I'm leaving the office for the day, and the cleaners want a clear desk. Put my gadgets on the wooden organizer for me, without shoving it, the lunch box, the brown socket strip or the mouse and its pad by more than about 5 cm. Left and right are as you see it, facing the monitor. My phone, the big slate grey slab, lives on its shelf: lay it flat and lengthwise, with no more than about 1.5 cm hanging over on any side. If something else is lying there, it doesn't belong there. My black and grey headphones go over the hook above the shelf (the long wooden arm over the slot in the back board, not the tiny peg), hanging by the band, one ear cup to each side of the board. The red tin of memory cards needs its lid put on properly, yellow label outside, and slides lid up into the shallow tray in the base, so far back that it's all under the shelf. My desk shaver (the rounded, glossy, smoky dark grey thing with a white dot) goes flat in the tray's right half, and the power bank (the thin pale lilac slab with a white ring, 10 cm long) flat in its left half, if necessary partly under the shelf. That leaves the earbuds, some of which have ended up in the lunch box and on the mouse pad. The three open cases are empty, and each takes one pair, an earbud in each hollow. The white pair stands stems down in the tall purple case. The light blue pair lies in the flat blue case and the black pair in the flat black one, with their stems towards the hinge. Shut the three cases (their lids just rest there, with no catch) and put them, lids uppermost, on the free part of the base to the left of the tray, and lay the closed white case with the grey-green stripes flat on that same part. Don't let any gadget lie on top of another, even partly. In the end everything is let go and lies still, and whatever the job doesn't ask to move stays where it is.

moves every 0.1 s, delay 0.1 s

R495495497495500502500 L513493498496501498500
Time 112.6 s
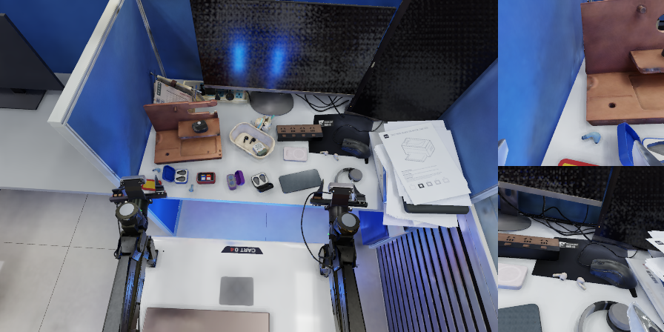C562 R575707345514511598598483488088 L410712349484520597598512514088

R489489494489500504500 L526487497491503496500
R489486493488500504500 L527483496490501496500
R491489493487502505500 L525484495489499496500
R490490492486502505500 L526484494489499496500
R490489493487502505500 L524485495490499496500
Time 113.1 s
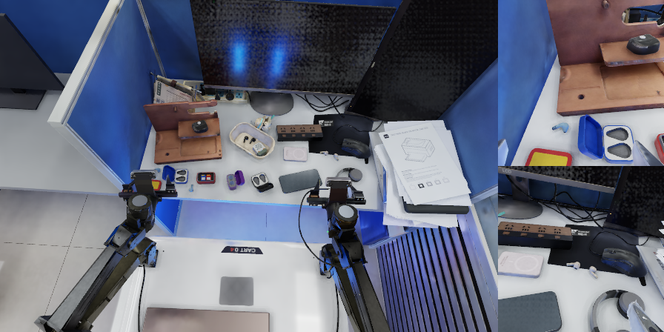C562 R569702343511527596599486493088 L424706347493535593599509504088

R490489492487502505500 L524486495490499496500
R489488492486501505500 L527484495489500496500
R490488492487501505500 L526484494490500496500
R491489491487502505500 L525485494489500497500
R490489491487502505500 L525485494489501498500
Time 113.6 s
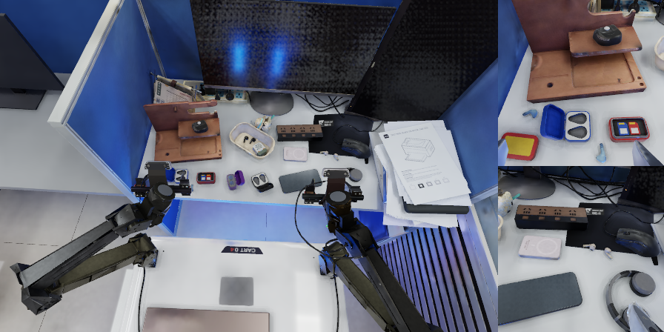C562 R563695340508547588600492495088 L438697345499551586600504499088

R491490492488502504500 L524486495490501498500
R495495494492502503500 L514492496493500498500
R497495494493502502500 L512494496494500499500
R497494495494501502500 L512493496495501499500
R496493496494501502500 L513493497495501499500
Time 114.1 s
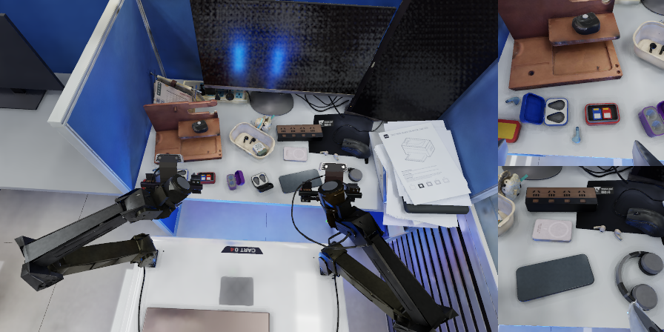C562 R559691338506560580600497495088 L448692343502562578600501496088

R496495496495501502500 L510493497496501499500
R496496496495500502500 L508495497496501500500
R498497496496500502500 L506496498497500500500
R497497497497500502500 L505496498497500500500
R498497497497501502500 L505496498
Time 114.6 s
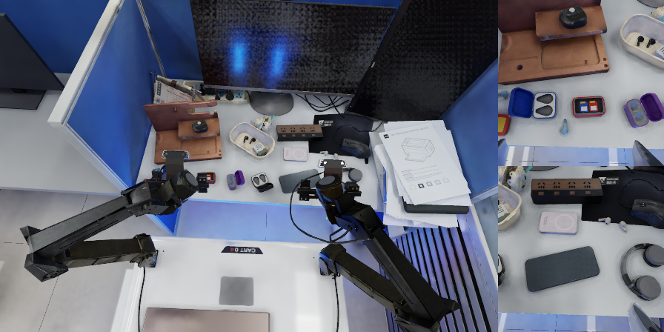C562 R557689336504566575600499496088 L453690342504567574600500495088

R498497497497501502500 L505496498498501500500
R498497498497500501500 L504497499
R499498498 L501498499
hold
hold
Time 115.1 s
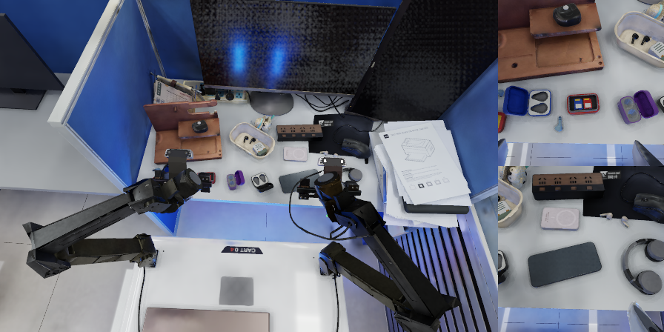C562 R556688336504568573600500495088 L455688341505568573600499494088

hold
hold
hold
hold
hold
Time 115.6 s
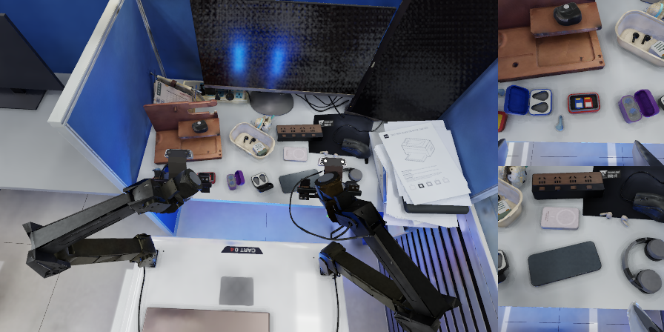C562 R556688336504569573600500495088 L455688341505569573600499494088

L493506502496507501478
L486514504492514501478
L485519504490520502488
L488520504490523503500
L489520504490524504500
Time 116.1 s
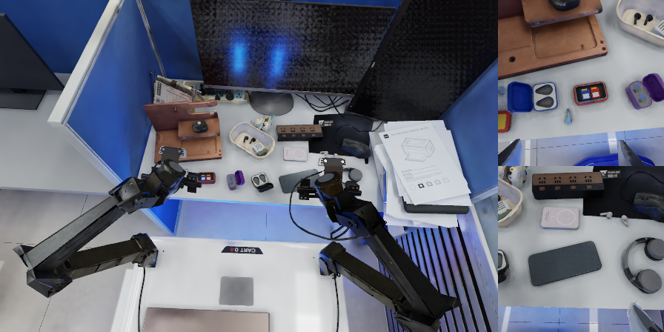C562 R556688336504569573600500495088 L448693343513576564598499481067

L489520504490525504500
L489519503491525504500
L488520503491525504500
L487520502491524505500
L486520501491524505500
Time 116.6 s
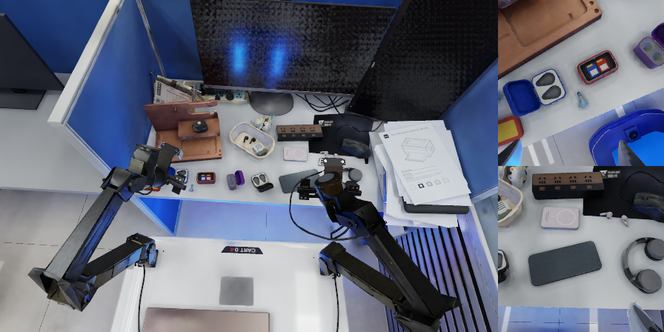C562 R556688336504569573600500495088 L440702345525586545588500452067

L486518502492524505500
L486518503493524505500
L486518503493523506500
L485517502494523506500
L484517502494523506500
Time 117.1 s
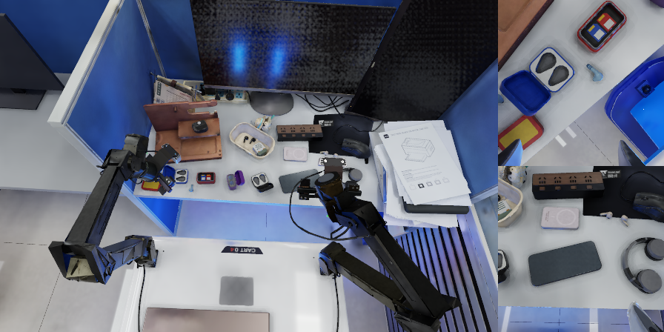C562 R556688336504569573600500495088 L432712347526594524568500426067

L484517503494522506500
L484518503495522507500
L483518503495522508500
L482518503496522509500
L481518503496521509500
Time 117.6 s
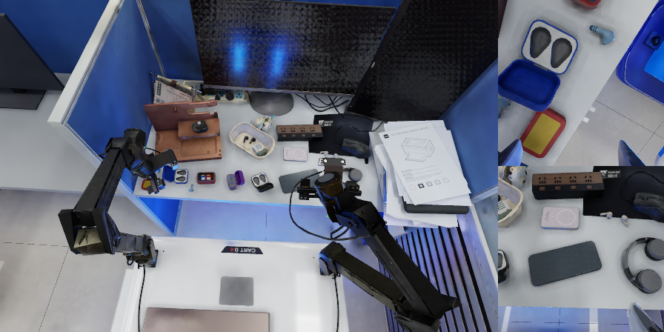C562 R556688336504569573600500495088 L423720349518598507540499409067

L481518504497521509500
L481518505498521509500
L482516505498519508500
L485515503499517507500
L488513502499514505500
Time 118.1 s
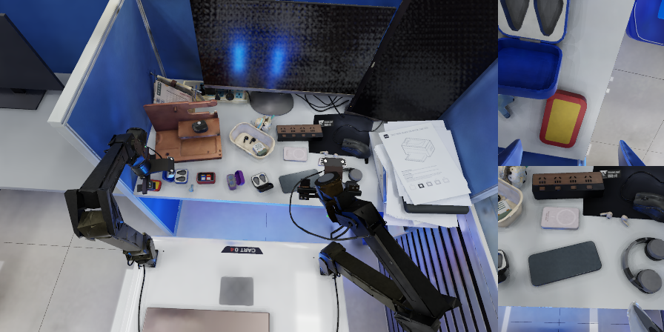C562 R556688336504569573600500495088 L414728352503600500511500401067

L494508501499509503500
L495507500499507502500
L495507499499506502500
L495508499499507502500
L495507500499507502500
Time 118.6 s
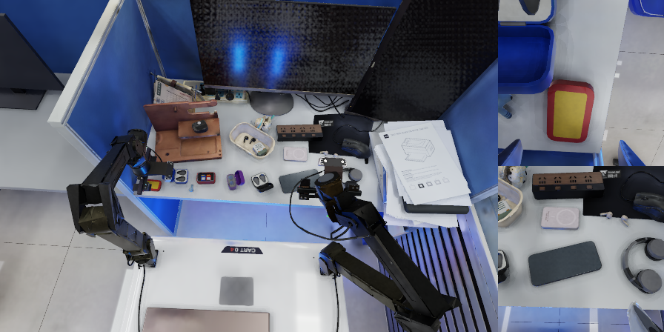C562 R556688336504569573600500495088 L410732353497600500498500400067

L495507500499506502500
L495508500499506502500
L497507499499505501500
L499504498499503500500
L500502498
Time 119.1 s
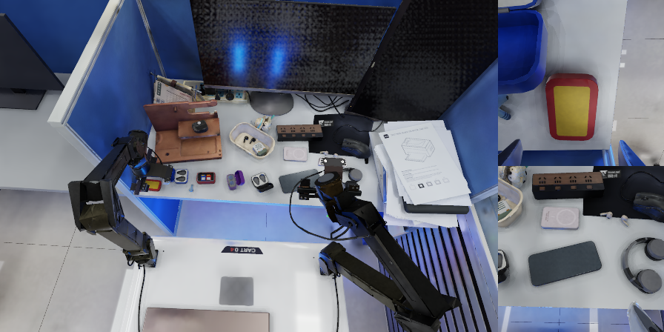C562 R556688336504569573600500495088 L408734354492600500490499401067

L501502497
L501502497
L501502498
L501502498
L502501498
hold
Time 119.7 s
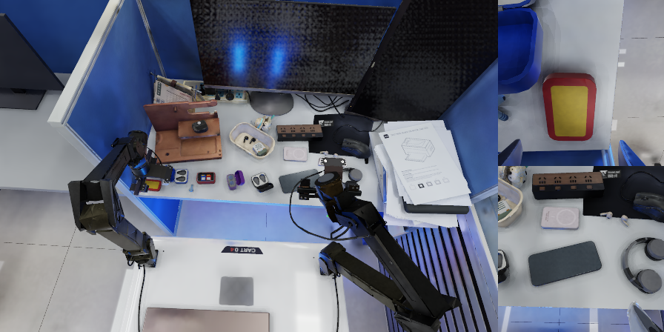C562 R556688336504569573600500495088 L408734354492600500489499401067

hold
hold
hold
L501508500
L501514501
L501516503
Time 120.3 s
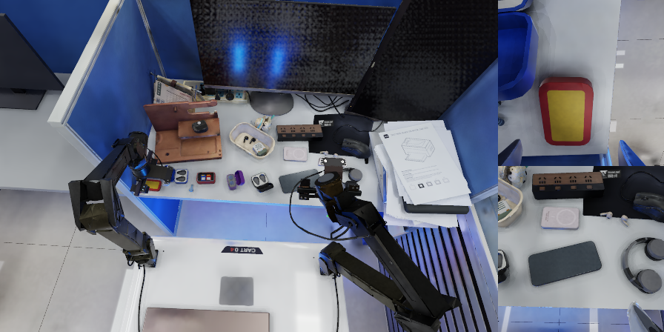C562 R556688336504569573600500495088 L408736353493600499489498401067

L500510504
L500508503
L500508502
L500509502
L500507502
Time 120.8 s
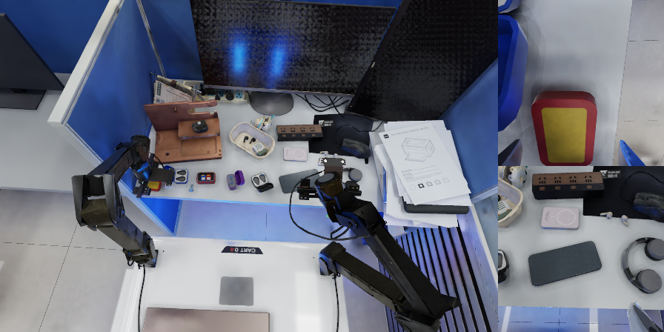C562 R556688336504569573600500495088 L408741353493600499489498401067

L500507502
L500508502
L500507502
L500504502
L500501502
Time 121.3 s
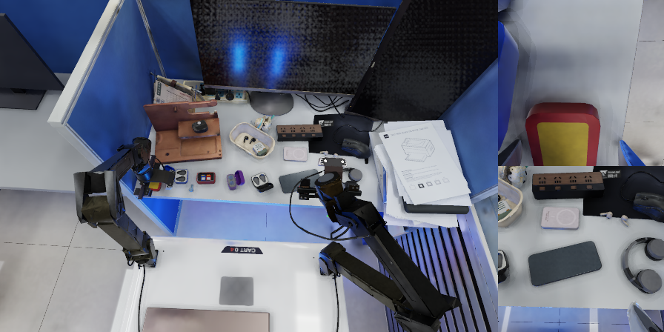C562 R556688336504569573600500495088 L408744353493600499489498401067

L500500502501500500494
L500501501501500500494
L500501501501500500488
L500500501501500500488
L500500499500500500488
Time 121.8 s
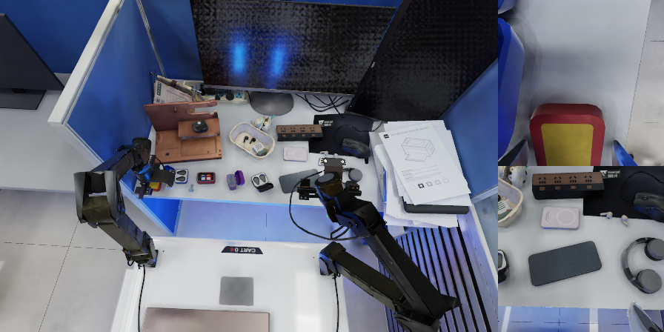C562 R556688336504569573600500495088 L408744354493600500489499401055

L500500500500500500488
L500500500500500500488
L500500500500500500488
L500500500500500500488
L500500500500500500494
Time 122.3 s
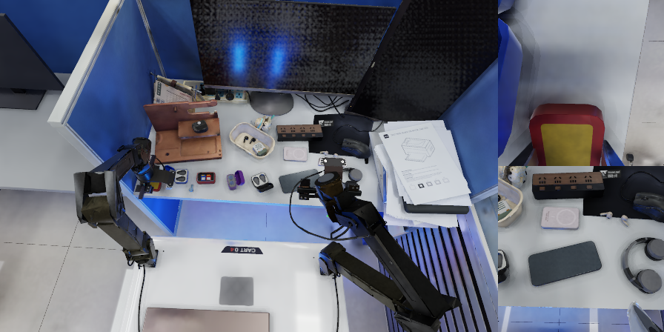C562 R556688336504569573600500495088 L408744354493600500489499401043

L500500500500500500494
L500500500500500500494
L500500500500500500504
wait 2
L500487500
L500474500
L501457501
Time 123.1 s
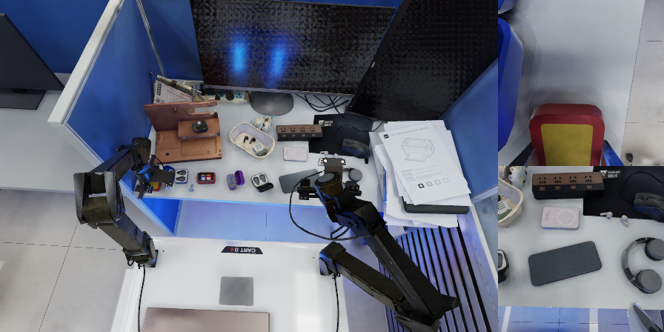C562 R556688336504569573600500495088 L408742354493600500489499401043

L502450499
L516460499499499500500
L529474499498498499500
L530484500499496500500
L531490503500495500500
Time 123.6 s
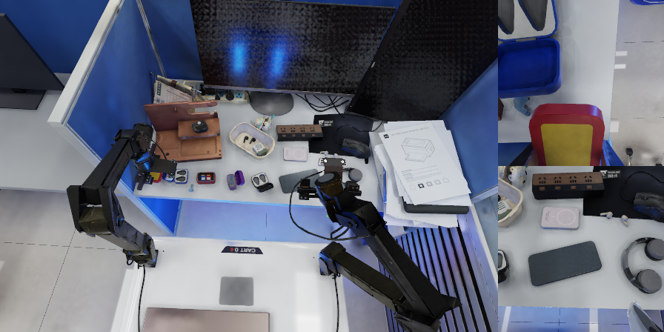C562 R556688336504569573600500495088 L415725355494600500489499401043

L534495505500495500500
L533497505500495500500
L533498505500494501500
L535498505500494501500
L534498505500495500500
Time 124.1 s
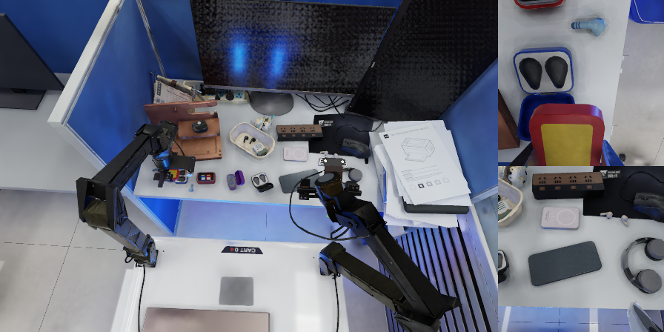C562 R556688336504569573600500495088 L432723356494600499494499400043

L532501506501494500500
L532503507501494500500
L530504507501495501500
L520502506501496500500
L512506506501497500500
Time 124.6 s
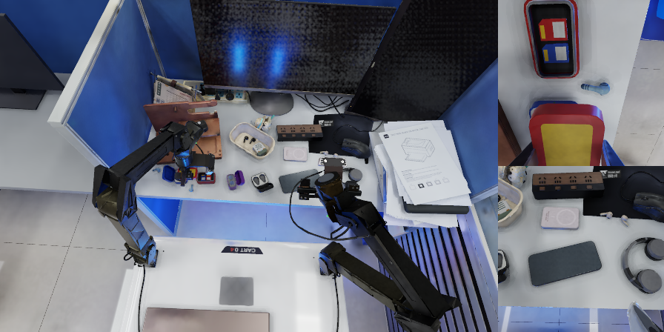C562 R556688336504569573600500495088 L447725358494600499499498400043

L508510507
L509511507
L507509506
L506508504
L505507504
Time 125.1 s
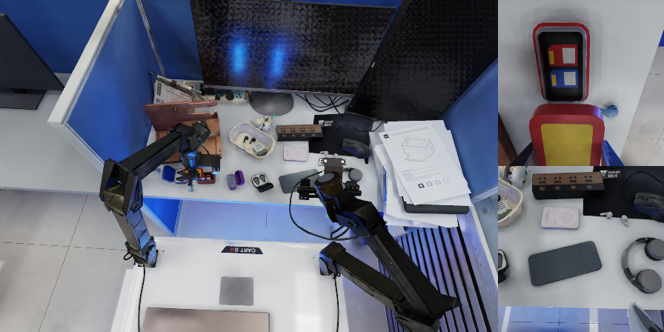C562 R556688336504569573600500495088 L450729360494600499501499400043

L505506504
L504505504
L504505503
L504504503
L502502502
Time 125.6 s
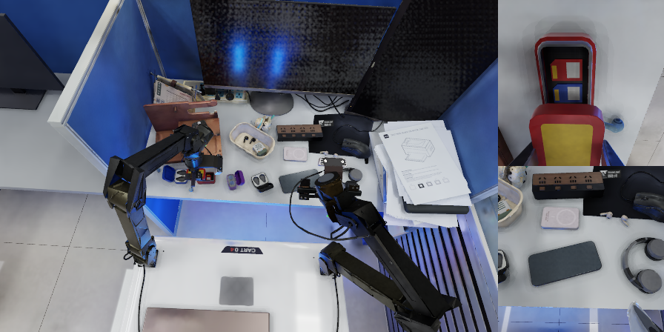C562 R556688336504569573600500495088 L452732361494600499501499400043

hold
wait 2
L507502502501499503500
L514505502500499505500
L519507502500500506500
L516506502500500506500
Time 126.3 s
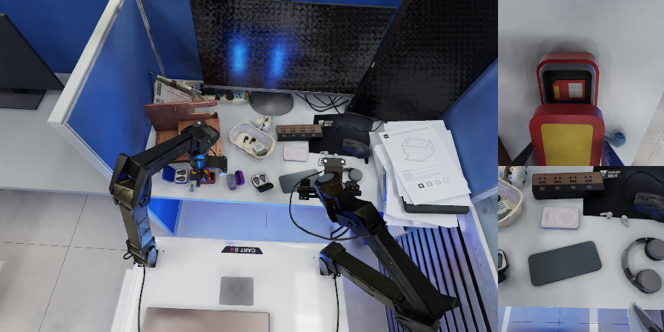C562 R556688336504569573600500495088 L456735361490600499501499400043

L509503502501499504500
L505503501501499503500
L504504502500499503500
L504505501
L501505501
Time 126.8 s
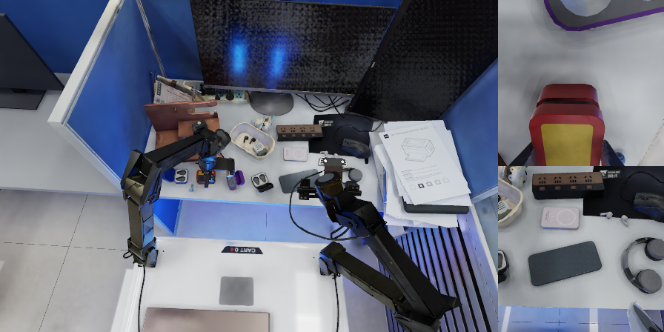C562 R556688336504569573600500495088 L461737362485599499501499400043

L498502501
L497501501
L495500501
L495500501
L496501501501500498500
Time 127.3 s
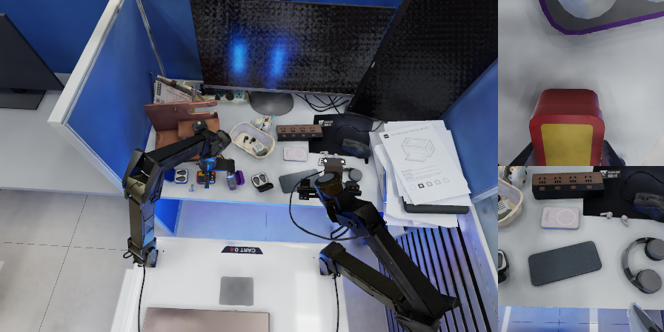C562 R556688336504569573600500495088 L461739362485599498502498400043

L497502501502501495500
L498503501501501494500
L499504501501501494500
L499503501500501497500
L499502501
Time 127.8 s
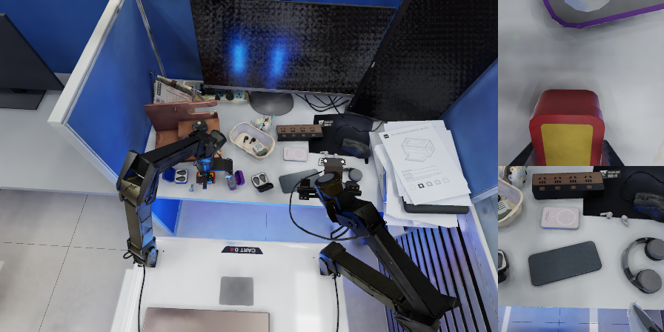C562 R556688336504569573600500495088 L460740362493600499502499400043

L498502501500500500514
L498502501500500500509
L498501501500500500505
hold
hold
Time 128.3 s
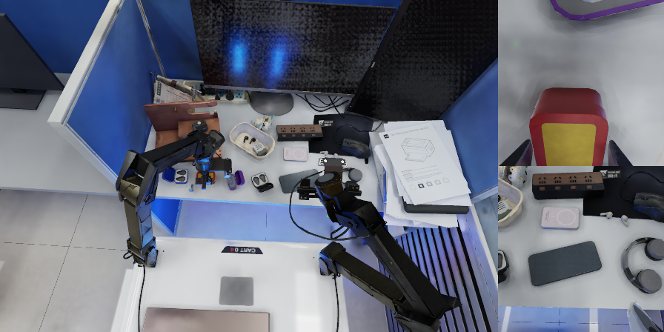C562 R556688336504569573600500495088 L460740362493600499502499400053

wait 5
L502485500
L503471499
L503469495501494496535
L502476492501487492535
L502485491501482489523
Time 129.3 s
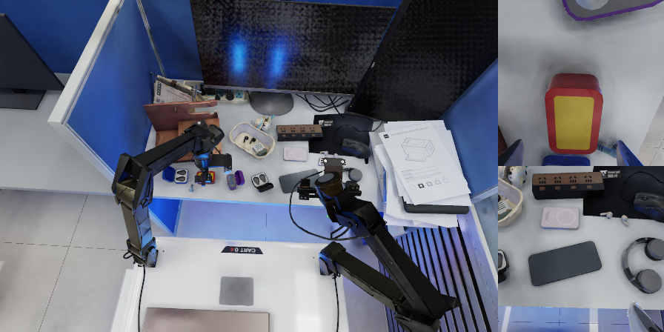C562 R556688336504569573600500495088 L461732362496600501505501400073

L502489491501481488505
L503492495502480488500
L505495499503480488500
L505497501505480488500
L504498501505480488500
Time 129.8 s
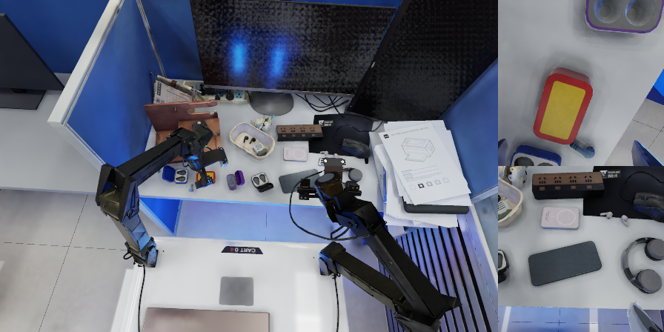C562 R556688336504569573600500495088 L460728359512599505534500406087

L504497502506480488500
L504497503507480488500
L504497504508480488500
L505497504508480489500
L505497504508480489500
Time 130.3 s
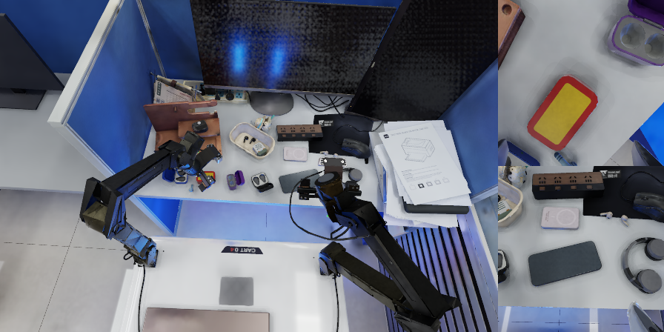C562 R556688336504569573600500495088 L461728358524595519561501421087

L504496505509480490500
L503496505510480491500
L502497506511480492500
L502498506511480492500
L502497506511480492500
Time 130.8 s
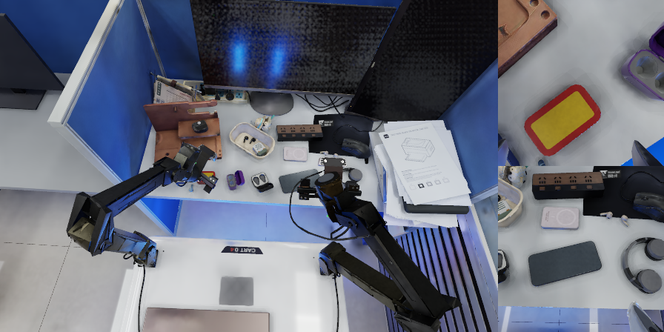C562 R556688336504569573600500495088 L461728358527588539581501442087

L502497506512479493500
L501497506512479494500
L500498505513479494500
L500498505513478494500
L500501505513479495500
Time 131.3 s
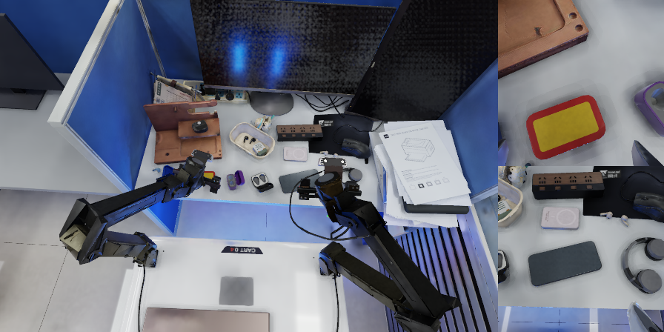C562 R556688336504569573600500495088 L461729359519578559595501469087

L499504505513481496500
L499503504509486497500
L499501504507489497500
L500502503507490498500
L499505501507490499500
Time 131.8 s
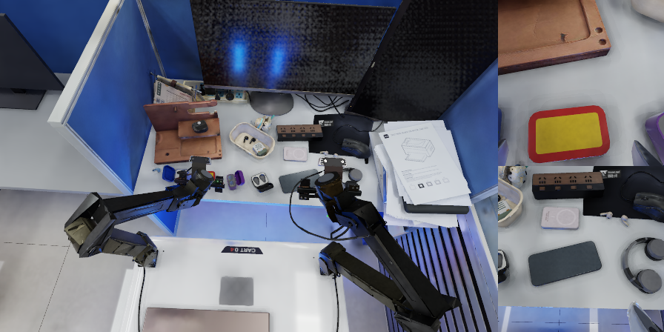C562 R556688336504569573600500495088 L461731359507569572599501490087

L499504501507490499500
L499503502506491499500
L499500502504494498500
L499498502503497499500
L500498502502498499500
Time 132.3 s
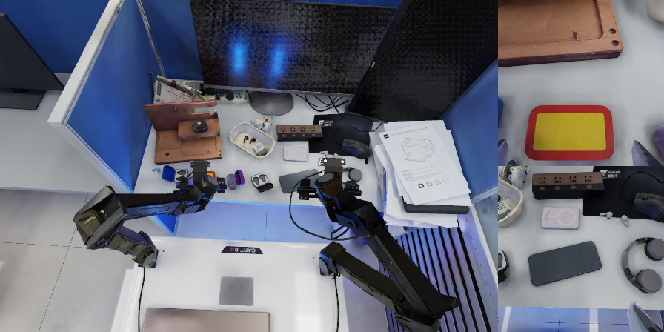C562 R556688336504569573600500495088 L461734359499565576600501500087

L500498502
L500498502
L500498502
L500498501
hold
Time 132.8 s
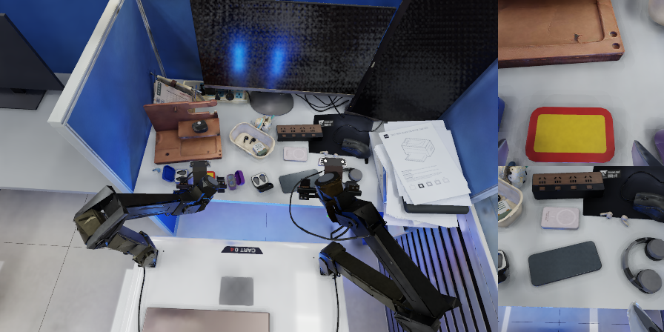C562 R556688336504569573600500495088 L461734359499564577600500501087

hold
hold
L500506504
L500512507
L499514507
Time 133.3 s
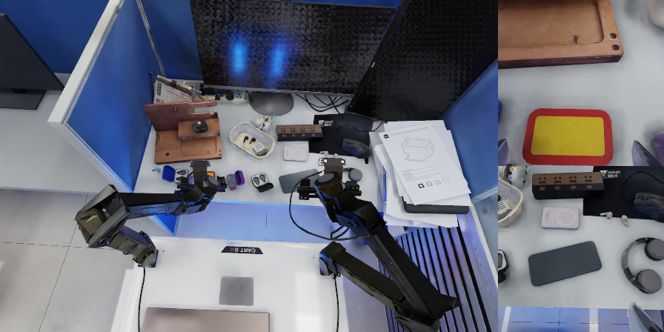C562 R556688336504569573600500495088 L461735360498563577600500502087

L500509504
L501507503
L501508503
L501509503
L501508503
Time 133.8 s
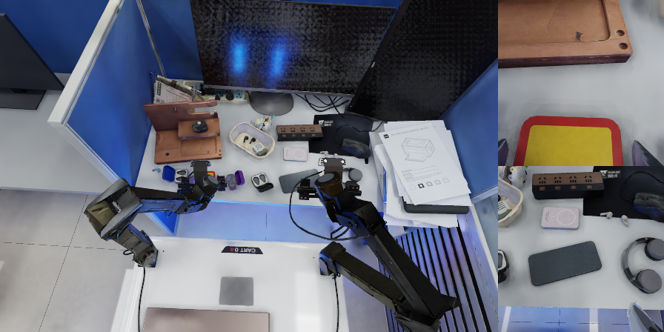C562 R556688336504569573600500495088 L460739363498563578600500503087

L501507503
L501508503
L500507502
L501504501
L501502500
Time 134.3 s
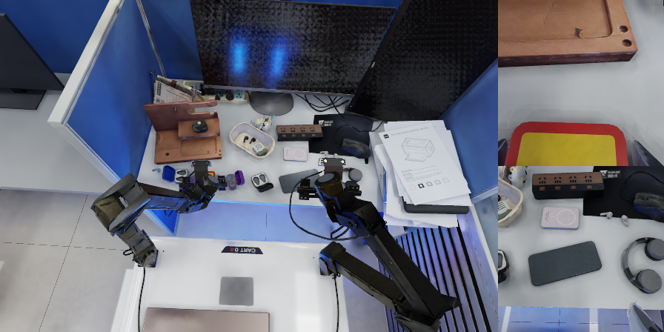C562 R556688336504569573600500495088 L460741364498563578600500503087

L501502499500501500495
L501502499500501500495
L500502499500501500494
L500501499499501500494
L501501499499501500494
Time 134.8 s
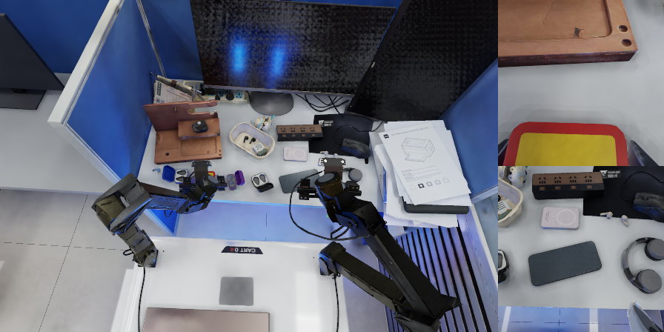C562 R556688336504569573600500495088 L461742364498563578600500502081

L500501499500500500494
L500500500500500500494
L500499500500500500494
L500500500500500500494
L500500500500500500494
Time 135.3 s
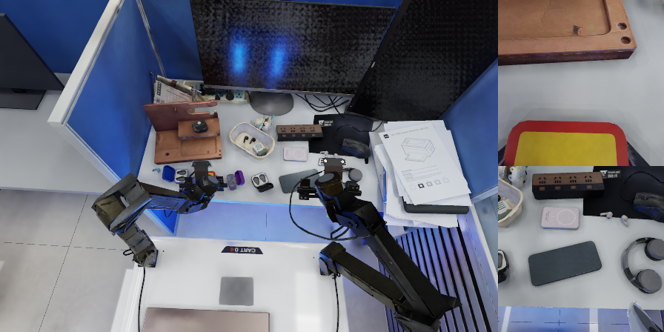C562 R556688336504569573600500495088 L461742364499563577600500502072

L500500500500500500495
L500500500500500500495
L500500500500500500507
hold
hold
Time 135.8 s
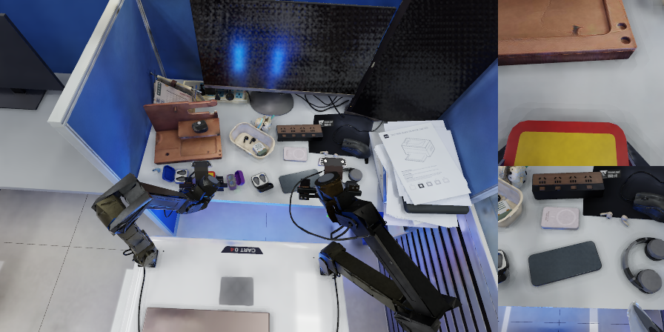C562 R556688336504569573600500495088 L461742364499563577600500502072

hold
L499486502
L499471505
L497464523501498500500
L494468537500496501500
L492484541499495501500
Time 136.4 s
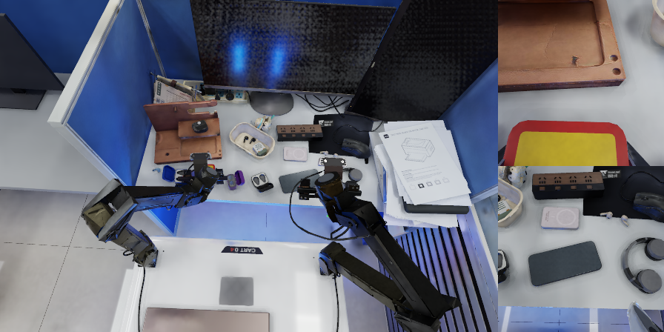C562 R556688336504569573600500495088 L461732370498563578600499504072

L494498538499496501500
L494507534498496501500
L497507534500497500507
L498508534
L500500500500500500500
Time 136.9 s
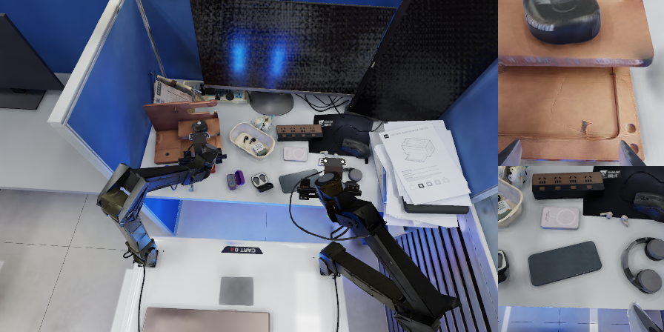C562 R556688336504569573600500495088 L458732387491563577599500511067

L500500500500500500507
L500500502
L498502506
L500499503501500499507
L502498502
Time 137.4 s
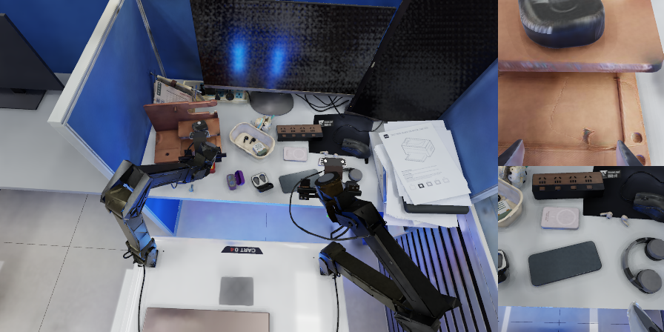C562 R556688336504569573600500495088 L457733388490564576599501512064

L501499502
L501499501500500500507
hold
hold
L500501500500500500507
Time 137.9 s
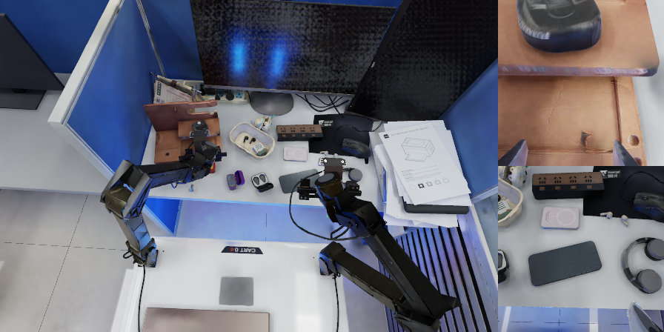C562 R556688336504569573600500495088 L458732389491563577599501511060

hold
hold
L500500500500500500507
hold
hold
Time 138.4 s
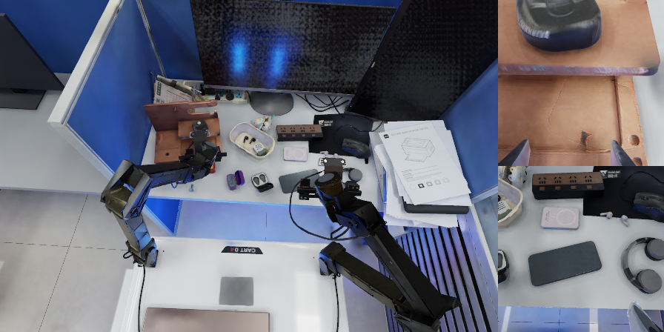C562 R556688336504569573600500495088 L458732389491564577599501511056

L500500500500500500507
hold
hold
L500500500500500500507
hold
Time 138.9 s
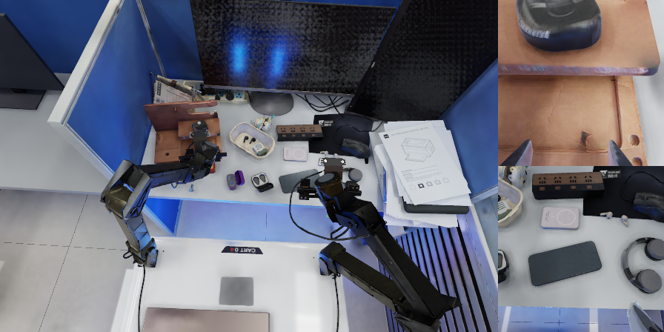C562 R556688336504569573600500495088 L458732389491564577599501511052

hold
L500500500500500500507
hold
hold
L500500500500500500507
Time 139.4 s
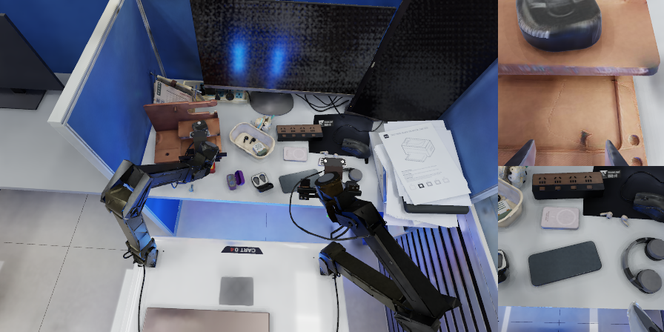C562 R556688336504569573600500495088 L458732389491564577599501511048

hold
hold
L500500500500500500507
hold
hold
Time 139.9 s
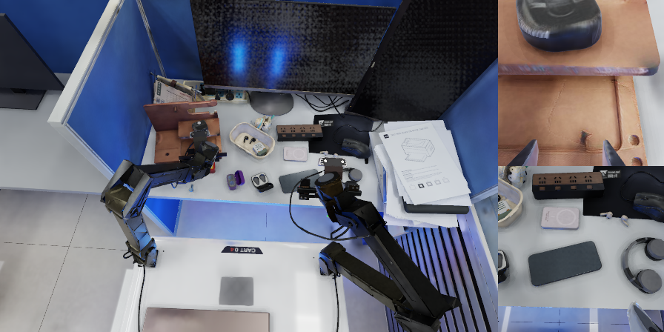C562 R556688336504569573600500495088 L458732389491564577599501511044

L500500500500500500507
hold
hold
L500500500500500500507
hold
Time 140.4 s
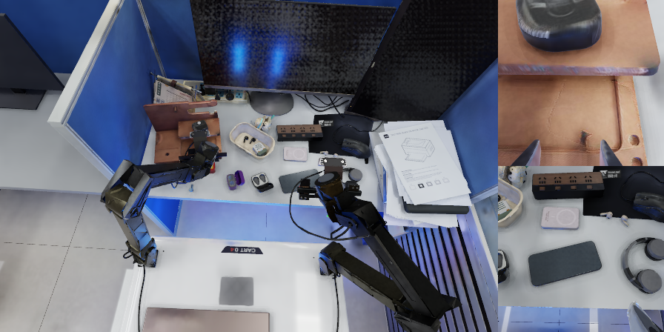C562 R556688336504569573600500495088 L458732389491564577599501511041

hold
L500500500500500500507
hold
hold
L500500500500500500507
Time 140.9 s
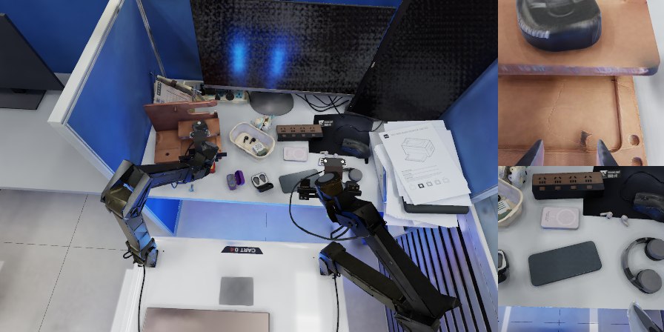C562 R556688336504569573600500495088 L458732389491564577599501511037

hold
hold
L500500500500500500507
hold
hold
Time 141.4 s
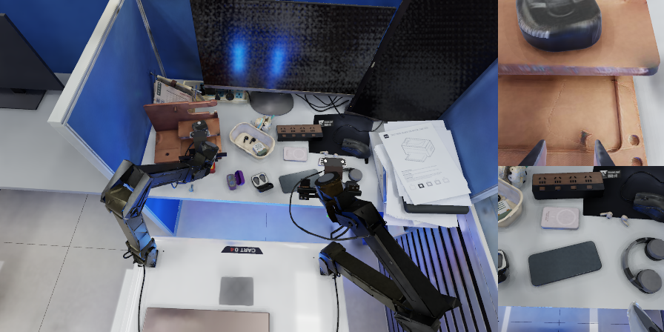C562 R556688336504569573600500495088 L458732389491564577599501511033

L500500500500500500507
hold
hold
L500500500500500500507
hold
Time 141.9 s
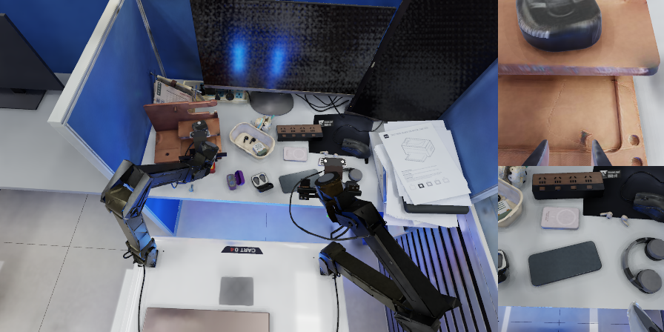C562 R556688336504569573600500495088 L458732389491564577599501511029

hold
L500500500500500500507
hold
hold
L500500500500500500507
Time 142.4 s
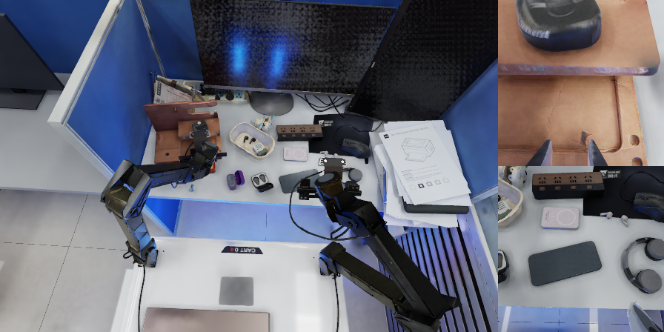C562 R556688336504569573600500495088 L458732389491564577599501511025

hold
hold
L500500500500500500507
hold
hold
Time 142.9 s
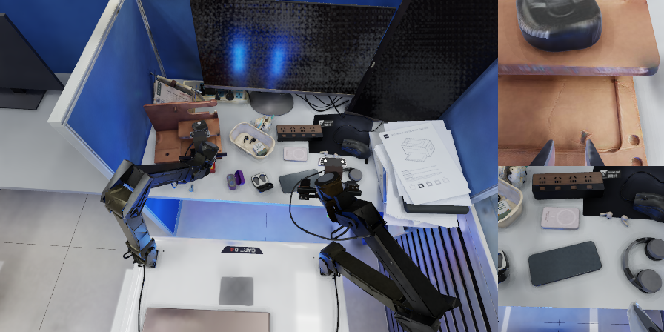C562 R556688336504569573600500495088 L458732389491564577599501511021

L500500500500500500507
hold
hold
L500500500500500500507
hold
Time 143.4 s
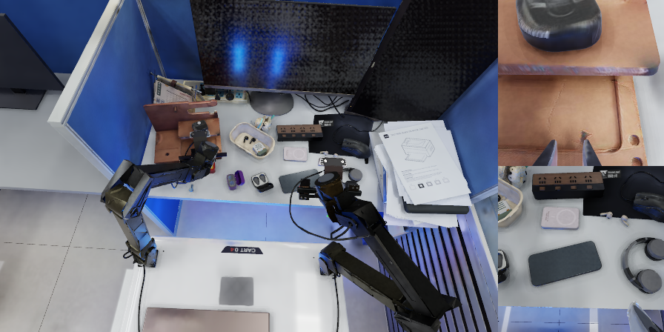C562 R556688336504569573600500495088 L458732389491564577599501511017

hold
L500500500500500500507
hold
hold
L500500500500500500507
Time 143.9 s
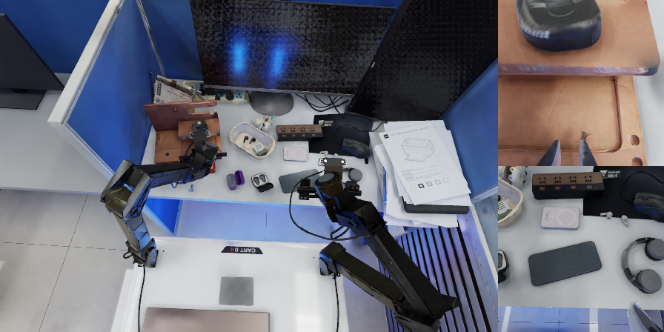C562 R556688336504569573600500495088 L458732389491564577599501511013

hold
hold
L500500500500500500507
hold
hold
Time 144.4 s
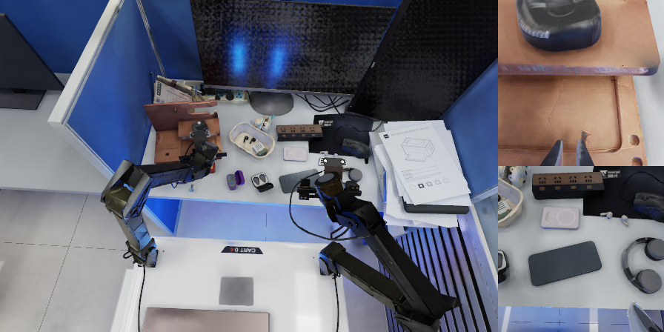C562 R556688336504569573600500495088 L458732389491564577599501511009

L500500500500500500507
hold
hold
L500500500500500500507
hold
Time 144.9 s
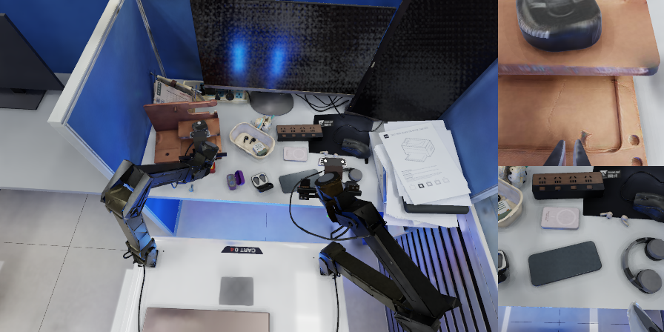C562 R556688336504569573600500495088 L458732389491564577599501511006

hold
L500500500500500500507
hold
hold
L500500500500500500507
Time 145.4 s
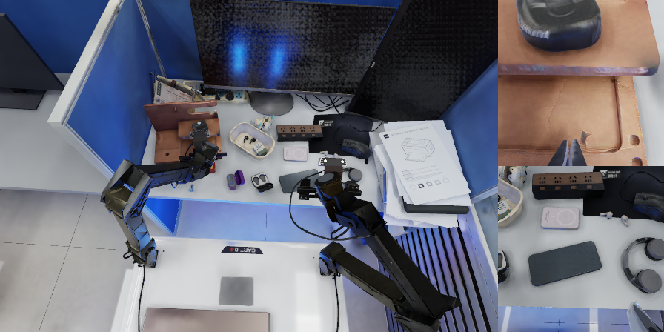C562 R556688336504569573600500495088 L458732389491564577599501511002

hold
hold
hold
hold
L501495486499500500540
L501490473499500499540
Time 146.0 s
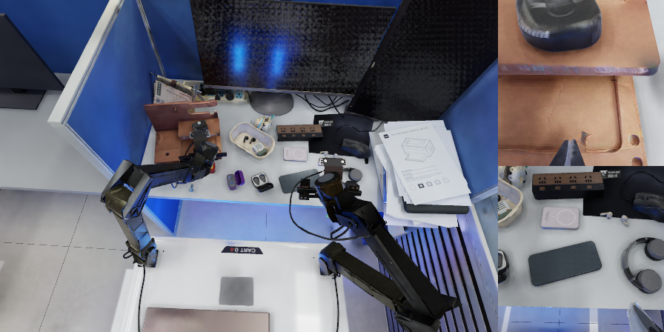C562 R556688336504569573600500495088 L458732388491564577599501511006

L500490475499500500540
L500492478496500499540
L501494478494500499540
L502496478493501499528
L502504483494501499512
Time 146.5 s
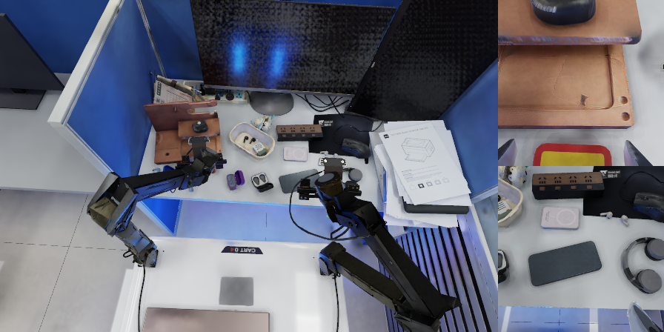C562 R556688336504569573600500495088 L459728378493567574600500509080

L502508487496501499500
L502509490497500499500
L502507492497500499500
L502506493
L501508493497501500500
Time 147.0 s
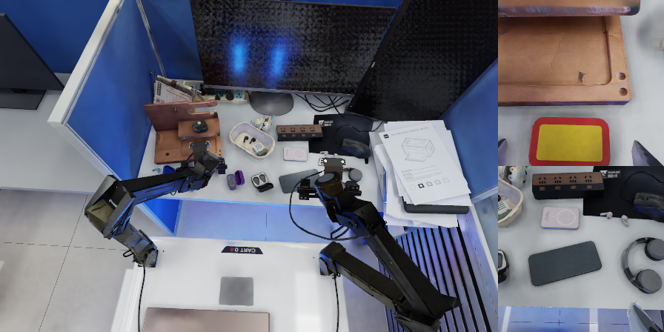C562 R556688336504569573600500495088 L460730373495571570600499508087

L501508493
L501508494
L500505496
L500502498
hold
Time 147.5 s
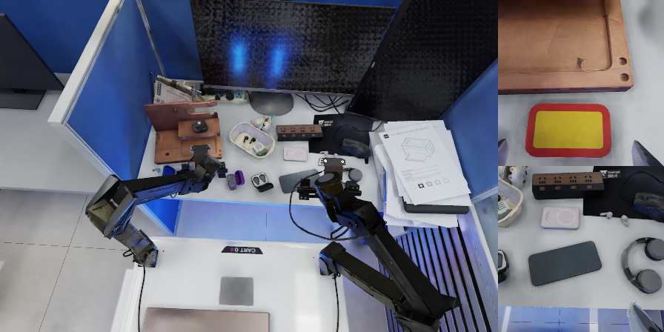C562 R556688336504569573600500495088 L460733371495573568600500507087

hold
hold
hold
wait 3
L498507505499500500500
L498512509
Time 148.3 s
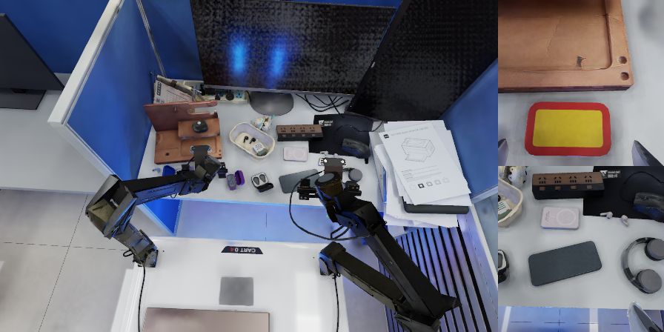C562 R556688336504569573600500495088 L460733371496573568600500507087

L498514509
L500508507
L501507505
L500508504
L500509504
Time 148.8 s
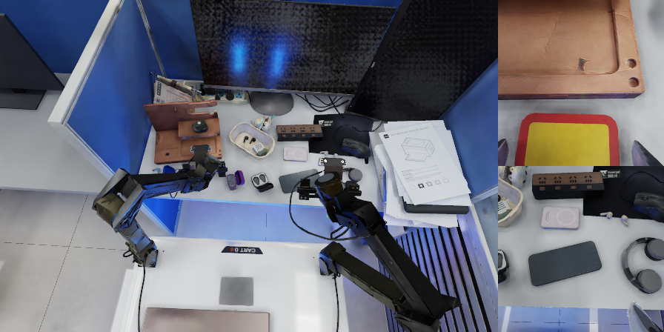C562 R556688336504569573600500495088 L460738374495573568600499508087

L500508504
L500507504
L499507504
L500506503
L500504502
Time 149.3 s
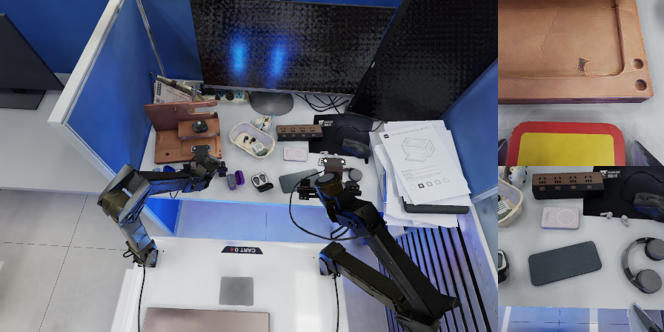C562 R556688336504569573600500495088 L460741375495573568600499508087

L500502501
L500501501500500500495
L500502500500500500495
L500502500499500500494
L500501500500500500494
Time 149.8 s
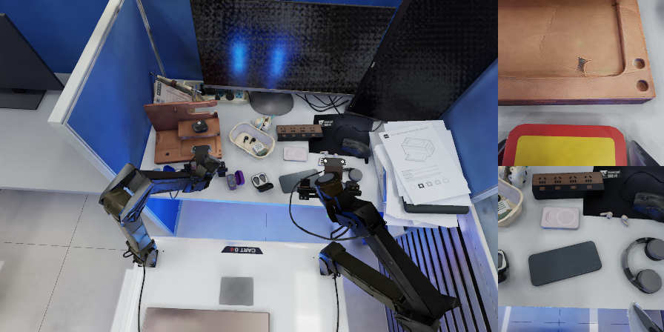C562 R556688336504569573600500495088 L460742376495573568600499508083

L500500500500500500494
L500500500500500500494
L500500500500500500494
L500500500500500500494
L500500500500500500494
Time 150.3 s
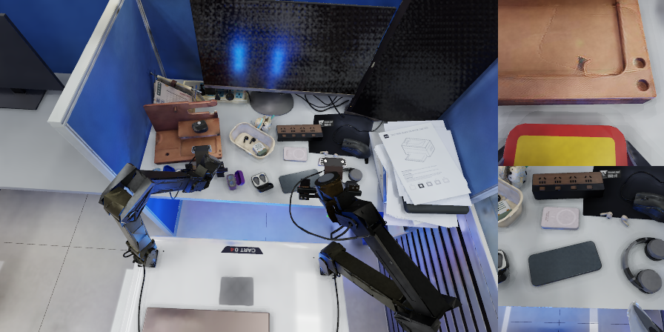C562 R556688336504569573600500495088 L460742376495573568600499508072

L500500500500500500494
L500500500500500500495
L500500500500500500495
L500500500500500500507
hold
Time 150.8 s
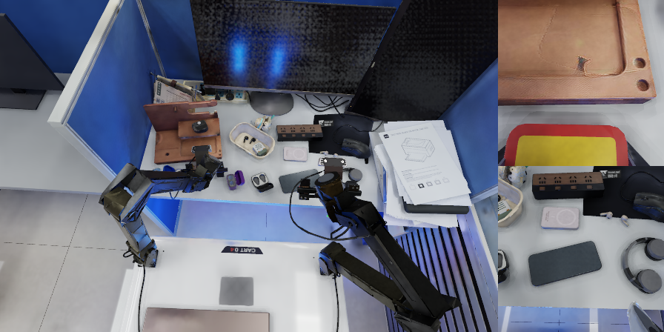C562 R556688336504569573600500495088 L460742376495573568600499508072

hold
hold
L500486500
L499473500
L498455503
L497447506
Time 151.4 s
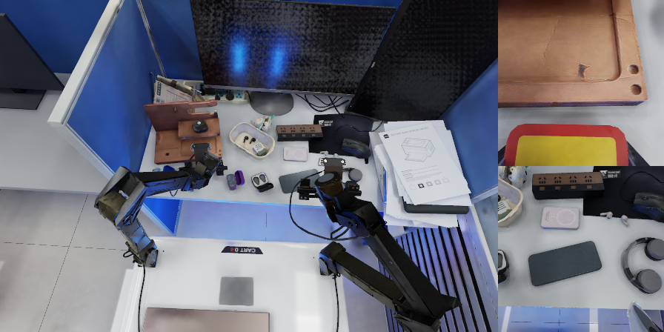C562 R556688336504569573600500495088 L460736376495573568600499508072

L494470518499498500500
L492496528499497501500
L492511528498497501500
L497512528
L502512530
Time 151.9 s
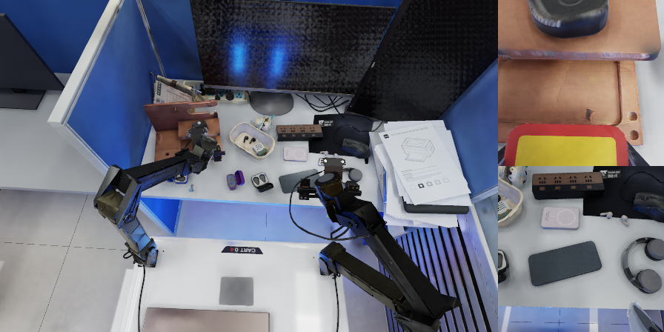C562 R556688336504569573600500495088 L457729386492575566599500512072

L502511526
L502507520
L502501514
L502499509
L500501514
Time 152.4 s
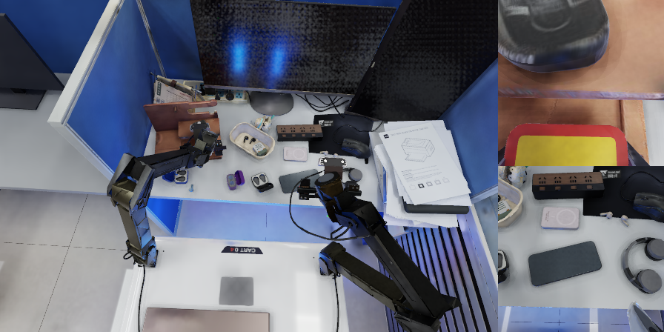C562 R556688336504569573600500495088 L457735394492575566599500512072

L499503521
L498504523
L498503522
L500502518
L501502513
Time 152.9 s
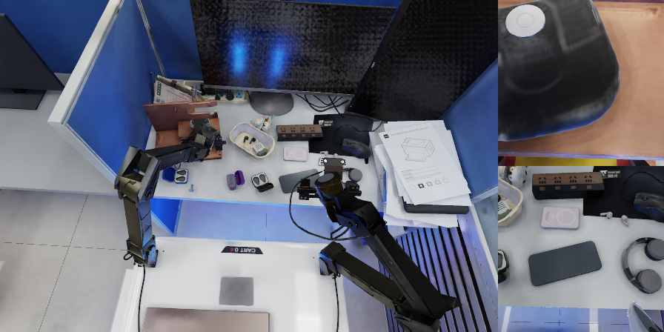C562 R556688336504569573600500495088 L456738402492575566599500512072

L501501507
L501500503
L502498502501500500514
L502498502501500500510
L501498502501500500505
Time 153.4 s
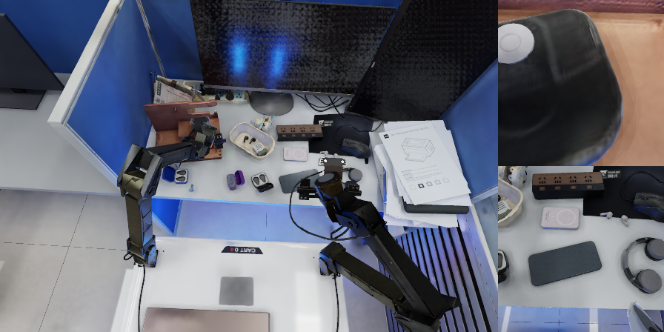C562 R556688336504569573600500495088 L456739404492574567599499512079

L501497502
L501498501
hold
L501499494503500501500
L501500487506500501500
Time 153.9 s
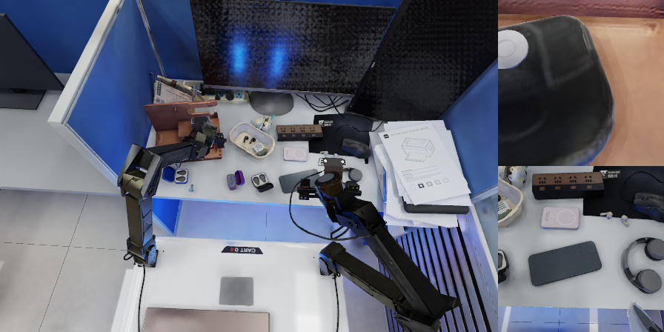C562 R556688336504569573600500495088 L457739404493574567599499512082

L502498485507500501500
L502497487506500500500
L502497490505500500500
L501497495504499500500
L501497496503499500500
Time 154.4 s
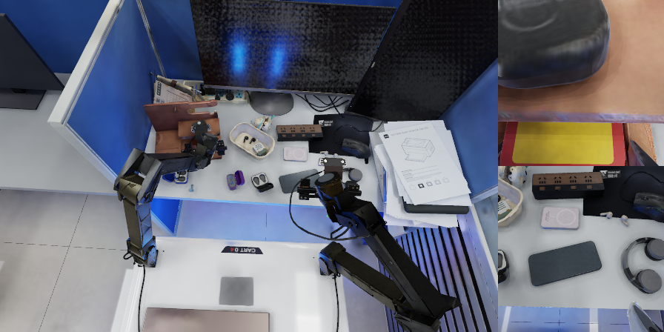C562 R556688336504569573600500495088 L458740398492568573599500511082

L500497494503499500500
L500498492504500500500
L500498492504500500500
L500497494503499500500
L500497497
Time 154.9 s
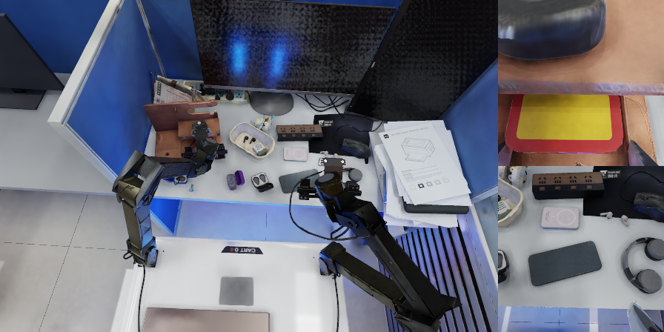C562 R556688336504569573600500495088 L458739395492565576599500511082

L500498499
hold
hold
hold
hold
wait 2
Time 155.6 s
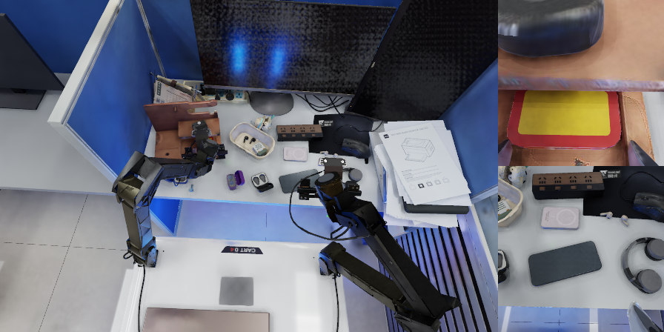C562 R556688336504569573600500495088 L458739395491564577599500512082

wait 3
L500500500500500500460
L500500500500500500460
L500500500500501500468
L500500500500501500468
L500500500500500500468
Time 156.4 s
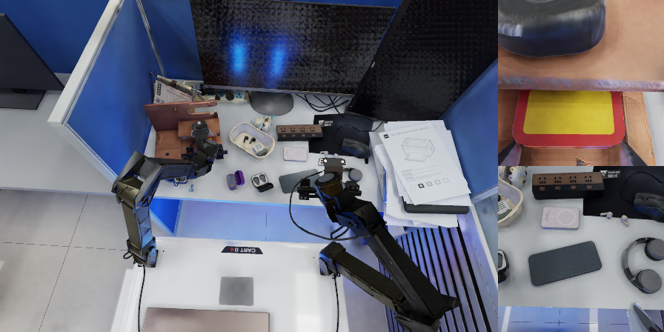C562 R556688336504569573600500495088 L458739395491564577599500512069

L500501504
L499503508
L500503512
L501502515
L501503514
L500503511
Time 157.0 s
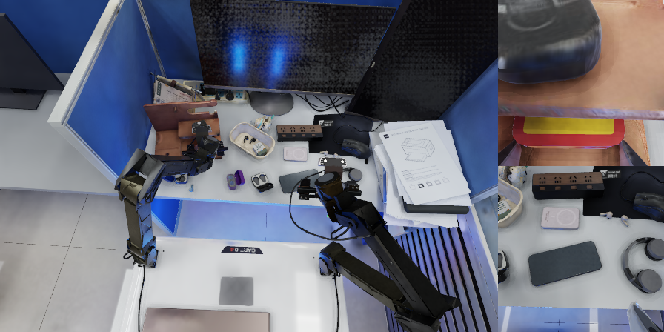C562 R556688336504569573600500495088 L458739399491563577599499513069

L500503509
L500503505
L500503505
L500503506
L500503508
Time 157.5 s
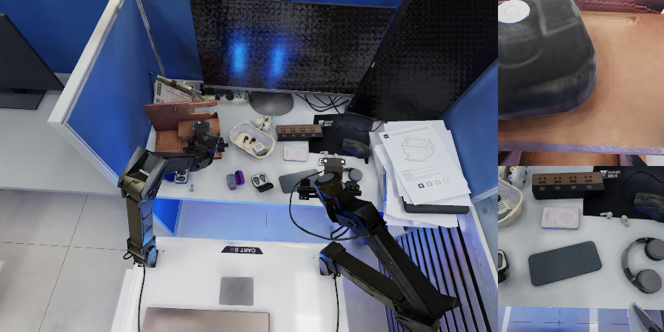C562 R556688336504569573600500495088 L458739403491563577599499513069

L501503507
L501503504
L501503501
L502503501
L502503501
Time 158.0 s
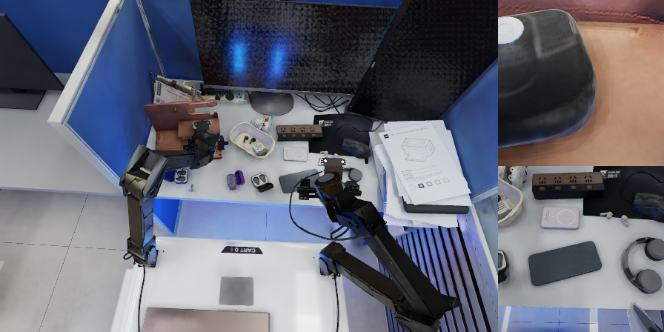C562 R556688336504569573600500495088 L458739405490563577599499513069

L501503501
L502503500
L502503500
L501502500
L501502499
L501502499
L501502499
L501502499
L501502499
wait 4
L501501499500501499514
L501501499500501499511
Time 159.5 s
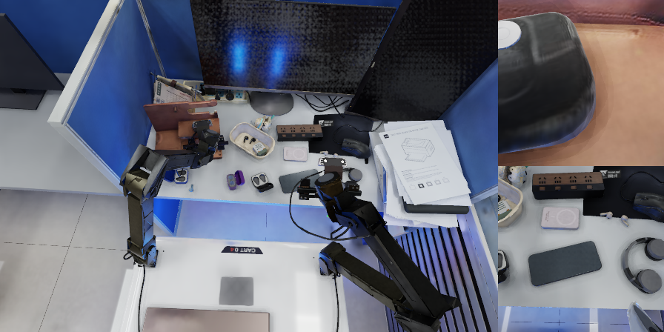C562 R556688336504569573600500495088 L458739406490563577599500513069

L501501499500501500508
L497498501
L497498501
L496498501
L498495488
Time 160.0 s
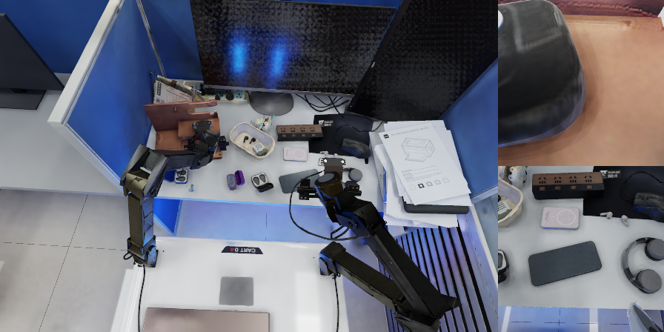C562 R556688336504569573600500495088 L459740405493564577599498510078

L499492476
L499486467499499500500
L497480468499499499500
L496478472
L494483470497500499460
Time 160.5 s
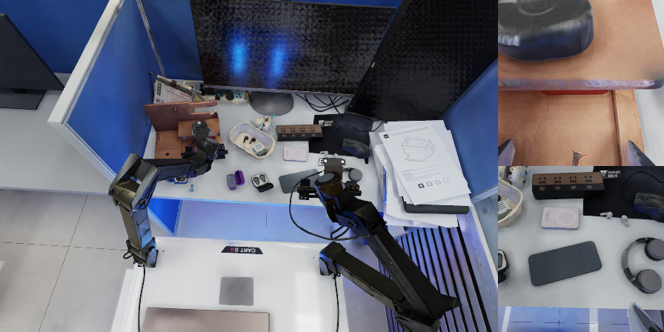C562 R556688336504569573600500495088 L459736393493565576600500509078

L491487467494501499460
L490487465493502498467
L491492463490503498486
L492497462487504498495
L493500465487504498500
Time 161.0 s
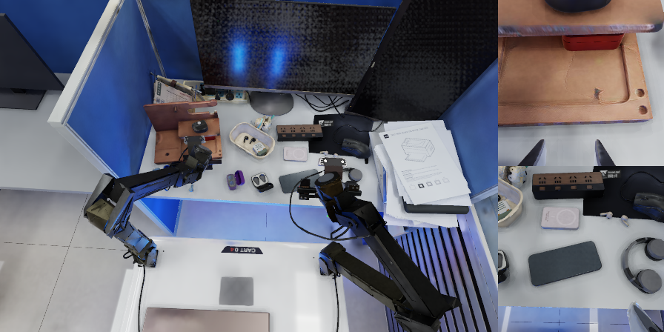C562 R556688336504569573600500495088 L454730376496573568600500505033

L492503465486504499500
L491504463486505499500
L491505463486505499500
L494503477491503499500
L495504482495501500500
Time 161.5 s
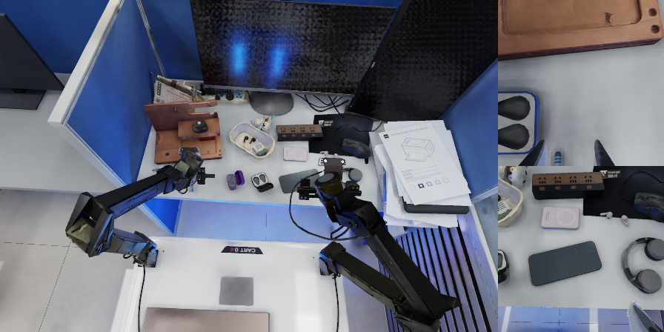C562 R556688336504569573600500495088 L451732360502586551600499497033

L495505483497500500500
L495505483497500500500
L497503486
L498502489499500499500
L498502491499500499500
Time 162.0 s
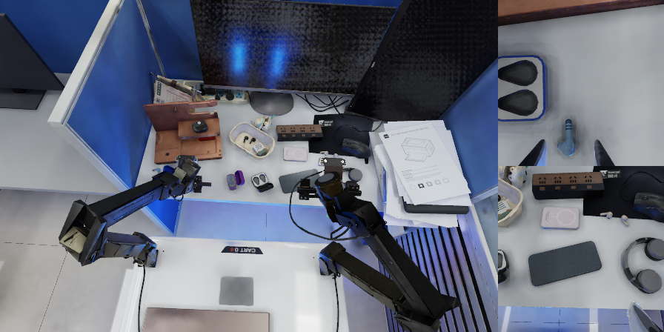C562 R556688336504569573600500495088 L448734353502589546600500495033

L499501493
L499501493499500499500
L499501493
L498502493498500499500
L499501495
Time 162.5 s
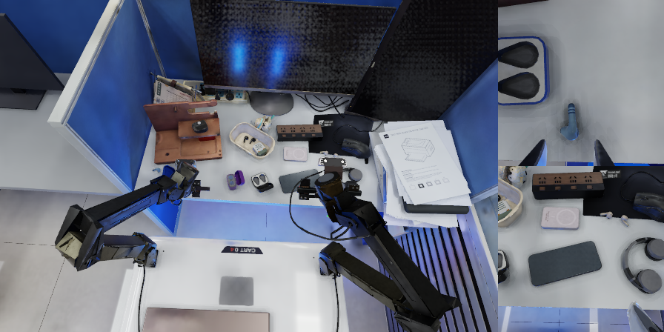C562 R556688336504569573600500495088 L447736349503590544600500494033

L500499498
hold
hold
hold
hold
hold
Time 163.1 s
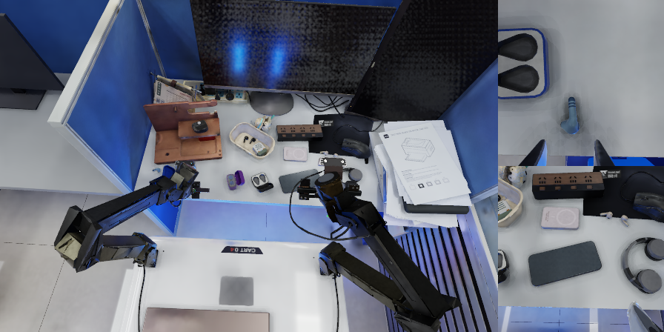C562 R556688336504569573600500495088 L447736348503590543600500494033

hold
hold
L500506503
L500512505
L500514505
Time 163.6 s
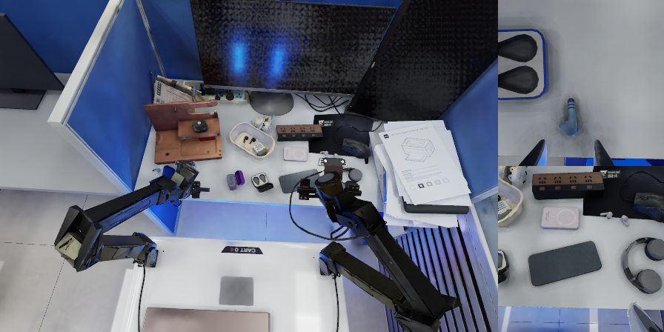C562 R556688336504569573600500495088 L447737348503590543600499495033

L500509504
L501507503
L500508503
L500509502
L500507502
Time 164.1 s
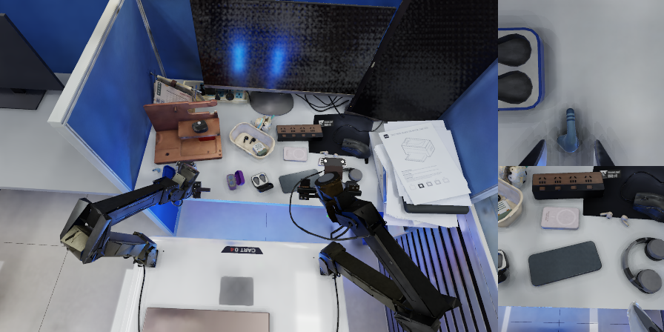C562 R556688336504569573600500495088 L447741350503590543600499496033

L500507502
L500509502
L500507502
L501503501
L501502500
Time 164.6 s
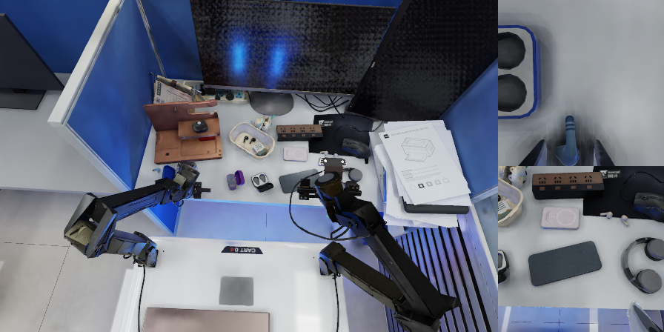C562 R556688336504569573600500495088 L447744351503590543600499495033

L500502500500500501495
L500502500500500501495
L500501500501500501495
L499501500500500500495
L499501500500500500495
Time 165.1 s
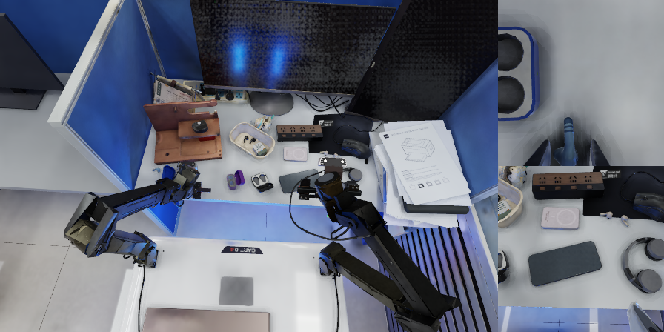C562 R556688336504569573600500495088 L447744351503590543600499495026

L499501499500500500495
L499501499500500500495
L499501499500500500495
L499501499499500500495
L500501499499500500495
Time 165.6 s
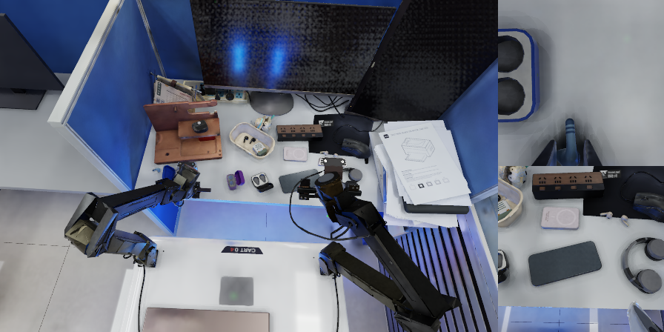C562 R556688336504569573600500495088 L447744351503590544600499495018

L500501499499500500495
L500501499499500501495
L500501499499500501495
L499501499500500500508
hold
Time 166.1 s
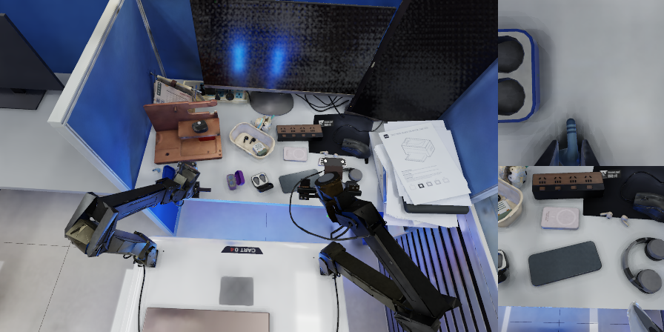C562 R556688336504569573600500495088 L447744351503590544600499495016

hold
hold
hold
L500486499
L499472499
L498463505501497500500
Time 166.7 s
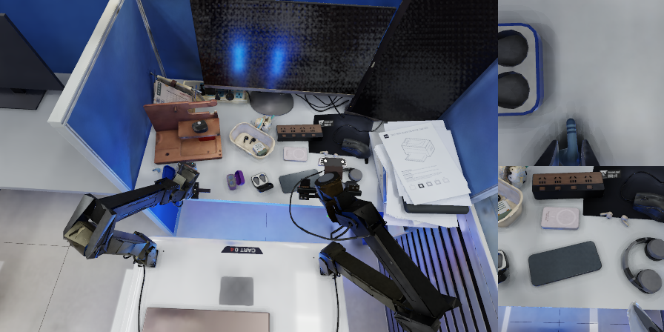C562 R556688336504569573600500495088 L447742350502590542600500495016

L496463509501494499500
L494476507501487500500
L495487506502481500500
L497494506502478499500
L497494508503477499500
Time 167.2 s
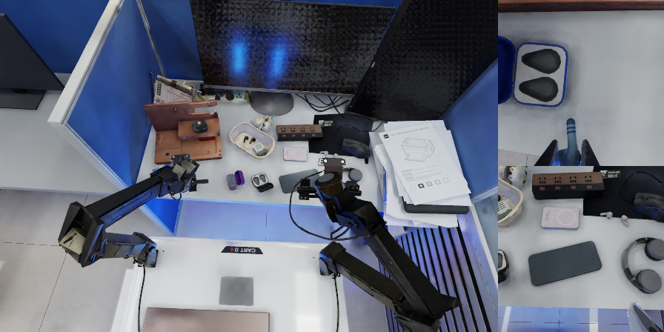C562 R556688336504569573600500495088 L445732351495591541599500511016

L497493508503477499500
L496493508503477499500
L496494508503477499500
L496494508503478499500
L496494508503478500500
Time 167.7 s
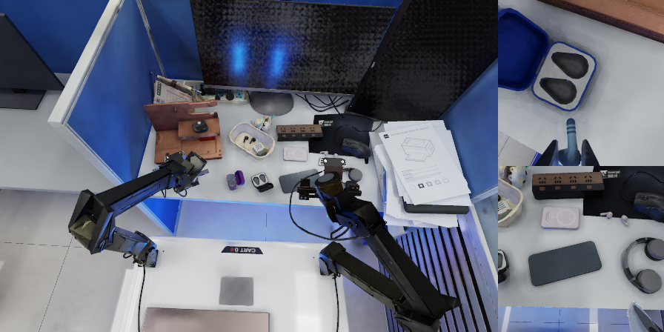C562 R556688336504569573600500495088 L443732353482591537590501544016

L496494508503478500500
L495495507503477500500
L495495507503477500500
L495495507503477500500
L494495507503478500500
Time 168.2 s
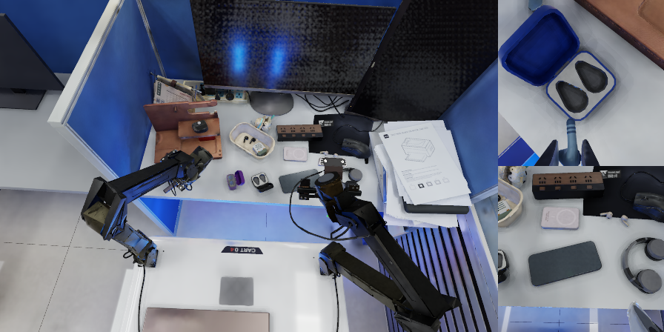C562 R556688336504569573600500495088 L442731355470591528570501571016

L494495507503478501500
L494495507503478501500
L494496506503478501500
L495496505502478501500
L495496505502478500500
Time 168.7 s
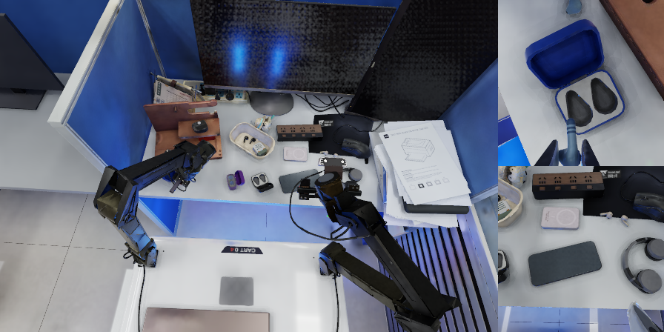C562 R556688336504569573600500495088 L440731357462591517543501590016

L496497504502478500500
L497498503502478500500
L497498503502478500500
L497500503502484500500
L498503504502490500500
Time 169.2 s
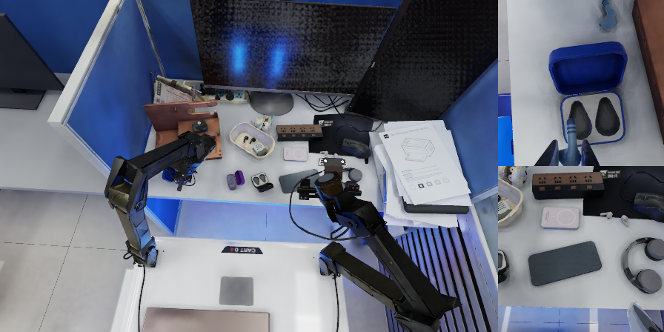C562 R556688336504569573600500495088 L438732358457590504511501599016

L498504504501493499500
L499503505502494499500
L499503506502495499500
L499503507502496500500
L500501506502497500500
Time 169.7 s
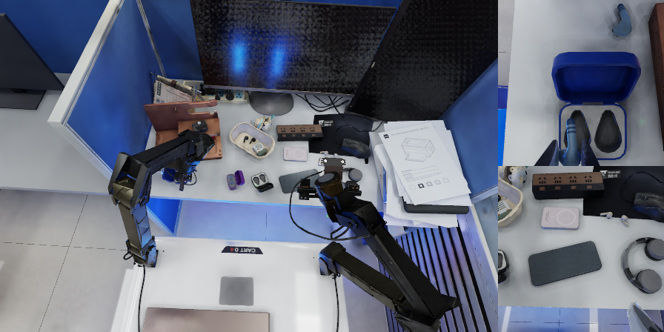C562 R556688336504569573600500495088 L436735359457590499501501600016

L501499504
L501497504
L501497504
L501497503
L501497503
L500497503
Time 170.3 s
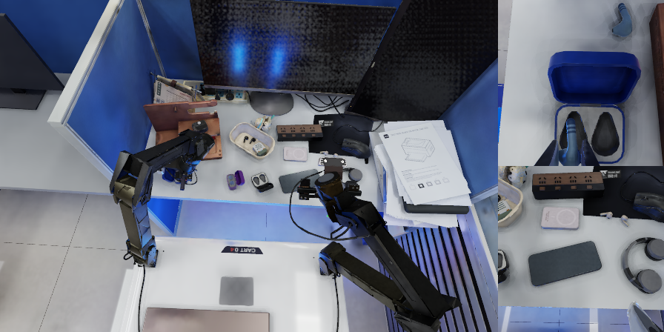C562 R556688336504569573600500495088 L436736360457590499499501600016

L500498502
hold
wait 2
L500503501
L500506501
L499509500
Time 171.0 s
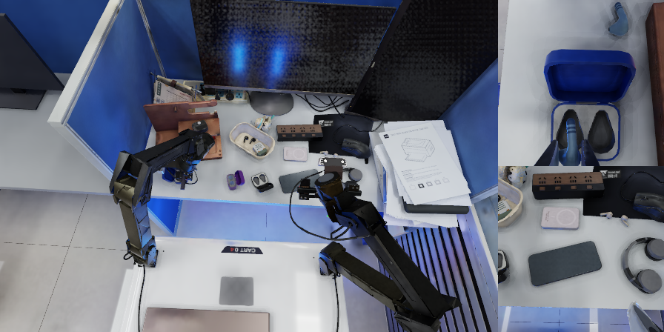C562 R556688336504569573600500495088 L437736360457590500499499600016

L499510500
L499508500
L499508500
L499509499
L499507499
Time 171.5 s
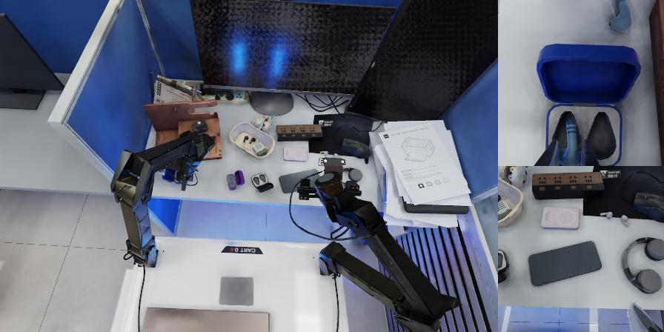C562 R556688336504569573600500495088 L437739361458591501499499600016

L499504499
L499502499499501500514
L499502499499501501510
L500502499
hold
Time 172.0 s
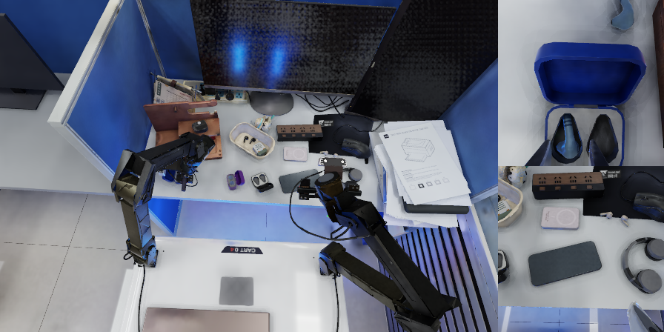C562 R556688336504569573600500495088 L436740361457590501499499600026

hold
hold
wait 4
L503486500
L507471500
L504464500498504498500
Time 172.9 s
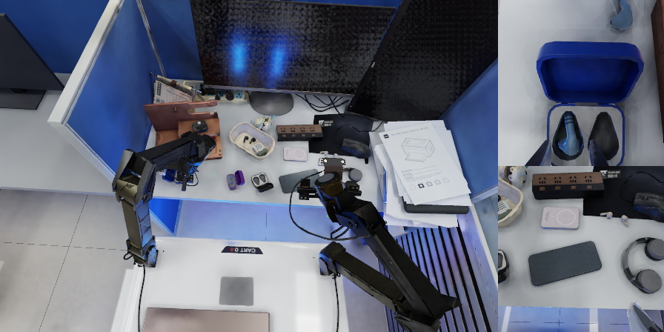C562 R556688336504569573600500495088 L437737361456590500500500600026

L500465500496508497500
L496475500493514496500
L494484500491518496500
L491488501489520496500
L490489502489520496500
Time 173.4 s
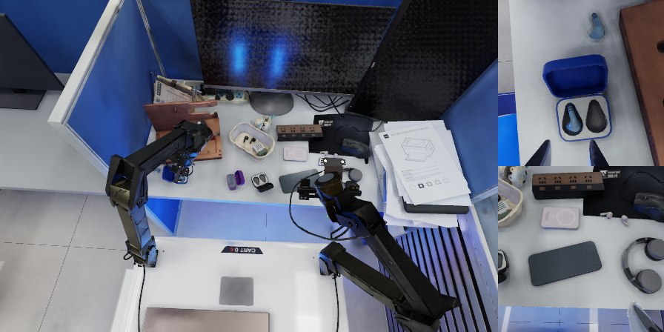C562 R556688336504569573600500495088 L436725362459591500518508598026

L489491503490519496500
L489492503491518497500
L492494503495520496500
L495496502497522495500
L497497504499523494500
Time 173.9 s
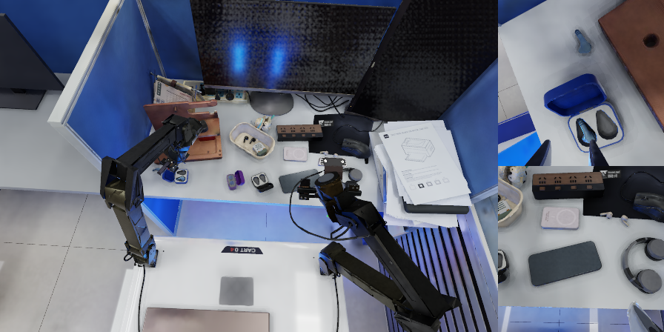C562 R556688336504569573600500495088 L431722363462593499546520586026

L498499505499523493500
L498499506499523493500
L498499506499524494500
L499498505499524494500
L499498505499523494500
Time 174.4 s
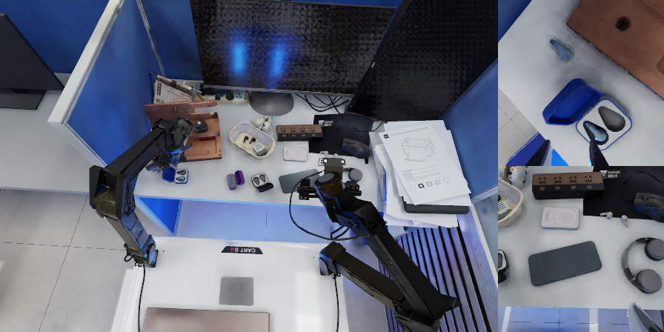C562 R556688336504569573600500495088 L429722363471595507575519563026

L499498505499523495500
L498499505498523495500
L498499505498523495500
L498499505498522495500
L498498505498523495500
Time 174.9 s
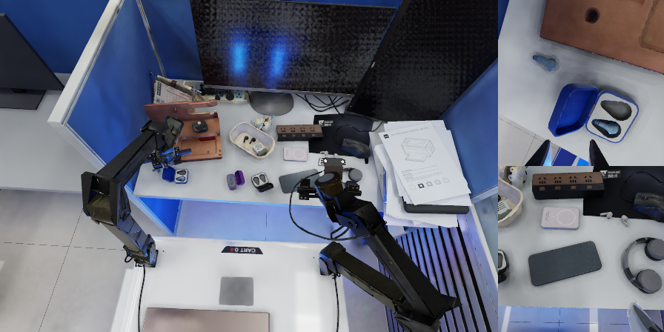C562 R556688336504569573600500495088 L427722364480597510593516533026

L498498505498523496500
L497498505497523496500
L497498505497523496500
L498498505497523497500
L498499504497523497500
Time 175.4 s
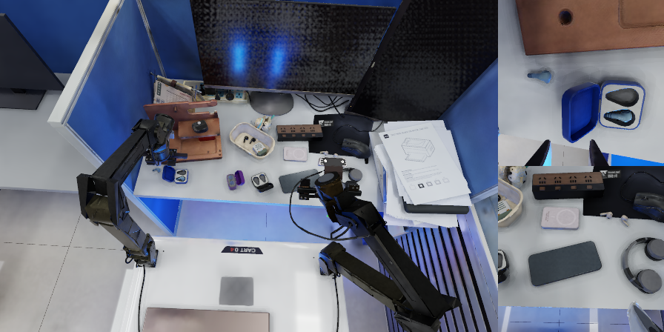C562 R556688336504569573600500495088 L424722365487599509599513498026

L497500504496522497500
L497499505496522497500
L497499504496523498500
L498499504497523498500
L498500504496523498500
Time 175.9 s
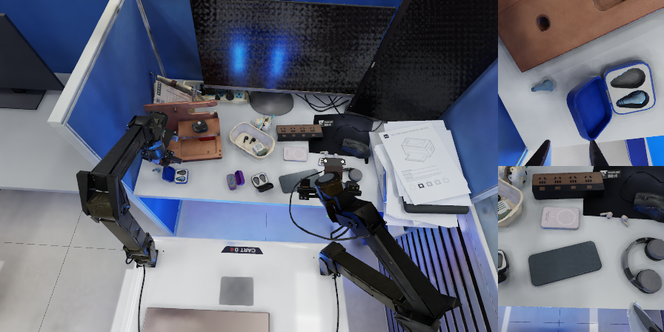C562 R556688336504569573600500495088 L422722366491599505593510463026

L497500504496523499500
L497500504496523499500
L497499504497522499500
L497500504497522500500
L497500504497522500500
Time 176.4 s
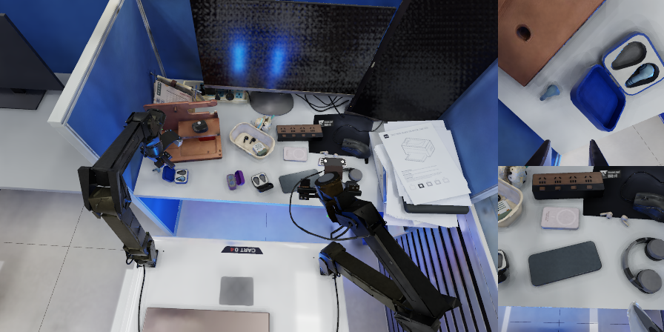C562 R556688336504569573600500495088 L419722366491600500574507433026

L496500504496523501500
L495500504496523501500
L494501504498523501500
L493501504499522500500
L492503506500522498500
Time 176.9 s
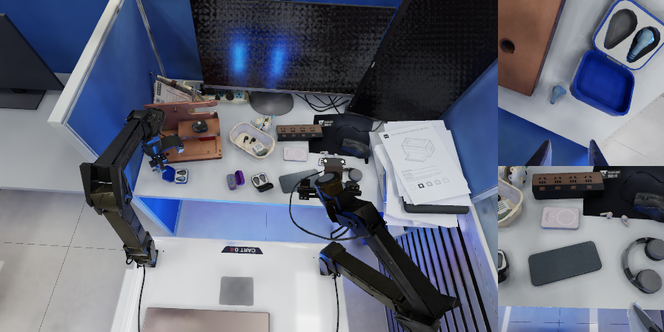C562 R556688336504569573600500495088 L417723367487599497546503411026

L491504506500522497500
L491504507500521497500
L494504506501519496500
L497504506501516496500
L497504506501514496500
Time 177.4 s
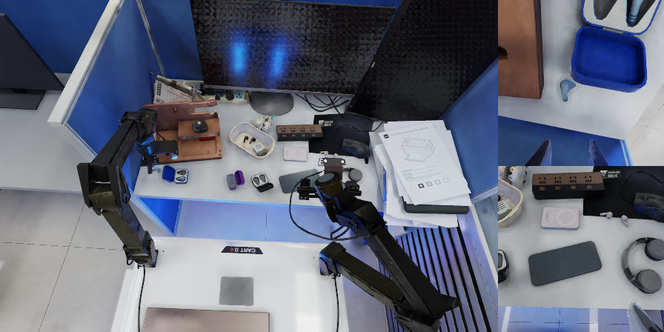C562 R556688336504569573600500495088 L412725368488599498517500401026

L497504506501514497500
L497505505500514497500
L499504504500511497500
L501502504501505497500
L502500504502502497500
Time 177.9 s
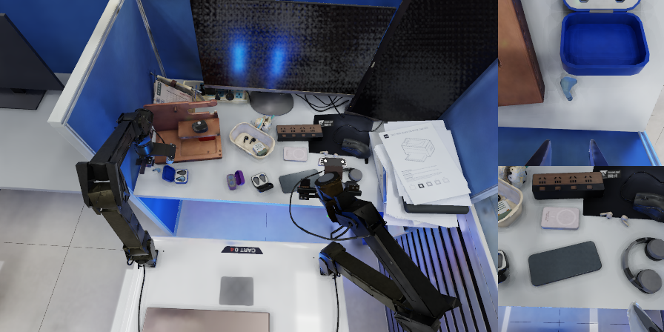C562 R556688336504569573600500495088 L409726369489599498498498400026

L503500503502500497500
L503500503502500497500
L503500503502500497500
L502500503
hold
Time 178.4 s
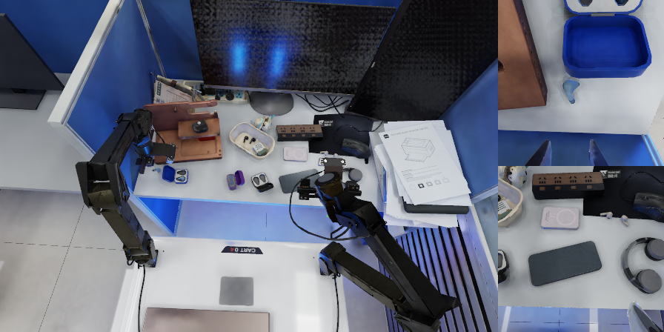C562 R556688336504569573600500495088 L410727370491600500497499400026

hold
hold
hold
L502509500500499500500
L505518501500498500500
L506524502500497500500
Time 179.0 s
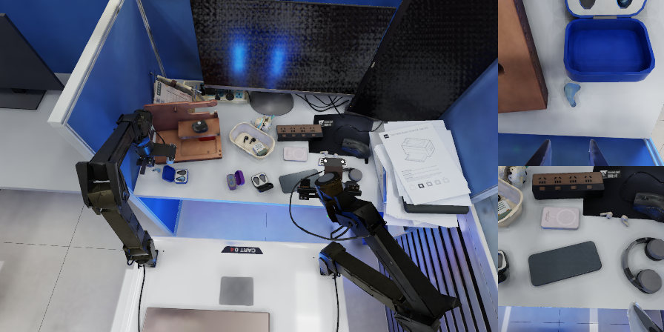C562 R556688336504569573600500495088 L410729370492600500497500400026

L507525503500496500500
L504517502500497500500
L503514502
L503514502500498500500
L504515501
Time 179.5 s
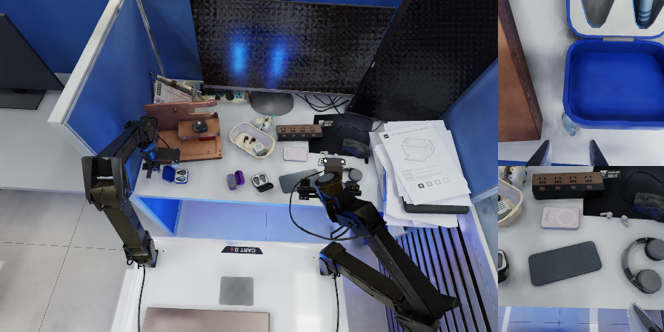C562 R556688336504569573600500495088 L412737370492600500501500400026

L503513501
L501511501
L500510500
L500508500
L500508500
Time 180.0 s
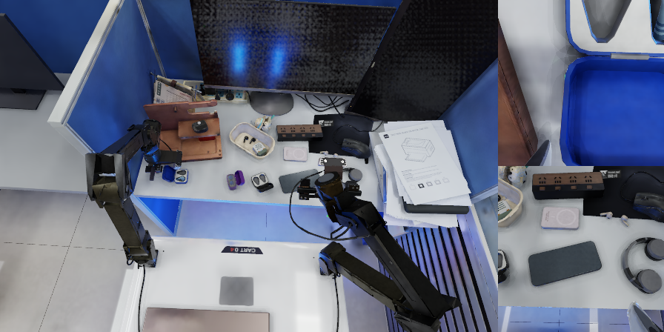C562 R556688336504569573600500495088 L413742371492600500501500400026

L500509500
L500508500
L500505500
L500503500
L500502499499499501495
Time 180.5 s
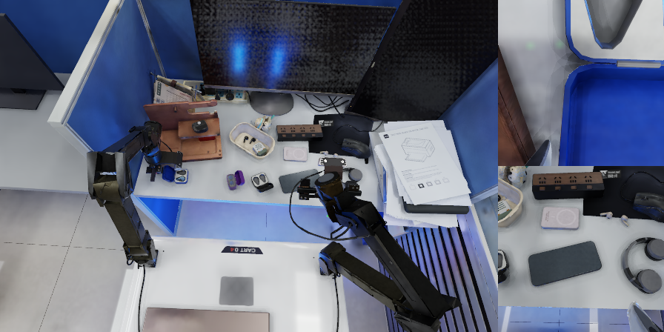C562 R556688336504569573600500495088 L413744371492600500501500400026

L500502499499499501495
L500501499500499501495
L500501500500500500495
L500501501500500500495
L500501501501500500495
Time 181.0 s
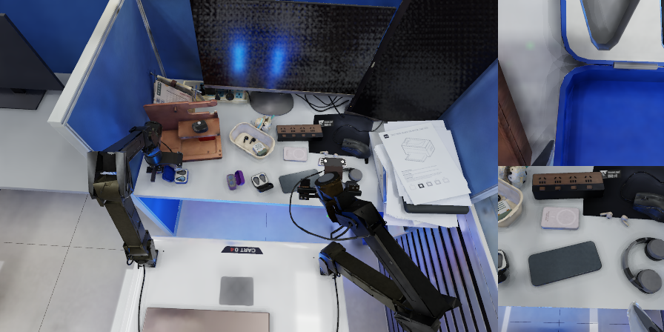C562 R556688336504569573600500495088 L413744370492600499502499400018

L500501502501500500495
L500501502501500500495
L500501502501500500495
L500501502501500500508
L500501502
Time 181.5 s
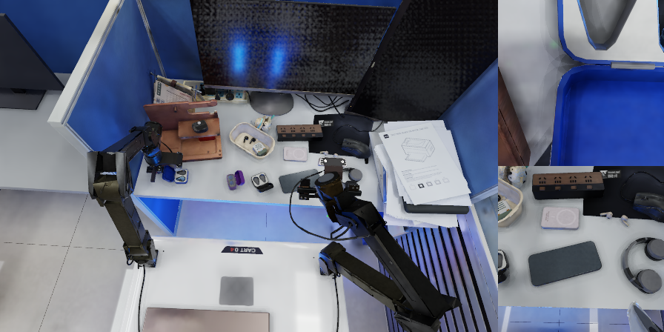C562 R556688336504569573600500495088 L413744370492600499502499400016

L500501502
L500501502
L500501502
L500501502
L500501502
L500501502
L500501502
L500501502
L500501502
L500501502
L500501502
L500501502
L500488502
L500475502
L502458500
L503450495
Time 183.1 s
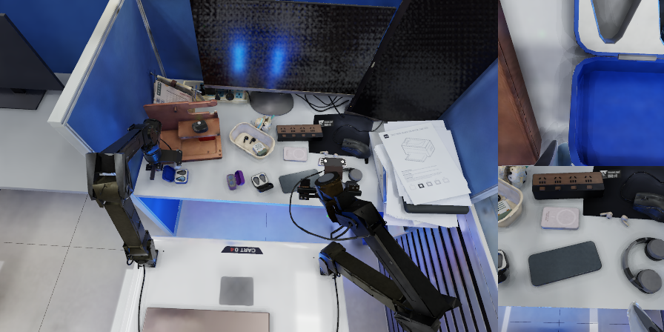C562 R556688336504569573600500495088 L413739372492600501502501400016

L517462491
L530477489
L533486489
L532492491
L532497492499500500500
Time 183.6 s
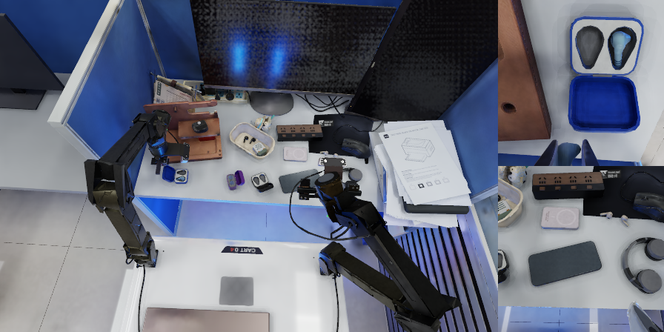C562 R556688336504569573600500495088 L423727370492600500501500400016

L531499493
L519500494
L510506495
L506510496
L506512496
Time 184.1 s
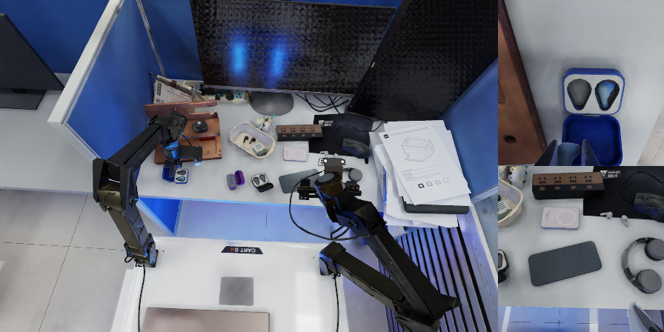C562 R556688336504569573600500495088 L434729368492600500501501400016

L506509497
L504507497
L503506497
L502505497
L503505497
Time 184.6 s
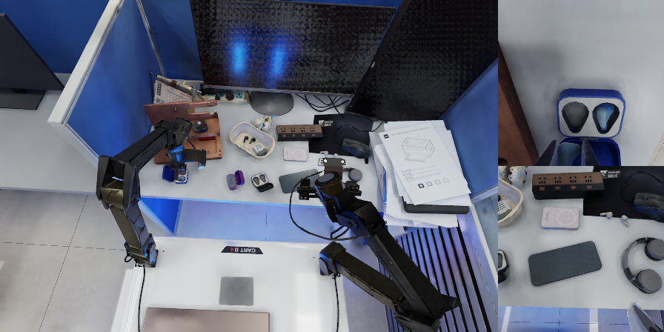C562 R556688336504569573600500495088 L437734368493600500501501400016

L503505497
L502504497
L500501498
L499499498
L499498497
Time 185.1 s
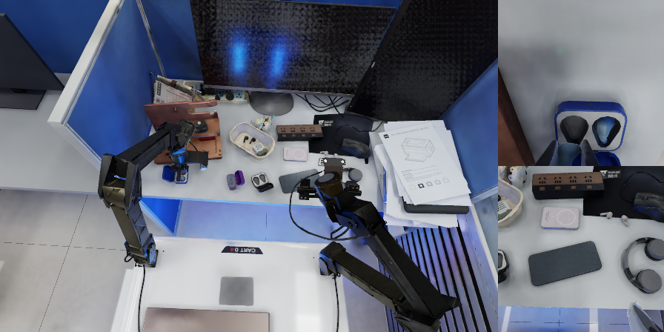C562 R556688336504569573600500495088 L438736367493600500501501400016

L499498497
L499498497
L499498497
L499498498
L499498500
hold
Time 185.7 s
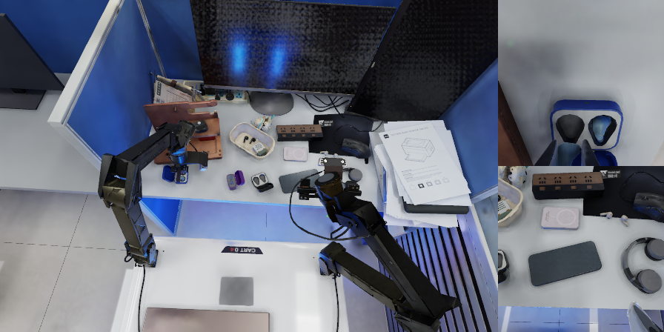C562 R556688336504569573600500495088 L438736367492600499501499400016

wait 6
L500504500
L501507500
L501510500
L500511500
L500510500
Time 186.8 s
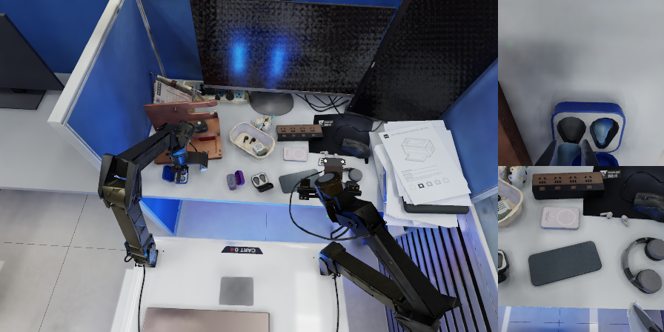C562 R556688336504569573600500495088 L438737367492600500501500400016

L500509500
L500510500
L500508500
L500506500
L500504499500500500514
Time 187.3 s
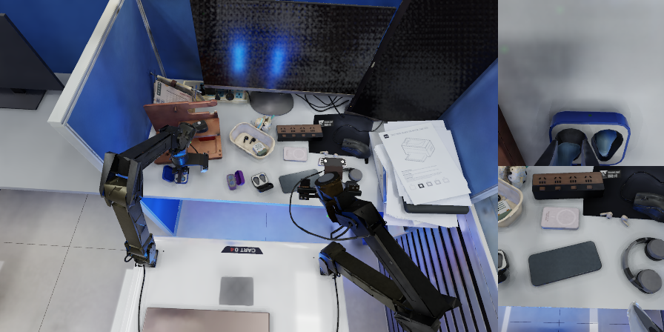C562 R556688336504569573600500495088 L438739367492600500501500400016

L500504499500500500509
L500503499
L500502500
hold
hold
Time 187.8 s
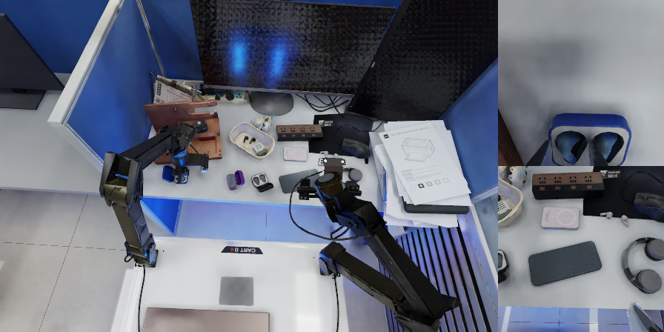C562 R556688336504569573600500495088 L438740367492600500501500400025

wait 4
L501486500
L501471500
L500461498500496498540
L499461496500491495540
L498472493500486491540
L497481493501482489530
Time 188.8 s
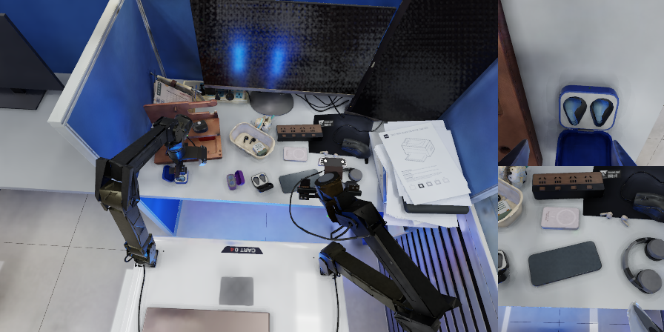C562 R556688336504569573600500495088 L438728367495600500507501400063

L498489494502481489518
L499493495502481488507
L500495498504481488500
L502496500505481488500
L502496501506480489500
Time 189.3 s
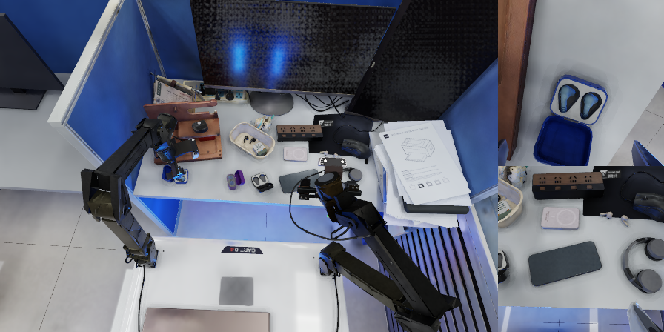C562 R556688336504569573600500495088 L435724365511599504537500407087

L502496501506480489500
L501496501507480489500
L501496502508480489500
L501496503509480490500
L500496504509481490500
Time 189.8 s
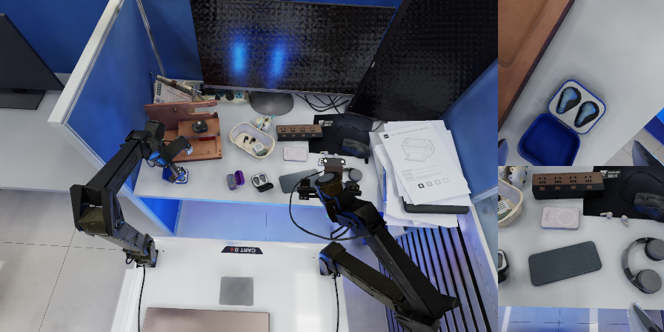C562 R556688336504569573600500495088 L435724364521596518564500423087

L500496503510481491500
L500495503510480491500
L500495504511480492500
L499496505511480493500
L497497505512480494500
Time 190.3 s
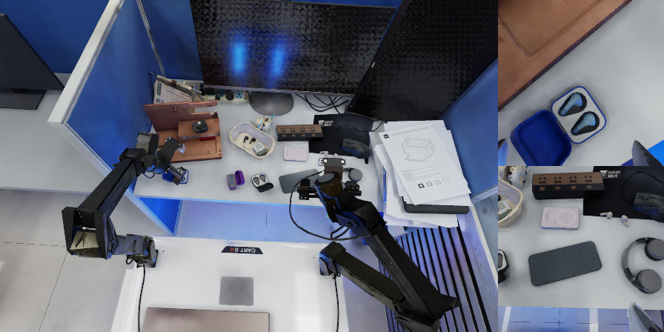C562 R556688336504569573600500495088 L434724363524590537584500446087

L498497505512480494500
L498497505513480495500
L497497505513479496500
L495499504513480496500
L494500504512482497500
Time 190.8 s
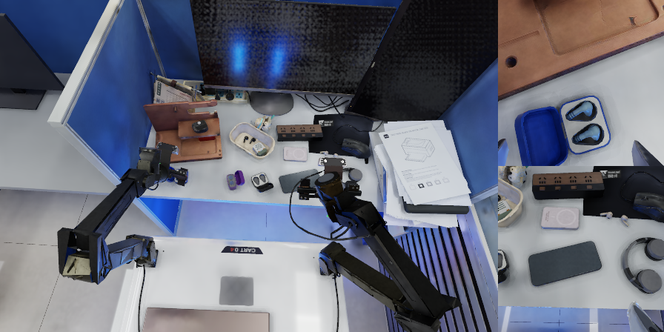C562 R556688336504569573600500495088 L432725362515581557597501474087

L496499504509487498500
L496498504508489499500
L497499503508489499500
L497501503508489499500
L496501504508489499500
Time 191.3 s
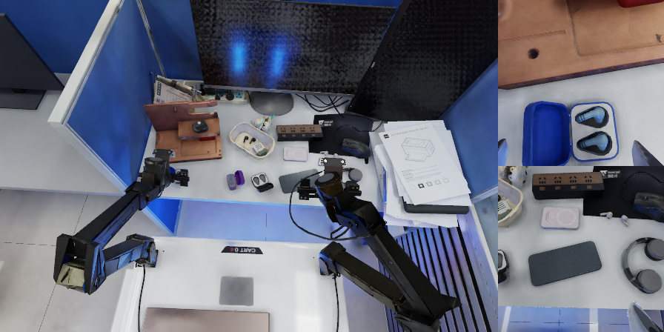C562 R556688336504569573600500495088 L430728362504574567600501493087

L497498504507493499500
L499496504505496499500
L500495504503499499500
L500495504
L501496503
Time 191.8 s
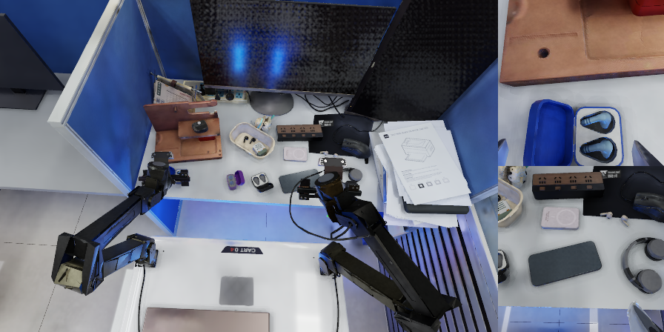C562 R556688336504569573600500495088 L429729362500571570600500500087

L501496503
L500496503
L500497502
L501498502
L501498501
hold
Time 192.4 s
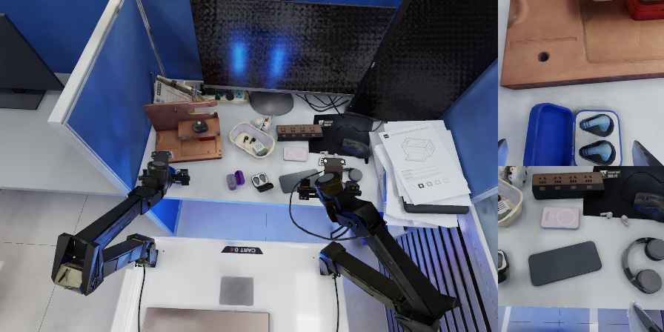C562 R556688336504569573600500495088 L429728362500570571600500500087

hold
hold
L499511507
L499523515
L500526512
L501521506
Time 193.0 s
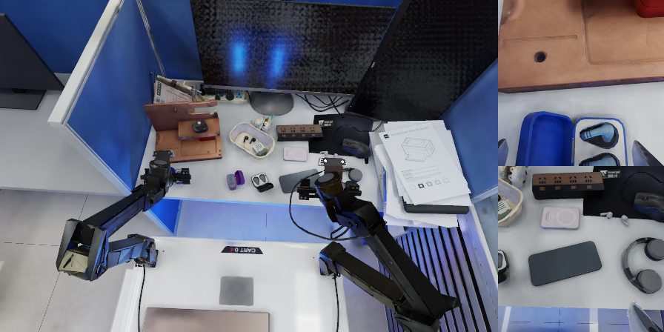C562 R556688336504569573600500495088 L429733365500571571600500501087

L503508502
L505498501
L506493500
L506493499
L505495498
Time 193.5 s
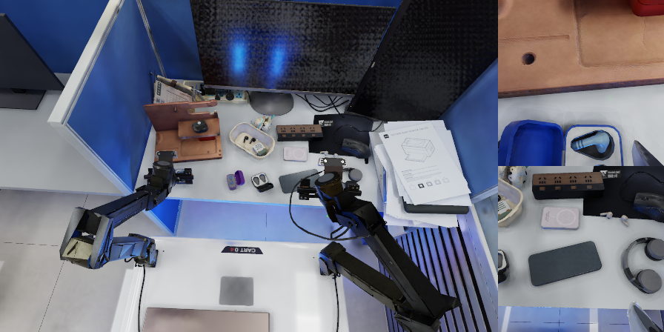C562 R556688336504569573600500495088 L431735367501569572600499500087

L506496498
L506496498
L507495498
L509495498
L511495499
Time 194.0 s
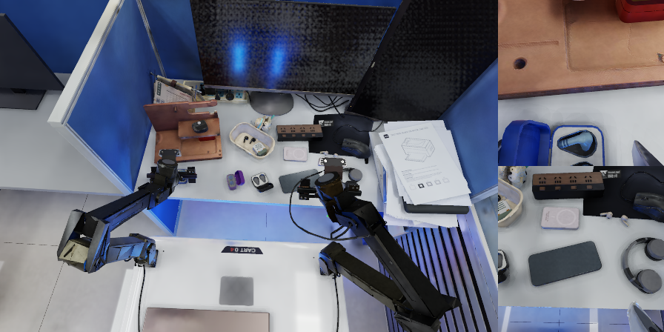C562 R556688336504569573600500495088 L435732367501569572600499500087

L513497499
L514499499
L514502498
L514503499
L511501498
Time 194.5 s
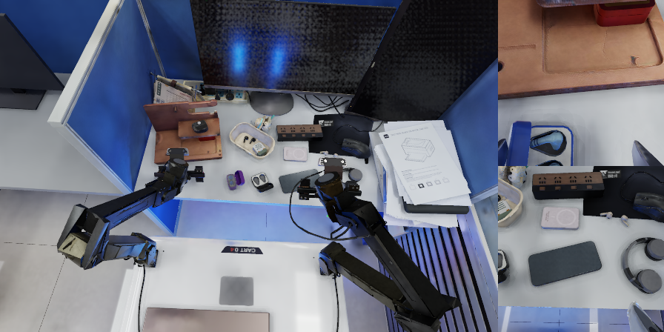C562 R556688336504569573600500495088 L443730367501569572600499499087

L508499497501498501500
L495501489506498501495
L486505484509498501495
L483505484510499501495
L491501493507500501495
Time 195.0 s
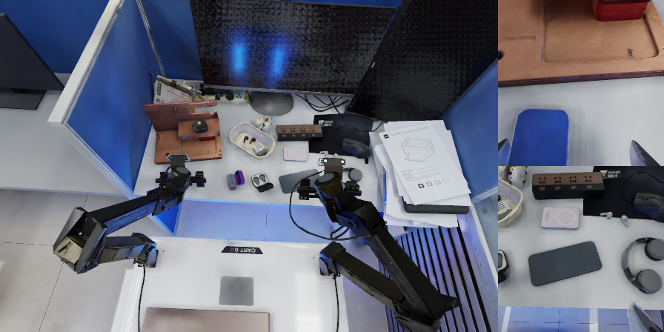C562 R556688336504569573600500495088 L442732362500565576600499501083

L493500495506500501495
L492501493506499501495
L490502491505499502495
L492501493505499502495
L493502494504500501495
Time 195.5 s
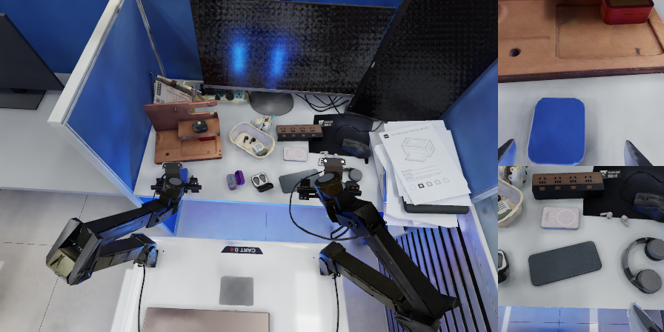C562 R556688336504569573600500495088 L439732359500557582600499501075

L494502495504500501500
L494502495504500501500
L494502495504500501500
L496501497
L497500499
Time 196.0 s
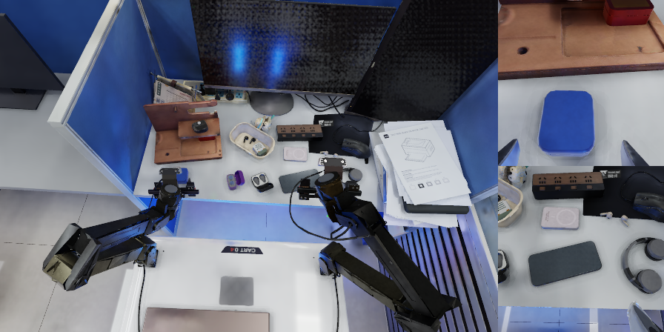C562 R556688336504569573600500495088 L437733357501552585600498500071

L498501499
L498502498
L497502499
L497502499
L498501499
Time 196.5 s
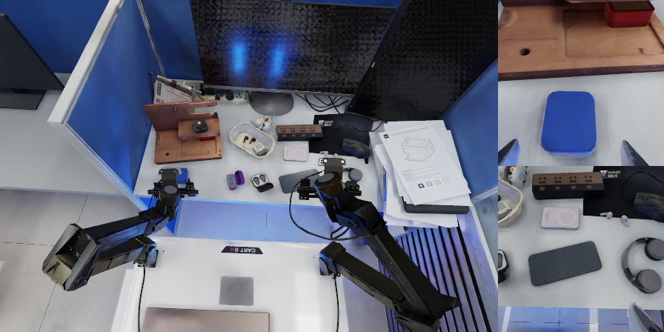C562 R556688336504569573600500495088 L436733357501551586600499500071

hold
hold
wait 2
L500508504
L500514508
L501513510
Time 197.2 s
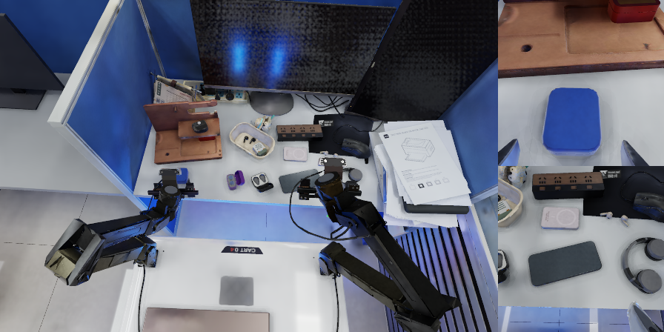C562 R556688336504569573600500495088 L436735357499553585600501501071

L503505509
L503504507
L502505506
L502505506
L503504506
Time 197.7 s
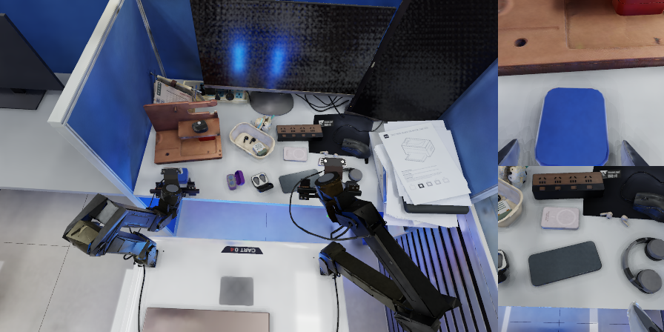C562 R556688336504569573600500495088 L435740360499552585600500501071

L503504506
L503504506
L502503505
L503501504
L503499503
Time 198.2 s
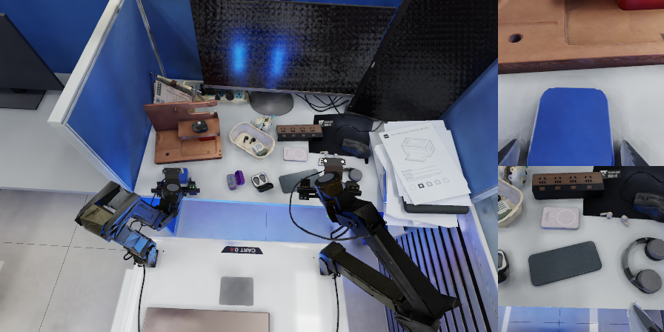C562 R556688336504569573600500495088 L435742362499552585600500501071

L502499502500500500494
L502499501500500500494
L501500500500500500488
L501500500500501500488
L501500500500501499488
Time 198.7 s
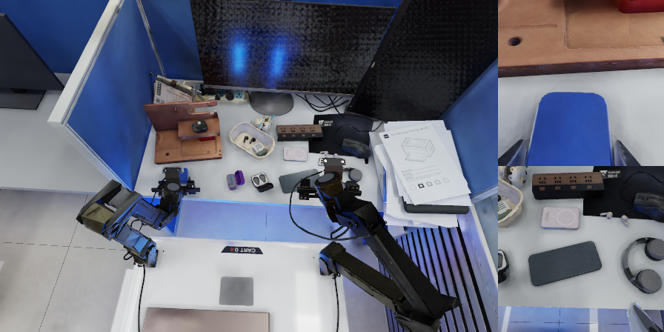C562 R556688336504569573600500495088 L436742362498552586600500502059

L501500500500501499488
L501500500500500500488
L501500500500500500488
L500499500500500500494
L500499500500500500494
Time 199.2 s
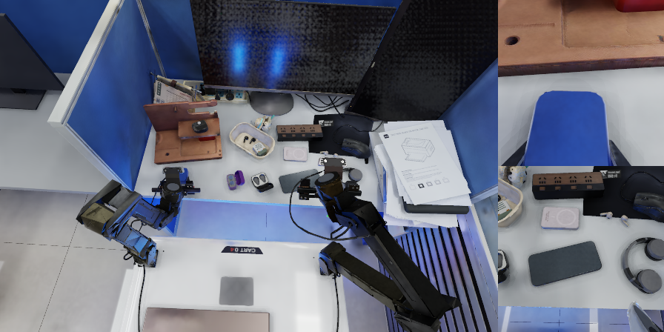C562 R556688336504569573600500495088 L436742362499552585600500501051

L500500500500500500494
L500500501500500500504
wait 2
L499485503
L497470506500499500500
L488465520499497500500
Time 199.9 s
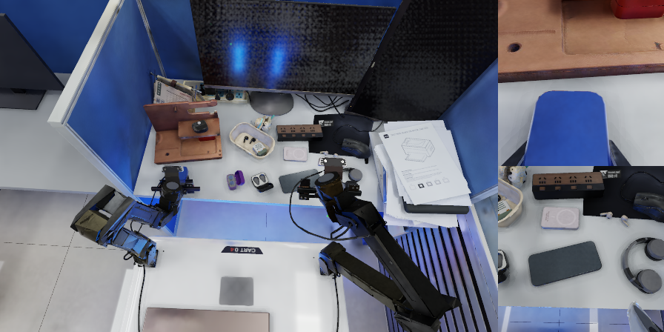C562 R556688336504569573600500495088 L436738364500551586600499501051

L478472530497496502500
L476484534497494502500
L479493532498493501500
L481498530499492500500
L488497520500495500500
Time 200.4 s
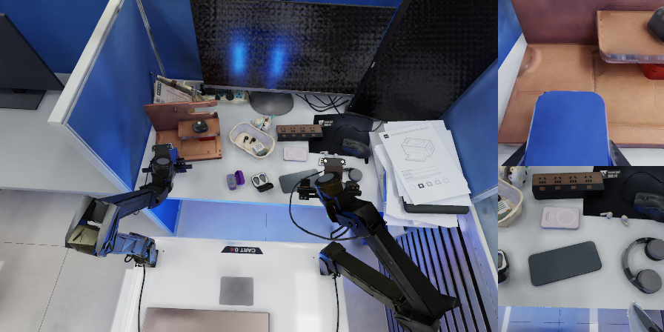C562 R556688336504569573600500495088 L427728378490552585599500512051

L488499521501495500500
L485502528500493500500
L481502535501491500500
L487499523502494499500
L489502522502496499500
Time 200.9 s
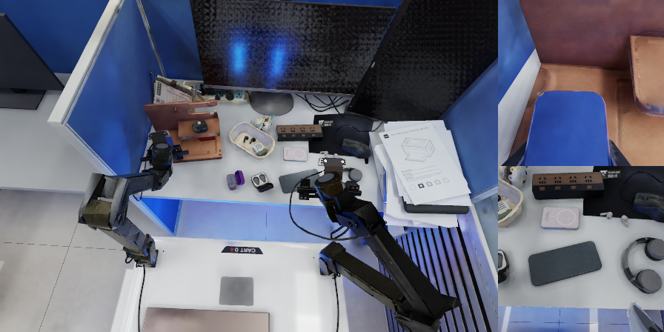C562 R556688336504569573600500495088 L420730391481553582598501522051

L489504526502497500500
L492502521
L494500516
L495500517502499500500
L497500514
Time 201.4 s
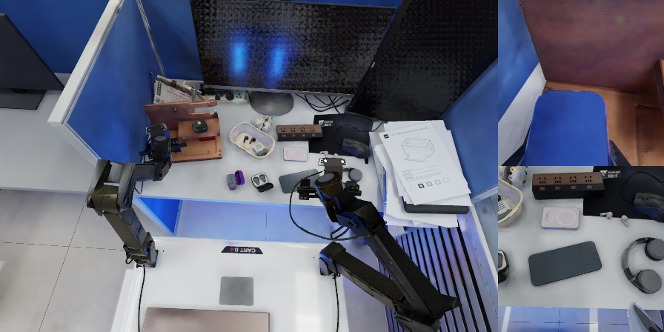C562 R556688336504569573600500495088 L416733399478553582597500526051

L497498508
L497501508
L496505509
L497506509
L498501506
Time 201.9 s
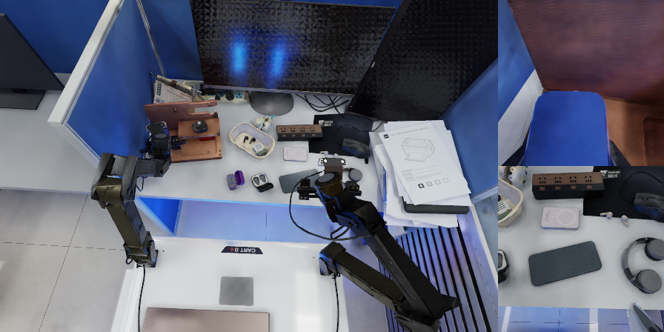C562 R556688336504569573600500495088 L415736403477553582596501527051

L499499506
L499500507
L498502507
L498501506
L499501505
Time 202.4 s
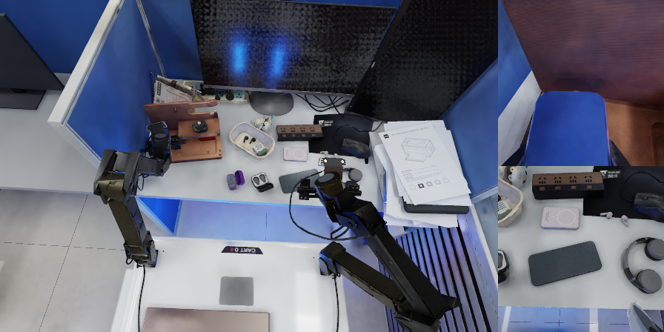C562 R556688336504569573600500495088 L414738405477553582596500527051

L500501505
L500500504
L500498503
L500498501500500500514
L500499501500500500508
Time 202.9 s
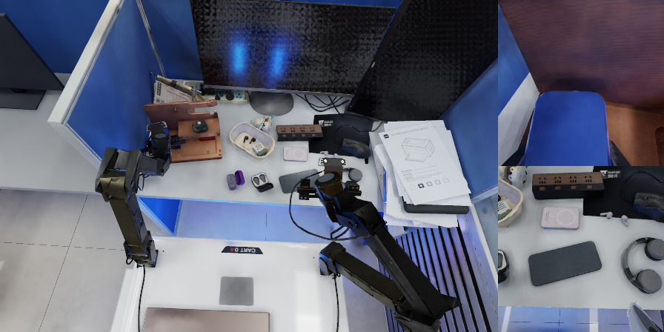C562 R556688336504569573600500495088 L414739406477552582596500527052

hold
hold
hold
hold
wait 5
R498508510498493500500 L502487492
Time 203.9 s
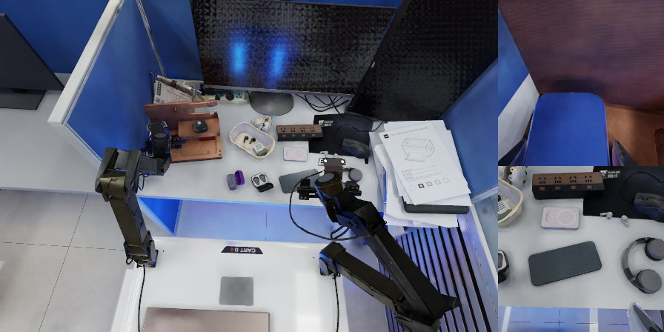C562 R556688336504569573600500495088 L414738406477552582596500527059

R497515519496485500500 L505475484
R493516521496481500500 L506470477499501499500
R490512518497480499500 L507475472496503499500
R491511517498482499500 L507480469493504498500
R493512516498483499500 L508483467492506498500
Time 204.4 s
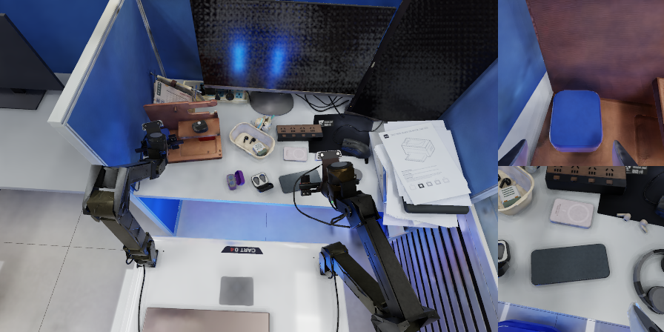C562 R556694343491574567599500513088 L415726398479553582597500525059

R493512516498484499500 L508485465490508498500
R493511516498484500500 L507487464489508498500
R495506510499489500500 L505495477492506499500
R495506510499489500500 L505496476492506499500
R495508513499487500500 L506490471491507499500
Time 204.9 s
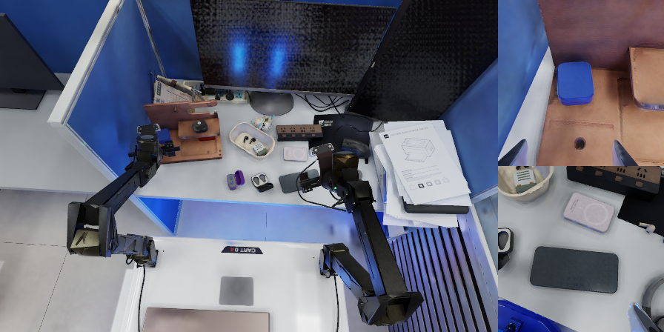C562 R555700349480578560595500532088 L417718384488562577599500516059

R494510516498485500500 L506484465490508499500
R495504510500489500500 L505492477492505499500
R495504510500489500500 L505492477492506499500
R495506513499488499500 L506488472491507499500
R495510516498486499500 L507482466491508499500
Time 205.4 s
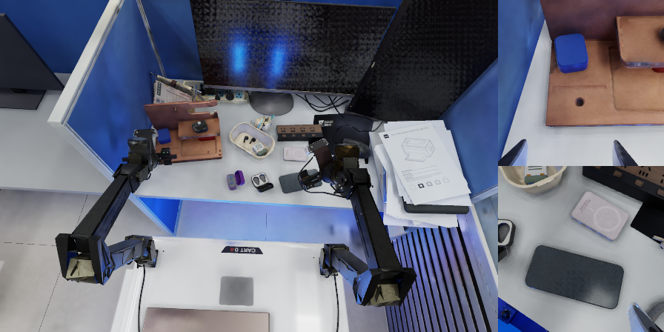C562 R554705355472581552588500547088 L419711372495571570600500507059

R495505510500490500500 L505492477493506500500
R495505510500489500500 L504493476492506500500
R495506513499487500500 L505488471491507500500
R495510515498486499500 L507482465490508500500
R496505508499490500500 L505492476492506500500
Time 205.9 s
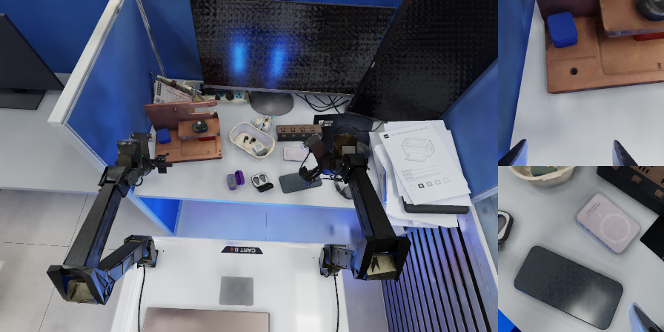C562 R554710361466583544579500561088 L420703359501578563600500497059

R495506507499490500500 L505493475492506500500
R495508511498488500500 L506488471491507500500
R495511513497485499500 L507482465490508500500
R496506507499490500500 L505492476492505500500
R495508509499487499500 L503500488495503500500
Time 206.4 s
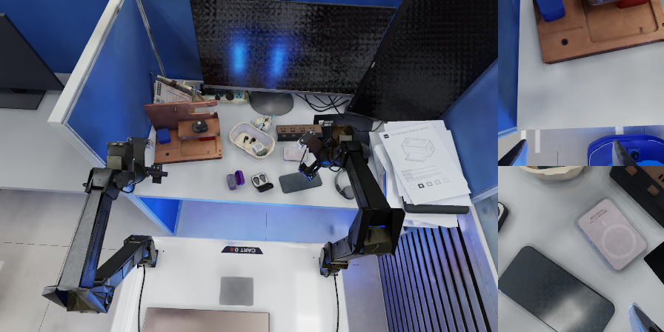C562 R553715367462586535568500573088 L422696347506585553599501488059

R494513516497483498500 L502503497
R494518520496479497500 L502501499
R494518519497478497500
R493517518498478497500
R493517518497479497500
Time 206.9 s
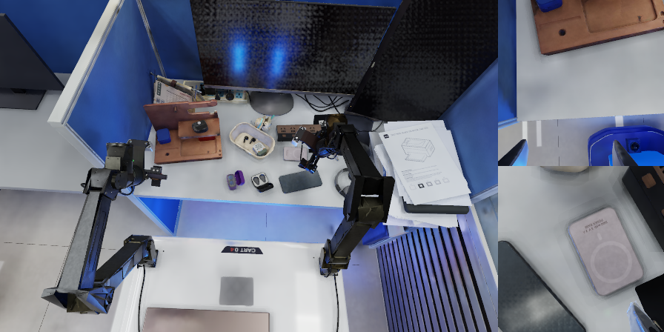C562 R553723377461590521546499589088 L422696345506586551599501487059

R494510509498486499500
R496509506498488498500
R497509509498487498500
R498511510498487497500
R498507503498491498500
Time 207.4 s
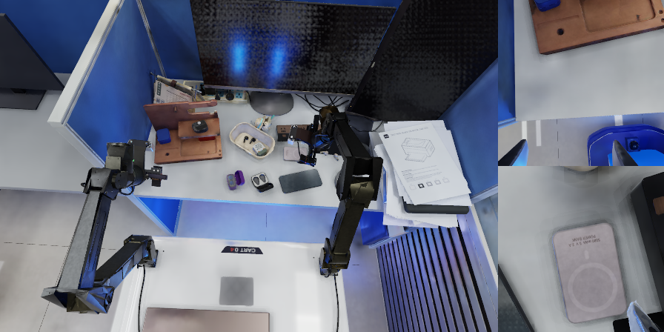C562 R552729384462592510525500597088 L422696345507586550599500486059

R498504502499493499500
R498504503499493499500
R498505503498493499500
R498504502498494499500
R498504501498494500500
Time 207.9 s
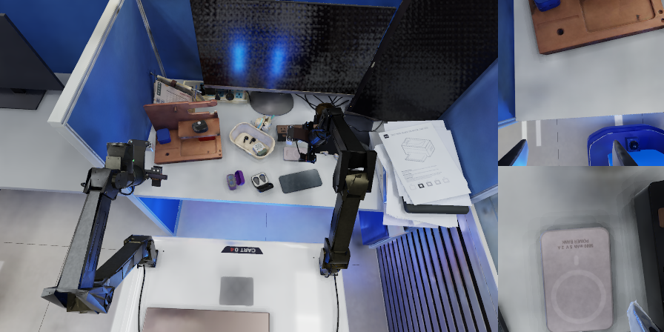C562 R552732388464593505514500599088 L422696345507586550599500486059

R498504502499494500500
R498504502499494499500
R498502499498496500500
R499500497
R499499496
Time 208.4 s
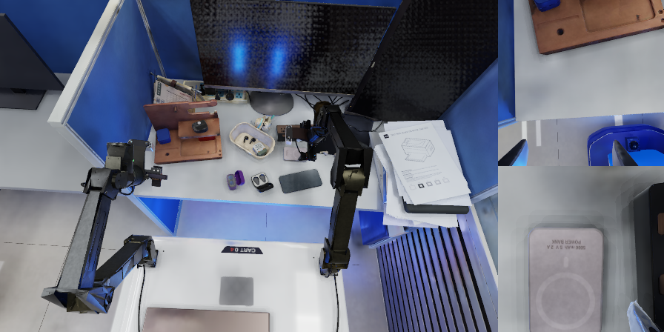C562 R552734390465594503507500600088 L422696345507586550599500486059

R498498496
R498499496
R498499496
R498499497
R498499498
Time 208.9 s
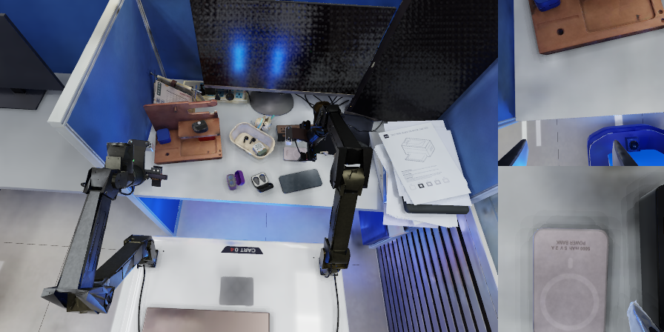C562 R552734389465594501506501600088 L422696345507586550599500486059

R498499499
hold
hold
hold
R497507502
R496513504
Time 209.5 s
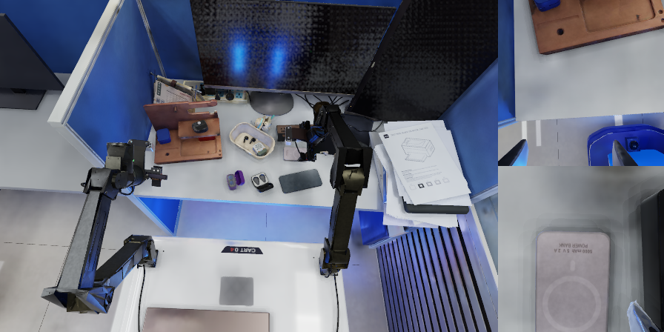C562 R551734389464593501506501600088 L422696345507586550599500486059

R496516505
R497511503
R498509502
R498509502
R499511501
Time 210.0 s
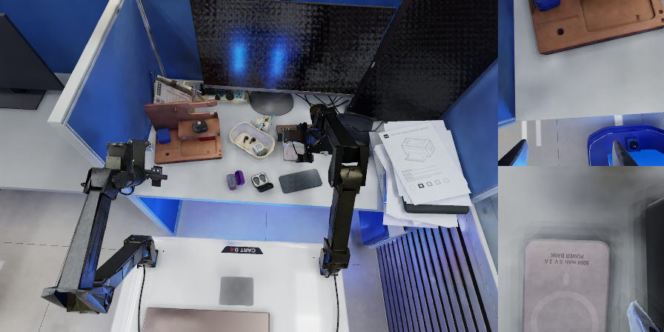C562 R549739390464593501505501600088 L422696345507586550599500486059

R499510501
R499509502
R499509502
R499508501
R499505501
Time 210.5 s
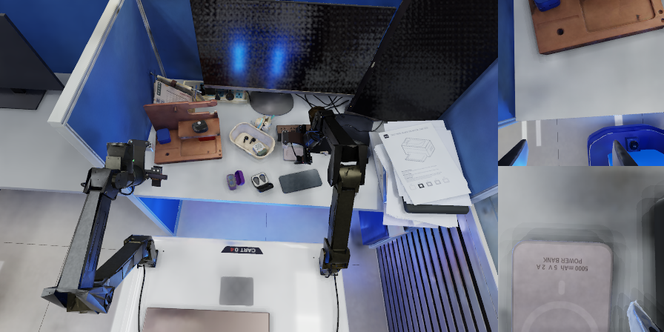C562 R549742390464593501505501600088 L422696345507586550599500486059

R500503501
R500502500501501499460
R500502500501501499460
R501501500500501499460
R502501500500501499460
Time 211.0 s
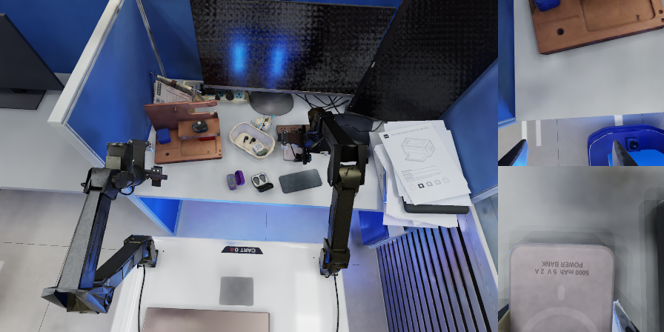C562 R549743390464593502506500600064 L422696345507586550599500486059

R502501500500501499460
R501501500500500499460
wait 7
R499486496
R496472492500501500490
R488469481500503501490
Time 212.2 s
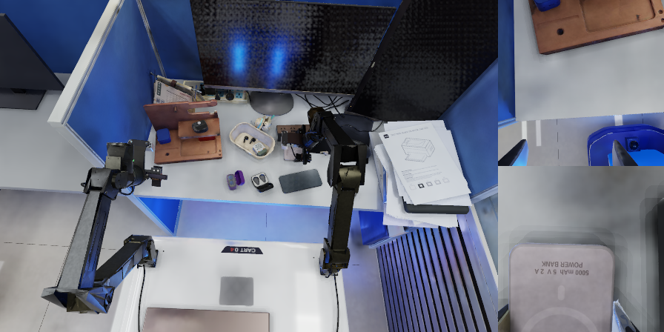C562 R549742389466594501506501600064 L422696345507586550599500486059

R480472474500505503490
R477478470500505503490
R484484483501504504490
R484483484502504504490
R482482479502505504490
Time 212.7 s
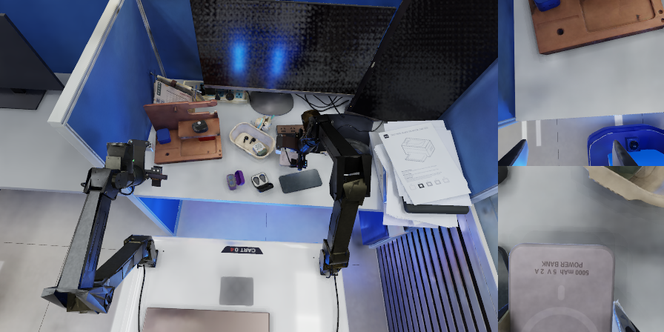C562 R543733378468595502512502599064 L422696345507586550599500486059

R477478472501505504490
R482484484501503504490
R483485484501504503490
R481484478501505503490
R475479472501505504490
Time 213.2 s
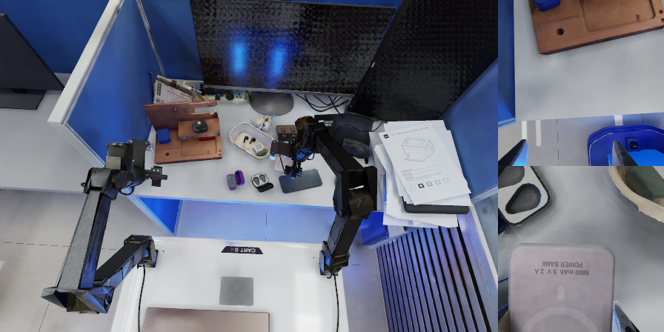C562 R536727367469595505518501598064 L422696345507586550599500486059

R481484483501503504490
R478487487500506504490
R472488485500509503490
R467486483500509504490
R465487490501514504490
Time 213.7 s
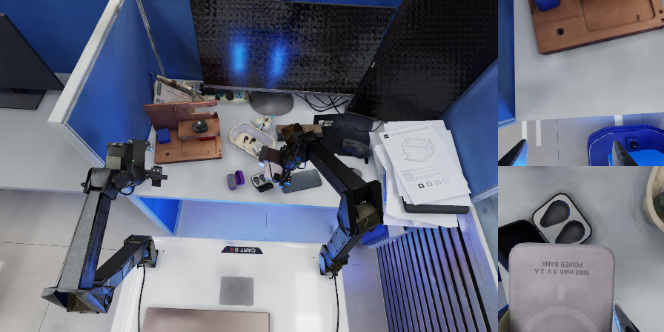C562 R526722357469595508526500597064 L422696345507586550599500486059

R462490494501520504490
R458492499501522504490
R457492502500522505490
R469494505500516504490
R469495504500516504490
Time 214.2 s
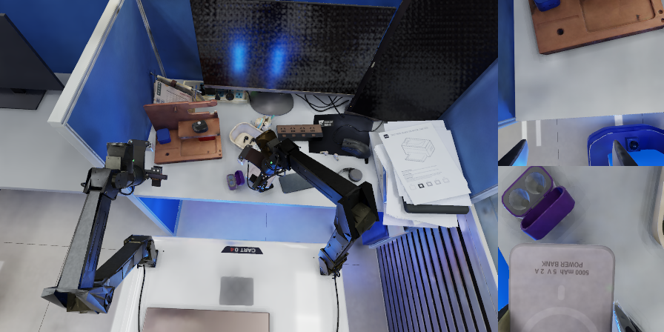C562 R509720355473595517551499586064 L422696345507586550599500486059

R463494504501518504490
R468494503501514504490
R467494504500515504490
R464495505500518503490
R470496502500514503490
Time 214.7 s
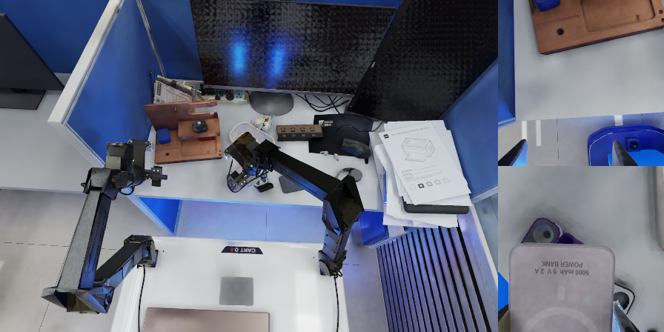C562 R496720357478594525571498571064 L422696345507586550599500486059

R469497501500514504490
R466498504500518503490
R472498504500514503490
R472502502499513503490
R468504505500515503490
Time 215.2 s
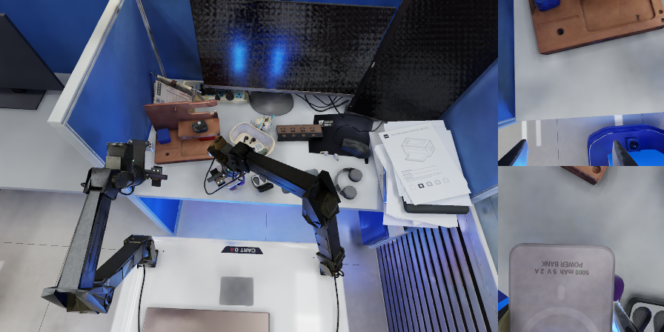C562 R482721358483594529584498554064 L422696345507586550599500486059

R469505506500513503490
R470509504499510502490
R470512508500509502490
R468517510501510502490
R478509505500506502490
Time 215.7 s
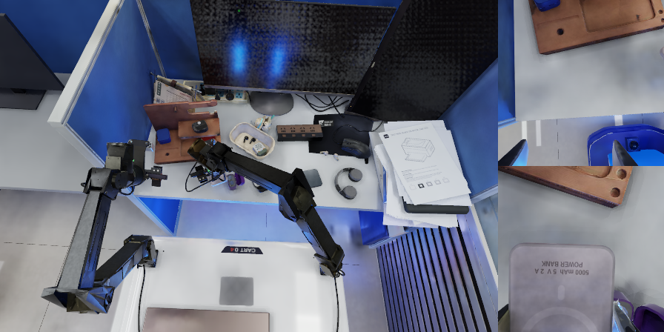C562 R468728362489594532593498537064 L422696345507586550599500486059

R479509506500506503490
R478509509500506503490
R482510507500505502490
R486508503500504501490
R485504504500504502490
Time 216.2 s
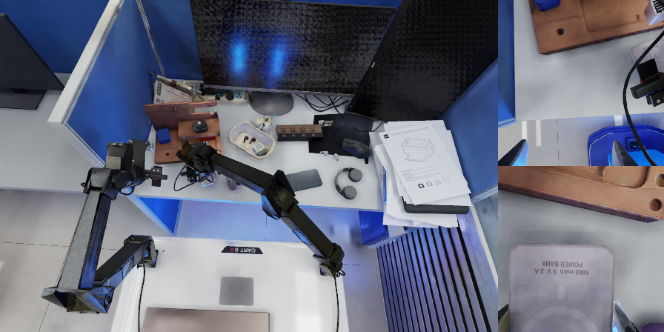C562 R460735365492594533596498529064 L422696345507586550599500486059

R488501504500502502490
R494500501
R495497501500501502490
R495501501
R496505501
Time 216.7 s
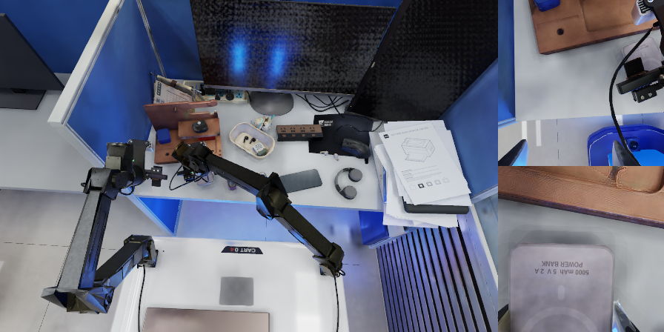C562 R457738366493594533597498526064 L422696345507586550599500486059

R495506501
R494500502501500503490
R495501502
R495503501
R495503501
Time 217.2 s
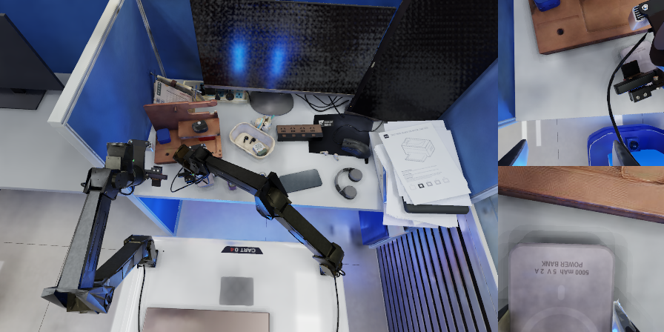C562 R457741366493594533597498525064 L422696345507586550599500486059

R495501502
R495501502
R496500501
R496499500
R497499500500499501514
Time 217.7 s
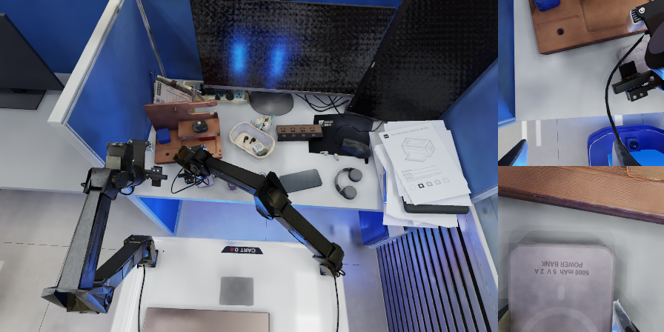C562 R457743366492594534597499525064 L422696345507586550599500486059

R497498500499499501510
R497498499499499501507
R498499499
R498499499
R498499499
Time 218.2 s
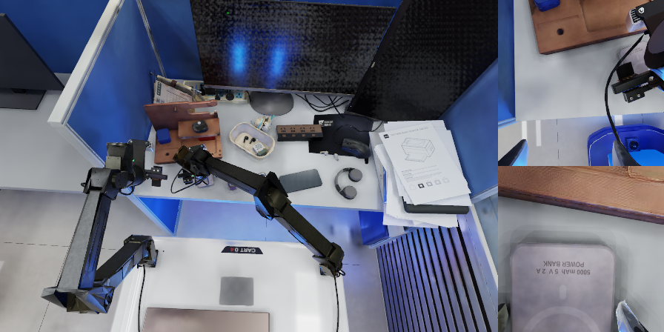C562 R456743366492594534597499525073 L422696345507586550599500486059

hold
hold
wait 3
R501485498
R502471495
R513465493501500501500
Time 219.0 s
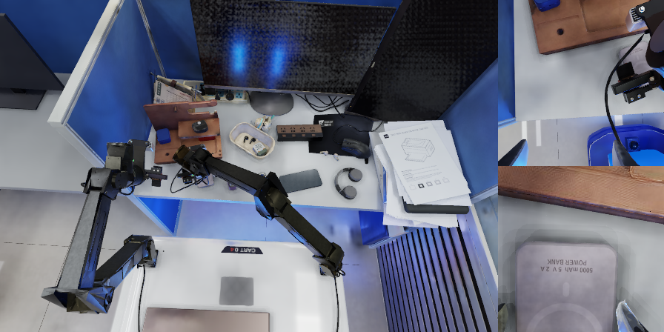C562 R456741366492594533597500526073 L422696345507586550599500486059

R523466492
R525473495502501501500
R528482498503501501500 L509510505502497500528
R534487499504501500500 L519520510504493499528
R536488501504501501500 L522525514506490499516
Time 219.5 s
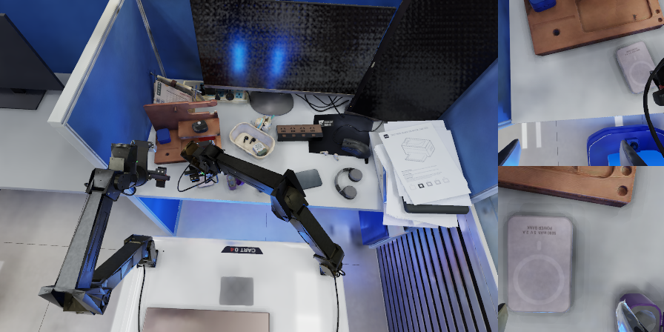C562 R467728362491593535597500525073 L425699345507586551599500486076

R522491503504500501500 L512514511505491499500
R522491502503500501500 L512513511506491499500
R530492500503500500500 L517519512506491500500
R537488499504500500500 L522525514506490500500
R523491502503500501500 L512514511505491499500
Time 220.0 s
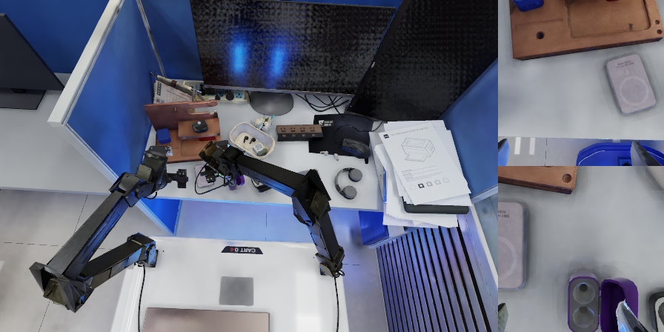C562 R481724361490592538597500524073 L435709349502582557600501496085

R522492501503500501500 L512513511506491499500
R529493499503500500500 L517519513506491500500
R537489499503500500500 L522525513506490500500
R523492501 L512513510506492499500
R522494500502500500500 L512513511506492500500
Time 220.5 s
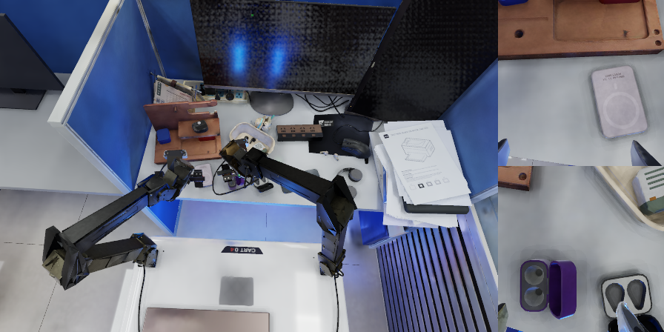C562 R495719360490590542597500523073 L444718354496579561600500506085

R529494498503500500500 L516519512506491501500
R537490498503500501500 L521525513506490501500
R523493500 L512513510506492500500
R522494499502500500500 L512513510507492500500
R528494498502500500500 L516517512507491501500
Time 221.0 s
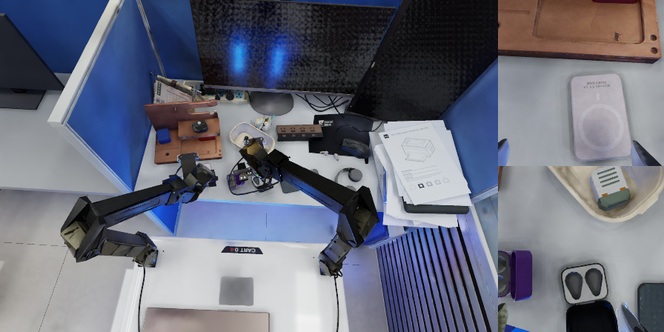C562 R508716359489588545597500523073 L452727358489575565599501516085

R537491499 L521523513507490501500
R523494499502499500500 L513511510506492500500
R522496498502499500500 L503501506505495499500
R529494497 L497496503503497500500
R537491499502500500500 L497498502
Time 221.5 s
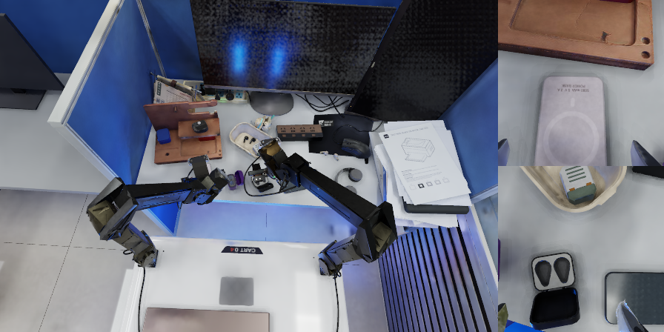C562 R521712358488587548598501522073 L459734361483571568597499524085

R523495498 L496498501
R523497496501499499500 L496499501
R529496496501499500500 L497499500
R537492497502500500500 L498500500
R523496498
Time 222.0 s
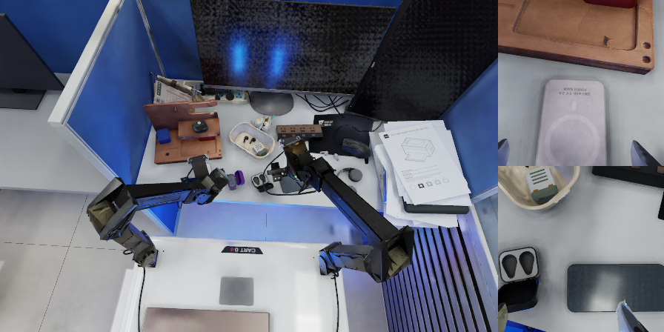C562 R536707357489584552598500520073 L459734361482570569597500526085

R522497497501498500500
R528496496
R533493497502499500500
R521497497
R516499497
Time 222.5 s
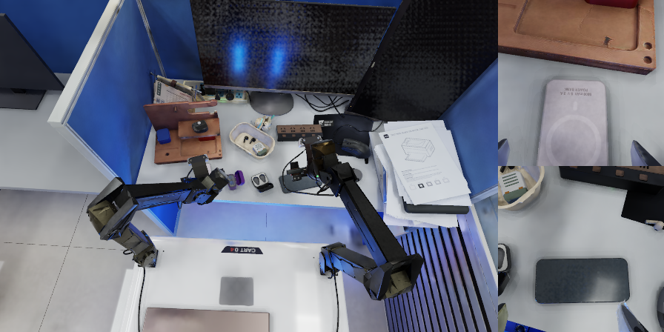C562 R550703356489582556598500519073 L459734361482570569597500526085

R516499497
R516498497500499500500
R512498498
R509499498
R508500498
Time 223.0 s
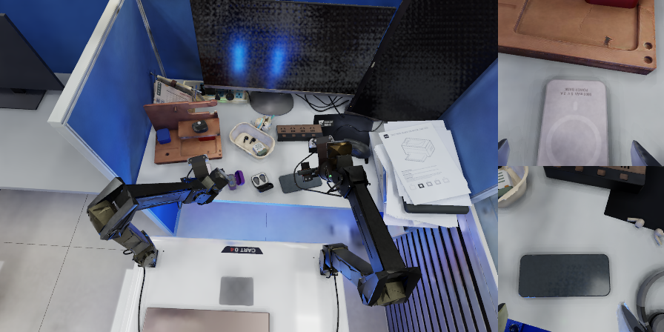C562 R557702355489582556598500520073 L459734361482570569597500526085

R506499498500499501500
R506499499
R506499499
R506500499
R502500499
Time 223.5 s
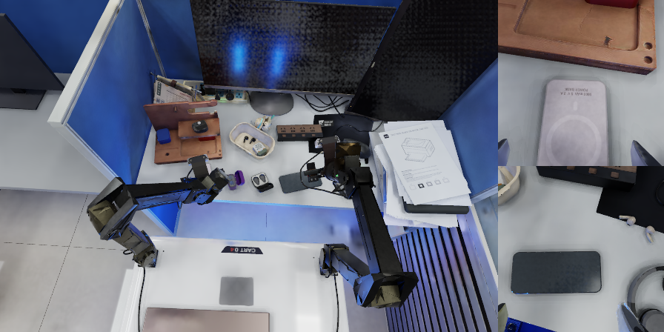C562 R561701355488582557598500520073 L459734361482570569597500526085

hold
hold
hold
L500507503
L500513505
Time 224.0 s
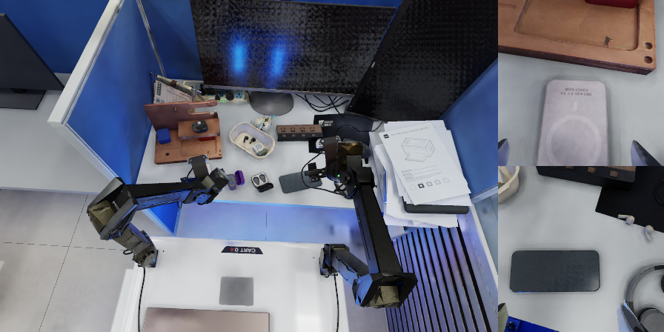C562 R562701355488582556598501520073 L459734361482570569597500526085

L501514506
L501509504
L502507503
L501507503
L501508503
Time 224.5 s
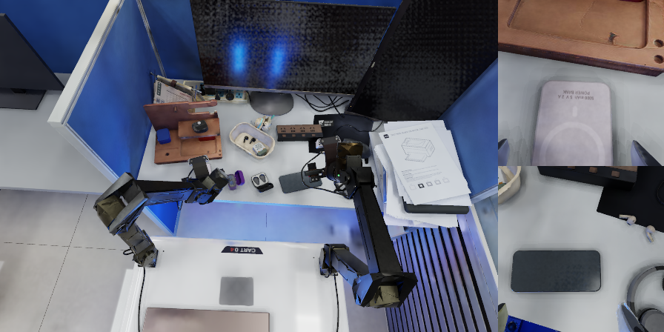C562 R561701355487582556598501521073 L458739363480570569596500527085

L502508503
L502508503
L502508503
L502507502
L502504500
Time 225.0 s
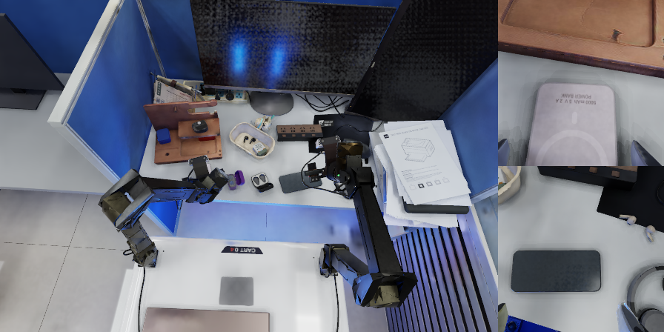C562 R561701355487582556598501521073 L457742365480569569596500527085

L502502500
L502501500500502499460
L503501500500502499460
L503501499499502499460
L502501499499501499460
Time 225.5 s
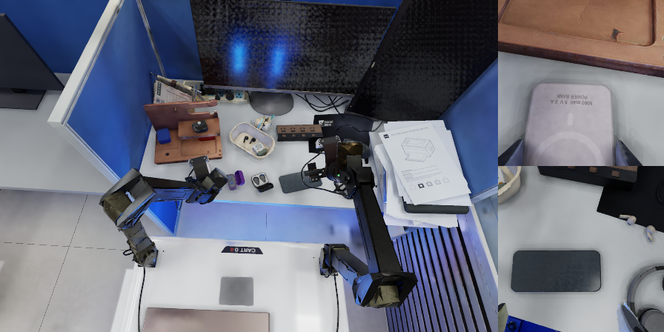C562 R561701355487582556598501521073 L458742365481569570596500527064

L502501499499501499460
L502501499499501499460
L502501499
L502501499
L502501499
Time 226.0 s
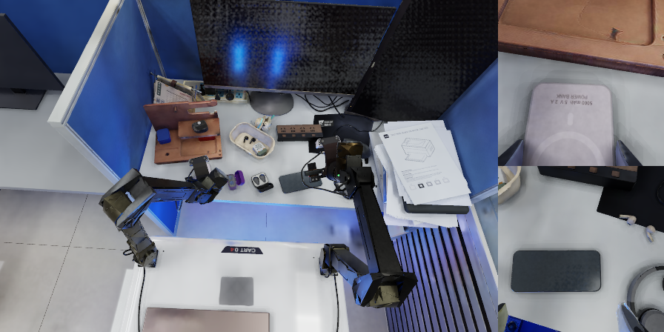C562 R561701355487582556598501521073 L458742365481569570597500526064

hold
L501485499
L501469499
L484461509502502501490
L468462519503504502490
L463479526502506504490
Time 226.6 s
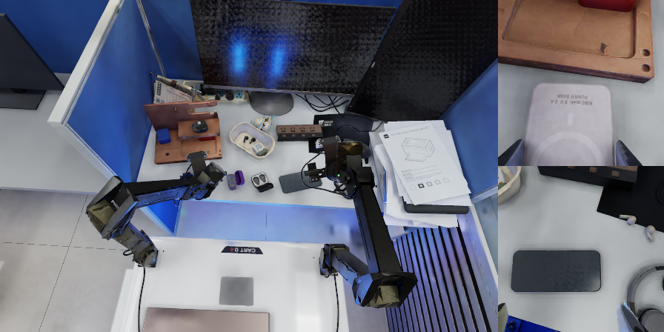C562 R561701355487582556598501521073 L456733366487572568597497522064

L468493527502509504490
L472499528502510503490
L482495522504506502490
L490497527504503502490
L494504533503501502490
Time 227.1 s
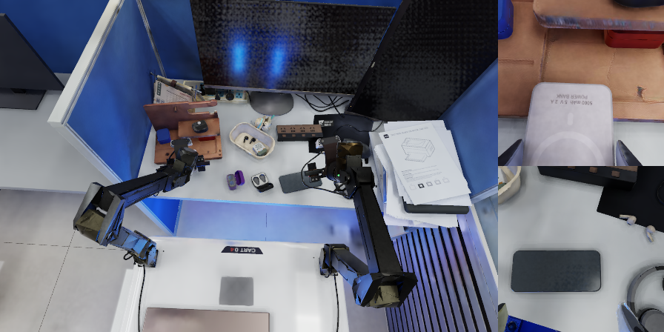C562 R561701355487582556598501521073 L444732376493572569599499511064

L493503534504499501490
L494499529505498501490
L496496520504498501490
L496495514504498501490
L495496517503499501490
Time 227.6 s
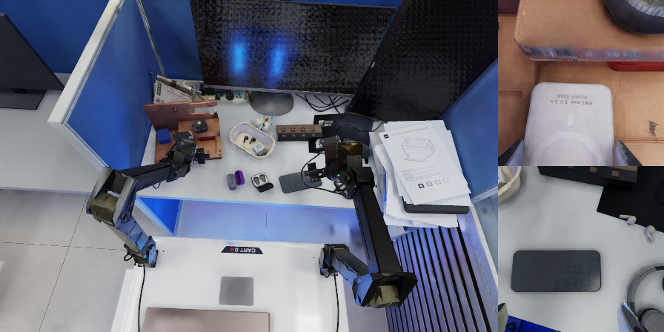C562 R561701355487582556598501521073 L442735386493572569599499510064

L495498523503499501490
L494498526504498501490
L494498524504498501490
L495496519504498501490
L496496517504498501490
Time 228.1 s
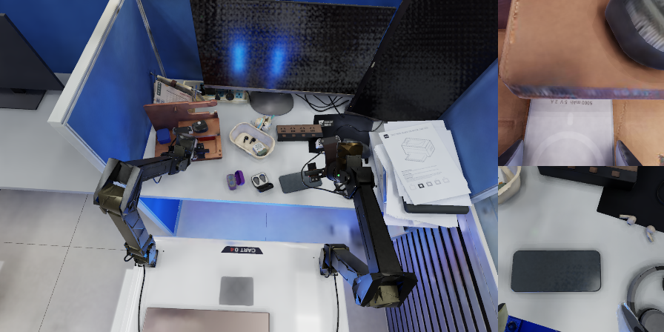C562 R561701355487582556598501521073 L441738393494572569599499510064

L496496516504498501490
L496495515504498501490
L496495514504498501490
L495496514503498501490
L495496513503498501490
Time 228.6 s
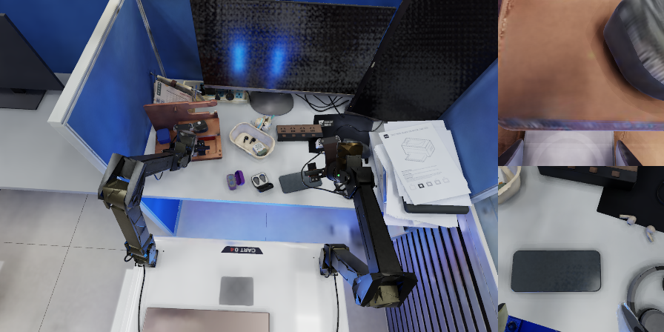C562 R561701355487582556598501521073 L442739397494572569599499510064

L496497510503498502490
L497499508503498502490
L496498506503498502490
L496497505503498501490
L496497504502498501514
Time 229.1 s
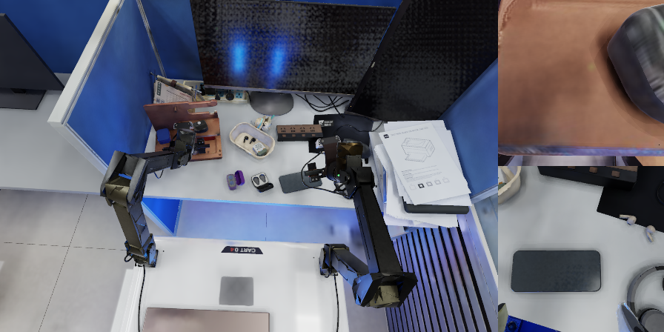C562 R561701355487582556598501521073 L441739400494571570599499510064

L496497504502498501509
L497497504502499501507
L497497504
L497498503
L497499501
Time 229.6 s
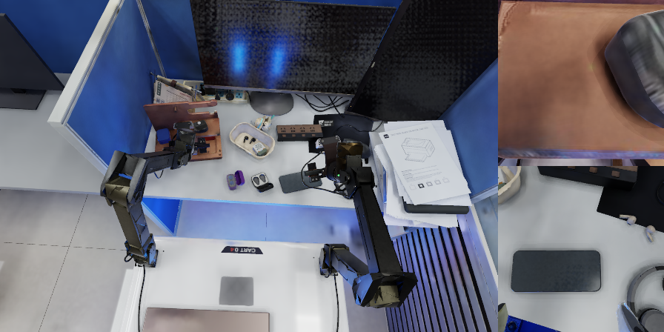C562 R561701355487582556598501521073 L441739400494570571599499510072

L498499501
hold
hold
hold
L501487493
L502474486
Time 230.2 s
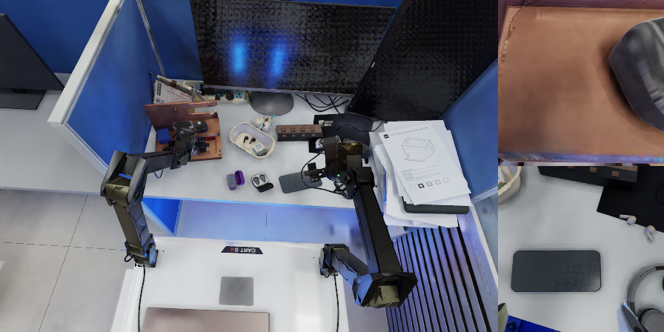C562 R561701355487582556598501521073 L441738400493570571599499511072

L501460484
L502457484
L507460495498498500508
L513463505498497500508
L517478512498492500505
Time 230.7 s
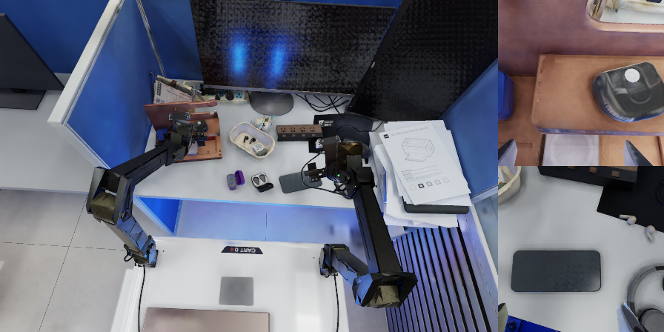C562 R561701355487582556598501521073 L442719398492569572599499512077

L516493512498488500500
L511502507497489500500
L508501506498490499500
L507500507499492499500
L508501506499493500500
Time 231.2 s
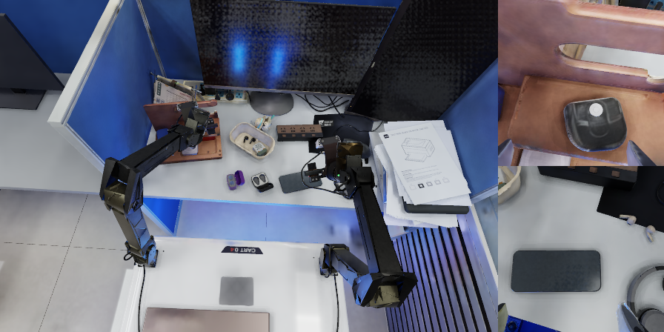C562 R561701355487582556598501521073 L449714404482569570597499525080

L506501504499495500500
L505500503499495500500
L504501503499496500500
L505501502499496500500
L505501502500496500500
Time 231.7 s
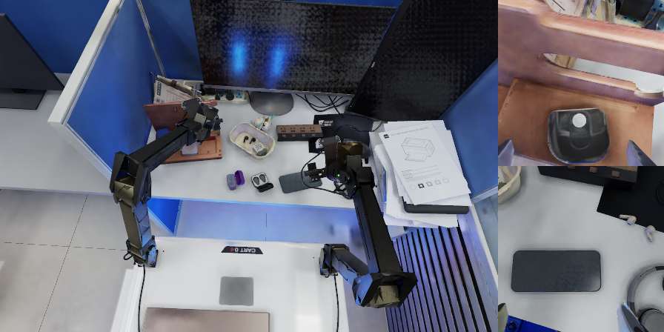C562 R561701355487582556598501521073 L452714407478570568595499532080

L504500501500497500500
hold
hold
hold
hold
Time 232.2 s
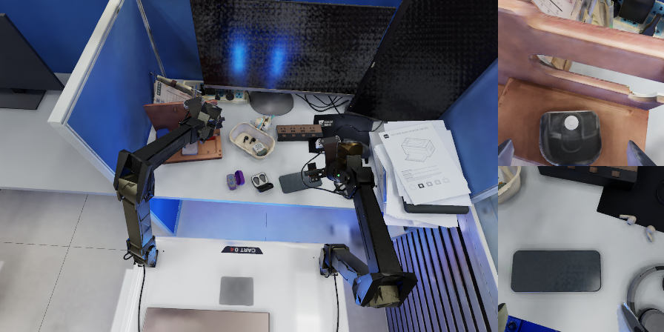C562 R561701355487582556598501521073 L454714408476570568594499534080

hold
hold
hold
hold
L498507503500501500500
L497513506500502501500
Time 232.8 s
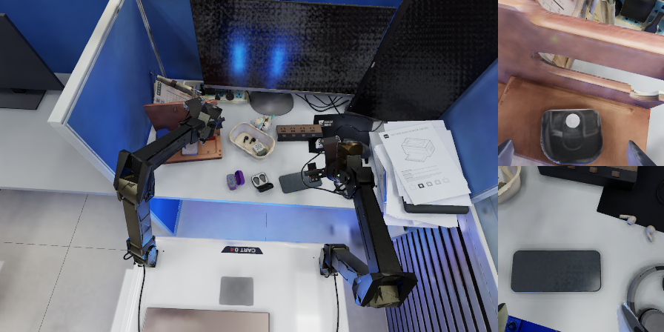C562 R561701355487582556598501521073 L454715408476570567594499535080

L497516507500503500500
L498511504
L500508504
L500508504
L500510504
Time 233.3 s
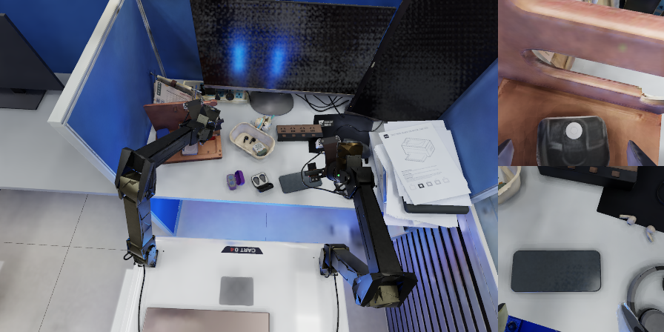C562 R561701355487582556598501521073 L452719410476569568594500533080

L500508503
L500508504
L499508504
L499508503
L500505502
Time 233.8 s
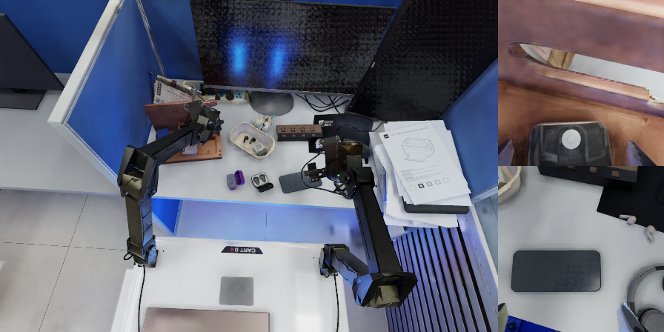C562 R561701355487582556598501521073 L452722411476569568594500533080

L501503501
L501502500499501500494
L501502500499501500494
L501502500499501500488
L501501500500501500488
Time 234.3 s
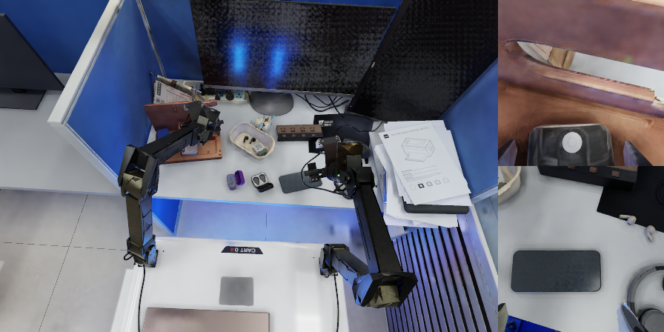C562 R561701355487582556598501521073 L452723411476570568594500533073

L500500500500501500488
L500500500500501500488
L500500500500500500488
L500500500500500500488
L499500500500500499494
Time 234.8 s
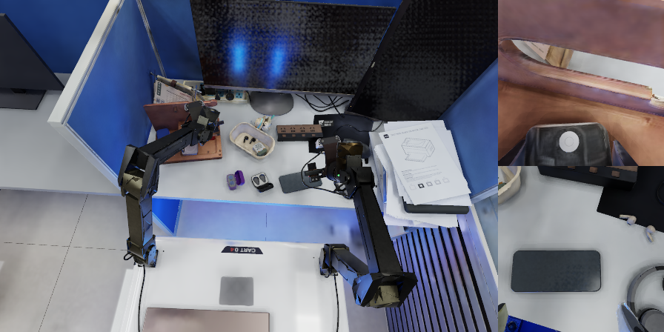C562 R561701355487582556598501521073 L452723411477570568595500532059

L500500500500500500494
L500500500500500500494
L500500500500500500504
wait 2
L500488494
L501475487
L501478475
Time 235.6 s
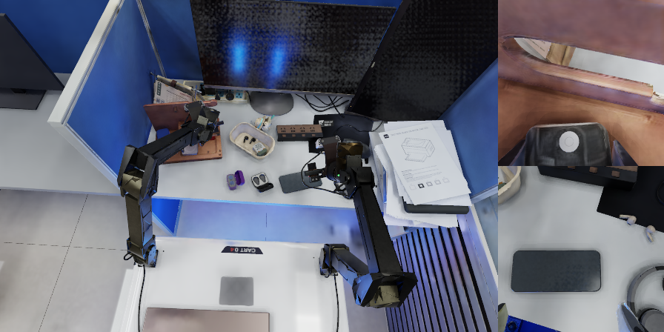C562 R561701355487582556598501521073 L452722410477571567595501532059

L503487467501501500500
L502497462
L500496477
L502493479503501500500
L504495472503503500500
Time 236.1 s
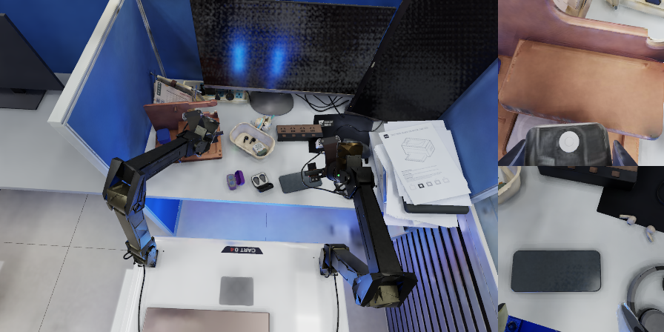C562 R561701355487582556598501521073 L453719396479572566596501529059

L507495469503505500500
L513505488503508500500
L516517506503512500500
L515526516502510500500
L511527517502506500500
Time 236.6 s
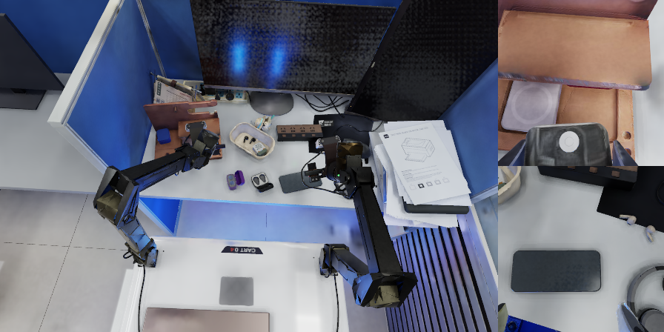C562 R561701355487582556598501521073 L457724388488571569599500517059

L505516513502503500500
L503510510
L503510511
L504509508
L503504506
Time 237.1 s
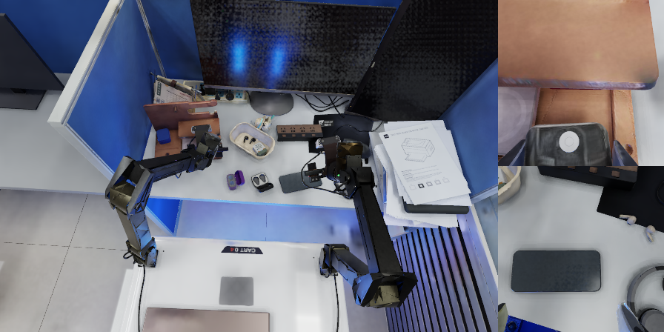C562 R561701355487582556598501521073 L459733392491571569599500512059

L501501510
L500504513
L500504513
L501501509
L501499508
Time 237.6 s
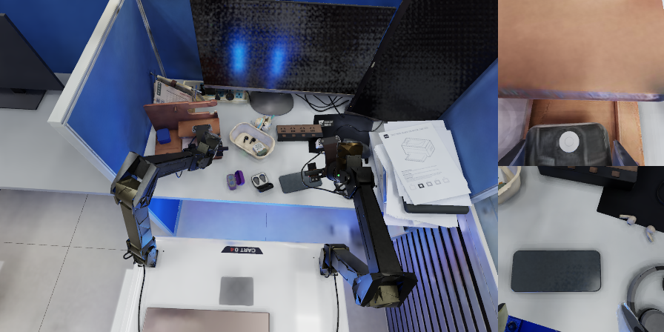C562 R561701355487582556598501521073 L459736395491571569599500512059

L502500509
L501501510
L501500508
L501500507
L501501507
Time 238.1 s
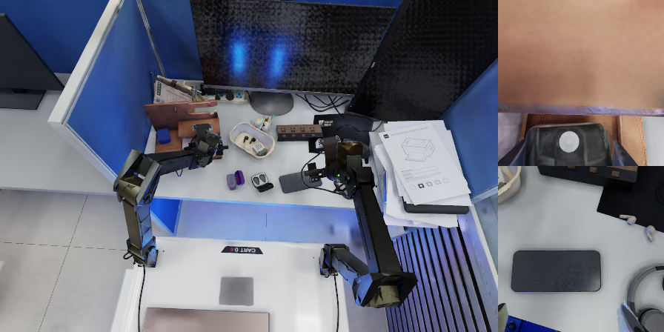C562 R561701355487582556598501521073 L459738397491571569599500512059

L501500506
L501498505
L501498503502501500514
L501498503502501500509
L501498502501500500505
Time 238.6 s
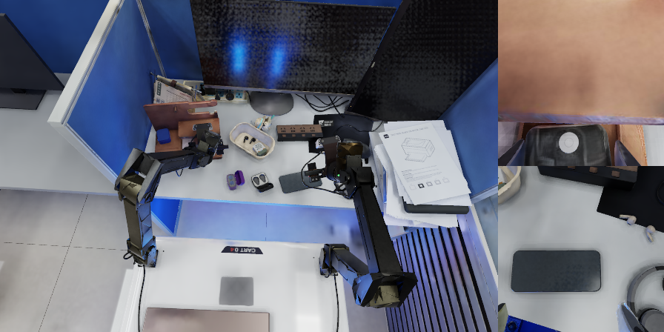C562 R561701355487582556598501521073 L459738399492571570599500512065

hold
hold
hold
hold
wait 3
R506508510501492499460 L501487494
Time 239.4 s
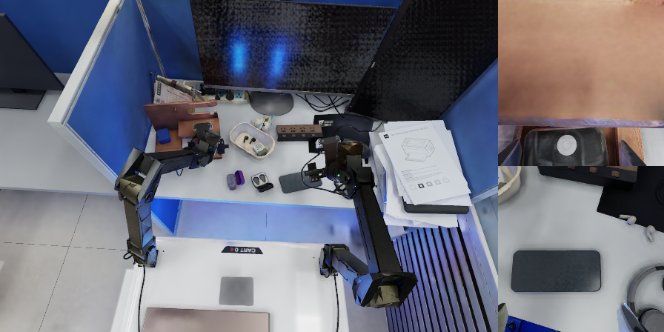C562 R561701355487582556598501521073 L459738399492570571599500512068

R511517520501484499460 L502474487
R511519523501480500474 L498466480500501499500
R507517520502480500493 L491469476499501499500
R505512517503483500500 L489478476497502500500
R506511518503483500500 L487483474496503500500
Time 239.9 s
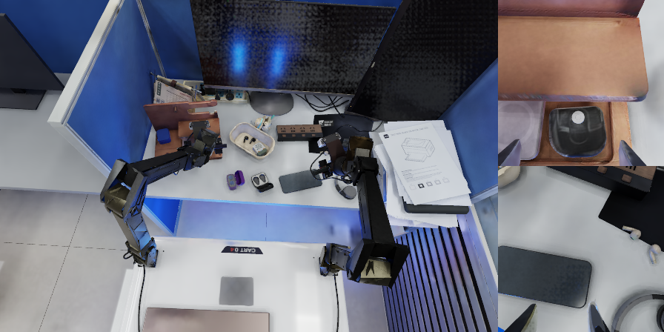C562 R567709362476582551591501541033 L458726392493570571599500511068

R507511518502483500500 L483486472495504500500
R506512517502484500500 L481486473495505500500
R506512516502484500500 L481486473495505500500
R507513517502483501500 L481486471494506500500
R506513515501484501500 L482487472494505500500
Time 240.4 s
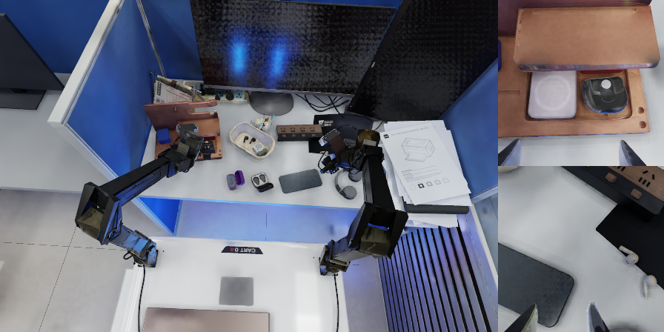C562 R572716370465582545579500561033 L449717380496574567600500506068

R505513514500484501500 L483488471494505500500
R506513514500483501500 L481488470494506500500
R506513513500484501500 L482488471494506500500
R505513512500484502500 L482488471494506500500
R505513513501484502500 L482489470494506500500
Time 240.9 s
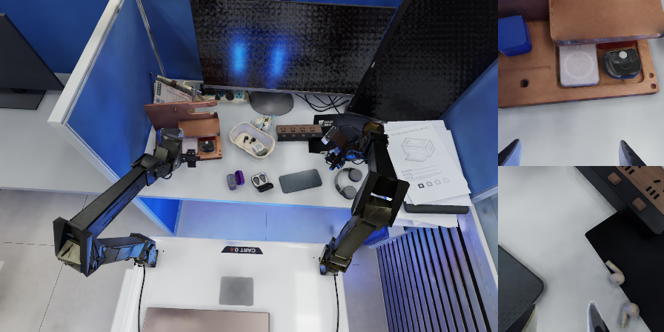C562 R576723378456582536562500578033 L440709368501578562600500499068

R506513512500485502500 L483489471494506500500
R506513512500485502500 L484488471494506500500
R505513511500485502500 L484486472494506500500
R504512509499486502500 L485487474495505500500
R501506504499490502500 L491493482496504500500
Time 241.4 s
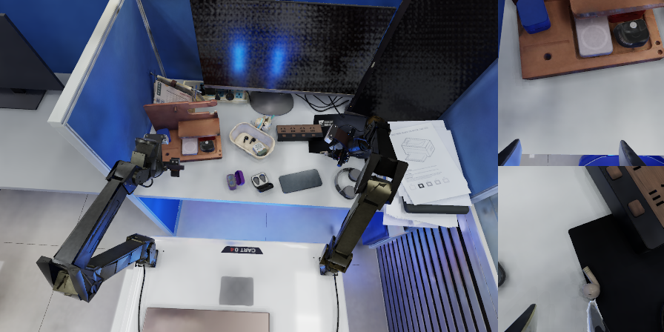C562 R581730386449582525543499590033 L430702355504583556600500493068

R501504503499492502500 L494495485497504500500
R501504503499492503500 L494494486497504500500
R501506503499493503500 L494493487497504499500
R500504501499494503500 L495495489498504499500
R499502501499495502500 L497496491498503499500
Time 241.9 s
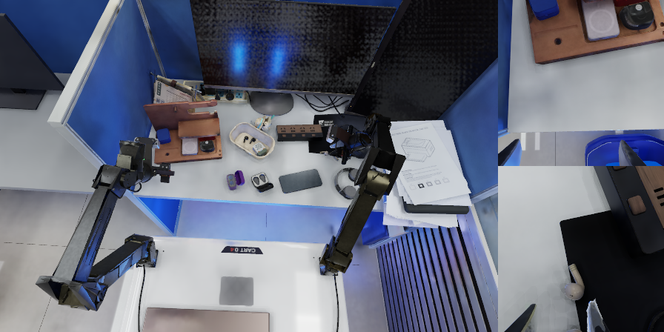C562 R584734390446582518531499595033 L425698349505585553599501489068

R499501500499496502500 L498496492498503499500
R499502499498497503500 L498497493
R499502499498497502500 L498497493
R500502499498497502500 L499497494
R499501499499498502500 L499497495499502499500
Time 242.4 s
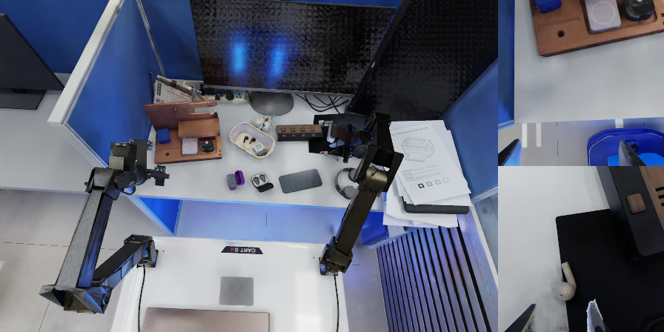C562 R584735391445582515525499597033 L423697346506586551599501488068

R499500497 L501499497
R499499497 L502500499
R498499497 L502500500
R498499496 L502500500
R498499496 L502500500
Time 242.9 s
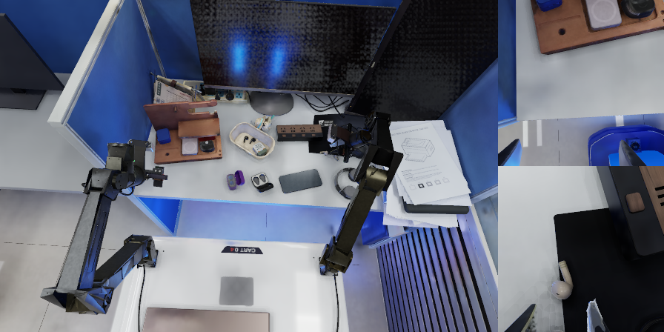C562 R585736392445582514524499597033 L422696345506586551599501487068

R498499497 L503500500
R498499499
R499499499
hold
hold
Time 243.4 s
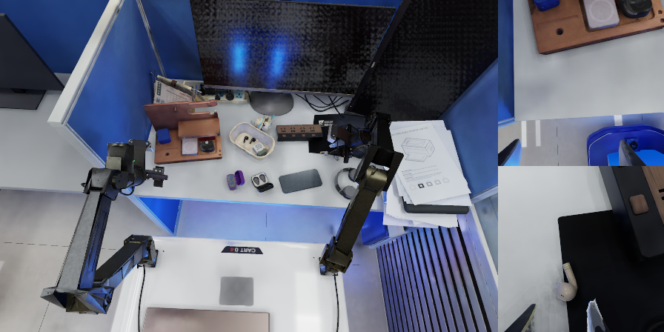C562 R584735391443581514524500597033 L423696345507586550599500486068

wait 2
R497506501500497500500
R495511502500495500500
R494514503499494500500
R496509502500496500500
R497507501
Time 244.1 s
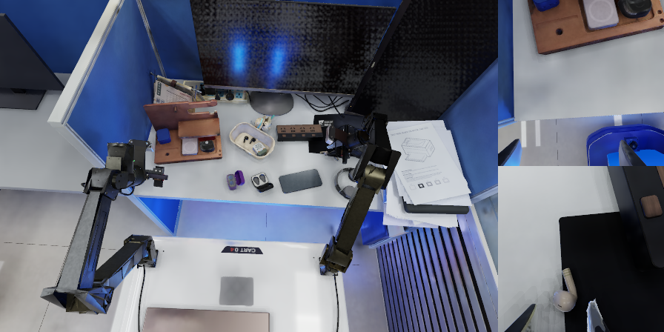C562 R583739392442581510519501598033 L423696345507586550599500486068

R498507502
R497508502
R497507502
R497508502
R497508502
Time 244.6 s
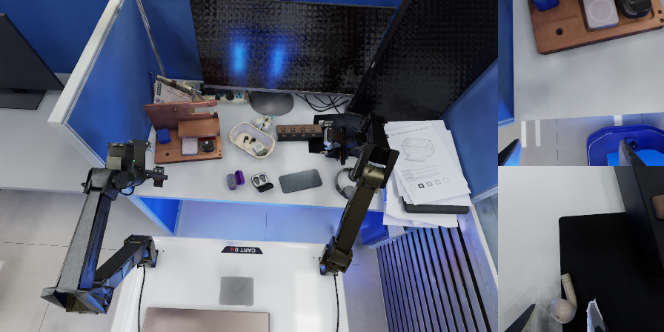C562 R582741392442581510517500598033 L423696345507586550599500486068

R497507501
R498504501
R499502501
R499502501499500499495
R500503501499500499495
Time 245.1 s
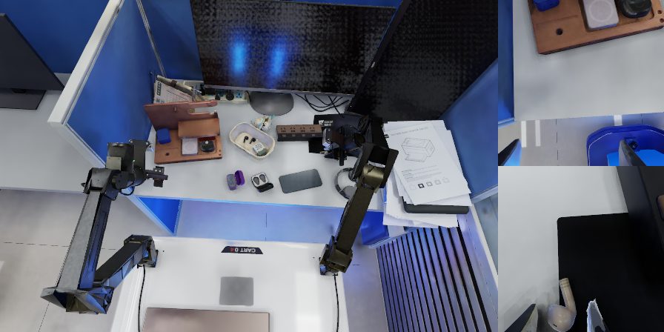C562 R581743392442581510517500599032 L423696345507586550599500486068

R500502500499500499495
R500502499499500499495
R500502499499500499495
R501502499499500499495
R501502498499500499495
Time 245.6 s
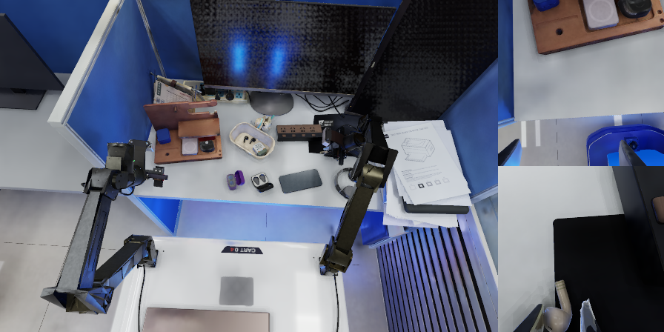C562 R581743393442581511517500598024 L423696345507586550599500486068

R501502498499500499495
R501502499500500499495
R502502500500500499495
R502502500500499499495
R502502500500499499495
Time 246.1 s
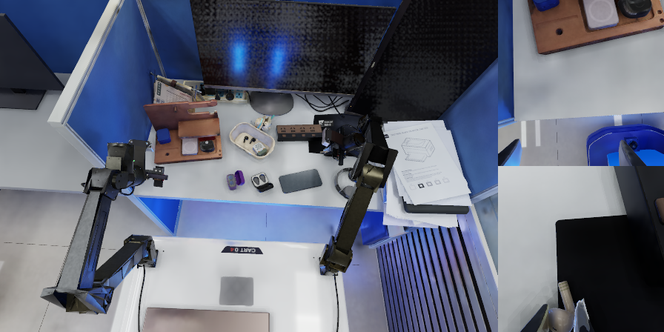C562 R581743392442581510518501598018 L423696345507586550599500486068

R501502500500500499495
R501502500500500499495
R501501500500500500508
hold
hold
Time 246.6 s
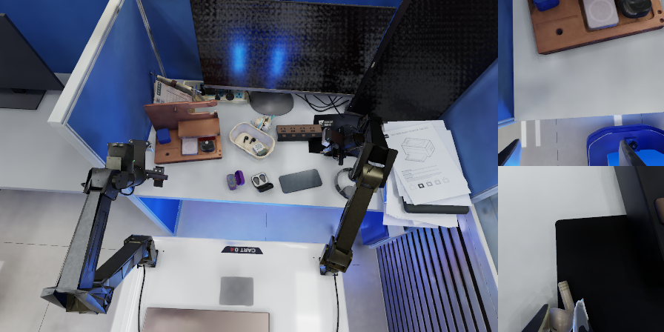C562 R581743392442581510518501598017 L423696345507586550599500486068

hold
R500486500
R500472500
R498452499
R493435499502500503500
R481442495502497499500
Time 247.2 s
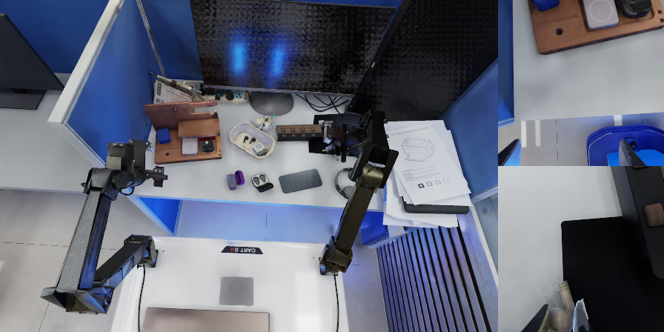C562 R582735392445583508517502598017 L423696345507586550599500486068

R470459489500493495500
R463476487500489491500
R463484487500487489500
R464488488501487488500
R464490487502488488500
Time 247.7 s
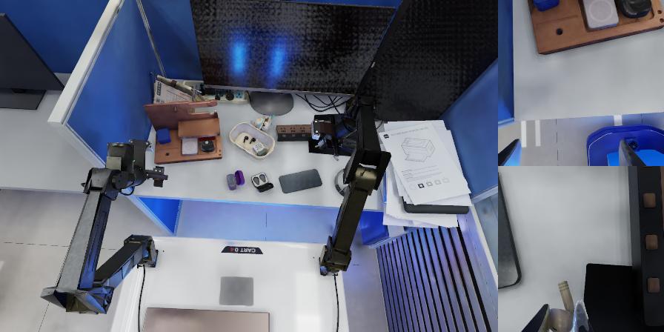C562 R569723387459591498500502600017 L423696345507586550599500486068

R474490492503493493500
R474490493504493493500
R470491491504491491500
R472490493504492494500
R470491493504491494500
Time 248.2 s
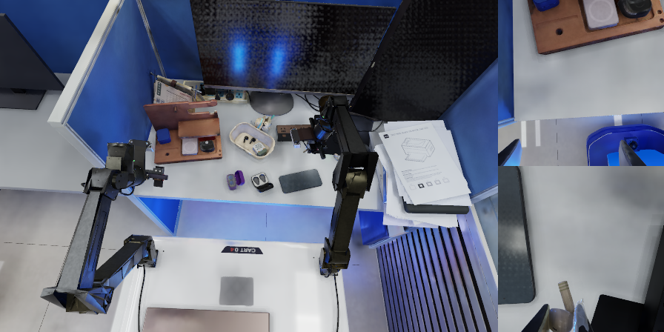C562 R556723383478597494483503599017 L423696345507586550599500486068

R471492491505491491500
R474491492504492494500
R471490491505492495500
R471492490506491492500
R472492492505492495500
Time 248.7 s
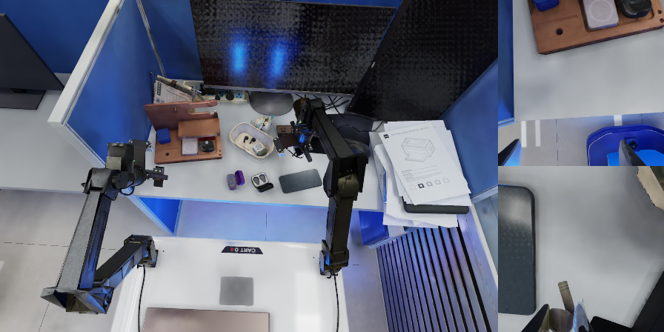C562 R546723379495600496469503595017 L423696345507586550599500486068

R470492492505492495500
R471492491506492492500
R473492491505493495500
R471492490506492495500
R471492490507491492500
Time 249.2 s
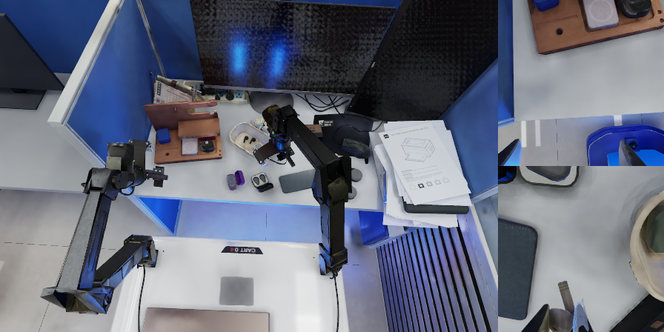C562 R532723375511599503454503589017 L423696345507586550599500486068

R473492491506492495500
R471493490506491496500
R471495490507491493500
R474496491505492495500
R472496489505492496500
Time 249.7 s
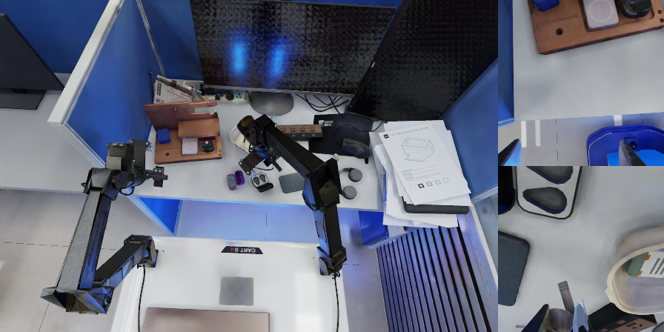C562 R520722371524596516440502580017 L423696345507586550599500486068

R471494491508491494500
R474494491506492496500
R472495489506492496500
R471494491509491494500
R475495490507492495500
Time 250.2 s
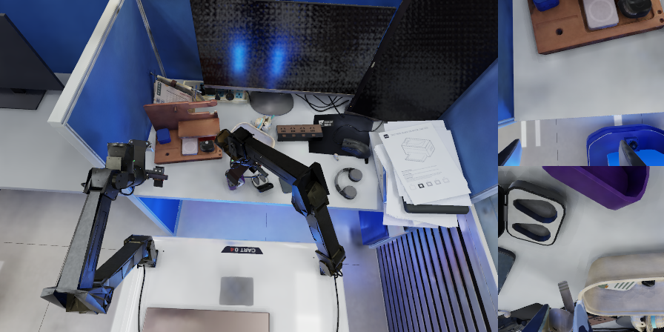C562 R508721368532590531429501571017 L423696345507586550599500486068

R473496488507491496500
R471495491509490495500
R477495493507493497500
R478498491508492497500
R479499494510491496500
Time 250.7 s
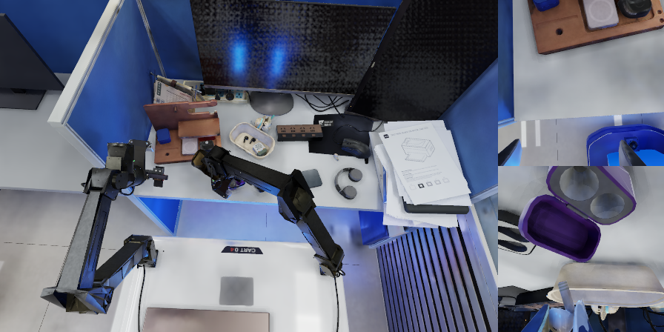C562 R496722363535581547419502558017 L423696345507586550599500486068

R482500495508492497500
R486505494503495500500
R491507498
R492510498500499501500
R492508497
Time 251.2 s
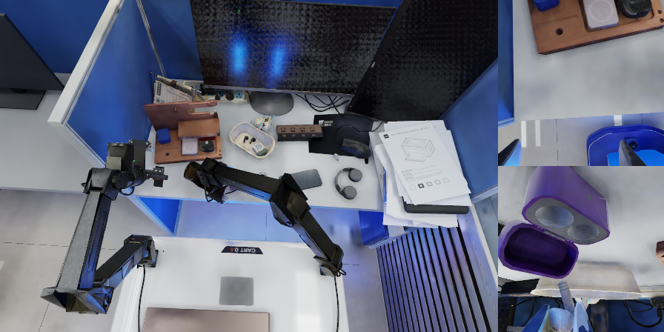C562 R490725362535574557414501551017 L423696345507586550599500486068

R492505497500499501500
R493503497
R493502498501499502500
R493502498
R493503498
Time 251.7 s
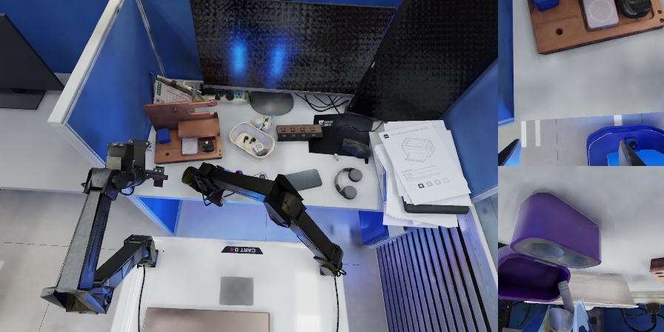C562 R488729361535573559413502550017 L423696345507586550599500486068

R495502498
R497499498
R497496498
R498496499
R498496499
R498496499
R498496499
R498496499
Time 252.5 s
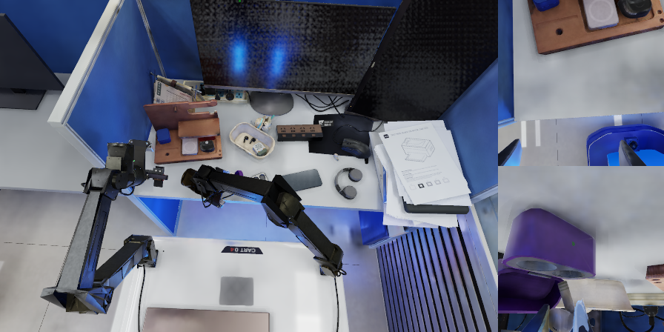C562 R487731361535573559413502549017 L423696345507586550599500486068

R498497499
R499498499
hold
hold
hold
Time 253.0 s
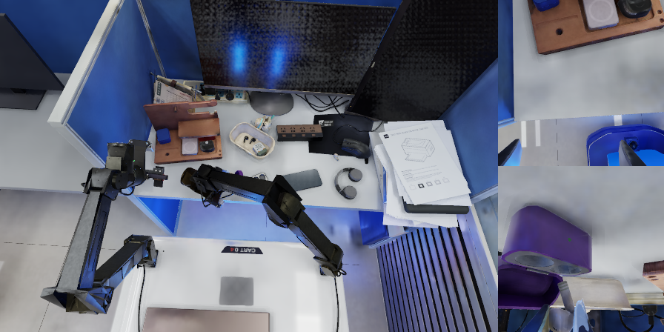C562 R486730361534574559413500549017 L423696345507586550599500486068

hold
R500504500
R500508500
R499511500
R499508501
R500509500
R501512500
R500512500
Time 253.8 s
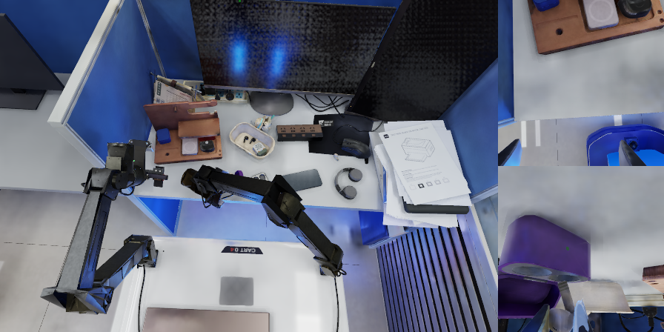C562 R486732361533574559413499549017 L423696345507586550599500486068

R500511500
R500511500
R501509500
R501507500
R501506500500500499514
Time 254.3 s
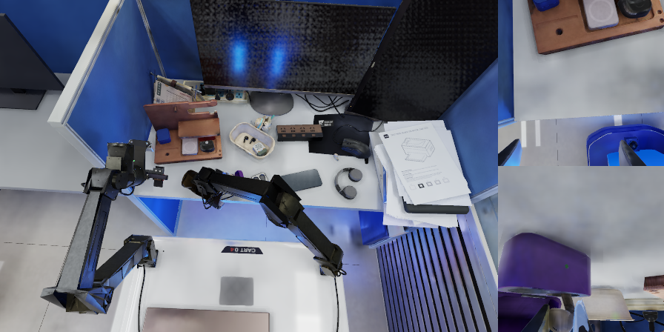C562 R486735361533574559413499549017 L423696345507586550599500486068

R501505500500500499509
R501505500
R501505500
R501504501
R500502501
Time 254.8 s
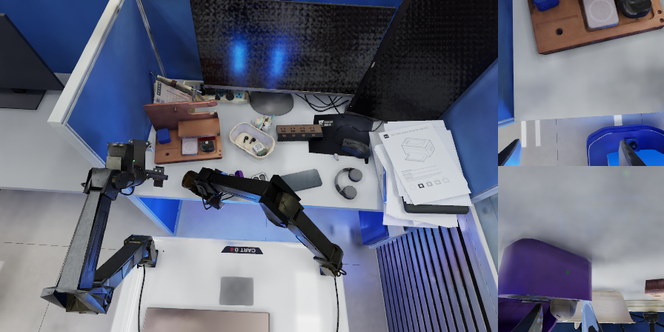C562 R486735361533574559413500549027 L423696345507586550599500486068

hold
hold
hold
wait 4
R497488493
R495474488
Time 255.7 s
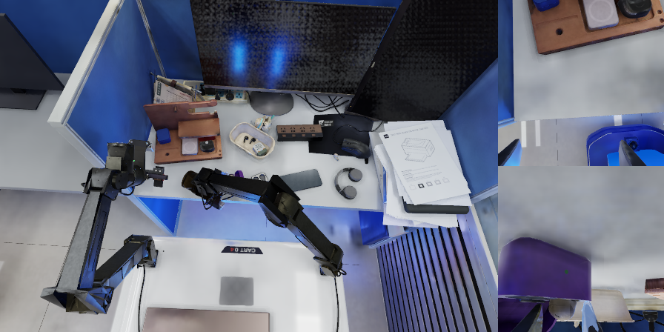C562 R486735361534574559413500550027 L423696345507586550599500486068

R508465490499504500500
R523462496498509501500
R535469505498513502500
R539479511498514502500
R538487512498513502500
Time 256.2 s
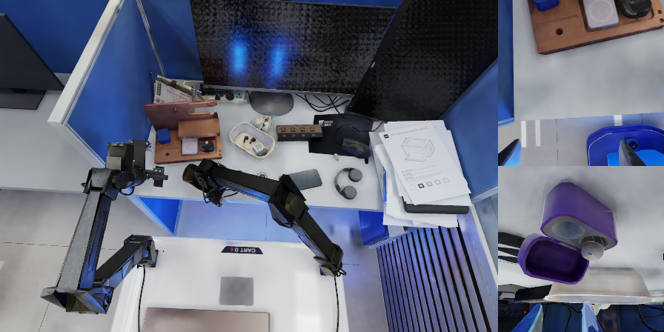C562 R492725359538577551419500559027 L423696345507586550599500486068

R538489511498514502500
R537488511499514503500
R533489510499512503500
R530490509500514504500
R529492508500517506500
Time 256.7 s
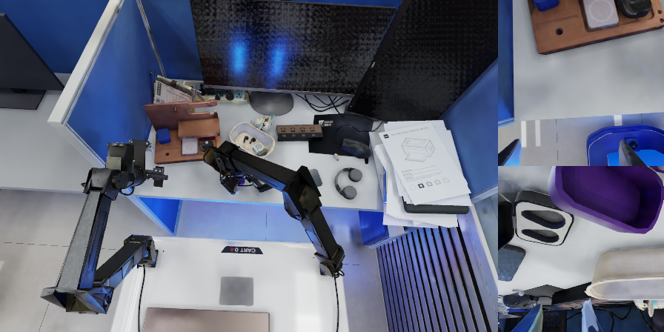C562 R509722364544581538435500576027 L423696345507586550599500486068

R530493508501519507500
R530493508501519507500
R531493509501519507500
R531494508500519506500
R531494508500520506500
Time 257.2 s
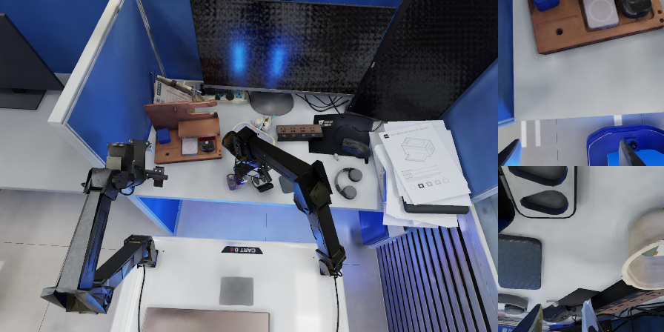C562 R522722368544586524460495592027 L423696345507586550599500486068

R530494508501520507500
R530493509501519507500
R530493509501519507500
R530494508501519507500
R529493508501519507500
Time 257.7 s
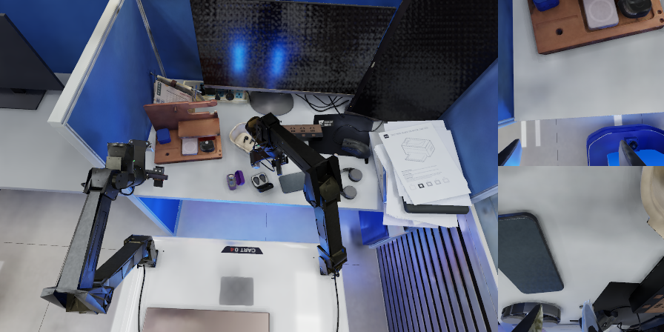C562 R536722372540591509492494599027 L423696345507586550599500486068

R529493509501519507500
R529494509501519506500
R529495508500520506500
R529496508500519506500
R529498507499519507500
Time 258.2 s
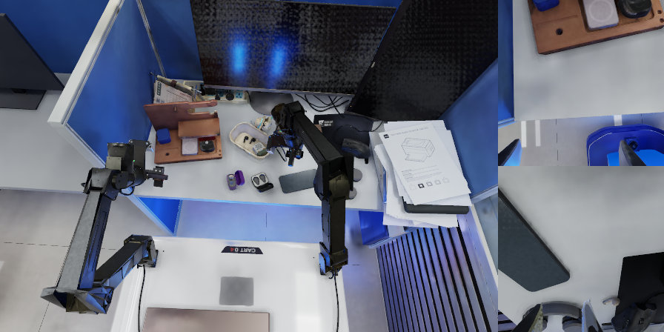C562 R550721377530595499525493597027 L423696345507586550599500486068

R528498508499519507500
R527499508499519506500
R527501507499519506500
R530504508500518506500
R532506509501517505500
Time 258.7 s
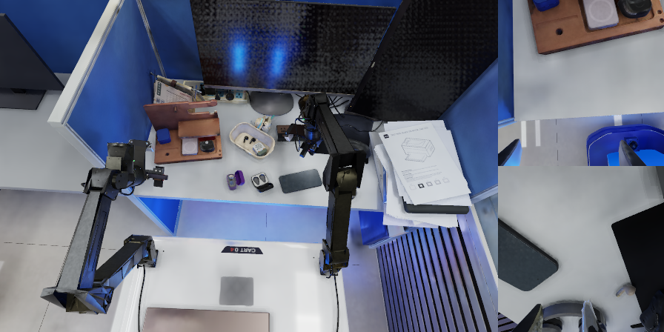C562 R564723381518598490554499584027 L423696345507586550599500486068

R525505508502513503500
R524507509503511503500
R526510512504511503500
R528512512503511503500
R521507509503508501500
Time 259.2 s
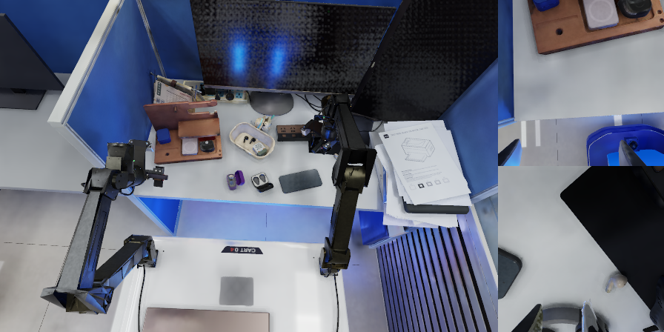C562 R578728385509599490571501571027 L423696345507586550599500486068

R515505507503506501500
R513505507503505501500
R513506506502505501500
R513504505502505500500
R509502505502504500500
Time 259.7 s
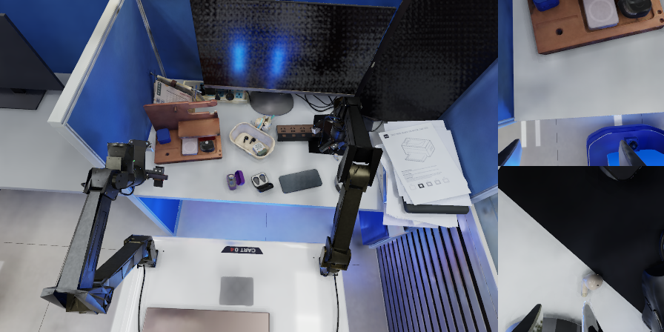C562 R586733388506599491577501563027 L423696345507586550599500486068

R507500504502503500500
R507500503501503500500
R507500503501503500500
R507501503501503500500
R507500503
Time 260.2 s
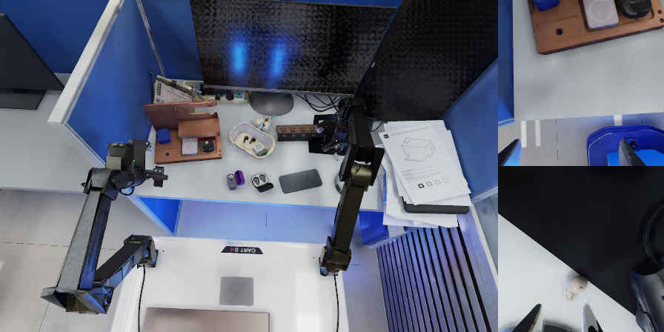C562 R589735389505600492580501560027 L423696345507586550599500486068

R504498503
R502497502
R500496501
R500496500
R500496500
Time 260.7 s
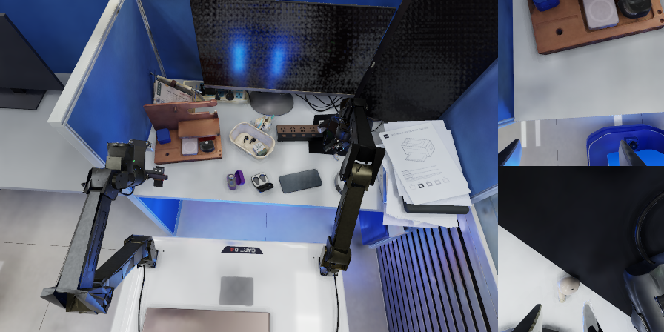C562 R590735390505600493581501559027 L423696345507586550599500486068

R500497500
R500497500
R500497500
R500497500
R500497500
R500498500
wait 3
R501507500
R501513500500501500500
R501515501
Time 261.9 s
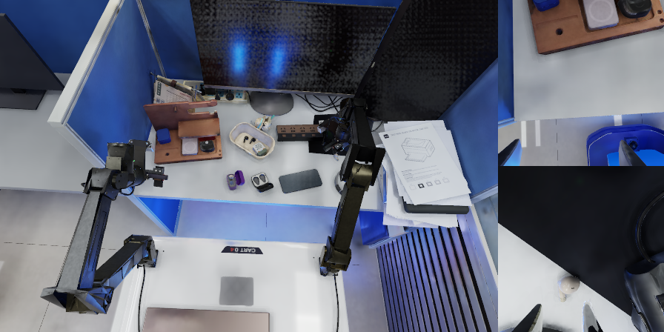C562 R590736390505600493581500559027 L423696345507586550599500486068

R501511502
R501510501
R501512500
R501513499
R501511500
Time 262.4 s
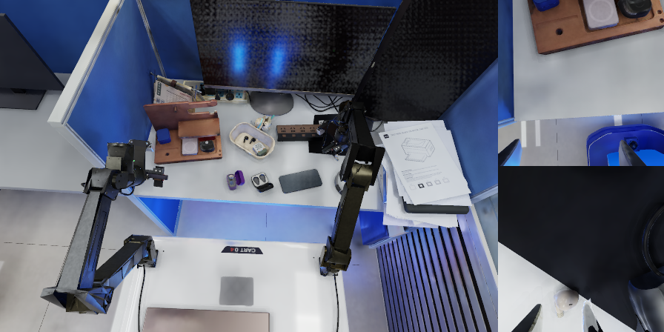C562 R590740390505600494581500558027 L423696345507586550599500486068

R501511500
R501512500
R501511500
R501508500
R501505499
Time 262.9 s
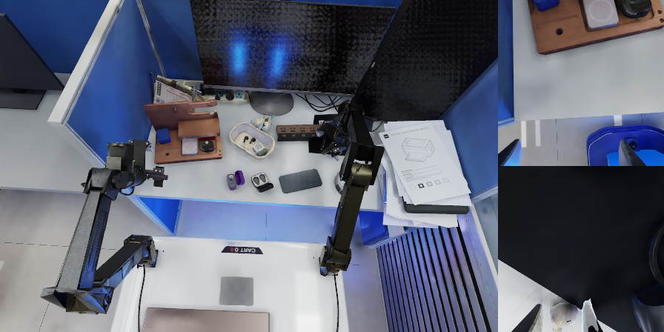C562 R590742390505600494581499558027 L423696345507586550599500486068

R501505499500500500495
R500505499500500500495
R501502500500500500495
R501502501500500500495
R502502501500500500495
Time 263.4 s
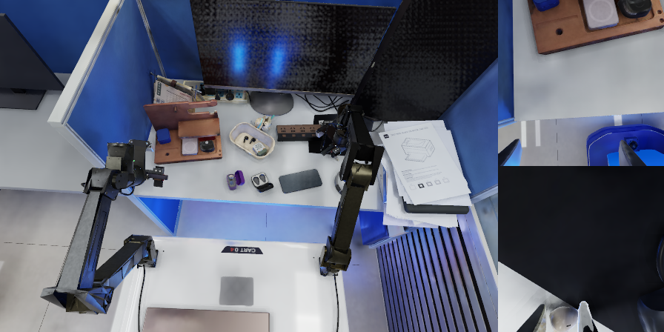C562 R590743390504600493581500558021 L423696345507586550599500486068

R502502501500500500495
R501502500500500500495
R501501500500500500495
R500501500500500500495
R500501500500500500508
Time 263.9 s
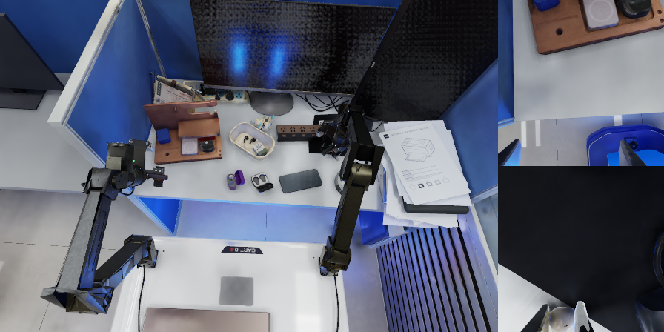C562 R590743390504600494581500558018 L423696345507586550599500486068

hold
hold
hold
R499487499
R498473498
R482461489504501502500
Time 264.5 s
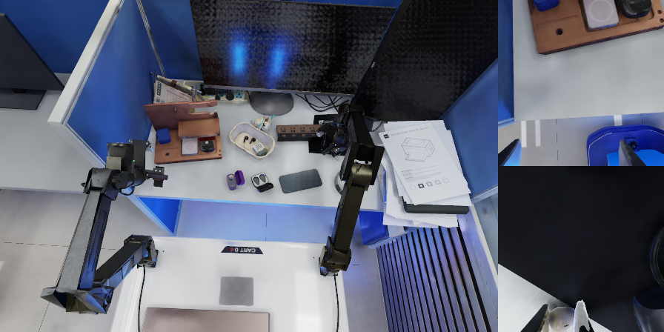C562 R591742390505600494582499558018 L423696345507586550599500486068

R465456480508502504500
R453455479511503506500
R449459481513503507500
R455469481512503506500
R461476483511504506500
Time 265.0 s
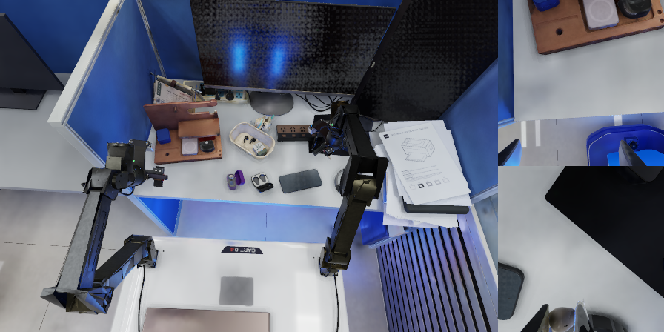C562 R575726382501600507583495555018 L423696345507586550599500486068

R464481486510503506500
R464484486513504507500
R462486485516504507500
R470488490514504506500
R469490491515504506500
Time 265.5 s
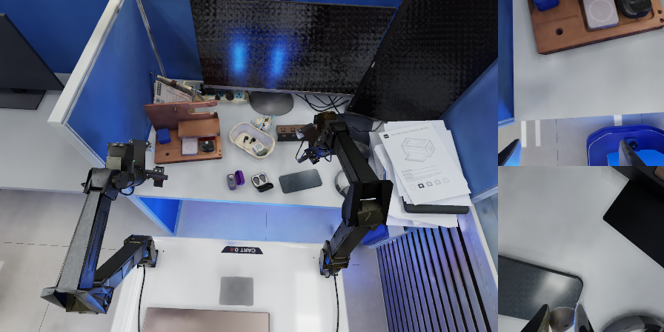C562 R560720374496597526586490550018 L423696345507586550599500486068

R467493488516505506500
R470492490514504505500
R470491491515504505500
R468493488516505505500
R470492489514504506500
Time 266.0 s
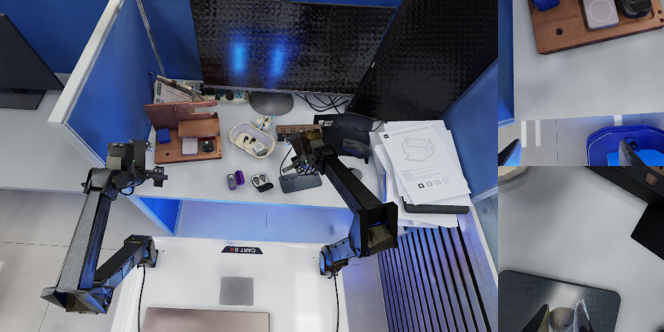C562 R546720368494588546589484542018 L423696345507586550599500486068

R471491491515505506500
R469491489516506505500
R471492490514505505500
R472491490515505505500
R469491488517506505500
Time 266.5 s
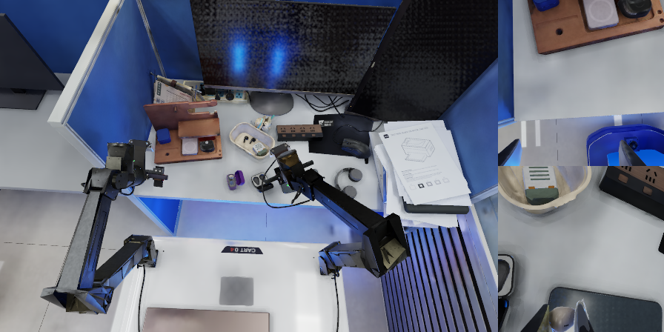C562 R532719362492576564592480534018 L423696345507586550599500486068

R472491489515505505500
R473491490515506506500
R470493488516506505500
R473494488514505504500
R474495489514505504500
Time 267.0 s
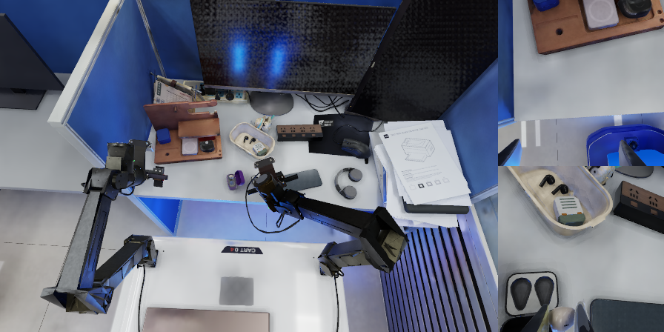C562 R518719355494560580594476525018 L423696345507586550599500486068

R471497487514505504500
R470499485513505504500
R470500486512505504500
R469500486511505505500
R470502486510504505500
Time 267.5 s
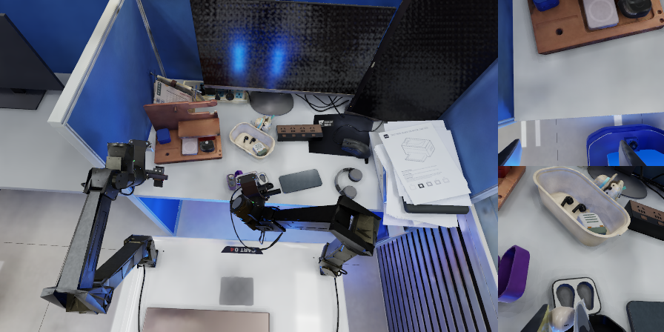C562 R504722349498544590595473515018 L423696345507586550599500486068

R479499490508503504500
R483498492507503503500
R483498492506503503500
R484500492505502502500
R488499493505501502500
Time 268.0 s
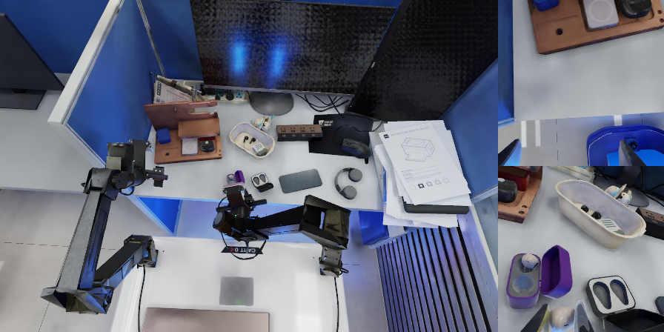C562 R494725345500534594596474509018 L423696345507586550599500486068

R490498494504501501500
R490497495503501502500
R492497496503502502500
R494498496503501501500
R493497495503501500500
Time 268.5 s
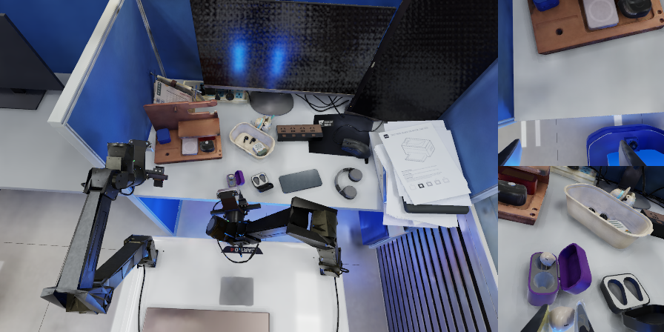C562 R490727343501531595596475507018 L423696345507586550599500486068

R492497495503501501500
R495496497
R499495498
R499494499
R499494499
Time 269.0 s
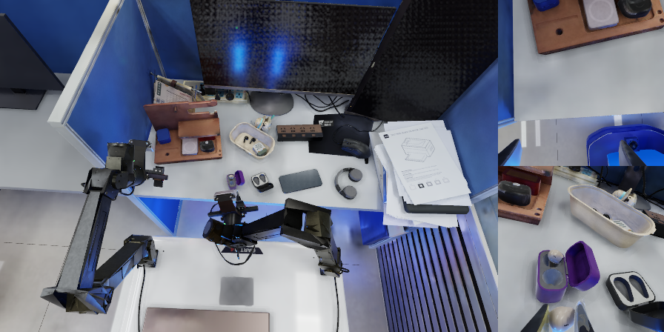C562 R488728342501529596597475506018 L423696345507586550599500486068

R499494499
R499495499
R499496499
R499497500
R500497500
hold
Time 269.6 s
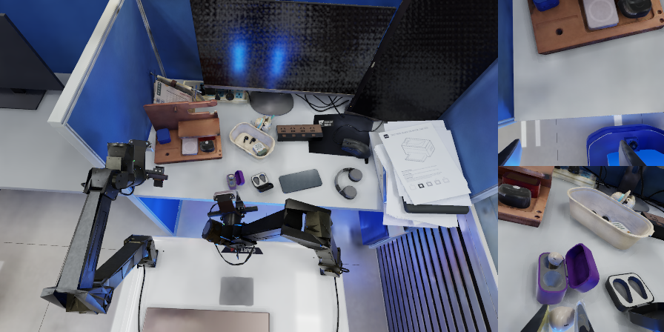C562 R488727342501528596597475506018 L423696345507586550599500486068

hold
hold
hold
R498500510
R495500521
R493501528
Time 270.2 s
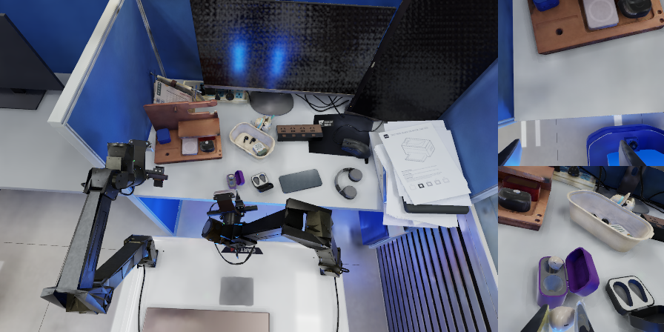C562 R488726343502527596597476505018 L423696345507586550599500486068

R492503527
R493503516
R493504514499499500500
R493505515
R495505513
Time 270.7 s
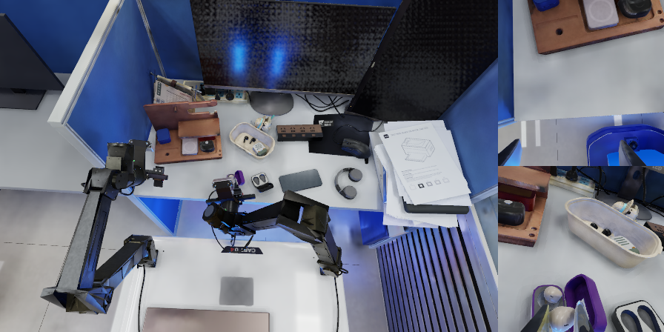C562 R486726353503527596597476504018 L423696345507586550599500486068

R496507507
R496510502
R496511501
R497511501
R498508501
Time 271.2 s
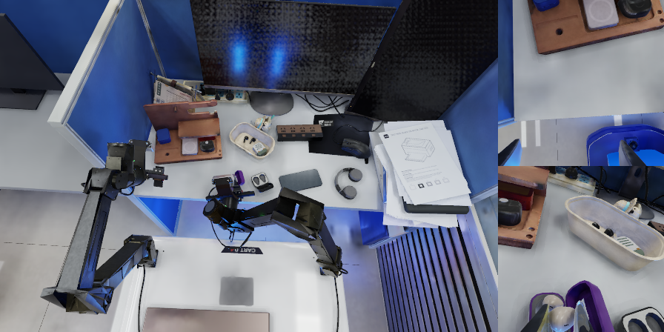C562 R486728356504527596597476503018 L423696345507586550599500486068

R498508500
R499510500
R499512500
R498511500
R498508500
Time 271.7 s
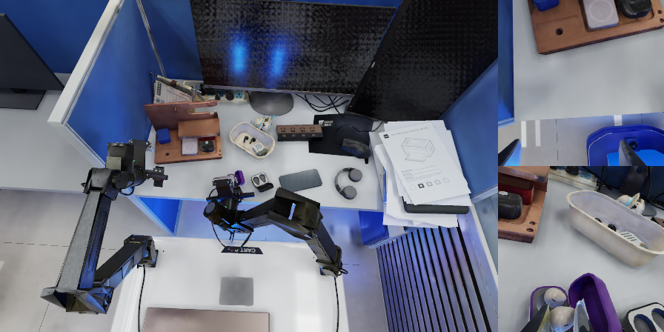C562 R486731356504527596597476503018 L423696345507586550599500486068

R498505501
R499504501499499500514
R499504500499498500508
R498504500
R498504500
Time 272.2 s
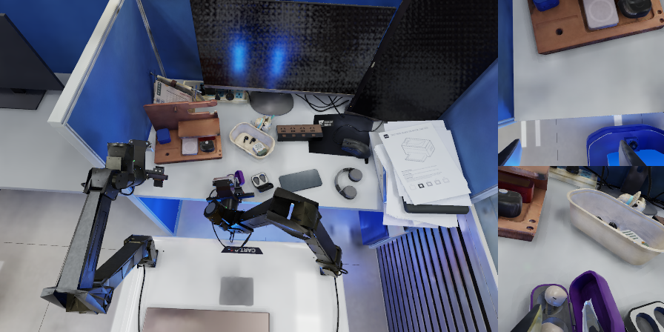C562 R486732356503527596597476503027 L423696345507586550599500486068

R499503500
hold
hold
hold
hold
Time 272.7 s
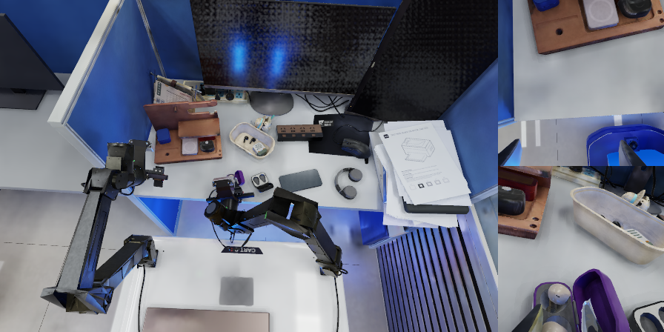C562 R485733356502528596597476505026 L423696345507586550599500486068

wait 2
R500489490
R500479480
R510474479498501500500 L514500503500498500520
R521475486496501501500 L529500507501497500520
R527479491495501501500 L534499509502494499512
R530485496493500501500 L532498510503491499500
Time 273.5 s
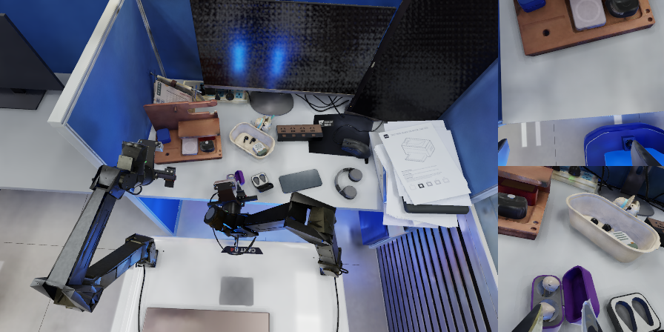C562 R489724349501531595597476507026 L431697345507586550599500485086

R534489501492500501500 L533498510503490499500
R535490504491500502500 L532498510503489499500
R534490504491499502500 L532498511503489499500
R534490503491498502500 L533498511504488499500
R534491503491498501500 L533498510504489499500
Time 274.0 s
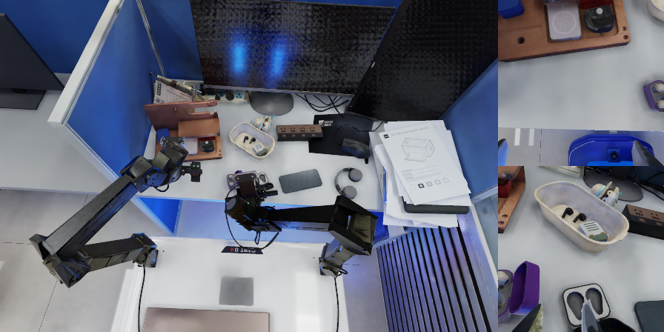C562 R505718350499543590598482510026 L448696349502585552600500496087

R534491503491498500500 L532499510504488500500
R535491503490498500500 L533499510503488500500
R534492502490498500500 L531500508503489500500
R534492502490497500500 L529506508503490501500
R535492502490497500500 L528512508503490501500
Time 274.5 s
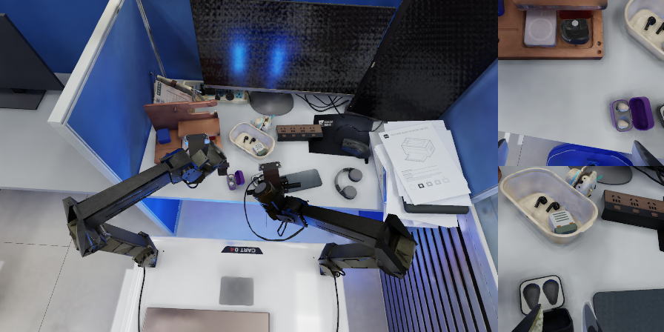C562 R522712352496555583598488513026 L466697353495583555599499510087

R533492501490497500500 L527515507503490501500
R533492501490497500500 L523520507503493500500
R533491502490497500500 L519525507503495500500
R532490502491497500500 L517527507503496501500
R531490501490496500500 L516530505502497501500
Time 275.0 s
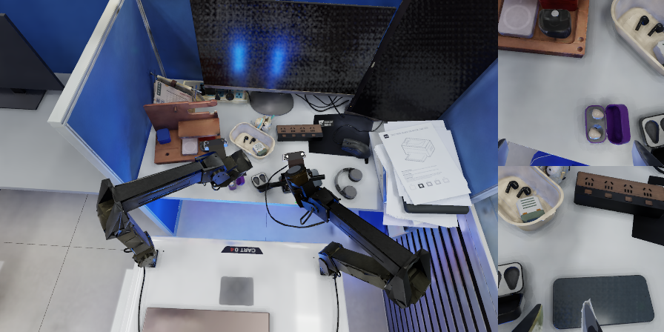C562 R539707353494567574599493515026 L479707355489582556598499520087

R531490501490496501500 L514532505502497501500
R528491500491496501500 L511530505502497501500
R516494498494496501500 L507518504503498501500
R513495499495496501500 L505514503503498500500
R513495500495497501500 L504514503
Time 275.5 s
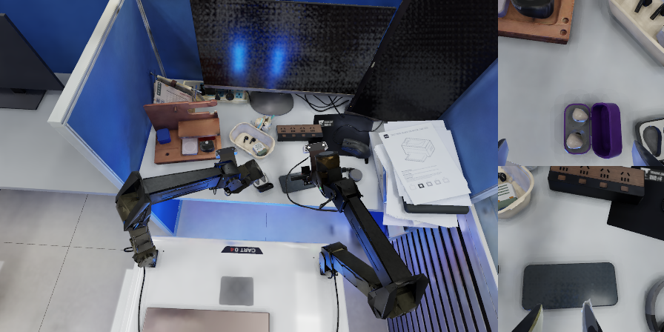C562 R553703354491575565598496517026 L485720356487582556597499523087

R513494500495498500500 L504516503
R510495499496497500500 L503512502
R508496499496498501500 L502509502
R506497499497498501500 L501507501501499502500
R505497499498498501500 L500507501
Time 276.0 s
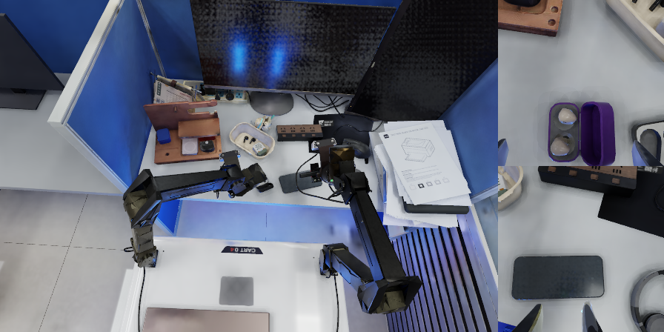C562 R559701355490579560598498519026 L488727357488581557597499523087

R505497500498498501500 L500506502
R504496500 L501505503502498501500
R503496500498499501500 L500505502
R501497499 L499502501
R499498499 L498499501
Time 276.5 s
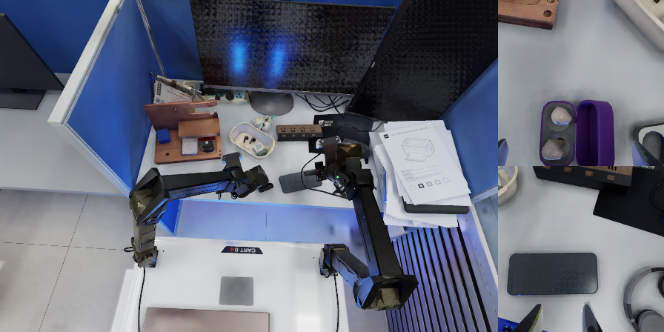C562 R562701355489581558598499520026 L489730357487582556597499525087

R498499499 L497499501
R498498499 L497499501
R498498499 L497499501
L498500501
hold
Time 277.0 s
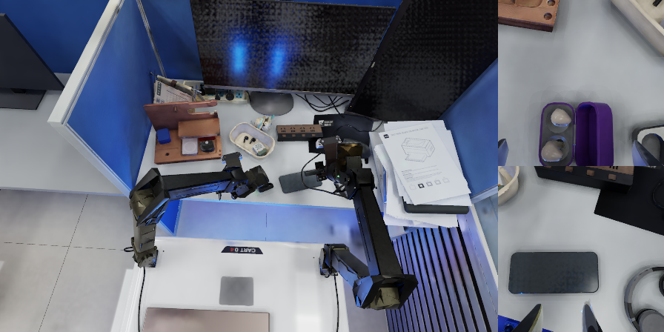C562 R562700355489581558598499520026 L489730357486581557597499525087

hold
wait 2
L498512505
L496524511
L498527510
L501522506
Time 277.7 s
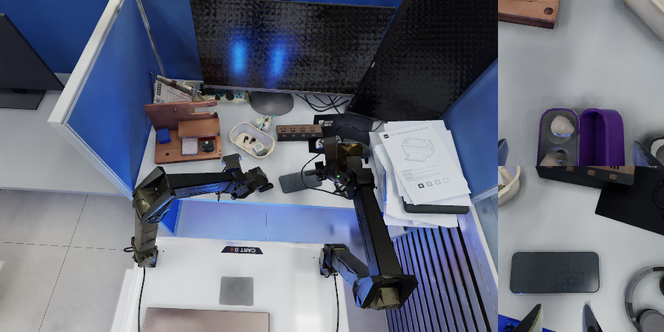C562 R562700355488581558598500520026 L487736359484580557597501526087

L501508501
L498498500
L497491500
L497489500
L496490499
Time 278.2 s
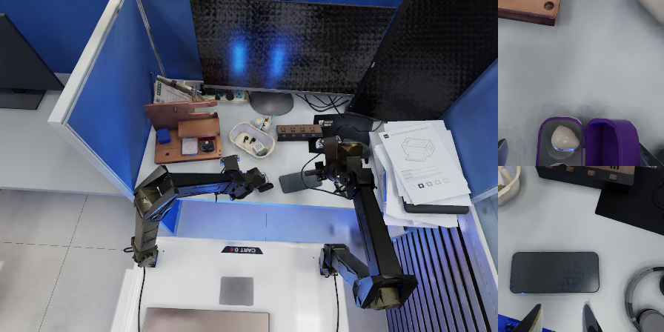C562 R562700355488581558598500520026 L486738360485580558597500526087

L495491498
L494491498
L494491498
L492490498
L490489497
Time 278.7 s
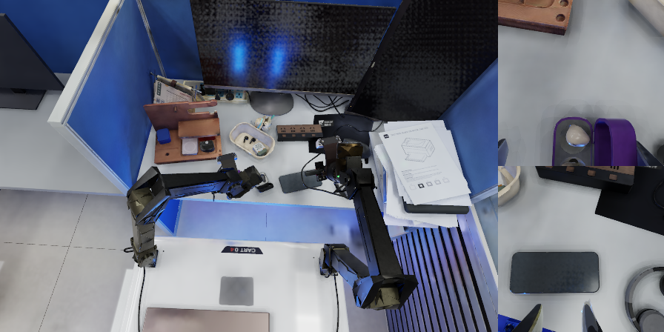C562 R562700355488581558598500520026 L484734359485580558597500526087

L487490496
L486493495
L485496495
L485498494
L498498493504503501494
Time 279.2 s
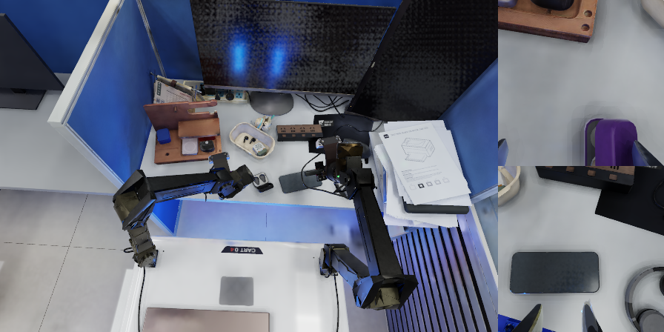C562 R562700355488581558598500520026 L477730357484580558597500526087

L511496492510505502494
L518497492515506502488
L516500493515505502488
L514501495513504502488
L509500498508502500488
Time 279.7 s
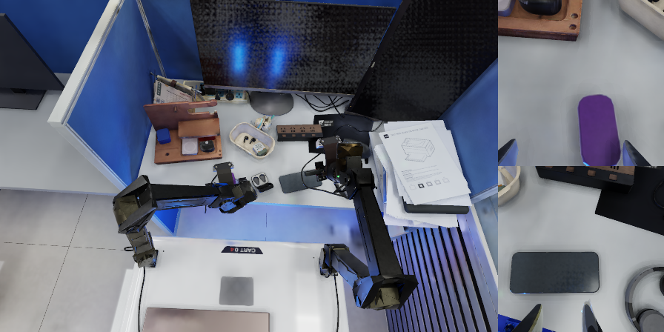C562 R562700355488581558598500520026 L481731353486569571598501517072

L507499499507501500488
L507500498507501500491
L508501497507502500500
L507500498506502500500
L507500498506502500500
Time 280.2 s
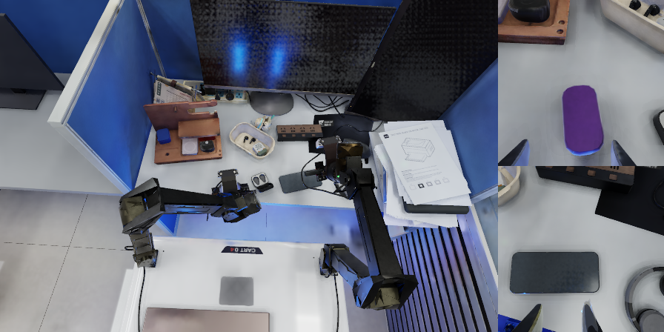C562 R562700355488581558598500520026 L484731351488561579599501514057

L507500497506502500500
L505500498505501500500
L503499500503501500500
hold
hold
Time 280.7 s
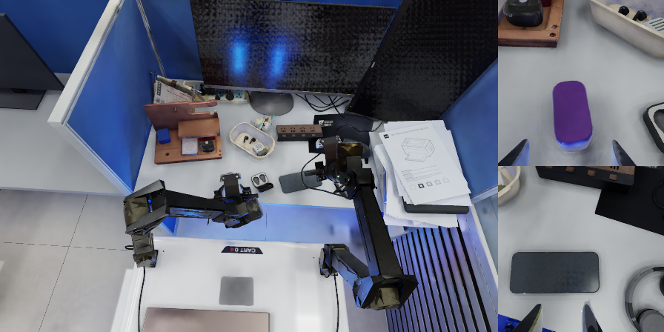C562 R562700355488581558598500520026 L486731350490556583599500512057

hold
hold
L499507506500499500500
L498513509
L497515510500498500500
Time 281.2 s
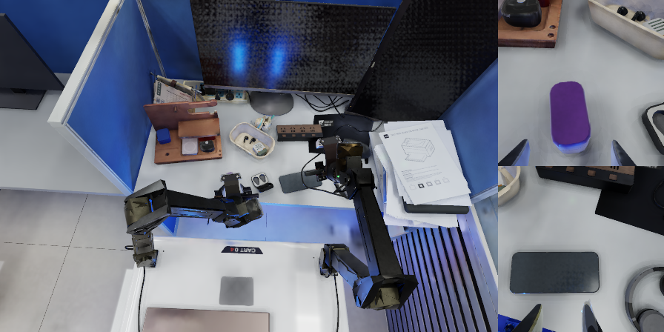C562 R562700355488581558598500520026 L486733351490555583599500512057

L499510507
L501508505
L500508505
L500508505
L500508504
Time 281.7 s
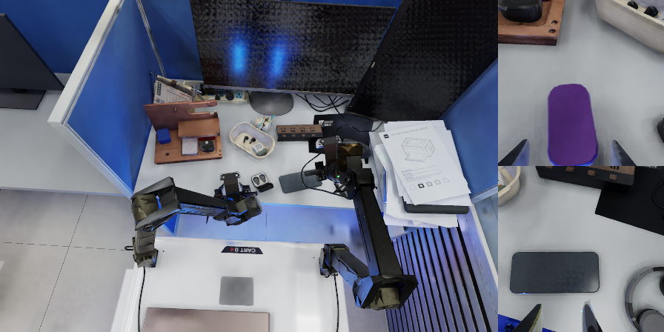C562 R562700355488581558598500520026 L485737354488554583599500514057

L500508504
L500509504
L501508504
L502505502
L502503501
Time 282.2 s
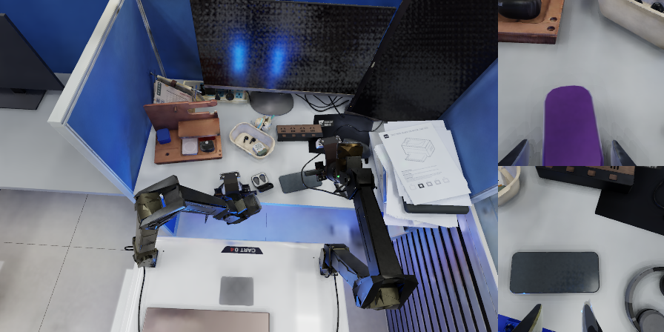C562 R562700355488581558598500520026 L485740356488554583599500514057

L501503500499500499494
L501503500499500499494
L501502500499500499488
L502502500499500499488
L501502500499500499488
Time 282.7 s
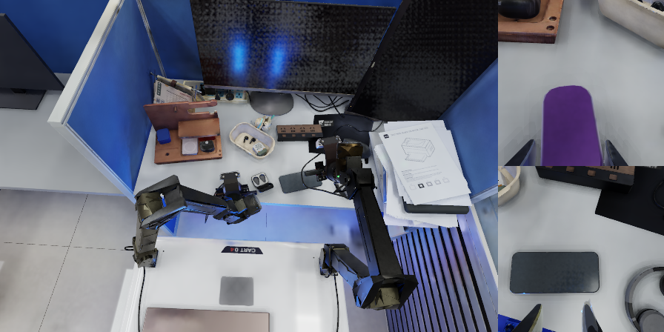C562 R562700355488581558598500520026 L485740356488554583599500514045

L501501500499500500488
L501500500500500500488
L500500500500500500488
L500500500500500500488
L500500500500500500494
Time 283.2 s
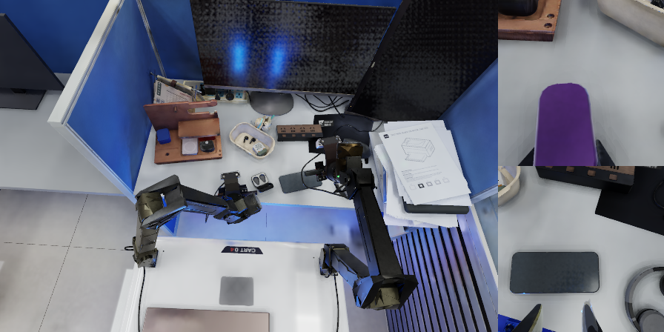C562 R562700355488581558598500520026 L485741356488555583599500514033

L500500500500500500494
L500500500500500500494
L500500500500500500504
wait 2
L500485500
L499470499
L486462506
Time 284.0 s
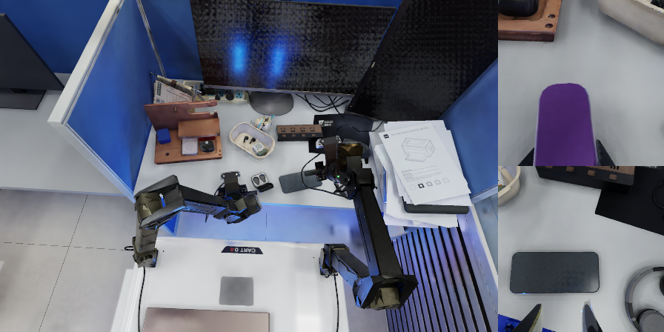C562 R562700355488581558598500520026 L485738356488556582599501514033

L473464511
L464479515
L464490515
L467497515
L482496510
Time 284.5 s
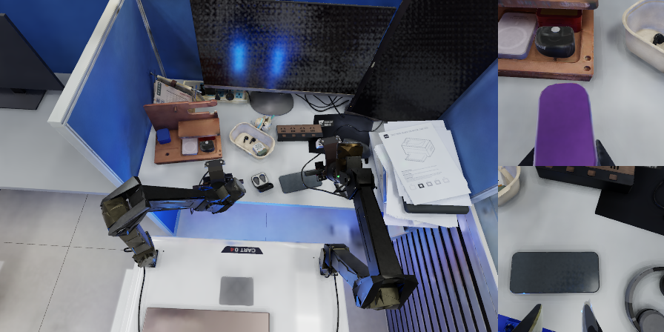C562 R562700355488581558598500520026 L471728361487556582599500516033

L483495511
L475496513501501500500
L466495517
L481495511
L483495511
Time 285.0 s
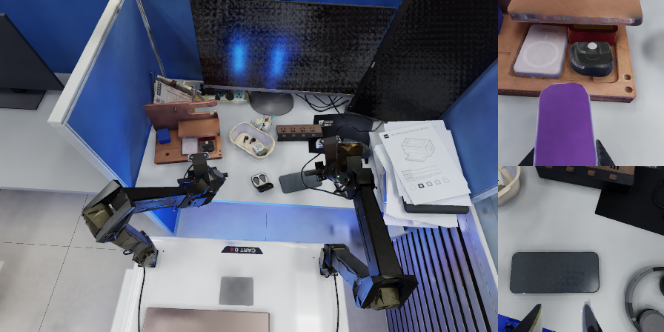C562 R562700355488581558598500520026 L458728367486556582599501516033

L476496514502501499500
L467495517
L482495512
L483495512
L476495514
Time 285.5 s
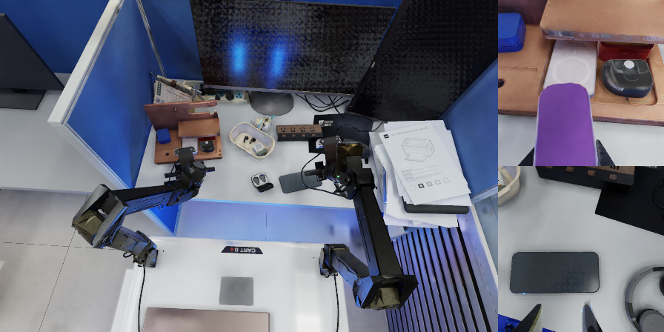C562 R562700355488581558598500520026 L446728372486556582599501517033

L467494517
L482494512
L486496516
L481498522502501499500
L474499527
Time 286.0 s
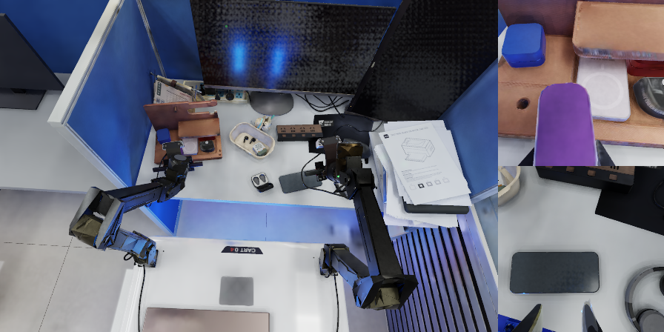C562 R562700355488581558598500520026 L434729379486557581599501517033

L483500532503502500500
L492502535503503500500
L500499525504503500500
L500496519504502499500
L499496519504501499500
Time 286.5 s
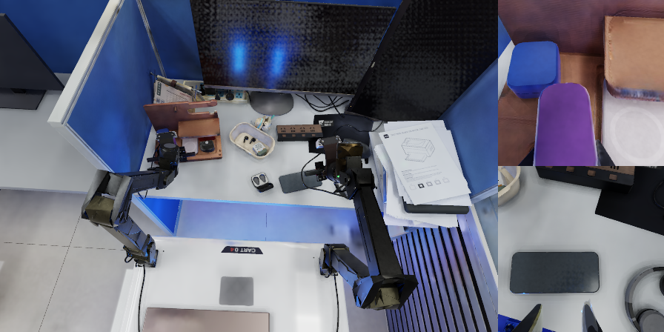C562 R562700355488581558598500520026 L427732390485557581599501517033

L500496516503501499500
L501495511503501500500
L501498513503501500500
L501501516503501500500
L501500517503502499500
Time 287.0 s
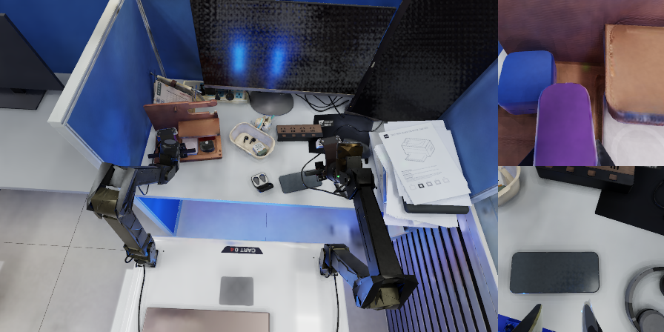C562 R562700355488581558598500520026 L427734395485557581598501517033

L501495512504501499500
L501495511504501500500
L501496511503501500500
L501497512503501500500
L501496511503501499500
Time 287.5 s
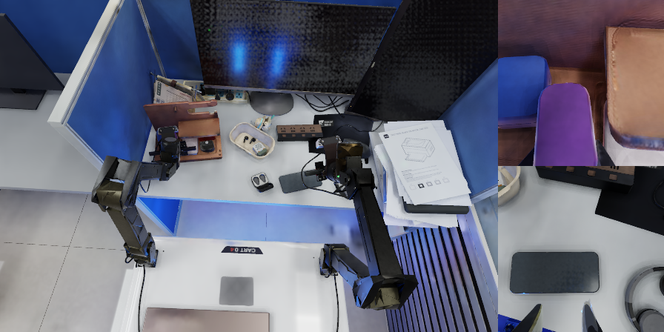C562 R562700355488581558598500520026 L427736399485557581599501517033

L501497510503501499500
L502499509503501500500
L502498507
L502498504
L501498502501501500514
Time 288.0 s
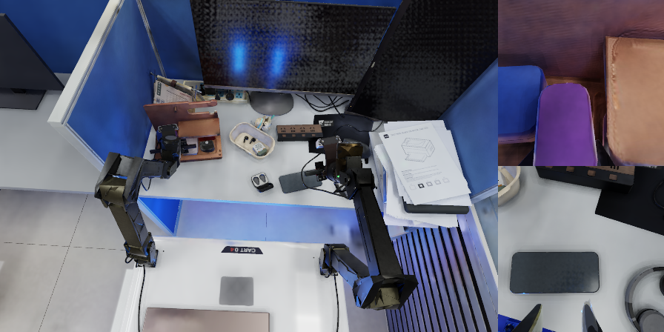C562 R562700355488581558598500520026 L426737401485556582598500517033

L501497502501501500508
L501497502
L502497502
L502497502
L501498502
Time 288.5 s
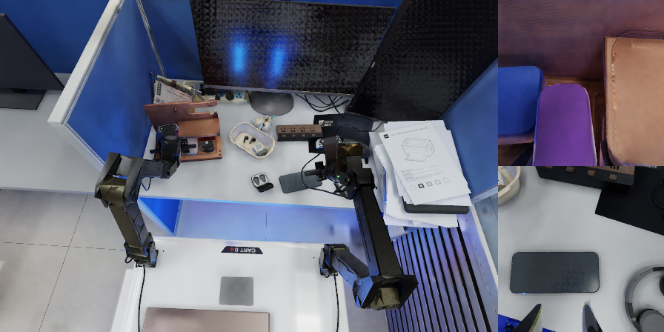C562 R562700355488581558598500520026 L426737402486556582599501517041

L501498501
hold
hold
hold
R488500509498498500529 L501492495
R476500518496496499529 L502484490
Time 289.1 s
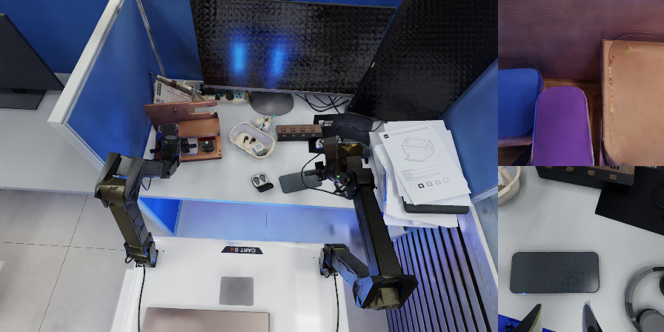C562 R561700355488581557598500521032 L427736402486555582599500516041

R471501523494496498517 L502480486
R482501516496499499500 L502486491
R482501515495498498500 L502483487498501499500
R476500518492496497500 L503480480496504499500
R470501521490493496500 L504477475494506499500
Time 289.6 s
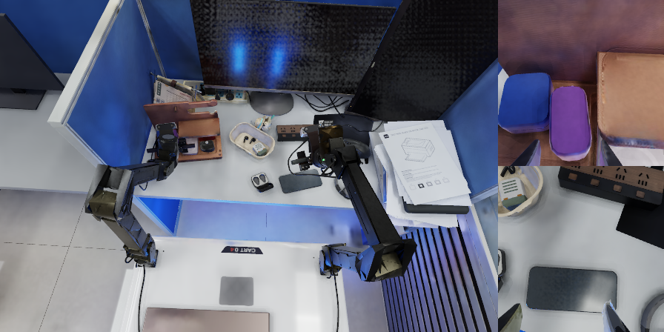C562 R550700365485586550596500528054 L427727397488555582599500515041

R482502511493496497500 L502491481494504499500
R482502509493496496500 L502495480491506500500
R477501514491494495500 L502492476489509500500
R470503518489492495500 L502486473488511500500
R483504509492495496500 L502493482491508500500
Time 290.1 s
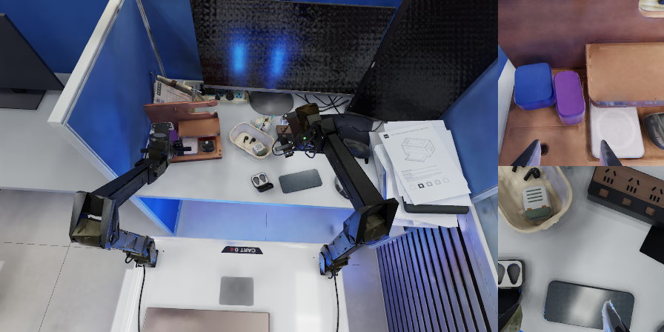C562 R537700374485592537593500538054 L428718387497563578600499504041

R483505508492495495500 L502495480490508501500
R477505513491493494500 L502490475489510501500
R474509515489491493500 L502484473489511501500
R477517513490493494500 L503486472488511501500
R480521513493495495500 L503488470487511502500
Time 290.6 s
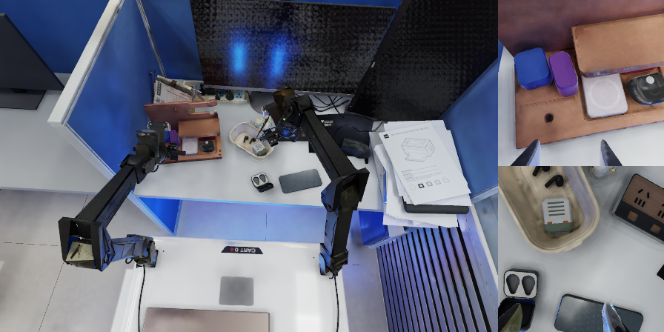C562 R525702383487597522588500548054 L429711378507572569599500490041

R479524515494495495500 L503487470487511502500
R488515509496497496500 L502494480491508501500
R492519506497498497500 L501494479491508501500
R491524509497498497500 L502490476489509502500
R488530514498498497500 L503486474489510502500
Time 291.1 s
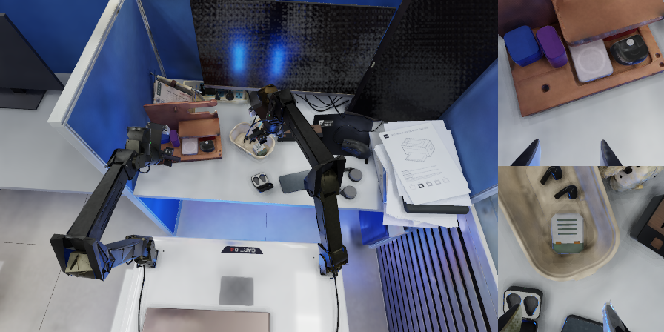C562 R518711389490598515585501552054 L429704368513581557597501476041

R492524509498498498500 L502493478491508502500
R493517507499498498500 L501500486494504501500
R493515508 L501502494497501500500
R494517506 L501501497
R495514504499499498500 L501501498
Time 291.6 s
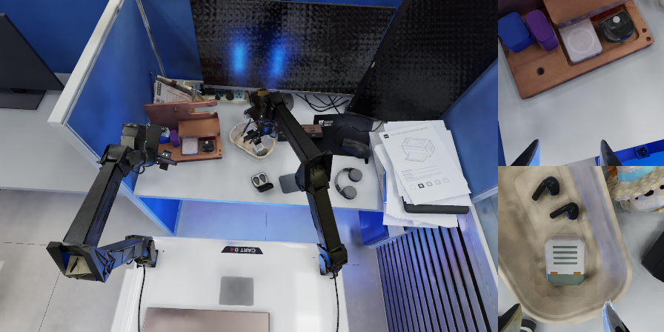C562 R514722394492599512584500554054 L429701362516585550595501469041

R496510505 L500501498
R498509503 L500501498
R499508501499499498500 L501501498
R498507502
R498507501
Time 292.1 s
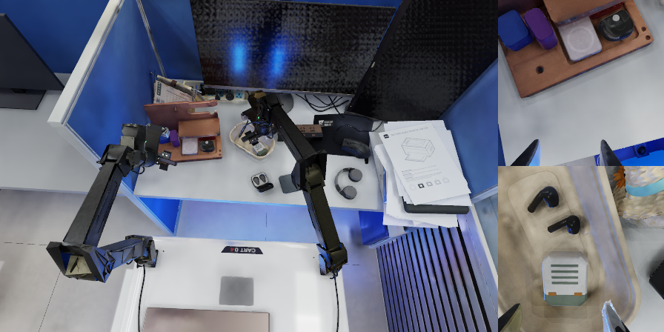C562 R512727397492599512584500554054 L429701362516586549595501469041

R499508500498499498500
R500505500
R501503498
R502501497
R502500498
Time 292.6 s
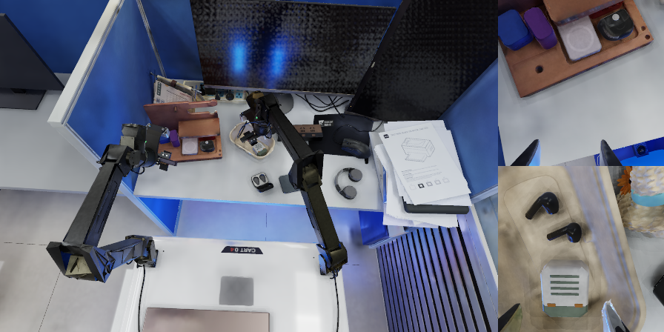C562 R511729397493599510584500555054 L429701362516586549595500469041

R501501498
R501500498
hold
hold
hold
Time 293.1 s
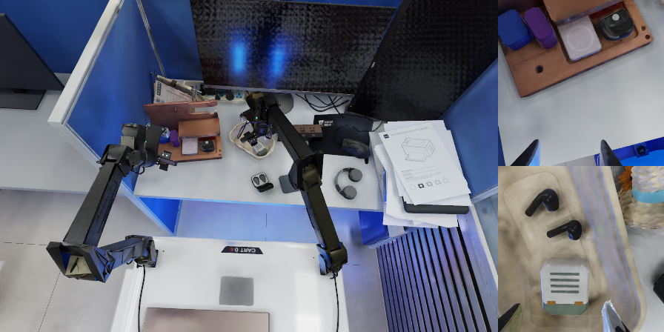C562 R511729397494599510583500555054 L429701362516586549595500469041

hold
R500510499
R500517499
R499512502
R497505505503499502500
R498504504503499502500
R498504503
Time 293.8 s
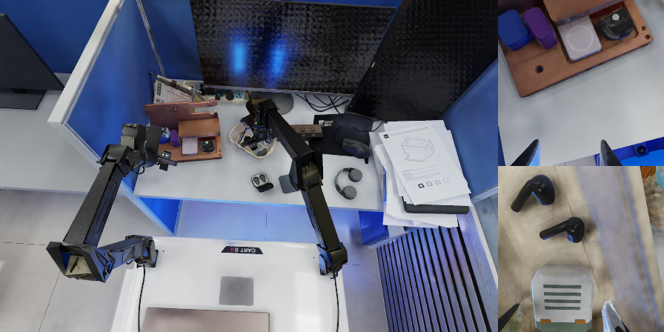C562 R512737396495600508583500556054 L429701362516586549595500469041

R498503503
R498502503
R499503502
R498503503
R498503503
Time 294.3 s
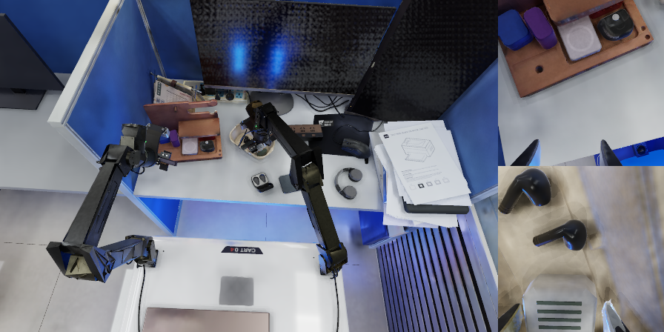C562 R512740396495600508583500556054 L429701362516586549595500469041

R498501503
R499498502
R499497502
R499497502501500501494
R499496502501500501494
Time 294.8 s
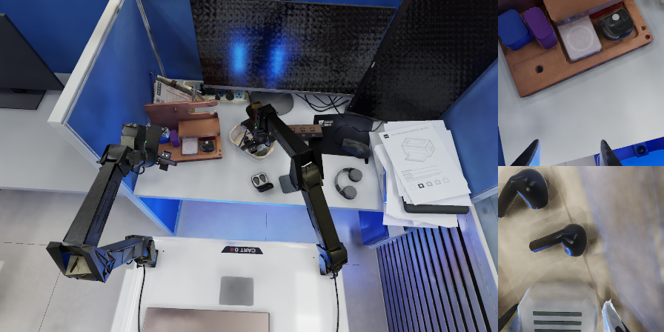C562 R512742396494599509583500556053 L429701362516586549595500469041

R499495502501500501488
R499496502501500501488
R499497501501500501488
R499498501501500501488
R499499501500500500494
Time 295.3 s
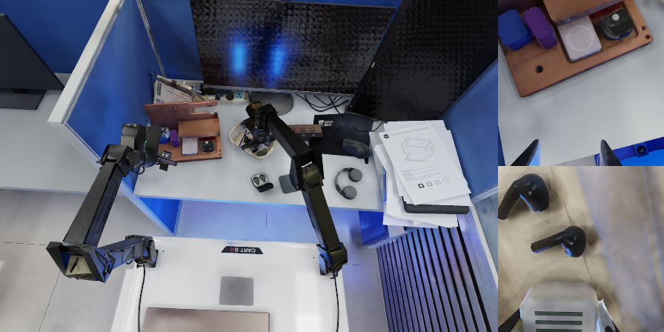C562 R511741396494599510583500556043 L429701362516586549595500469041

R499500500500500500494
R500502499500500500494
R501504498499501500504
hold
hold
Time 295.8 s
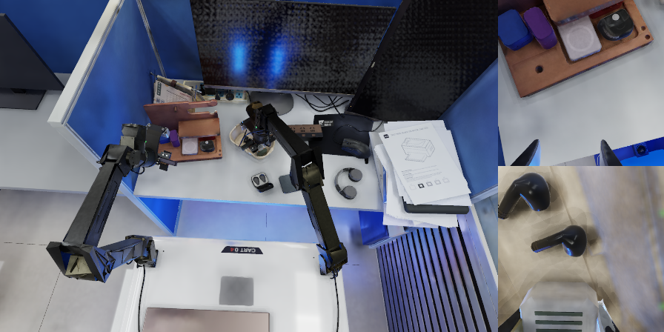C562 R511741396494599510583500556043 L429701362516586549595500469041

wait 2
R500485500
R500471500
R499463496
R497465490
R487478480497503498500
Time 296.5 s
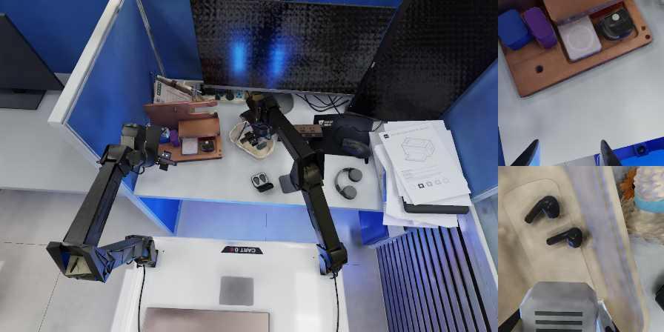C562 R510729398492599513583499556043 L429701362516586549595500469041

R479490473496505498500
R474493471497506498500
R474493474499509499500
R475495475500512499500
R474498475500513499500
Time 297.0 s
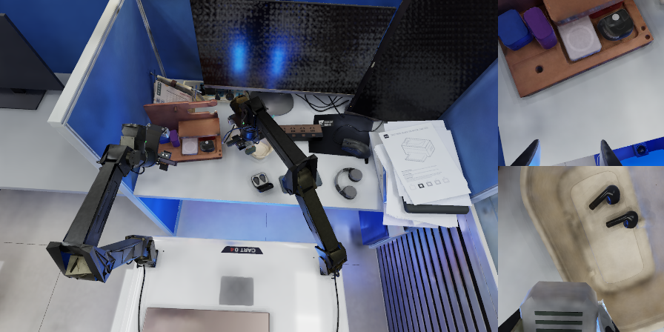C562 R498723387493599510587501550043 L429701362516586549595500469041

R484500485500509499500
R485506486500508499500
R482512484500509499500
R476515480501511499500
R481508485501507500500
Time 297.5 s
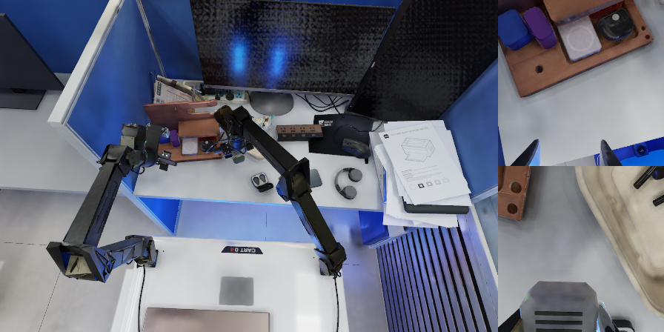C562 R488725378496599510593500537043 L429701362516586549595500469041

R486512489501505500500
R490518492501505500500
R492516494501504499500
R490511494
R491512495501502500500
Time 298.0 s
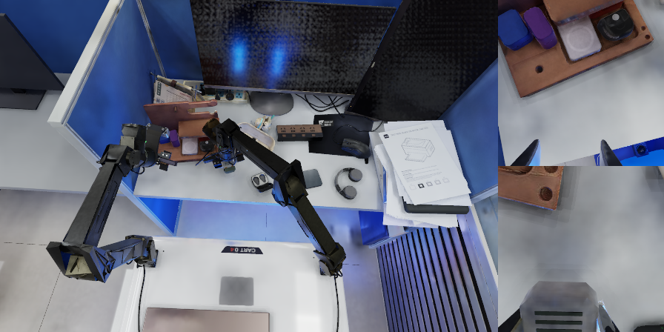C562 R480731372495599510595501532043 L429701362516586549595500469041

R496511497
R498508498
R499506499
R500511499
R501515499
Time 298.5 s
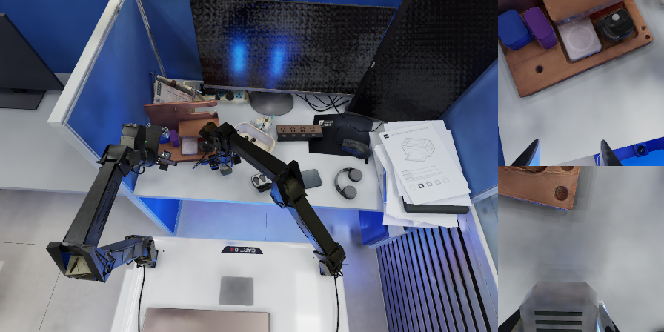C562 R478733371494599511595502531043 L429701362516586549595500469041

R502515500
R501510501
R501508501
R501510501
R502511501
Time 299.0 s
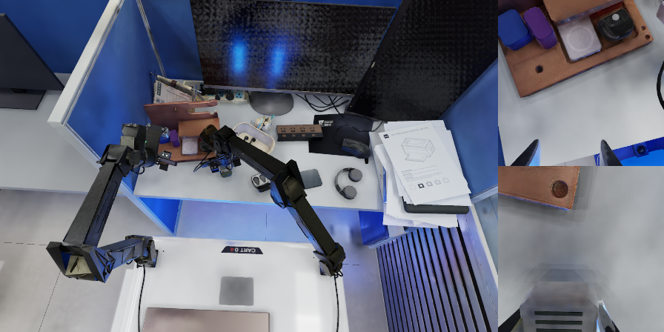C562 R478737370495599511595502531043 L429701362516586549595500469041

R502510501
R502510501
R502508501
R502507501
R503506500500501498514
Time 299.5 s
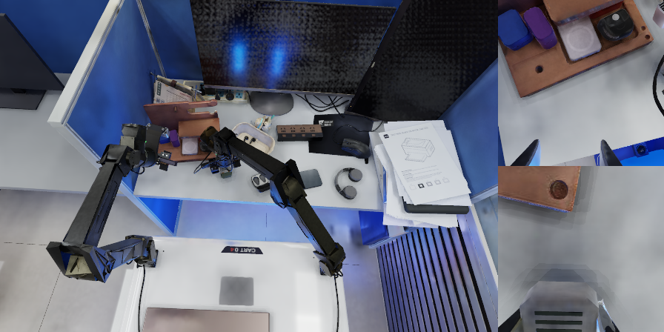C562 R477739370494599511595502531043 L429701362516586549595500469041

R503506500500501498509
R503506500500501498505
R503505500
R502504500
R501503500
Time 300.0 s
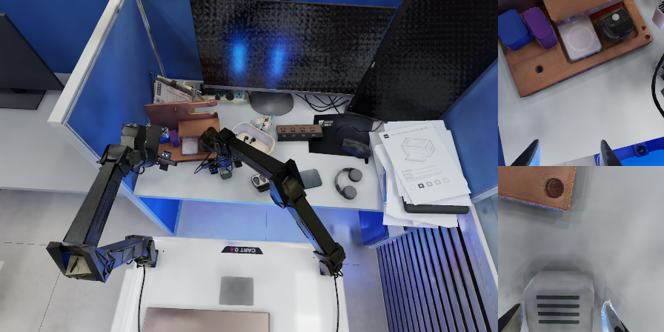C562 R478740370495599511595501530053 L429701362516586549595500469041

R501502500
hold
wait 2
R501485499
R501471497
R512465496502500500500 L512508501503496499523
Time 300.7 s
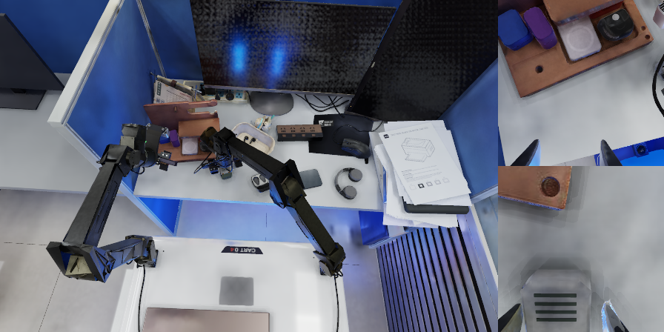C562 R478738370496599511596500530053 L429701362516586549595500469041

R522467493504501501500 L525515501506492498523
R525469496505501502500 L528517503508489498513
R527476499506501503500 L526515506510487498500
R533482499507501503500 L525515506511487498500
R535484499508500503500 L526515506511487498500
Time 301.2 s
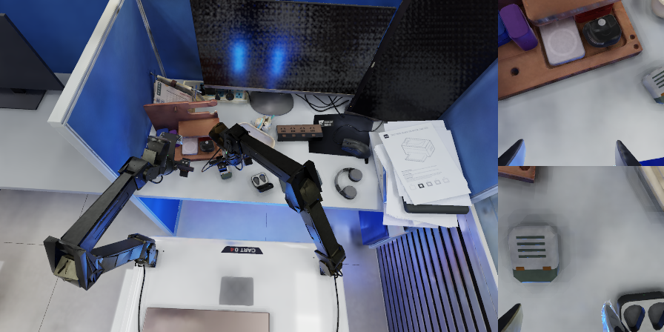C562 R489726366496599516596500528053 L441709361512582556598501478063

R520487502506500503500 L516507506508490498500
R520488501506500503500 L516508505508490498500
R527488498506500503500 L521512504509489499500
R533484497508500503500 L527517503509488499500
R522487502507500502500 L516509505508490499500
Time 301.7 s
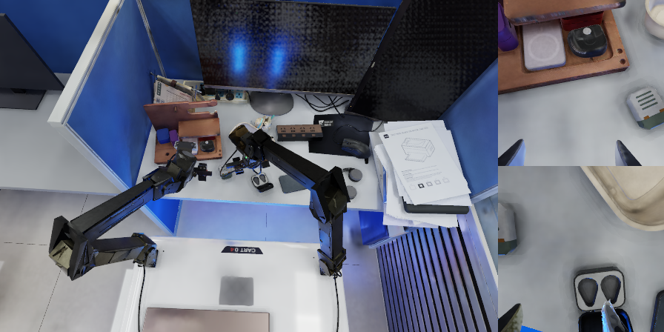C562 R504721364493597524597500526053 L453716361506575566600501491063

R521489501506500502500 L515508505508490499500
R527488498506500502500 L520512504509489500500
R534484498507500503500 L525516502510488500500
R522488500506500502500 L515509503508490500500
R521490499506499502500 L515507504509490500500
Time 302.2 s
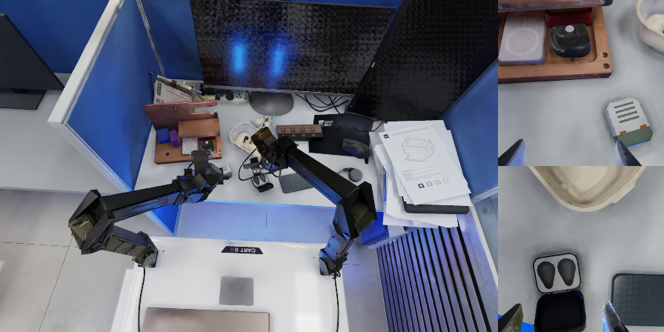C562 R517716362492594532597500524053 L463724361496568574600501504063

R527489498506499502500 L521509505510489500500
R534485498507500502500 L526514502510488501500
R521489499505499502500 L515507502508491500500
R521490498505499502500 L514507502509491501500
R527489497506499503500 L519510503510489502500
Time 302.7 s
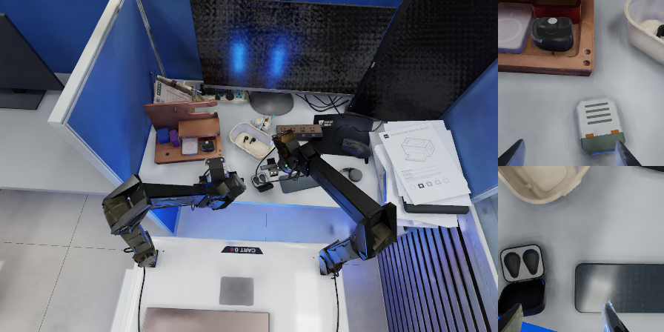C562 R530712360491591540597499523053 L474730362486560579599500517063

R534485497507500503500 L525515501510488502500
R520489499506499502500 L513508500508491502500
R519490498505498502500 L501500500505495502500
R526489497506499502500 L496495501503497502500
R532486497507499502500 L496496501503499502500
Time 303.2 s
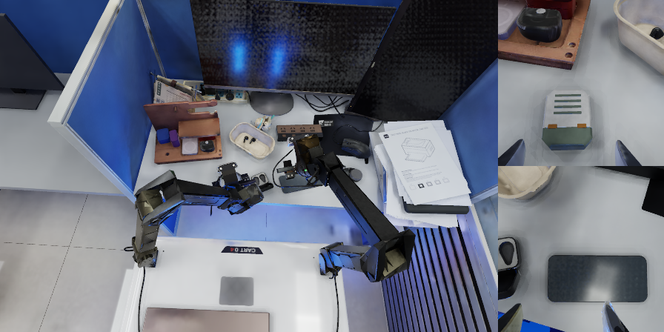C562 R544707357490588547598500521053 L482735362477553582596499527063

R520490499505498501500 L496497501502499502500
R515492499504498501500 L496497501502499502500
R515493498504498502500 L496497501502499502500
R516492498504499502500 L497497500
R511494499503498501500 L498498500
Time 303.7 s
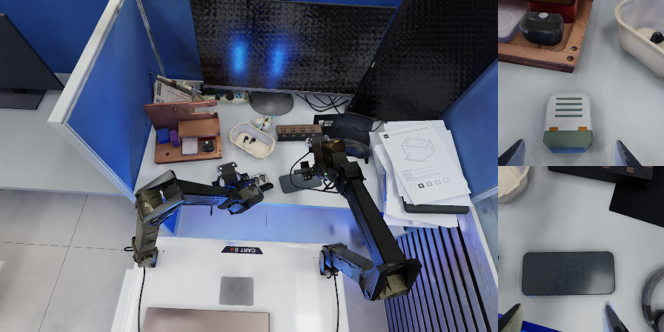C562 R555703356490584554598500520053 L482734363476551582596499528063

R508495499502498501500
R506496499502498501500
R505496499502498501500
R504497500502498501500
R505497500
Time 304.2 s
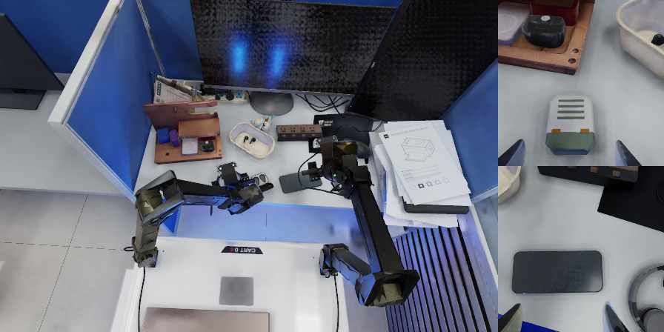C562 R560701355489582556598499520053 L481734363475551583596500529063

R505496500502498501500
R502497500
R499498500
R498499500
R498498501
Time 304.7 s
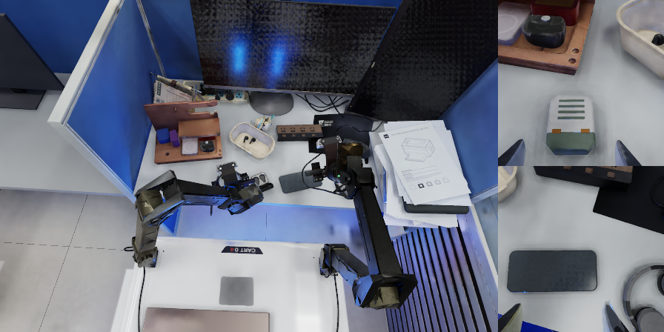C562 R562700354489581557598499520053 L481734363475551583596500529063

R497498501
R497499501
R498499501
R499499501
hold
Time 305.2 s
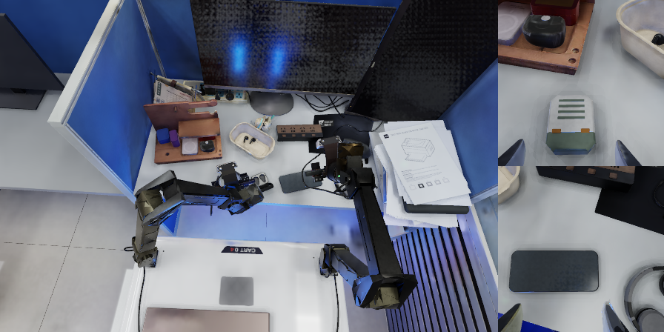C562 R562700354488581557598500521053 L481734363475551583596500528063

hold
hold
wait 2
L498507504500499500500
L497512508500498500500
L497515509500497500500
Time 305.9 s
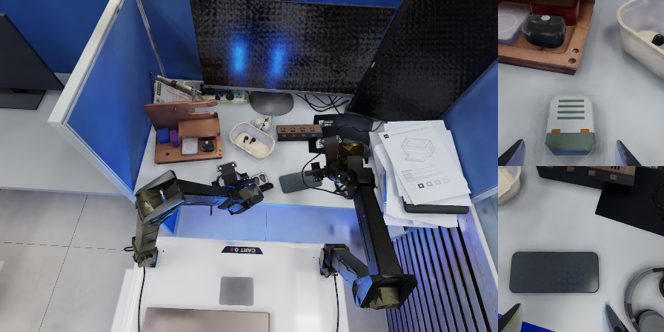C562 R562700355488581557598500521053 L481735363475551583596500529063

L498511506
L500508506
L500507506
L499508506
L499508505
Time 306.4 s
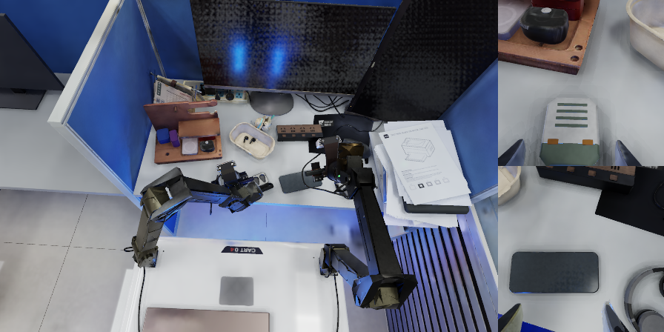C562 R562700355488581557598500521053 L480739366473550582595500532063

L499509505
L499510505
L499509504
L500507502
L501505501
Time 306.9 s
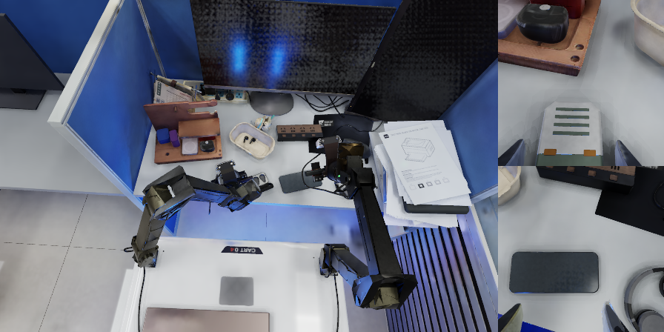C562 R562700355488581557598500521053 L479741368472550582595500532063

L501505500499500499494
L501505500499500500494
L501504500499500500488
L501502501499500499488
L501501501499500499488
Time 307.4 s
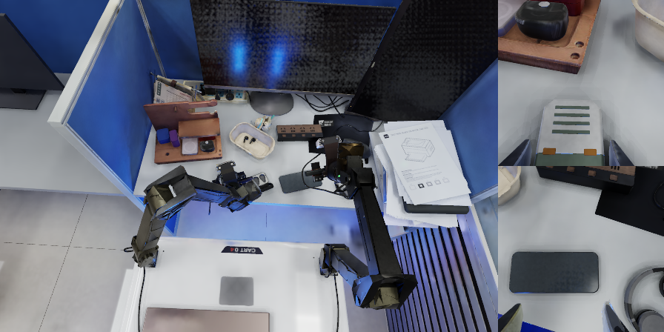C562 R562700355488581557598500521053 L479742368472550582595500532052

L500501500500500499488
L500501500500500500488
L500500500500500500488
L500500500500500500494
L500500500500500500494
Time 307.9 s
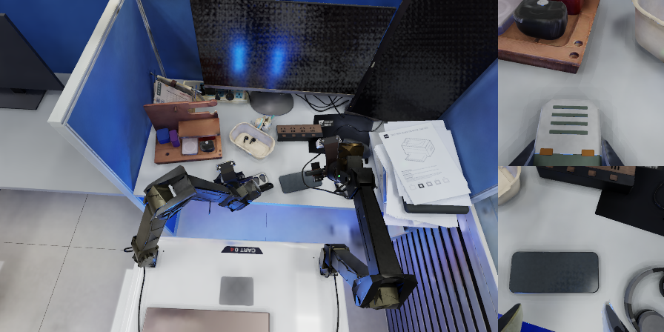C562 R562700355488581557598500521053 L479742368473550582595500532043

L500500500500500500494
L500500500500500500504
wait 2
L495487500
L490473501
L477473504
L467483505
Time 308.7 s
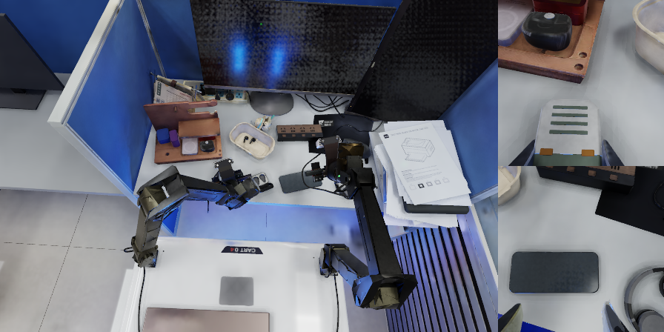C562 R562700355488581557598500521053 L477737368473551582595499532043

L462491505
L478492505
L480493504501502500500
L472496503
L463495505
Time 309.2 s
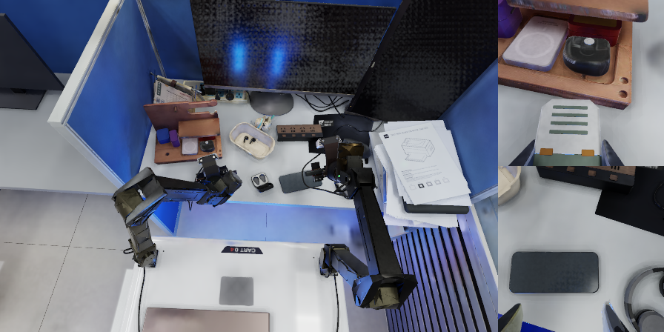C562 R562700355488581557598500521053 L462734370473551581595501531043

L479494504
L480495503
L472497503
L463497504501501500500
L479496504
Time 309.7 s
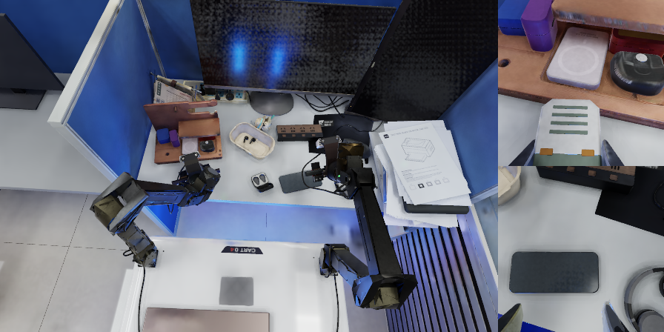C562 R562700355488581557598500521053 L447733371472552581595501532043

L481496505502503499500
L473496506502503499500
L464496508
L480495507
L482495510502502500500
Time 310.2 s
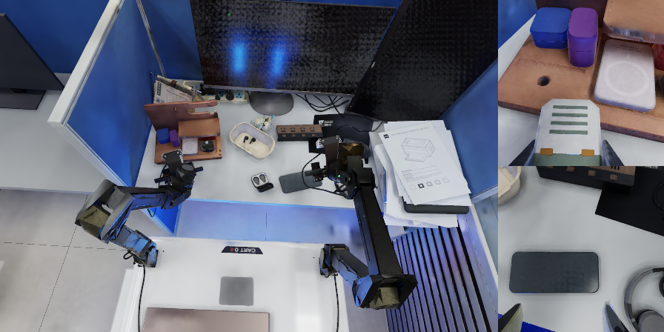C562 R562700355488581557598500521053 L433733373473552581595501531043

L476496515
L467496518
L482496513502503500500
L485496515502503500500
L483496519502503500500
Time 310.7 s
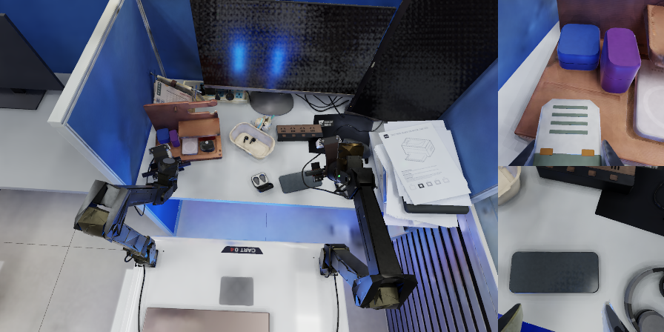C562 R562700355488581557598500521053 L421733378474552581595500530043

L485495517
L491494514502502500500
L491495514
L492496511
L496497508
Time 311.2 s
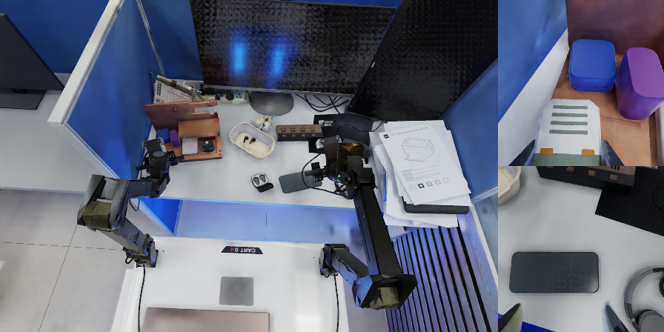C562 R562700355488581557598500521053 L415733384474552581595500530043

L498500509502502500500
L499503511503502500500
L498504510503501500500
L500499508503501500500
L500497508503501500500
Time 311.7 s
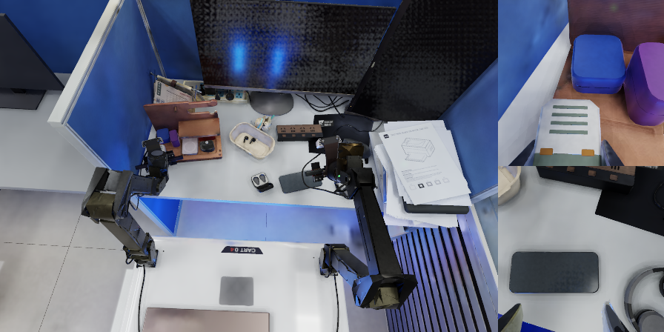C562 R562700355488581557598500521053 L413737387475553581596501529043

L500498508503501500500
L499500508503501500500
L499499508503501500500
L500498507503501499500
L500499507503501499500
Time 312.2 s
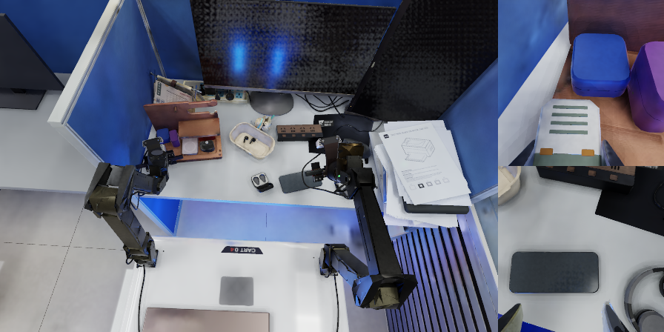C562 R562700355488581557598500521053 L413738388475553581596501529043

L501498505
L501498503
L501498502502500500514
L501498502502501500509
L500498502501500500505
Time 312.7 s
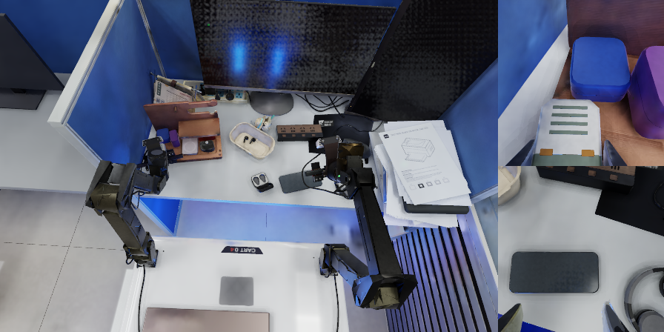C562 R562700355488581557598500521053 L413739390475551582596500529049

L501497502
L501498501
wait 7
R488499509499503501494 L502492495
R477499519499505501494 L504483489
R473499524499507501488 L505481486
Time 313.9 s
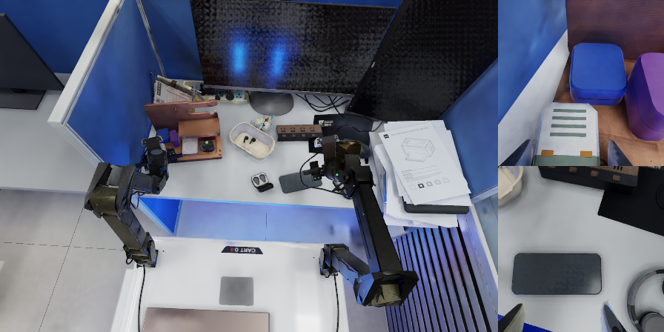C562 R559700356488582556598500521049 L413735389476550583596500528052

R473498524499510501488 L506482482497503499500
R472497523498512502488 L508482480494505499500
R473498521498512502488 L509482481493507499500
R473498519498514502492 L511487483490509498500
R471499517497515502500 L512487485489512498500
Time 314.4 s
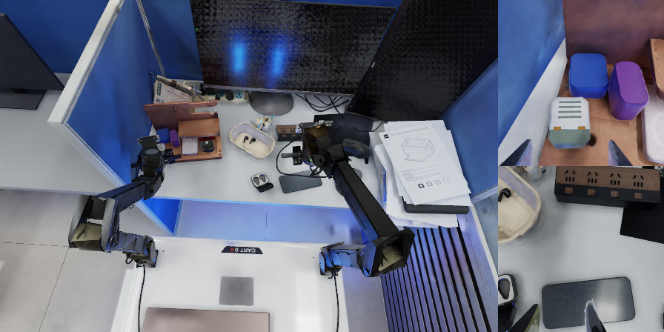C562 R544700368492583555600504509029 L416724381481553582597499523052

R473499515497515502500 L511489486489512499500
R473500514496515502500 L511490485488512499500
R471500514496516502500 L511489484487513499500
R472501512497515502500 L511489485489513499500
R474504513497516502500 L512488484488513500500
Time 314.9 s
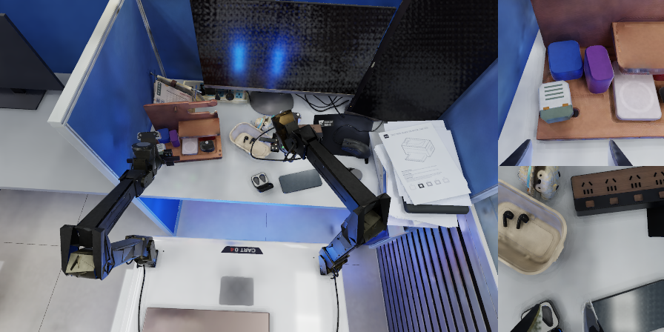C562 R529700376499586551599508488027 L420716375496565576600500505052

R475506516496517502500 L513486482487514501500
R479507514497515501500 L511488485489512500500
R483512514498511500500 L510490484489512500500
R484516518499508500500 L510489484489512501500
R483519521499506500500 L511487485490513501500
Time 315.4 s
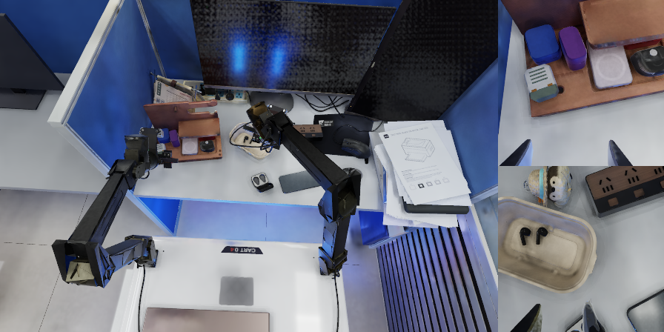C562 R516704385505588547595511469027 L424708369508576564599500488052

R486521521500505500500 L511488484489513502500
R488524522500504499500 L511488483488513502500
R489524522501504499500 L511488483489512502500
R490525523501504500500 L508494488492508500500
R491524524501504500500 L505500494495504500500
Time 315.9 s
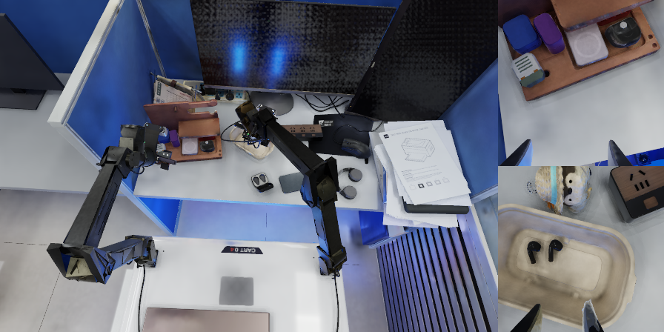C562 R509717395507589544593511464027 L428701363514585551596501471052

R492522523501504500500 L503503498497502499500
R496514514 L502502499
R497511511 L502501499
R496509512 L502501499
R497511512501502499500
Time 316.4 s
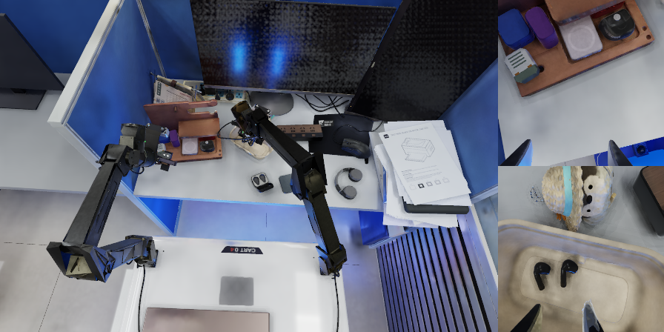C562 R505726403507589544591512461027 L429701362516586548595500469052

R498510509
R499507507
R500505506500502499500
R500504506
R501505504
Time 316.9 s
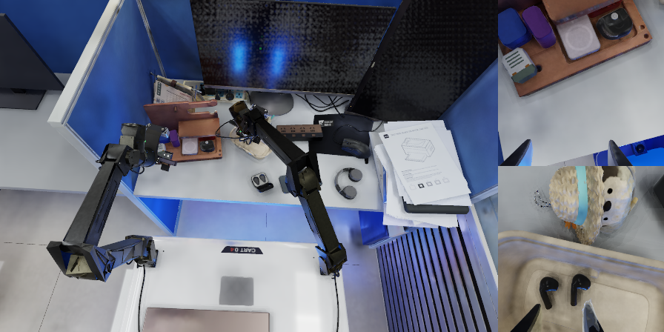C562 R503730407507589544591513460027 L429701362517586548595500468052

R501505503
R500505503
R501502502
R502500500
R503499500
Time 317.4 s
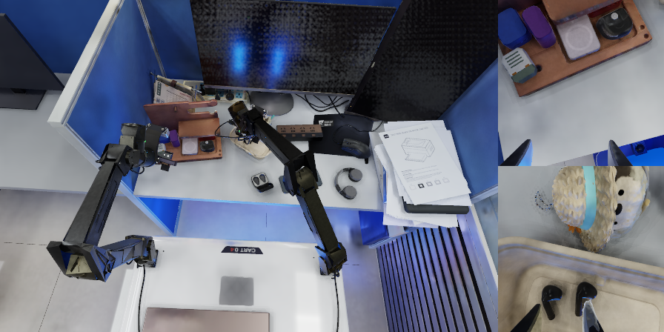C562 R503732408508589544591512459027 L429701362517586548595499468052

R503499500
R503499500
R503500500
R502500500
hold
hold
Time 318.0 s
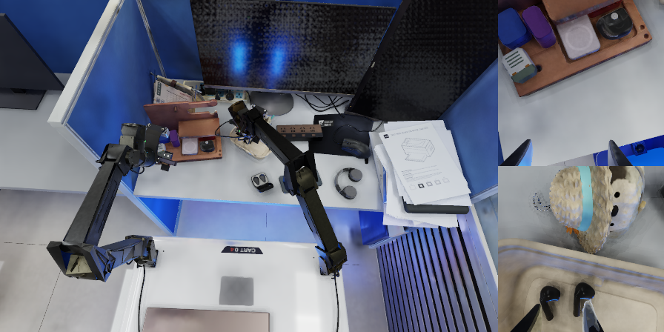C562 R503732408509589544590512459027 L429701362517586548595499468052

hold
hold
R503507500500501500500
R506513500
R506513501
R503503504
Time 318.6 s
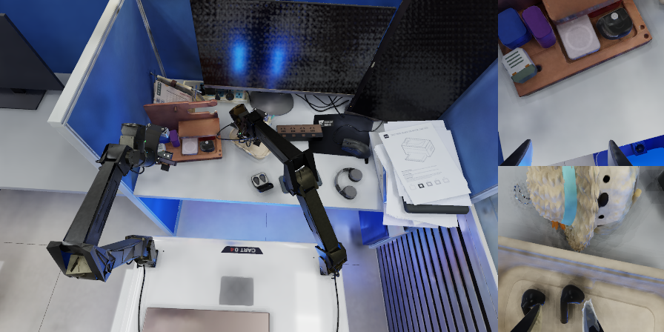C562 R505737407511590542590509458027 L429701362517586548595499468052

R500499504503500502500
R500500503
R501502502
R500501502
R501500503
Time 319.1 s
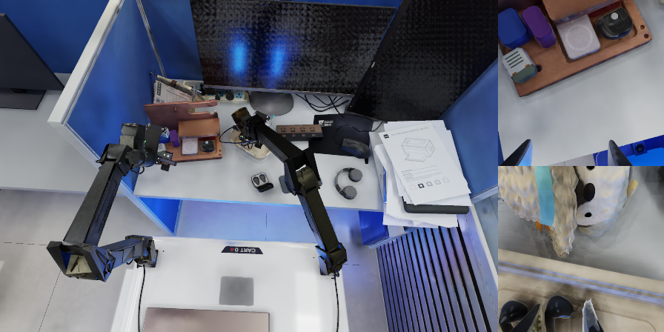C562 R507741407511590543590510457027 L429701362517586548595499468052

R501501503
R501501502
hold
hold
R500500502500499501495
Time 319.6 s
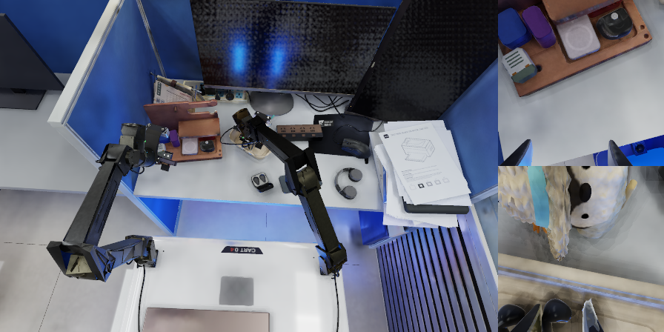C562 R507742408510589544590511457027 L429701362517586548595499468052

R500500502500499501495
R500500501500500501495
R499500500500500500495
R498500499500499500495
R498500499500499500495
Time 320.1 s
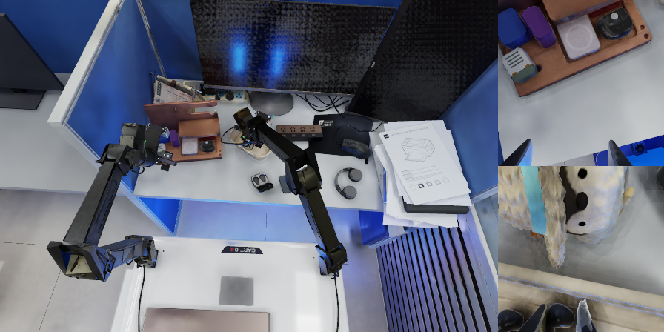C562 R507742408510589545590512457020 L429701362517586548595499468052

R499500499500500500495
R499500500500500501495
R499500500500500501495
R499500500500500500508
hold
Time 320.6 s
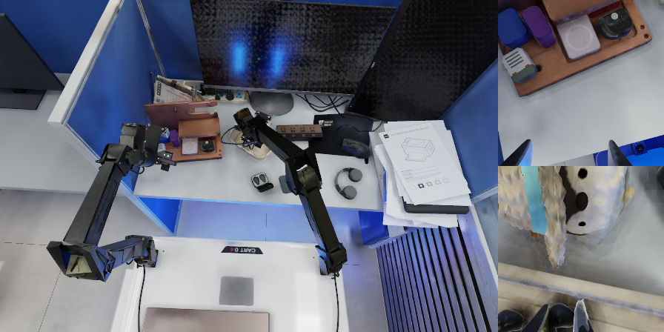C562 R508742408510589545590512457017 L429701362517586548595499468052

hold
hold
hold
R500485499
R501470499
R503463492500497500500
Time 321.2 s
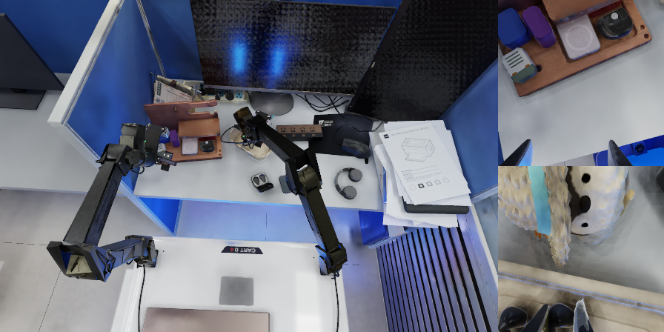C562 R507739408509589544590512457017 L429701362517586548595499468052

R505461484500494500500
R506471473500490499500
R507482466500487499500
R505488466501486499500
R503490476502483500500
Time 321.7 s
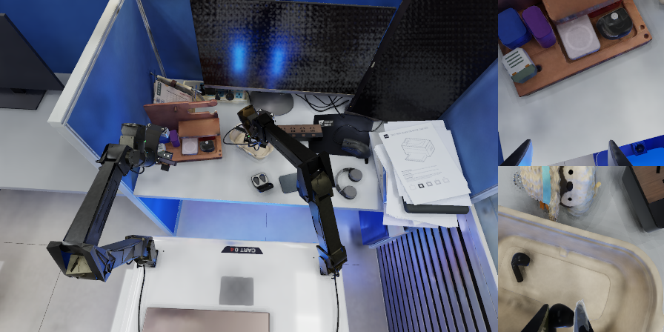C562 R510727397504590543594511468017 L429701362517586548595499468052

R502492483503479500500
R502495485502476500500
R502495485502476500500
R503495484502477500500
R502496483502477500500
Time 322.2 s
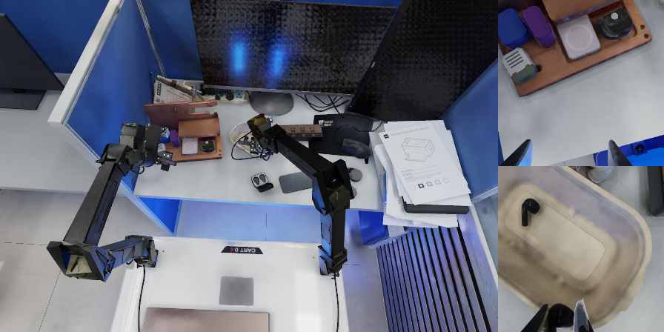C562 R511725386489590542599511501017 L429701362517586548595499468052

R503498482502476500500
R503499482502476500500
R503500482502476500500
R502501482502476500500
R503505479502477500500
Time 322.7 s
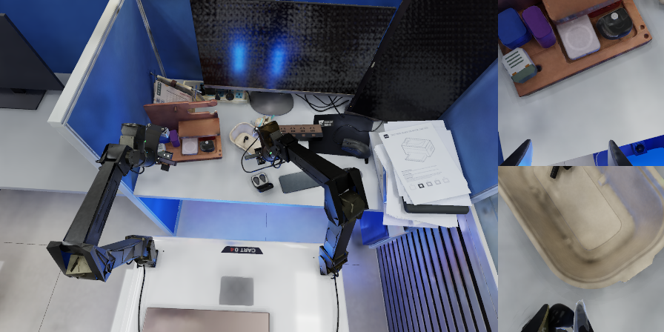C562 R513726377475590536593511536017 L429701362517586548595499468052

R504508477502477500500
R502505485502485500500
R500505489502489501500
R500506489501491501500
R501508487501492501500
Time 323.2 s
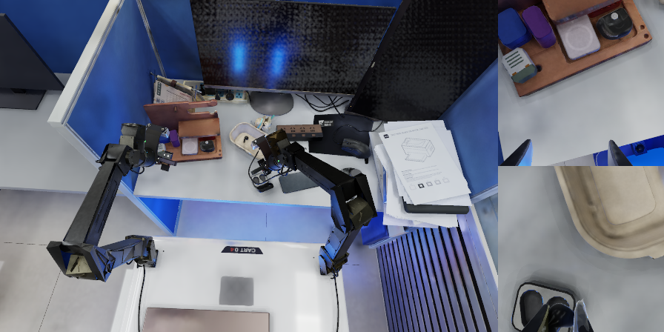C562 R515730368467590529581511558017 L429701362517586548595499468052

R501506490501494501500
R501504493501495501500
R500503494501495501500
R500503494501496501500
R500503494501496501500
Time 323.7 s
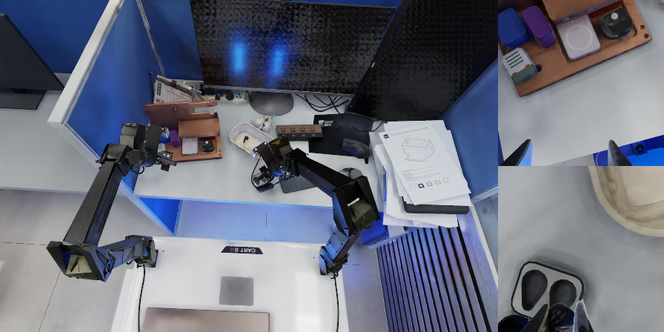C562 R516733363465590526576511565017 L429701362517586548595499468052

R500503494501496501500
R499501495501496501500
R499500498
hold
hold
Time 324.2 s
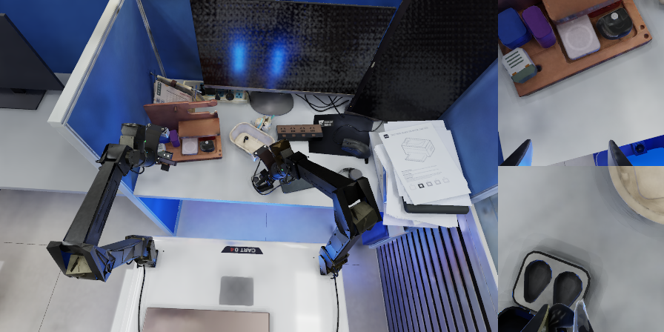C562 R516734361463590525573510568017 L429701362517586548595499468052

hold
hold
R495500504
R492501508
R491502508
R495505504
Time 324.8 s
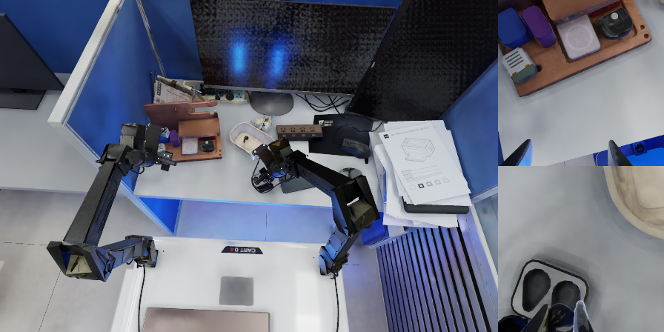C562 R515734363463589526572511568017 L429701362517586548595499468052

R497507502
R499506501
R499507500
R499508500
R500509500
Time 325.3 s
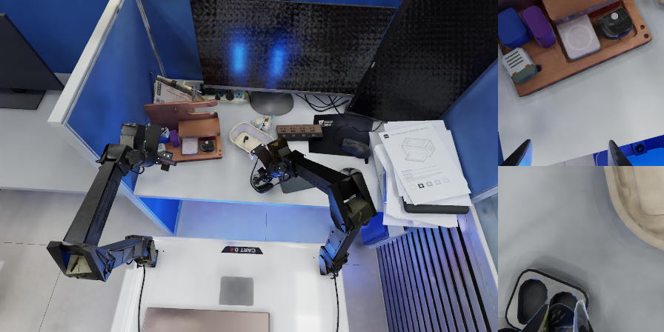C562 R514736364462589526572510569017 L429701362517586548595499468052

R500509500
R500506500
R500503500
R500502500499500500514
R500502499499500500509
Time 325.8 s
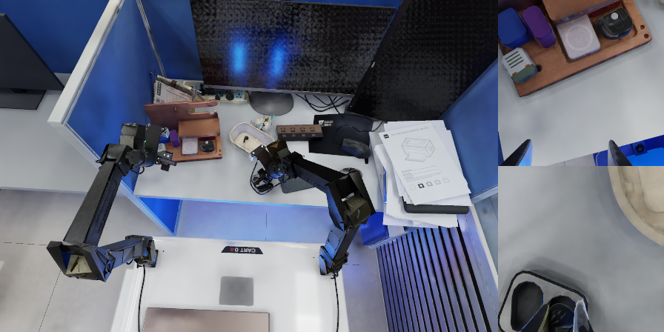C562 R514738364462589526572510569019 L429701362517586548595499468052

R499502499
hold
hold
hold
hold
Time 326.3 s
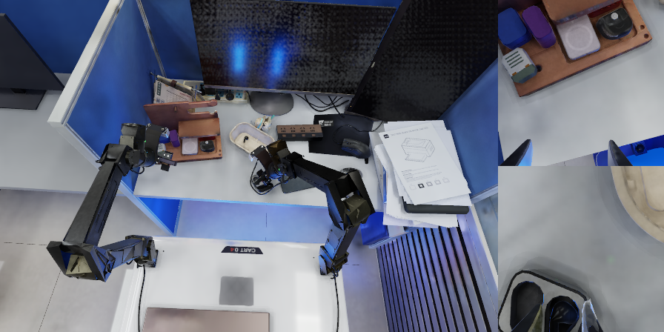C562 R514739364462589525572511569027 L429701362517586548595499468052

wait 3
R504486497
R507471495
R502460506501505500506
R498459518501510499506
R493472527500515498500
R491487530499517497500
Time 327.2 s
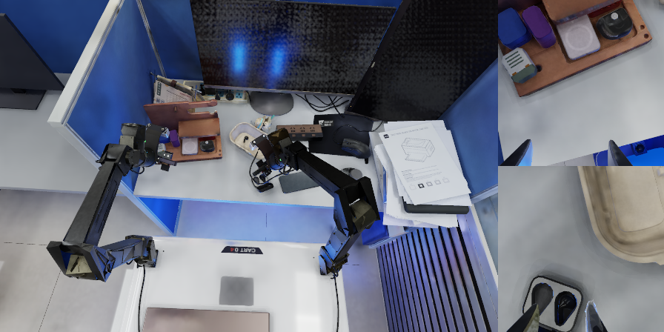C562 R513724369464588530577510563031 L429701362517586548595499468052

R493498521499513497500
R496498518500515497500
R495497519501519498500
R493498522501522498500
R494499523501523497500
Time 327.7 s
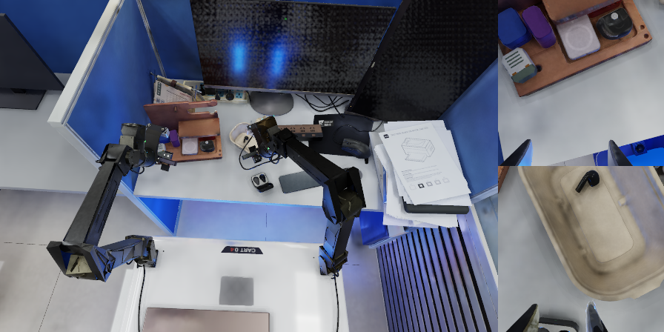C562 R509722380474589537590508543032 L429701362517586548595499468052

R494500524501524497500
R494501524501524497500
R494503524500523497500
R495504524500523497500
R494509527500522497500
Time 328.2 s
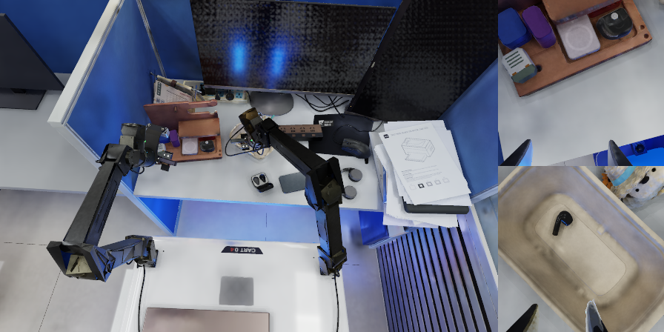C562 R504723392491590543599505511032 L429701362517586548595499468052

R494511528500520497500
R498510520500515497500
R500509515501511497500
R499508515501508497500
R499509514501506497500
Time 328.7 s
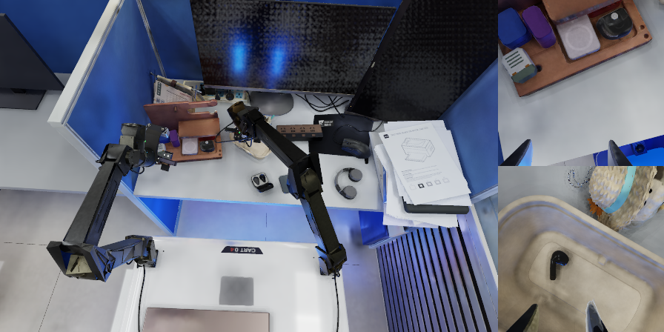C562 R500728403502590543599503488032 L429701362517586548595499468052

R501508510500505497500
R502505509501505498500
R502503508501504498500
R503503508501504498500
R503503507501504498500
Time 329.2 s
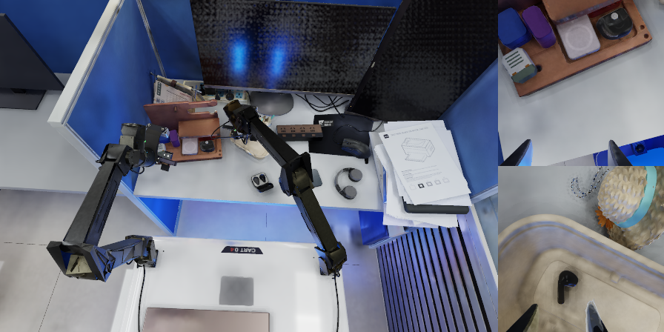C562 R498732407505591542598502482032 L429701362517586548595499468052

R503503507501504498500
R503503507501503497500
R504501504501502497500
R506500502501502497500
R505497502502502498500
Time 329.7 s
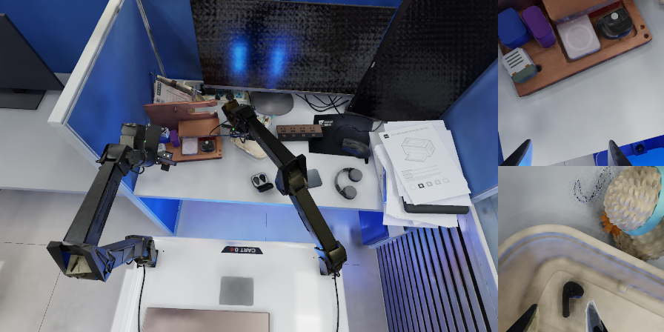C562 R497734409507591541598502480032 L429701362517586548595499468052

R504497502
R504497502
R504495503
R503495502
R501495502
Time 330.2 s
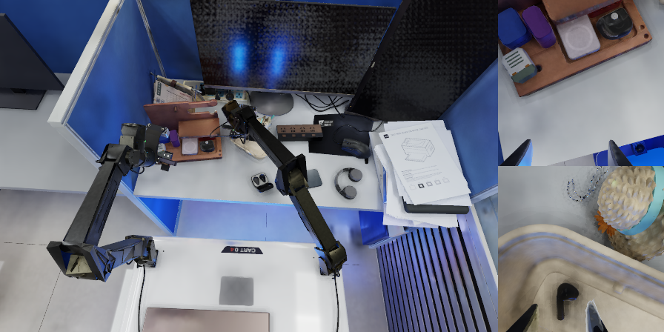C562 R498735409509590542598500479032 L429701362517586548595499468052

R501497501
hold
hold
hold
hold
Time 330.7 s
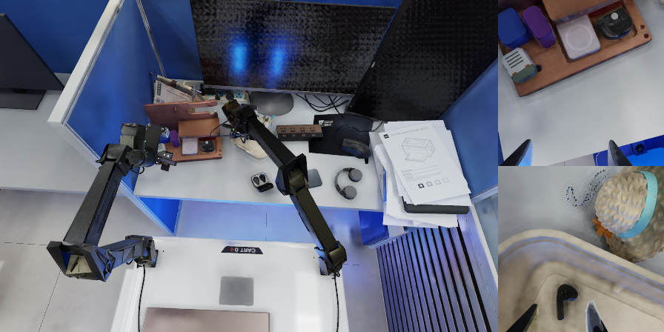C562 R498733409509590543598500478032 L429701362517586548595499468052

hold
R500507502
R500513503
R501515503
R501510502
R500508502
R499508501
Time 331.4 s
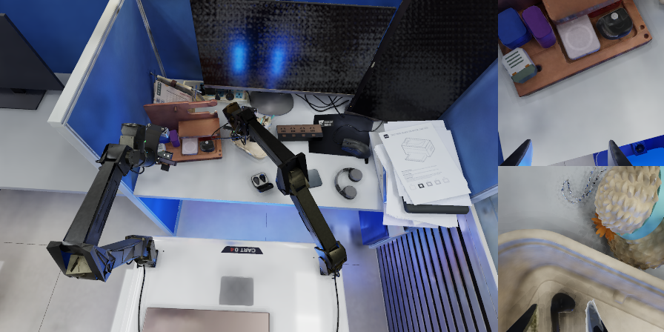C562 R499738410509590543598500478032 L429701362517586548595499468052

R499509501
R500507501
R499507501
R500510501
R500509501
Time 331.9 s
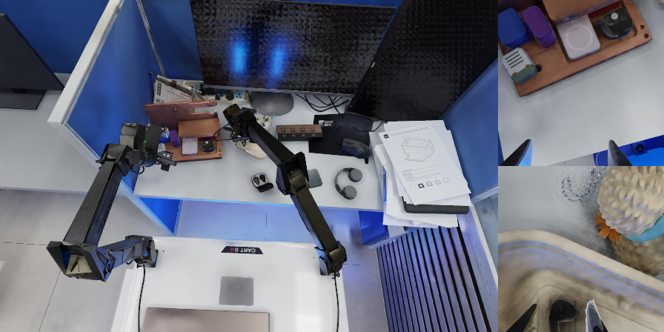C562 R499740411509590543597501478032 L429701362517586548595499468052

R500507500
R500506499
R500505499499499500495
R500505499499499500495
R500504499499499500495
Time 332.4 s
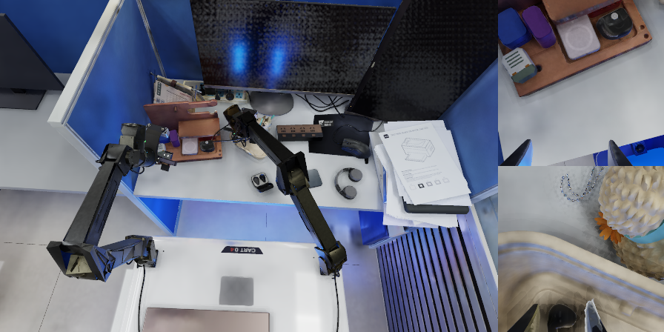C562 R499742411509590543597501477029 L429701362517586548595499468052

R499502500499499500495
R499502499499500500495
R500502499499500500495
R501504498499500500495
R500503499499500500495
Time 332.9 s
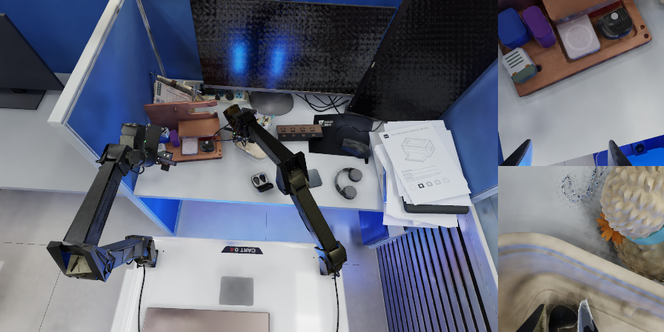C562 R499742411509590543598501478021 L429701362517586548595499468052

R499500500500500500495
R500500500500500500495
R501501500500500500495
R500501500500500500495
R500500500500500500495
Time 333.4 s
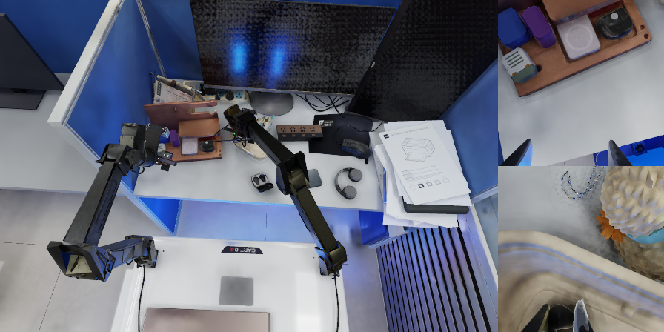C562 R499742411509590543598501478017 L429701362517586548595499468052

R500500500500500500508
hold
hold
hold
R500486499
R500471499
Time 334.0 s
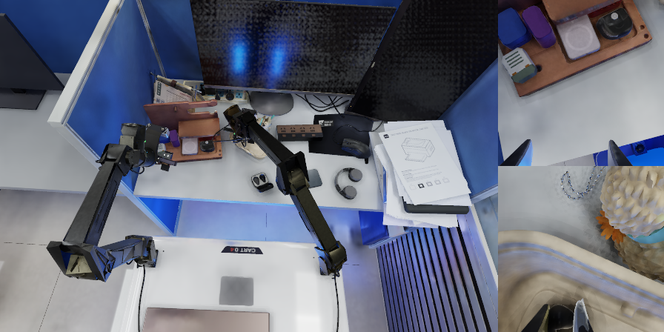C562 R499742411509590543598501478017 L429701362517586548595499468052

R502461493500498500500
R505461486499496499500
R507467476499493499500
R506470470501491500500
R503473470503490501500
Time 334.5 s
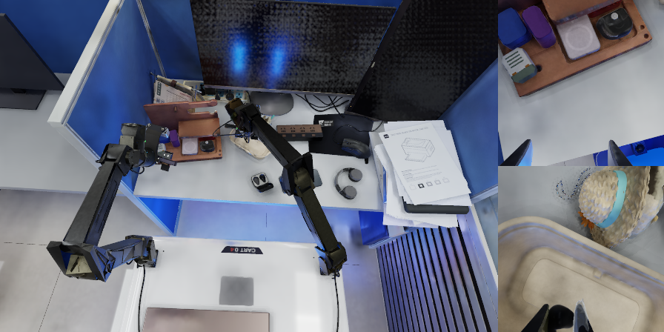C562 R502728404508591541599499483017 L429701362517586548595499468052

R499481484503493502500
R500487484502489502500
R504492477501484501500
R504490474502479501500
R502488477504478502500
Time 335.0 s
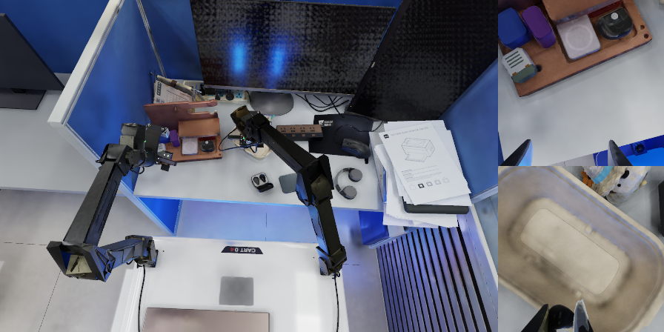C562 R504722391500591541600499501017 L429701362517586548595499468052

R502493475503477501500
R502496473502477501500
R502498473502476501500
R502501473502476501500
R502507472502479501500
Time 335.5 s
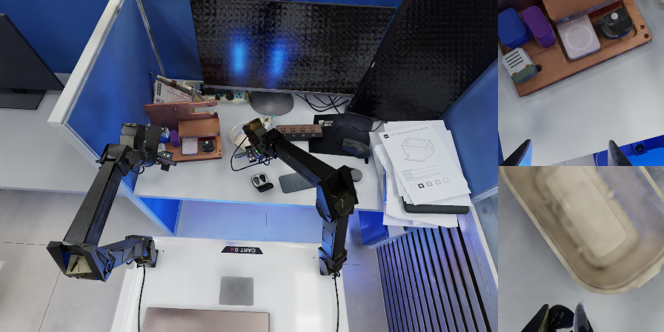C562 R507722377486591539593499535017 L429701362517586548595499468052

R502511473502482502500
R501509479502486502500
R499508485503490502500
R498509488503492502500
R498509489502494502500
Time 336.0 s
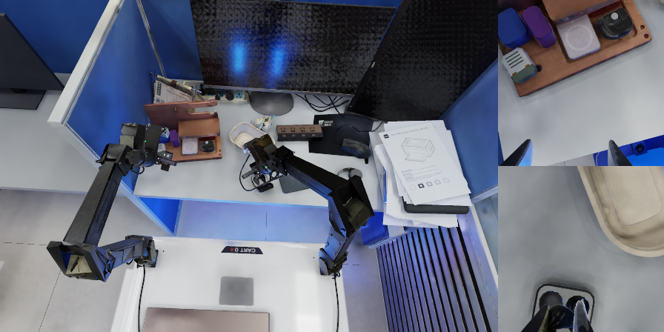C562 R510728365477591535583499555017 L429701362517586548595499468052

R498506492501495502500
R497504495501496502500
R497503495501497502500
R497503495501497502500
R497502496501497502500
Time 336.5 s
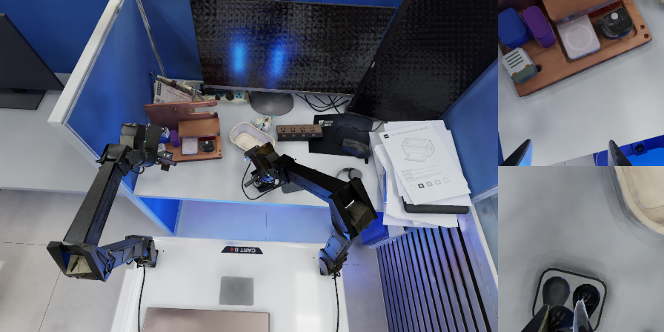C562 R511733360475591534580500560017 L429701362517586548595499468052

R497502497501497501500
R497502496501497501500
R497500497501498502500
R497498500
R496497501
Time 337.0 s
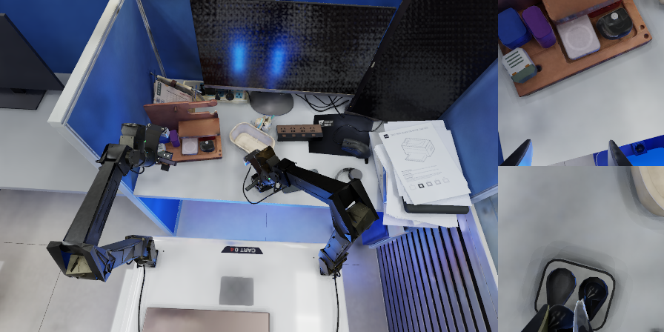C562 R511735358474591533578500562017 L429701362517586548595499468052

R497497501
R497497501
R497497501
R498498501
R498498501
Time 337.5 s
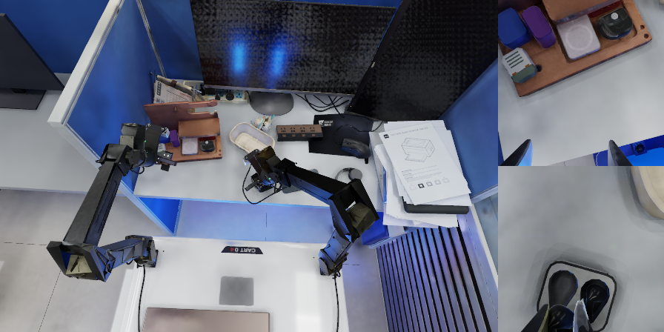C562 R510735358473590533578500562017 L429701362517586548595499468052

hold
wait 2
R495500505
R492502508
R492504508500499499500
R496507504
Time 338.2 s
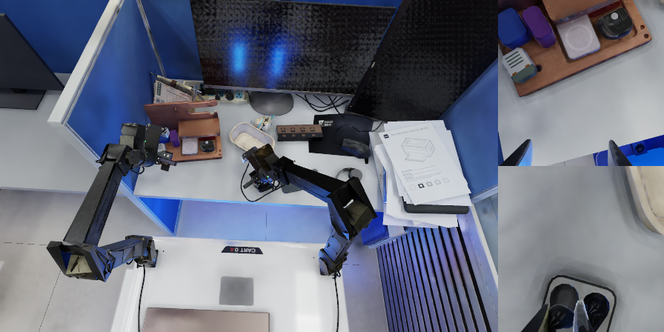C562 R508734361472590534578500563017 L429701362517586548595499468052

R499508501
R500507500
R501508500
R501510500
R501511499
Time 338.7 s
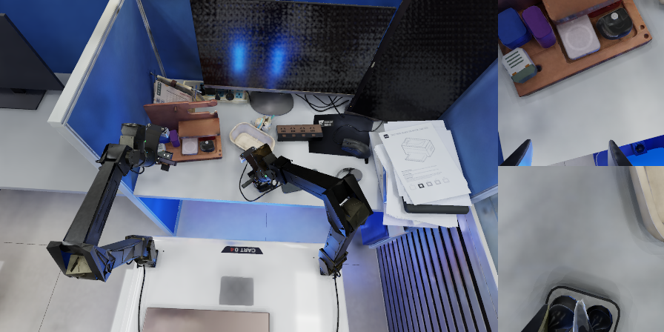C562 R507736362472590534577500563017 L429701362517586548595499468052

R502510499
R502507499
R501505500
R501504500500501499514
R502504500500501499509
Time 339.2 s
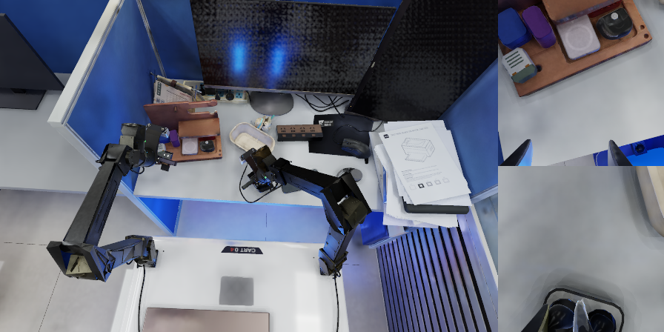C562 R507738362472590534577500563019 L429701362517586548595499468052

R502503500
R502503499
R502503499
R501502499
R501501500
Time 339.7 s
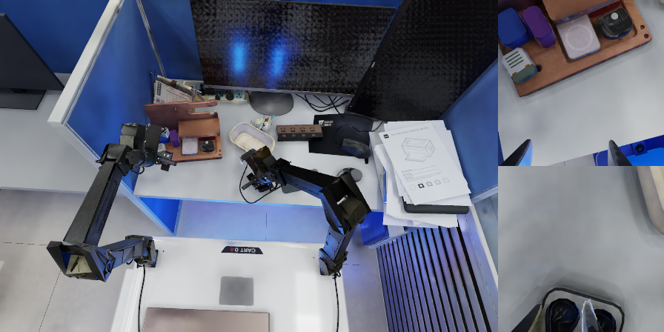C562 R507739362473590534577499563027 L429701362517586548595499468052

hold
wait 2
R502491498 L515500499499503501536
R504481496 L530500499498506501536
R505474495 L538500498498507501523
R502482497 L522501498498503501505
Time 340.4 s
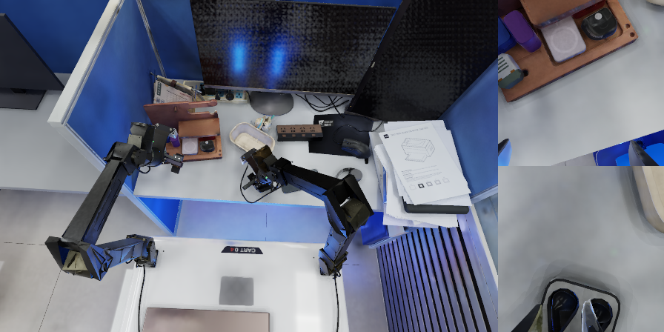C562 R508735361473590534578499563027 L437701361519587546593500462085

R512482494499502500500 L522501498498503501500
R521477491499505500500 L529500498497505501500
R526471489500507501500 L538500498497508501500
R518484492500505500500 L522500498498504501500
R522490492499506500500 L520501498497505502500
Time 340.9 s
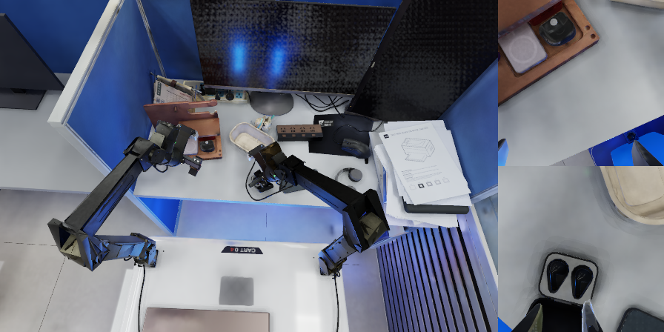C562 R514724358474589537581499559027 L451701360522589540588499453087

R530489491499509500500 L526500498497508503500
R536484491500511501500 L534501497496511503500
R524489493500508500500 L522500497497508502500
R525491492500508500500 L522501497497508502500
R530489490500509500500 L528500497497509503500
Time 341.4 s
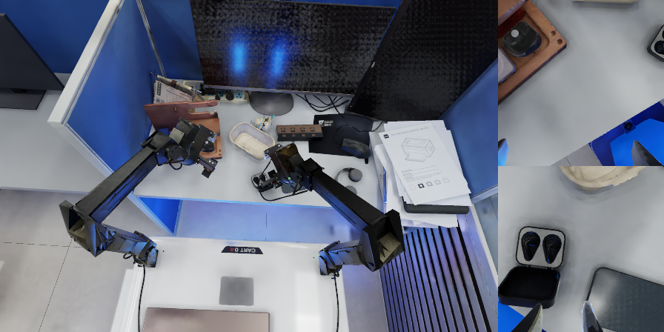C562 R527719354478589541587499549027 L463701359524591533581500442087

R536485490500511501500 L535501496496512503500
R524490492500508500500 L522501497497508503500
R524491491500507500500 L521501497497508503500
R530489490500509500500 L527500496497510504500
R535485490500511501500 L534501495497513504500
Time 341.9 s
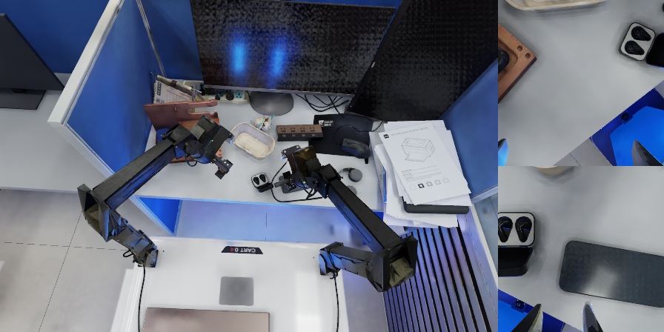C562 R540713351483588545593499536027 L476701358525593525572500431087

R524491491499507500500 L522501496498509503500
R523491490499506500500 L520503497498509503500
R528488490500508501500 L524505497497510504500
R533485489500509501500 L530508495496513505500
R522489492500506501500 L520506495497509504500
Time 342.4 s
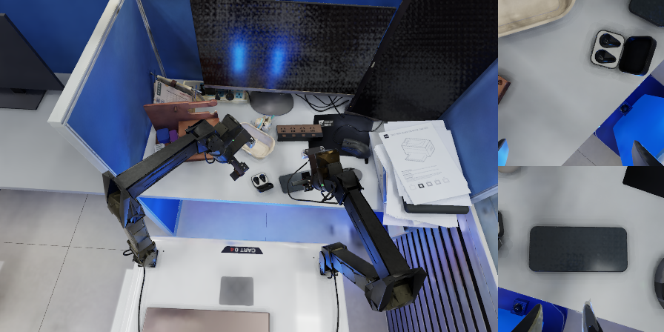C562 R554707347491587549598499520027 L490702357524595518560500420087

R521489492500505501500 L519510495498507502500
R527487491500507501500 L523515496499506502500
R532484489501509500500 L530520497498507502500
R520489491500505500500 L521513498499505502500
R520489492500505501500 L517515499500504501500
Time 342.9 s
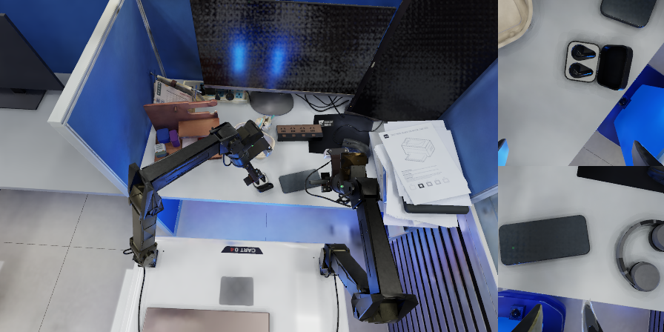C562 R567701343498586551600499506027 L501709355522597512550500414087

R526487491500507501500 L519521499500504501500
R529485490501508501500 L522526499500505501500
R520489492500505501500 L516519499500504501500
R507495496 L513514500501503501500
R499498498 L512513500501503500500
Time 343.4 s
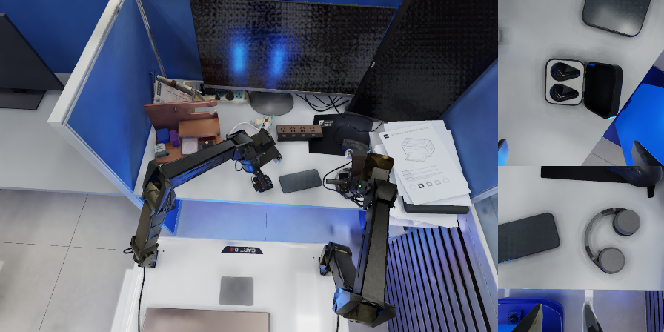C562 R579695339504586551600499494027 L509719355520597510545499411087

R498499499 L512514499
L509511499500502501500
R498499500 L507510499
R498499500 L506507499500502501500
L505506500
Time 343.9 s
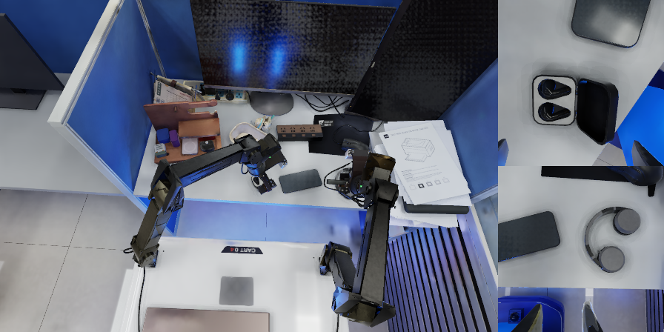C562 R579695339503586551600500494027 L513725354520598509543499410087

L505505500
L505506499
L505505499500502501500
L504503499
hold
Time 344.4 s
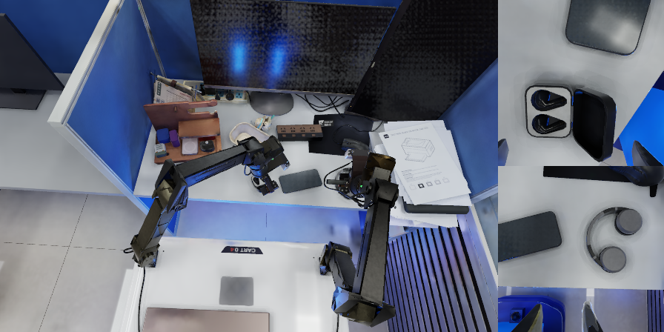C562 R579695339502586551600500495027 L516727354520598509542499409087

hold
hold
hold
hold
hold
hold
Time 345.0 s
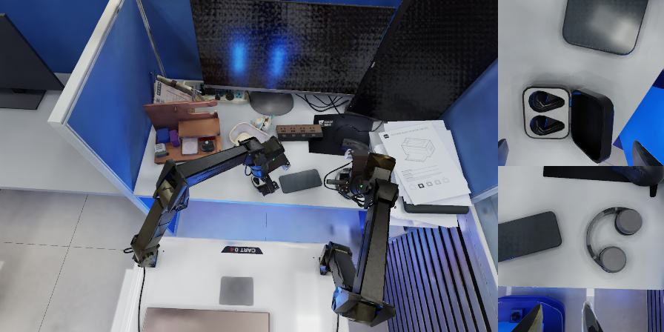C562 R579695339502586551600500495027 L516728354520598508541499409087

hold
L502513501
L504527502
L504531502
L503526502
L501509505
L499499507
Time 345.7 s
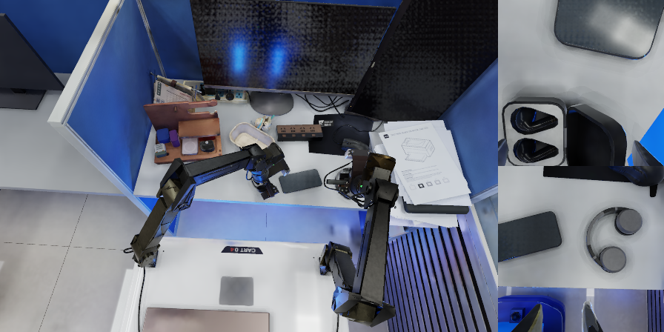C562 R579695339502586551600500495027 L517737354519598508540499409087

L497493508
L496492508
L495493507
L495493508
L495493508
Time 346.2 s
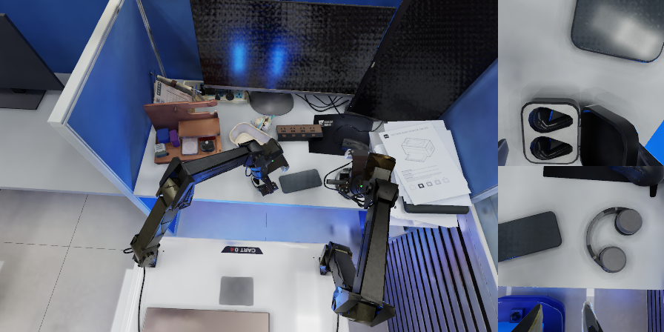C562 R579695339502586551600500495027 L516735357519598509540500409087

L495494508
L494495510
L492495513
L491497516
L491499516
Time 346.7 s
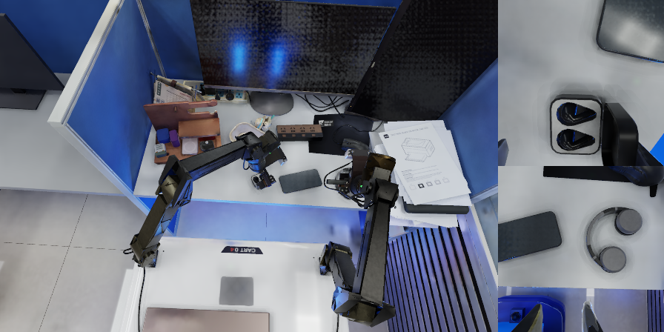C562 R579695339502586551600500495027 L514731363519598509541500409087

L492502515
L492504514
L494501502501501498494
L495498489502501496494
L500494490502501495488
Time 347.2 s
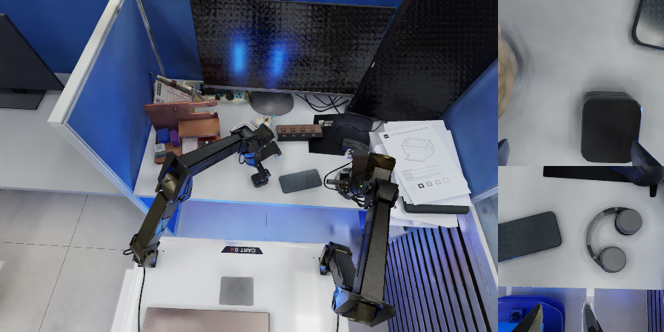C562 R579695339502586551600500495027 L509733367519598509541500409084

L504493492502500494488
L502498491502499495492
L501499488501500495500
L503497491502500495500
L503497493501499496500
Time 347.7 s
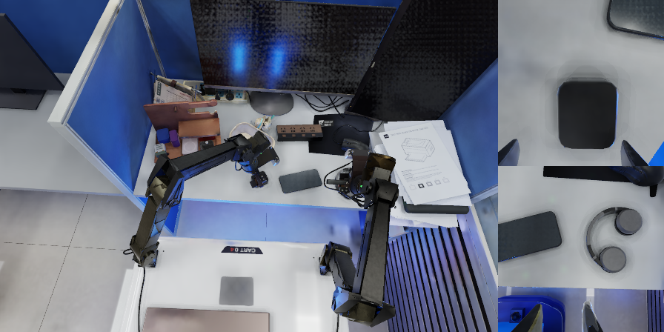C562 R579695339502586551600500495027 L509733362524597511539501408071

L502498494501499496500
L502498493501499496500
L502497493501499496500
L503497495501499497500
L502497499
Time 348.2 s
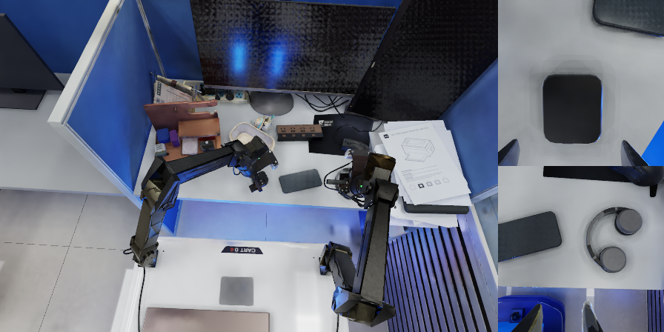C562 R579695339502586551600500495027 L509733358527596512539501408071

L501497500
L501497500
L501497501
L501497501
L501498500
hold
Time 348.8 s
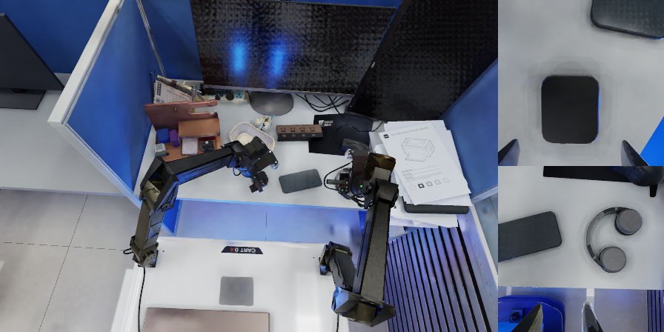C562 R579695339502586551600500495027 L509733358528595513540501408071

hold
hold
L501509501
L502516502
L502518503
L501515502
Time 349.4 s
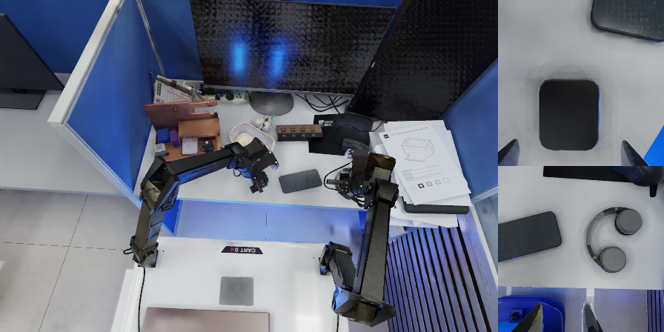C562 R579695339502586551600500495027 L510735359529595513540500408071

L501512502
L501512501
L501513501
L501512501
L501511501
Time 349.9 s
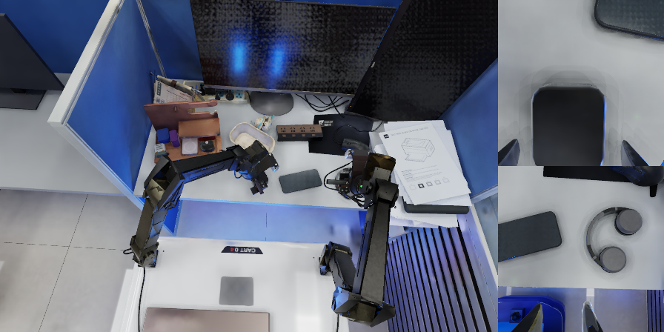C562 R579695339502586551600500495027 L510739359529595513540500408071

L500512501
L500511500
L500508500
L500505500
L500505500499500500494
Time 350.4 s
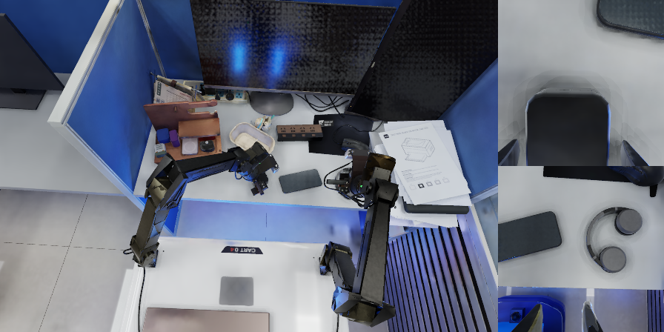C562 R579695339502586551600500495027 L511742359529595513540500409071

L500505500499500500494
L499504500500500500488
L499503499500500501488
L499501500500500501488
L500500500500500500488
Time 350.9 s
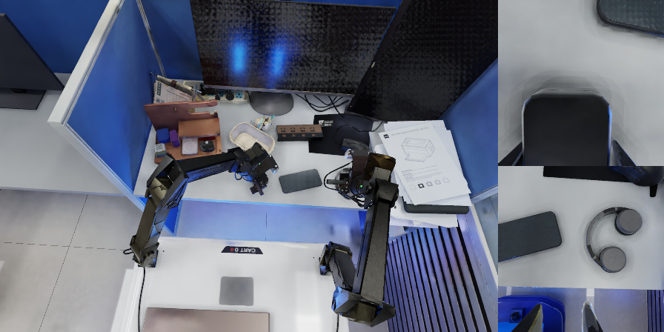C562 R579695339502586551600500495027 L511743359529595513540500409055

L500500500500500500488
L500500500500500500488
L500500500500500500494
L500500500500500500494
L500500500500500500494
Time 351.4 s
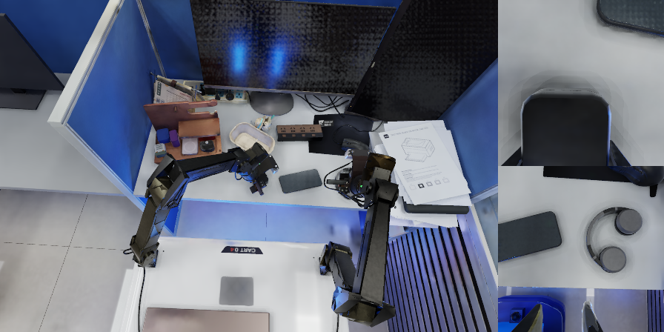C562 R579695339502586551600500495027 L511743359529595513540500409051

L500500500500500500504
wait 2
L495487501500499500500
L490473502500497500500
L478471506500493500500
L470476510501490499500
L463486509500489500500
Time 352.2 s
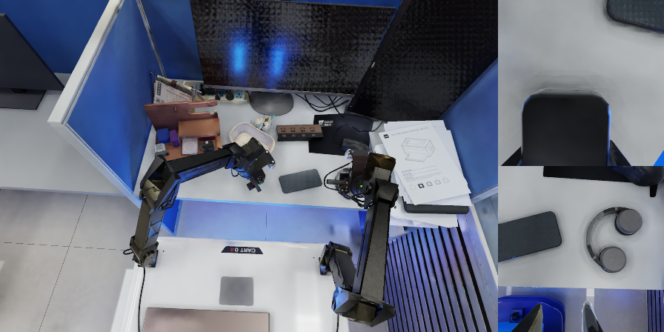C562 R579695339502586551600500495027 L506736360529595514545499411051

L475493505500492500500
L477493504501492500500
L472492504501490499500
L470491507501489499500
L470493508501485499500
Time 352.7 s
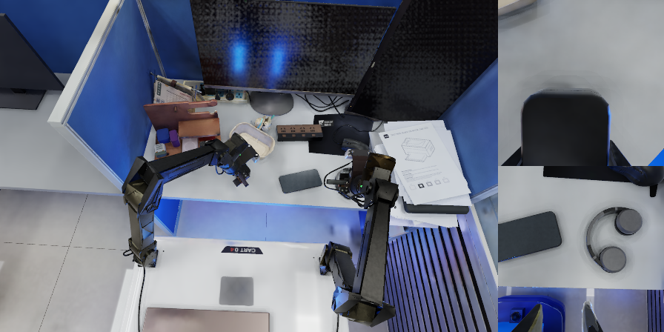C562 R579695339502586551600500495027 L491733363525595517558500418051

L470495505501482499500
L466496504501479499500
L464496506502478499500
L463497506502478499500
L462497505502478499500
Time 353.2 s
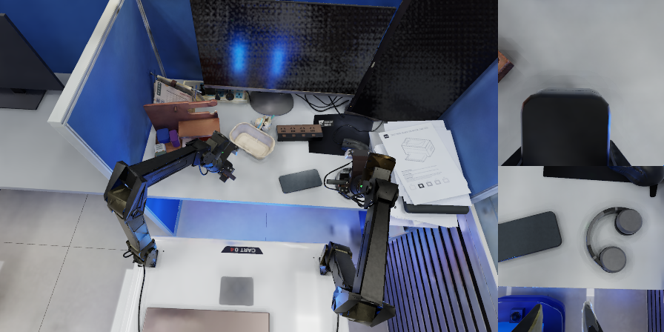C562 R579695339502586551600500495027 L475732365519595524579500439051

L462497505501478499500
L462497505501478499500
L462498505501479499500
L462498506502479500500
L463498509502478500500
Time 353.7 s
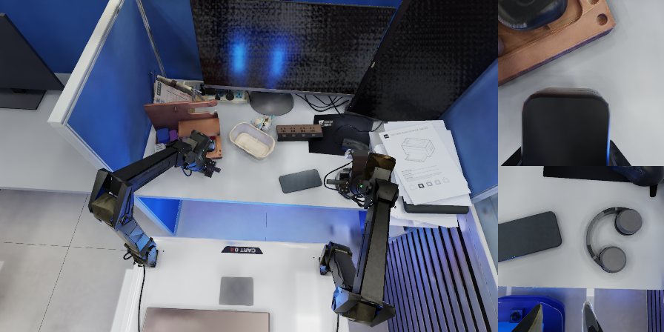C562 R579695339502586551600500495027 L457732367510595529595499469051

L463498511502477500500
L463498514501481500500
L463498516501486500500
L464498517501489500500
L468499518501491500500
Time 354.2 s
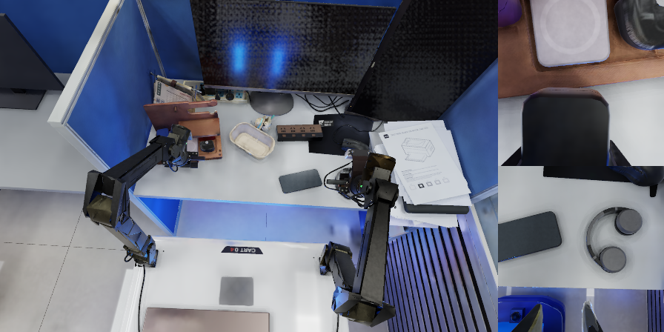C562 R579695339502586551600500495027 L439732374501595531600500498051

L471498520501492500500
L483498514501496500500
L488499510500497500500
L489499509500497500500
L489499508
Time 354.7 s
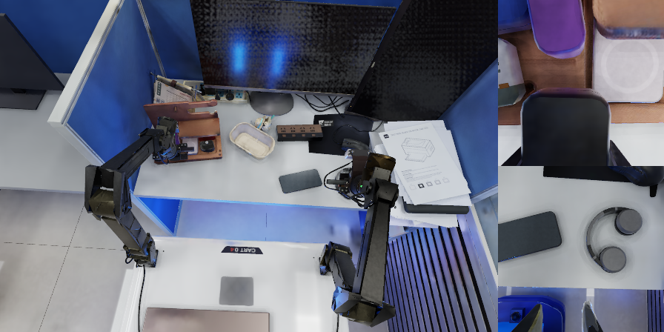C562 R579695339502586551600500495027 L430731381498595532600500509051

L493499504
L497506504
L499511505
L499512506
L499510505
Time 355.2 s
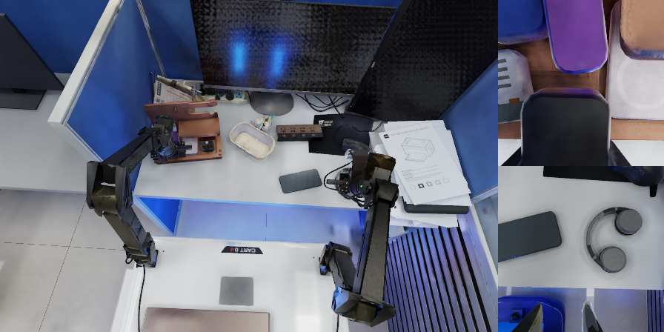C562 R579695339502586551600500495027 L427734383497595531599500511051

L499508505
L499507504
L499506504
L499506503
L500507503
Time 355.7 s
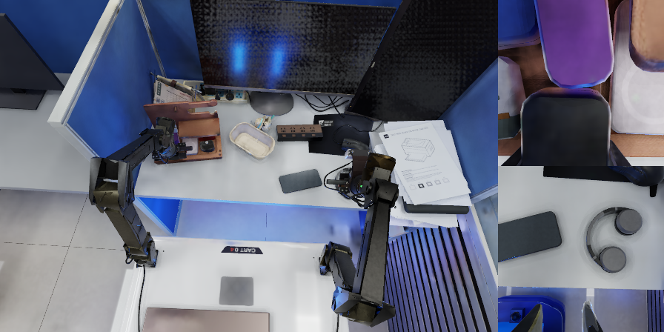C562 R579695339502586551600500495027 L427738384497595531599500511051

L499504502
L499502502
L499500501501500500514
L500500501501499500507
hold
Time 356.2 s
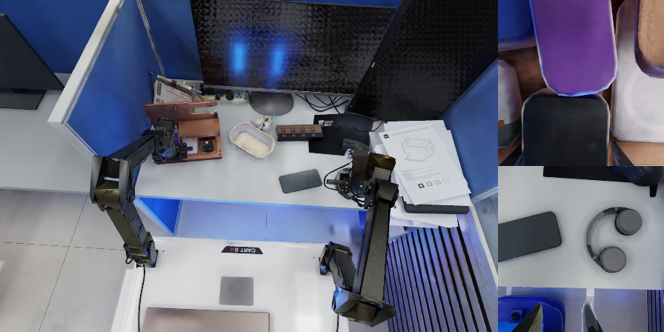C562 R579695339502586551600500495027 L427739385497595532599500511057

hold
hold
hold
hold
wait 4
R498505504502492500540 L500485497
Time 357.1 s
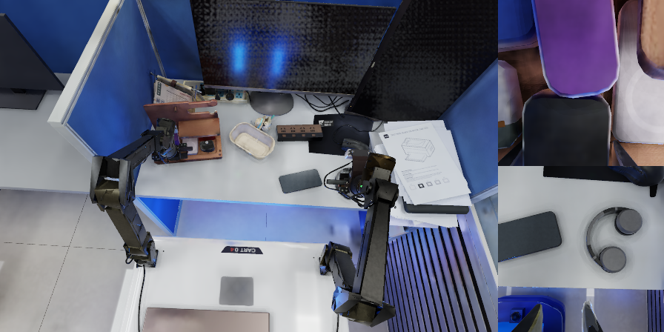C562 R579695339502586551600500495027 L427739385497595532599500511058

R496511508503485499540 L500471495
R494513510503481499540 L501462489501503500500
R494511510504482500529 L502463484502506501500
R495509508503485500516 L503470483501508501500
R495509508503484500506 L504474480502511500500
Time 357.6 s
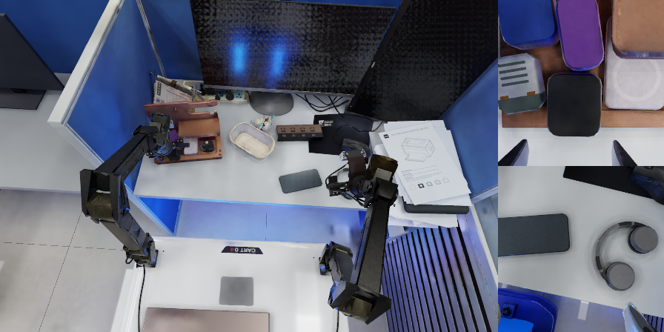C562 R577700342492584553599500515085 L427725381497593536600500509058

R495510509503483500500 L505474476504515500500
R495509507503485500500 L505477479504514500500
R494509507503485501500 L505477480504514500500
R494510508503484501500 L505476477504515500500
R495510507503486501500 L504478479504514499500
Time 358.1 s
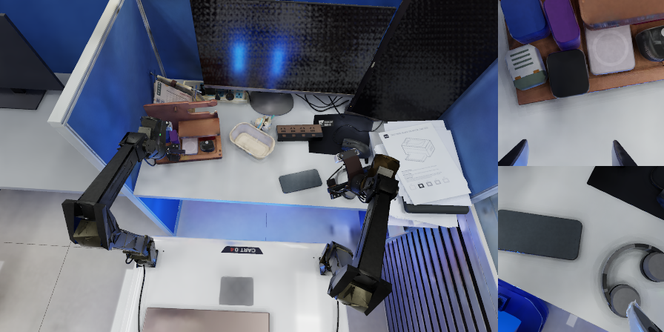C562 R576704345479582553593500537087 L428712372504590543599500490058

R494509507503485501500 L505479479504514499500
R494510507503484501500 L505477476504516499500
R494509506503485502500 L505478479504514498500
R494510507503484502500 L504489488502509499500
R493512508503481502500 L504498496500505499500
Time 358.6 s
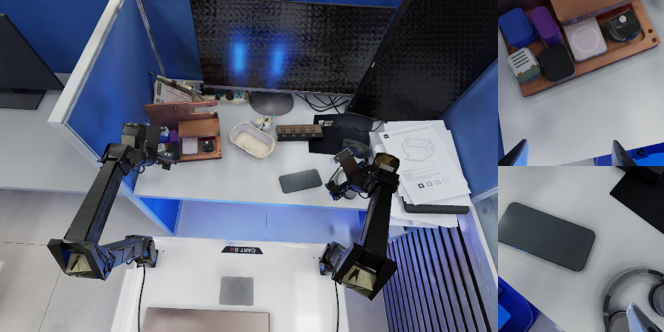C562 R575709348466581549582500557087 L428701363514586549596501471058

R492513509504479503500 L503501499
R492512510505478503500 L503501499
R492512510504478503500 L503501500
R492511509504478503500 L503501500
R490512507503478504500
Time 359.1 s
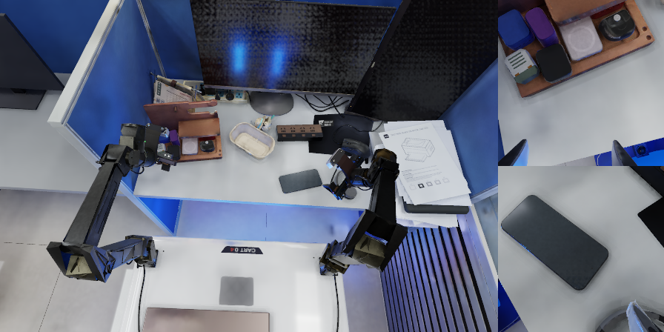C562 R573716353450578539561500579087 L429701362516586549595500469058

R490512506502478505500
R490512505501478505500
R490512505501478505500
R489511504501478505500
R490511505501479505500
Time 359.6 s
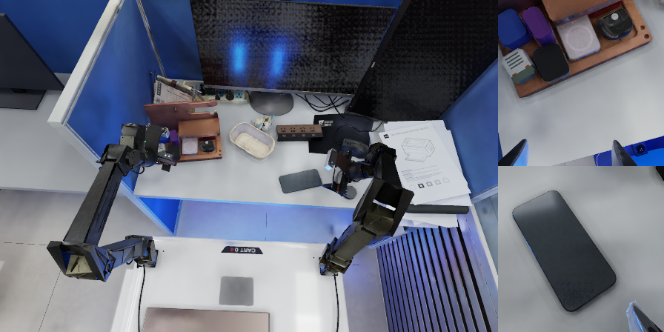C562 R571723357436574521531500595087 L429701362517586548595500468058

R490511504500479506500
R491511504500479506500
R492506500499486504500
R493504499499488504500
R494505500498488503500
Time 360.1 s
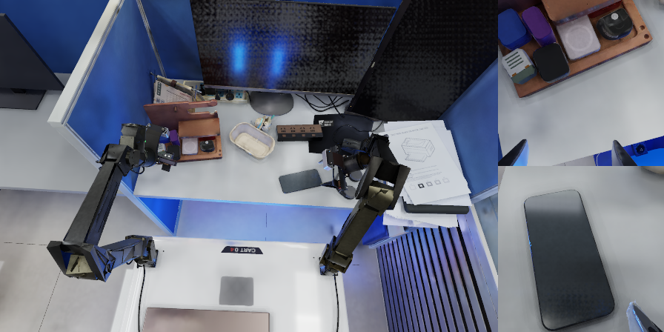C562 R569729361429570503503499600087 L429701362517586548595500468058

R494508499498487503500
R495504496498491502500
R496502496497493502500
R497503497497492502500
R496505497497491502500
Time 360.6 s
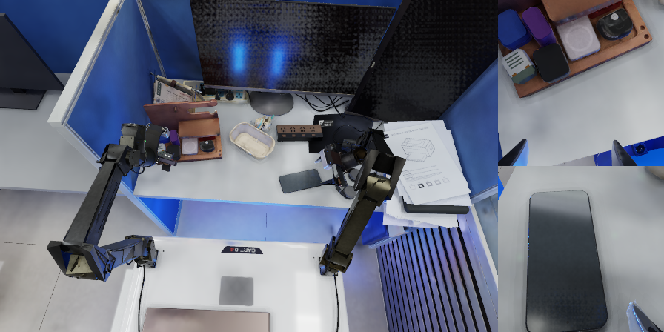C562 R568732363427568492488498599087 L429701362517586548595500468058

R496504497497490502500
R496503497497492502500
R497501495497495501500
R498499494497498501500
R498498494497499501500
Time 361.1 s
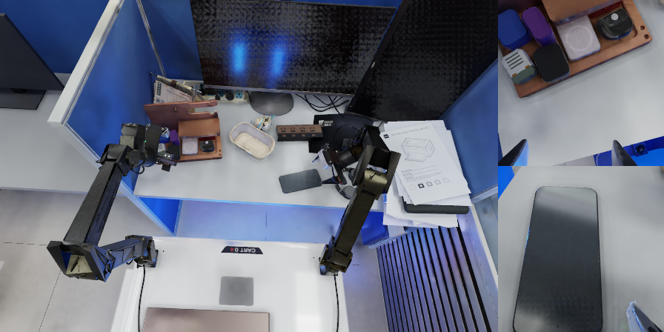C562 R568734365428567485477498597087 L429701362517586548595500468058

R498498494497499501500
R498498494497499501500
R498498494497500501500
R498499496
R499499497
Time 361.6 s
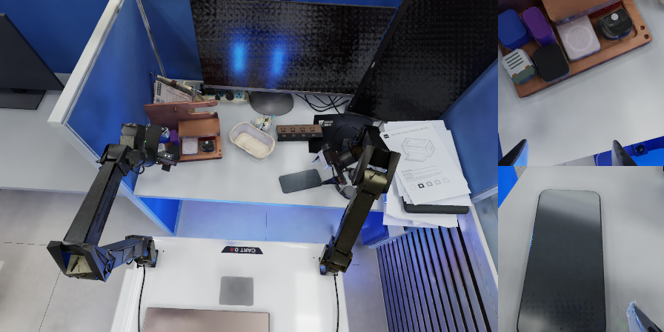C562 R567734364427567483477499597087 L429701362517586548595500468058

R499499498
hold
hold
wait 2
R496506500
R493512499
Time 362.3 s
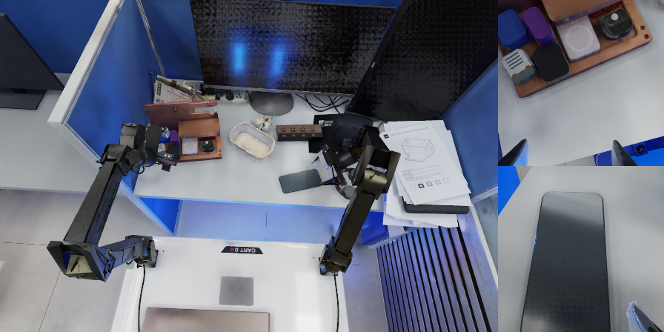C562 R567734363427566482476500597087 L429701362517586548595500468058

R493514501
R495509502
R496508502
R496508502
R495508502
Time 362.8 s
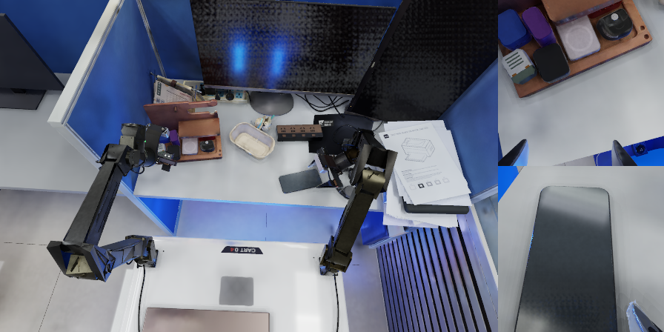C562 R564739362428567482475500597087 L429701362517586548595500468058

R495508502
R496508502
R496508502
R496507502
R497504502
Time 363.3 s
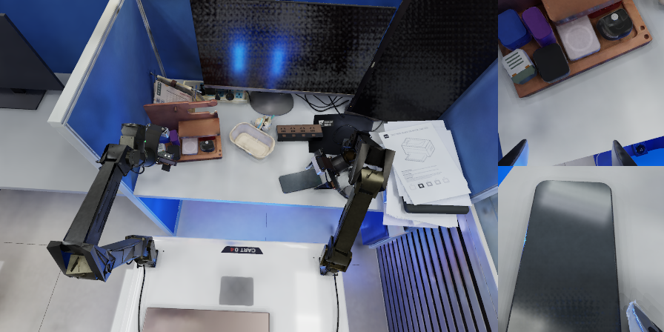C562 R563742362428567482475500597087 L429701362517586548595500468058

R498502502
R499501502500501501460
R499501502500501501460
R499501502500501501460
R499501502500501501460
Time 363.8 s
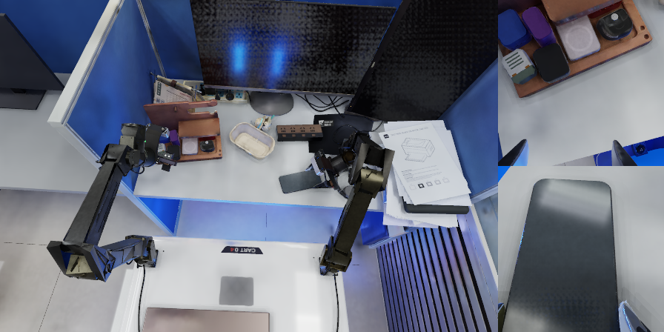C562 R563742362428567482475500597075 L429701362517586548595500468058

R499501502500501501460
R499501501
hold
hold
hold
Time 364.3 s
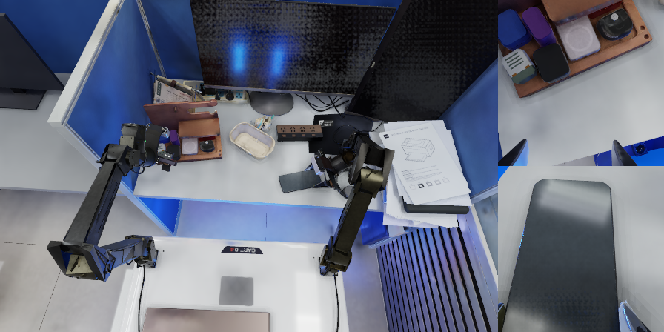C562 R562742362427566482476500597075 L429701362517586548595500468058

R497487501
R495472501
R481457505500501500490
R467449508499503501490
R456450510498504502490
R455450511498506503490
R459459511498506503490
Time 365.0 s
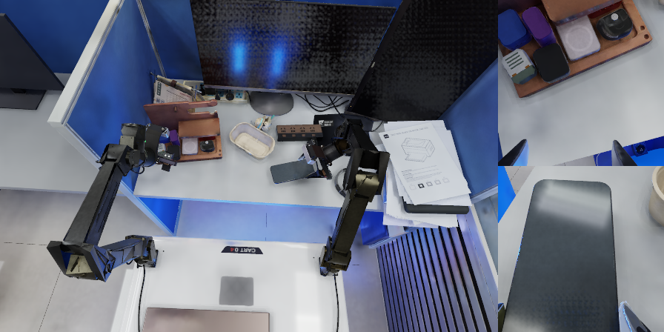C562 R551727367429568483477499597075 L429701362517586548595500468058

R463467511499507503490
R464473510499506503490
R462477513501507503490
R461480514501507504490
R460482516501508504490
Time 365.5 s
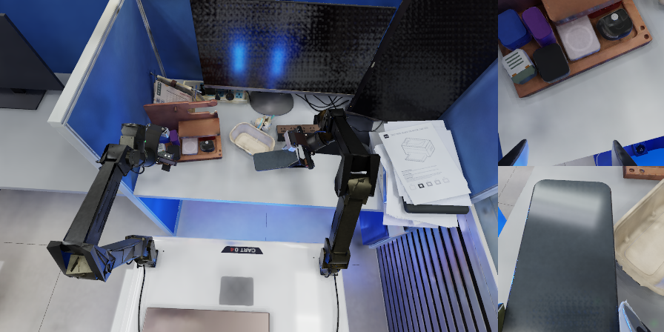C562 R535717372428569488485501599075 L429701362517586548595500468058

R473484511501505504490
R473486511502505504490
R469487512502506504490
R460488515503506504490
R473488510502504504490
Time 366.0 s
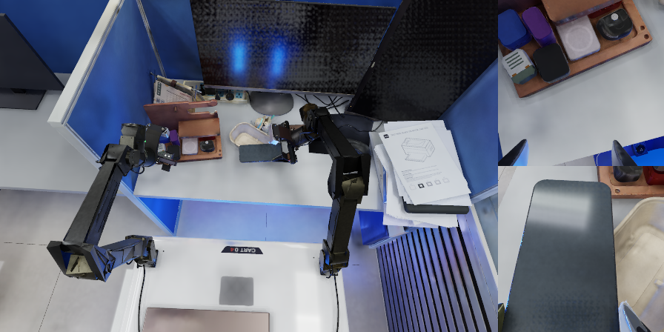C562 R520716377427568494493501600075 L429701362517586548595500468058

R475489512502505503490
R470491515502506502490
R461491517503506502490
R473490511502504503490
R475490513502505503490
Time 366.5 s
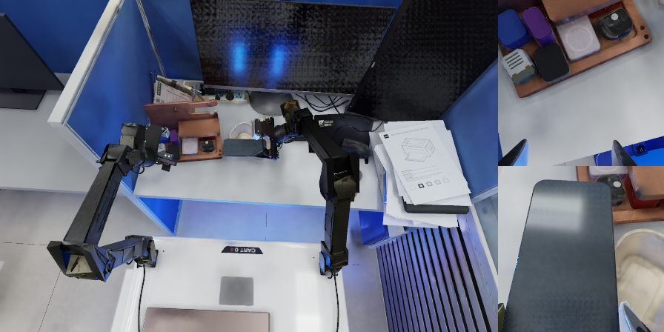C562 R506716382426568498499502600075 L429701362517586548595500468058

R471490516503506502490
R461489518504506502490
R472488511503503503490
R475489513503504503490
R471490517503506502490
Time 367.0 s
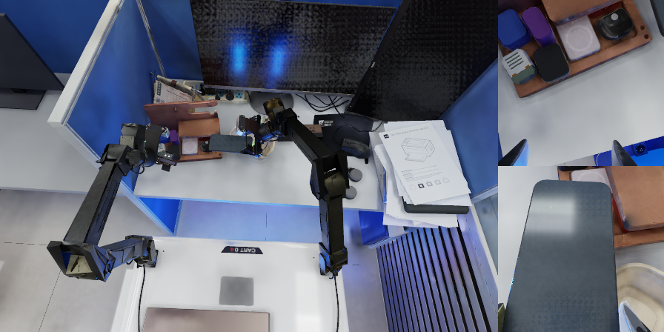C562 R494716386426568503506503600075 L429701362517586548595500468058

R462490519504506502490
R472489511504503503490
R474490512504503503490
R470490517504504503490
R463492520505505503490
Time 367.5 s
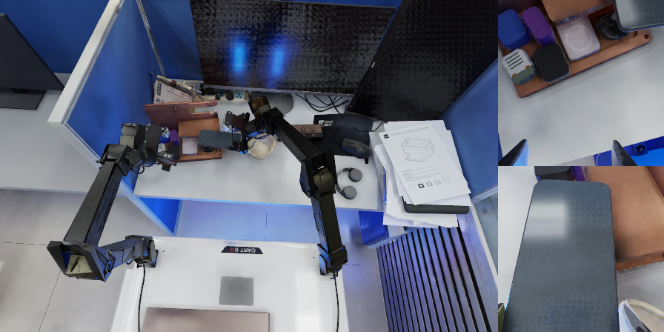C562 R482718391427568508513503599075 L429701362517586548595500468058

R459492515504503503490
R464491515504503503490
R478490513504503503490
R484489511503503502490
R484488511504502503490
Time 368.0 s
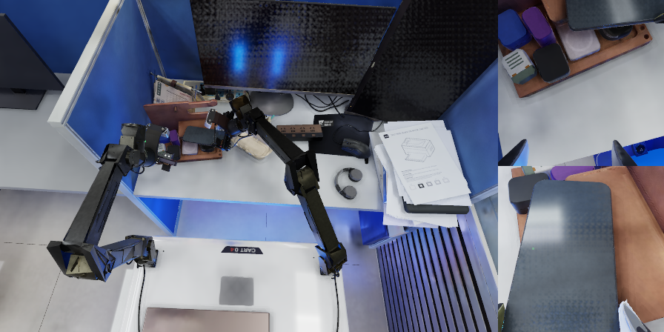C562 R467721396428568510517503599075 L429701362517586548595500468058

R487487510504502503490
R490487506504501503490
R492490507504501503490
R493492511505500503490
R494493512505500503490
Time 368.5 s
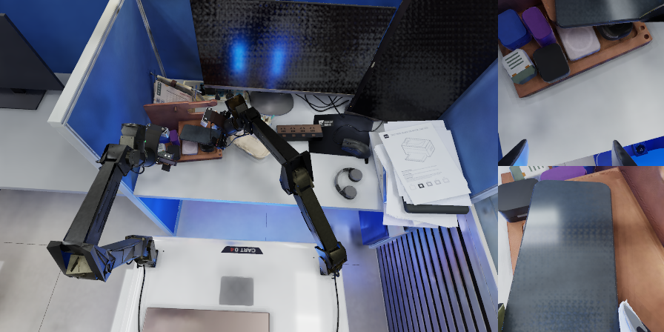C562 R463723399428568512519503598075 L429701362517586548595500468058

R497491509504500502490
R498492507504501502490
R497494508503501501490
R497496509503501501490
R499497508503501501490
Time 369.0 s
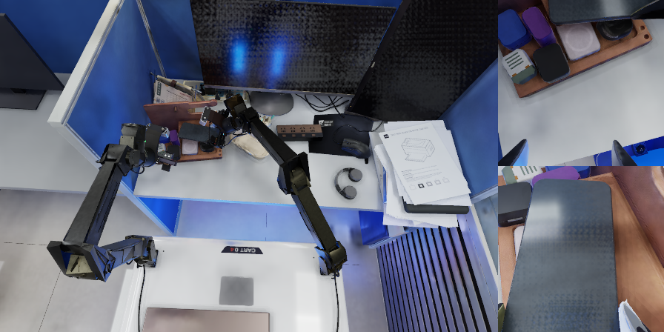C562 R462724401426567512518502598075 L429701362517586548595500468058

R500498507503501501490
R499498506
R499497505
R500497504502501500514
R500498504502501500510
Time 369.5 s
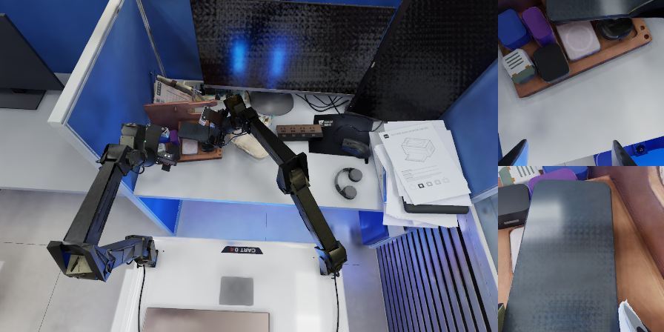C562 R461724402426566513518501598076 L429701362517586548595500468058

R500497504502501500508
R501495504
R501495504
R500495503
R500496502
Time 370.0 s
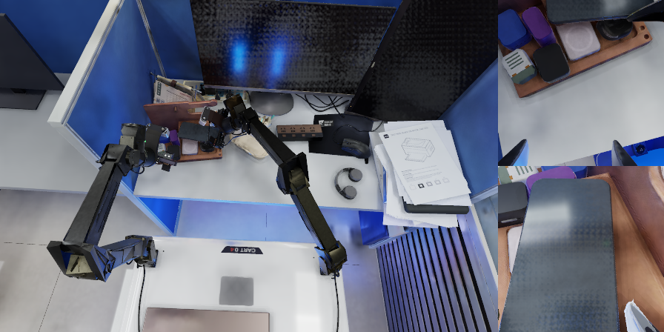C562 R461725402426566513518501598084 L429701362517586548595500468058

R500496502
R500496501
R500496501
R500497500
hold
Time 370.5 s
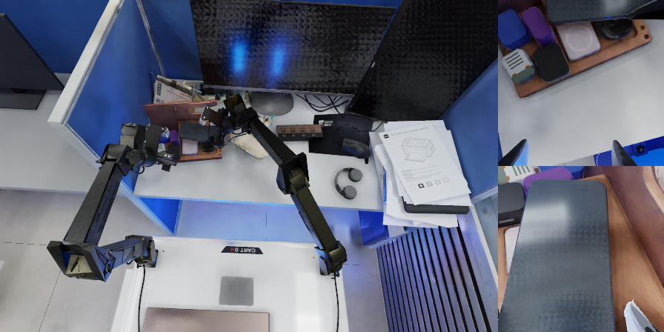C562 R461724402426566514519499598084 L429701362517586548595500468058

hold
hold
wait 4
R500493500
R500486500
R501491499498500499500
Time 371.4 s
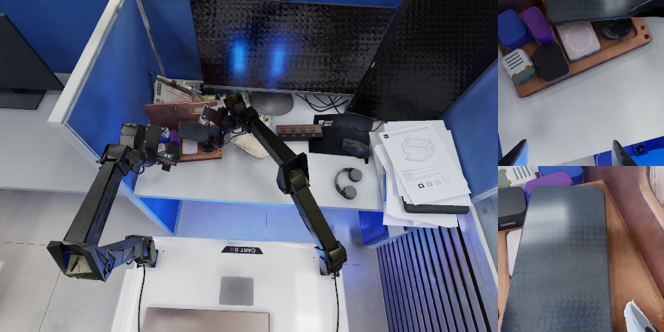C562 R461721403426565515519498598084 L429701362517586548595500468058

R503506496495500496500
R503509486495504494460
R504501478497509494460
R500491478501512496460
R496490479503513497460
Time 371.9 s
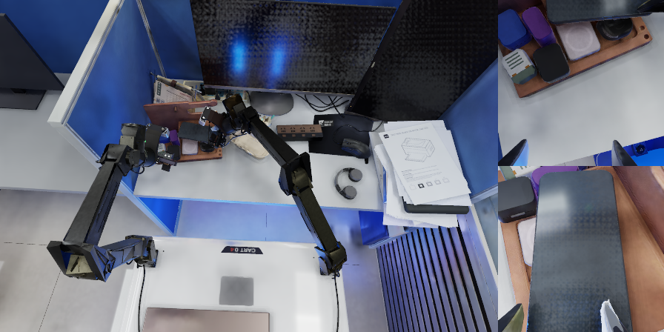C562 R463720397432571517526502597046 L429701362517586548595500468058

R501505480499514494461
R503511481498514493478
R502511489499509496500
R500512496500505499500
R500516500
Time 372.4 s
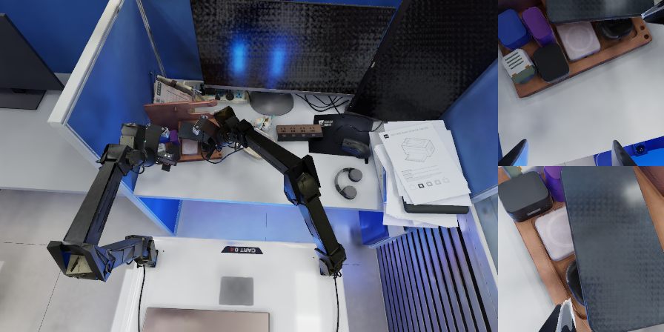C562 R462721387440576527541500591000 L429701362517586548595500468058

R501516501
R500509502
R500504502
R500501508
R500502512
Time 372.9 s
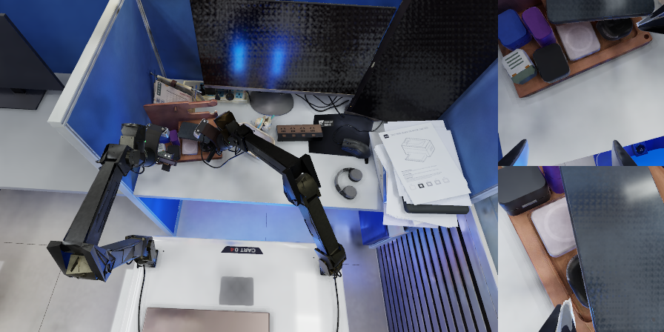C562 R462725387440575528542500591000 L429701362517586548595500468058

R499503515
R499508513
R499508512
R499507511
R499508511
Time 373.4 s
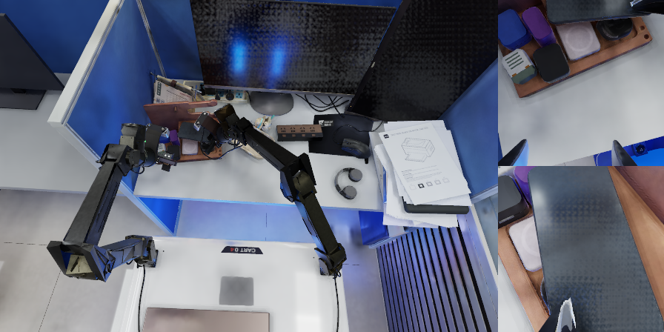C562 R462723395440574530544499590000 L429701362517586548595500468058

R499507511
R499507511
R499508511
R500508506
R501509500
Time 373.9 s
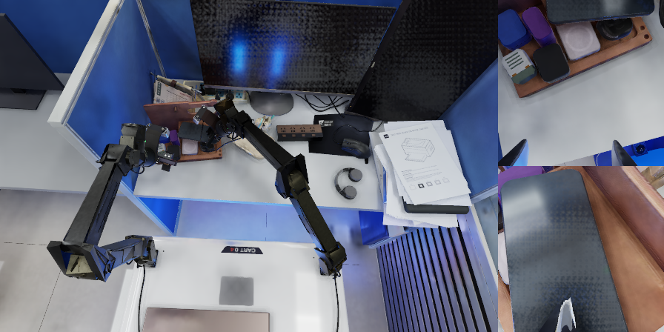C562 R461723401440574530544499590000 L429701362517586548595500468058

R505502493
R509496489
R512491486
R510486488
R509483489
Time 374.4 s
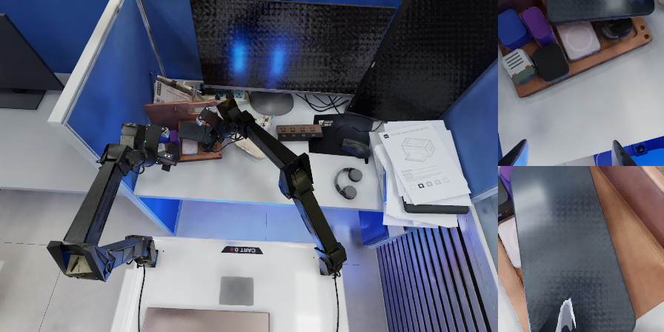C562 R464721398441576528544501590000 L429701362517586548595500468058

R509484489
R506491493
R502497498
R500503500
R500503500
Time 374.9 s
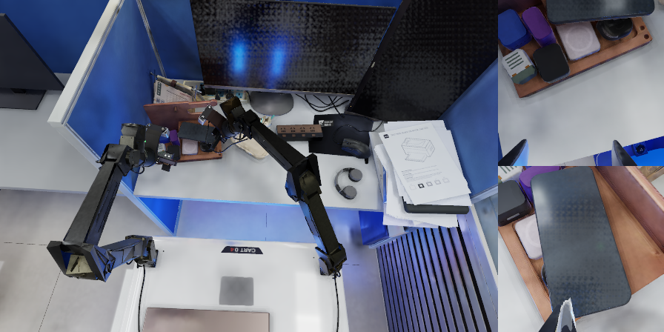C562 R467715394441575528544500590000 L429701362517586548595500468058

R500503500
R499503499
R499503499
R500503500
R500502500
R500502500
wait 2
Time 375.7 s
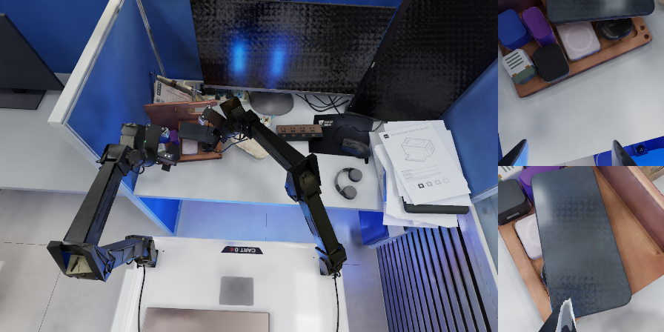C562 R467715394441576528543500590000 L429701362517586548595500468058

hold
hold
R498502497500507500500
R497504495500515500500
R496501494501521501500
R495495496502523502500
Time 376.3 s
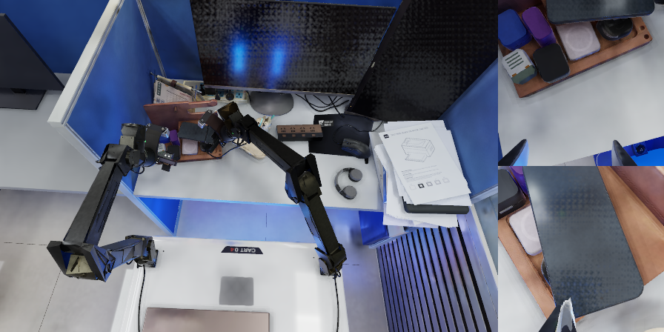C562 R467719392445577532551500586000 L429701362517586548595500468058

R497495499502524502500
R499498498501524502500
R499499497501524502500
R499498497501524502500
R499498497501524501500
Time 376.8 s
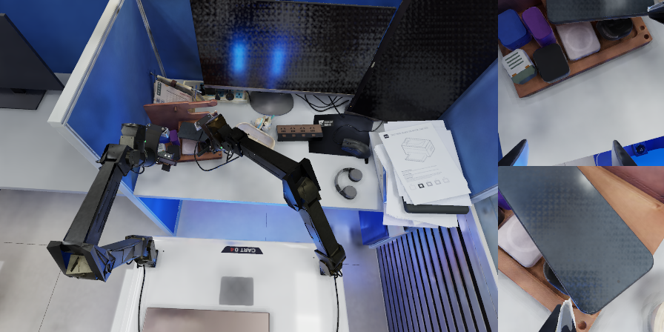C562 R464721389459577549577500564000 L429701362517586548595500468058

R500500497501524501500
R501507498501518500500
R502513499501512500500
R503515501501507500500
R503515503501505500500
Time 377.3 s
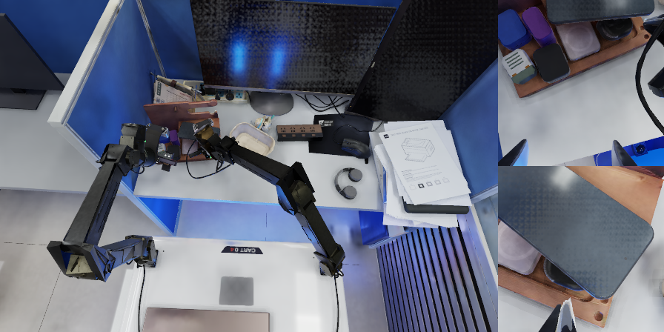C562 R463723387471576558590500544000 L429701362517586548595500468058

R501509503501503500500
R501503503
R501499502
R502498502
R501498507
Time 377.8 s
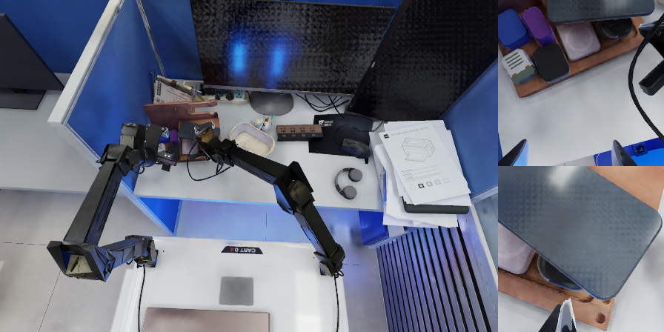C562 R463727387472576558591501542000 L429701362517586548595500468058

R500498512
R499499515
R500501514
R500501513
R500500513
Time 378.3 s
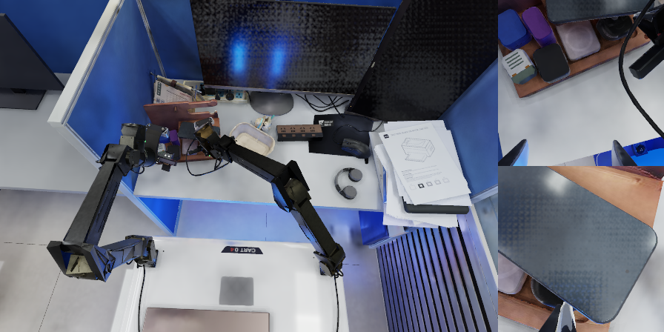C562 R462727392473576560592501540000 L429701362517586548595500468058

R500499514
R500499514
R500500514
R499500513
R500500508
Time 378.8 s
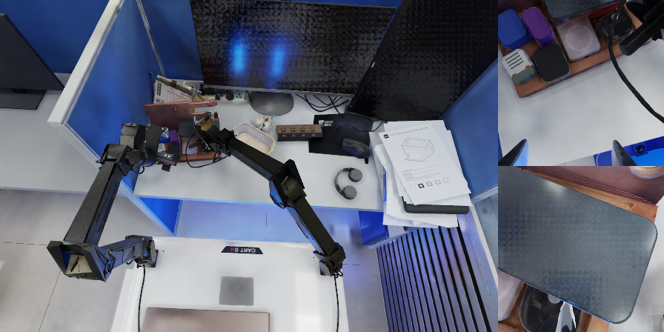C562 R461726399473576560592501540000 L429701362517586548595500468058

R501500503
R503496494
R505493488
R506482486
R505471488503500501500
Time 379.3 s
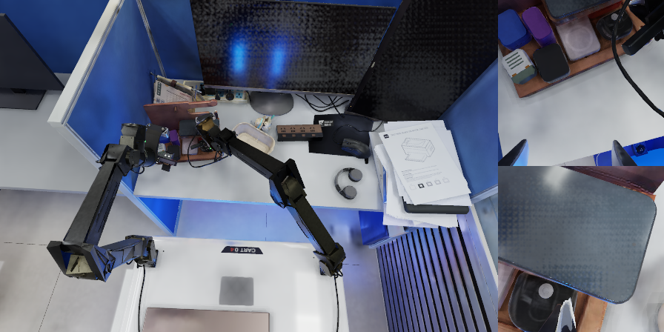C562 R463727397474577558591500541000 L429701362517586548595500468058

R506468490
R508470490
R506481493
R504491497
R503498499
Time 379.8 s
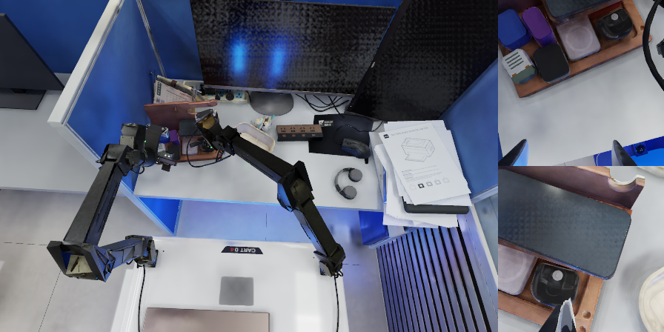C562 R465716393473575560591500541000 L429701362517586548595500468058

R502498499
R502497500
R501497500
R501497500
R500497500
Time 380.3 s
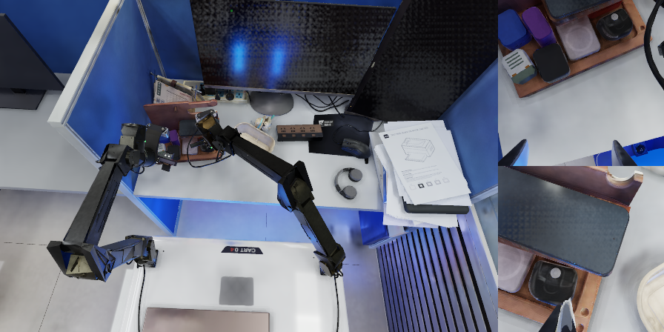C562 R465716393474576560591499541000 L429701362517586548595500468058

hold
hold
hold
R511496493
R522491486
R530492488499501501530
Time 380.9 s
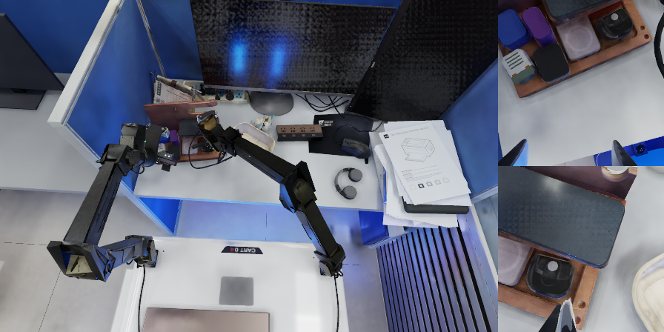C562 R468716391475577559591499541000 L429701362517586548595500468058

R533498492499502501530
R535506493497503499521
R534508492497502499500
R534507492497502500500
R533507492497502500500
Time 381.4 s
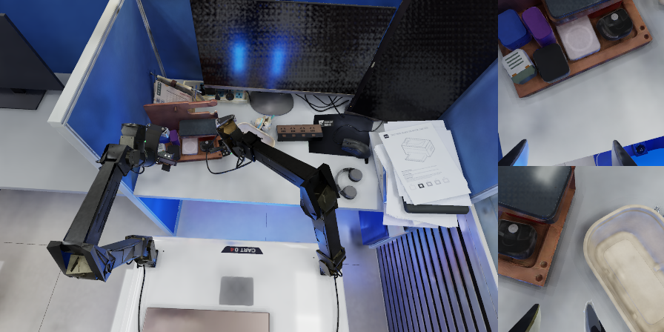C562 R485715385479579558593499536029 L429701362517586548595500468058

R533508492497502500500
R535508492497502500500
R534508492497502500500
R534508492498502499500
R534509492497501499500
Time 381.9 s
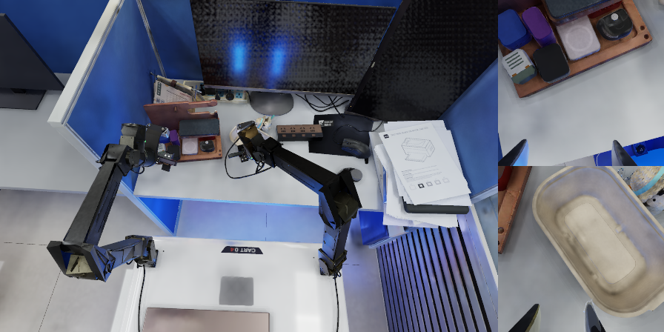C562 R502718380483581555595500531029 L429701362517586548595500468058

R534508491497501499500
R535508492497502500500
R535509491497502499500
R534509491497501499500
R534509491496501499500
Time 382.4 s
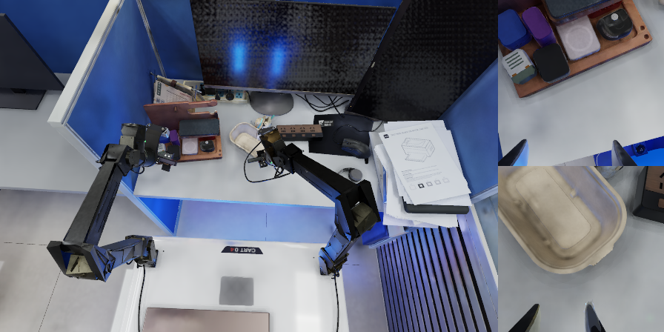C562 R520721375487584552597499526029 L429701362517586548595500468058

R535509491496501500500
R535510490496501499500
R535511489496501499500
R534511489496501499500
R535511489495501499500
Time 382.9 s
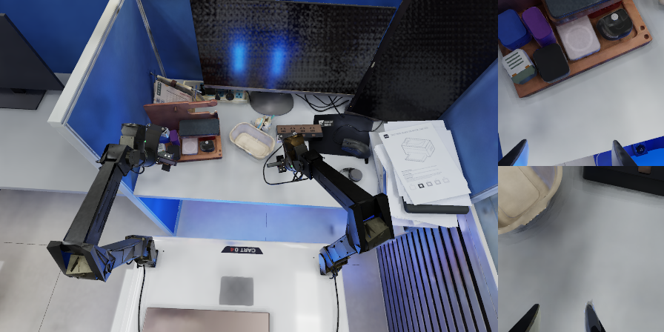C562 R537723371490586549598499521029 L429701362517586548595500468058

R534510489495501499500
R535510489495501500500
R535511488495500500500
R535511488495500500500
R534511488495500500500
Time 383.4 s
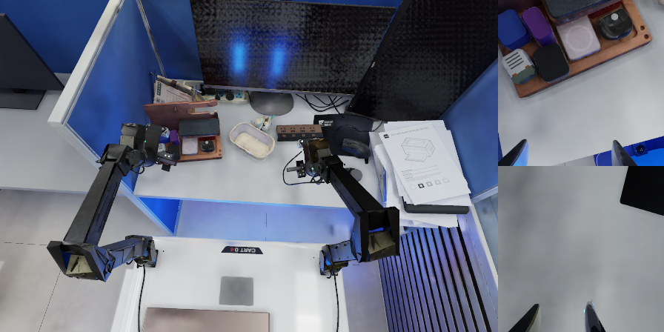C562 R555726366494589545599499516029 L429701362517586548595500468058

R533510488496501500500
R533510488495501500500
R533510488495500500500
R531510488495500500500
R519509491496499501500
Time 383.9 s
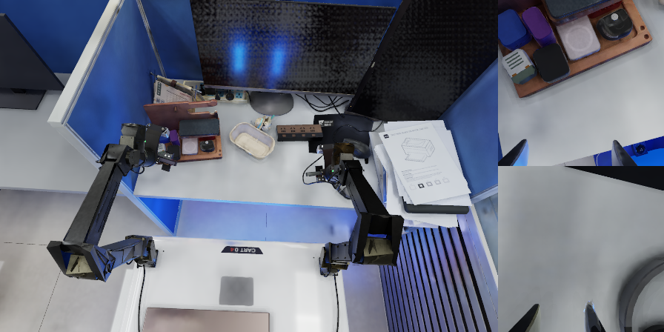C562 R573729361497591541599498511029 L429701362517586548595500468058

R514508493497499501500
R514508493497499502500
R514508493497499501500
R510508493497499501500
R507507494497499502500
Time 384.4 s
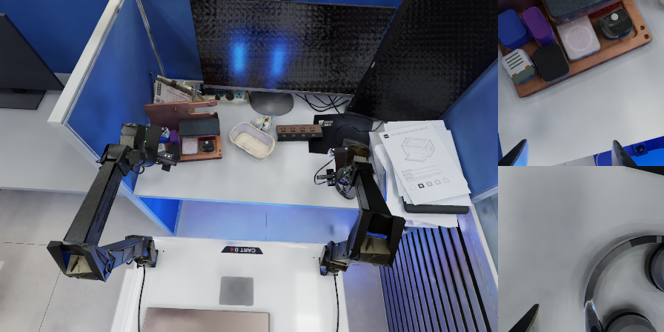C562 R582730359499592539600498509029 L429701362517586548595500468058

R506507495497499502500
R505506495497499502500
R504505496498499502500
R504505497498499502500
R504505497498499502500
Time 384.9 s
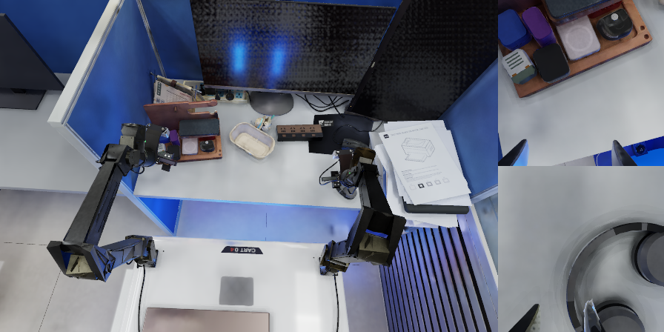C562 R586731357499593537600498508029 L429701362517586548595500468058

R502504498
R499504499
R497504499
R497503499
R497503499
R497503499
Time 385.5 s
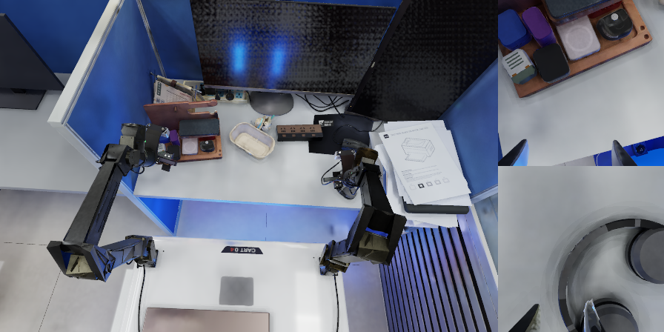C562 R587732356499593536600498508029 L429701362517586548595500468058

R498503499
R499502499
hold
hold
R500509500
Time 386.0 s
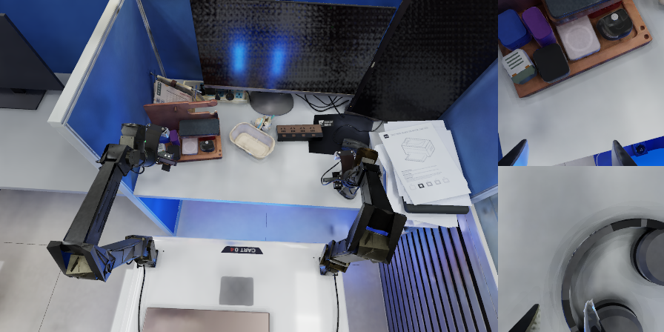C562 R587732356497593536600499509029 L429701362517586548595500468058

R500515501500499500500
R500516502
R500509503501498500500
R500507504
R500507503
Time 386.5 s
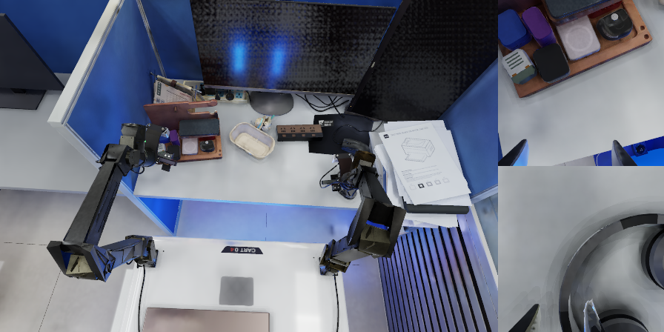C562 R586738356496594535599500510029 L429701362517586548595500468058

R500508503
R500507503
R500507503
R500507503
R500506502
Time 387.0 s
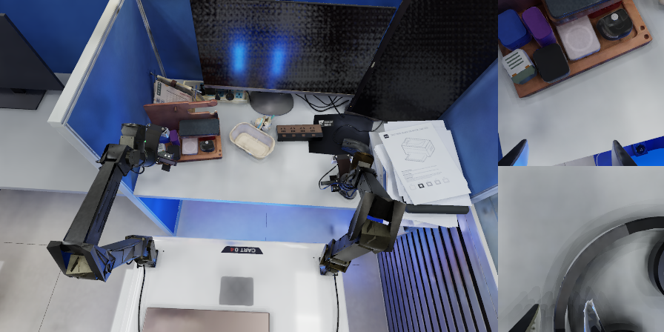C562 R587741357496594535599500511029 L429701362517586548595500468058

R499503502
R499501502
R499501501501500500471
R500500501500501500471
R500500501500501500485
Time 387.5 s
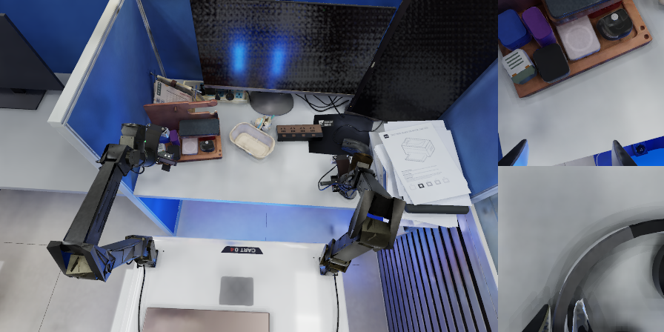C562 R586743357496594535599500511012 L429701362517586548595500468058

R500500500500500500494
R500500500501500500494
R500500501501500500494
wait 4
R500485500
R500471500
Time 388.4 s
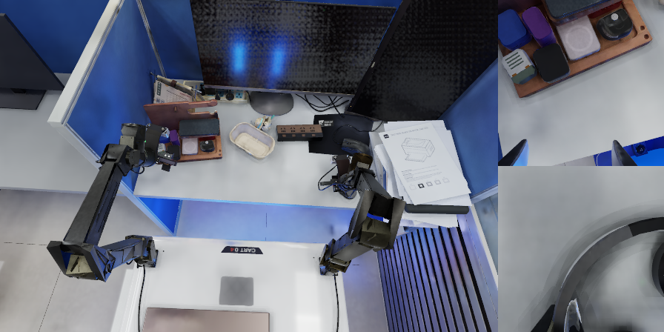C562 R586742357496593535599500511008 L429701362517586548595500468058

R497459501
R495457501
R485454502499500503494
R477450504499499505494
R472447506500499506494
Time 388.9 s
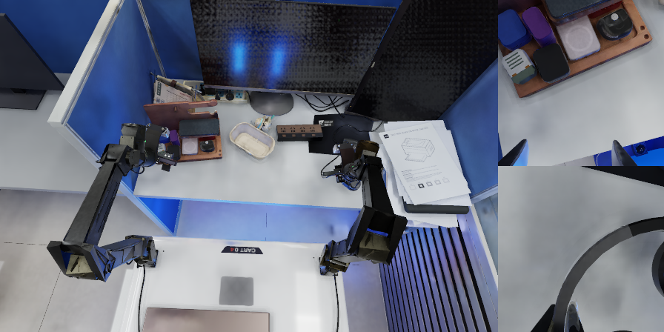C562 R583723360494593537599501512008 L429701362517586548595500468058

R471447506500499506494
R472448506500500506494
R472448506500500506494
R473449506499500505494
R473449505499500505494
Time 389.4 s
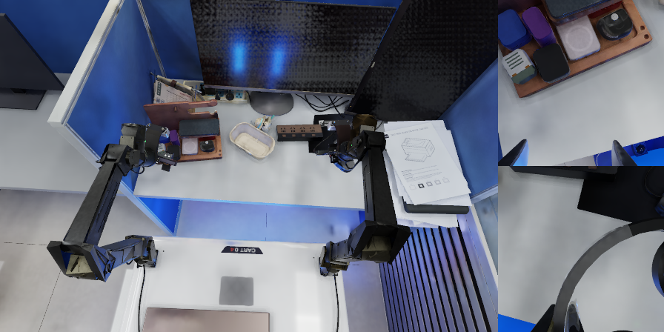C562 R570697366485590540598510515008 L429701362517586548595500468058

R470452506499500506494
R467454507499499506494
R466467509499499508494
R467478508500498510494
R469484509501498511494
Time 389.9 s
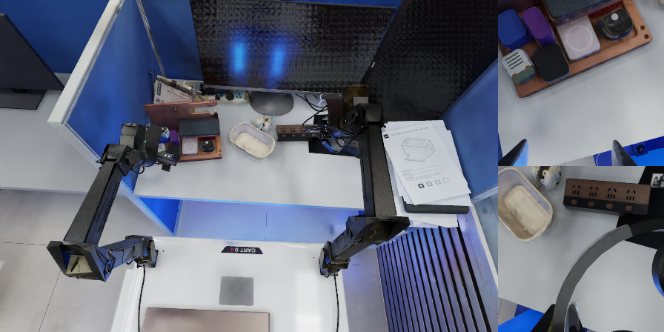C562 R554676372475588541596519518008 L429701362517586548595500468058

R468488511502498512494
R465492514503498513494
R462494516503497514494
R475494511503498509494
R476495511503498509494
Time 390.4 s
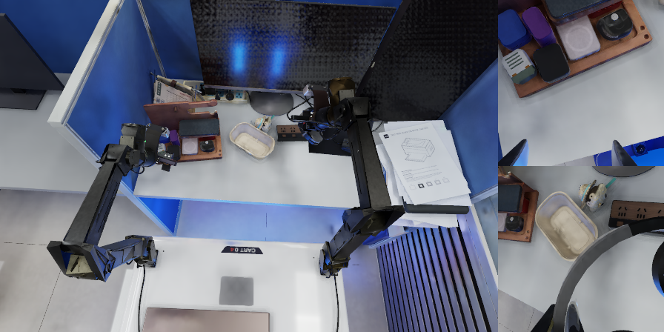C562 R539673378457580542590536522008 L429701362517586548595500468058

R471495513503498511494
R463496516503497513494
R474495510502498510494
R475494511503498510494
R470494514503498511494
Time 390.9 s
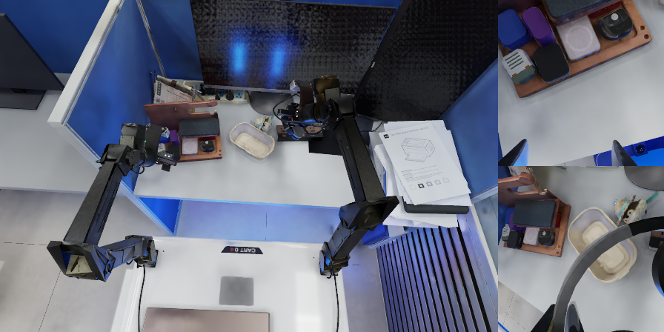C562 R527673383445572542583549526008 L429701362517586548595500468058

R462494516504497513494
R473494510503497510494
R475492511503498510494
R470492514503498512494
R462493516503497514494
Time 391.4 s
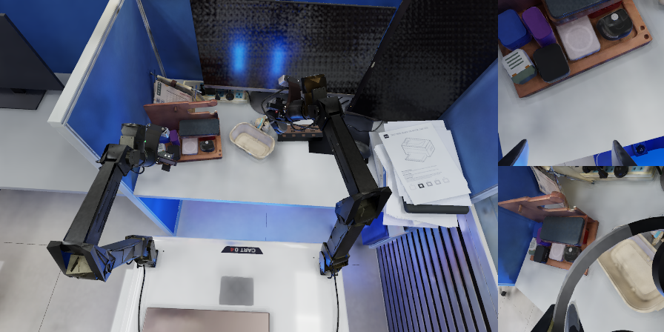C562 R514673389433561543574560529008 L429701362517586548595500468058

R474493510503497510494
R475491511503497510494
R470491513503497512494
R463491516503497514494
R474489509503497510494
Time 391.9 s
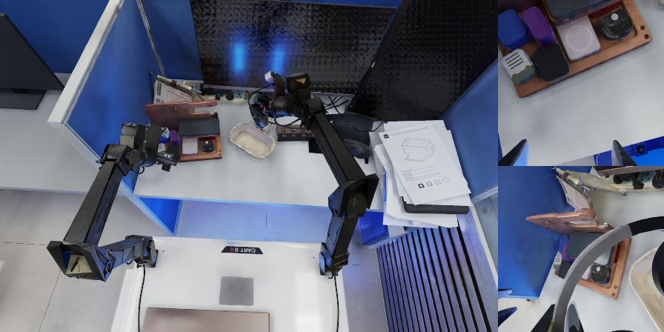C562 R500674396423549541562571532008 L429701362517586548595500468058

R475488510504497510494
R470487513504497512494
R464489516504497514494
R474490508503497510494
R475488509504498509494
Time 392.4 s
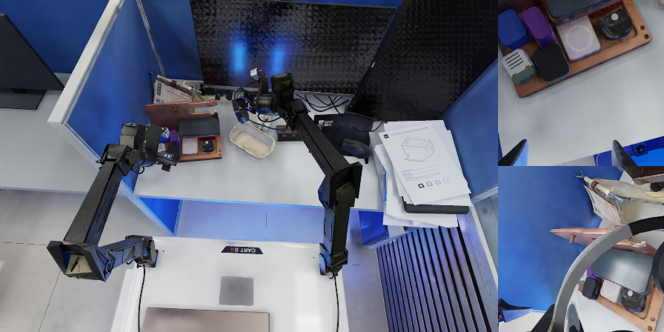C562 R486675401415536538549580535008 L429701362517586548595500468058

R470487513504498510494
R465490516504498511494
R476492508502499507494
R477490509503499507494
R471488513504499508494
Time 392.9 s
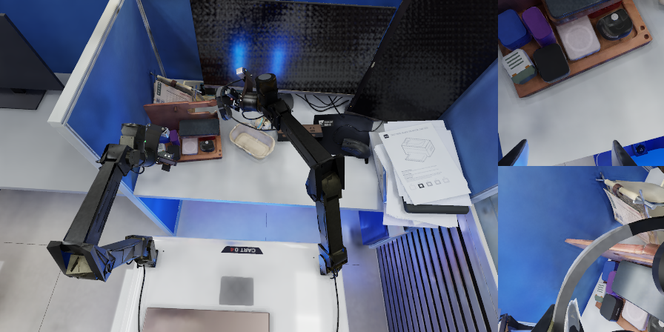C562 R473676406410526535539585537008 L429701362517586548595500468058

R468493516504499509494
R477495509502499506494
R482491508503500505494
R484486508504500506494
R485490508503501505494
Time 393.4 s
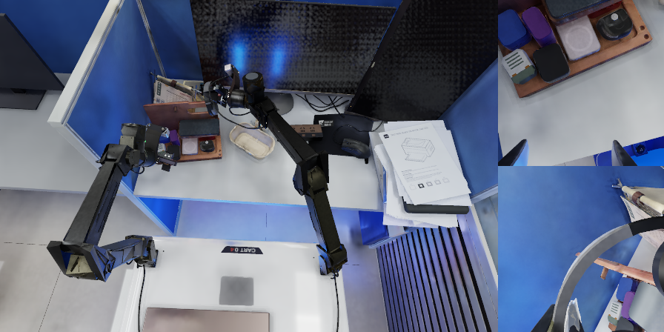C562 R462676412408517534530587539008 L429701362517586548595500468058

R485494506502500504494
R488492504502500504494
R492492504502501503494
R494491504503501503494
R494490504503501503494
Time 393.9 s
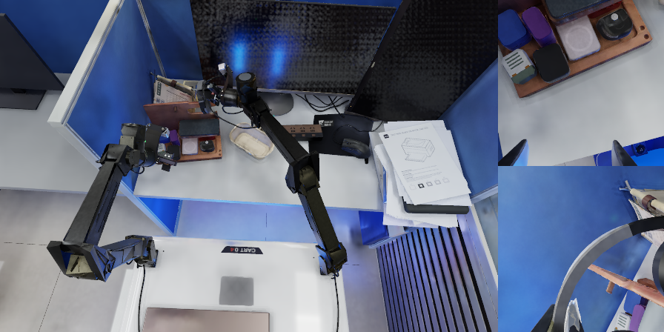C562 R457677415407514533527588539008 L429701362517586548595500468058

R493491504503501503494
R493491504502501503494
R496491502502501502494
R499491501
R501490501503501501494
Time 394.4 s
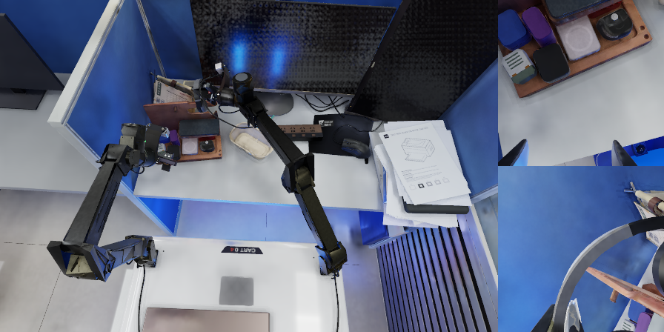C562 R454678416406512533525589539008 L429701362517586548595500468058

R501489501503501501494
R501490501503501501494
R501491501503501501494
R501492501503501501494
R501493501
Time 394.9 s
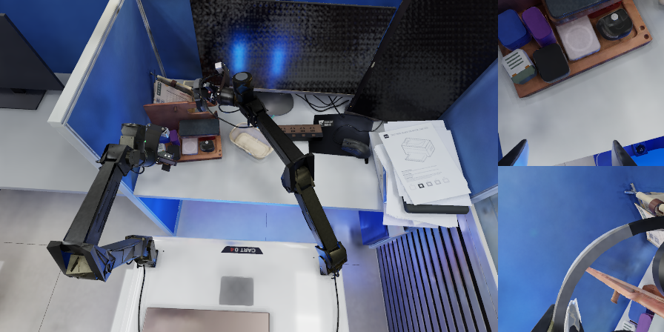C562 R454677416406511533525589539008 L429701362517586548595500468058

R500493500
R500495500
R500497500
hold
hold
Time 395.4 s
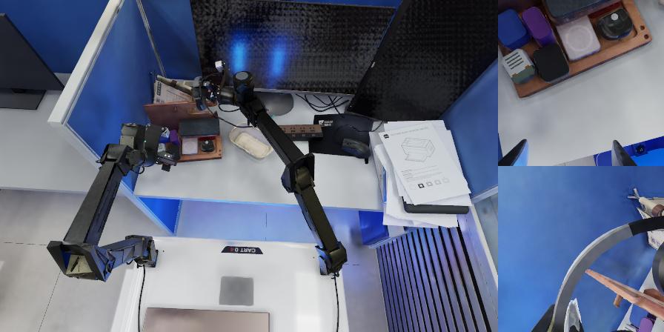C562 R454675416406510534524588541008 L429701362517586548595500468058

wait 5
R500510500
R500520500
R500526501
R500523501
R501519500
R501517500
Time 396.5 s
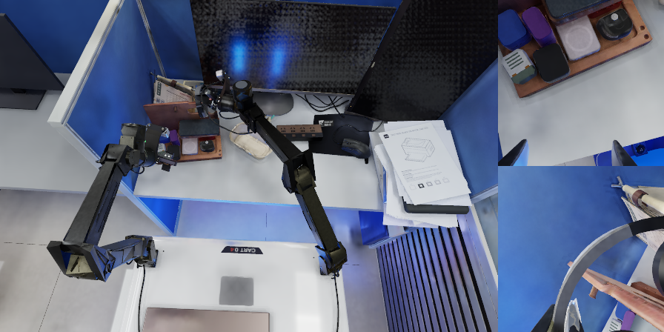C562 R454687416407511534525588540008 L429701362517586548595500468058

R501509500
R501508500
R501510501
R501511501
R501510501
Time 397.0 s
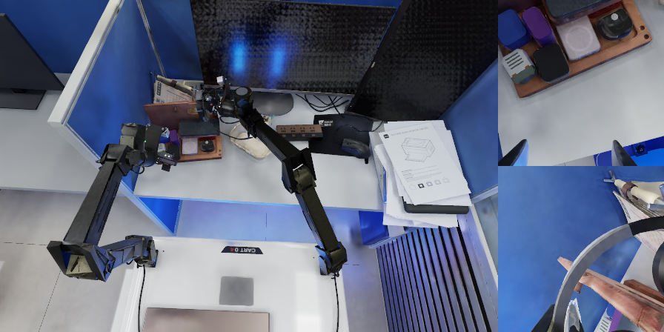C562 R454692416406510534524588541008 L429701362517586548595500468058

R501512501
R501514501
R500513501
R501514501
R501514501
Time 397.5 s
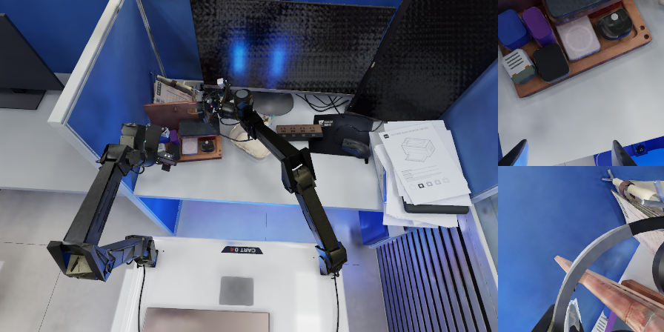C562 R454694416406509534524588542008 L429701362517586548595500468058

R501511501
R501509501
R501507501498500500518
R501507501498500500518
R500507501498500500513
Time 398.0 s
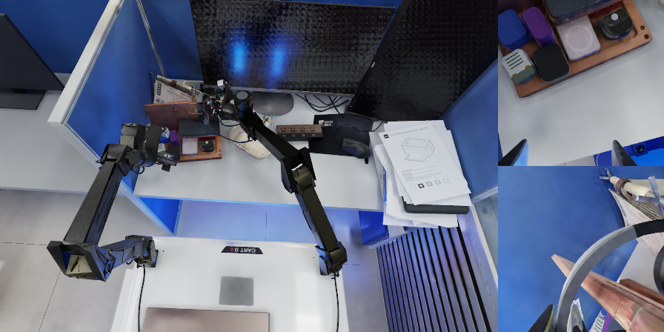C562 R454696416406509534523588542017 L429701362517586548595500468058

R500508500
R501506500
R501503500
hold
hold
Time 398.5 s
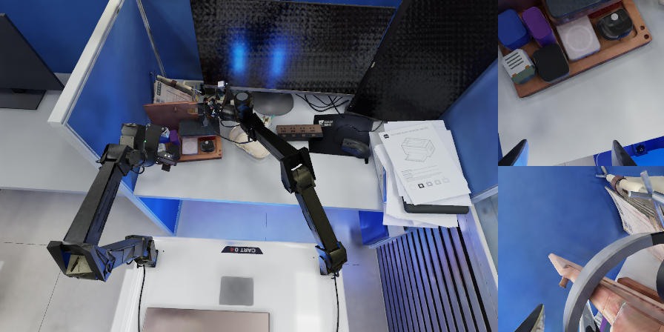C562 R454697416406509534523588541024 L429701362517586548595500468058

hold
hold
hold
hold
hold
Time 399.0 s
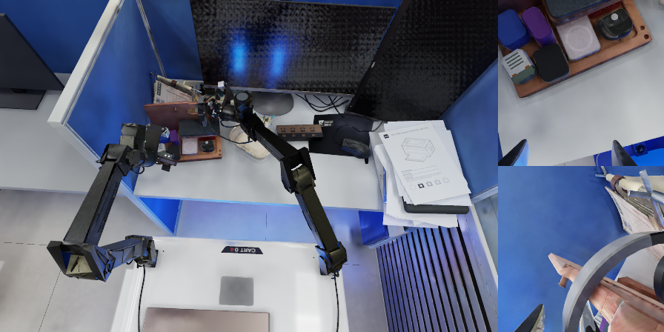C562 R454698416406509534523588541024 L429701362517586548595500468058

hold
hold
R513499496
R526498492
R534493490
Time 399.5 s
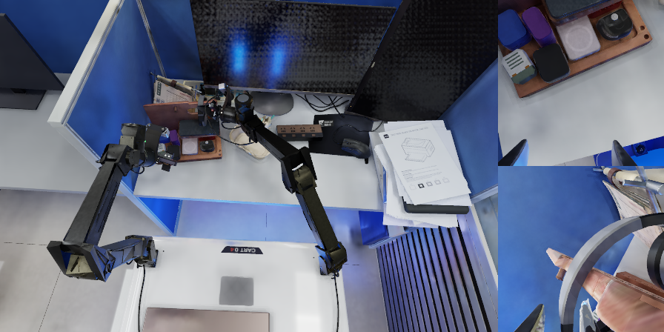C562 R456700414406510533524589540024 L429701362517586548595500468058

R535488490
R525490483507503496540
R517494479510506490540
R509495475513508487540
R508497475513510485531
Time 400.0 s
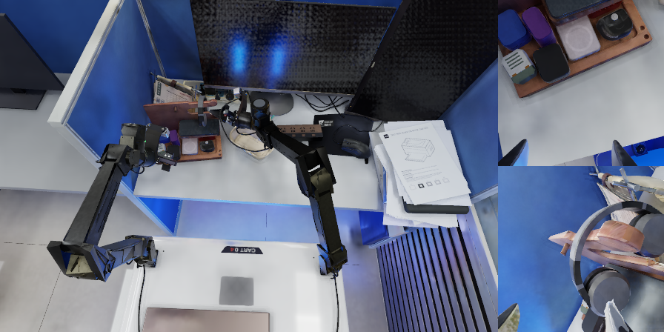C562 R469696406409514538531584545063 L429701362517586548595500468058

R508501476512510484519
R509501476512511484507
R509501476512511483500
R510501476511511483500
R510502476510510483500
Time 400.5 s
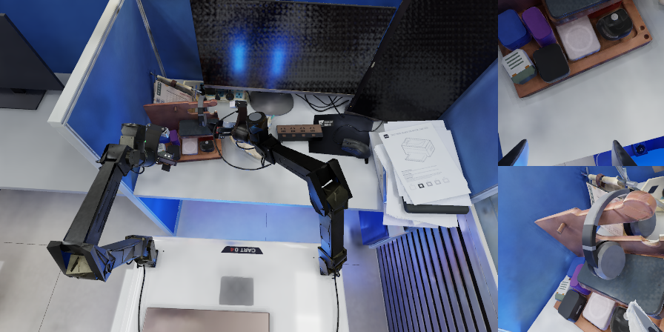C562 R471695393420526554556564553087 L429701362517586548595500468058

R511503476510511482500
R511504475509511481500
R512503475508511481500
R513503475508511481500
R513504475507511481500
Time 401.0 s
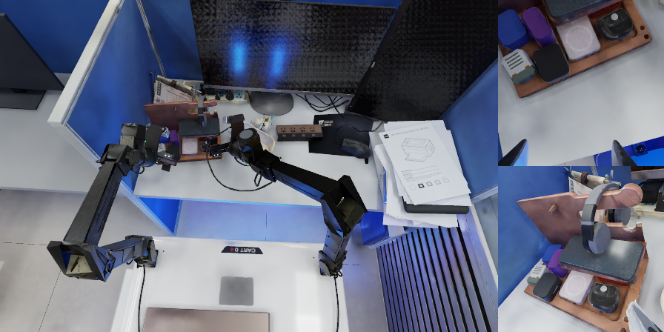C562 R474694379437536568577539551087 L429701362517586548595500468058

R513504477506510482500
R512504481505509483500
R512504485504508485500
R509505492502506490500
R508503494502505492500
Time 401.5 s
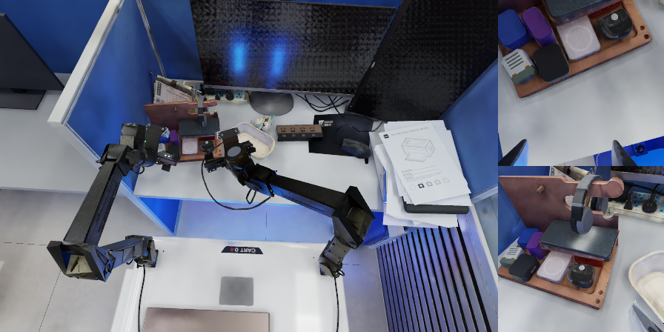C562 R476694369453542577588516544087 L429701362517586548595500468058

R507503493502505492500
R507502491502504492500
R507501493501504493500
R507501494501504493500
R507501493502504493500
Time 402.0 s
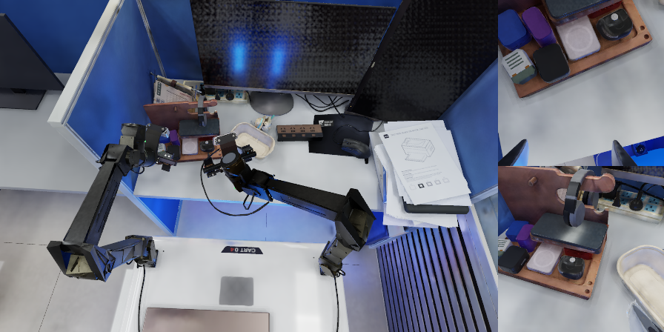C562 R478694365460545580591508541087 L429701362517586548595500468058

R506500494502504494500
R505500497501503495500
R505501499500503496500
R504501501501502498500
R504501501
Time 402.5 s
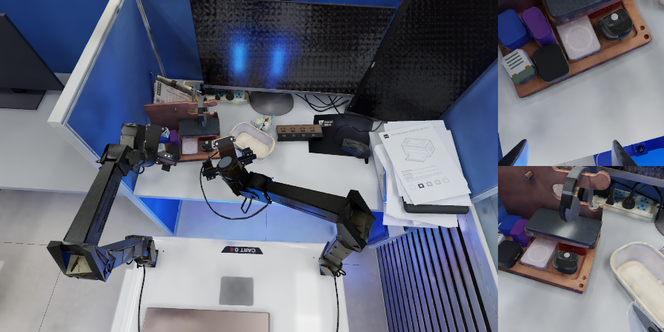C562 R479694363465545582592503539087 L429701362517586548595500468058

R503501501
R503501501
R503501500
R502501500
R501501500
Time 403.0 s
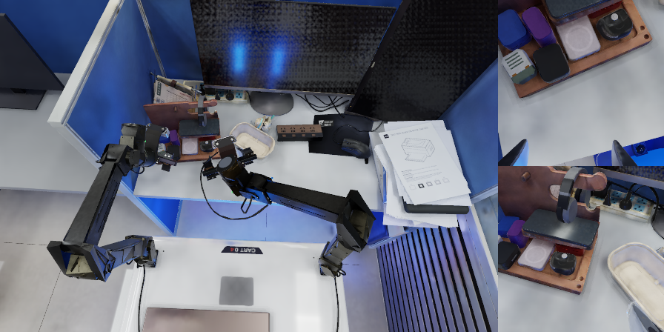C562 R479694364466545583593502537087 L429701362517586548595500468058

R501501499
hold
hold
hold
hold
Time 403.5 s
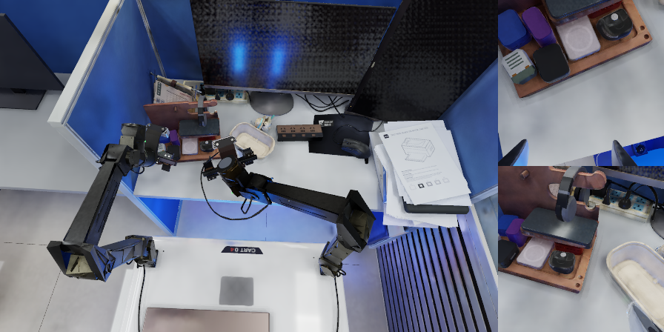C562 R479694363466545583593501537087 L429701362517586548595500468058

hold
hold
hold
hold
hold
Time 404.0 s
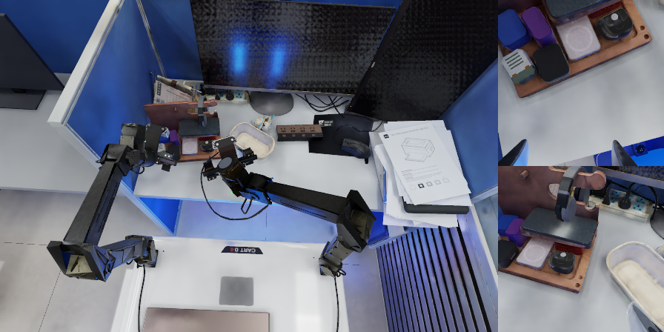C562 R479694363466545583593501537087 L429701362517586548595500468058

hold
hold
hold
hold
hold
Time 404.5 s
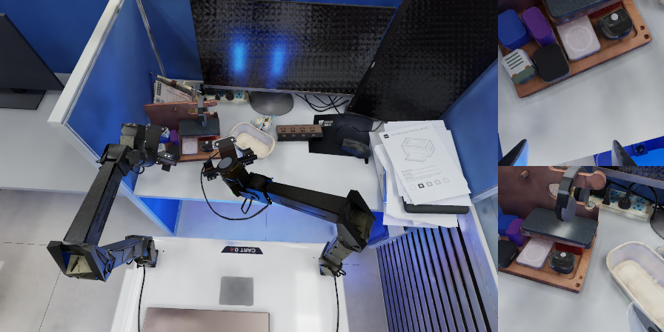C562 R479694363466545583593501537087 L429701362517586548595500468058

done
